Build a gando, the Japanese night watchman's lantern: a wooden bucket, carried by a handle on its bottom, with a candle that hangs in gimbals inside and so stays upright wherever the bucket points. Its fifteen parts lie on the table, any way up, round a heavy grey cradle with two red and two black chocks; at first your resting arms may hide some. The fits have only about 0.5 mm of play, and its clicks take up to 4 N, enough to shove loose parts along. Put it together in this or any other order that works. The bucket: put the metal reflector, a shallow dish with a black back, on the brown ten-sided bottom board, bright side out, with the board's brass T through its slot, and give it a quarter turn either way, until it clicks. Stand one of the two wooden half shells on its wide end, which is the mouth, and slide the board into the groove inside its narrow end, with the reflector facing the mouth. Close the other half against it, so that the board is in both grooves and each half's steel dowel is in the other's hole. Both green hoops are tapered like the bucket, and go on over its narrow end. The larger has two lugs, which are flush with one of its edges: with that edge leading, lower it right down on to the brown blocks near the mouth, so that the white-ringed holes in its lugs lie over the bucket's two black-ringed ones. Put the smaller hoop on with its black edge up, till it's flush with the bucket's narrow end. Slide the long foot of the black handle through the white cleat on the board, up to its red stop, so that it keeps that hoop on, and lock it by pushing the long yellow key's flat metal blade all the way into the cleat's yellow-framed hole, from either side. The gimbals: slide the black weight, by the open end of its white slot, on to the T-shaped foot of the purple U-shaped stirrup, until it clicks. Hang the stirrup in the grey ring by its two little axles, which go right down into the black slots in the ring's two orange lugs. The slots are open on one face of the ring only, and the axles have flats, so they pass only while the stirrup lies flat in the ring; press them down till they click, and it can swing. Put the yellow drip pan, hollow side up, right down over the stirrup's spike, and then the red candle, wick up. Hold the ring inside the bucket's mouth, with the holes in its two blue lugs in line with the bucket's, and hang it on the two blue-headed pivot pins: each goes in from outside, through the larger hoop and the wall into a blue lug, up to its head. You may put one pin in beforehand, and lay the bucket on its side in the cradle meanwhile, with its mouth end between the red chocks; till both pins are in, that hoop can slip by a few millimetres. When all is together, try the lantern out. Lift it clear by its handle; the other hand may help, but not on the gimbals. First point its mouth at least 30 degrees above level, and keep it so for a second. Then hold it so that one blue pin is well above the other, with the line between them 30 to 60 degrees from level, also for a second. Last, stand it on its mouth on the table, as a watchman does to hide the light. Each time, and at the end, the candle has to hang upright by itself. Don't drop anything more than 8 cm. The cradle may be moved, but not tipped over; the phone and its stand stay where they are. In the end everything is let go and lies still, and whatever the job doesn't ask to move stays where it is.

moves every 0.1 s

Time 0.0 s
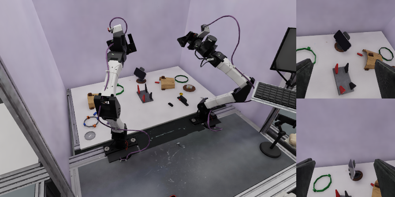C538 R554599532452472583577530556087 L463605507494506600596472507087

R500496501499500496500 L493497497497499503500
R500493502498500492500 L486493494494498506500
R502488508496501485500 L469489488488494510500
R504484512494502481500 L453487483484491513500
R510488517490503476500 L442497473478489513500
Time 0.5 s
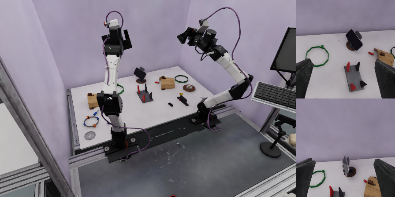C538 R554594535451480585582523552087 L453599505485513598596480517087

R511497517487503473500 L440510466473488513500
R515511516482503472500 L447525460469490509500
R517521514479502472500 L453533456468491506500
R522530510476502474500 L465538458470493502500
R526534506475502476500 L473539460473494499500
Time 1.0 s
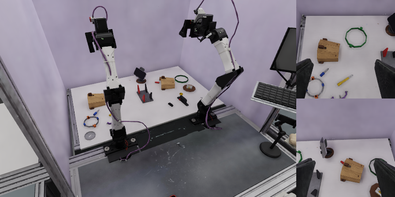C538 R559593546457511590590507543087 L430601492465537586592496539087

R527538500475501479500 L484536470478497497500
R527540495475501482500 L489531478482498496500
R525535490478501487500 L495521487488500497500
R522531489480501490500 L499512493493501498500
R517528492484501492500 L501506496497501499500
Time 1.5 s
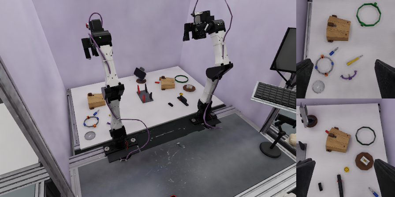C538 R567605550466542584593500537087 L426610486464553577590500543087

R513524494487501494500 L501501496
R508516494492500496500 L501499497
R505506495496499498500 L501497497
R504499496 L501497497
R503496498 L501497497
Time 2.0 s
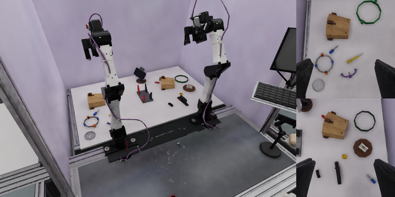C538 R569611549469553579593500537087 L426610486464554576591500542087

R503496497 L501497497
R503495497 L501497498
R503495498
R502495498
R501496498 L499501502
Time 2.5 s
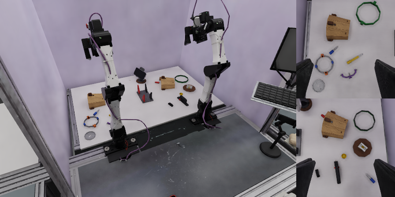C538 R569611549469553579593500537087 L427609485464553577591500542087

R500496498 L499501502
R500496498 L499501502
R501496498 L499501502
R500497499 L499502502
R500498499 L499503502
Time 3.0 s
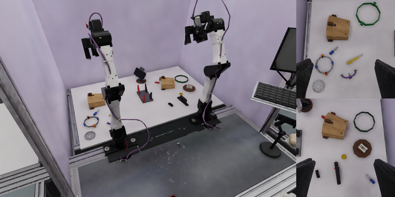C538 R570610548468552579593500537087 L427609485464552577591500542087

L499503502
L499503502
L499502501
hold
hold
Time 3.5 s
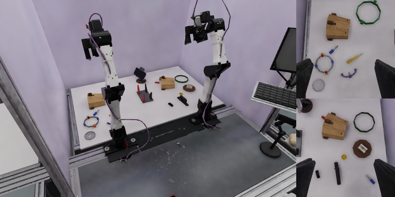C538 R570609548468551580593500537087 L427610485464554577591500542087

hold
R490500509500501502500
R482500517500501504500
R465511532497501505500
R451523546493501505500
R439539553489502504460
R433549554487502503460
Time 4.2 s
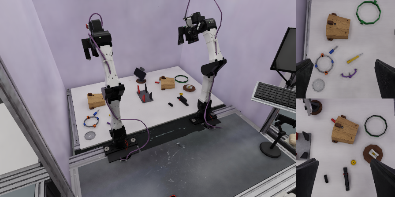C538 R555616557464556574591505541063 L426610485464554577591500542087

R432557547487503501460
R432556539489504501481
R433558531490504500486
R433561526491504500494
R435567520490505499500
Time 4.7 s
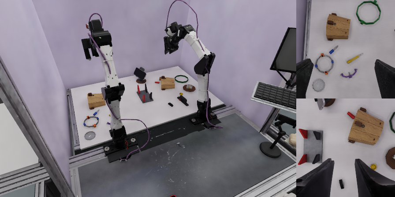C538 R530639566464569563590509542030 L426610485464554577591500542087

R436571515490505497500
R438573509491505497500
R440577504492505496500
R446581496492505494500
R448580493493505494500
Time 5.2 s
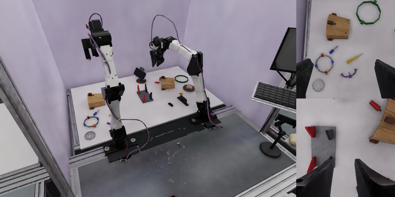C538 R507666565469579553591508541030 L426610485464554577591500542087

R454579489495505493500
R460579487495504493500
R470571488496504493500
R476563490497504494500
R485551497499504495500
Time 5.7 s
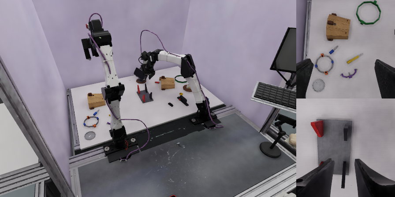C538 R494690558474585546591505542030 L426610485464553577591500542087

R492543501499503495500
R497531503500503496500
R500522503500503496500
R502518502500503496500
R504516501500503496500
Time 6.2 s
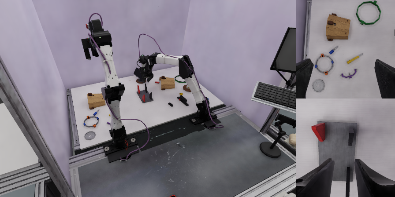C538 R491695558475585546591504542030 L426610485464553577591500542087

R504516501500503496500
R504516501500503496500
R504515500500503496500
R504513499499502496500
R502507499
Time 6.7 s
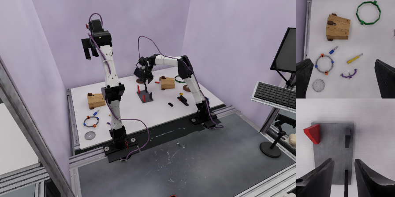C538 R492700559479586547592501539030 L426610485464553577591500542087

hold
R500497498
R500496498
R500497499
R501497499
R501497500
R501497500
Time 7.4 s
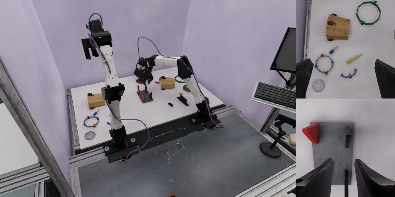C538 R492700558480586546592501539030 L426610485464553577591500542087

R500497500
R500496500
R499496501
R499496501
R498496501
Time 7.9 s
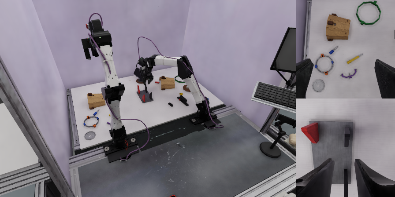C538 R493700558480587546592500539030 L426610485464553577591500542087

R499497501
R499498501
R498508507501500501500
R498515513
R497517515
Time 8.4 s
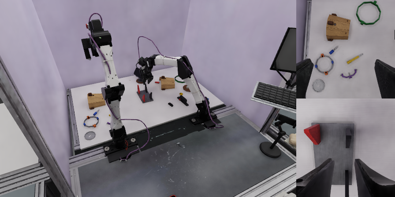C538 R491700559479586547592501539030 L426610485464553577591500542087

R498524515
R501528515
R503529515499501499500
R504528512
R503527510
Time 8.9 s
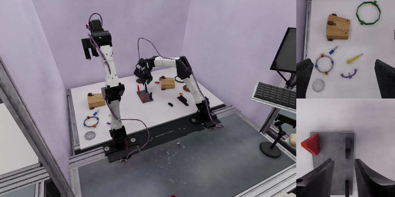C538 R491704563478585548593502538030 L426610485464553577591500542087

R502526508
R502525508
R503524507
R503523507
R503523507498499498500
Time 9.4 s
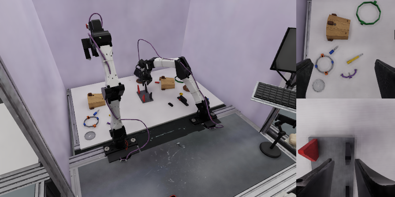C538 R490706564478585549593502537030 L426610485464553577591500542087

R504521506498499498470
R504519505498499498470
R504516504498499499480
R501515502497499500493
R501515502497499500493
R501515502497500500492
R501515502
R500515502
R500515502
R501515502
R501515502
R500515502
R501514502
R501514502
R501514502
R501514503
R501514503
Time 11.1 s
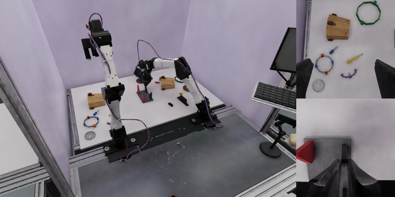C538 R491708565480585549593500538008 L426610485464553577591500542087

R501514503
R501514502
R500514502
R500514502498499500492
R499514502498497500492
R495514502498492500492
R492514502498488500492
R492514502499488500492
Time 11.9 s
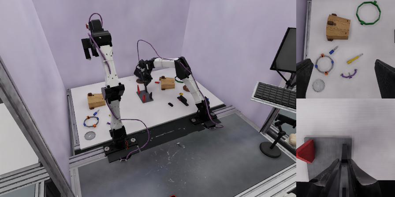C538 R490708565478585547591501541008 L426610485464553577591500542087

R490514501499486499493
R488514501499484499492
R487514501500483499492
R486514501500482499492
R488514500500486499492
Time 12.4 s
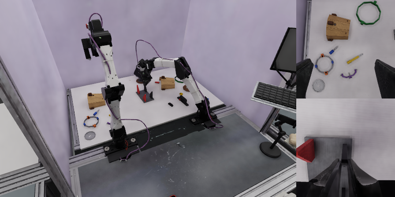C538 R489708566473585544586502550008 L426610485464553577591500542087

R490514499500488499492
R492514499500491499492
R492514499500492498492
R493514498500493498492
R493514498500493498492
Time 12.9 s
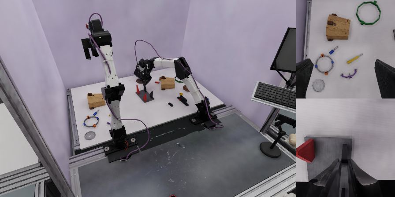C538 R488708566471585543584502554008 L426610485464553577591500542087

R494513498500494499492
R495513499499495499492
R497513499499496498492
R498513499499498498492
R499513498
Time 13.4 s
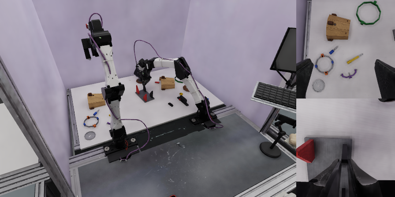C538 R487708566469585543582501557008 L426610485464553577591500542087

R500513498
R500513498
R500513498
R500513498
R500513498
R500513498
R500513498
R500513498499499498522
R500513498499499498522
R500513498499500498520
R504500496
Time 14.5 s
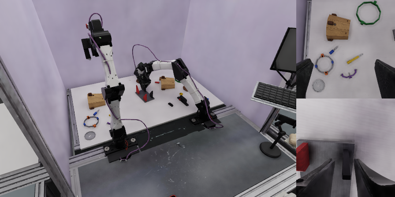C538 R487717566471587539580500560029 L426610485464553577591500542087

R502481498501503502500
R500476500502503504500
R500477500502502503500
R501473496502502503500
R501472493502502502500
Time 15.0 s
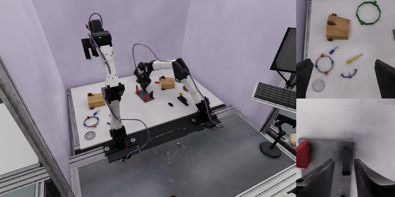C538 R486714566470586540581501559029 L426610485464553577591500542087

R506466487
R512465482
R513476486
R512487492
R509499497499502498500
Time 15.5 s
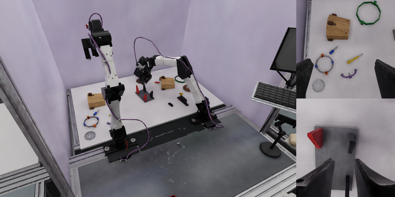C538 R487701561466584542580503560029 L426610485464553577591500542087

R508509499498502496500
R507510499498501496500
R506508500499501497500
R504506501
R503506502
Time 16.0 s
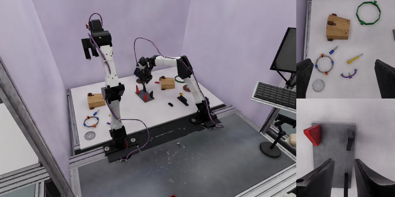C538 R489702561468585541581501559029 L426610485464553577591500542087

R502505502
R502505501
R501505500
R501505500
R500503500
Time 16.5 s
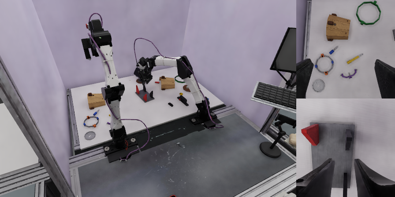C538 R489703561469586541581501559029 L426610485464553577591500542087

R499503501
R499502500
R499502500
R499502500
R499502501
R500502501
R499502501
R499502500
R499502500
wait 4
R510494505500496499500 L491501500502494499500
R521488509499492497500 L481501499503488497500
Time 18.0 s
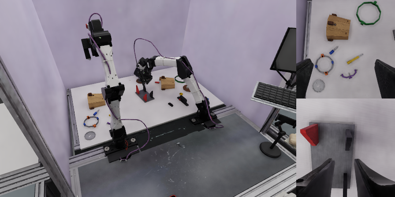C538 R489703561470586541580500560029 L426610485464554576590500543087

R541484518499488495500 L467515497502480494500
R560479526498484494500 L458524495501475492500
R576475530498482494521 L454543490499471490500
R582468529499479495521 L453551487498469490500
R582467523499477497515 L455559482499469490500
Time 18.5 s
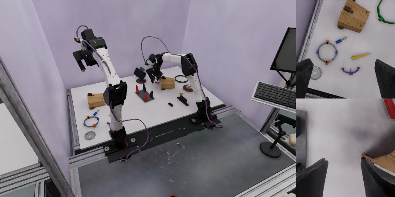C538 R513702574474590534573496568049 L411628481451565558573494568087

R581471517499475498500 L458563477499469491500
R581479510499474499500 L464567472499469492500
R582486506498473500500 L470569469499470493500
R582490501499473502500 L477571466499472495500
R581490499501472504500 L481572463499473495500
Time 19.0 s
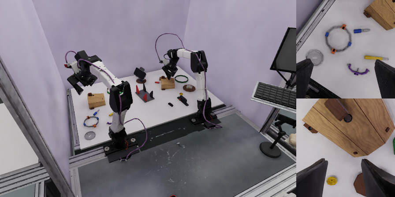C538 R547701583471593524558496581050 L401659468446577533543492590087

R579494493502472506500 L487572461498474496500
R576496489504472508500 L491572460498474496500
R569500485506474510500 L497574459498475496500
R563504481506476511500 L502575457497475496500
R549506481507480511500 L506571458497477497500
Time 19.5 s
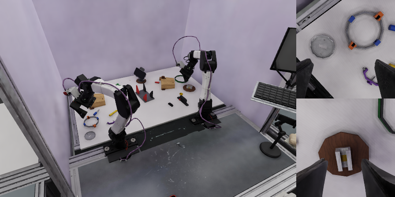C538 R580706580463591517542500591050 L401690451448585512515495599087

R537507483507484511500 L509567460497479498500
R518508486506488510500 L509557466497483499500
R505507492505492508500 L509550471497485499500
R496499497505494507500 L504538480497490499500
R492493500505495506500 L502531485498493499500
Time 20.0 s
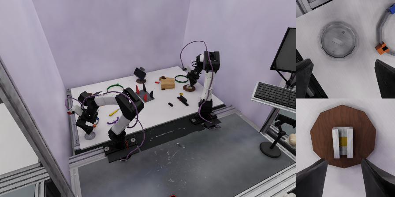C538 R590713576458589514535502594050 L406711440452587500498498600087

R493490500504497506500 L500520490498495500500
R493490499503497506500 L500513493498497500500
R493490498503497506500 L502508495498498499500
R493490497503498506500 L503507494497498499500
R494491497502498505500 L505507493497498498500
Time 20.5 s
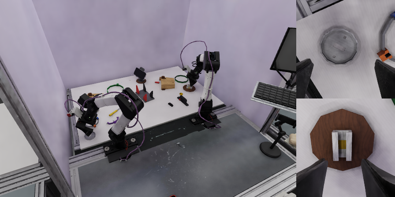C538 R589713576455588515533501594050 L405713440450587500496497600087

R496492497502499503500 L506508493497498498500
R498493499 L506507493497498498500
R499496498 L504506494497498498500
L502502497
R501502498 L502501498
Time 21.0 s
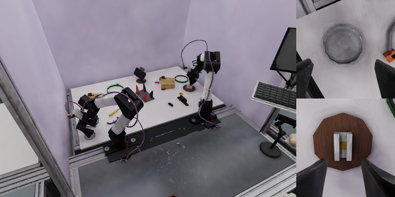C538 R588710576452586517532499595050 L406715438451587497494500600087

R501503498
R501502499 L502499500
R501502499 L502499500
R501502500
R501502500
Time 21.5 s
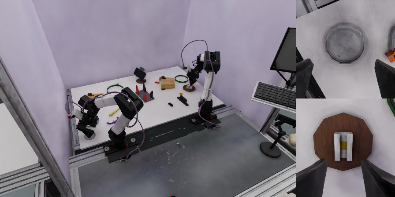C538 R588710576452586517532499595050 L406715438452588496493501600087

R501502500 L500499501
L499498502
L499498502
L499498502
L499498501
L498498501
R498508500499500500500 L497505501
R495514500 L495511502
R493518500498500501500 L494515502
R492519502 L495519502
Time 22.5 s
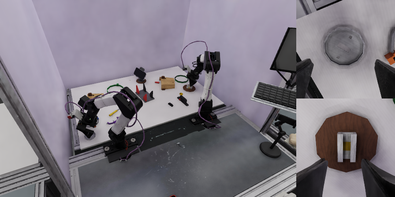C538 R588713575452586515532501595050 L406717438452588496493501600087

R493516504 L496517501
R493515505 L495514501
R492514504 L494513501
R491514505 L495514500
R491513504 L496513499
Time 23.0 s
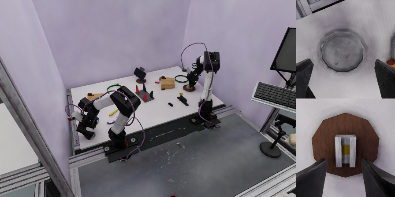C538 R587716576452586516533501595050 L404721439452587496493501600087

R491513504 L496512499
R491512503 L496511499
R492510503 L497510499
R492508502 L499509498
R493507502 L500507499
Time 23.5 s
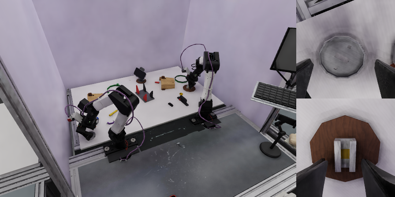C538 R587718576452586516533501594050 L403722439451587496493500600087

R493506502 L500507499
R493506502 L501507499
R494506501 L501507498
R497504501 L501506498
L500504500
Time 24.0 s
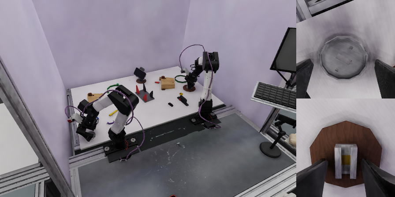C538 R585720576452586515532502595050 L404723438452587496493501600087

L500501501
hold
hold
hold
hold
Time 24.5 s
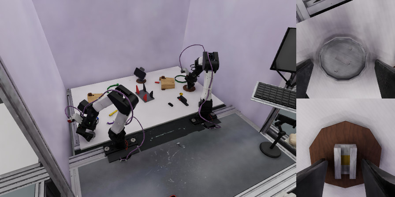C538 R585720576452586515532501595050 L403724438452588497494500600087

R500499500500499500460 L500499500500501500460
R500499500500499500460 L500499500500501500460
R500499500500499500461 L500499500500501500460
R500499500500500500471 L500499500500500500460
R500499500500500500471 L500499500500500500460
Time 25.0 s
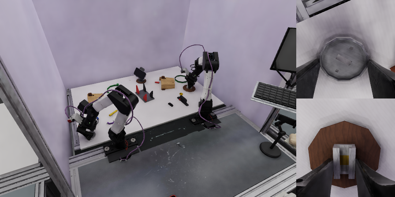C538 R585720577452586515532501595030 L404724438452588497495500600067

R500499500500500500471 L500499500500500500460
R500497500 L500497499
R500494500 L500494499500499500490
R500484500 L500485499
R500475501 L500476499
R490465504500510504490 L502466509504499500490
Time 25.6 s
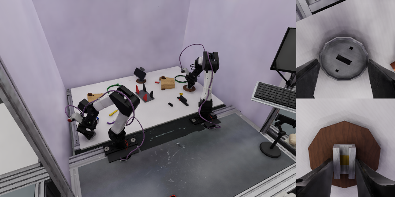C538 R585718576452587514533503594030 L404721438452588497495500600067

R479457509500519508490 L503459519509499500490
R455448512500530515490 L507453539518501499490
R435437517501536522490 L511448557525502497490
R418430517502538529490 L516443572531504494490
R411429514501538534490 L519440580535505492490
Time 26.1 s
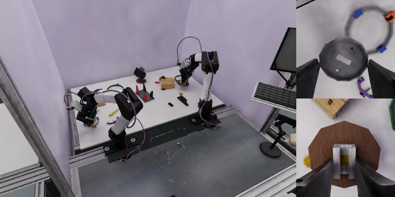C538 R567704578446580526559514580030 L404703454450585519500477597067

R410432505496534539490 L527441582536506488490
R410434500492531542490 L533442582535507484490
R412431494489526544490 L542443579533509480490
R414427488488523545490 L546443577532510477490
R417422479485518546490 L554443572530511474490
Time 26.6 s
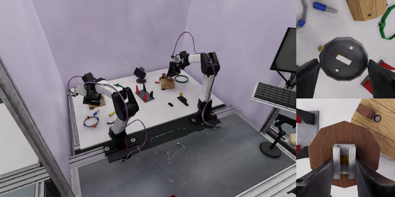C538 R535689573428560536568551552030 L416682483467576556504441581067

R420418473483515548490 L559442569528513472490
R426415465480510548490 L565440564525515469490
R431413459477507548490 L568438561524516467490
R438412451473502547490 L573438554521518466490
R444411445471498547490 L577438549519520464490
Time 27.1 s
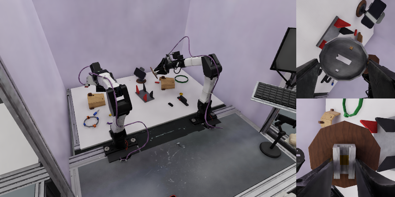C538 R509670556410534529540589521030 L439665504503563577495423563067

R454415440470494544490 L582441542514522464490
R463420438471492541490 L584442537511523464490
R474429444475491535490 L583449531507523467490
R482437450480490530490 L580455527505522470490
R490450463487492523490 L570466524503518477490
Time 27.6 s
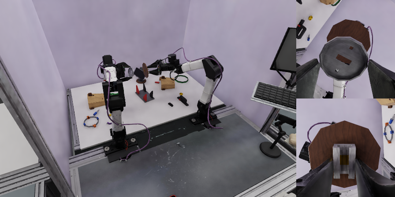C538 R495656535401510512509598484030 L469652517545548575482422560067

R494463471493494518490 L560475523502514484490
R499469481499497514490 L547481520503509490490
R502472489502499512490 L537485517504506494490
R503472494505501510490 L522486512504503496490
R504474496506501509490 L511486510504501498490
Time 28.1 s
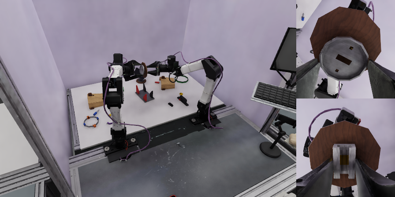C538 R493653530400505508503597476030 L485650521558544569482425563067

R504476496506501508490 L504487509504499499490
R504476496506501508490 L503487509504499499490
R504478496506501508490 L503488508504500499490
R503481496505501506490 L503488507504500499490
R502488498504501504490 L503490506503500499490
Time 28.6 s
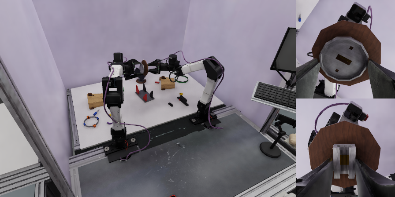C538 R494648528400498507496598480030 L485648523557542570481424562067

R500496501 L502493504
R499501503 L502497502
R499504504
R499504503
R499504502
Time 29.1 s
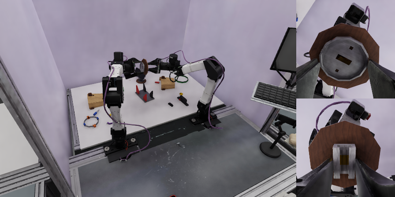C538 R494646528400496508494598482030 L485647524557541571480423561067

R499504502
R499504502
R499504501
R499504501
R499504501
R499504501 L502501500500501500490
R499504501 L503500500
R499504501 L504500500
R499503501 L504499500501502500490
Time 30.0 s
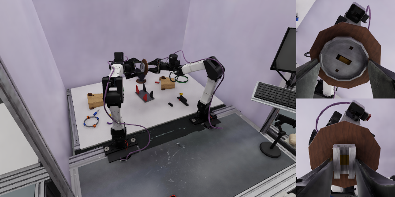C538 R494646529400496508495598481030 L486647524558541570481423561067

R499503501 L503499500
L502499500
L502498500
L502498500
L502498500
L502498500
L502497499
L502498499
L502498499
L502497499
L502498499
L502498499
L502498499
L502498499
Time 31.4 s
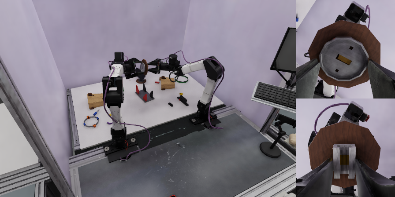C538 R494647529400497509495598481030 L486647524558541571481423561067

L502498499
L502499499
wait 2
L500499500500502499490
L499499501501504499490
L499499501501503499490
L497500501
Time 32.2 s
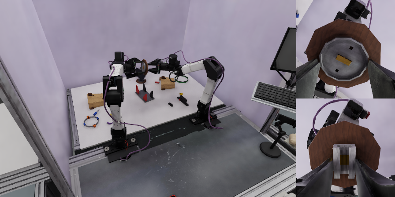C538 R494647529400497508495598481030 L488647524561540568483422560067

L497499500
L496499499
L496499499
L496499500
L496499499
L497499500
L497499500
L497500500
L497500500
L497500500
L498500500
L498500500
L498500500
L498500500
L498500500
L498500500
hold
L501500500
L504501501
L505502501
L506502501
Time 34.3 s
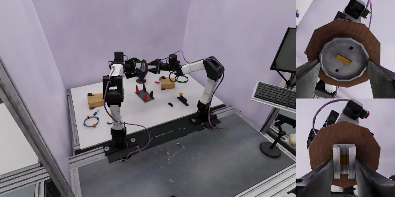C538 R493647529400497509495598481030 L487647524561539568483422560067

L506502501
L506502501
L505502501
L505502501
L504501501510501504490
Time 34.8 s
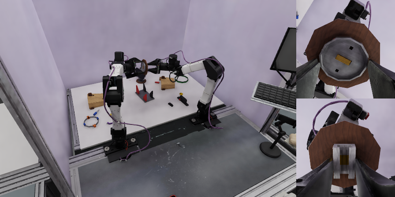C538 R493647529400497509495598481030 L487647525560539569483422560067

L503501501521502509490
L503501501530504513490
L503499502535505516490
R501498500 L503498503538506518490
R501498501 L503497503540506519490
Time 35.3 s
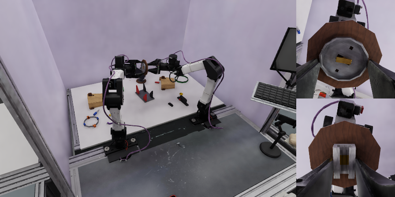C538 R493648529400497508496598481030 L487647525558524578495406533067

L501497503541505520490
L500497503541504520490
L500496503542504520490
R500498499 L501496502542505520490
R500498499 L502496501542505521490
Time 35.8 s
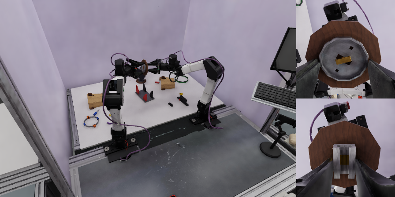C538 R493648529400497509496598481030 L488645525559501581516402489067

L503497501542506521490
L502500502541505521490
R500498499 L501502502541505520490
R500498498 L501502501541504520490
R500499497 L500502501542504520490
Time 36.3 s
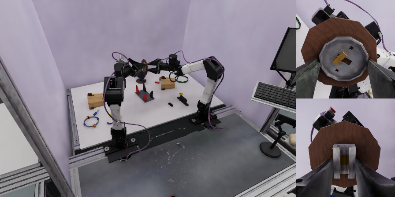C538 R494647530401497510495598481030 L489644524567479571533422447067

R500499497 L500502500531502515490
R500499497 L500503501521501510490
R500500496 L500503501512499506490
R500501497 L499504502507499504490
R499503498 L499506504504499503490
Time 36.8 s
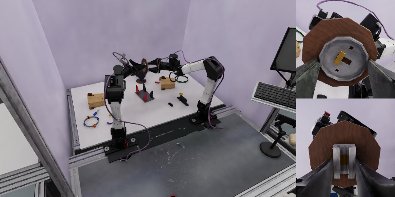C538 R494646529401495510494598483030 L489643523571471564538439431067

R499504499 L499508505
R499504499 L498508505
R499504499 L498507505
R499503499 L498506505
R499502499 L499505504497499499490
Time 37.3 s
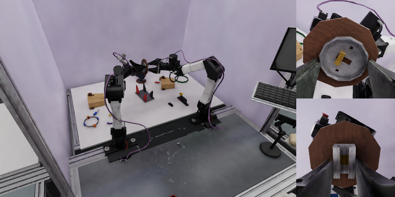C538 R494647530401497510495598481030 L489644524572471563539442428067

R500501498 L499504503497499499490
L499503503497499499490
R500500498 L499503503497499499490
L499503503497499499490
L499503502
L499503502
L499502502
R500499498 L499502502
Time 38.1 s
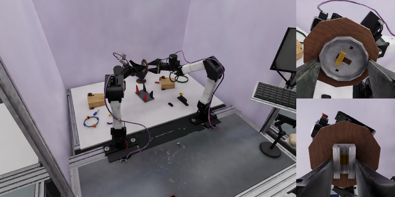C538 R494648530401498510496598480030 L489644524571471564540441429067

R500499498 L499501502
R500498498
R500498498
R500498498
R500498499
R500498499
R500498499
R500498499
R500498499
R500498499
L502500500499501499490
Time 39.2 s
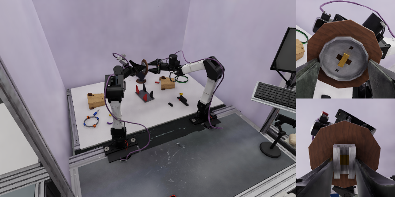C538 R494648529400498509496598480030 L488645525570472565540440431067

L504501501497501497490
L503501501497501497490
L501501501498500498490
L501501501
L501501501
L501501501
L501501501
L501501501
L501501501
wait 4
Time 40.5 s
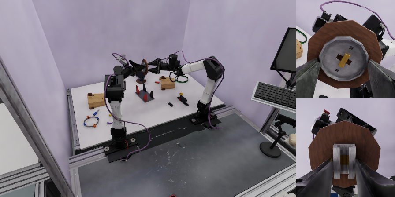C538 R494647529400497509495598481030 L488644525570471566539438432067

hold
L501501500
L500500500
L500500500500500500515
L501500499500500500515
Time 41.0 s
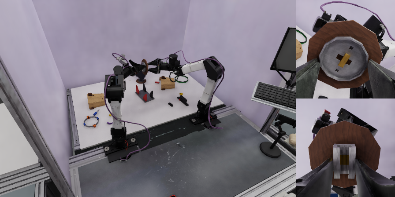C538 R494647529401497509495598482030 L488644525569471567539437433073

L501500499500500501515
R500502501 L501500498
R500503502 L502500497
R500503502 L502500497
R500503502 L502500497
R500503501 L497500495
R500503501 L492501494
R500503501 L482500488
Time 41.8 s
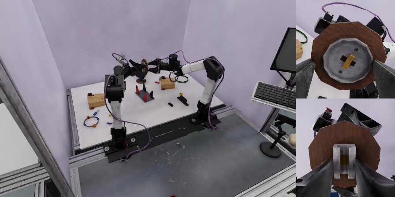C538 R494647529400496509495598481030 L488645525569472567539436433081

R500502501 L472500483
R509506502506502496490 L465498498503494504500
R520507505514504494490 L460493516505485506500
R522511504524505488490 L453496542505475511500
R520515505532506483490 L448497560505469517500
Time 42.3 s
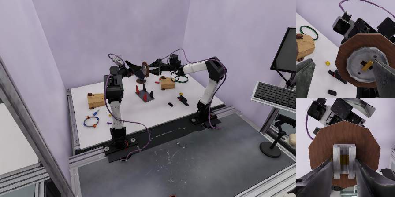C538 R495649525400501504500599489030 L480648527566477571545436438082

R515521506539505477490 L437506572503464524460
R511526507544503473490 L427521578498461528460
R512527506546500471490 L421539572492461534462
R515529503547497469490 L417547565487462538489
R521532499546493468490 L415552550483467544493
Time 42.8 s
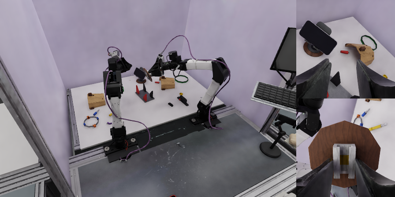C538 R499656521403525505525587542030 L459657554536501593585458468035

R527533499545490467490 L412554538480470547500
R533535499543486467490 L413554522476476550500
R538534498542483467490 L414555511472481550500
R542533497540479467490 L418551497469487550500
R545532496538476467490 L421547488467492549500
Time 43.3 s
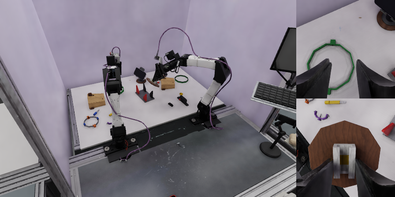C538 R507667515416554502531547583030 L435678562503543590600505495034

R547529497536472468490 L425541476465497547500
R549529497533470469490 L428535470463501545500
R547529498529470471490 L432529464461505543500
R544530498524471472490 L435523460460508541500
R538530500518475475490 L439517456458512538500
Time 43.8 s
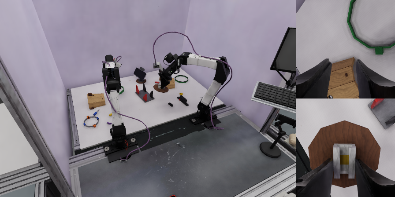C538 R520677510435576495503509600030 L416692552478575562585546475034

R531529502514479478490 L442512453457514535500
R523529504509487482490 L446506452455517532500
R517529504505493485490 L448502450454519529500
R514523505502497489490 L452498451453521525500
R513519506501500490490 L455496451452522522500
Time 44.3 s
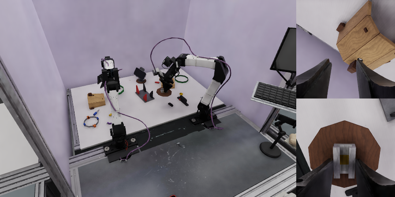C538 R524683509446584492486501599030 L403695538460588525556545431034

R511514507501502492490 L459494454454521518500
R511511507500503493490 L462494456456520515500
R511511506500503493490 L467495463463516511500
R511511506500503493490 L470495468468513509500
R510510505500503493490 L474500476478508506500
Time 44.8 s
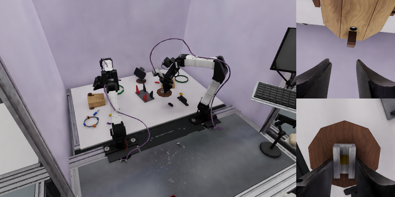C538 R525684509447585492486501599030 L396695527451587497533515407034

R509508503500502494490 L476505482485503504500
R507504503500502496490 L480505488492500502500
R504501502 L482504491496498502500
R502500501 L484502493498498502500
L485498494500498502500
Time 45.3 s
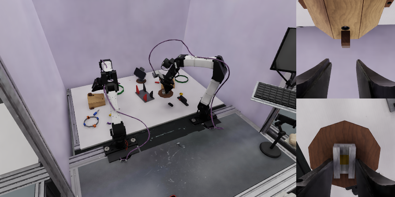C538 R527687510452588493487501599030 L393697524450586489527504404034

L486498494500497502500
L486498493500497502500
L487498494500497502500
L491499496
L496499499
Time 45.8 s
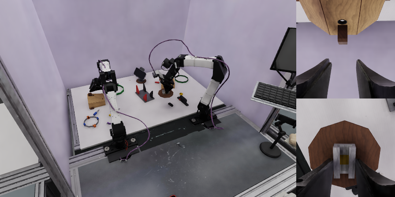C538 R527687510452588493488501599030 L390696522449585487530503405034

hold
L502500502
L502500502
L502500502
L502500502
L502500502
L502500502
L502500502
L501500501
hold
L499508501
L498515501500501499500
L497520501
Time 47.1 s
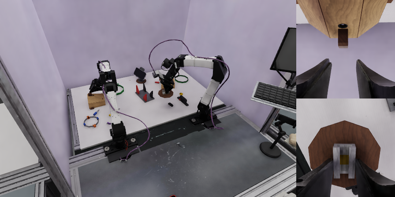C538 R527687510452588493488501599030 L389699522449585486530503405034

L497518501
L497511503
L496508502503500499500
L495506501
L495507500
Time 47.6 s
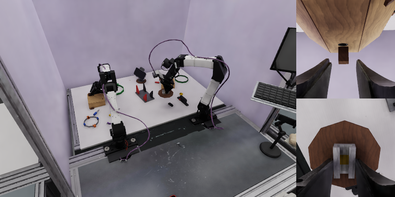C538 R527687510452588493488501599030 L389705523449585487528502404034

L495505499
L494504498
L494504498
L494502497
L495500497
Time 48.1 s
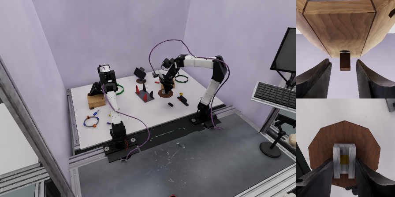C538 R527687510452588493488501599030 L388707523448585487528503404034

L496500497
L496499497
L496499497
L496499497
L497499497
L498498498
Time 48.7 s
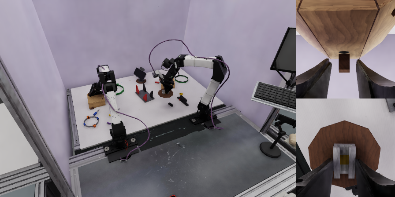C538 R527687510452587493488501599030 L387707522449585487529503404034

L500498499
L501497500
L501497500
L501496501
L501495501
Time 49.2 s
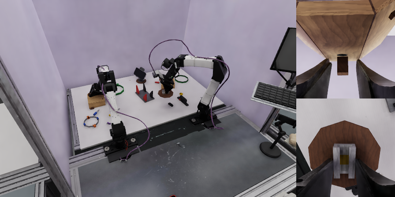C538 R527687510452587493488501599030 L387708522450586487529502404034

L500495501
L500495501
L500496500
L499497500
L499496499
L499497500500500501500
L499498499
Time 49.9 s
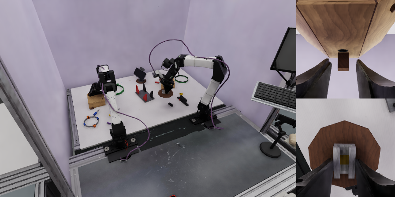C538 R527687510452587493488501599030 L387706522450586488529504404034

hold
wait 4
L499499499500500501465
L499499499500500501466
L499499499500500501478
L499499500500500501487
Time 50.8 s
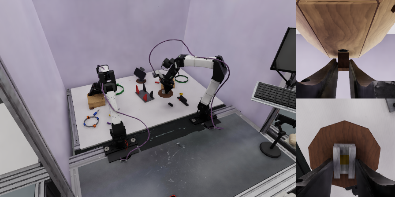C538 R527687510452587493488501599030 L387706522450586488529504404014

L499499500500500501487
L499499500500500501487
L500497500
L500495500500500500490
L501485500
L501476500
L507465501503501498490
L515459502506501497490
L534453498514500491490
L552445497522500485490
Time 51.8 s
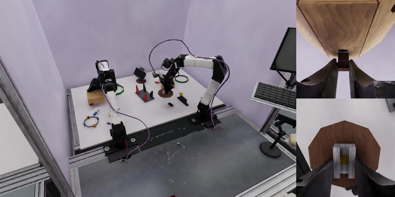C538 R527687510452587493488501599030 L389694521451587493529509405014

L576445494530498475490
L594452493535498467490
L605473492535498458490
L609491495534499453490
L610505498530500449490
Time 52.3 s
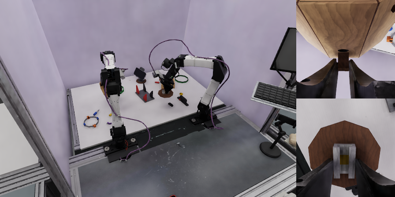C538 R527687510452587493488501599030 L421676513481594528537533413014

L610510502528502448490
L609513503524504446490
L609513502522507446490
L607514498518510446490
L605515494515514446490
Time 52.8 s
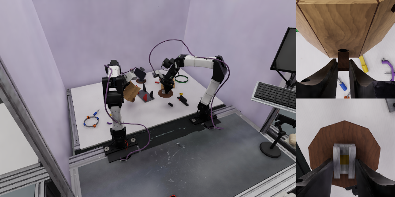C538 R527687510452587493488501599030 L452684504525584547552529420014

L599520489511517448490
L593523485509519450490
L580532483505520458490
L568537483503519465490
L549537492503516475490
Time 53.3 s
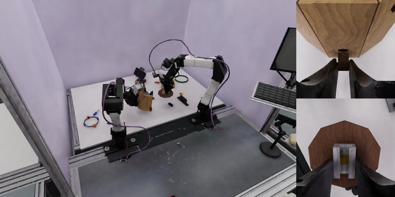C538 R527687510452587493488501599030 L481704492568560542548507413014

L535538498501513483490
L524532504500509488490
L518524505500506490490
L516511505502506491490
L515502504502505491490
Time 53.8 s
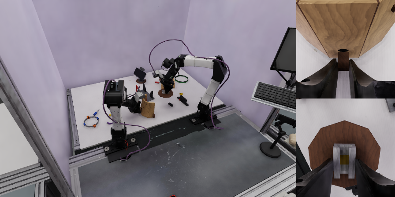C538 R527687510452587493488501599030 L485717491573557538545503411014

L514498503501505491490
L513498500499505492490
L513499498498505492490
L514500497498505492490
L513499498498505492490
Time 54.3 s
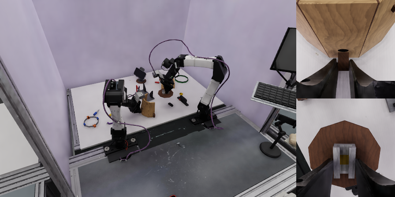C538 R527687510452587493488501599030 L486717492575555538543503410014

L510497498499504493490
L507496499500503495490
L504495500500502497490
L502496500
hold
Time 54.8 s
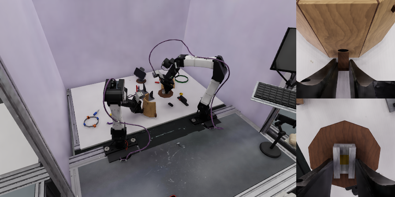C538 R527687510452587493488501599030 L489717491579551535540500409014

hold
hold
hold
hold
hold
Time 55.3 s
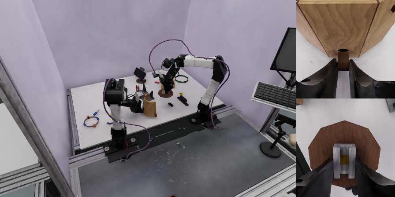C538 R527687510452587493488501599030 L489716491579551534540499408014

hold
hold
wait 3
L499503502
L498506502
L498509502501499500490
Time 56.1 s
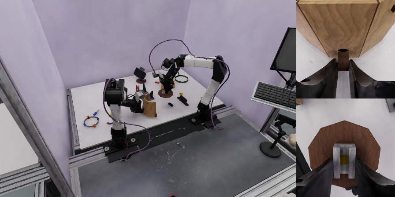C538 R527687510452587493488501599030 L489716491579551534540499408014

L498510502
L498511502
L499509500
L499509498
L498508497
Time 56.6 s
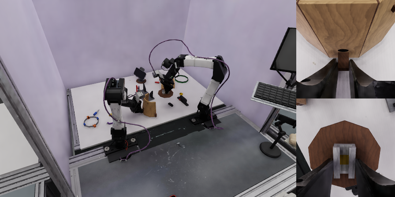C538 R527687510452587493488501599030 L489717493579550535540500408014

L498508496
L499508495
L499508495
L499507495
L499505498
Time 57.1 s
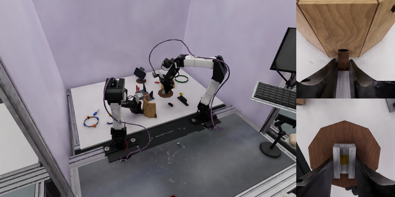C538 R527687510452587493488501599030 L489719492579550535540500408014

L498503499
L498503499
L498503499
L498503498
L498503498
L498503499
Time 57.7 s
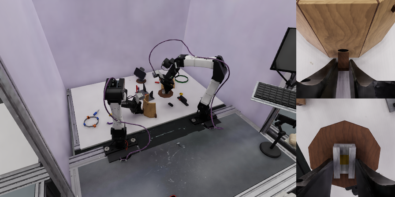C538 R527687510452587493488501599030 L489719492580550535540501408014

L498503499
L498502499
L499502499
L499502498
L498502499499499501515
L499502499499499501515
L499502499499499501514
L501499500
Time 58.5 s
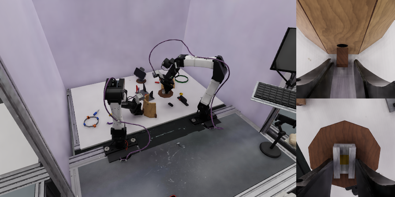C538 R527687510452587493488501599030 L488720491578552535541500409027

L502496501
L502496501
L502496501
R491499499500501501490 L500493500
R482499497500503501490 L497489499
R470507491500503501490 L490480496
R459515488 L484470495502501498500
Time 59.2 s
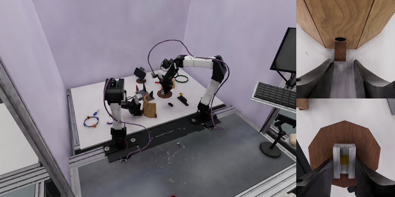C538 R524688508452587492489503599030 L486720489577553535543496410027

R456517488 L478463499500495500500
R458514490501502501490 L476462503496490502500
R465507494502501502490 L464458507491478506500
R469500496503500502490 L451455512488467509500
R476495499503500503490 L436446511487455510500
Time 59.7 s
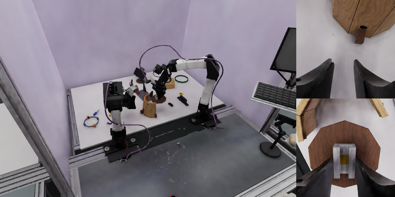C538 R513693502453588490488504599030 L473705493565559549562496422027

R482494501503501503490 L430440506487449510500
R488496503503501502490 L429438494488446508500
R491497503503501501490 L431438485489444506500
R491497503 L435440472492443504500
R491497503 L438441464494443502500
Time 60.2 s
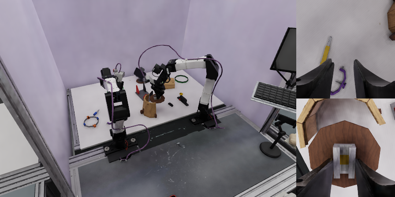C538 R511693502452587492488503599030 L448681491520568571597498475027

R492498503 L446445458498446501500
R495499502 L452448455500449501500
R498500501 L462458458502457501500
L469465461503463501500
L477477471503473501500
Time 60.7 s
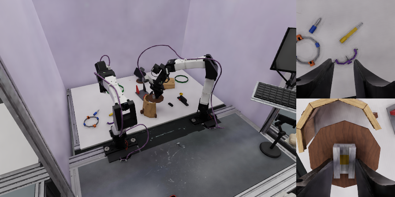C538 R510692502452587493488501599030 L434664477480567571596499528027

L482485479502480502500
L488489489502488502500
L491490496502493503500
L492489499503495503500
L493488501503497504500
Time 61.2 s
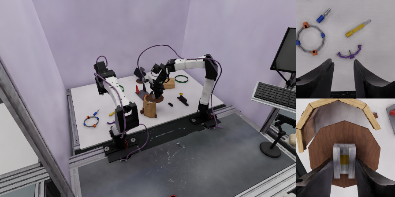C538 R510692502452587494488501599030 L432664473473569568592498539027

L493488501504497504500
L494487501504497504500
L494488502504498504500
L495489502504499503500
L497493503503500502500
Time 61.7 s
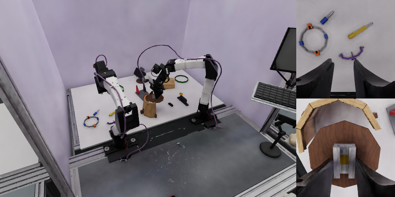C538 R510692502452587494488501599030 L431662472470567568591500541027

L498496503
L499497503
L500498503
L500499502
hold
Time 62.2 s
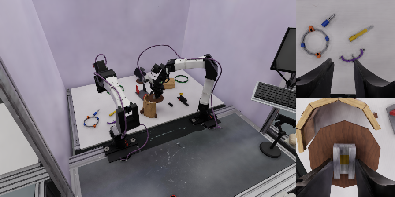C538 R510692502452587494488501599030 L430661473469565569591500541027

hold
hold
hold
hold
R497500499
R494500498500501501490
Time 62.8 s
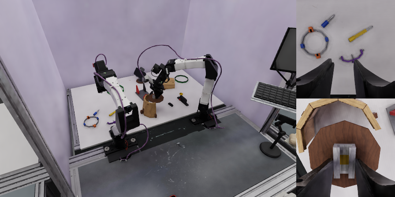C538 R510692502452587493488501599030 L430661473469565570591500541027

R493499498
R492499497
R491499498
R492499499
R495500500
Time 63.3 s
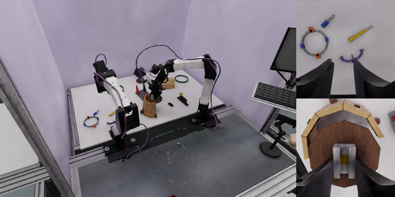C538 R507692501451587492488502599030 L430661473469565570591500540027

R497500501
R498499502
R498499503
R499499503
R499500502
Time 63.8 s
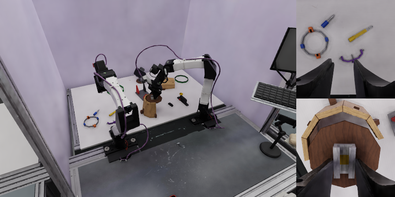C538 R507692501451587493489501599030 L430661473469565570591500540027

hold
hold
hold
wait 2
R498501499
R496501498
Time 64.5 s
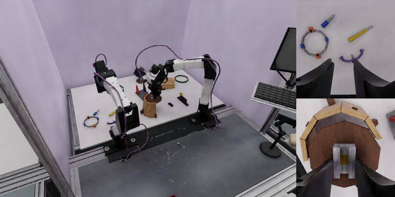C538 R506692501451587494489501599030 L430661473469565570591500540027

R494501497
R493499497
R492498497
R493499497
R493499498
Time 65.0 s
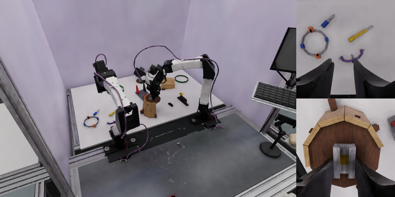C538 R504692500451587494489501599030 L430661473469565570591500540027

R493500498
R495500499
R497500499
hold
hold
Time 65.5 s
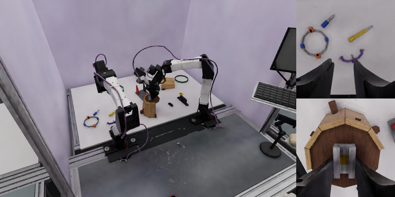C538 R502692499451587494489501599030 L430661473469565570591500540027

R501500501
R502500503499501501490
R502500502499501501521
R502500502499501501521
R502500501499500501520
R503501501
R504501500
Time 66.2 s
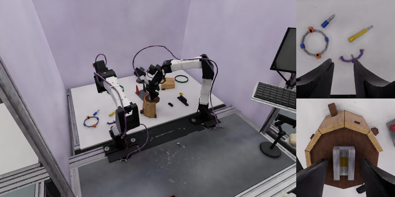C538 R502692499449586494489500599050 L430661473469565570591500540027

R505501500
R505501500
R506498500
R507494500
R511483501
R515472500
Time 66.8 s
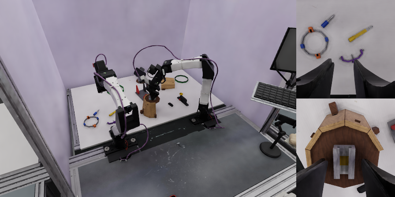C538 R503691499450586493490502599050 L430661473469565570591500540027

R515469504495508499500
R510468507491516499500
R507477515484527498500
R506485521479535496500
R504493528474541495484
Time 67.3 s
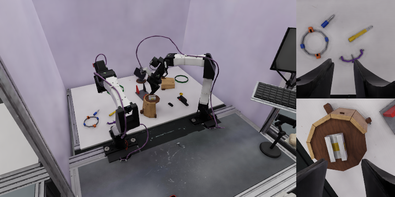C538 R505681506447585496514514598048 L430661473469565570591500540027

R502499532472544494484
R501503534470546494488
R502503535470546494500
R502501536470546495500
R502500538470546496500
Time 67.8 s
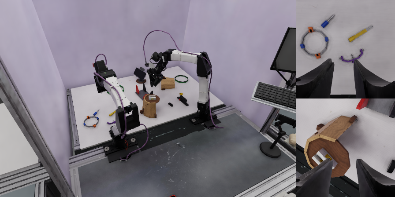C538 R505681523449586498564539567034 L430661473469565570591500540027

R504501539470546496500
R505502540470546497500
R507503542470546497500
R509504543470547498500
R511505545469547498500
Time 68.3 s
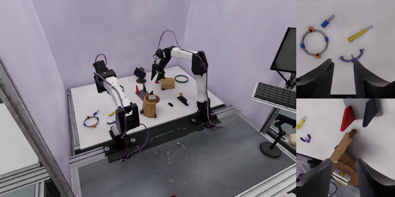C538 R508682542450586500586550507034 L430661473469565570591500540027

R514506546469546499500
R516506548469546499500
R519508549469546500500
R523509549469546500500
R526510549468546501500
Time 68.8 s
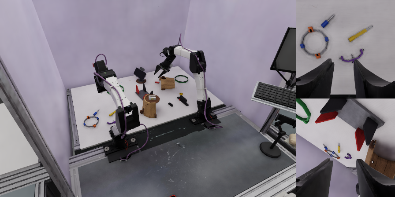C538 R516685564449586502571543445034 L430661473469565570591500540027

R529512549468546501500
R532514549468545502500
R533517544470542502500
R533518540471539503500
R530519533475533502500
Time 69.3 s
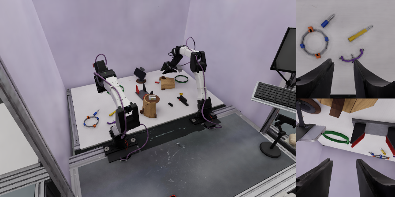C538 R529690584448585504529522407034 L430661473469565570591500540027

R525518528478528502500
R516520517483518501500
R507522509487511500500
R501517501490505500500
R499512498493503500500
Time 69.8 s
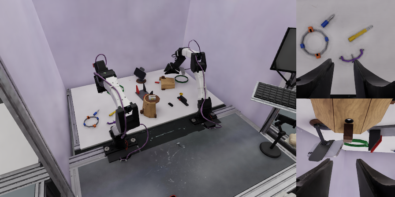C538 R535695591448585503510510401034 L430661473469565570591500540027

R499508497494501500500
R499506496495501500500
R499506496495500500500
R500506496495500500500
R500506496496500500500
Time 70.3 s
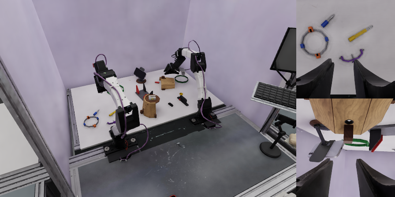C538 R534696591448585502509508401034 L430661473469565570591500540027

R500505497497500499500
R500502497
R500500498
hold
hold
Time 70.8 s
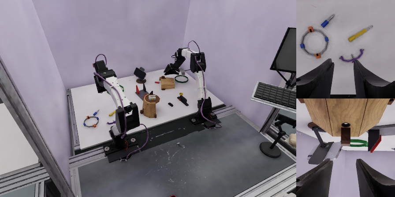C538 R534697590448585500509506401034 L430661473469565569591500540027

hold
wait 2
R497508500
R494514499
R493519499
R493522499499500499500
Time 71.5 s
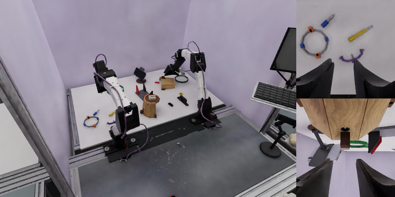C538 R534699590448585500508505400034 L430661473469565569591500540027

R492519499
R492517499
R493517499
R494517498
R495515499
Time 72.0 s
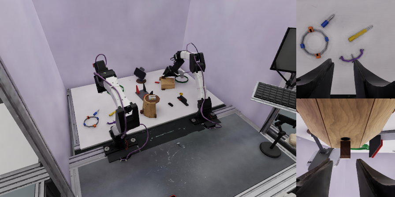C538 R533702591448585500508505400034 L430661473469565569591500540027

R495515498
R495514498
R496513498
R497512497
R497510497
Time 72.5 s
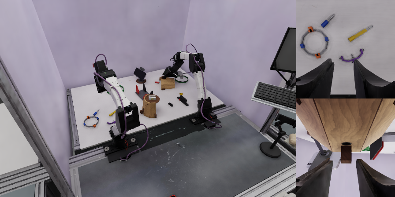C538 R532704591448585500508505400034 L430661473469565569591500540027

R498510497
R498509497
R498509497
R498508497
R498505498
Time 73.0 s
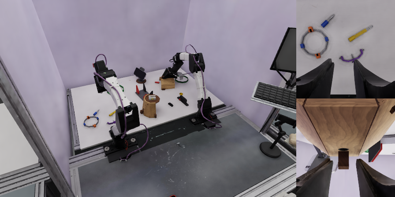C538 R531706590448586499508504400034 L430661473469565569591500540027

R499502500
hold
hold
hold
hold
R501499500500500500466 L511496509502510500500
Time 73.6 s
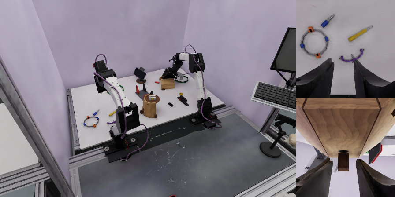C538 R531707590449586500509505401029 L430661473469565570591500540027

R501499500500500500466 L521491519504520501500
R501499500500500500477 L538494534506534501500
R501499500500500500487 L551495545508545501500
R501499500500500500487 L562500552510553500532
R501499500500500500487 L568506552512556500532
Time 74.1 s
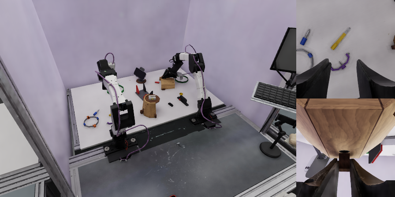C538 R531707590449586500509505401014 L443663484499564577600498503046

R500497500 L574510544514557499524
R500494500 L579509538516558498500
R500484500 L582507528519558496500
R500475500 L583506522520557495500
R502462496503497502490 L580509511519554493500
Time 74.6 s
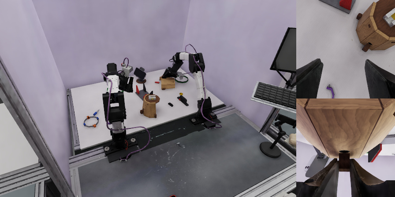C538 R531705590449586499509504400014 L469673495550556565581495442059

R504452493506495504490 L577510504519550492500
R505438477514484506490 L566509498517543491500
R504420462521475509490 L558509495515537491500
R503406446532463512490 L543509495511527493500
R503405432537455514490 L533509496507520494500
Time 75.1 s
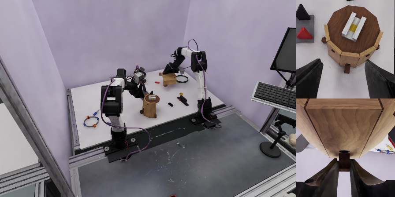C538 R532689581446584501529520406014 L490682495578546542549498413059

R506424425538451514490 L522503496505513496500
R507444426538450513490 L515498498505509496500
R510465430537450512490 L511494497504507496500
R510476435539450512490 L510494497503507496500
R511482440541450513490 L509494496503506497500
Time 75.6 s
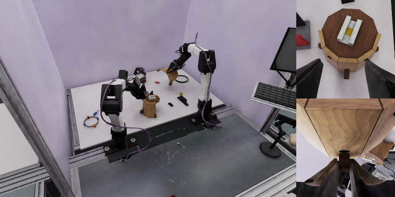C538 R538674557436577498566553446014 L492683495580545540544500410059

R511485444543450514490 L509494496502506497500
R510491450546450515490 L507495497502505497500
R509497455547451516490 L505496498501503498500
R508504461548452517490 L503497499
R506508466549452518490 L502499500
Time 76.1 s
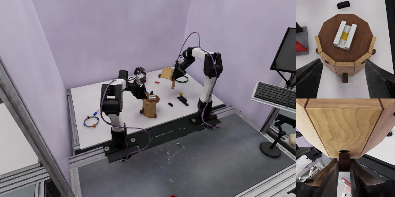C538 R544677537430571492570570510014 L494682494583542537541500409059

R504513472550453519490
R502516476551454520490
R499519481551454520490
R496521484552455521490
R493523488552456522490
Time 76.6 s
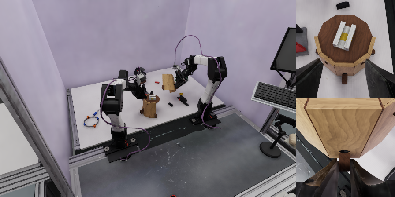C538 R548689526425565486539560570014 L494682494583542537540500408059

R490526490552457523490
R486527492551457524490
R482528494551458525490
R476528494546461525490
R472528494541464525490
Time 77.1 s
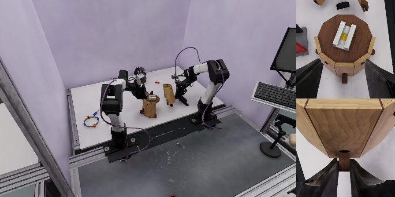C538 R548705519423559478494528596014 L494682494583542537540500408059

R463525492531469522490
R456525491521472520490
R457518492512481515490
R461510495507490512490
R473507497505496508490
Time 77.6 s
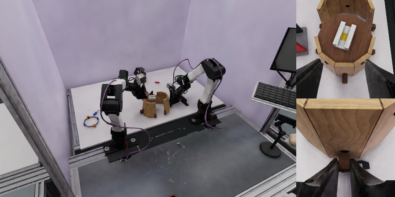C538 R536717512423553464461505592014 L494682494583542537540500408059

R479502498504498507490
R487501499502499505490
R492501499501499503490
R495501499
R497502499
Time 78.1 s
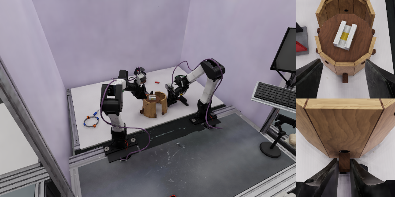C538 R533717511421551465460501592014 L494682494583542537541500409059

R497502499
R498502499
R498501498
R499502498
R500502498
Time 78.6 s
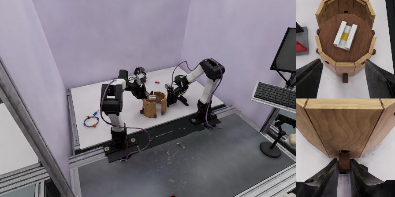C538 R532717511421549465459500591014 L494682494583542537541500409059

R501502499
R502502499
R502502499
R502502499
R498501499
R494501499500501500490
R491501498
R491501497
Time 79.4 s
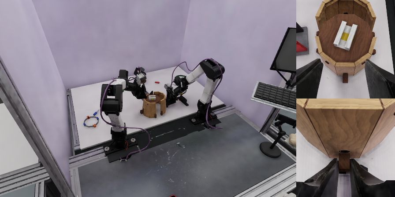C538 R530717511420548464459499591014 L494682494583542537541500409059

R491502498
R492503497499502498490
R493503497499502497490
R493504497499502497490
R494504496499502497490
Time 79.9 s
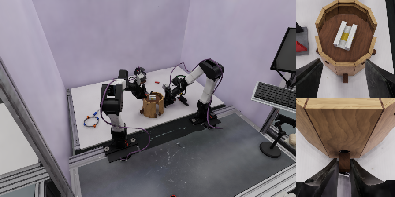C538 R526717509420548464458498591014 L494682494583542537541500409059

R495505496499502497490
R498505497499502497490
R500504499498502497490
R501501499498502498490
hold
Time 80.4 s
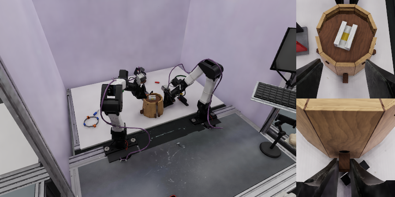C538 R525719508421549464459499591014 L494682494583542537541500409059

hold
hold
R500499499500500498490
hold
hold
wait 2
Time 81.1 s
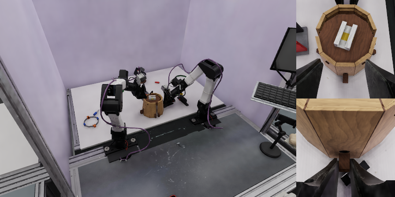C538 R525719508421550465459500591014 L494682494583542537541500409059

hold
hold
hold
hold
hold
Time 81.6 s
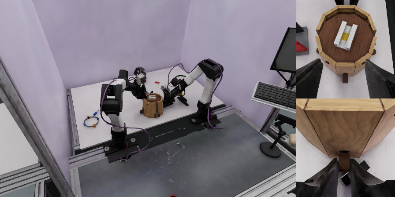C538 R525719508421551465459500591014 L494682494583542537541500409059

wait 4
R499499501
R499501500500501500490
R499501500501501499490
R498501500
R495501499
R493501500
R491501499
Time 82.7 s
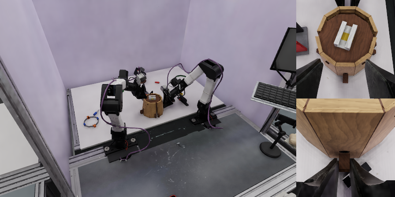C538 R525719507422552465459500591014 L494682494583542537541500409059

R491501499
R490501499
R490501498
R491501499
R493501500
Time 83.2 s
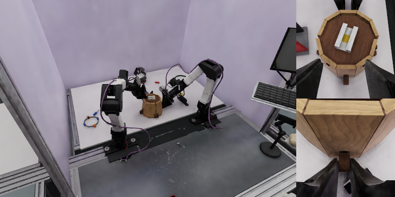C538 R523719506423553465459500591014 L494682494583542537541500409059

R495501501
R495501502
R495501502
R495501502
R496501502
R497501502
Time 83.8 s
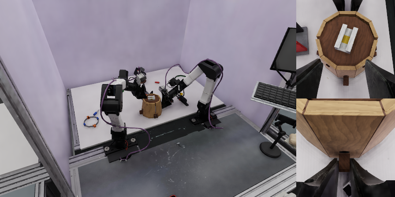C538 R522719506422553465460501591014 L494682494583542537541500409059

R498501501
hold
hold
hold
hold
L496489496502500498500
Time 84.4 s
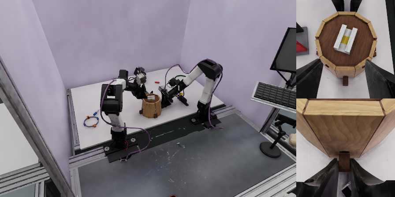C538 R521719506422552465460500592014 L494682494583542537541500409059

L493478493503499497500
L485481492506499497500
L477487491509499498500
L475509492508499499467
L478530493504500500467
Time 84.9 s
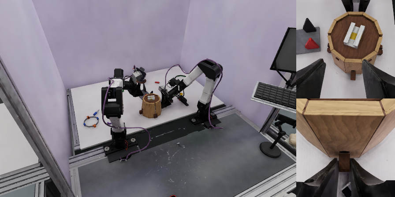C538 R521719506422552466460500592014 L487678494581538544545507411040

L482546492501501501475
L485549494
L487548495502502501500
L488548494501502501500
L492536495
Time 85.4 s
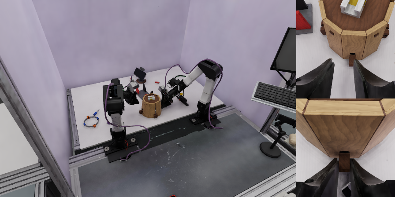C538 R521719506422552466460500592014 L481696492580542543545504411027

L496537495501502500500
L501537493500503500500
L503536492498503500500
L510529495497504499500
L516519499499505499500
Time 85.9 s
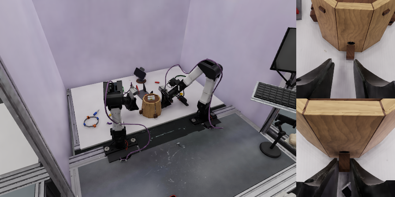C538 R521719506422552466460500592014 L482708491581543540544501410027

L519515500499505499500
L515513498498503499500
L511511497
L509509496497500500500
L509508496
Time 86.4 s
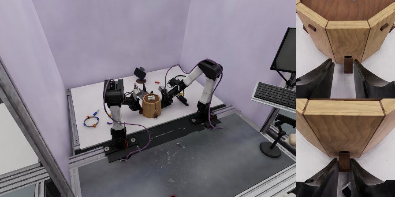C538 R521719506422552466460500592014 L487709493583542536538502408027

L507508495
R499501499 L504509496
R498501499 L503509496
R496501498 L503508496
R495501498 L505508497
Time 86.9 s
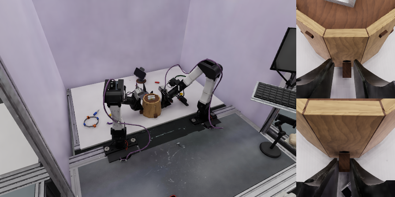C538 R521719506422552466460500592014 L489710493583543536539501408027

R495501498 L505508496
R496501498 L506508496
R496501498 L506508496
R496501498 L507508496
R496501498 L507508496
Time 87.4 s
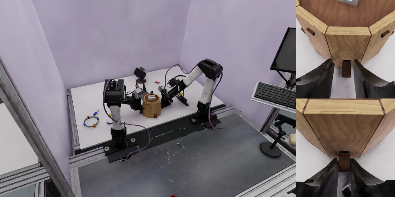C538 R521719506422552466460501592014 L489710494582543536541499409027

R496501498 L506508495
R496501498 L506507495
R496501498 L506507495
R496501498 L506507495
R496501498 L506507495
R496501498 L506507495
R496501498 L506507495
R496501498 L506507495
R496501498 L506507495
R496501498 L506507495
R498501499 L503504498
R500500500500500500490 L500500500500500500500
R500500500500500500515 L495497495
R500500500500500500515 L489494491500502499500
R500500499500500500514 L483491490500501499500
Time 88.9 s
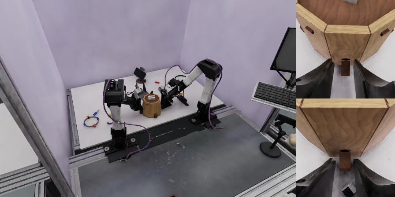C538 R521720506422553466461501592027 L488710493582544536541498409027

R499497500 L478486490
R497495500 L476484499499495501500
R497494500 L476484506496491503500
R500491502 L466488524493482505500
R503488504 L454493541490475508500
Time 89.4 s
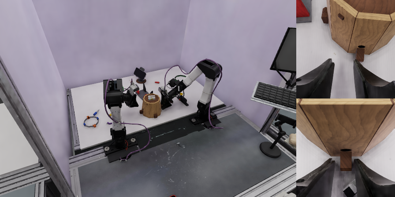C538 R521721506422553466461502592028 L480705496579546541547499412027

R510479506 L440499554488467509509
R516470508 L433507559486464509509
R514467520499504500500 L428512557487461508508
R510468528498509497500 L425511558489460507500
R506474545495516493500 L422509557492459506500
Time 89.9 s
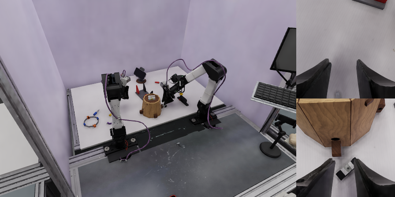C538 R525712512421554471466501594028 L456705520550560562580496440035

R506478560494522489500 L420508557495459506500
R509481579493529486496 L422509551497461505500
R513486587491532484500 L425510546498464504500
R521491588490534484500 L435511538500469503500
R527494588489534484500 L443510533501474503500
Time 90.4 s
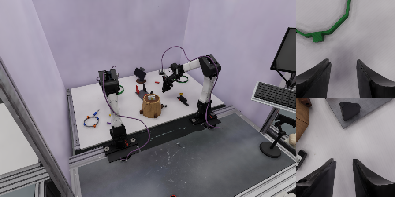C538 R525705543422563495500508600024 L431711538520566572597497475035

R535496585489535485500 L462512525502482503500
R541498584489535485500 L476513521502489502500
R548501580489536485500 L486507514502494502500
R553503578489536486500 L489502509502496502500
R560506574489536487500 L491496506503497502500
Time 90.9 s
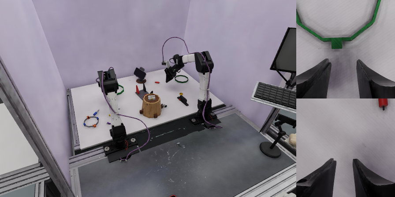C538 R537704577436574519541513590024 L426716543513567573599498485035

R565508571490536488500 L492494506503497503500
R567511563490534489500 L492494505503497502500
R566512556491532490500 L492495504503497502500
R558513545492527491500 L494495504503498502500
R551514537493523493500 L495496503502498502500
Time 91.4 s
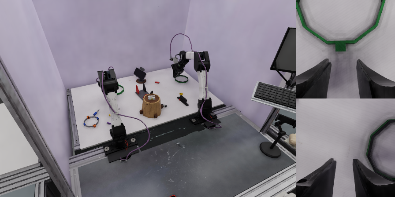C538 R556708601453582533571513569024 L425715544511566574599499486035

R536516525495516495500 L496498501
R524517517496510496500 L498499499
R515511508497506497500
R510504507499504498500
R509498505500503499500
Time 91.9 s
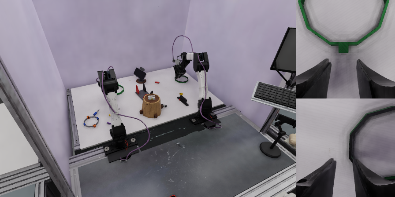C538 R563715606461586533579513559024 L424715545509565575599501488035

R508495505
R508495505
R508495505
R508496505
R507499503
R505502500
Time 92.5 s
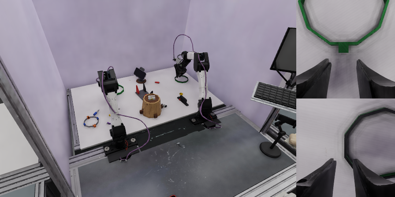C538 R565712608462585536580512558024 L424715545509565575599501488035

R502504499
R499503498
R499502499
hold
hold
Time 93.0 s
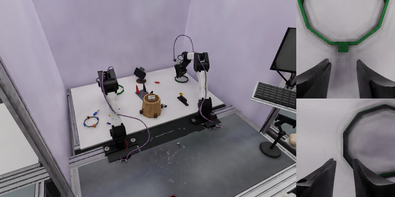C538 R565714608462586534581513558024 L424715544509565575599501488035

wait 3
L500498500
R496506502 L500504504
R493512503 L500510506
R491516503 L500514508
R491518504 L500517510
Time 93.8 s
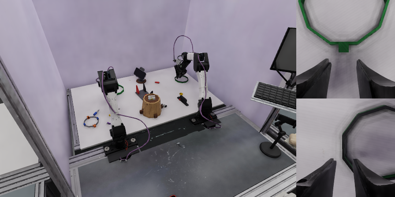C538 R565715608462586535581513557024 L424715545509565576599501488035

R492516503501499500500 L501519509
R492515501 L501522509
R491515500 L502522510
R491516499 L502522511
R492516499 L503520511
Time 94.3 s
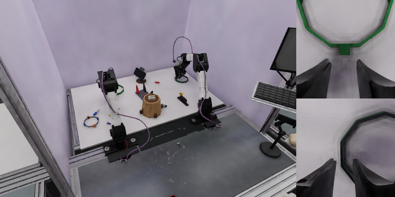C538 R564718610462585536581512557024 L423718546509565575599500488035

R492516498 L503518512
R493515498 L503515513
R494513497 L503513512
R494511497 L502511512
R494510496 L502509511
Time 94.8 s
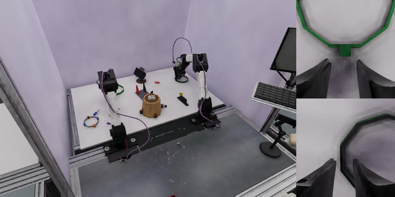C538 R563720610462585536581512557024 L423720546509566575599500488035

R494509496 L503509511
R494509496 L503510511
R494509496 L503510510
R495508496 L502509508
R497505498 L503506504
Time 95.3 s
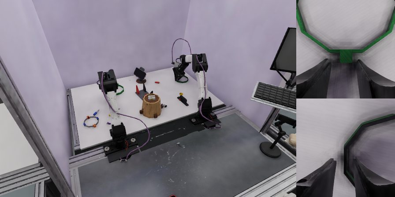C538 R562722609462586535580512558024 L423723548509566575599500488035

R499502500 L501500503
hold
hold
hold
hold
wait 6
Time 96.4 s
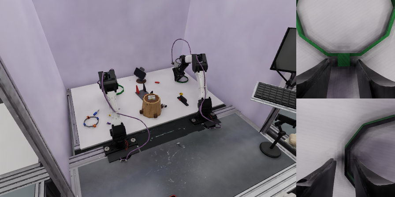C538 R562722609462586535580512558024 L424722549509565575599501488035

R501500500499500500476 L500501499500500499464
R501500500499500500476 L500501499500500499464
R501499500500500500485 L500501499500500499476
L500501499500500499485
L500501499500500500485
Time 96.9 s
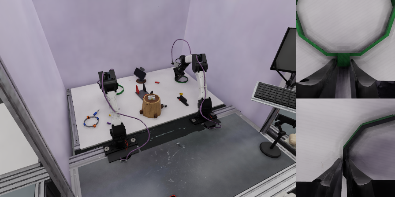C538 R562723609462586535580512558003 L424722549509565575599500488016

L500501499500500500485
R500496500 L500498500
R499493500 L500494500
R499484500 L500485500
R499474500 L500475500
R500476501 L509465495500504501490
R500481501 L518457490500508501490
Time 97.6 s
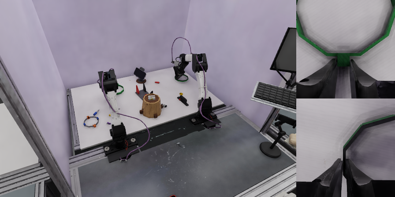C538 R562719610462586534580513558004 L424721548510567574599499488016

R500488499 L536442481501516502490
R500489499 L551429476503523503490
R500488501 L567425467503529503490
R500488502 L576429459502533503490
R500488502 L578442446500534502490
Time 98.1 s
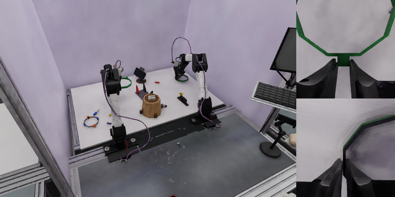C538 R562719609462587533581513558004 L442698542525564572593504464016

R499488503 L576454437498535501490
R499488503 L574464428497536501490
R499488503 L573470422496536500490
R500490502 L570476416497537500490
R500491502 L567481412497538499490
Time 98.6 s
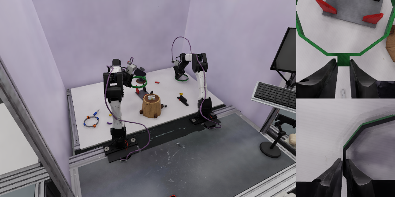C538 R562717609462586534580513558004 L468683521550565557572506431016

R500494501 L561488412497537498490
L555494414497535498490
L544505424496530498490
R500503500 L535513434495526498490
R500503500 L521521454495517498490
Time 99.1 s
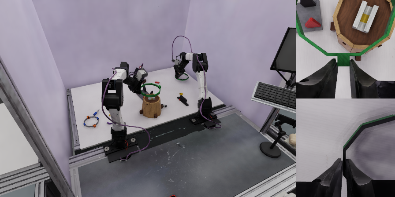C538 R562716609462586535580512558004 L486682497567565535543504410016

R500503500 L511526470495510498490
R500503500 L506519480496505498490
R500503500 L505507488499504498490
R500503500 L506498493502504498490
R500503500 L506496493502504498490
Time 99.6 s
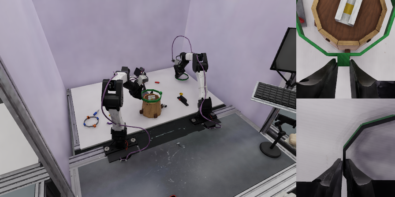C538 R562716609462586535580512558004 L487688493568567530540500408016

R500503500 L506497492501504498490
R500503500 L505497491501504498490
R500503500 L504497492501503498490
R500502500 L503498492500503498490
R500502500 L503499494
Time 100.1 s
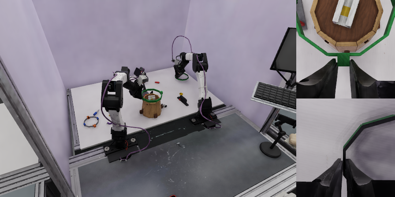C538 R562716609462586535580512558004 L488687492570565530538502407016

R500502500 L502501496
R500502500 L500502497
R500502500 L500503498
R500502500 L499502499
R500502500 L500502500
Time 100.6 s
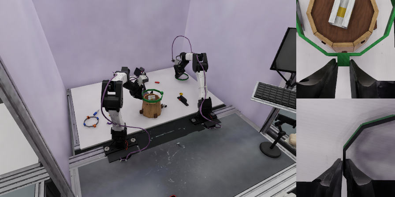C538 R562716609462586535580512558004 L488687491571565528537501407016

R500502500
R500502500
R499502500
R500502500
hold
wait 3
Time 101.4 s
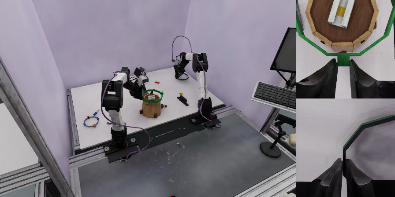C538 R562716609462586535580512558004 L488687491570565528537500407016

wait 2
L500513503501499500490
L500526504502499500490
L499536505
L498535507502498500490
L498526511504498500490
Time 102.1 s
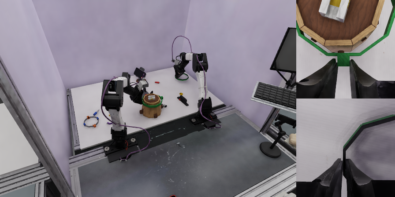C538 R562716609462586535580512558004 L488697490571566526537498407016

L498521509504498500490
L499517508504498500490
L499514506503498500490
L499511506503499500490
L499510505
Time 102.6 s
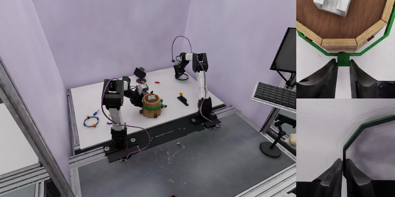C538 R562716609462586535580512558004 L488704491571565528537499407016

L499510504
L499510503501499500490
L498510503
L499507503
L499505502
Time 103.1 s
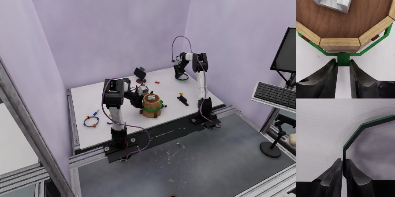C538 R562716609462586535580512558004 L488707491571565528537499407016

L498502502
L498502502
L499501502
L499501502
L498501501
L498501501
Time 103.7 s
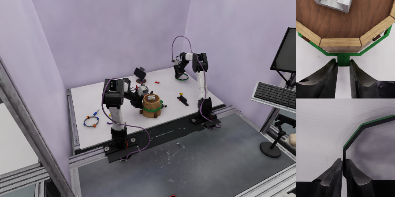C538 R562716609462586535580512558004 L488707491571565528537500407016

hold
hold
hold
hold
hold
hold
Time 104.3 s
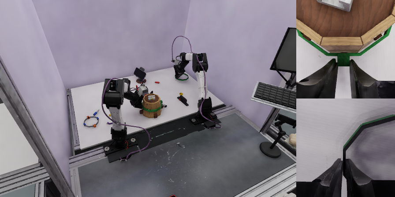C538 R562716609462586535580512558004 L488707492570565529538500407016

hold
hold
hold
L500500500500500501490
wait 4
L501504501
L502508501
L503512500
L503515499
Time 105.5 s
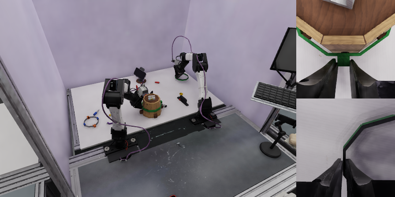C538 R562716609462586535580512558004 L487709492570565529539500408016

L503514498
L502510501
L502509502
L502510501
L503512499
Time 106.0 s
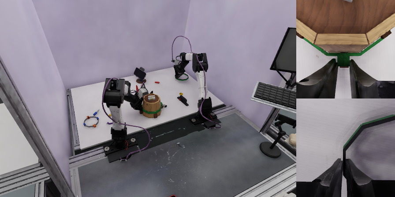C538 R562716609462586535580512558004 L488712492570565529539500408016

L503509499
L502506500
L502505500
L502505499
L502505499
L502505499
L501504500
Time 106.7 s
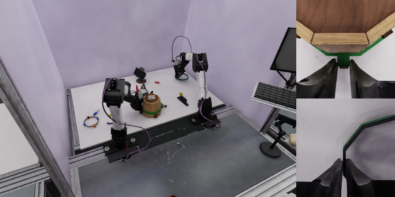C538 R562716609462586535580512558004 L488713492570565530539500408016

L501504499
L500504499
L500505499
L500504499
L500504499
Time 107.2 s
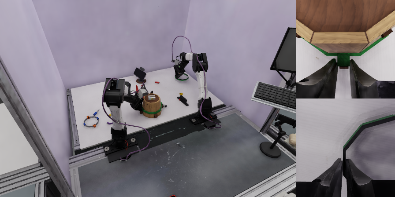C538 R562716609462586535580512558004 L488713492570564530539501408016

L499504498
L499504498
L499505498497501504490
L499505498496501505490
L499505498496501505490
L498505497496501505490
L497505495497500504490
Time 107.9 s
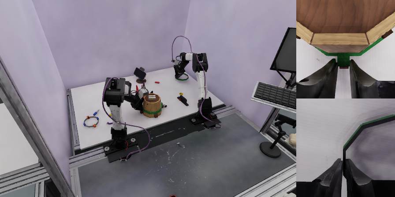C538 R562716609462586535580512558004 L489713493570565529538501407016

L497505495497500504490
L497505495497500504490
L497505495497500504490
L497505495497500504490
L497505495497500504490
L497505495497500504490
L497505495497500504490
L497505495497500504490
L497505495497500504490
L497505495497500504490
R495489495 L499502498498500502490
R490479491501499500497 L501500500500500500490
R474465481501496501497 L501501500500500500515
R459451471502493501497 L500501500500500500515
R444439459503490501497 L500501500500500500514
R437433452505488502497 L500496501
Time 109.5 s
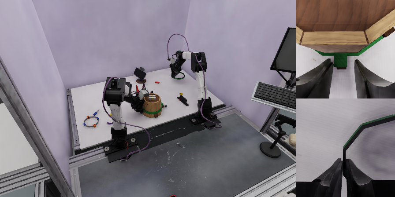C538 R549708603458585533575512565004 L489715492570566528538499407029

R438438445504487502497 L501492502
R442449440502488501497 L501492502
R449463433498488500497 L497488501
R452471428497488499497 L495485500
R456474423496488498497 L489475497
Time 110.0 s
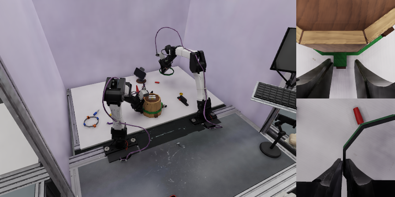C538 R524689583448581528559510580004 L488715491569566528538499407029

R459473421497488498497 L484466496
R463473419498487499497 L476460498500493501500
R468475417498487499497 L473459498497486502500
R474480415498487498497 L460455499493473503500
R478482414498487498497 L445452501491461505500
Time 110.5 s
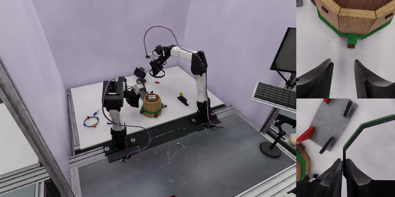C538 R505680553443580516540510591004 L478702492562568538551501414029

R484486412498486498497 L433445500491451505500
R488489411498485497497 L429442496493446505500
R495492410498485497497 L430443485494444502500
R498494410498485497497 L432445478495443500500
R506501410498484496497 L435448469497442498500
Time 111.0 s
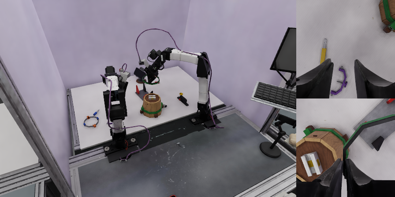C538 R497675518441581500515511598004 L453681492525571566592504461029

R510504411498484495497 L439449464500443497500
R515512419499485495497 L446453460502446497500
R517517426499486494497 L452456458504449497500
R517526445499489494497 L461464462505456497500
R513530461500492494497 L467471465505462497500
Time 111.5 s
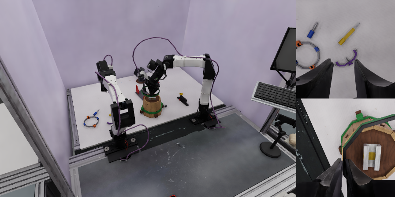C538 R501680487448584484492513599004 L436664479484567572598502520029

R509531481500497496497 L476483473504472498500
R508529492 L482490480503479499500
R505518499 L489493488502487499500
R503509500 L492495492501492500500
L494496495500494500500
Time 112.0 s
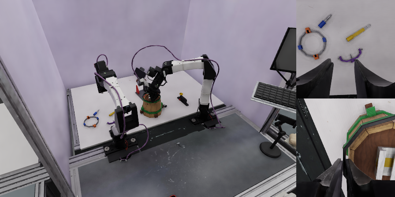C538 R502689484452586483490514599004 L431662474472566570593500538029

R503498500 L495496496500496500500
R505499499 L495496496501496501500
R506500499 L496495497501497501500
R506500499 L496495498
R504500499 L497495498
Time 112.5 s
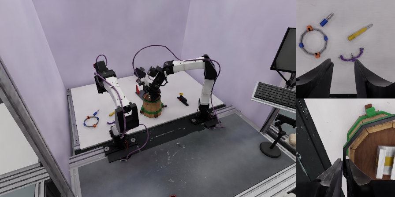C538 R503689484450585484491513599004 L430662473470566569592500540029

L498495499
L499495500
L500497500
hold
hold
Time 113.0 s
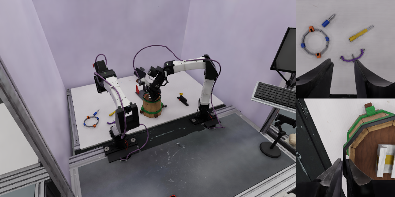C538 R503689484450585484491513599004 L430661473469565569591500541029

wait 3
R500502502
R500504505501500500497
R501506505
R502507506
R501504505
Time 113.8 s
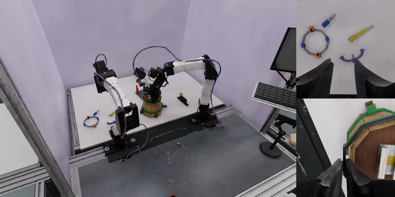C538 R504691484451586484491513599004 L430661473469565569591500541029

R500501505
R500499505
R500499504
R500498504
R500498505
R500498504
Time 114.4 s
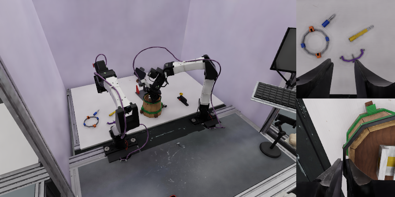C538 R504691484451586484491513599004 L430661473469565569591500541029

R500498504
R500498503
R500498502
hold
hold
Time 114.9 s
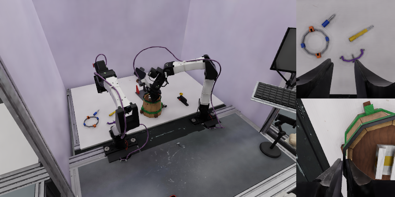C538 R504691485450585485491512599004 L430661473469565569591500541029

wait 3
R500502499
R500504498
R500506498
R500508498
R500507498
R500505498
R499503498
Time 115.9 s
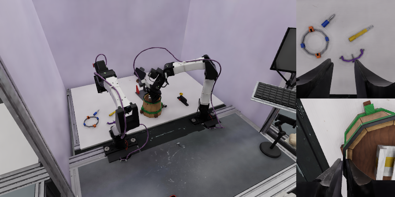C538 R504692485450585485491512599004 L430661473469565569591500541029

R499503498
R500503498
R500503498
R500503498
R500502498
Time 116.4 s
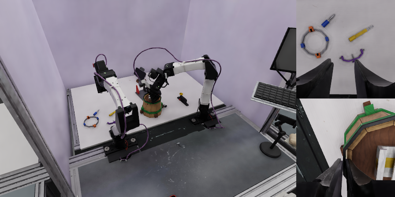C538 R504692485450585485491512599004 L430661473469565569591500541029

R500502498
R500502498
hold
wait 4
R500501500500500499514
R500501500500500499513
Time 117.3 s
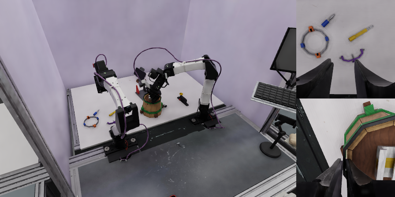C538 R504692484449585485491513599009 L430661473469565569591500541029

R500501500500500499511
R501502502
R501502503
R501502502
R501502502
R502498503
R503494504
R508483505
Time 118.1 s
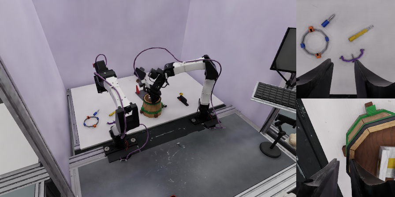C538 R504692484450585485491512599015 L430661473469565569591500541029

R512472506
R510473505
R506477503
R505484501
R504486500
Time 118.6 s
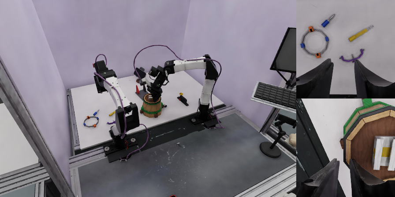C538 R506689486453587486492511599015 L430661473469565569591500541029

R502485500499499503500
R501484500499499504500
R500485500499499504500
R499488499499499504500
R499493498
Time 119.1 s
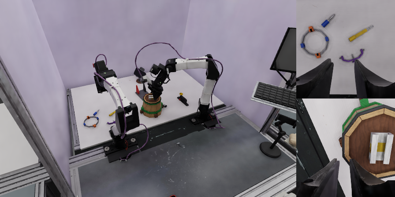C538 R507685487450586487492511599015 L430661473469565569591500541029

R499499497
R499502498
R499502499
R499502499
R499502500
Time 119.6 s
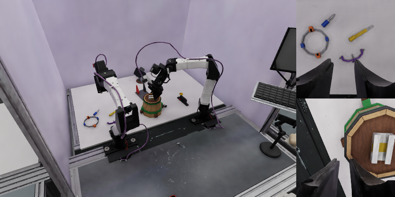C538 R507685486450585485491512599015 L430661473469565569591500541029

R499502500
R499502500
R499502500
R499502500
R499502500
R505493508501500500500
R512484515502499501500
R522480536505500501500
R532480552507500501500
R543483564508502500520
R550487568509502498520
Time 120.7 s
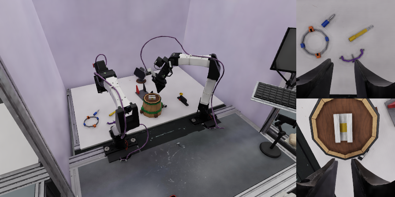C538 R515680505449586493497506600027 L430661473469565569591500541029

R556493565508501497515
R560499561507501496500
R565503554506500495500
R569506549505500495500
R573510540503500495500
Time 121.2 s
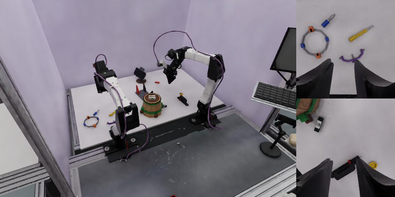C538 R537679534452588506508497600035 L430661473469565569591500541029

R577515534502500494500
R580520524500500494500
R581522518499499495500
R582523509499499497500
R581524504499500498500
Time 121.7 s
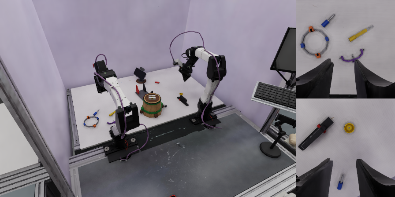C538 R570685549459590514520494598035 L430661473469565569591500541029

R580527494498500499500
R577528488498500501500
R574532479499500503500
R571536473499500504500
R561541467498501506500
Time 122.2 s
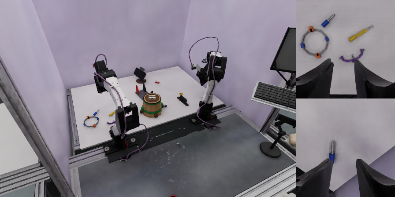C538 R605695548462590520532493595035 L430661473469565569591500541029

R552542466499502507500
R535545469498501509500
R522546474499501509500
R503541483498499509500
R490536489498498508500
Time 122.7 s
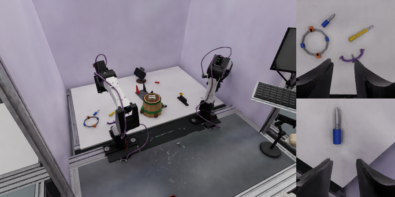C538 R621709539458588521539497592035 L430661473469565569591500541029

R486523494498498506500
R486514495498498505500
R488508495498499505500
R487507493498499505500
R486507492497499506500
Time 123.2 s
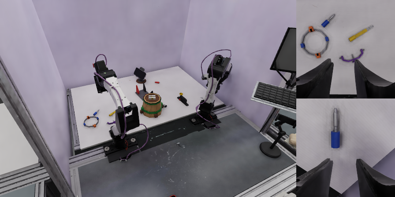C538 R621713540457588521538496592035 L430661473469565569591500541029

R486507491497499506500
R487506492497499505500
R490504493497499504500
R493501495498499503500
R495500497
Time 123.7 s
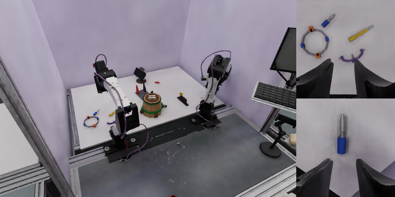C538 R618714538454586520538499593035 L430661473469565569591500541029

R497500497
R498500498
hold
hold
hold
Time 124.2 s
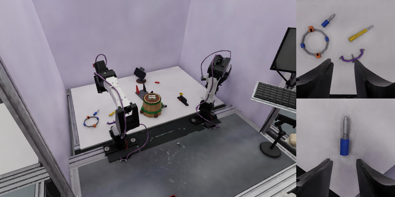C538 R617714537452586518537501593035 L430661473469565569591500541029

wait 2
R499507501500501499500
R497513502500502499500
R496517503
R500516506501504498500
R504511508502504498500
R504510509502504498500
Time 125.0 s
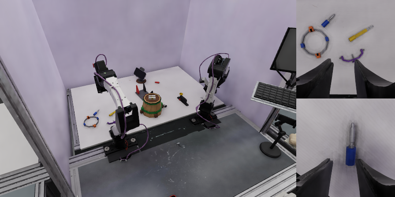C538 R615719536452586517537503593035 L430661473469565569591500541029

R504509509502504498500
R502510508502503498500
R502508507502503498500
R503506507502503498500
R503506507502503498500
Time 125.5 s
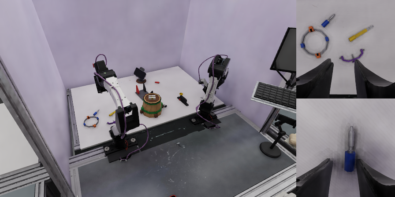C538 R614722537452586517538503592035 L430661473469565569591500541029

R504504507502503499500
R504503506502502499500
R504501506502502499500
R504500506502502499500
R504500506502502498500
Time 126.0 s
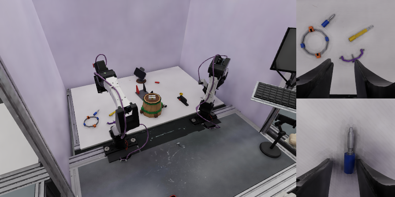C538 R614723537452586517538503592035 L430661473469565569591500541029

R504500506502502498500
R504500505502502499500
R502500504
R501500502
hold
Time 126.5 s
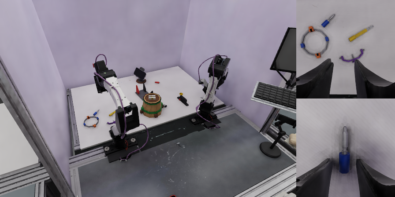C538 R615723539453586520539501592035 L430661473469565569591500541029

hold
hold
hold
R500500499500500500465 L508499509501510501500
R500500499500500500465 L516499518501520502500
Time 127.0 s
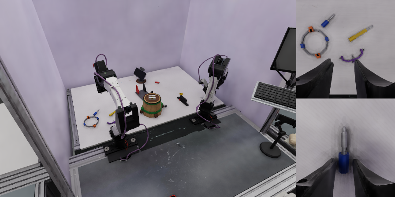C538 R615723539453586520540500592019 L430661473470565570592500539029

R500500499500500500477 L527508533501533502500
R500500499500500500487 L536517543502542503500
R500500499500500500487 L544532549502550502500
R500500499500500500487 L549540549503553501500
R500497500 L554541543506555501500
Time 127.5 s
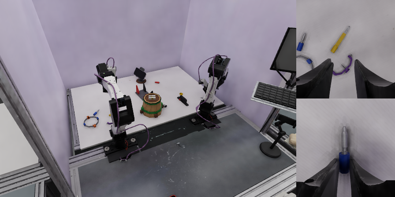C538 R615723539453586520540500592014 L442673487506568573600499493029

R500494500 L559541539510556500500
R500484500 L564539529514556498500
R500475500 L567540523517556496500
R497462499 L569541512518554493500
R494453499500501498490 L571540504520553490500
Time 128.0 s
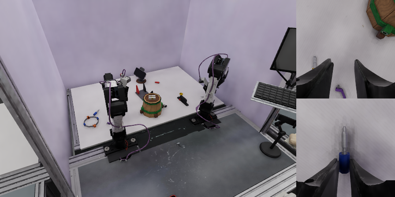C538 R614719538453586519540501592014 L462695495552561560577497436029

R477443500501498497490 L568535494519547488500
R460438499500494497490 L565530488518542487500
R441440497501488497490 L557520489514533488500
R431446494501486498490 L550512493510525489500
R424463487501483498490 L539503498506516492500
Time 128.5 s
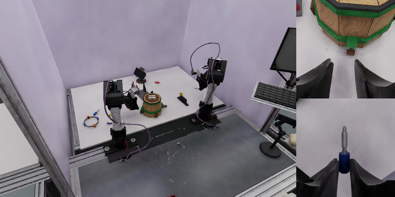C538 R595699539452586517523494597014 L482708493579548539544500410029

R423475484500481499490 L530499500504510495500
R424492482500480499490 L520496498502506496500
R426506481500480499490 L513497496499504496500
R428522479500480498490 L508499494497502496500
R430532479501481498490 L507500493496502496500
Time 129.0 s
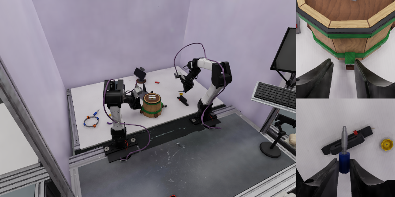C538 R563699526449586494487499599014 L487708494581545537539505408029

R437536480501484499490 L507501492496502496500
R441539482501486500490 L507501492495502496500
R449533485502490501490 L507501492496502497500
R453525488502492502490 L506500494497502497500
R460512496504496502490 L504500495498502498500
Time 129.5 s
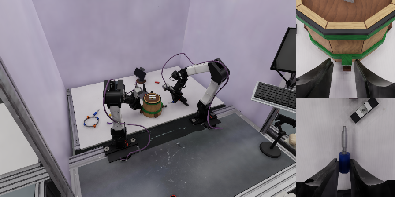C538 R544713512454586477464505593014 L488708493583544536539502408029

R466504501505498502490 L502500496
R477500506506501502490 L501501497
R485497510506502502490
R490495513506503502490
R493496513506502501490
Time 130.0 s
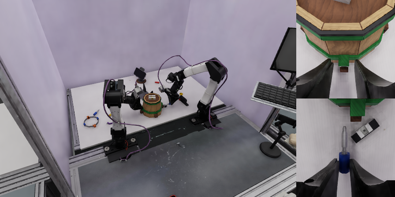C538 R538715510454586477463505593014 L488708493584543534538500407029

R494496512506502501490
R494496512506501501490
R494496510505501501490
R494496508504500501490
R495496506
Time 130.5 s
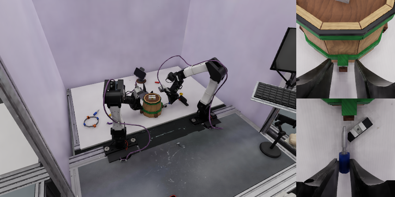C538 R538715512454586481464501593014 L488708492584543534538500407029

R496497504
R498499501
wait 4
R499500499 L501500501
R497499498 L503500502
R495499498499498500490 L504500503
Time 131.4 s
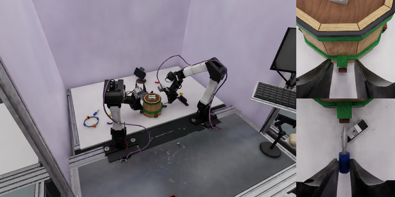C538 R536714513453586482463500593014 L489708492584543533537500407029

R494499498 L504499504
R495499498499498500490 L503499505
R496499497 L502499506
R496499497499498500490 L500499506
R495499497 L499499506
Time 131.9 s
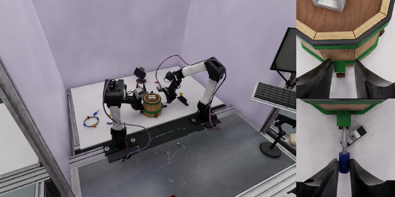C538 R534714513454586481461500592014 L491708492585542532535500406029

R495499497499498500490 L498500505500497501500
R495499497 L497500505500497501500
R497499498 L497500505500497501500
R499500498 L497500505500497501500
L498500504
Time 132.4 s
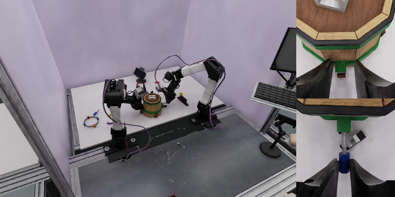C538 R533714512454586480459500591014 L491708493584543533537500407029

L498500503
L499500502
hold
hold
hold
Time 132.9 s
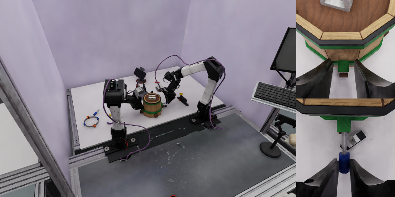C538 R533714512454586480460500592014 L491708493583543534538500408029

hold
R500499499499500502490 L501500500
R500498500499501503490 L502500500
R497498499499501503490 L502500501
R495499498
R496499498
R495499498
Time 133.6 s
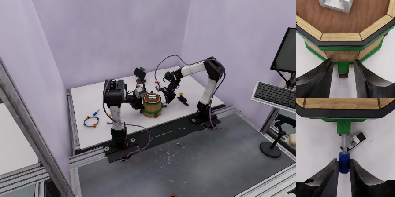C538 R532714512453586479461501592014 L491708493583543534538500407029

R492499497
R490499496
R490499497501499502490
R493500499
R493499499
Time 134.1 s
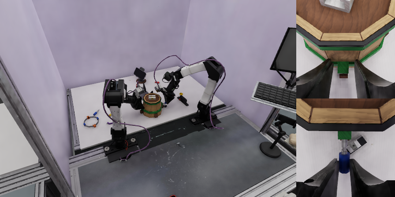C538 R531713511453586479461501592014 L491708493583543534538500408029

R494499500
R494500500
R494500500
R494499500
R494499500
R495499500
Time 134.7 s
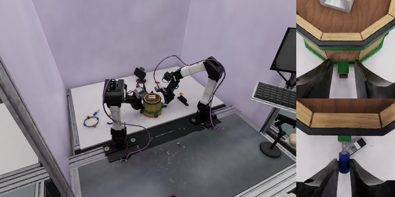C538 R530714510452586479460500592014 L491708494583543534538500408029

R496499500
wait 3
R498499500
R497499499
R497499499
R497499499
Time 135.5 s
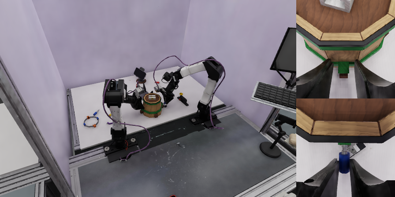C538 R529714510452585479460500592014 L491708494583543534538500408029

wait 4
R500499500
R501500500 L501500500
R501500500500500500515
R501500500500500500515
R501500500500500500514
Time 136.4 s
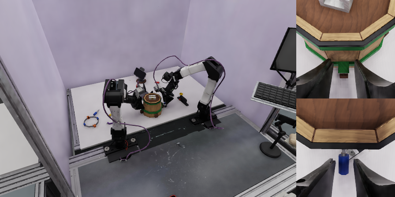C538 R528713510450584479460499591027 L491708494583543534538500407029

R503501500
R505502500
R506502500500501497500
R506502500
R507499500
R508497501
R508494502
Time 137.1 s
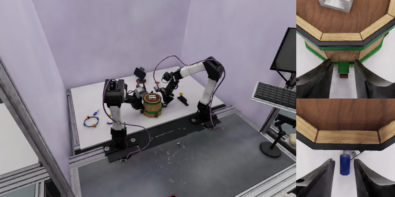C538 R528713509451584478459500591028 L491708494583543534538500407029

R506494504
R504494504
R504496503
R504496503
R503496504
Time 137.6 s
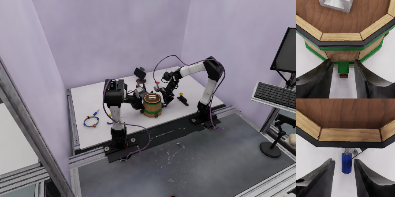C538 R529713509452585477459501591028 L491708494583543534538500407029

R503496504
R503496504
R502496504
R501498504
R501500503
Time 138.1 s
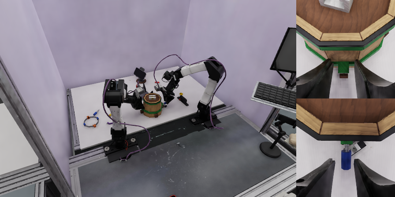C538 R529711510452585479460500592028 L491708494583543534538500407029

R500501502
hold
hold
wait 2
R504490501 L493495496
R508479502 L487489492500501499500
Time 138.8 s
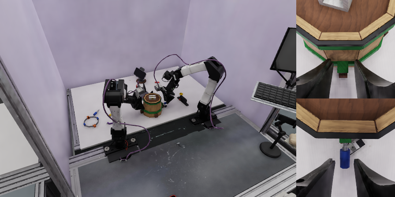C538 R529711510452585479460499592028 L491708493583543534538500407029

R508480502 L481484491
R507485499 L477478493501500500500
R506495495 L474475500502498501500
R505501494 L472476504502495502500
R503501496 L457482511501489504500
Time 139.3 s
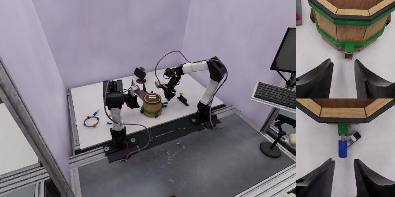C538 R531706512452585480460499592028 L481704493580546538544499410029

R501501497 L444486517500484506500
R501500497 L428491520499480509505
R500500498 L418497520497478511505
R500500498 L413505512494478511500
L412510505492478511500
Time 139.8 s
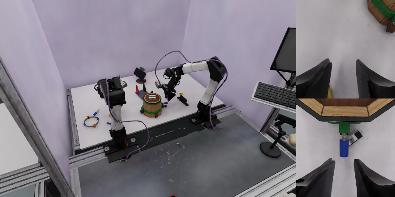C538 R531706511452585480460499592028 L453701500563552558567502426034

L412511496491479511500
L413511490491480510500
L414512482490480509500
L416513476489481508500
L424514471489483507500
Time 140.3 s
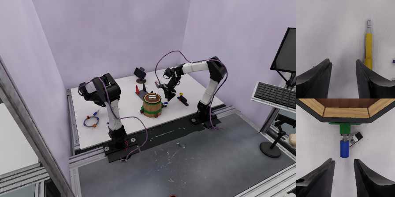C538 R531706511452585479460500592028 L423705497541562567584502446034

L431514470490485506500
L443515471491488504500
L452515474492490503500
L470516484493494502500
L484516493495498501500
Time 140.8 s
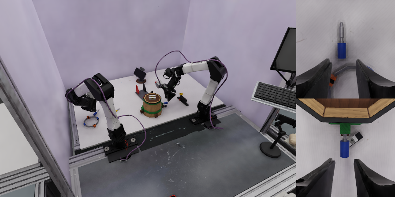C538 R531706511452585479460500592028 L402712487527570566593500463034

L493511498497500501500
L494505500
L494501500
L495500500
L496500500
L496500500
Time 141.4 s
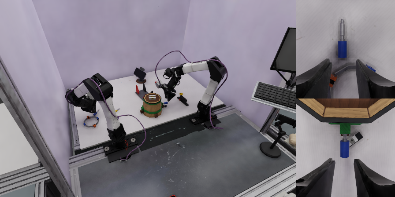C538 R531706511452585479460500592028 L401714487527571565593499463034

L496500500
L496500500
L497499500
hold
hold
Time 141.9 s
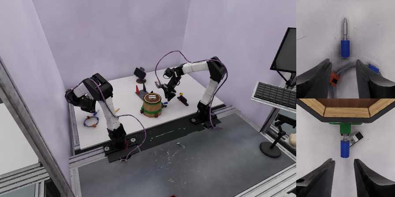C538 R531706511452585479460500592028 L400715487526571565593501462034

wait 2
L503506502
L504512505
L504516507
L505519507
L507517505
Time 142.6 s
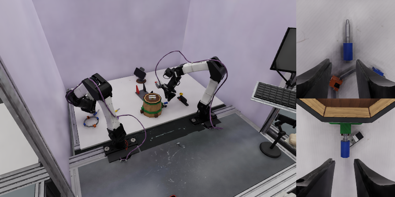C538 R531706511452585479460500592028 L400717488526571565592502461034

L507515503
L505514503
L506514504
L506514503499498498500
L507513503499498498500
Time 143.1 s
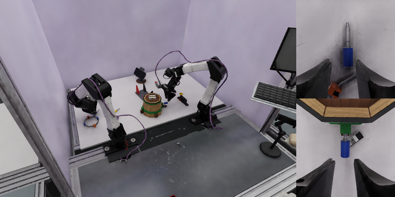C538 R531706511452585479460500592028 L400720490526572565592502462034

L506512502
L506510501
L505509500
L506508499
L506507499
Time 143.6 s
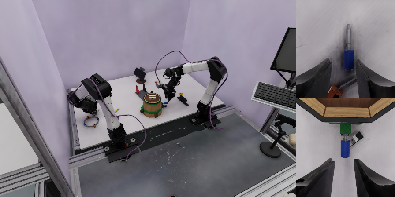C538 R531706511452585479460500592028 L400721491525571565593502462034

L506507499
L506507499499499497500
L506506499
L503504499
L502501500
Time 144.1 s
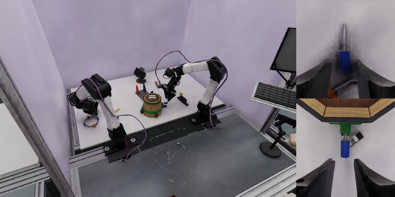C538 R531706511452585479460500592028 L402723490526572565593500463034

hold
hold
hold
hold
R492495497495500510500 L500499500500501500466
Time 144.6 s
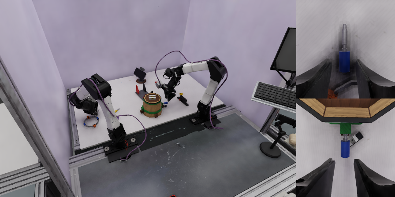C538 R531706511452585479460500592028 L402723490526572565593500463028

R483490495491500519500 L500499500500501500466
R480491495488500527500 L500499500500501500477
R476492496488500532500 L500499500500501500486
R479494497489499532500 L500499500500500500486
R481494498490498530500 L500499500500500500486
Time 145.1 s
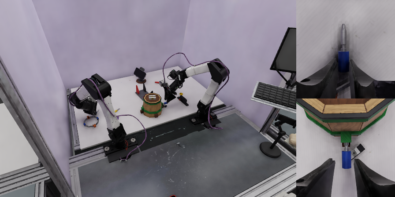C538 R529708510431567471463503593028 L402723490526572565593500463014

R483491499492498528500 L500497500
R486489499494498526500 L500494500
R486491496495497522500 L500485500
R485491495495497518500 L500475500
R480491493498497513500 L510468503501503501490
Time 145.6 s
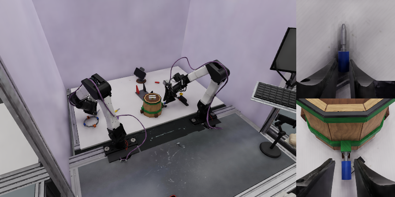C538 R527708509418547467463501593028 L403722490528572563593497463014

R479494492499497508500 L520462506503506502490
R483496493499497504500 L545463510504513503490
R487497494498497502500 L564467513504519504490
R493500497 L582477508503525503490
R494501497 L592487501501528501490
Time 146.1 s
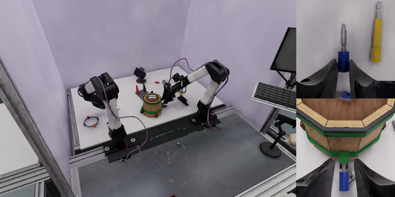C538 R523707508416543466461498592028 L423712495539572558583501444014

R495500497 L593495490501529500490
R495499497 L592499484501529500490
R495499497 L586502476501528500490
R496498498 L580502474502528500490
R497496500 L566503476501523499490
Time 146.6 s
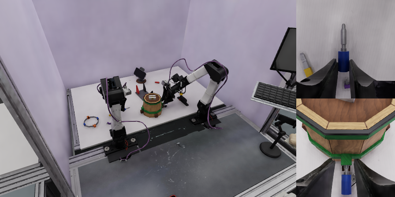C538 R523708507417543464461501592028 L459713489558572537554500416014

R497496501 L557504479501519499490
R498496502 L542502490501512499490
R498497502 L532500500502506499490
R499498501 L517497507503501499490
L506497508504498500490
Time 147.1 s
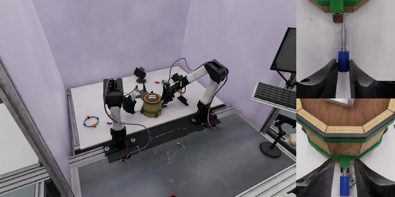C538 R522707507417542464460500592028 L474714485565572525538498408014

L500497505503497500490
L499498503502497500490
L499498502502498500490
L499498502502498500490
L499498502
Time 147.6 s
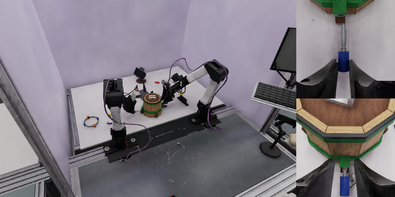C538 R522707507417542464460500592028 L474714485564572527540499408014

L499498502
L499498502
hold
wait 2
R498500500 L501500501
R496499500 L504500502500502500490
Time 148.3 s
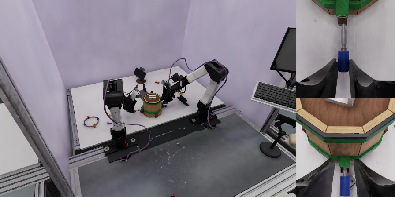C538 R522707507417542464460500592028 L474714486564571529541500409014

R494500499 L505500503
R494500499 L506500505500503500490
R495501500 L506500506500504501490
R497502502 L506500507500504501490
R499503503 L506499509500504501490
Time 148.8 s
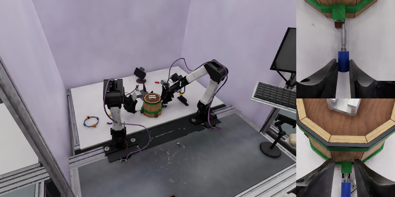C538 R520706506417541462459500591028 L476714486565571527538499408014

R500503503 L505498510500503501490
R500503503 L503498509
R500503503 L502499507
R500504503 L502499506
R500503502 L502498506
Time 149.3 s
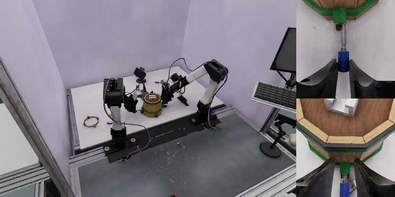C538 R520706506417541463459500591028 L476714487565572526537500407014

R501503501 L502498506
R501502500 L502498506
L502498505
L500500502
hold
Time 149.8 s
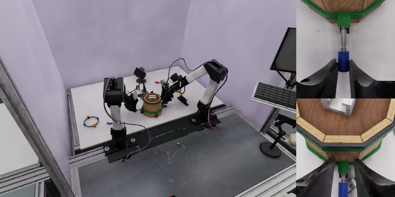C538 R520707507417542464460500592028 L477714489565572525536500407014

hold
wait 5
R500501498 L501499499
R499501498 L502498499500498500490
R499500498 L504498501
L506498503
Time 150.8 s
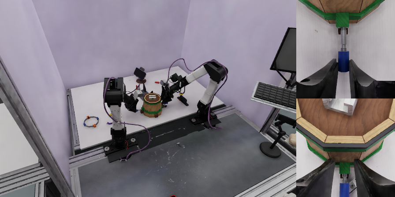C538 R520707506417542464460500592028 L478714488565572524537499407014

L507498505
L507498506502498500490
L509497507503499500490
L509498506
L508498506
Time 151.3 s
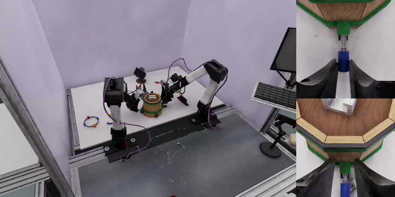C538 R520707506417542464461501592028 L480714489565572525538498407014

L509498507
L510498507
L510498507
L510498507
L510498507
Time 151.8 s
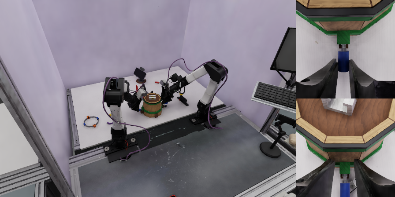C538 R520707506417542464461501592028 L483714490564573525538499407014

L511498507
L511498506
L508499506
L506499505
L504499505
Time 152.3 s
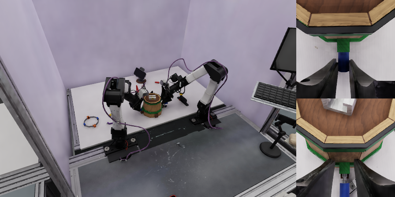C538 R520707506417542464460500592028 L485714491563573526538499407014

L504499505
L504498505
L504498505502501498490
L504498505503501498490
L504498505503501498490
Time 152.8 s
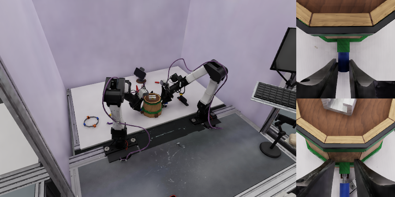C538 R520707506417542464460500592028 L485714491563573526539499408014

L504498505503501498490
L503498505503501498490
L503498505503501498490
L504498504503502499490
L504498504503502499490
L502499502501501499490
L500500500500500500490
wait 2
L501500500500500500515
L501500500500500500515
L501500500500500500514
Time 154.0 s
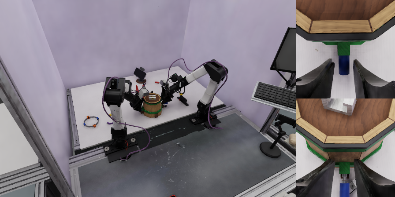C538 R520707506417542464460500592028 L486714491564573526538500407027

L497500498
L495500497
L495500497
L496501497
L497501496
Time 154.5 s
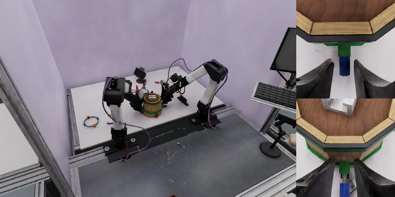C538 R520707506417542464460500592028 L486714491564572526538500408028

L498500496
L499500497
L499500498
hold
hold
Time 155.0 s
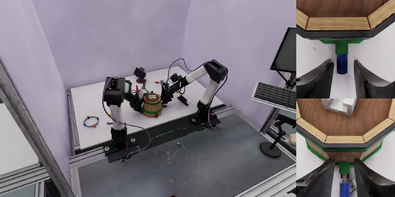C538 R520707506417542464460500592028 L485714490564573525538498408028

hold
R508495501 L497495500
R515490503499499500500 L495492500
R520485506500499500500 L489481498
R522482510500500500500 L486471497
R521483512496506494500 L490474497503501500500
R521485513492512487500 L496483496502503500500
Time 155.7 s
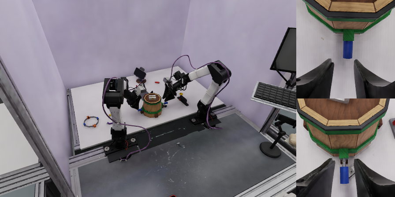C538 R526703509416544467464501593028 L481707490562573528542499409028

R524490516487521479500 L501496494500503500500
R528495522484528471500 L502501496499503500500
R535501525481535465500 L502500499
R540504526480538462500 L502499500501503500500
R545508524480541461500 L502499500
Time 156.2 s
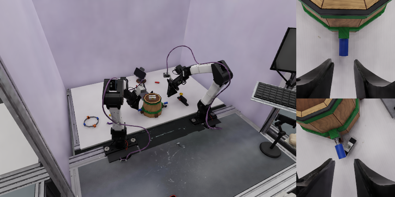C538 R534699517425564484497520598028 L481707489563573526540498409028

R549511522480542460500 L502499501
R552514521481543460500 L502500501
R554514520483543459500
R556514519485542459500
R557513518488542459500
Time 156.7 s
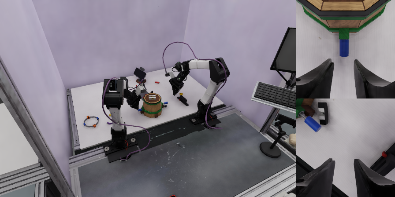C538 R548702525454589499550527582028 L481706489563573526539499408028

R555513517490539462500
R552513516492536464500
R545514514494530468500
R539515513496525472500
R529516508496516479500
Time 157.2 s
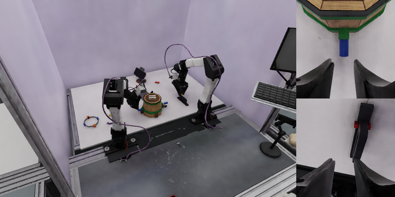C538 R561709530488599502581509558028 L481707489563573526539498408028

R521517506497510485500
R515512504498506490500
R512508503498504493500
R511505502499504494500
R510505502499503495500
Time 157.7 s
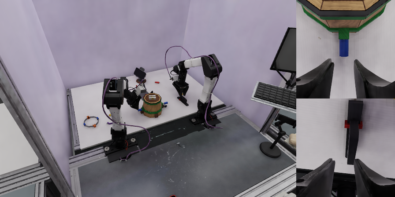C538 R563711531494600500584505554028 L481707489563573526539498408028

R510505502498503494500
R510505501498503495500
R509504501498502495500
R506501501499502497500
R503499500
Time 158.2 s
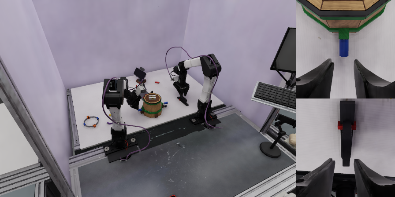C538 R565712532498600500586502552028 L481707489563573526539498408028

R502499499
hold
hold
hold
hold
hold
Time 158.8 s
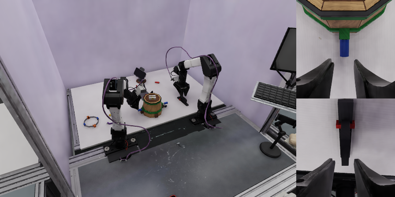C538 R566712531499600500586501551028 L481707489563573526539499408028

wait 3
R500507501
R500513501
R501518501501499500500
R501520500
R500517502
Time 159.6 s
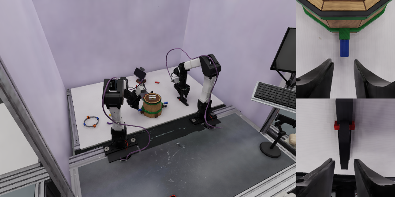C538 R567716530499600498586501551028 L481707489563573526539499408028

R499514504
R498514504
R499515503
R500514502
R499512502
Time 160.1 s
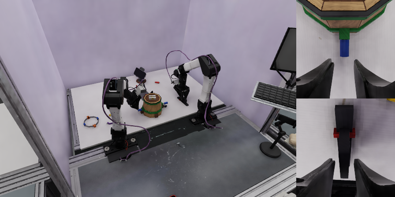C538 R567719530499600499586501551028 L481707489563573526539499408028

R499511503
R499509503
R500508502
R500507501
R500506501
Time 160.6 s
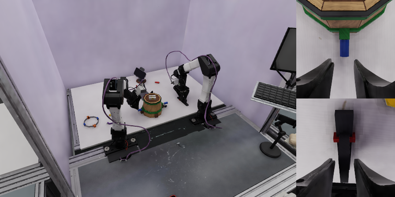C538 R566720531499600499586501551028 L481707489563573526539499408028

R501506500
R501505500
R501505500
R500503501
R500501502
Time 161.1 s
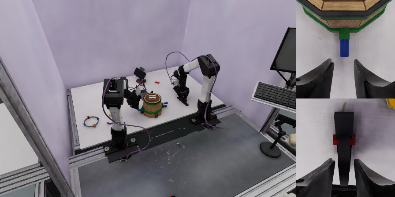C538 R566722531499600499586501551028 L481707489563573526539499408028

hold
hold
hold
hold
R500500500500500500472
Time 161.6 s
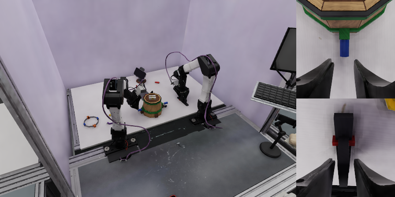C538 R567722531499600500586501552024 L481707489563573526539499408028

R500500500500500500472
R500500500500500500481
R500500499500500500489
R500500500500500500489
R500500500500500500489
R500497500
R500494500
R500484500
R499475500
R499469497501510501490
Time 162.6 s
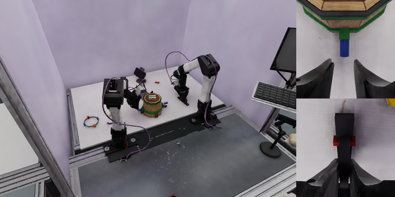C538 R567720531500600499586501552012 L481707489563573526539499408028

R498465495502521501490
R499468490502535502490
R500472487501546502490
R500478486501553502490
R499483485500557502490
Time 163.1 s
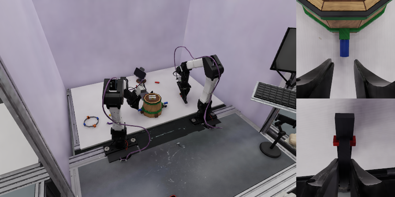C538 R567712529498600502599502515012 L481707489563573526539499408028

R499489485499558502490
R501494484498559502490
R501497487497559502490
R501499489498559502490
R501501493498555502490
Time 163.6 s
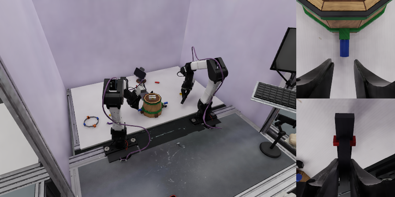C538 R568711525498600503588503452012 L481707489563573526539499408028

R501503494498551501490
R501508497499543501490
R502512499500536501490
R502516500500523500490
R501518501500513500490
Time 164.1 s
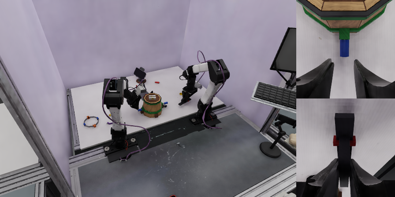C538 R570716522500600500561500421012 L481707489563573526539499408028

R499512503501507501490
R499508503501504500490
R499503503501504500490
R499501503501503500490
R500500501500503500490
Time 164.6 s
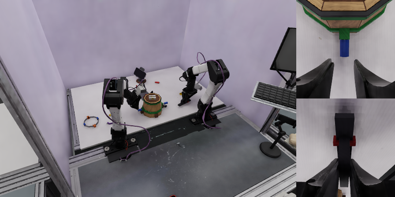C538 R570718523500600501559501419012 L481707489563573526539499408028

hold
hold
hold
R500503499
R500506499
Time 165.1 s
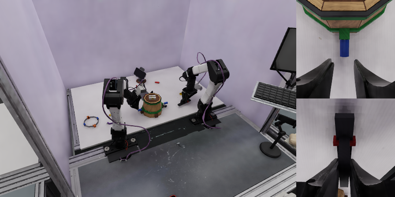C538 R570719523500600501557501418012 L481707489563573526539499408028

R500509499
R499508499
R499506501
R498505502
R499504501
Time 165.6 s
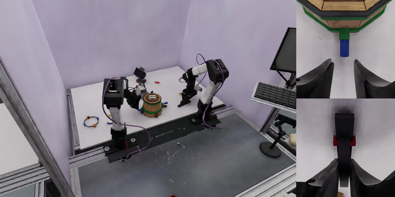C538 R570721522500600500556500417012 L481707489563573526539499408028

R499503500
hold
hold
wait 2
R499500500501498500515
R499500500501498500515
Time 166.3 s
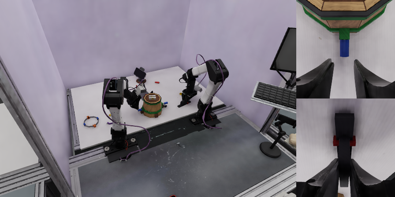C538 R570722522500600501556500417018 L481707489563573526539499408028

R499500501501499500514
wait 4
R500495499
R500490499
R500479499
R500467499
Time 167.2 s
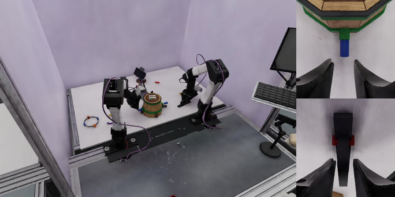C538 R570720522500600500556500417026 L481707489563573526539499408028

R500463496500489502500
R501465491499478504500
R504474483497465505500
R504479479495456506500
R504480481496449509506
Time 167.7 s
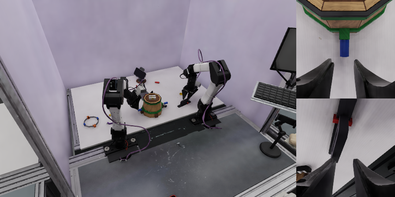C538 R571712519497600499578502438026 L481707489563573526539499408028

R504479484497445511506
R505480487499443512505
R506482488500443513500
R507484491501443514500
R507485493501443515500
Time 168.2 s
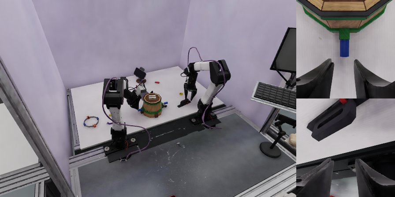C538 R574708515490599492599510497032 L481707489563573526539499408028

R506485497503443517500
R504487499504443518500
R503488502505443518500
R502489504505443519500
R500490507507443520500
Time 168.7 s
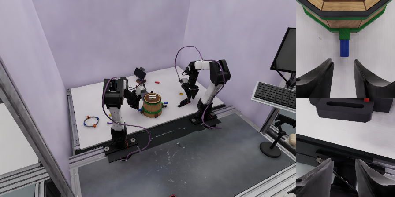C538 R576706515482597486578523558032 L481707489563573526539499408028

R499492508507444521500
R496493509508445521500
R493493510509445522500
R490493512510446523500
R488493512511446524500
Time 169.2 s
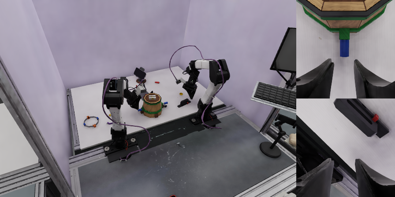C538 R577706517474595480523526594032 L481707489563573526539499408028

R485494513512447525500
R483494513513448526500
R481494512512452525500
R479494511512456524500
R479495510510464522500
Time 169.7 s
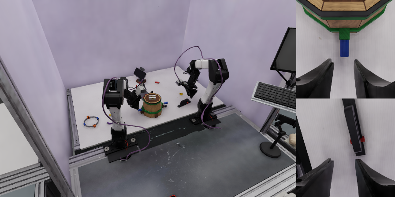C538 R574706521467591475463512592032 L481707489563573526539499408028

R480496508508471520500
R482501503504480515500
R483505499501488512500
R486504498499494509500
R488503497498497508500
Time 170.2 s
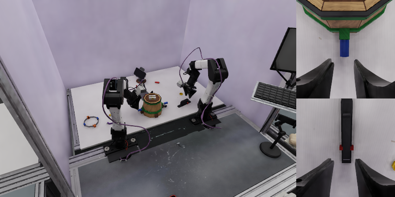C538 R572708523464589473444502583032 L481707489563573526539499408028

R489500497498498507500
R490499496498499507500
R490499495497500506500
R490499495497500506500
R492498496497500505500
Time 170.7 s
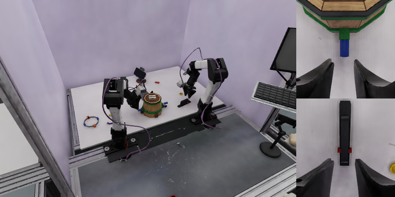C538 R571708523462588472443501582032 L481707489563573526539499408028

R494499496498500504500
R496499497
R498499498
hold
hold
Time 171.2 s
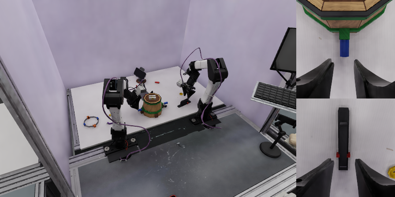C538 R569708522458586471443500582032 L481707489563573526539499408028

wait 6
R499507498
R498513497
R497517496
R496517499
R496513504
R496512505502503500500
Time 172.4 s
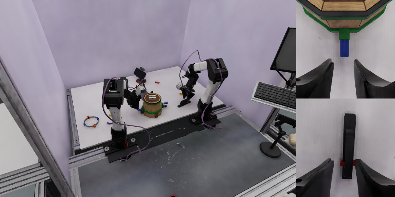C538 R568712519459586469441502581032 L481707489563573526539499408028

R497512505502503500500
R497512504
R497510504
R497509505
R497509504
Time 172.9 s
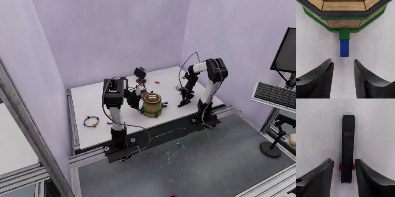C538 R568715519459586469442501581032 L481707489563573526539499408028

R497508504
R498506504
R498504504
R499503504
R499503503
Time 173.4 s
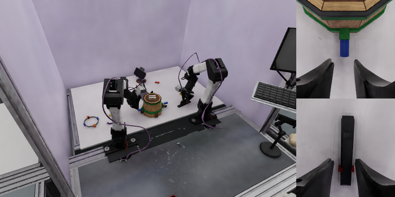C538 R567716519459586470442501581032 L481707489563573526539499408028

R499503503
R499502503
R499501502
hold
hold
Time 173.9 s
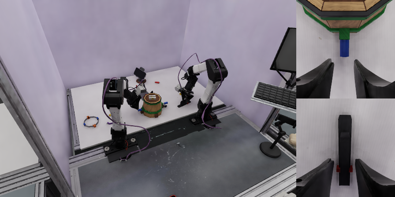C538 R567717520459587471443500582032 L481707489563573526539499408028

hold
hold
R500500499499500500468 L503487502507505496500
R500500499499500500468 L507475504515511493500
R500500499499500500479 L509466510527519488500
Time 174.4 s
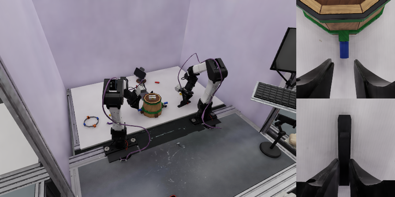C538 R567717520459586471444501583012 L482705490566571526535502406028

R500500499500500500489 L509460516539525485500
R500500499500500500489 L505470521545526485500
R500500500500500501489 L504484523548527486500
R500497500 L504504517541523488500
R501493500500500500490 L503516514535519490500
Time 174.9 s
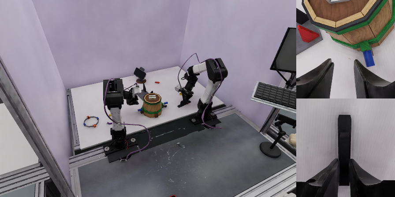C538 R567717520459586471444501583012 L482701496582547533514538409028

R501484500 L509518509524514493500
R500474500 L515514506517510495500
R497464500500507496490 L518503504512507496500
R494456502501515492490 L519499501508506497500
R480450498502524490490 L514499498504504497500
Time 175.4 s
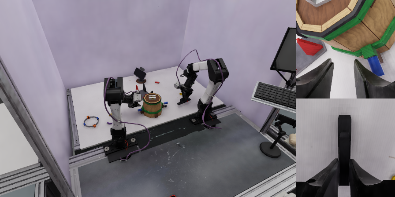C538 R564709520460587472448503585012 L486706499586540531506553415028

R471446496503530488490 L508499498501502497500
R459443489503534491490 L504501496500501497500
R452442484504537495490 L502501495499500497500
R450444476502537502490 L502502494499501497500
R448445472502535507490 L502502494498501497500
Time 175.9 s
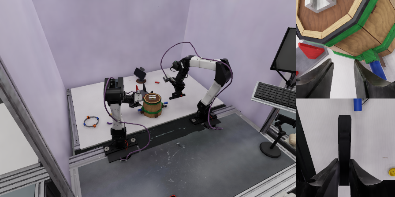C538 R547691510461591484472505596012 L487706499587538531506554416028

R451455475502529510490 L502500495
R451464481502523512490 L501500497
R460482494504515511490 L500500498
R468495504506509509490
R476497512507506508490
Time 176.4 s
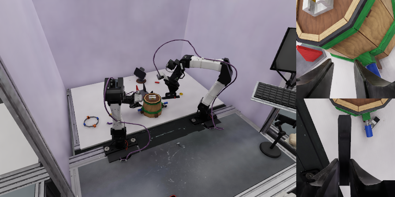C538 R535685499454588488487506599012 L488706498588537530506553416028

R483498514507504506490
R487497513506503505490
R489494512506503505490
R490494512506503504490
R491495511506502504490
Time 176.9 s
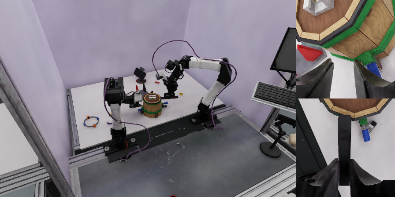C538 R533685500453588490488505599012 L488706498588537530507553416028

R492495510505502504490
R494495507504501503490
R496496504503501502490
R498497502
R499497501
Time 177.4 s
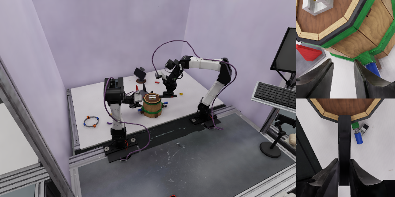C538 R531685502450587495490500600012 L488706498588537530507553415028

R500498500
R500498499
R500498499
R500498499
R500498499
R500498499
R500498500
R500498500
R500498500
R497499500 L501500502
R494500500 L502500502
R492501500 L503500502
R490503500 L504499502
R488505501 L505499502501499500500
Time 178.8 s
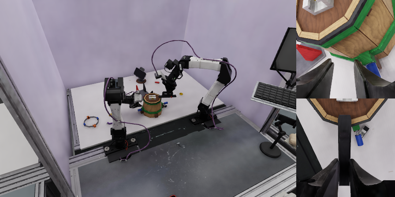C538 R529684502450586495490500599012 L488706498588537530507553415028

R488505502500500499490 L505499502
R491504503 L506500501
R493502503 L507502499
R496502503 L506502498
R496502503 L504503497
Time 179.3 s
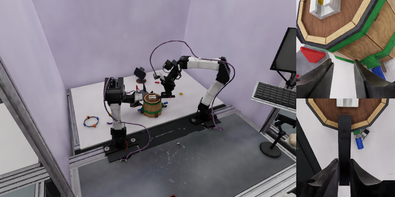C538 R528685501450587494489501599012 L489705499588535531508554416028

R497502503 L503504497
R497502503 L503505496
R497502502 L502505496
R498502502 L501504497
R499501501
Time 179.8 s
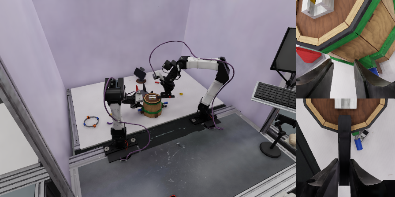C538 R527685502451587495490500599012 L490706498588537531508552415028

L500497501
L500497500
hold
hold
hold
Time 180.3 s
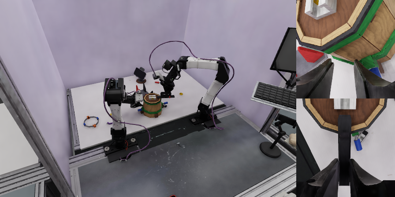C538 R527685502450587495490500599012 L489706499588537532508554416028

hold
R500500501
R500499501499501501490
R497499501
R494499500
R491499499
R490499500
R489499499
R490499498
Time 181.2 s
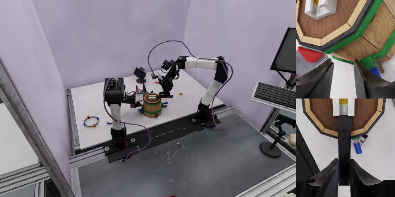C538 R524685502450587494491501600012 L489706499588537532508554416028

R490499499501499501490
R490499499
R492498500
R493498500
R495498500
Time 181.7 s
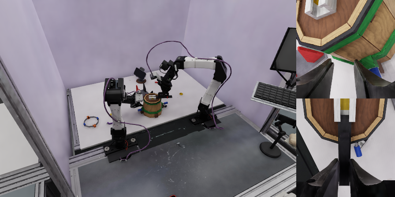C538 R522686502450587495490500599012 L489706499588537532508553416028

R496498500
R496498500
R496498500
R496498500
R497498500
R497498500
R498499500
R498499500
R498499500
R498499501
R498499501
R499499500
R499499500
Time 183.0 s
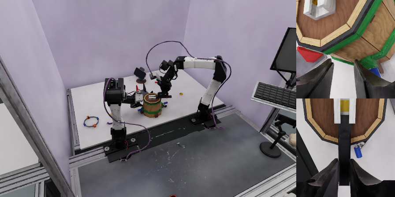C538 R522685502450586495490500599012 L489706498588537531508553416028

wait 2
R500499501 L502500500
R500498502 L503500500
R494498501 L502500501
R489498500
R484498500
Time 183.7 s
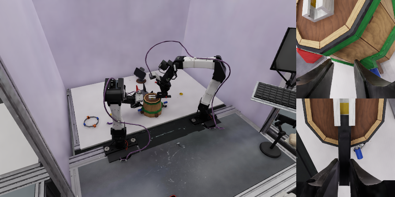C538 R520685502450586495490500599012 L490706498588537531508553416028

R483498499
R483498498
R483498498
R482498498
R482498499
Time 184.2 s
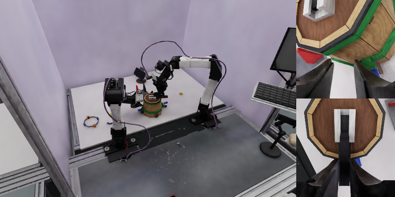C538 R514685501450587494489500599012 L490706498588537531508553416028

R482498499
R482498499
R482498499500500502490
R483498499
R484498499
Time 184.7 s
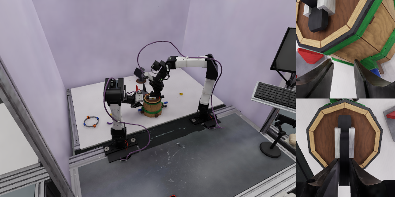C538 R508686501450586494489500599012 L490705499588536531508553416028

R486498498
R487498498
R488498499
R489498499
R489498498
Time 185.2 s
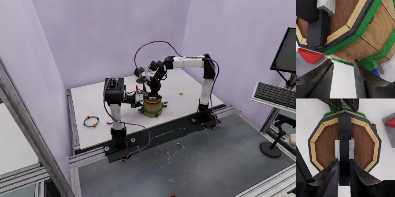C538 R504686500449586494489500599012 L490706499588536531508553416028

R491498499
R494498499
R494498499
R494498499
R494498499
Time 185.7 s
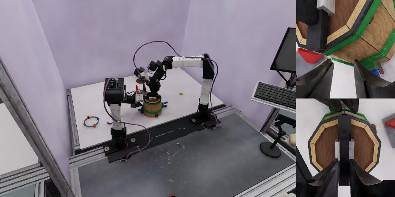C538 R503685500450587495489500599012 L490706499588536531508553416028

R494498499
R495498499
R495498499
R496498499
R496498499
R496498499
R496498499
R496498499
R496499499
R496499500
R496499500
R496498500
R497499500
R497499500
R497499500
R497499500
R497499500
R497499500
R499499500
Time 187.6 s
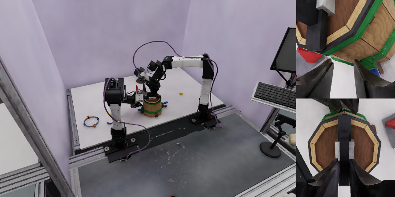C538 R503685500450587495490500599012 L490706499587537532508553416028

R501500499500500500490
L494497496
L487494493
R502501500 L480491492
R506502501 L477486494501500499500
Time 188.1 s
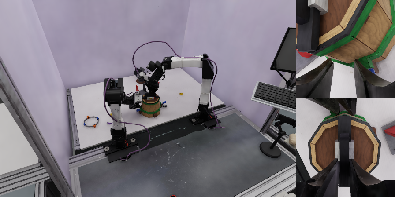C538 R499685499446584494488500599012 L486707497587539531508551414028

R512501502500502496490 L474480496500496497500
R517502502500502494490 L470478496498493496500
R519504502500502493490 L453483496493484493500
R520504502500502492490 L438487499490478491500
R519504500500502492490 L424494496487472489507
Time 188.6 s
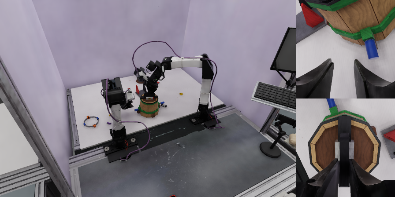C538 R498685499446584493488500599012 L469705495580540544527542413029

R518504500500502493490 L419500491485469486507
R514502501501501495490 L421506481484468483505
R510500501501501497490 L424507475484467481500
R508501501 L433505472488469481500
R504502501 L441503473491472481500
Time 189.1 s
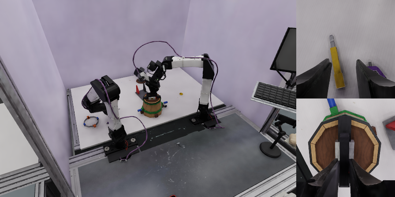C538 R502685499449586495489500599012 L440711488563540567566518427034

R501502501 L456505479495478482500
R500502501 L466507485497482483500
R499502500 L483505495500490489500
R499502500 L494501503502495494500
L498495507504498497500
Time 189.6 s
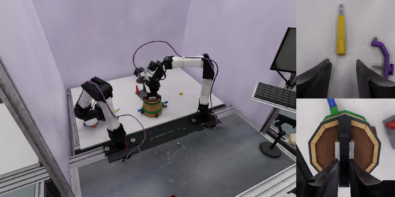C538 R502685499450586495489500599012 L428717481554537576581500442034

L498493507504498498500
R500502500 L499493505504498497500
L499493504503498497500
L500493503503498497500
L500493503503498497500
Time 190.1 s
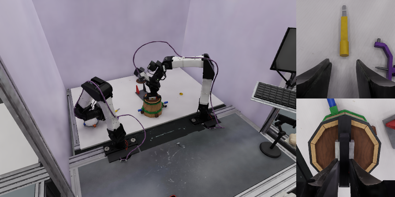C538 R503685499450586495489499599012 L428717482553536576582501443034

L500493503503499498500
L500495502
L500496501
L500498501
L500498500
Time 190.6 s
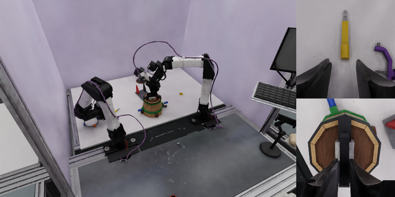C538 R503685499450586495489499599012 L428715483553533578582500443034

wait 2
L503505504
L506509508
L508512510
L506512510
L500507510
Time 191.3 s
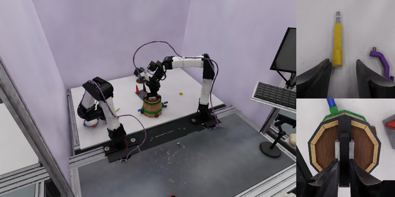C538 R503685499450586495489499599012 L432719484556534576581497442034

L497505510502499502500
L497505509502499502500
L499506509
L500506507
L500507506
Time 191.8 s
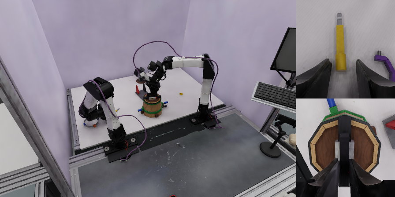C538 R503685499450586495489499599012 L433720487555534576581499442034

L499506506
L499506504
L499505502
L498504501
L499504501
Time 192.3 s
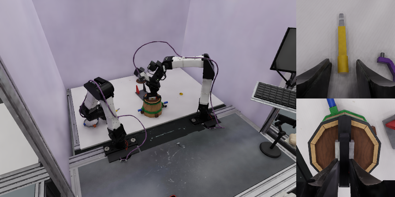C538 R502685499450586495489499599012 L432721488554534577582500442034

L499504501
L499504501
L499504500
L500504500
L501503499
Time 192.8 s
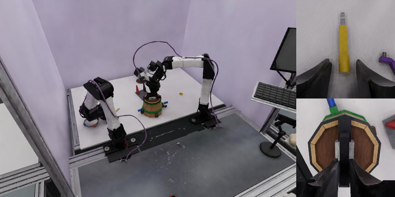C538 R502685499450586495489499599012 L432722488554533577582500443034

hold
hold
hold
L500500500500500500466
L500500500500500500466
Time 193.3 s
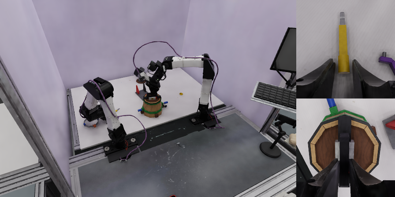C538 R502685499450586495489499599012 L432722488554533577582500443019

L500500500500500500477
L500500500500500500486
L500500500500500500486
L500500500500500500486
L500497500
L500494500
L500485500
L501475500
L500464494498497499490
L499457490496495498490
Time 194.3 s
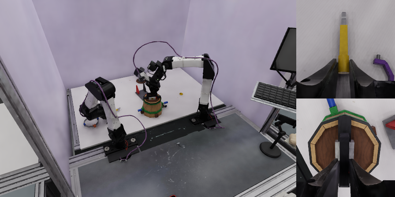C538 R502685499450586495489499599012 L433719487554533577582499443014

L510451482487494497490
L522449475479494496490
L541455463466495498490
L556463454456496500490
L563477441448495504490
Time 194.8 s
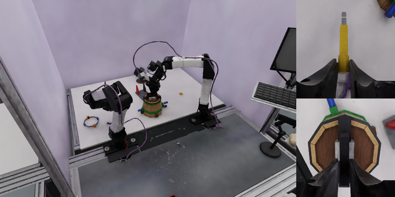C538 R502685499450586495489499599012 L444699481553546571583490445014

L559488430444492508490
L543496423447487516490
L528499421451484523490
L508499428461480530490
L493497437469478535490
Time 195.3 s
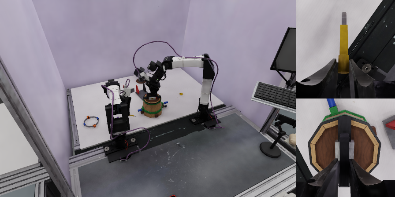C538 R502685499450586495489499599012 L468695455541586531585476453014

L478494455482475537490
L469491469493473539490
L466486489507472537490
L466482504518473535490
L475475522530473528490
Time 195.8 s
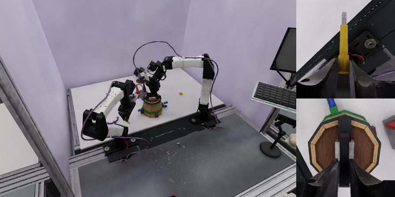C538 R502685499450586495489499599012 L466693443503596527593507465014

L483470535538474522490
L500463547547475511490
L513458555554476503490
L538454557558479490490
L558450557562482480490
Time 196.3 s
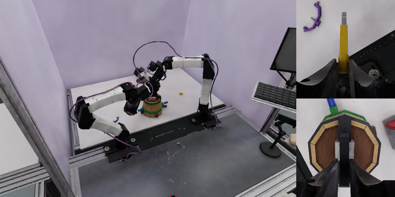C538 R502685499450586495489499599012 L473687453488576563594529483014

L575454547559486471490
L584457538555489466490
L579471530546489467490
L571482525539489469490
L551497529530486478490
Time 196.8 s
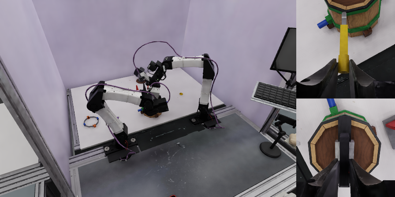C538 R502685499450586495489499599012 L503686461501544590599511494014

L536506534524484484490
L518504535518486490490
L506501533515488494490
L498497525511492495490
L496495520509494498490
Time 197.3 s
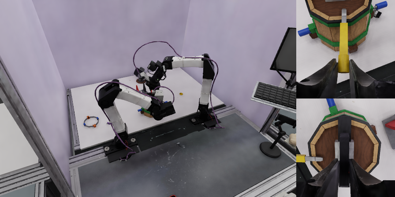C538 R502685500450586495489499599012 L510692469494534594600500506015

L495493514508496500490
L494493511507497501490
L493492508507497502490
L493492508506497501490
L494490508506496501490
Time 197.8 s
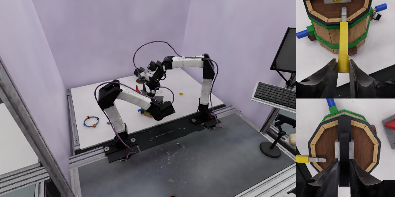C538 R502685500450586495489499599012 L510693471494533594600500506014

L494490508506496501490
L494490507506496500490
L494490507506496500490
L495491506506497501490
L495491505505497501490
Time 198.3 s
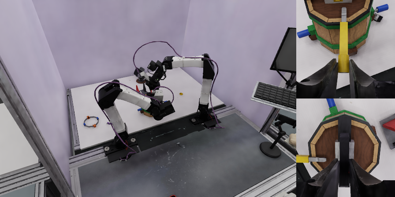C538 R502685500449586496490498599012 L510693472493532594600501507014

R501501498 L496491504505498500490
R502501498 L497491503505498500490
R502501498 L499494501503499500490
L502499498
R501500502 L503502496497502499490
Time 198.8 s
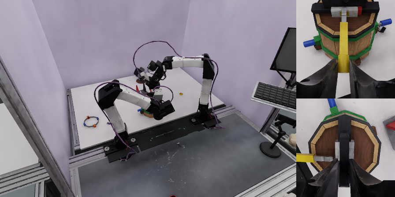C538 R502685499449586494490501599012 L508690474489525596599501511014

R501500502 L504503496497502499490
R501500502 L504503496497502499490
R501500502 L504504496497502500490
R501500502 L503503497497502499490
R500500502 L503503498497502499490
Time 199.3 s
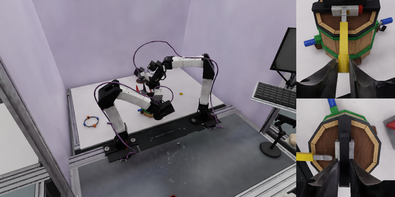C538 R502685499449586494490501599012 L508690473489526596599502511014

R500500502 L503502499
R500500502 L502501499
hold
hold
hold
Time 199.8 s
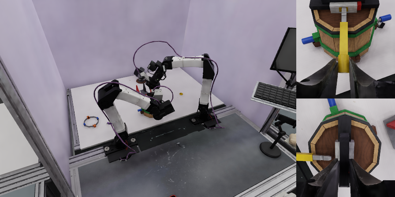C538 R503685499450586494490501599012 L508691473491528595600501509014

hold
L501501501499500499490
L501503501496501498490
L501504502495501498490
L501503503495501497490
L498503506496499497490
L497502507496499498490
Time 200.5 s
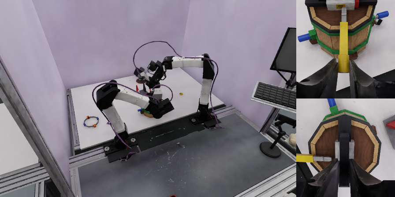C538 R503685499450586494490500599012 L509691473493533594600498508014

L497502505497499498490
L497502503
L498502502
L498503502
L498503503
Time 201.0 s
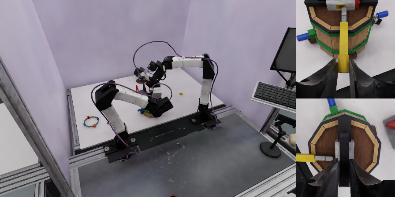C538 R502685499450586494490500599012 L509691473494535593600496508014

L498503503
L497503502
L498503501
L498503500
L498503500
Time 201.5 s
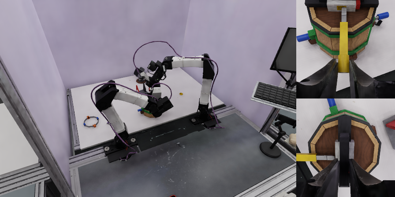C538 R502685499450586494490500599012 L508691474493535593600496509014

L498503500
L499502500
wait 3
L499500502500499500490
L499499503501498500490
L499499505
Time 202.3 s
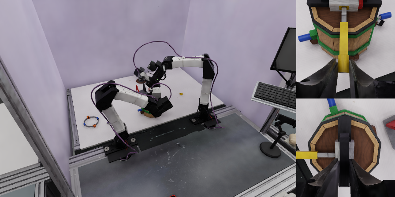C538 R502685499450586495490500599012 L508692475492535593599496510014

L499498505501497500490
L500498504
L500498503
L500497502
L500496502
L500497502
L500497502
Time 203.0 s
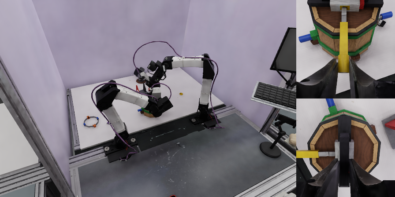C538 R502685500449586495490499599012 L508692475491535593599497511014

L500497502
L500496502
L500497501
L499497500
L499497500
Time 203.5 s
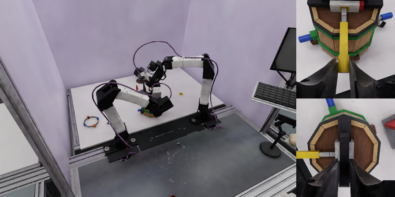C538 R502685500449586495490499599012 L508692476490535593599496512014

L499497500
L499497500
L499498500
L499498500
L499498501
L499498501
L499498500
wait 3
R501500496498499499490 L499498501
R502501493497499499490 L499498501
R502501490496499499490 L500498504500501500490
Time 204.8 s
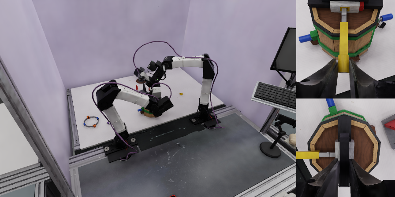C538 R502685500449586495490499599012 L508692476490535593599497512014

R503502488495498499490 L501498506500502500490
R503502486494498499490 L502498509
R504502484493497498490 L502498511
R505503482492497498490 L502497513501500497490
R506503481492497498490 L502498513501500496490
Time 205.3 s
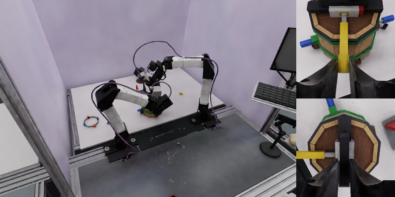C538 R502685499449586494489500599012 L507691478490535593599500511015

R506503482492497497490 L502499512501500496490
R506504484493498497490 L503500511501501496490
R506503484493498497490 L503499512501501496490
R506504485494498497490 L503499512501501496490
R506503486494498497490 L502499511501500496490
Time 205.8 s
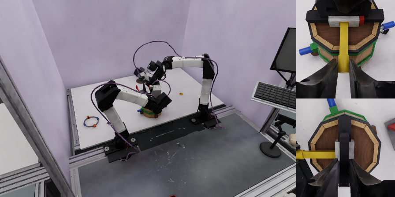C538 R502685499449586493488501599012 L507691481489535593599501511014

R506503487494498497490 L501500511501500495490
R506503486494498497490 L501500510501500495490
R505503486494498498490 L501500510501499494490
R505503486494498498490 L502499509500499495490
R504503486493498498490 L502500508500499495490
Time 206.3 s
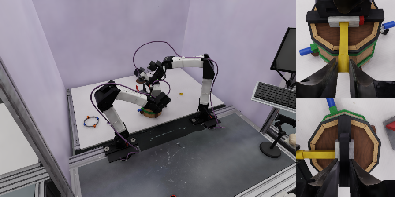C538 R502685499449586494489500599012 L506691482490535593599501510014

R504502485493498498490 L502499508500499495490
R504502485493498498490 L502500508500499495490
R504502485493498498490 L502499508500499495490
R504502485493498498490 L501499508501499495490
R504502485493498498490 L501499508501499495490
R504502485493498498490 L502499508501499495490
R504502485493498498490 L502499508501498494490
R504502485493498498490 L502499508501498494490
R504502485493498498490 L502499508501498494490
R503502488495498499490 L501500506500499495490
R503501492496499499490 L501500504500499497490
R502501494497499500490 L501500502500500498490
R501500497499500500490 L500500501500500499490
R500500499 L500500500500500500490
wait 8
R500500499500500500514 L500500500500500500515
R500500499500500500514 L500500500500500500515
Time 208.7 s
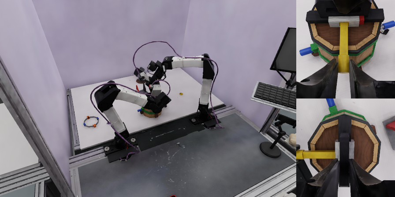C538 R503685498450586493489502599018 L506691482490534593599501511020

R500500499500500500514 L500500500500500500515
R498499507504501501500 L503502498
R497499512506502501500 L505503497498503499500
R497499513506502501500 L505503497498503499500
R497499513506502501500 L505503497498503500500
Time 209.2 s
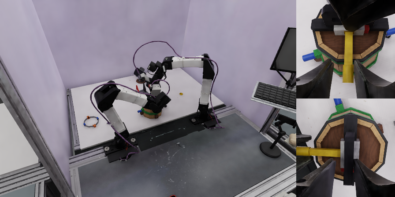C538 R503686496451586488487506599026 L505690482488533594599502512028

R497502512506501501500 L505503497498503499500
R496505512505500500500 L505503497498502499500
R496508511504500499500 L505500495
R496511510503500499500 L504497492
R496510509503500499500 L503494490
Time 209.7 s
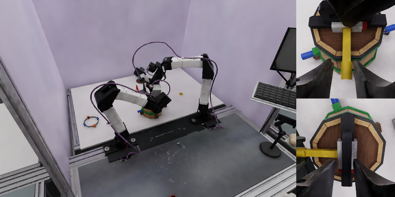C538 R503687496452587490488505599026 L506691481490534593599502510028

R496507508503500500500 L502491489
R496505508503500501500 L499490491
R496505508503499501500 L497490492
R496505508503499501500 L495490493
R497505508503499500500 L495489493502497501500
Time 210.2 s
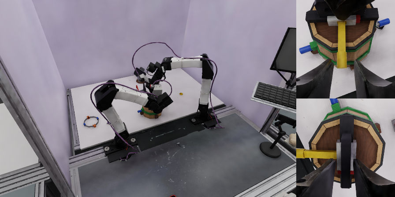C538 R503687497452587490487504599026 L508689477492537593600501508028

R498505507 L495489494502497501500
R499504506 L494490496503497501500
R500502504 L494491499503497500500
R501501503 L494493501503497501500
R502501502 L494493502503497500500
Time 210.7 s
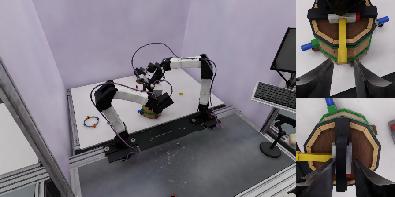C538 R502688498452587492487502599026 L508688476492537593600501508028

R502501501 L495494502503497501500
L495494502503497500500
L496494502503497500500
L498495502502498500500
L499497501
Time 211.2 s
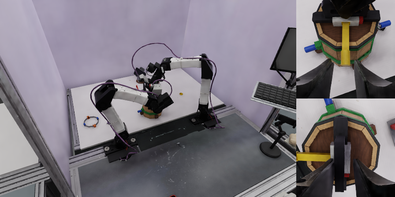C538 R502688499452588492487502599026 L507686476490535593599501510028

hold
hold
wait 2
R501500496500500501500
R501501493501499502500
R501500493
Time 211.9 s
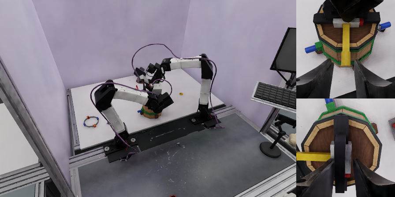C538 R503690499453588492487502599026 L507686476490534593599501511028

R499496494502499503500
R499496496
R499496495
R499496495
R499497495
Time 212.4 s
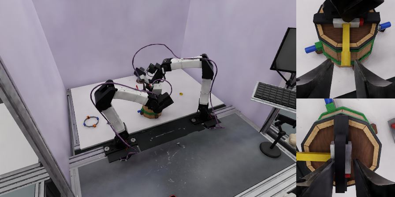C538 R503689498452587493487501599026 L507686476490534593599501511028

R499497495
R499497496
R500497497
R500497498
R500497499
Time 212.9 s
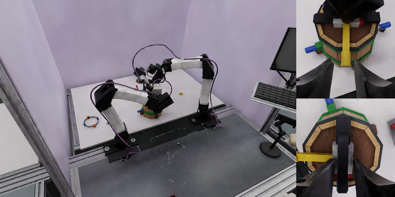C538 R503689498451587494486499599026 L507686476490534593599501511028

R500497499
R500497499
R500497499
R500498499
hold
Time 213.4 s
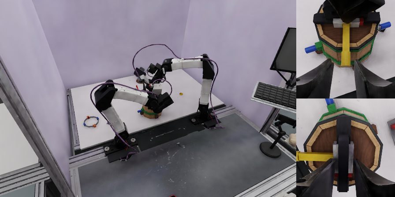C538 R503689498451587494487500599026 L507686476490534593599501511028

hold
hold
hold
R500500501499500500474
R500500501500500500474
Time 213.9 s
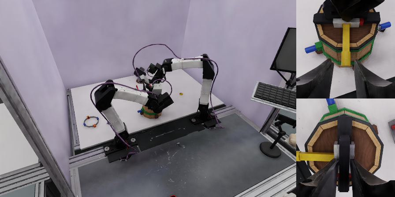C538 R503689497451587493486500599014 L507686476490534593599501511028

R500500501500500500483
R500500501500500500489
R500500501500500500489
R500500501500500500489
R500497501
R500494500
R500485500
R500475500
R501470502499502502490
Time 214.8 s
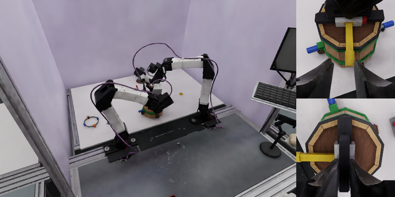C538 R504687497453588492486501599012 L507686476490535593599501510028

R500468503497505505490
R496471505494508508490
R493469507491512510490
R487464511488516514490
R480460514485520518490
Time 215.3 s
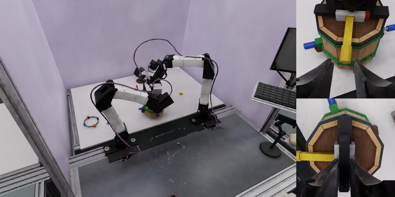C538 R505683498451587490498510599012 L507686476490534593599500510029

R474459517482522521490
R468459520479524523490
R464459524478525525490
R462459527477524525490
R463460530476523525490
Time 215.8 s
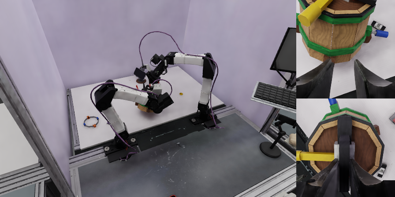C538 R500677507436576489525535590012 L507686476490535593599501510029

R464463531475522525490
R466466534473521524490
R467470536472519524490
R472475538471517523490
R476477540470516523490
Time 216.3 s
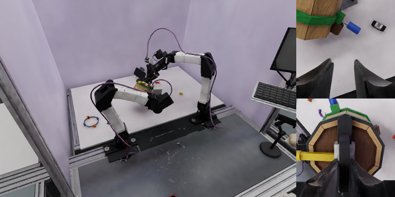C538 R493671520420559490540565564012 L507686476490535593599501510029

R481476542470515523490
R485473544470513524490
R491472546470511525490
R497474547470510525490
R506478547469508524490
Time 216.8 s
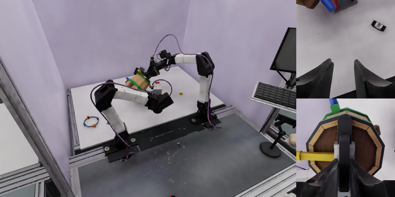C538 R493670538409541493539589525012 L507686476490535593599501510029

R512480547469506523490
R521487546470504522490
R529493545471502522490
R534506540475501519490
R536516535479500516490
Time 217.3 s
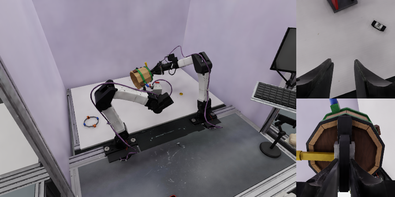C538 R503675558403523497524596483012 L507686476490535593599501510029

R526527523488498512490
R515535513495497509490
R505534503501495507490
R501531499503495506490
R500522497503495506490
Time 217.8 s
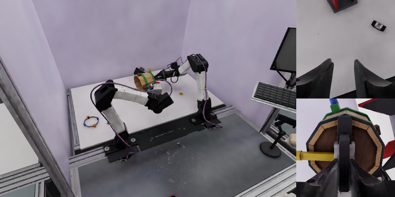C538 R508692564402520497520594471012 L507686476490535593599501510029

R500515497504495506490
R500505497503495506490
R500498497503495506490
R501494497503496505490
R501494497502496504490
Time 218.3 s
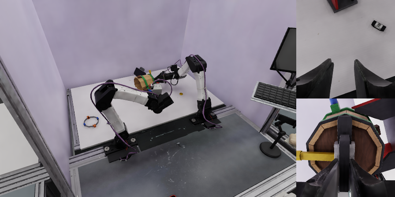C538 R508696564402518497519594473012 L507686476490535593599501510029

R501495497502496504490
R501495497501496504490
R501495497501496504490
R501497498501497503490
hold
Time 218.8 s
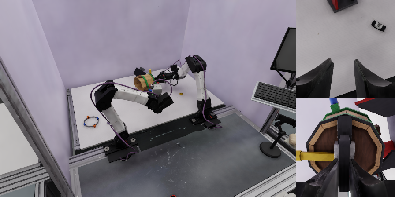C538 R508694562401515493516595474012 L507686476490535593599501510029

hold
R501500502
R500501503
R500501503
R500501503
R500501503
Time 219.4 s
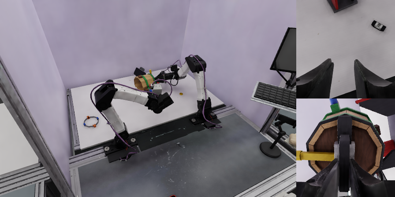C538 R508694562401514493516595475012 L507686476490535593599501510029

R500500502
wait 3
R498505500499500501490
R497509498498499502490
R497514498498499503490
R497515497499499503490
R498512495
R498508494
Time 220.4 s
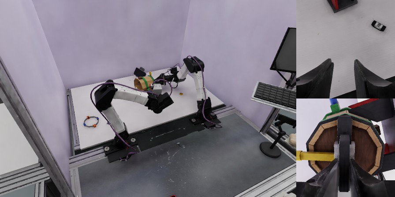C538 R508700563401512493514595472012 L507686476490535593599501510029

R498505494
R498505494
R498507494
R499508494
R499509494
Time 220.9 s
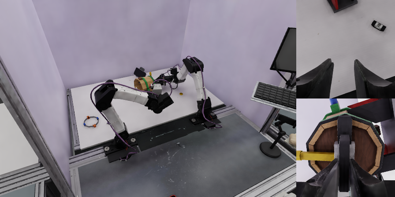C538 R508701563401511493513595473012 L507686476490535593599501510029

R499510494
R498509494
R498508495
R498508495
R499507495
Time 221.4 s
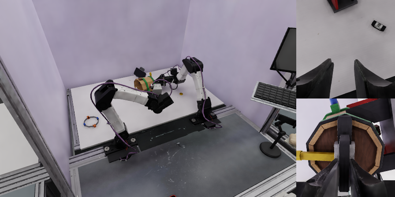C538 R508701563401510492512596474012 L507686476490535593599501510029

R499507495
R498507495
R498506496
R498504498
R499504499
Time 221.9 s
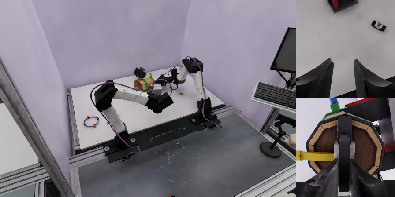C538 R508702562401510492512596473012 L507686476490535593599501510029

R499504499
R499504499
R499504499
R499503499
R499503499
R499503499
R499503499
R499503499
R499503499
R500503499
R500503499
R500502499
R499502500
R499502500
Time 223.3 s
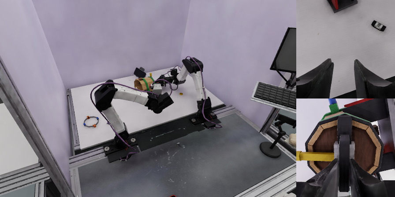C538 R508702562401511492512595473012 L507686476490535593599501510029

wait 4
R500500500 L491505505493499505500
R500500499 L481510510486498510500
R500500499500500500520 L462520519474494513500
R501500500500500500520 L448527525466490515500
R501500500500500500519 L437531523459487512495
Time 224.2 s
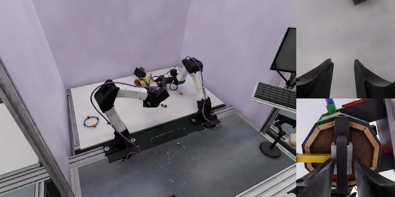C538 R507704562401511492513595472030 L494692483474551582597515521028

R503497501 L433535516455487508495
R503495502 L432535504453487501500
R503495502 L433532496454486494500
R508494503 L439527486456486485500
R512494504 L444524481459485479500
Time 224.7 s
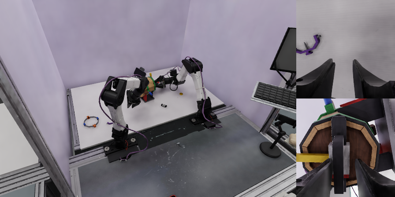C538 R507704561401512492514595472031 L463705487458584535588529538024

R522492502 L450519475464484472500
R533489501 L455515473469483467500
R529488500 L463511472476482464500
R520484500503499502500 L469507474482482462500
R508480499505498503500 L477505479489484466500
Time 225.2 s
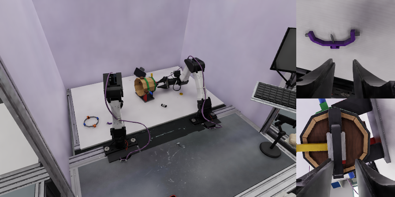C538 R515706562401513494514594469031 L441712477486599495580514559024

R503481498505498503500 L482504483493485469500
R502483497504498502500 L491506488497490477500
R502483498504498502500 L497509492498493484500
R502484499504498502500 L503505496499497489500
R502489500503499502500 L506502498500499492500
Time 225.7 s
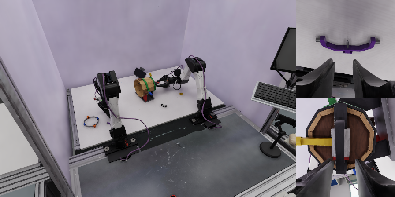C538 R515702562401511493513595473031 L435716473506599489572503569024

R501496500 L507499498500500494500
R501501502 L506498498500500495500
R501502502 L506498498500499495500
R501502502 L506498498500499495500
R501502502 L505498498500499496500
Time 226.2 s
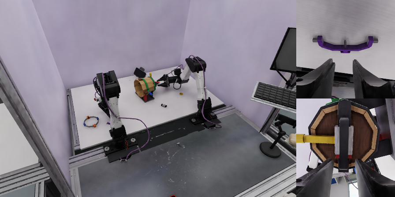C538 R516701561401511492512596474031 L436716473509599490572501569024

R501502502 L503498498
R500502501 L502499498
R500502501 L501499498
R500503500 L501499498
R500503500 L500499498
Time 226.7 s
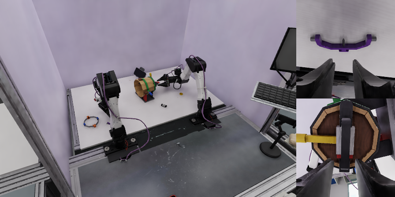C538 R516701562401510493512596474031 L436716473511599490572499570024

R500503500
R500503500
R500503500
R500503500
R500503500 L501507500
R500502500 L502513499500501501500
R500502500 L502518498
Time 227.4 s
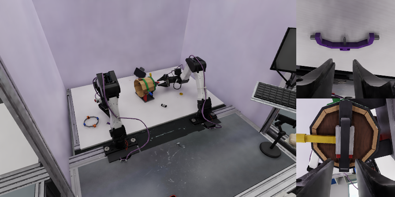C538 R516701562401510493512596474031 L437717471512599488572500570024

R500502500 L502519500
R499502500 L500516504502502501500
R500502500 L499514506502502502500
L499513506502502502500
L500513505
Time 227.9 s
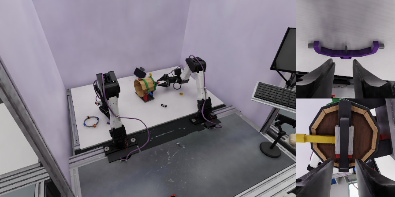C538 R516701562401510493512596473031 L438722471512598488572500569024

L501512505
L501511505
L500511505
L500509504
L500508504
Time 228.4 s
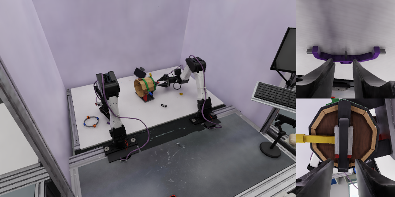C538 R516701562401511493512596473031 L438724471512599488572500569024

L500508504
L500508504
L500507504
L500508504
L500507504
L500507503
L500507504
L500507504
L500507504
L500507503
L500507504
L500506504
L500505504
L501506505
L501508505
L501508505
L500508505
L500508505
L500508505
L500508505
L500508505
L500508505
L500508505
L500508505
L500508505
L500508505
L501508505
L501508505
R504487499499499501500 L500508505502500501476
R509474498499499502500 L500508505502500501476
R513460495498500502500 L500508504501500501484
R516446492499500503500 L497508502
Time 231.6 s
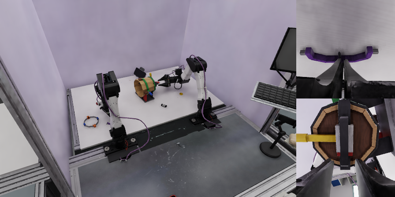C538 R518699562401511494512594469031 L439724472513599489573498569000

R517425485500500503493 L498508502
R517414478499501502493 L497508502
R515412464495503499494 L497501499
R514415452492505496500 L497494496498500501500
R511432445488507492500 L497485496
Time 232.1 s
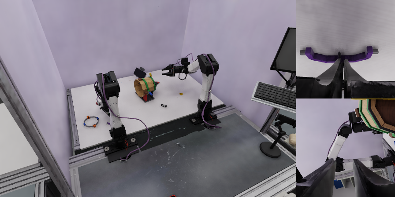C538 R524668553400510499509595470025 L439724472513599489573498569000

R509449444486510488500 L497476495
R508475445483512483500 L499463494
R507494445481513479500 L500451494501501502500
R511514448482513474500 L504433489506503505500
R515526451483513469500 L509422483510505507500
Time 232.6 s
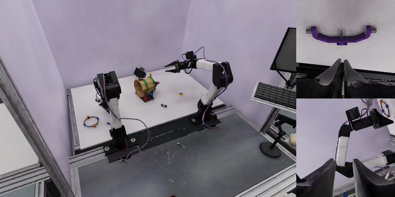C538 R528655535404525510518589458025 L439715471513599489573498568000

R521538456486512462500 L517421474516510511500
R526543459488510457500 L523426467520514513500
R531547467491506451500 L526446468525519516500
R536551474493503447500 L525466471527522517500
R532557488494498445500 L523490486530524518500
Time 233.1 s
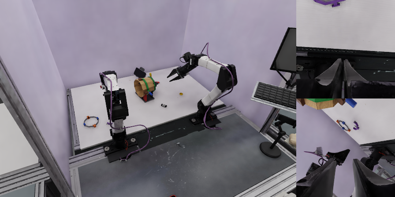C538 R536671522432572512554560441025 L449691461495597522587493550000

R528563500494494444500 L519500506535526518500
R514572511495490449500 L518505533541526517500
R503577517496488455500 L520502553545526515500
R493576514497488467500 L526495566546524512500
R486572510498490476500 L531487572547522508500
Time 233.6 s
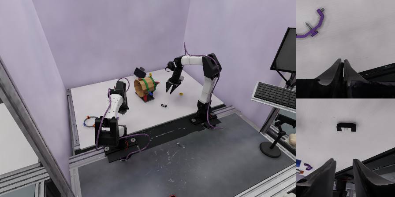C538 R537702524483598494583511445025 L460699466497580560599496511000

R484558504500492487500 L537478571546519504500
R483550499500494492500 L541470569546517501500
R489539494500496496500 L545463563544515498500
R494532492500497497500 L549459557543515495500
R497518494 L551457549540513493500
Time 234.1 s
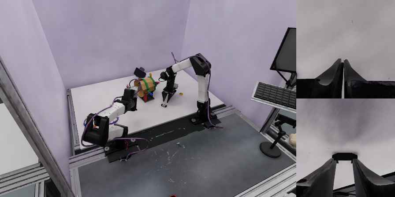C538 R533720522493599490587501451025 L476701483515553584599499483000

R497507497 L552456542538512491500
R497501499 L553453536536512489500
R499500498 L553452531534511488500
R500500497 L553453526532510486500
R501500496 L554454523530510486500
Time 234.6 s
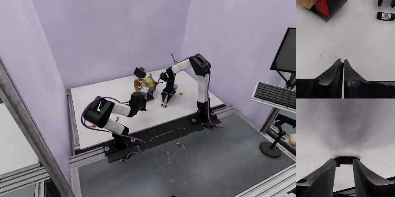C538 R532721523492599491587503451025 L495701492534532589593502464000

R501500496 L555459520527509485500
R502499497 L556462520525509485500
R503499498 L554473521521508486500
R503499499 L553480524517507487500
R502499498 L549486529514504487500
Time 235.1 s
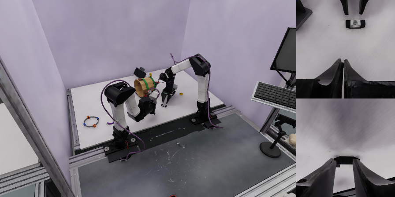C538 R532722522493599492588502452025 L513710495546525585587503451000

R502499498 L547490534512503488500
L537494534510501489500
L529499533508500491500
L521494528508499491500
L516490525508499492500
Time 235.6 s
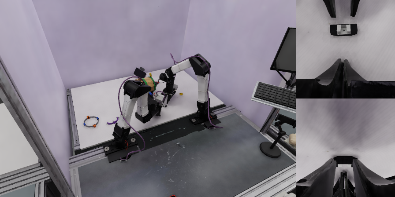C538 R532721522494599491588501452025 L523721502548525584586503450000

L511481520508499492500
L508478516508499492500
L506478512507499493500
L507478511507499493500
L506478511506499493500
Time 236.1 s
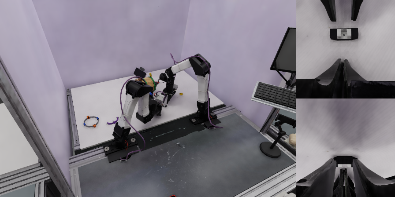C538 R532721522494599491588501452025 L524722505548523585587503450000

L506478511506499493500
L506480510506499494500
L504484508505500495500
L502490504503500497500
L500496501
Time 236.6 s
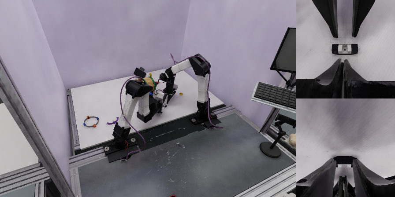C538 R532722522494599491588501452025 L525716508548515586587501451000

hold
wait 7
L497490495501500500500
L494479490502500499500
L482464485503498499500
L472453482503497499500
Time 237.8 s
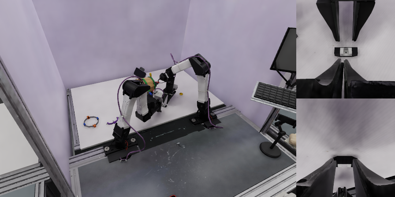C538 R532721522494599491588501452025 L523709505549511587587500451000

L461457482499495501524
L453468484495493504524
L443489487489490508521
L439507486483489511500
L438523486478488512500
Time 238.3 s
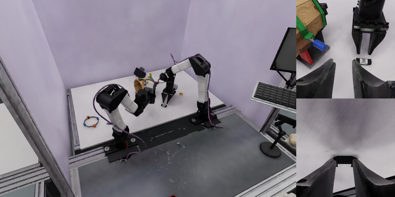C538 R532721522494599491588501452025 L506687502539506592592499461023

L439532484474488512500
L440538481471487512500
L441538479469487511500
L443532475468486509500
L443525472468485507500
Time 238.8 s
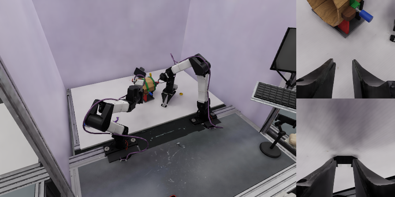C538 R532721522494599491588501452025 L483690497520531593598499479023

L445522465466484505500
L445522458464483503500
L447520450462482501500
L450518444460480498500
L454513438457478495500
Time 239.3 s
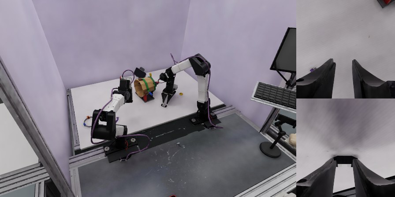C538 R532721522494599491588501452025 L462689486499559580600496504023

L459508434455476492500
L464503437453474488500
L469502440451472484500
L471507456451472481500
L472508469454472479500
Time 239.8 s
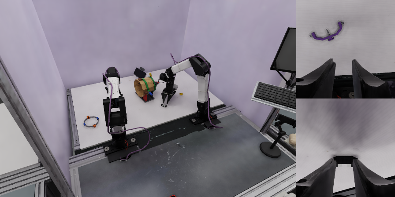C538 R532721522494599491588501452025 L447685474487587548592493539023

L473523488458475478500
L473536501463477479500
L479551504470482482500
L484560505475486485500
L494559499482491489500
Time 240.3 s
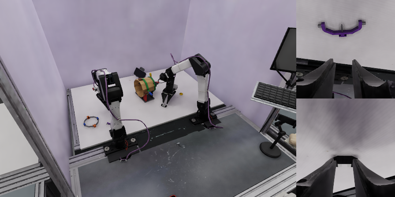C538 R532721522494599491588501452025 L433702477504600501575497566023

L500556497486494492500
L506545490489497494500
L510536486491498495500
L509523487493499496500
L508513488494499496500
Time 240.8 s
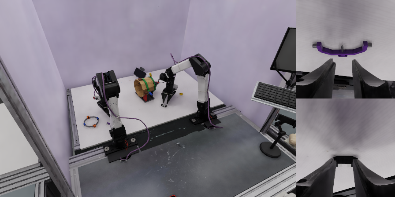C538 R532721522494599491588501452025 L434716477508599494573498569023

L507507489494500497500
L508505488494500497500
L508504487493500497500
L508504486493500496500
L508504486493499497500
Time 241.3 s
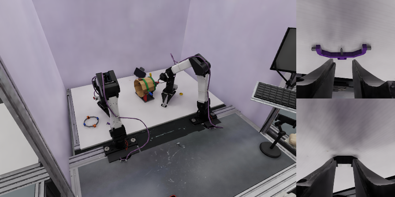C538 R532721522494599491588501452025 L434717477509599494573498569023

L507503488494499497500
L506500491496500498500
L503499495
L501499498
hold
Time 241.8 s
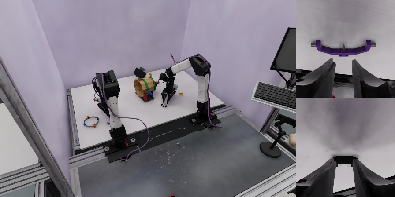C538 R532721522494599491588501452025 L435718474511599490572499569023

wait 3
L500505501
L500511500501501501500
L502515498
L502515498501501501500
L500512502
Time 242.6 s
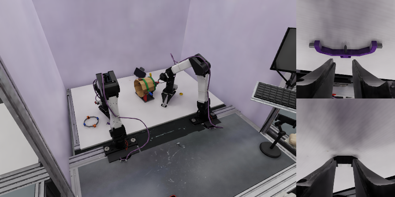C538 R532721522494599491588501452025 L437720471512598487572500569023

L498510505
L497511505
L498511504
L498510504
L498508505
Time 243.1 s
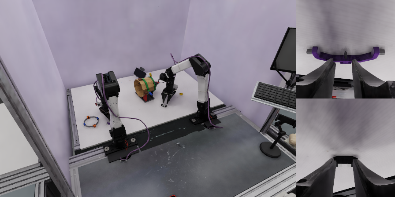C538 R532721522494599491588501452025 L437723470512598487573500569023

L498507505
L499507504
L499507504
L499507504
L499507504
L499507504
L499507504
L499507504
L499507504
L499507504
L499507504
L499507504
L499507504
L499507504
L499507504
L500503504
L501499503
L498499504
L496499506
L493499507
L492499509503499502500
L492500510503500502500
L492502511503500502500
L493503510503500502500
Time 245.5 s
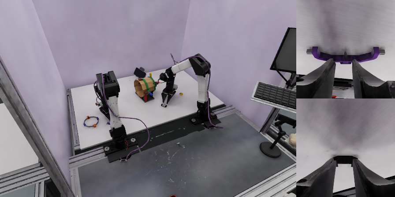C538 R532721522494599491588501452025 L438724470512598487573500568023

L495504510503500502500
L495505509503500502500
L496506509503500502500
L496507508503500502500
L497508507503500502500
L496508507503500502500
L496508507503500502500
L496508507503500502500
L496508507503500502500
L496508507503500502500
L496508506503500502500
L496508506503500502500
L496507507503500502500
L496508507503500502500
L496508507503500502500
L496507506503500502500
L496507506503500502500
L496508507503500502500
L498501504502500501500
L501495501
L500493502
L500491503503500502500
L497490506503499502500
L493490509504499502500
L489492512504499502500
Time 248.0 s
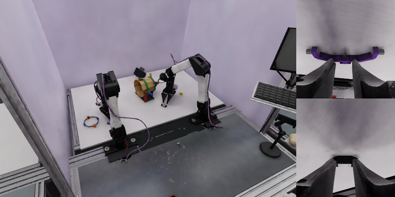C538 R532721522494599491588501452024 L438723470512598487573500568023

L487494515504499502500
L487494514503500502500
L489498511503500502500
L491500508503500502500
L492501507503500502500
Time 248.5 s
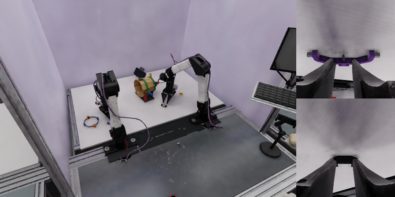C538 R532721522494599491588501452024 L437723473512599488573500568023

L493503505
L495504504
L497505503
L498504500
L499504499
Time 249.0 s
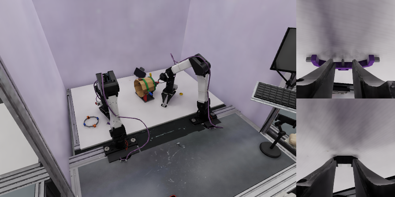C538 R532721522494599491588501452024 L436725473511599489573499568023

L499502499
L498501501
L497499503
L497499503
L497499503
L497499503
L497499503
L497499503
L497499503
L497499503
L497499503
L497499503
L498499503
L500499501501500500500
L502500498
L502499497
L503499496
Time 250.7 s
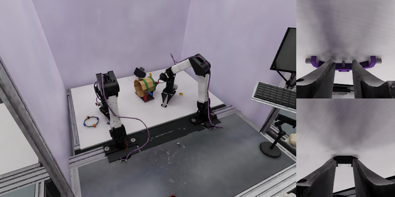C538 R532721522494599491588501452024 L437726472511599489573499568023

L503499496
L503499496
L503499496
L503499496
L503499496
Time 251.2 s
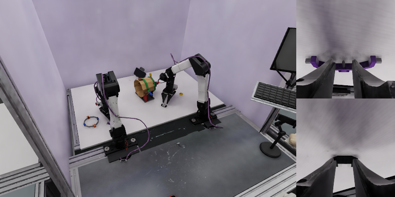C538 R532721522494599491588501452024 L437726472510599490573499568023

L502499496
L502499496
L502499496
L502499497
L502499497
L501499498
L501499498
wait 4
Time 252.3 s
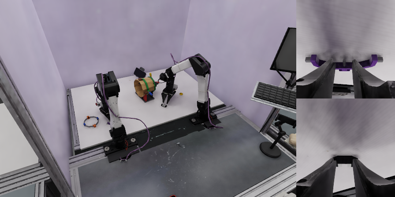C538 R532721522494599491588501452024 L437726472511599490573499568023

hold
hold
hold
L500500501500500500477
L500500501500500500477
L500500501500500500485
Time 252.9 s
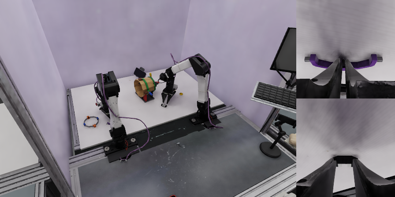C538 R532721522494599491588501452024 L437726472511599489573499568003

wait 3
L500497501
L499495501
L499486501
L499477502
L498478503
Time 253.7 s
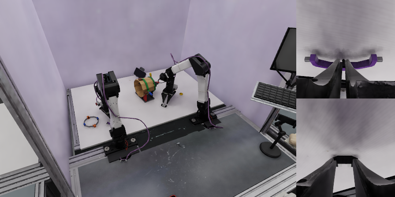C538 R532721522494599491588501452024 L438723471511599489573500568003

L498483504
L499492501
L499497500
L498498502
L498498503
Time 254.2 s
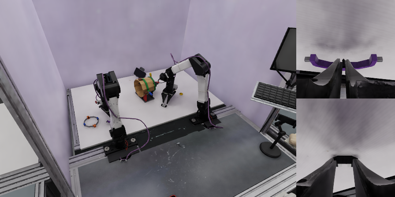C538 R532721522494599491588501452024 L438720471511599489573500568003

L498498504
L498499503
L499500502
hold
hold
L502486496
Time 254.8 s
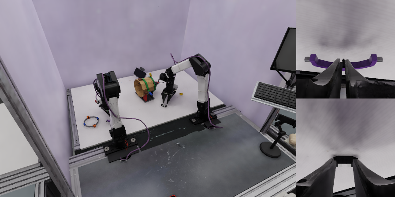C538 R532721522494599491588501452024 L437719472511599490573499568003

L504471493500502501497
L509448486505504503497
L513431481509506506497
L520429472516511510497
L526435466519515513497
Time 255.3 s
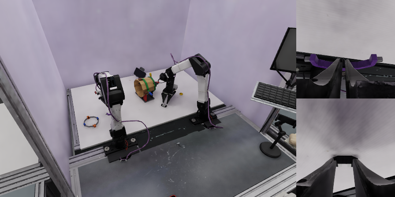C538 R532721522494599491588501452024 L441698469503600504577495564003

L528458467524520516497
L527478471526523517497
L524500490530526518497
L519509513535527519497
L520511541540528517497
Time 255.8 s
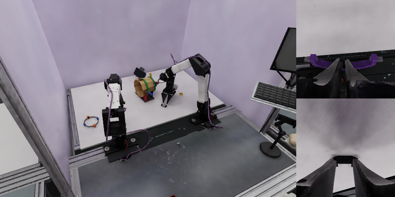C538 R532721522494599491588501452024 L454690459492590543595493532003

L523507561544527515497
L530498573546524511497
L537491578546522508497
L544480575546519503497
L548472571545517500497
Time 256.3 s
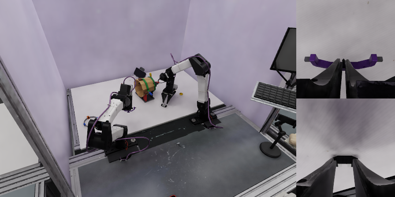C538 R532721522494599491588501452024 L468696476506564577600498494003

L552468563543515496497
L554467556540514494497
L557467547536513492497
L558465540535513490497
L559465534533512489497
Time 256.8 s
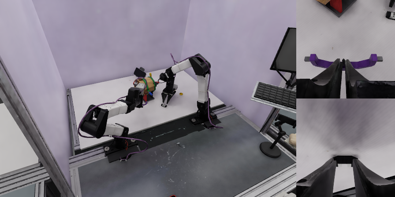C538 R532721522494599491588501452024 L486695489525540588596500472003

L559465529531511487497
L560471525528510487497
L560474522525509486497
L558484522521508487497
L555493523518507488497
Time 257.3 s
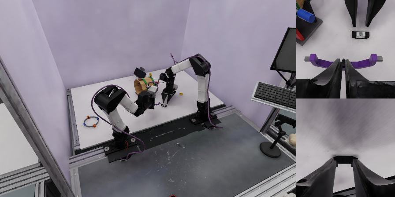C538 R532721522494599491588501452024 L509699496543525587590502456003

L550501527514505489497
L547503530512504489497
L536504531510501490497
L528507530508500492497
L518504524507500493497
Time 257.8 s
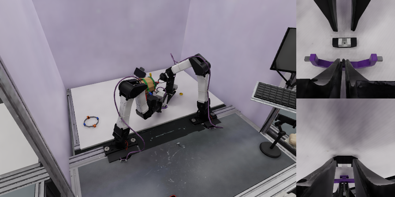C538 R532721522494599491588501452024 L525715505547525584587502451003

L513501520507499493497
L507492514508499493497
L504486511508499493497
L501486507506499494497
L500486506506499494497
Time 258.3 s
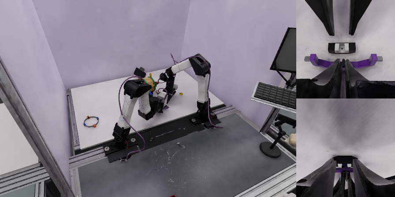C538 R532721522494599491588501452024 L527718508547524585587502451003

L500486506506499495497
L500486506506499495497
L500488505505499495497
L501489504504500496497
L501491502503500497497
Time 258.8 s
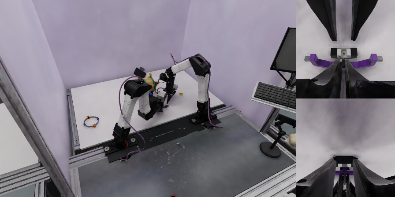C538 R532721522494599491588501452024 L527716510547519586588501452003

L501494501502500498497
L501497500
hold
hold
L500502499
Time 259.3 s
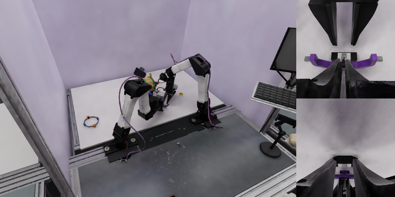C538 R532721522494599491588501452024 L527714510548516586588500452003

L500502499
L500502498
L500502499
L500502499
L500502499
L500502499
R499502499 L501503501
R498504499 L502505503
R498506497 L502507504
R497508496 L503509505
R498510494 L503505505
R499511492 L503500505
R499509494 L503496504
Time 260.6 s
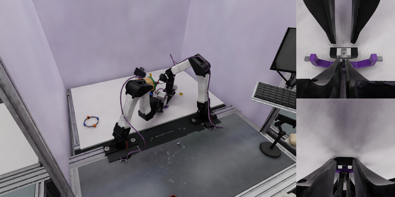C538 R532722521493599492588502453024 L527718510547519586588501452003

R499507496 L503495504
R499505498 L502495504
R499505498 L502495504
R500505498 L501496503
R500505497 L500497502
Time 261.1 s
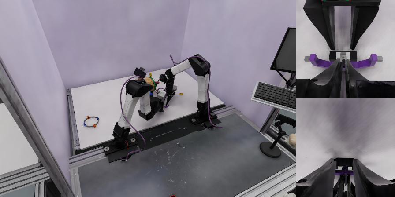C538 R531723521493599492588503453024 L528717511548518586587500452003

R501505497
R501504498
R501503499
R500502500
R501502499
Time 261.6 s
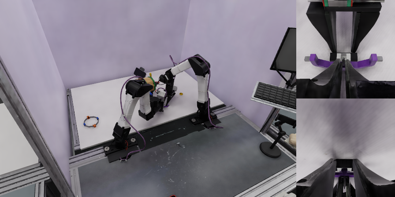C538 R532724520493599492588502452024 L528716511548517586588500452003

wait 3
L500501501
L500501502
L501500503500499500497
L502500504
L502500503
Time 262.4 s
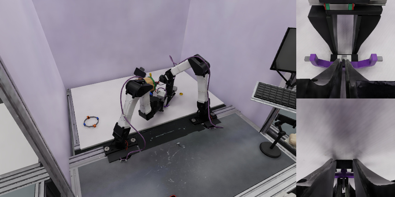C538 R532724520494599491588501452024 L528716512548516586588500452003

L501501502
hold
L500502500
L500502500
L500502500
L500502500
hold
L500502500
L500502499
hold
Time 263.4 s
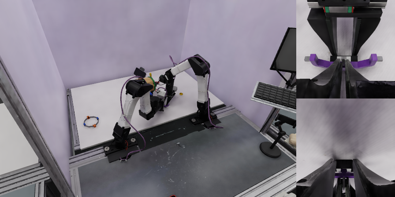C538 R532724520494599491588501452024 L528716513548517586588500452003

hold
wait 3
L501500501
L502499503
L502499503
L502498503
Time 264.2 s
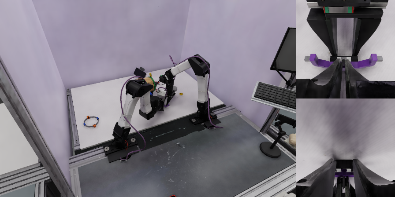C538 R532724520494599491588501452024 L529716513547517586588500452003

L501499502
hold
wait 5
R499499499 L501499501
R499499497499500500500 L502499502
R499499496 L503499503
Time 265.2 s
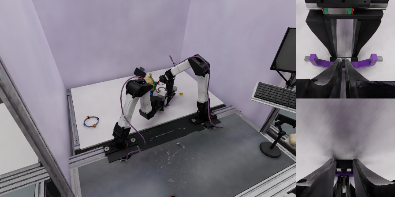C538 R532724520494599491588501452024 L529716513547517586588500452003

R498499495498500501500 L503498504501501499497
R498499494 L502498504
R498499494497500500500 L502498504
R498499493 L502497505502500499497
R497499493 L502497506
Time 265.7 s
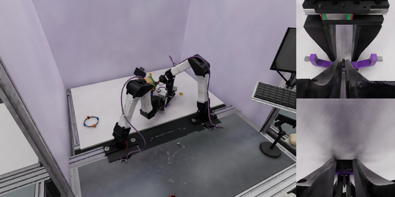C538 R532724519494599491588501452024 L530716515547517586588500452003

R497499493 L501497505
R497498493497500501500 L500496504
R497498493497500501500 L500496504
R497498493497500501500 L500496504
R497498493497500501500 L500496504
R497498493497500501500 L500496504
R497498493497500501500 L500496504
R497499493497500501500 L500496504
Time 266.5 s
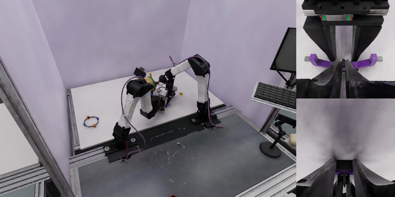C538 R532724519494599492588501452024 L530716515548517586588500452003

R497498494497500501500 L500497503
R497499494497500501500 L500496503
R497498494497500501500 L500496503
R497498494497499501500 L500497503
R497499494497499501500 L500496503
R497498494497499501500 L500496503
R497498494497499501500 L500496503
R497498494497499501500 L500497503
R499499497499500500500 L500498502
R500500500 L500500500500500500497
R503498504500500500500
R505496508
R508490509
R512484511499499499500
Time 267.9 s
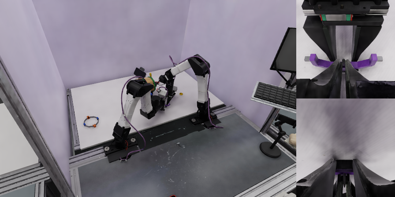C538 R532724519495599491588500452024 L530716515548517586587500451003

R511478515 L500497500
R509476518501500501500 L499495500
R508479519503500501500 L499495500
R509486520505500500500 L499491497
R509490522507500499500 L498488495
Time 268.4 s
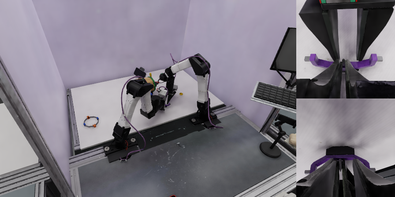C538 R533719518494598483588497453024 L530716515548517586587500452003

R508492524509501500500 L498485493
R508493524509501500500 L498483492
R508494524509501500500 L498482491
R508494524509501499500 L498482490
R507495522509501499500 L498486489
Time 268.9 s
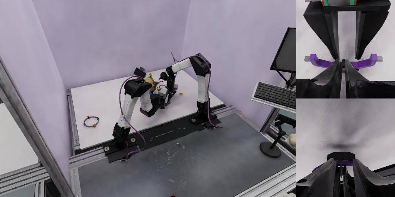C538 R533718520493599485587499451024 L530713515548517586587500452003

R505497517508500499500 L498489489
R503500511506499498500 L498493490
R501501507504499499500 L498496490
R500502504 L498495490
R499502502 L498494490
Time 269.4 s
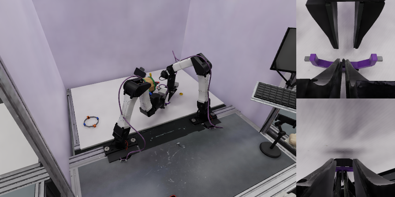C538 R535717524494599491588501452024 L529712514548518586587500452003

R498502501 L499494492
R498501500 L500494496
L501498498
hold
L499502500
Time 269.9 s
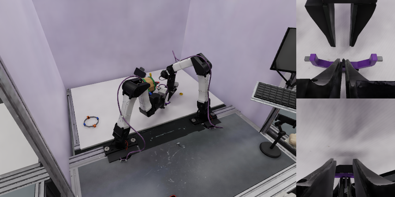C538 R534717524494599492588502452024 L530710513548517586587500451003

R500501498
R500501498
R500501498
R500501498
R500501498
L504491493500503498497
L507480485499506496497
R500501498 L506461474499509493497
L505442467499511490497
L493437466496511489497
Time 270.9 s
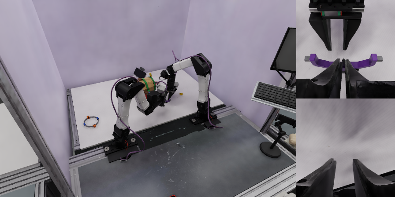C538 R534717524493599492588502452024 L529697507553512584585496447003

L481444468492509490497
L465462471485506493497
L452479476479502496497
L443495479474498498497
L441506479470496498497
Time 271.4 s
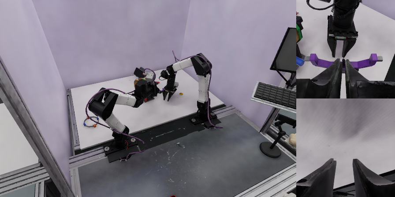C538 R534717524493599491588502452024 L513672498555508583583480447003

L440512477467493496497
L440510476465490493497
L441505472464486489497
L441502468463483485497
L443502463461479480497
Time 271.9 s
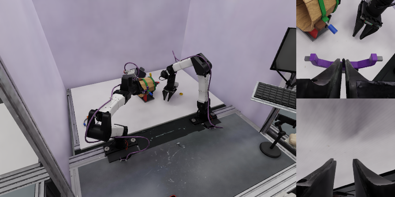C538 R534717524493599491588502452024 L489669492540526588587460471003

L445504460459475476497
L451503459460472472497
L457501460461470469497
L463499465465468467497
L466497470468466465497
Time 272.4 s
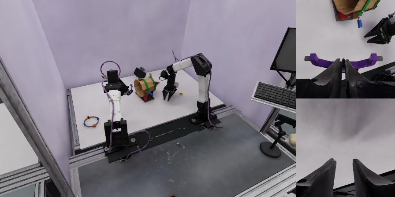C538 R534717524493599491588502452024 L463663480512550586569433530003

L467498478470465464497
L466499484472464464497
L461501492475463464497
L457503497477461465497
L447510502478460466497
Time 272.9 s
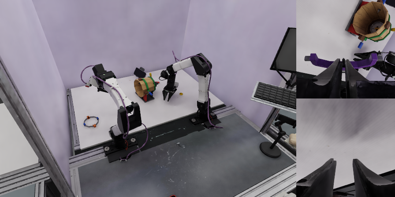C538 R534717524493599491588502452024 L444662476494571570516431571003

L439516506479460467497
L430530505479462470497
L426540503479464473497
L430553498479469477497
L435557495480473481497
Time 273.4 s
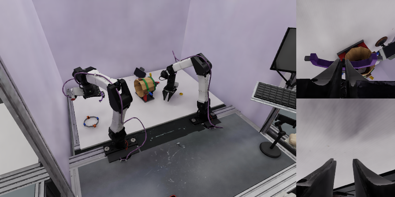C538 R534717524493599491588502452024 L419674478493588547464454581003

L444565491480478484497
L448571488480481486497
L459573484481486488497
L470575480482489489497
L484569479484492489497
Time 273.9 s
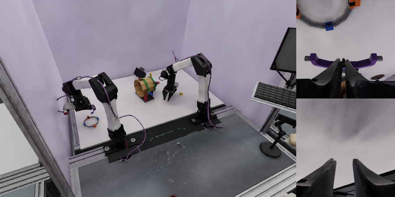C538 R534717524493599491588502452024 L400703474501598522441483579003

L494563478485495489497
L501549484490496491497
L505539489494497492497
L507525491496497493497
L506516493497497493497
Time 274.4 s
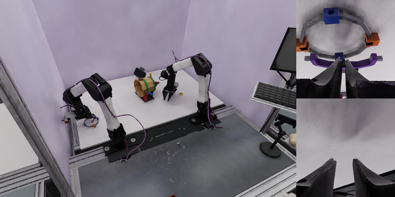C538 R534717524493599491588502452024 L398718471505599514439492579003

L506510493497497494497
L507508493497497493497
L507508492497497493497
L507508493497497493497
L507508493497498494497
L506505493497498495497
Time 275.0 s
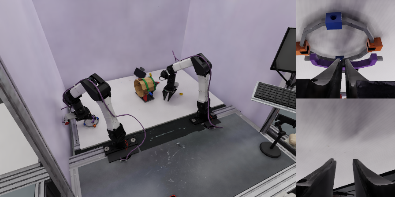C538 R534717524493599491588502452024 L399720470508599513438495578003

L505502495498499497497
L504500497
L503500498
L503500499
L502500499
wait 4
L501501500
L501503500500500499497
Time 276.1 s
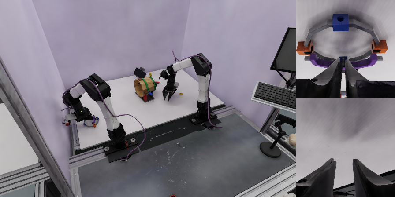C538 R534717524493599491588502452024 L400720469511599512437497577003

L501504500
L500504500499500498497
L501505501
L502506502499501498497
L501503502
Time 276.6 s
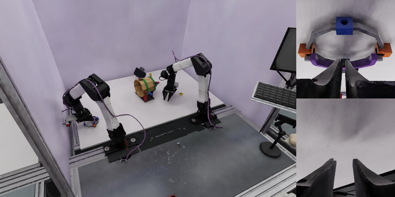C538 R534717524493599491588502452024 L400722469512599511437499577003

L500502503
L500502502
L500502502
L500502502
L500502502
L500502502
L500501502
L500501502
hold
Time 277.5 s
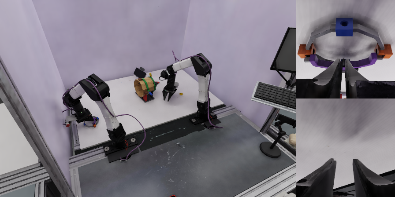C538 R534717524493599491588502452024 L400722469513599511437500577003

hold
L499501500
L500503500500500499497
L499504500
L500505500
L500504500
L501503500
L501502499
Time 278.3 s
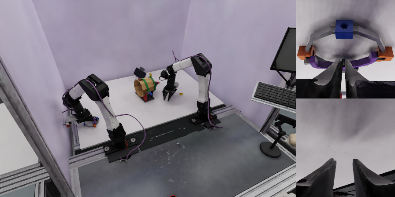C538 R534717524493599491588502452024 L401723469515598511437501577003

hold
L501502499
L501502500
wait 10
L499498501502501501497
L497497502506501503497
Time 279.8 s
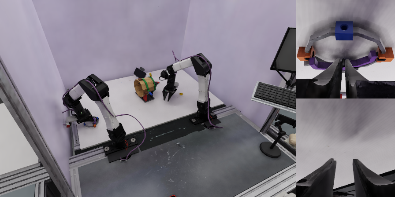C538 R534717524493599491588502452024 L401723469514598511437501577003

L497496502507501505497
L496494503509501506497
L496493502508501506497
L497491501507501506497
L497492501506500505497
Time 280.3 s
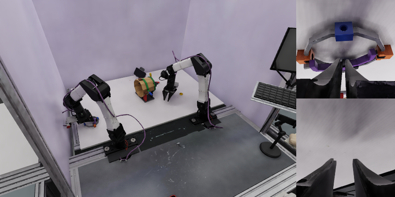C538 R534717524493599491588502452024 L401723469511598518438493578003

L497492501504500504497
L496492501503500503497
L496492500502500502497
L496492500502500502497
L496492500502500502497
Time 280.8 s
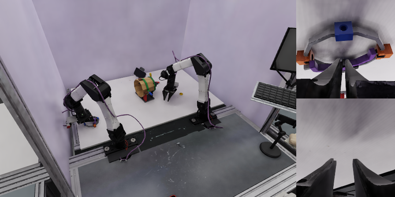C538 R534717524493599491588502452024 L401723469510598519439491579003

L496492500502499502497
L496492500502499502497
L496492501
L497492502
L498494502
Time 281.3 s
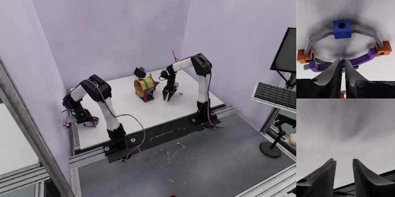C538 R534717524493599491588502452024 L400722469508598520439489578003

L499496502
L500498502
L500499502
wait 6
L498500502503499501497
L497500504506498503497
L497501504508498504497
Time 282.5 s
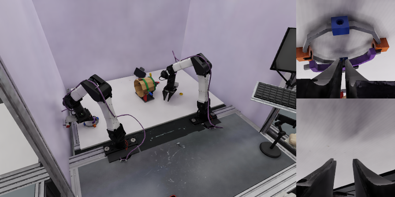C538 R534717524493599491588502452024 L400721470507597523439486578003

L497502502509497505497
L499504499508496504497
L499505498507496503497
L499504499505497502497
L498503500504498502497
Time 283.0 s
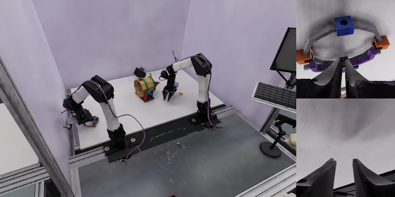C538 R534717524493599491588502452024 L400722469504595530437479575003

L497503500503498502497
L498503500
L499503499
L499503499
L499503499
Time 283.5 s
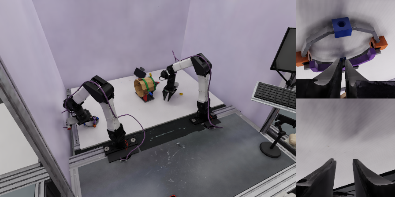C538 R534717524493599491588502452024 L400722470502595532437477574003

L499502499
hold
hold
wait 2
L501502499
L501503498499500499497
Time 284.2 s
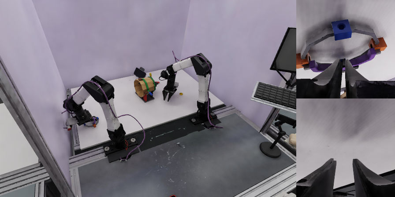C538 R534717524493599491588502452024 L400722470501595532436476573003

L501504497
L501505497498500498497
L501505497
L501505498
L501505498
L501505498
L501505498
L501504498
L501504498
L501503497
L500501498
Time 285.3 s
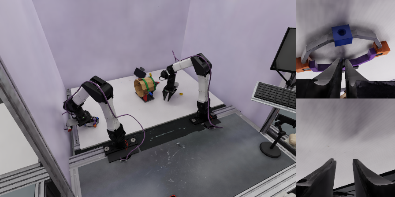C538 R534717524493599491588502452024 L400724469504595531435478573003

L499498499
L498497500
L498497501
L498497501
L498498501
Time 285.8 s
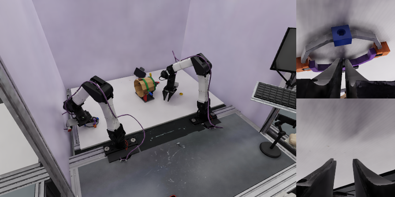C538 R534717524493599491588502452024 L400724468504595530435479573003

L499498501
L499498501
L499498502
L499498502
L500500502
L501502503501501501497
L501504503
L501506503
L501508503
L502510503
L503510502
L505510501
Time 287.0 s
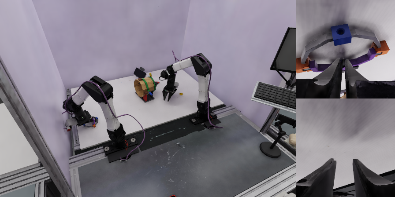C538 R534717524493599491588502452024 L399724469501595531436477573003

L506510501
L506510500
L506510500
L506510500
L506509500
L506505500
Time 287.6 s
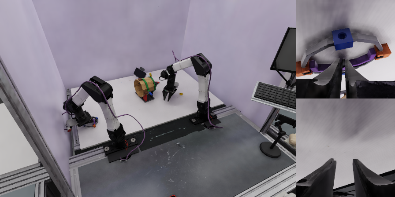C538 R534717524493599491588502452024 L399725469502595531436477573003

L505505500
L505505499
L504504499
L504504498
L504504498
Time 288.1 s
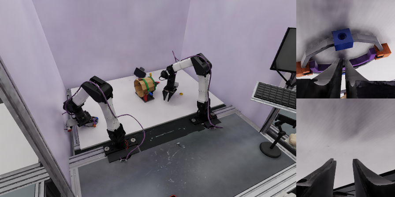C538 R534717524493599491588502452024 L399725470502595532436476573003

L504504498
L504504498
L504504498
L504504498
L504504497
R506493508501505499500 L502503499
R512485515502510499500 L500501500500500500498
R526481532503521498500 L500499500
R537476549505530497500 L500498499
R549475561508537497524 L499498508500506500498
R555476565509540496524 L497498517499512499498
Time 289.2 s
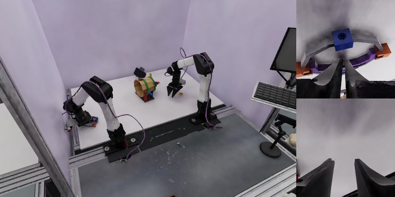C538 R546715537495600493570499429038 L399725470502594533437476574003

R558482557508538496518 L493497525499517499498
R558486550507535496500 L490497530499519500497
R550492540506529496500 L489497528499519500497
R544496533506524496500 L490496526499518500497
R529501523505516497500 L487496526499518501497
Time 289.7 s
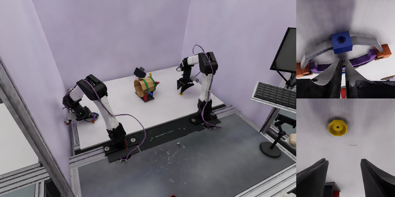C538 R566714552499600498536499407048 L397725482513594532453477585003

R517507517503509498500 L484495526499518503497
R508507512503505499500 L481495526499518504497
R504506508502502499500 L480495526499518504497
R504504506502502499500 L477495527500517505497
R505502505 L472494529501516507497
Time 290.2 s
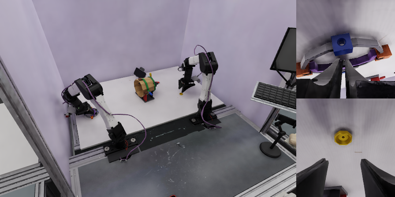C538 R567715554499600500532500405048 L395725493523593529472478593003

R505502504 L474496520501511508497
R505502504 L476498510501507509497
R505502503 L479498501500503509515
R503501502 L480498499500502508515
R502501501 L480498499500501508514
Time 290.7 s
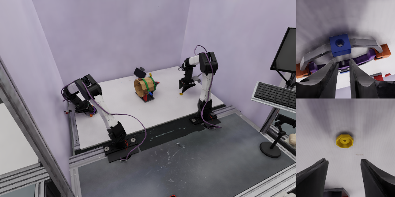C538 R569716555500600501531501405048 L393725498525593529479476595016

L480498498499501508500
L480498498499501508500
L480498498499501508500
L481498498499500508500
L481494498500500508500
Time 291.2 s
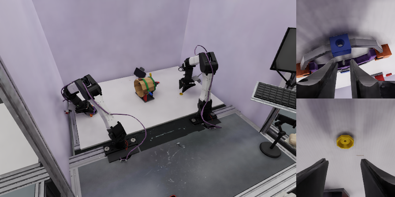C538 R569716556500600501531501405048 L394725498526593527480477595017

L481489498500500508500
L481476498500500508500
L481462499501499509500
L482452496508502511500
L483445493514505514500
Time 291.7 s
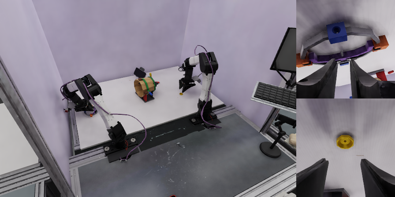C538 R569716556500600501531501405048 L394721497527593526483477596017

L486443486524511520500
L489443481532515524500
L490454476537519530515
L490465478540521534515
L488478480541523540512
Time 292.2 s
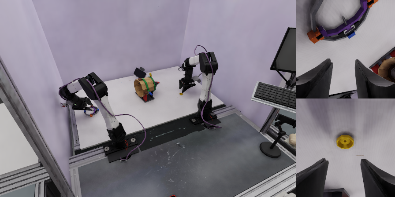C538 R569716556500600501531501405048 L396710488515585551511447584031

L488484482542524545500
L487486485540524549500
L487485488539525552500
L489483492535526555500
L494482495533527557500
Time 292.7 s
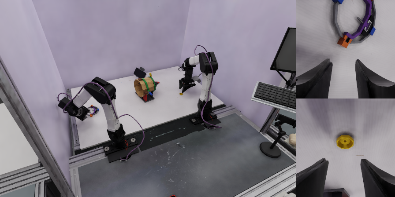C538 R569716556500600501531501405048 L392714476490564576558442557032

L500482497529527557500
L503481498526527557500
L503480500522525555500
L502478502518523552500
L503482509514521544500
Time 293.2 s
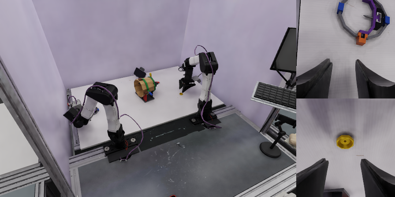C538 R569716556500600501531501405048 L390715471476539589592481533032

L504488514511518535500
L509498519508515520500
L514504521506513508500
L517500519505512502500
L518496515505510500500
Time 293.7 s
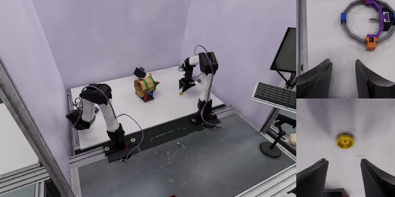C538 R569716556500600501531501405048 L387717474476531592597502525032

L517493510505508499500
L516492508505508498500
L518495508504508497500
L519496507504508496500
L518496507503507496500
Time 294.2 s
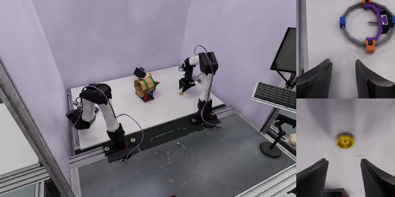C538 R569716556500600501531501405048 L387716475477529593597504523032

L516497505503506496500
L513497504502504496500
L508497501502502497500
L503497500
L501498500
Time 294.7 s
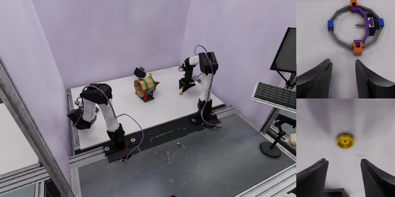C538 R569716556500600501531501405048 L391716477483527595598500518032

hold
hold
L498500499
L498500499
L498500499
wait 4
L503498499500498501500
L508495498500496500500
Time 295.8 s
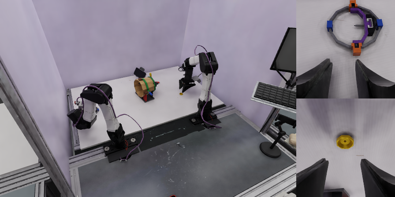C538 R569716556500600501531501405048 L392715476482527595598499518032

L512495498500496501500
L509495499500496501500
L506498500500496501500
L504501500499496500500
L502501500499497501500
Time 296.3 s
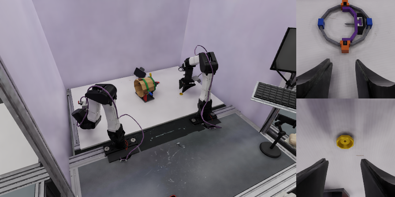C538 R569716555500600501531501405048 L397715476480527594598499521032

L499501502
L497503504500499501500
L498504504
L498505503
L498506501
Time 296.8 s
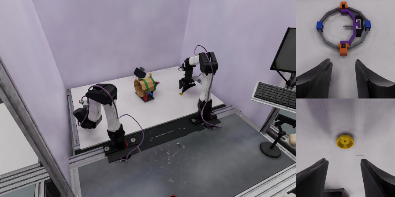C538 R569716555500600501531501405048 L397714477480527594598501520032

L497506500
L498506500
L498506500
L498505500
L499503500
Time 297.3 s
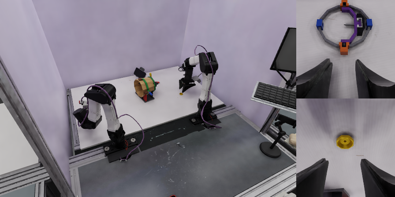C538 R569716555500600501531501405048 L397715477479527594598500521032

L499501500
hold
hold
hold
hold
R500507500 L500505506
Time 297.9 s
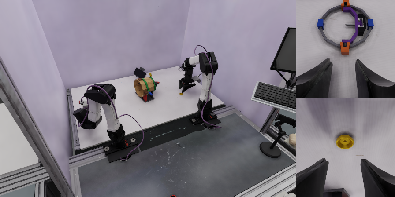C538 R569716555500600501531501405048 L397716477479527594598501522032

R500514500 L499509510
R500518500 L498511513
R499518504 L495508512
R499513507 L492501510502499503500
R498510509504501501500 L490498509502499504500
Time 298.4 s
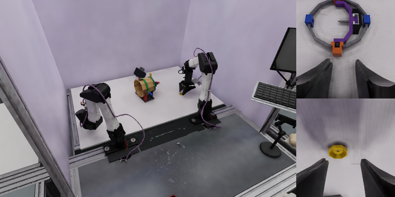C538 R569721553501600498531498405048 L399722481481529594598497521032

R498509509504501501500 L490497509502499504500
R498510508503501500500 L490497510502499504500
R499509508 L490497509502500503500
R499508508 L490498507501499503500
R499507507 L491500506
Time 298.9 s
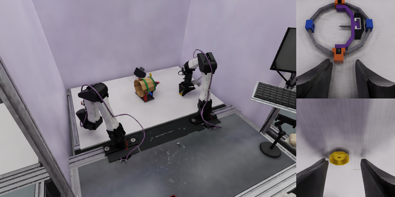C538 R569724554501600499531498405048 L397722483481528594598499520032

R499505507503501500500 L493500505
R499504506 L494500504
R499503507 L494500502
R499502506 L495500501
R499502506 L495500501
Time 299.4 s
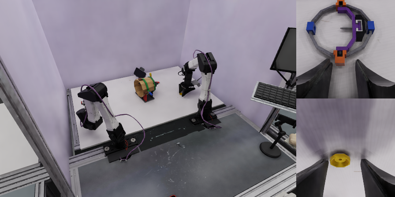C538 R569725554500600499531499405048 L397722484480527594598500521032

R499502506 L495500501
R499502505 L495500501
R500501503 L497500501
R500501502
hold
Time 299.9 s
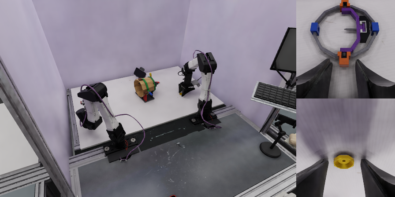C538 R569725555500600501530501405048 L395722484479527594598501522032

hold
hold
hold
hold
R500500499500499500460 L501500500500501499468
R500500499500499500460 L501500500500501499468
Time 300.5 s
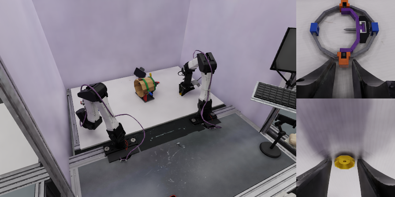C538 R569725555500600501529501404033 L395722485479527594598500522017

R500500499500499500463 L501500499500501500478
R500499499500499500473 L501500500500501500488
R500499499500499500473 L501500500500500500488
R500499499500499500473 L502500500500501500488
R500496500 L501497500
R500493500500500500490 L500494499500499501490
R500484500 L501485500
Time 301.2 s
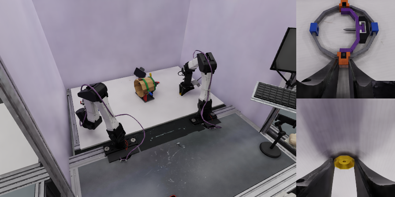C538 R569725555500600501529501404028 L396722485479528594598500522013

R500474500 L501475500
R500475500 L499477500
R499476504 L497483500
R499480505503500501490 L497494500
R499483504503500501490 L497498500
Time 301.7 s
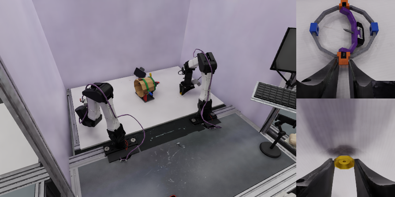C538 R570723554501600498529498404028 L397717484480528594598499522013

R499484506504500501490 L496495501
R498484507504500501490 L495494501
R498485507504500501490 L495494501501499503490
R499490505 L496494501501500503490
R500497501 L496494502
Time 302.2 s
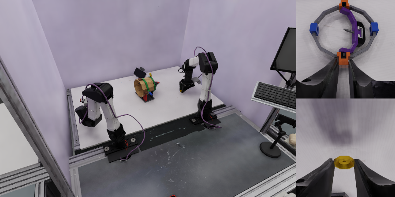C538 R569719556500600502529502404028 L396717484479529593598499522013

R500502498 L496494502
R500502499 L497494502
R500502499 L498496501
R500502500 L499497501
R500502499
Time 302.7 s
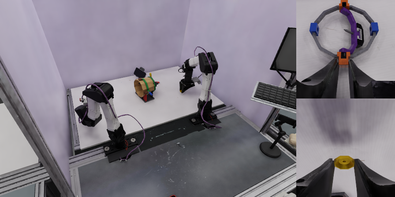C538 R569718556500600502529502404028 L396716484479528594598500522013

R500502499
R500502500
R500502500
R500502500
R500502500 L501496500500500499490
R500502500 L502492499499500498490
R500502500 L501486499499500499490
R500502500 L501483499500500499490
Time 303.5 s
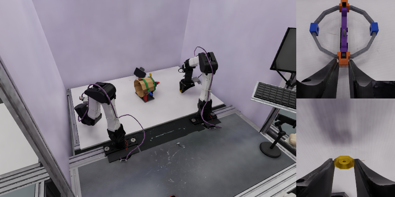C538 R569718556500600502529502404028 L395713485478527594598502522013

L504483496501500498490
R500502500 L508484492502500495490
R500502500 L515478491503500496490
L520471490505500496490
L530469493505501497490
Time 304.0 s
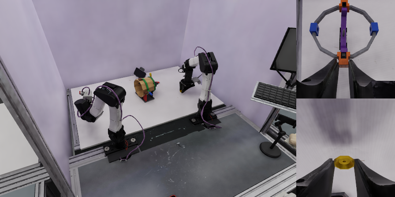C538 R569719555500600502529501404028 L396698484476519595597510522013

L539473496505502496490
L549481503504504495490
L554486508504504495490
L557492511504505494490
L556494512504504494490
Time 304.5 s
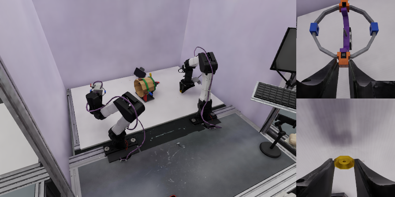C538 R569719555500600501529501404028 L416681488486505599598518513013

L553498512503504492490
L551501513503503492490
L547505511502503490490
L543509510501502490490
L540510508499502489490
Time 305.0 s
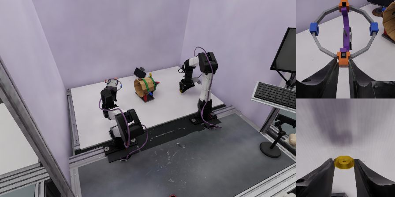C538 R569719556500600502529501404028 L441674494503495600598517498013

L538510508499501489490
L537510507498501489490
L537511506498502489490
L536511505497502489490
L536510504497502489490
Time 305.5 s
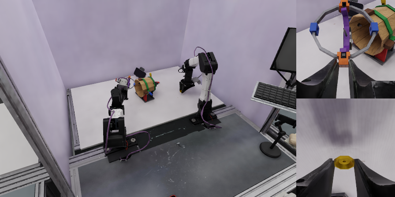C538 R569719556500600502529501404028 L462672497517492598598511484013

L538510503496502490490
L539509503496502490490
L541508502496501491490
L541507503495501491490
L543506502495501492490
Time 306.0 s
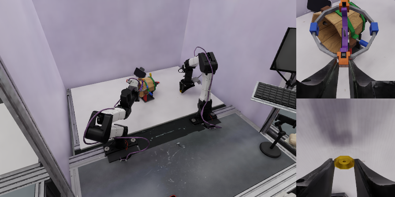C538 R569719556500600502529501404028 L484677496531497595595503470013

L545503501496501492490
L549503500496501493490
L552506499496501493490
R491491494500497501490 L553512496495501495490
R483482488501494501490 L551517496494501496490
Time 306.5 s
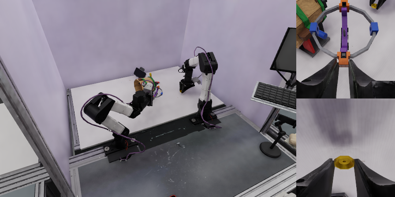C538 R569719555500600501530501405028 L508686492543509590590500457013

R466476476501488501490 L546525495494500498490
R452469466502482502490 L543532495493500499490
R442466455503477502490 L534538496493499500490
R441466448503476503490 L527540498493498500490
R445471440502475502490 L517536501494497500490
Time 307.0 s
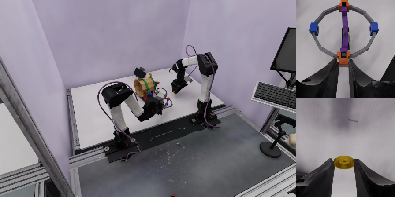C538 R550712542499600504556504417028 L524704487548524584587503450013

R449474434501475502490 L510531504495496499490
R457478429500475502490 L504521505497496498490
R464482425499476501490 L501513505499496497490
R473487428499477501490 L500504505501496496490
R480491432499479501490 L500500505501496495490
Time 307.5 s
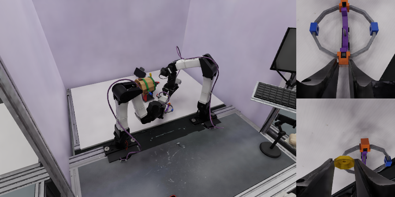C538 R533706515496600504582506443028 L526713487547529583587503450013

R488500446498484500490 L499499505501496496490
R492507458498488500490 L498499504500496497490
R497513474498494500490 L498500504500496497490
R499517485 L497501503500496497490
R498512493 L498501503500496498490
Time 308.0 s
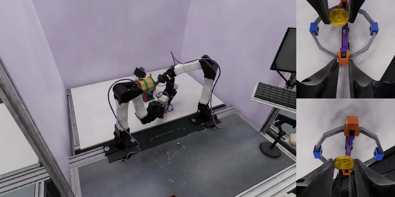C538 R532711503499600502590502456028 L526713487546528584587501451013

R496505497 L498501502500497499490
R494499498500500503490 L498500501
R494498497 L499499501
R496498497
R496498497
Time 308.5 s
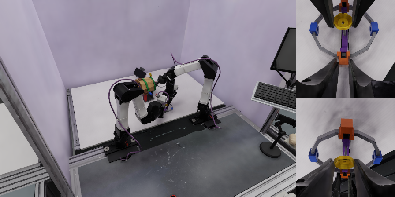C538 R531712503497600503590503456028 L525712488544527585589501454013

R497498497
R497498497
R498498498
R499498499
hold
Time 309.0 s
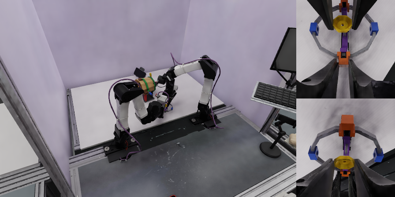C538 R531712502497600502590504456028 L525713488544527585589500454013

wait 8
R500501500500500499490
R501503500
R501505501499501498490
R502507501499501497490
R502509501498501496490
R503510501498501496490
R503512501498501495490
R503512501498501495490
R502511501498501495490
R502509501498501496490
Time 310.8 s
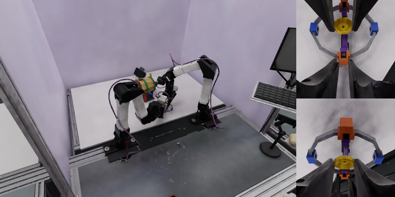C538 R531714502499600501590501455028 L525713488544528585589501454013

R502507501498501497490
R501506502
R501506501
R501505501
R500502501
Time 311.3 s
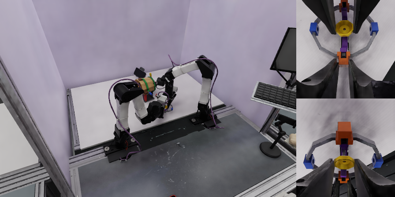C538 R532716501502600499589498455028 L525713488545528585588501453013

hold
R499499502
hold
hold
hold
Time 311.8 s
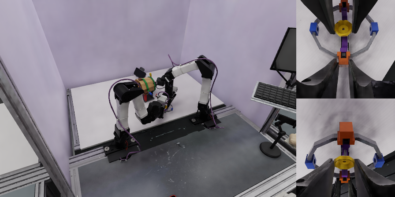C538 R531715502502600499589498455028 L525713488545528585588501453013

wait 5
R501500500
R501500499501499500490
R501503499
R501505499
R501508499
R501510499
R501513498
R502515498
R502514498
R502511498
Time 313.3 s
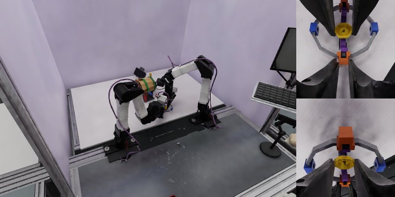C538 R531717502501600499589498455028 L525713488544528585589501454013

R503508498
R503507498
R503507498
R503506498
R502504498
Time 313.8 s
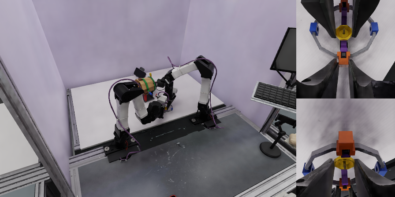C538 R531719502501600499589499455028 L525713488544528585589501454013

R502502498
hold
hold
hold
hold
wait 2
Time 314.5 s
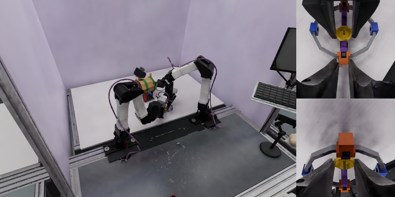C538 R531719502501600499589499455028 L525713488545528585588501453013

R501499500500500499514
R501499500500500499510
R501499500500500499509
hold
hold
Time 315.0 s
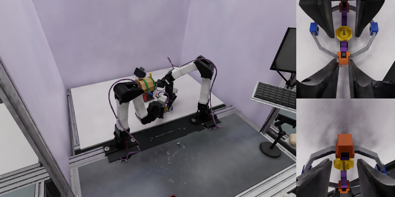C538 R532720502502600500589499455037 L525713488545528585588501453013

hold
R498494499
R497489499499500502500
R497474500
R495460501
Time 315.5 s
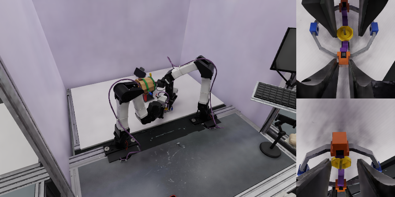C538 R533718501504600499589496455037 L525713488545528585588501453013

R496449500499497505500
R499445498498494507500
R501439500498484514500
R500432503498475520500
R494432519502465528500
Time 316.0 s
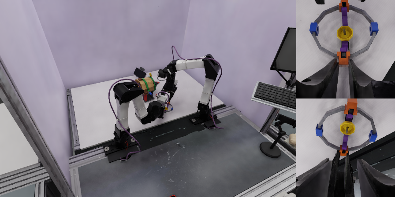C538 R531698503491600499594508467037 L525713488545528585588501453013

R488436531507458534500
R485452544514453534500
R482463552520451534500
R479473565528451533500
R476478576534452533500
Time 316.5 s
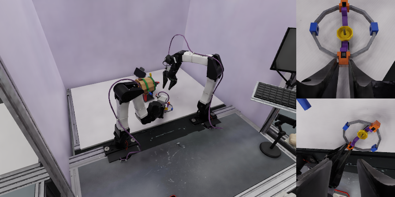C538 R529684520460592500591540512037 L525713488545528585588501453013

R477487588539454530500
R478492595543456528500
R482496601546459525500
R485497603549461523500
R489501604550465520500
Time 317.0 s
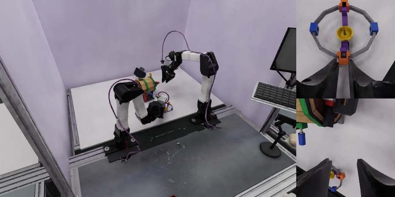C538 R527689550439579509566544561037 L525713488545528585588501453013

R492503604551467518500
R494508602550471515500
R496512601549473513500
R495516592544477510500
R493519585539480509500
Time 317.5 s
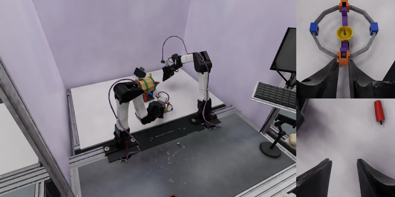C538 R529702578429568519544522587037 L525713488545528585588501453013

R486518568532485508500
R481516555526488507500
R479509539519491507500
R478502531515493508500
R481491524513494508500
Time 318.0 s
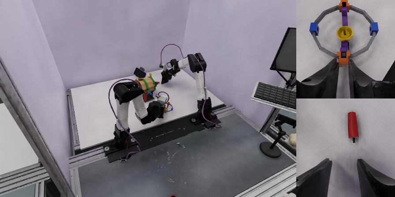C538 R527718592427564523535507593037 L525713488545528585588501453013

R484485520512495508500
R485481516511495507500
R486480515510495507500
R487481514510495507500
R488482514509495507500
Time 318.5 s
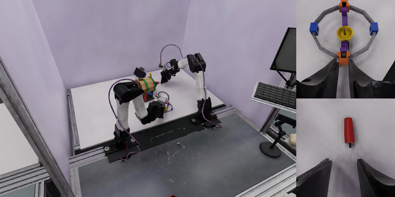C538 R526717594425562524534504594037 L525713488545528585588501453013

R489485512508495506500
R492489508506496505500
R496495504504498503500
hold
R501502499
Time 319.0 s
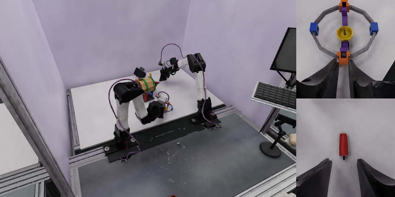C538 R522713597421555525530499595037 L525713488545528585588501453013

R502504498
R503505497
R503505497
R503505497
R503505497
R503504497
R502503498
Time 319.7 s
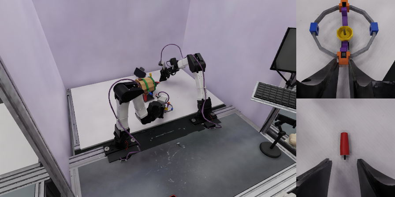C538 R523714597421556525530499596037 L525713488545528585588501453013

hold
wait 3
R497505502500499499500
R494510504500498498500
R491514505500497498500
R489514506500497498500
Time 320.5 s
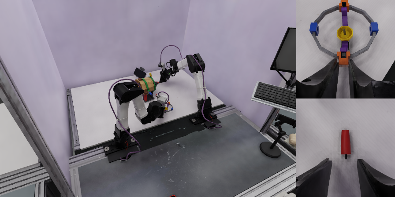C538 R522718597421557523529501596037 L525713488545528585588501453013

R489507506501497499500
R490501506502497500500
R490498507503498500500
R490499507503499501500
R490500506
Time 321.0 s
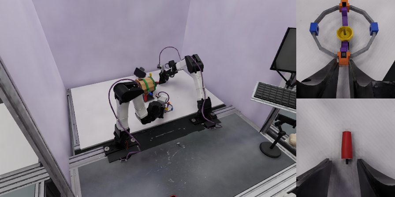C538 R521722597422558521527502596037 L525713488545528585588501453013

R490500507503499501500
R490499508503499501500
R491497508503499501500
R492498508503499501500
R493498506
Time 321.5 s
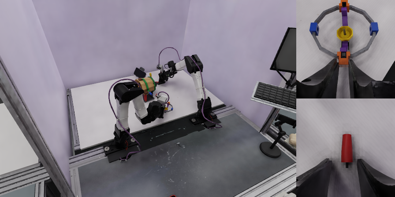C538 R520722597421558521527502596037 L525713488545528585588501453013

R493497506
R494498505
R494498505
R494498505
R496498504
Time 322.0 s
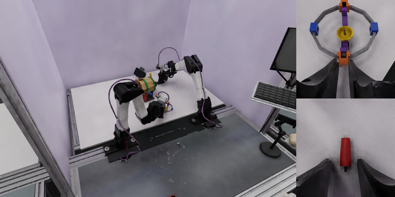C538 R518722598421557521526501596037 L525713488545528585588501453013

R498498502
R500498501
R501498501
R501498501
R501498501
R501498501
R500498501
R500498501
R500498501
R500498501
hold
R500498500500500500463
R500498500500500500463
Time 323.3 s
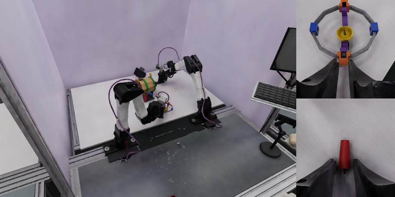C538 R518722598421557521526500597020 L525713488545528585588501453013

R500499500500500500475
R500498500500500500486
R500499500500500500486
R500499500500500500486
R501497500
R501494499
R501485499
R501476498
R501477498
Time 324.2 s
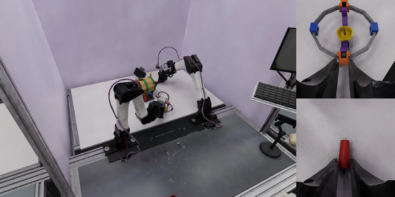C538 R518721599421558521526501597015 L525713488545528585588501453013

R501479498
R501482498
R501483498
R500483499
R500483500
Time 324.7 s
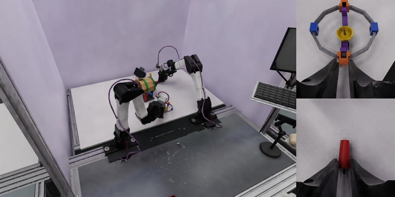C538 R518720598421558520526502596015 L525713488545528585588501453013

R500484500
R500488500
R500495500
hold
R500505499
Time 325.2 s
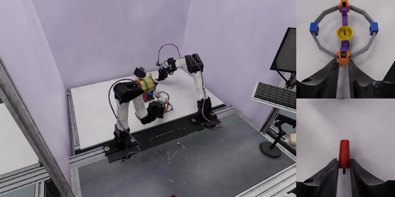C538 R518715598421557522526499596015 L525713488545528585588501453013

R500505499
R500505500
R500504500
R500504500
R500504500
R500504500
R500504500
R505491495496502500490
R509477489494503501490
R509460471486507501490
R506441455481509502490
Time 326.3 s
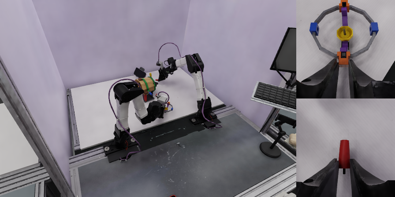C538 R519712595422559519529506596015 L525713488545528585588501453013

R504431436473513502490
R504436421466515500490
R503456406458517496490
R505476398451518493490
R510489394447521488490
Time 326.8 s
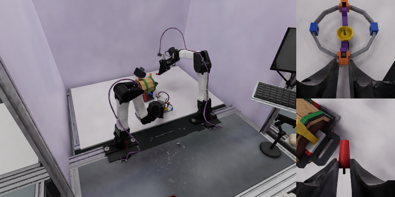C538 R519685570423563512542536583015 L525713488545528585588501453013

R514493394445523486490
R517494396445525482490
R518494397446527479490
R520497402448528475490
R521501406449529471490
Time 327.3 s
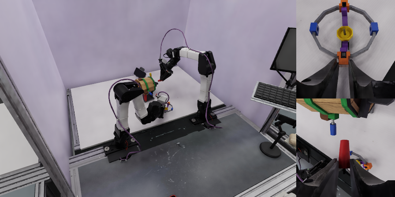C538 R522679536437577489568561541015 L525713488545528585588501453013

R523507414452529467490
R523511421454530464490
R523519430459529460490
R522525436463528458490
R519539448469524459490
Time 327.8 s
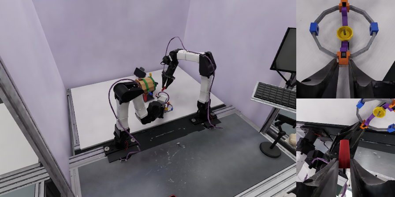C538 R526683512462587467592538495015 L525713488545528585588501453013

R516553457473520459490
R513561471480513467490
R511564481485507474490
R511553488491504483490
R509542491494502490490
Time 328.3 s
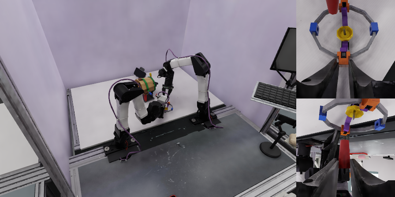C538 R529701503484587454598507480015 L525713488545528585588501453013

R508528493496502493490
R508519493496501494490
R508513493496501494490
R509511492496501493490
R510510491495501493490
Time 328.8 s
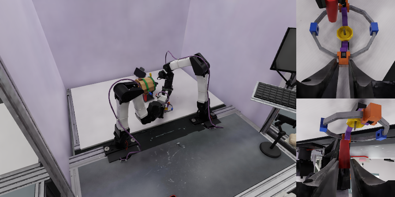C538 R528704503484588454598508479015 L525713488545528585588501453013

R510510490495501493490
R509509491495501493490
R507506494497500495490
R504502497498500497490
R503499498
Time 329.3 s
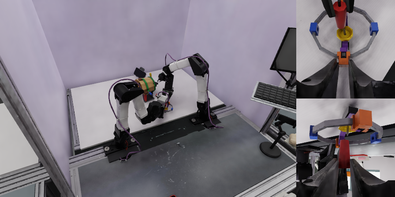C538 R530707502488587452598502479015 L525713488545528585588501453013

R503498498
R502498498
R502499499
hold
hold
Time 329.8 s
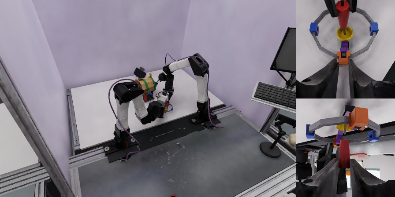C538 R531706501489586451598500478015 L525713488545528585588501453013

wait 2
R500501500
R500503500499500499490
R500505500
R499507501498500498490
R499508501498500497490
R499508502498500497490
R499506502
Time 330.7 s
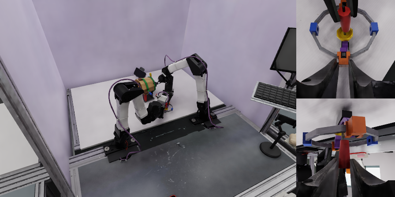C538 R531709501492585448598496478015 L525713488545528585588501453013

R498505503499500498490
R498504503
R498504503
R498502503 L500498502
R498500503 L499498502
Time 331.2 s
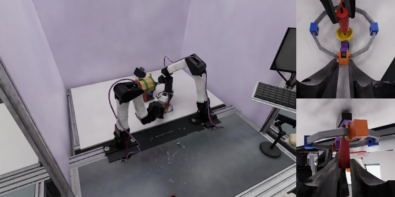C538 R531710500493584447597494478015 L526713487545529584588501452013

R498500503 L499498502
R498500503 L499498502
R498500503 L499498502
R498499503 L499499502
R498499502 L498501501
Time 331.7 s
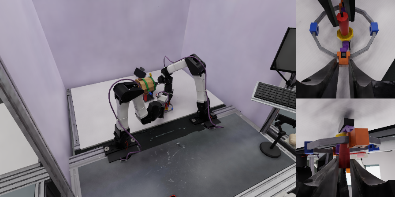C538 R531711501494585447598494479015 L526712488545527585588500453013

R498498501 L499502500
L499503500
L500503499
L500503499
L500503499
L500503499
L500503499
L500503499
R500501499 L500503499
R500504499 L500502499
R500504499 L500502499
R500504499 L500502499
R500504499
R500504499
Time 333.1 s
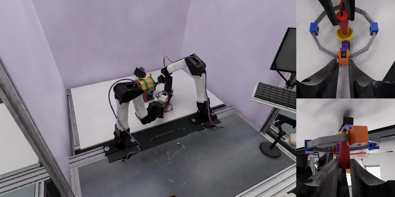C538 R531710501494585448598494479015 L525712488545527585589501454013

R500504499
R500504500
R500503500
R500503500
hold
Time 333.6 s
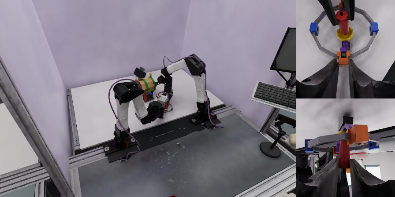C538 R531711501493585447598494479015 L525713488544528585588501453013

hold
L501498500
L501498500
hold
R501500501500501500490
R501500502
R501501502
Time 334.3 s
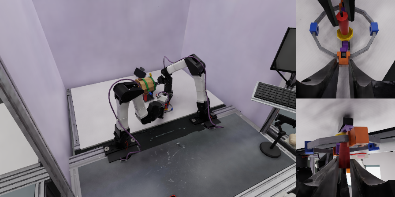C538 R531712501493585447598494479015 L525713488544528585588501453013

R501502501
R501504500
R501505500
R500504500
R500502501
hold
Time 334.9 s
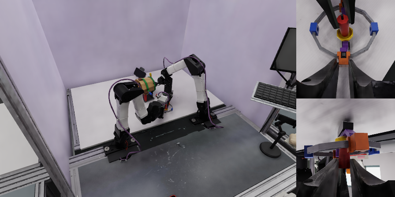C538 R531713501493585448598495479015 L525713488544528585588501453013

hold
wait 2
R500499501500501500515
R500499501500501500515
R500499500500501500514
hold
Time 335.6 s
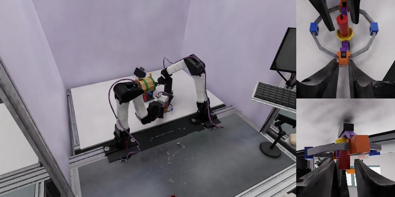C538 R531713501493585448597494478029 L525713488545528585588501453013

hold
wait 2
R501496502
R501492504
R502481508
R502470511
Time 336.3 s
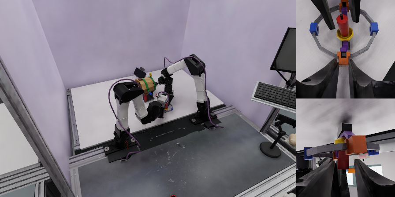C538 R531712502493585447597493477029 L525713488544527585589501454013

R501471510
R501478506
R504486500501496500500
R503490499501496500500
R502490501502496501500
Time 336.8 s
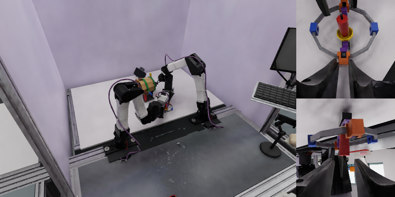C538 R531708504493584447597492476029 L525713488544527585589501454013

R500491501502497502500
R500492501502497502500
R500494500
R500495500
R499497500
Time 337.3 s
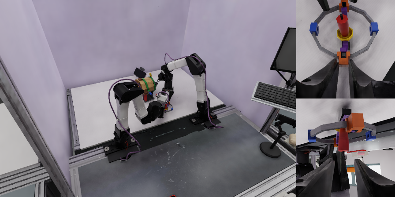C538 R531706504494585447597494478029 L525713488544527585589501454013

hold
hold
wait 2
R497497507507499505500
R495493514514497511500
R486491521526494520500
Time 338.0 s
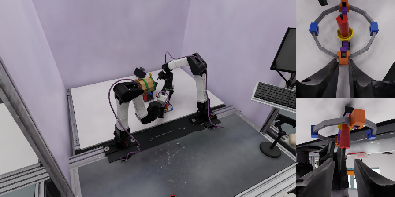C538 R531704506490588453598500479029 L525713488544527585589501454013

R479493526535492528500
R473497528541491532509
R467500530544490534509
R461499533546491535507 L501497499499501501490
R457496536546492536500 L501494497499502502490
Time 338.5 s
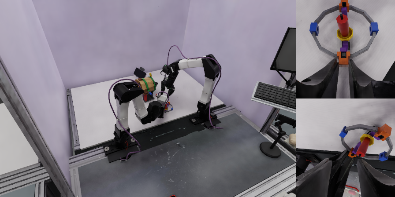C538 R525700511459591491591541499038 L525712488544527585589501454013

R456490536545494537500 L499487495499506502490
R455484535545495537500 L496483493498510503490
R458481531541496535500 L488485490498515503490
R461478528538497533500 L479490488497518505490
R466480524532499528500 L472500486497520507490
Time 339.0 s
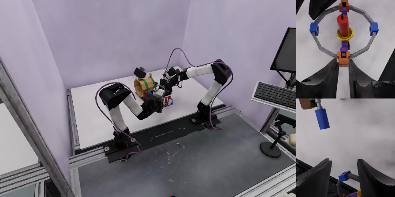C538 R517699517430569521572565527038 L522699488553521582584498446013

R470482521527500524500 L469510482495521509490
R472488517519500518500 L471514481495521508490
R474495515513500513500 L473512481495521507490
R478495513510500510500 L476514480495520507490
R484499509507500507500 L477516479494520507490
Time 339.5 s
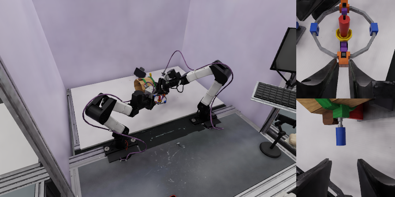C538 R510698520422555529562569537038 L509693487564521574576501435013

R489499507506500505500 L477517479494519506490
R491498506505500505500 L476518480493519506490
R492499505504500504500 L476518481493518505490
R492500504504500504500 L477517482493518504490
R493500504504500503500 L477513484495517503490
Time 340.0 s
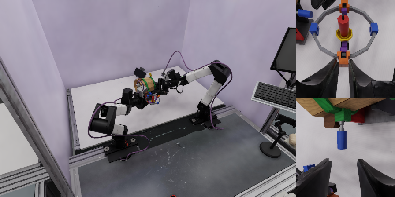C538 R509698520421553530561569538038 L496693486570525567569503428013

R494498504503500503500 L477507487496517502490
R495494504503500504500 L474502492498516501490
R496493504503500504500 L473499495499515500490
R497495502 L468503500498513499490
R499498501 L465507503497512499490
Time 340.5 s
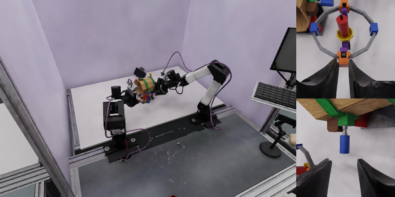C538 R508697521419549532559570541038 L480692490571526565566507425013

L463508509496510498490
L464509513496508496490
R501501499 L469511516495508495490
R501501499 L473513517495508493490
R501501499 L479512521495509492490
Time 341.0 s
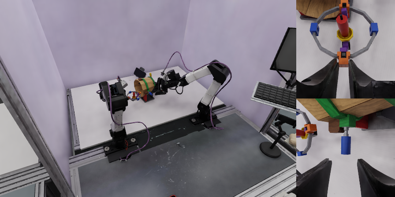C538 R507697521419549532558570541038 L461694501570531564565508425013

L482511523496510491490
L489510524496512491490
R501501499 L493510524495513490490
L499509521495514489490
L503509518494514488490
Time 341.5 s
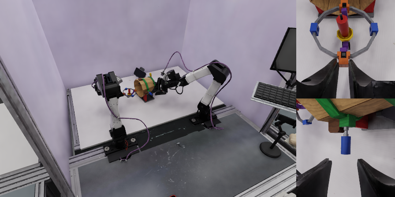C538 R508697521419549532558570541038 L451697518574533558558510419013

L509507513493513487490
L514506509492512486490
L521504504491509485490
L526502503490507484490
L531501501490505484490
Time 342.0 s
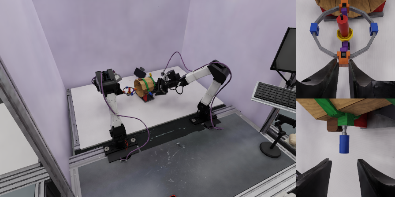C538 R508698521419550532559570540038 L451699526579535551552508415013

L532500503491503485490
L533499506493503486490
L534502506493502487490
L534504504493502488490
L533506503493502490490
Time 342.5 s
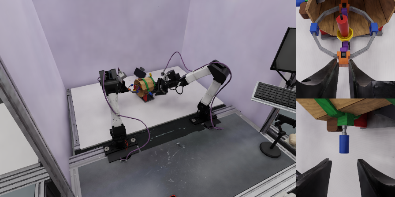C538 R508698521419550532559570540038 L461698532581530550551505414013

L530506503493502492490
L527506503494502493490
L524509499493502493490
L521512496493503494490
L514515492492503494490
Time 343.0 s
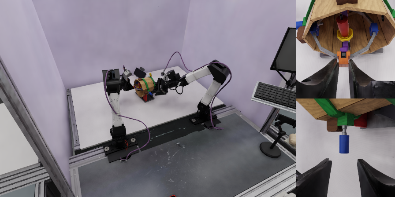C538 R508698521419550532559570540038 L470695537582528549549507413013

L509516490492502494490
L506517489491502494490
L506518488491502494490
L505518488491502495490
L505518488491503495490
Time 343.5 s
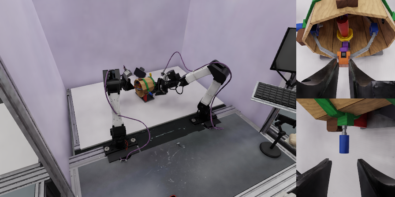C538 R508698521419550532559570540038 L471696537582528549550506413013

L505517489492503495490
L505513490493503496490
L505507490495502496490
L503502493496502497490
L502498496
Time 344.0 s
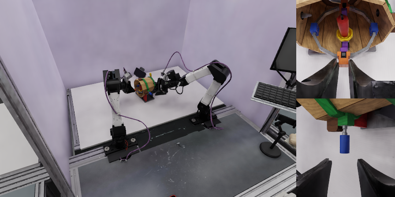C538 R508697521419550532559570540038 L472700534584528546549498413013

L501495499
L500495502
L499495503
L499495504
L498496504503500501490
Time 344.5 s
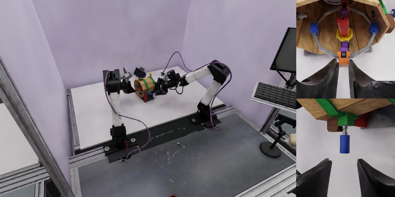C538 R508697521419550532559570540038 L473700534585527545548496412013

L498497504
L499498503
L499499502
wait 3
L503499502
L506499503502502500490
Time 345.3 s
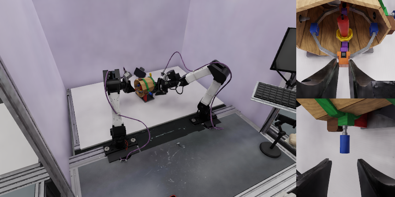C538 R508697521419550532559570540038 L472699534585527545547498412013

L506499503
L507499504
L508499504
L509498505502502500490
L510498505502503500490
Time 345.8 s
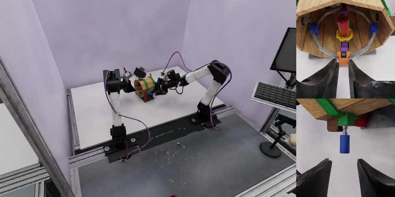C538 R508697521419550532559570540038 L473699536585526545547499412013

L510499505
L510499505
L508499503
L506499502
L505498501
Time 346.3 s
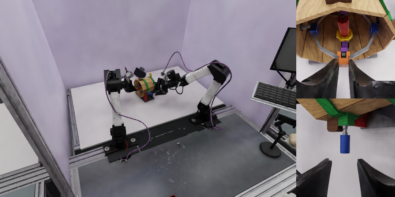C538 R508697521419550532559570540038 L475700537586526543545500411013

L504498501
L505499500
L504499500
L503499500
hold
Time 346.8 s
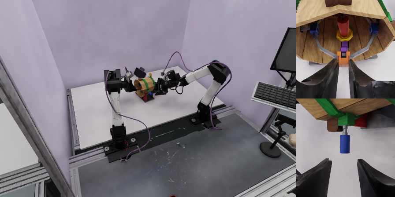C538 R508697521419550532559570540038 L475699537586526543545500411013

hold
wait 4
L500500501
L500500502
L498500504
L495499505501500501490
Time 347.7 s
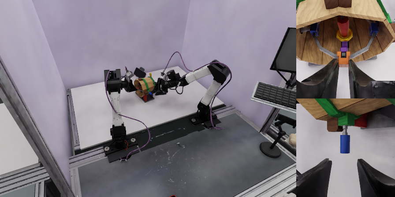C538 R508697521419550532559570540038 L476699538586526543545500411013

L496500505
L498502502
L498502500
L498502500
L498502500
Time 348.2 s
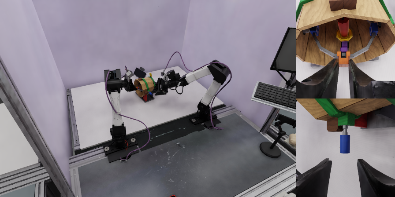C538 R508697521419550532559570540038 L476699539587526543544500410013

L498502500
L499502500
hold
hold
hold
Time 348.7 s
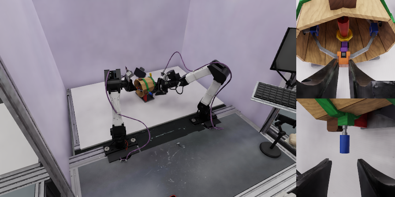C538 R508697521419550532559570540038 L475699539587526543544501410013

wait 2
L501500500500499500490
L503499501500498500490
L503499501
L503500501500496500490
L504500500500496500490
L504501500500495500490
L504499500500495501490
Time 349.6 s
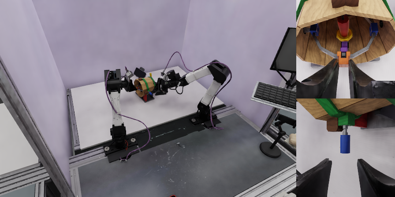C538 R508697521419550532559570540038 L476699539586525544546500411013

L503499500500494501490
L502498500500494502490
L503498500500493502490
L503498500499493502490
L503498500499492502490
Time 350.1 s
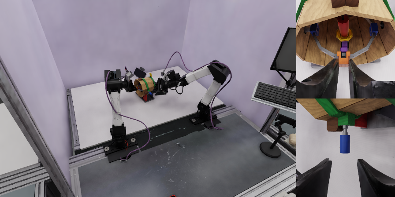C538 R508697521419550532559570540038 L476700539585524546548500412013

L503498499499493502490
L504499498499493502490
L503499498499494502490
L503499498499494502490
L502499498499495502490
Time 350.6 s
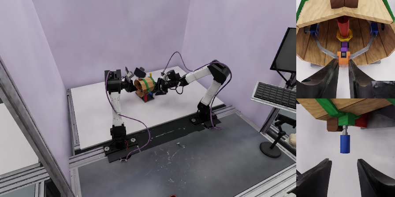C538 R508697521419550532559570540038 L476700539584524548550500413013

L502499499499495502490
L502499499498495502490
L502499499498495502490
L502499499499496502490
hold
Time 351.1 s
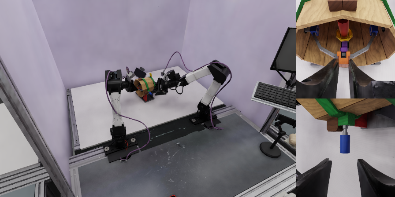C538 R508697521419550532559570540038 L477699539582526551553500415013

hold
hold
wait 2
R496500503499500502500
R492500505498500505500
R490504506498500505500
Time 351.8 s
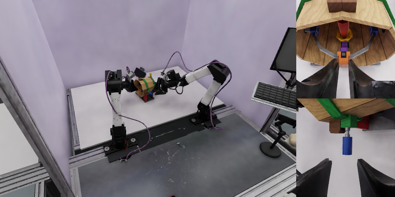C538 R507696522418547532557571541038 L477699539581526552554500416013

R491510507496500503500
R494512504496500501500
R494511503497500501500
R494507503
R493508503
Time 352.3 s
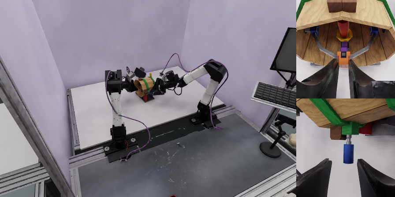C538 R504698523417546532556573540038 L477699539581526552554500416013

R494511502
R494510503
R493509503
R495506502
R496505502
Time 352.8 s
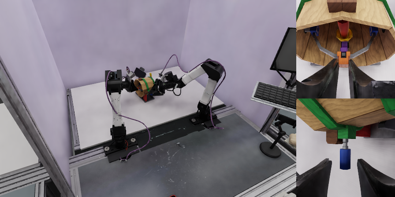C538 R503700524417546532556573539038 L477699539581526552554500416013

R497503501
R497504501
R498504500
R498505500
R499505500
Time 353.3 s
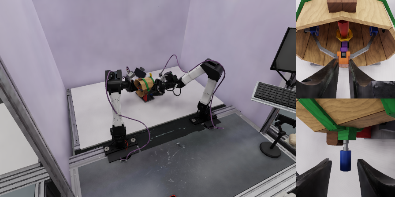C538 R502701524417546532556573539038 L477699539581526552554500416013

R499503500
hold
hold
hold
hold
hold
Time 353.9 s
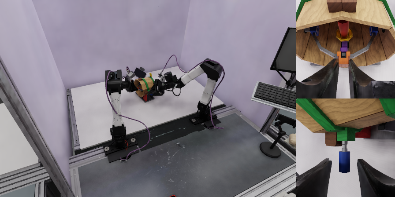C538 R502701524417546532556574538038 L477699539581526552554500416013

R500500500500499499462
R500500500500499499462
R500501499500500499474
R501501499500500499486
R501501499500500499486
R501501500500500499486
hold
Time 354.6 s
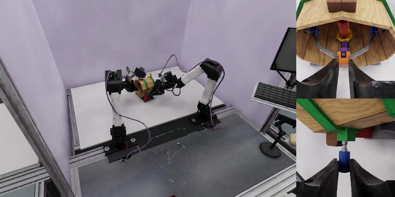C538 R502701524417546531556574538014 L477699539582526552553501416013

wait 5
R501500501501501500490
R500498501501501501490
R500498503
R500498505
R499498507
R497498507502501501490
R497498507
R498498506
R498497506
R498497506
R498497506
R498497505
R499498504
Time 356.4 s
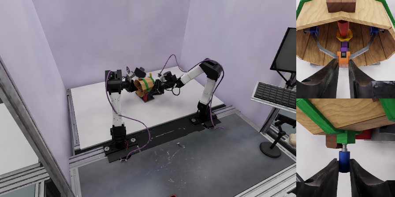C538 R501701525417547531556573539014 L477699539582526552553500415013

R499497503
R499497503
R500497503
R500497502
R500498502
R500498502
R500498502
R500498502
R500498502
R500498501
R500498501
hold
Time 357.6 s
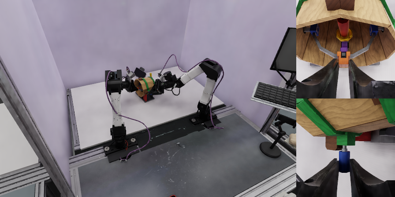C538 R501701525417546532556573539014 L477699539582526551553500415013

hold
hold
L500499500
L500499501
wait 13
L500498501
L500498501
L500498501
L500498501
L500498501
L500498501
L500498501
L500498501
L500498501
L500498501
hold
hold
hold
hold
hold
R500499500498500502490
R500498501497500503490
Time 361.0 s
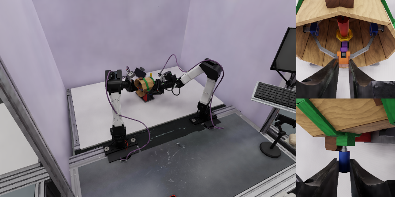C538 R501700525417545532555574539014 L477699539582526551553500415013

R499498502497500503490
R498499503498500502490
R497499504
R496500505
R495500507
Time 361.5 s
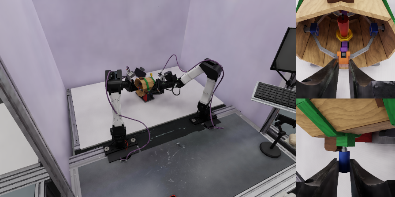C538 R501700526416545532554575538014 L477699539582526552553500415013

R494500508
R494500508
R494500508
R494500507
R494500507
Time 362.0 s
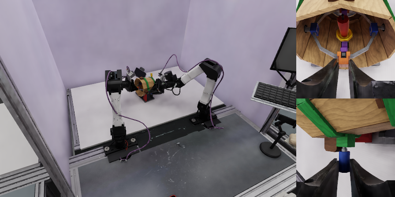C538 R501700526416544531554575538014 L477698539582526552553501416013

R494500507
R494500507
R495500507
R496499506
R498497505 L501501499
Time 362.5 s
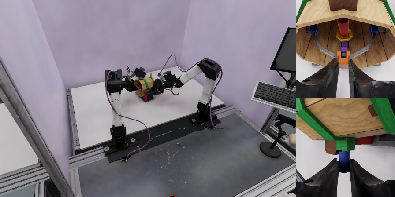C538 R500701527416545530554575538014 L477699539581526553554501416013

R499497504 L501501499
R499497503 L501501499
R499498502
R500498502
R500498502
R500498502
R500498502
R500498502
R500498502
R500498502
R500498502
R500498502
R500499501
R500500500500500500490
R501500500500500500515 L500501500500500500514
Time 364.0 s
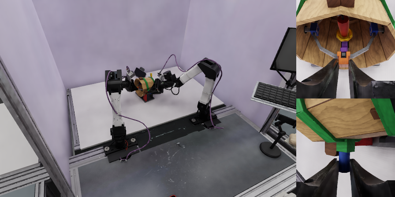C538 R500700527416545530554576537015 L477698539582526552553500416013

R501500500500500500515 L500501500500500500514
R501500500500500500514 L500501500500500500513
R503509491497498498500 L499502502
R504511489497497497500 L498503502
R504511489497497497500 L498503502
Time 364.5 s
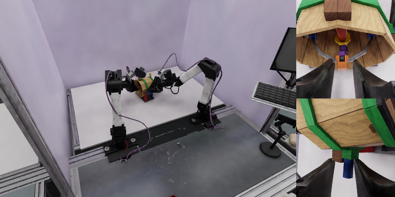C538 R499697530416542534553576538028 L478698538583525551552500415025

R504511490497497497500 L498503502
R507509489497497497500 L493502500
R511507488497497497500 L487501497
R514504488497497497500 L483500494
R517502488497498497500 L481499491
R517501489497498497500 L480498489
R517506488496497496500 L484496488
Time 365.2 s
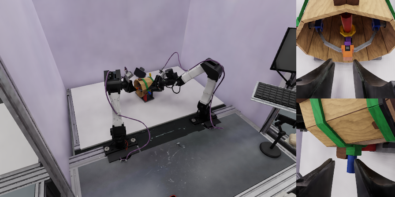C538 R501694530415539535551577539028 L473699538581526552554502416025

R516511487496497495500 L488494487
R516513487495496494500 L490492487
R515513486495496494500 L491490487
R515511487496496494500 L490490487499500499500
R513511487496496494500 L492491488
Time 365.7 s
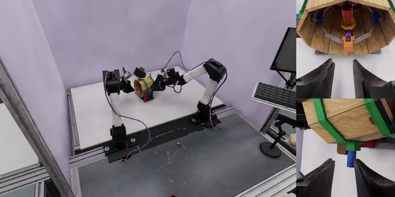C538 R504692529415539535551577538028 L470699536581526552554502416025

R512513487496496494500 L494493490
R510515488496496495500 L497494491
R509516489496497495500 L498495491
R509515489496497495500 L498494492
R508514489497497495500 L498494492
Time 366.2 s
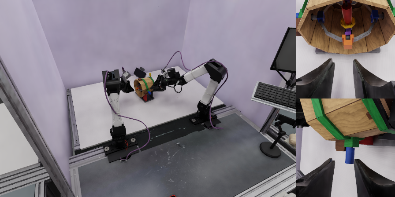C538 R505693528416541534552576537028 L469698535581526552554501416025

R507511491497497496500 L498495493
R505508493498498497500 L498498494
R502504496 L500501496
R501502498 L501503498
L501502499
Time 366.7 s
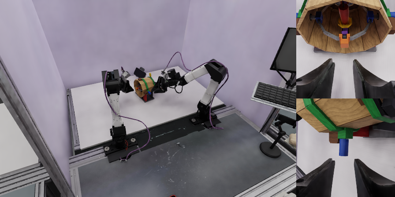C538 R507696526416545531554575537028 L469696533582526552553500415025

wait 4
R501487497498499503500 L496489500495497496500
R503475493495498506500 L492477500490495491500
R502456495489495513500 L481456504483491484500
R500442498484494518500 L471436509480487479500
R499438511477491522500 L463418513478485475540
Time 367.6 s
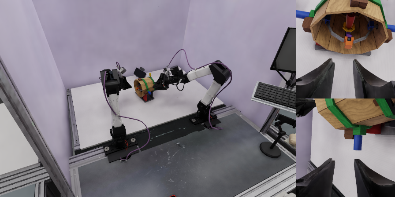C538 R509686526411538526545583532028 L463687535580523556560482422030

R498437519472487524500 L461411510476484472540
R506456535468485522500 L463410504475485470540
R512479545465483520500 L464412499473486469524
R520509551466483517500 L466413493473487468519
R527527551468484515500 L467412489473488468509
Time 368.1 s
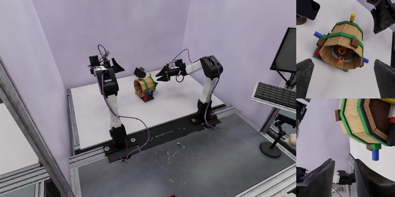C538 R513678544404525510525597503028 L448658537574513566562449440085

R526536543475487513500 L469412483474489467500
R524539537480489512500 L470411479474489467500
R512536527486491509500 L473412474475490467500
R503534523489493507500 L474412471475490467500
R490523514494494504500 L478417468477491468500
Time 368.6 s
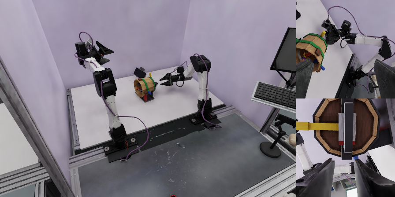C538 R521699560401517497517595474028 L433624529566504575542415467086

R481513508498495503500 L481423468479492470500
R484503504500496502500 L486435470481493473500
R487498503501497502500 L489444474484493477500
R491499502500497502500 L493461481488495482500
R494500502 L496473487491495487500
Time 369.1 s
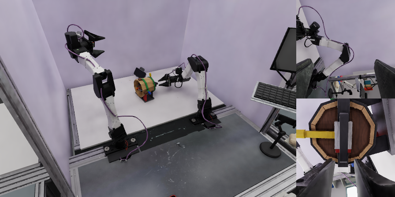C538 R518700561401515495516596475028 L428603519562500579519403485086

R494501502 L497485494494497492500
R494502502498498501500 L498490499497497496500
R495502501 L497492501499497498500
R496501498 L496495503500497499500
R498499498 L495496503500497499500
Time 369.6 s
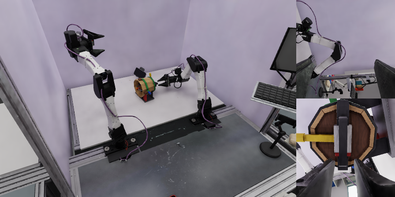C538 R517701562401514494515595474028 L428601517562500579514402489086

R500498499 L495496503500497500500
L495496503501497500500
L496497503501497501500
L495501505
L496502504
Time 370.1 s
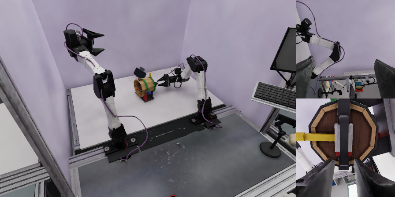C538 R517701561401514493515595473028 L428599517561500579514402489086

L497502504
L497503504
L497504503
L498504503
L498503502
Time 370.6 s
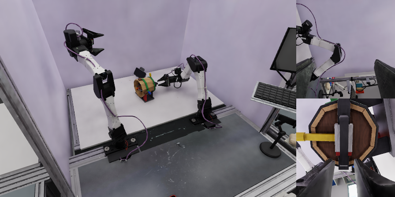C538 R517701561401514493515595473028 L427599518560500580515402489086

L499502501
hold
hold
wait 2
R492501501
R486502501499499501500
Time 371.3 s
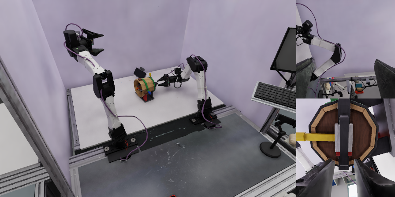C538 R517701561401514493515595473028 L427600518560500580515402489086

R482502503
R481504502499499502500
R485505502
R488504504
R488503505
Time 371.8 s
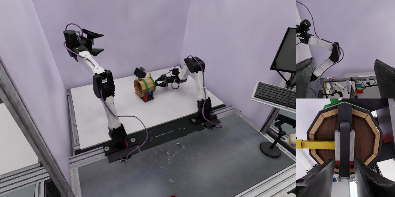C538 R511701561401512490514595473028 L427600518560500580515402489086

R487503505
R488504504
R490505504
R491506504
R493505504
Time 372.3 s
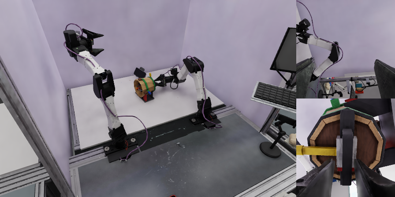C538 R509701561401511490514595473028 L427600518560500580515402489086

R494505503
R495504503
R496504503
R496504503
R496504503
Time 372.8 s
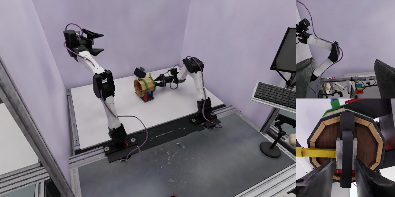C538 R508701562401511490514595473028 L427600518560500580515402489086

R497504502
R498503502
hold
hold
hold
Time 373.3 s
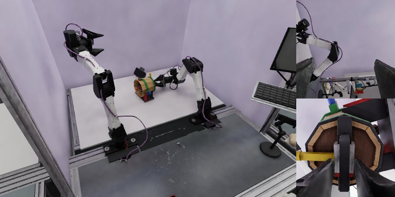C538 R507702562401512492514595473028 L427600518560500580515402489086

hold
hold
R500500499499500500471
R500499499499500500471
R500500499499500500482
R500500499500500500489
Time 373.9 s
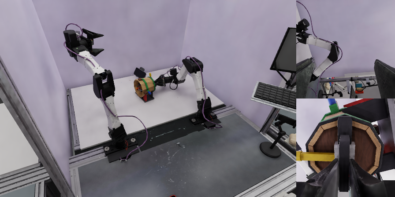C538 R507702562401512492514595473012 L427600518560500580515402489086

R500500499500500500489
R500500499500500500489
R500497499499500502490
R501495499498499504490
R501494499498499505490
R501494499497499505490
R502493499497500505490
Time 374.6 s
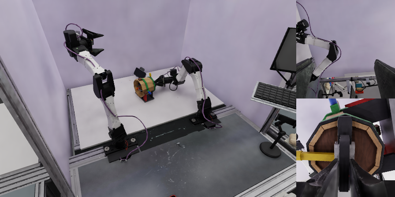C538 R507703562401508491511595471012 L427600518560500580515402489086

R502493498497500505490
R502481498498500504490
R502469498498500503490
R502458499
R502449500499501502490
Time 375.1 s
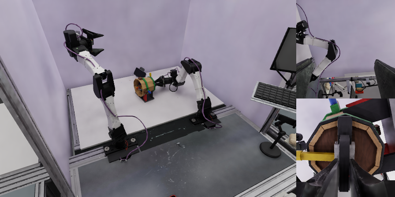C538 R507703562401507491509594467012 L427600518560500580515402489086

R498434502502503502490
R495423504505506503490
R480418504510511505490
R465417503515516507490
R455416498517520510490
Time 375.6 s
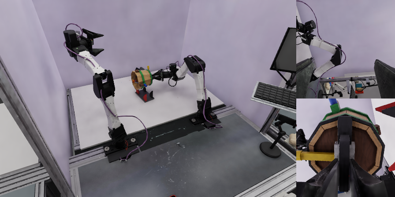C538 R500686563400507503506595470012 L427600518560500580515402489086

R451412494519523512490
R457403491520525516490
R465394490520526519490
R476386487520527523490
R484382484519527526490
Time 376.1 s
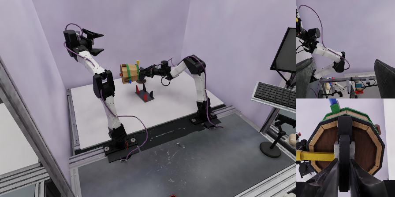C538 R482672556402502522498598482012 L427600518560500580515402489086

R493379480517528529490
R502376477516528531490
R513373473514528534490
R524370471513528537490
R536369470510528539490
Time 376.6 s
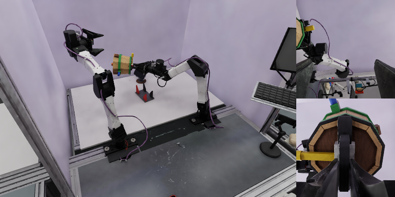C538 R472651544412488546482598493012 L427600518560500580515402489086

R545369469508527542490
R556371469505527544490
R565374468502526546490
R572384470499524545490
R576392471497521544490
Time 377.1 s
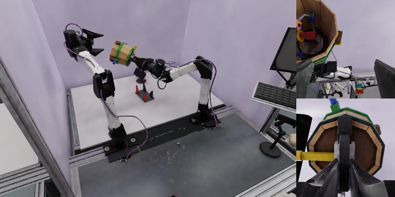C538 R476631530430472566462593499012 L427600518560500580515402489086

R575405477496517542490
R572417481495514539490
R563431486496510534490
R554443487498506529490
R546450491500503526490
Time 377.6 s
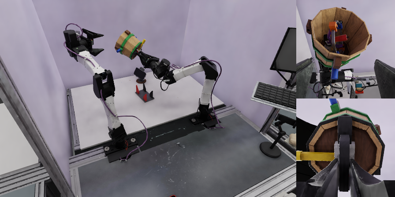C538 R485621525446466577447585500012 L427600518560500580515402489086

R541452493502501523490
R538451494503500522490
R536450493504499522490
R536449492504498522490
R535449491504498522490
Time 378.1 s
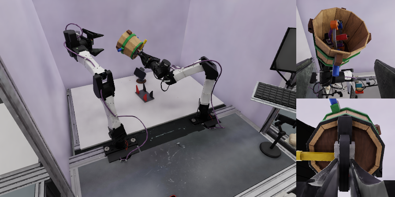C538 R488621525449466579445583501012 L427600518560500580515402489086

R534451492504498521490
R529457492504498519490
R521469494503498515490
R510483496502498509490
R500496498501498503490
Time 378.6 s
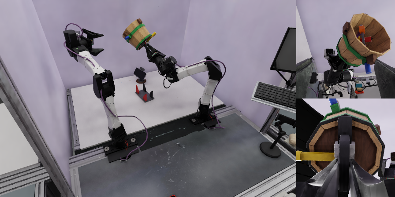C538 R497607523457455578429571502012 L427600518560500580515402489086

R493504500
R491507500501499497490
R491507500501499497490
R491506499501499497490
R492507500500499497490
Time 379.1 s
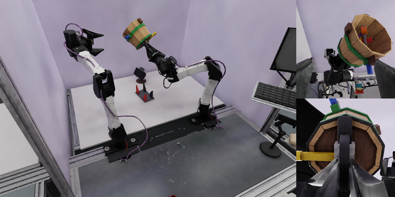C538 R497607523456454577429570502012 L427600518560500580515402489086

R493506500500500497490
R495505501
R497503501
R499501501
hold
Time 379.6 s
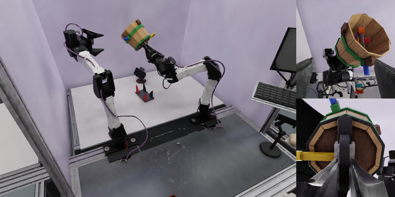C538 R496609523455455577430572501012 L427600518560500580515402489086

hold
hold
hold
hold
R501498501
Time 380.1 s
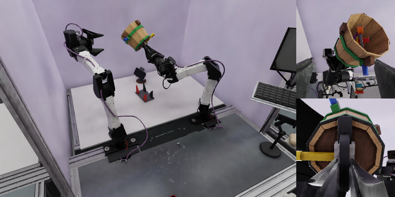C538 R495609523455455577431572501012 L427600518560500580515402489086

R502498501
R502498500
R502498500
R502498500
R502498500
R502498500
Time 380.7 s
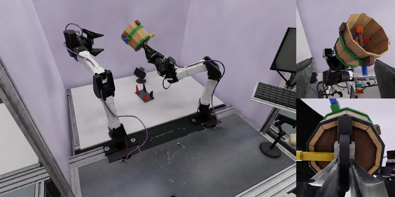C538 R495609523455455577431573502012 L427600518560500580515402489086

R502498500
R502498501
R502498500
R502498500
R502498500
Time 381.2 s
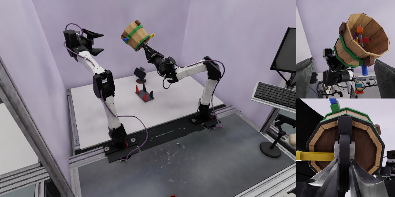C538 R495609523455455577431573502012 L427600518560500580515402489086

R502498500
R502498500
R502498500
R502498501
R502498500
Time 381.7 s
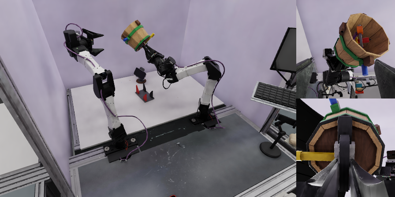C538 R495609523455455577431573502012 L427600518560500580515402489086

R502498501
R498496501504503493490
R495493503507505486490
R492493506511508477490
R489495509514510469490
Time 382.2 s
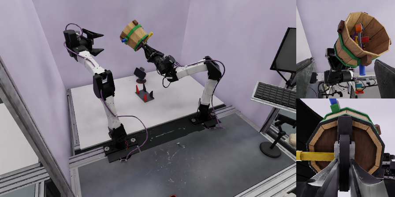C538 R494608524454456577440579509012 L427600518560500580515402489086

R490500514516511464490
R491504517517511461490
R492509518517511459490
R494513518516510459490
R497515516515509461490
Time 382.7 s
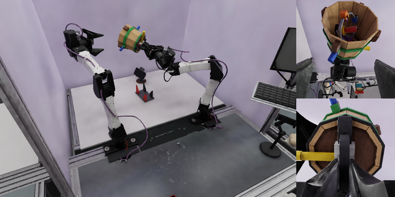C538 R491609530447464577480593531012 L427600518560500580515402489086

R500515515514507464490
R503512514512506470490
R506509513510505476490
R507505511507504484490
R508502509504503491490
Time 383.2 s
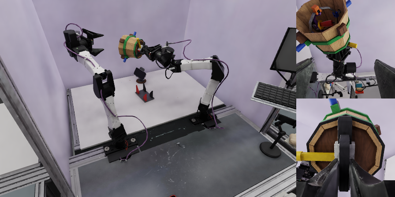C538 R490618535440475577516590541012 L427600518560500580515402489086

R508495506503502497490
R509490504
R509486503502501503490
R510485502502501504490
R510484502502501505490
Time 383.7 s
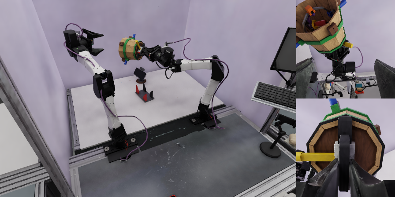C538 R490620536439478576521588542012 L427600518560500580515402489086

R510484502502501505490
R510484502502501505490
R508487501501501504490
R504490500501501504490
R500495500
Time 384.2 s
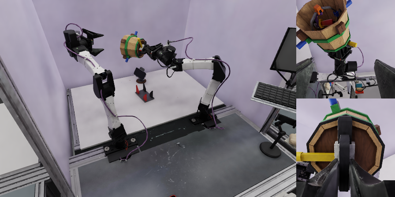C538 R493616537440475577519588543012 L427600518560500580515402489086

R499497500
hold
R498501501
R498503501
R497503501
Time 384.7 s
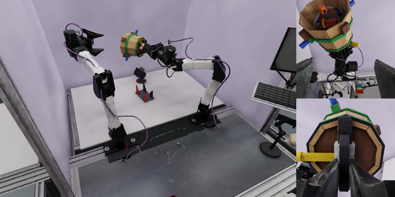C538 R493615537441473576516588544012 L427600518560500580515402489086

R497504501
R497504501
R497505500
R497505500
R497505500
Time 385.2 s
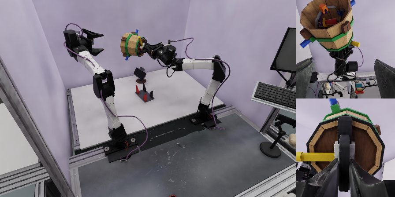C538 R494614537442473577516589543012 L427600518560500580515402489086

R497505501
R497504501
R498503500
hold
hold
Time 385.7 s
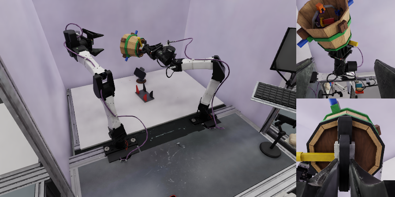C538 R493616537442474577517589543012 L427600518560500580515402489086

hold
hold
hold
hold
hold
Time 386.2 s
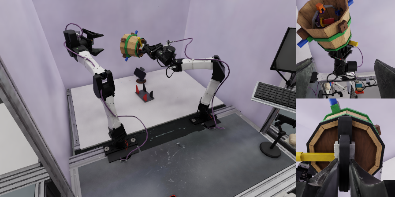C538 R493616537442474577517589543012 L427600518560500580515402489086

hold
hold
hold
hold
hold
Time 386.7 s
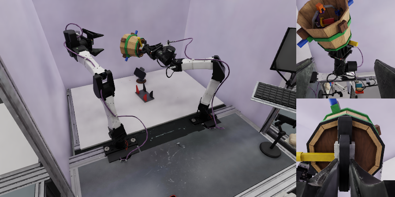C538 R493616537442474577517589543012 L427600518560500580515402489086

hold
hold
hold
hold
hold
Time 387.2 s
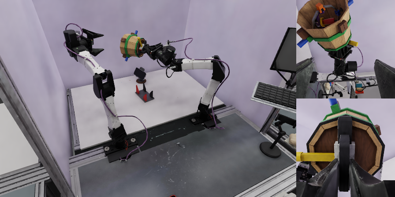C538 R493616537442474577517589543012 L427600518560500580515402489086

R496503496502498493490
R492506492503497486490
R487515488504495476490
R483523485505492469490
R482534483506490463490
R482544482506488459490
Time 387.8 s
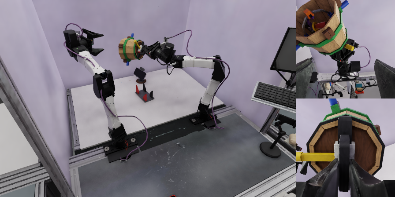C538 R490618534433485573534580548012 L427600518560500580515402489086

R486552482505487457490
R489556481505487456490
R494559480504486456490
R498561480504485455490
R504563479504484455490
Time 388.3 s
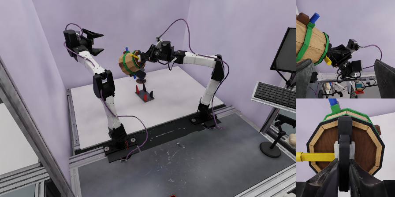C538 R488630528422513561556558560012 L427600518560500580515402489086

R509563477503483456490
R517561476503482456490
R522560474502481457490
R528557472501479457490
R533557471501478457490
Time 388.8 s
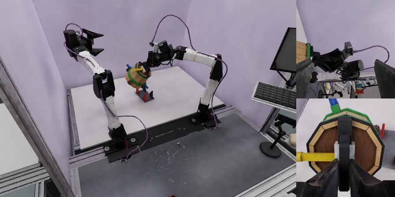C538 R493643519422544545560532573012 L427600518560500580515402489086

R539556469499477457490
R544555468498476457490
R548554468497476458490
R552551468496476458490
R549548471495478462490
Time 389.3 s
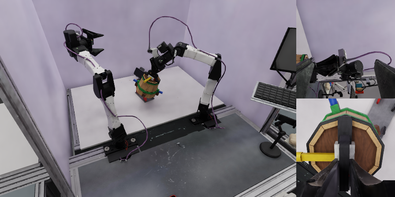C538 R505652510433569527549514586012 L427600518560500580515402489086

R546546474495481465490
R534550482496487472490
R524555489497491478490
R517565493498494482490
R516574495498495484490
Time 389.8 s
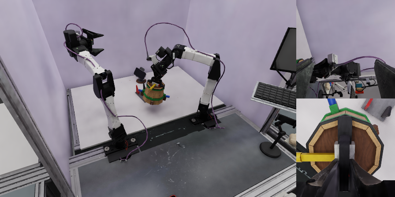C538 R510662506443580519542509590012 L427600518560500580515402489086

R517570495499496487490
R517559495500496490490
R517545495501496492490
R517538495501496492490
R518530495500496491490
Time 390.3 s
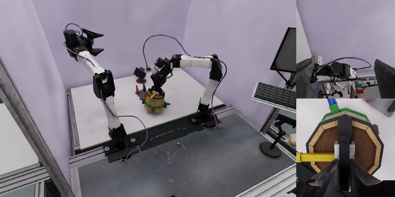C538 R510680506446582518543508590012 L427600518560500580515402489086

R519525494500496490490
R521522494500496489490
R522521494500496489490
R523522493499496488490
R524523493499496487490
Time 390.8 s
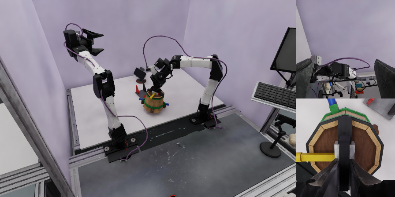C538 R510681506445582518542508591012 L427600518560500580515402489086

R523521493499496488490
R520516494499497489490
R516510495499499492490
R511505497499500495490
R507502499499500497490
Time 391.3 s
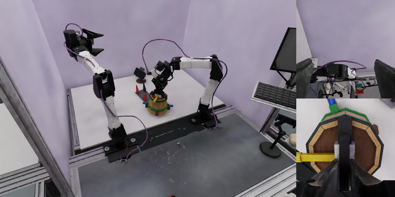C538 R514685504452586516539505592012 L427600518560500580515402489086

R504501500
R502501501
hold
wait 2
R499503501501501500490
R498506500502501499490
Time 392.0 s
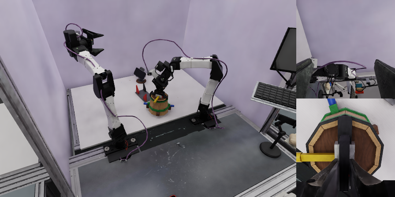C538 R515686504453587515539505592012 L427600518560500580515402489086

R499508500503501499490
R498509502503501499490
R497509502
R495506503
R494504503502501502490
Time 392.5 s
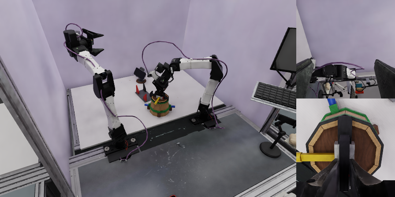C538 R516688504455588516539503592012 L427600518560500580515402489086

R495503503
R495503503
R496503503
R496503502
R496503502
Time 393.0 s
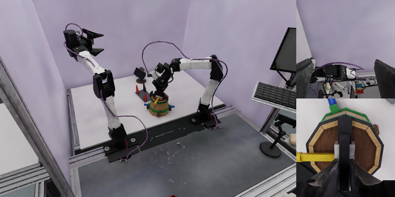C538 R516688504454587517539503592012 L427600518560500580515402489086

R497503502
R498502502
R499502501
R499502501
R499502500
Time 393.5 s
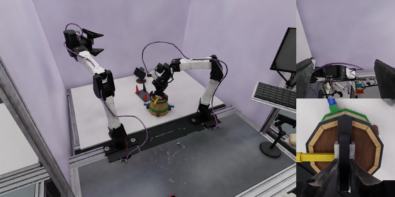C538 R515688505453587518539502592012 L427600518560500580515402489086

R500502500
R500502500
R500502500
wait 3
R500502500
hold
R500502500500500499515
R500502500500500499515
R500502500500500499514
R504503498
R506503497499499497500
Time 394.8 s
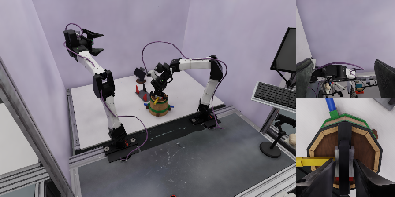C538 R513688505451585519540502592026 L427600518560500580515402489086

R507503497499499497500
R507503497499499497500
R508498496499499497500
R509493496499499497500
R510481495
R511468495
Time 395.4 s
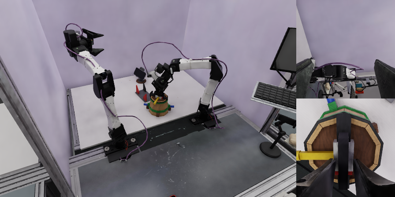C538 R516688504455588518540501592026 L427600518560500580515402489086

R507456496
R506451497
R506463497
R506478497
R507492497
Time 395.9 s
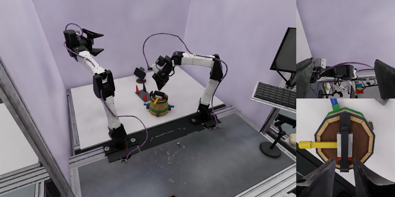C538 R517676504454587518539501592026 L427600518560500580515402489086

R506495498
R503494499
R501493499
R500493500
R499493500
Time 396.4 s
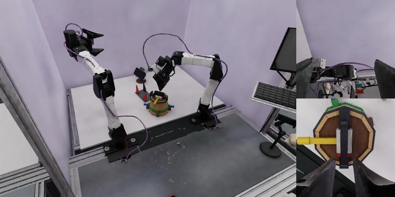C538 R518676504455588518539501592026 L427600518560500580515402489086

R499494500
R499495500
R500497500
R500497500
hold
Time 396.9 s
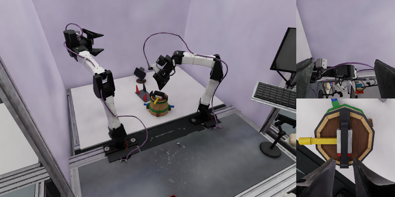C538 R518675504454587518539501592026 L427599518560500580515402489086

hold
hold
hold
hold
hold
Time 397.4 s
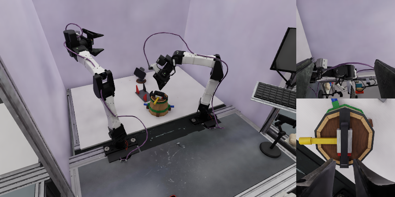C538 R518674504454587518539501592026 L427599518560500580515402489086

hold
hold
hold
hold
hold
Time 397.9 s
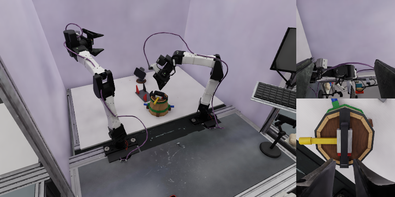C538 R518674504454587518539501592026 L427599518560500580515402489086

hold
hold
hold
hold
hold
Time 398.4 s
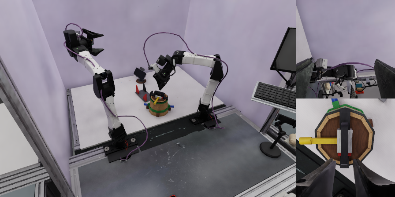C538 R518674504454587518539502592026 L427599518560500580515402489086

done
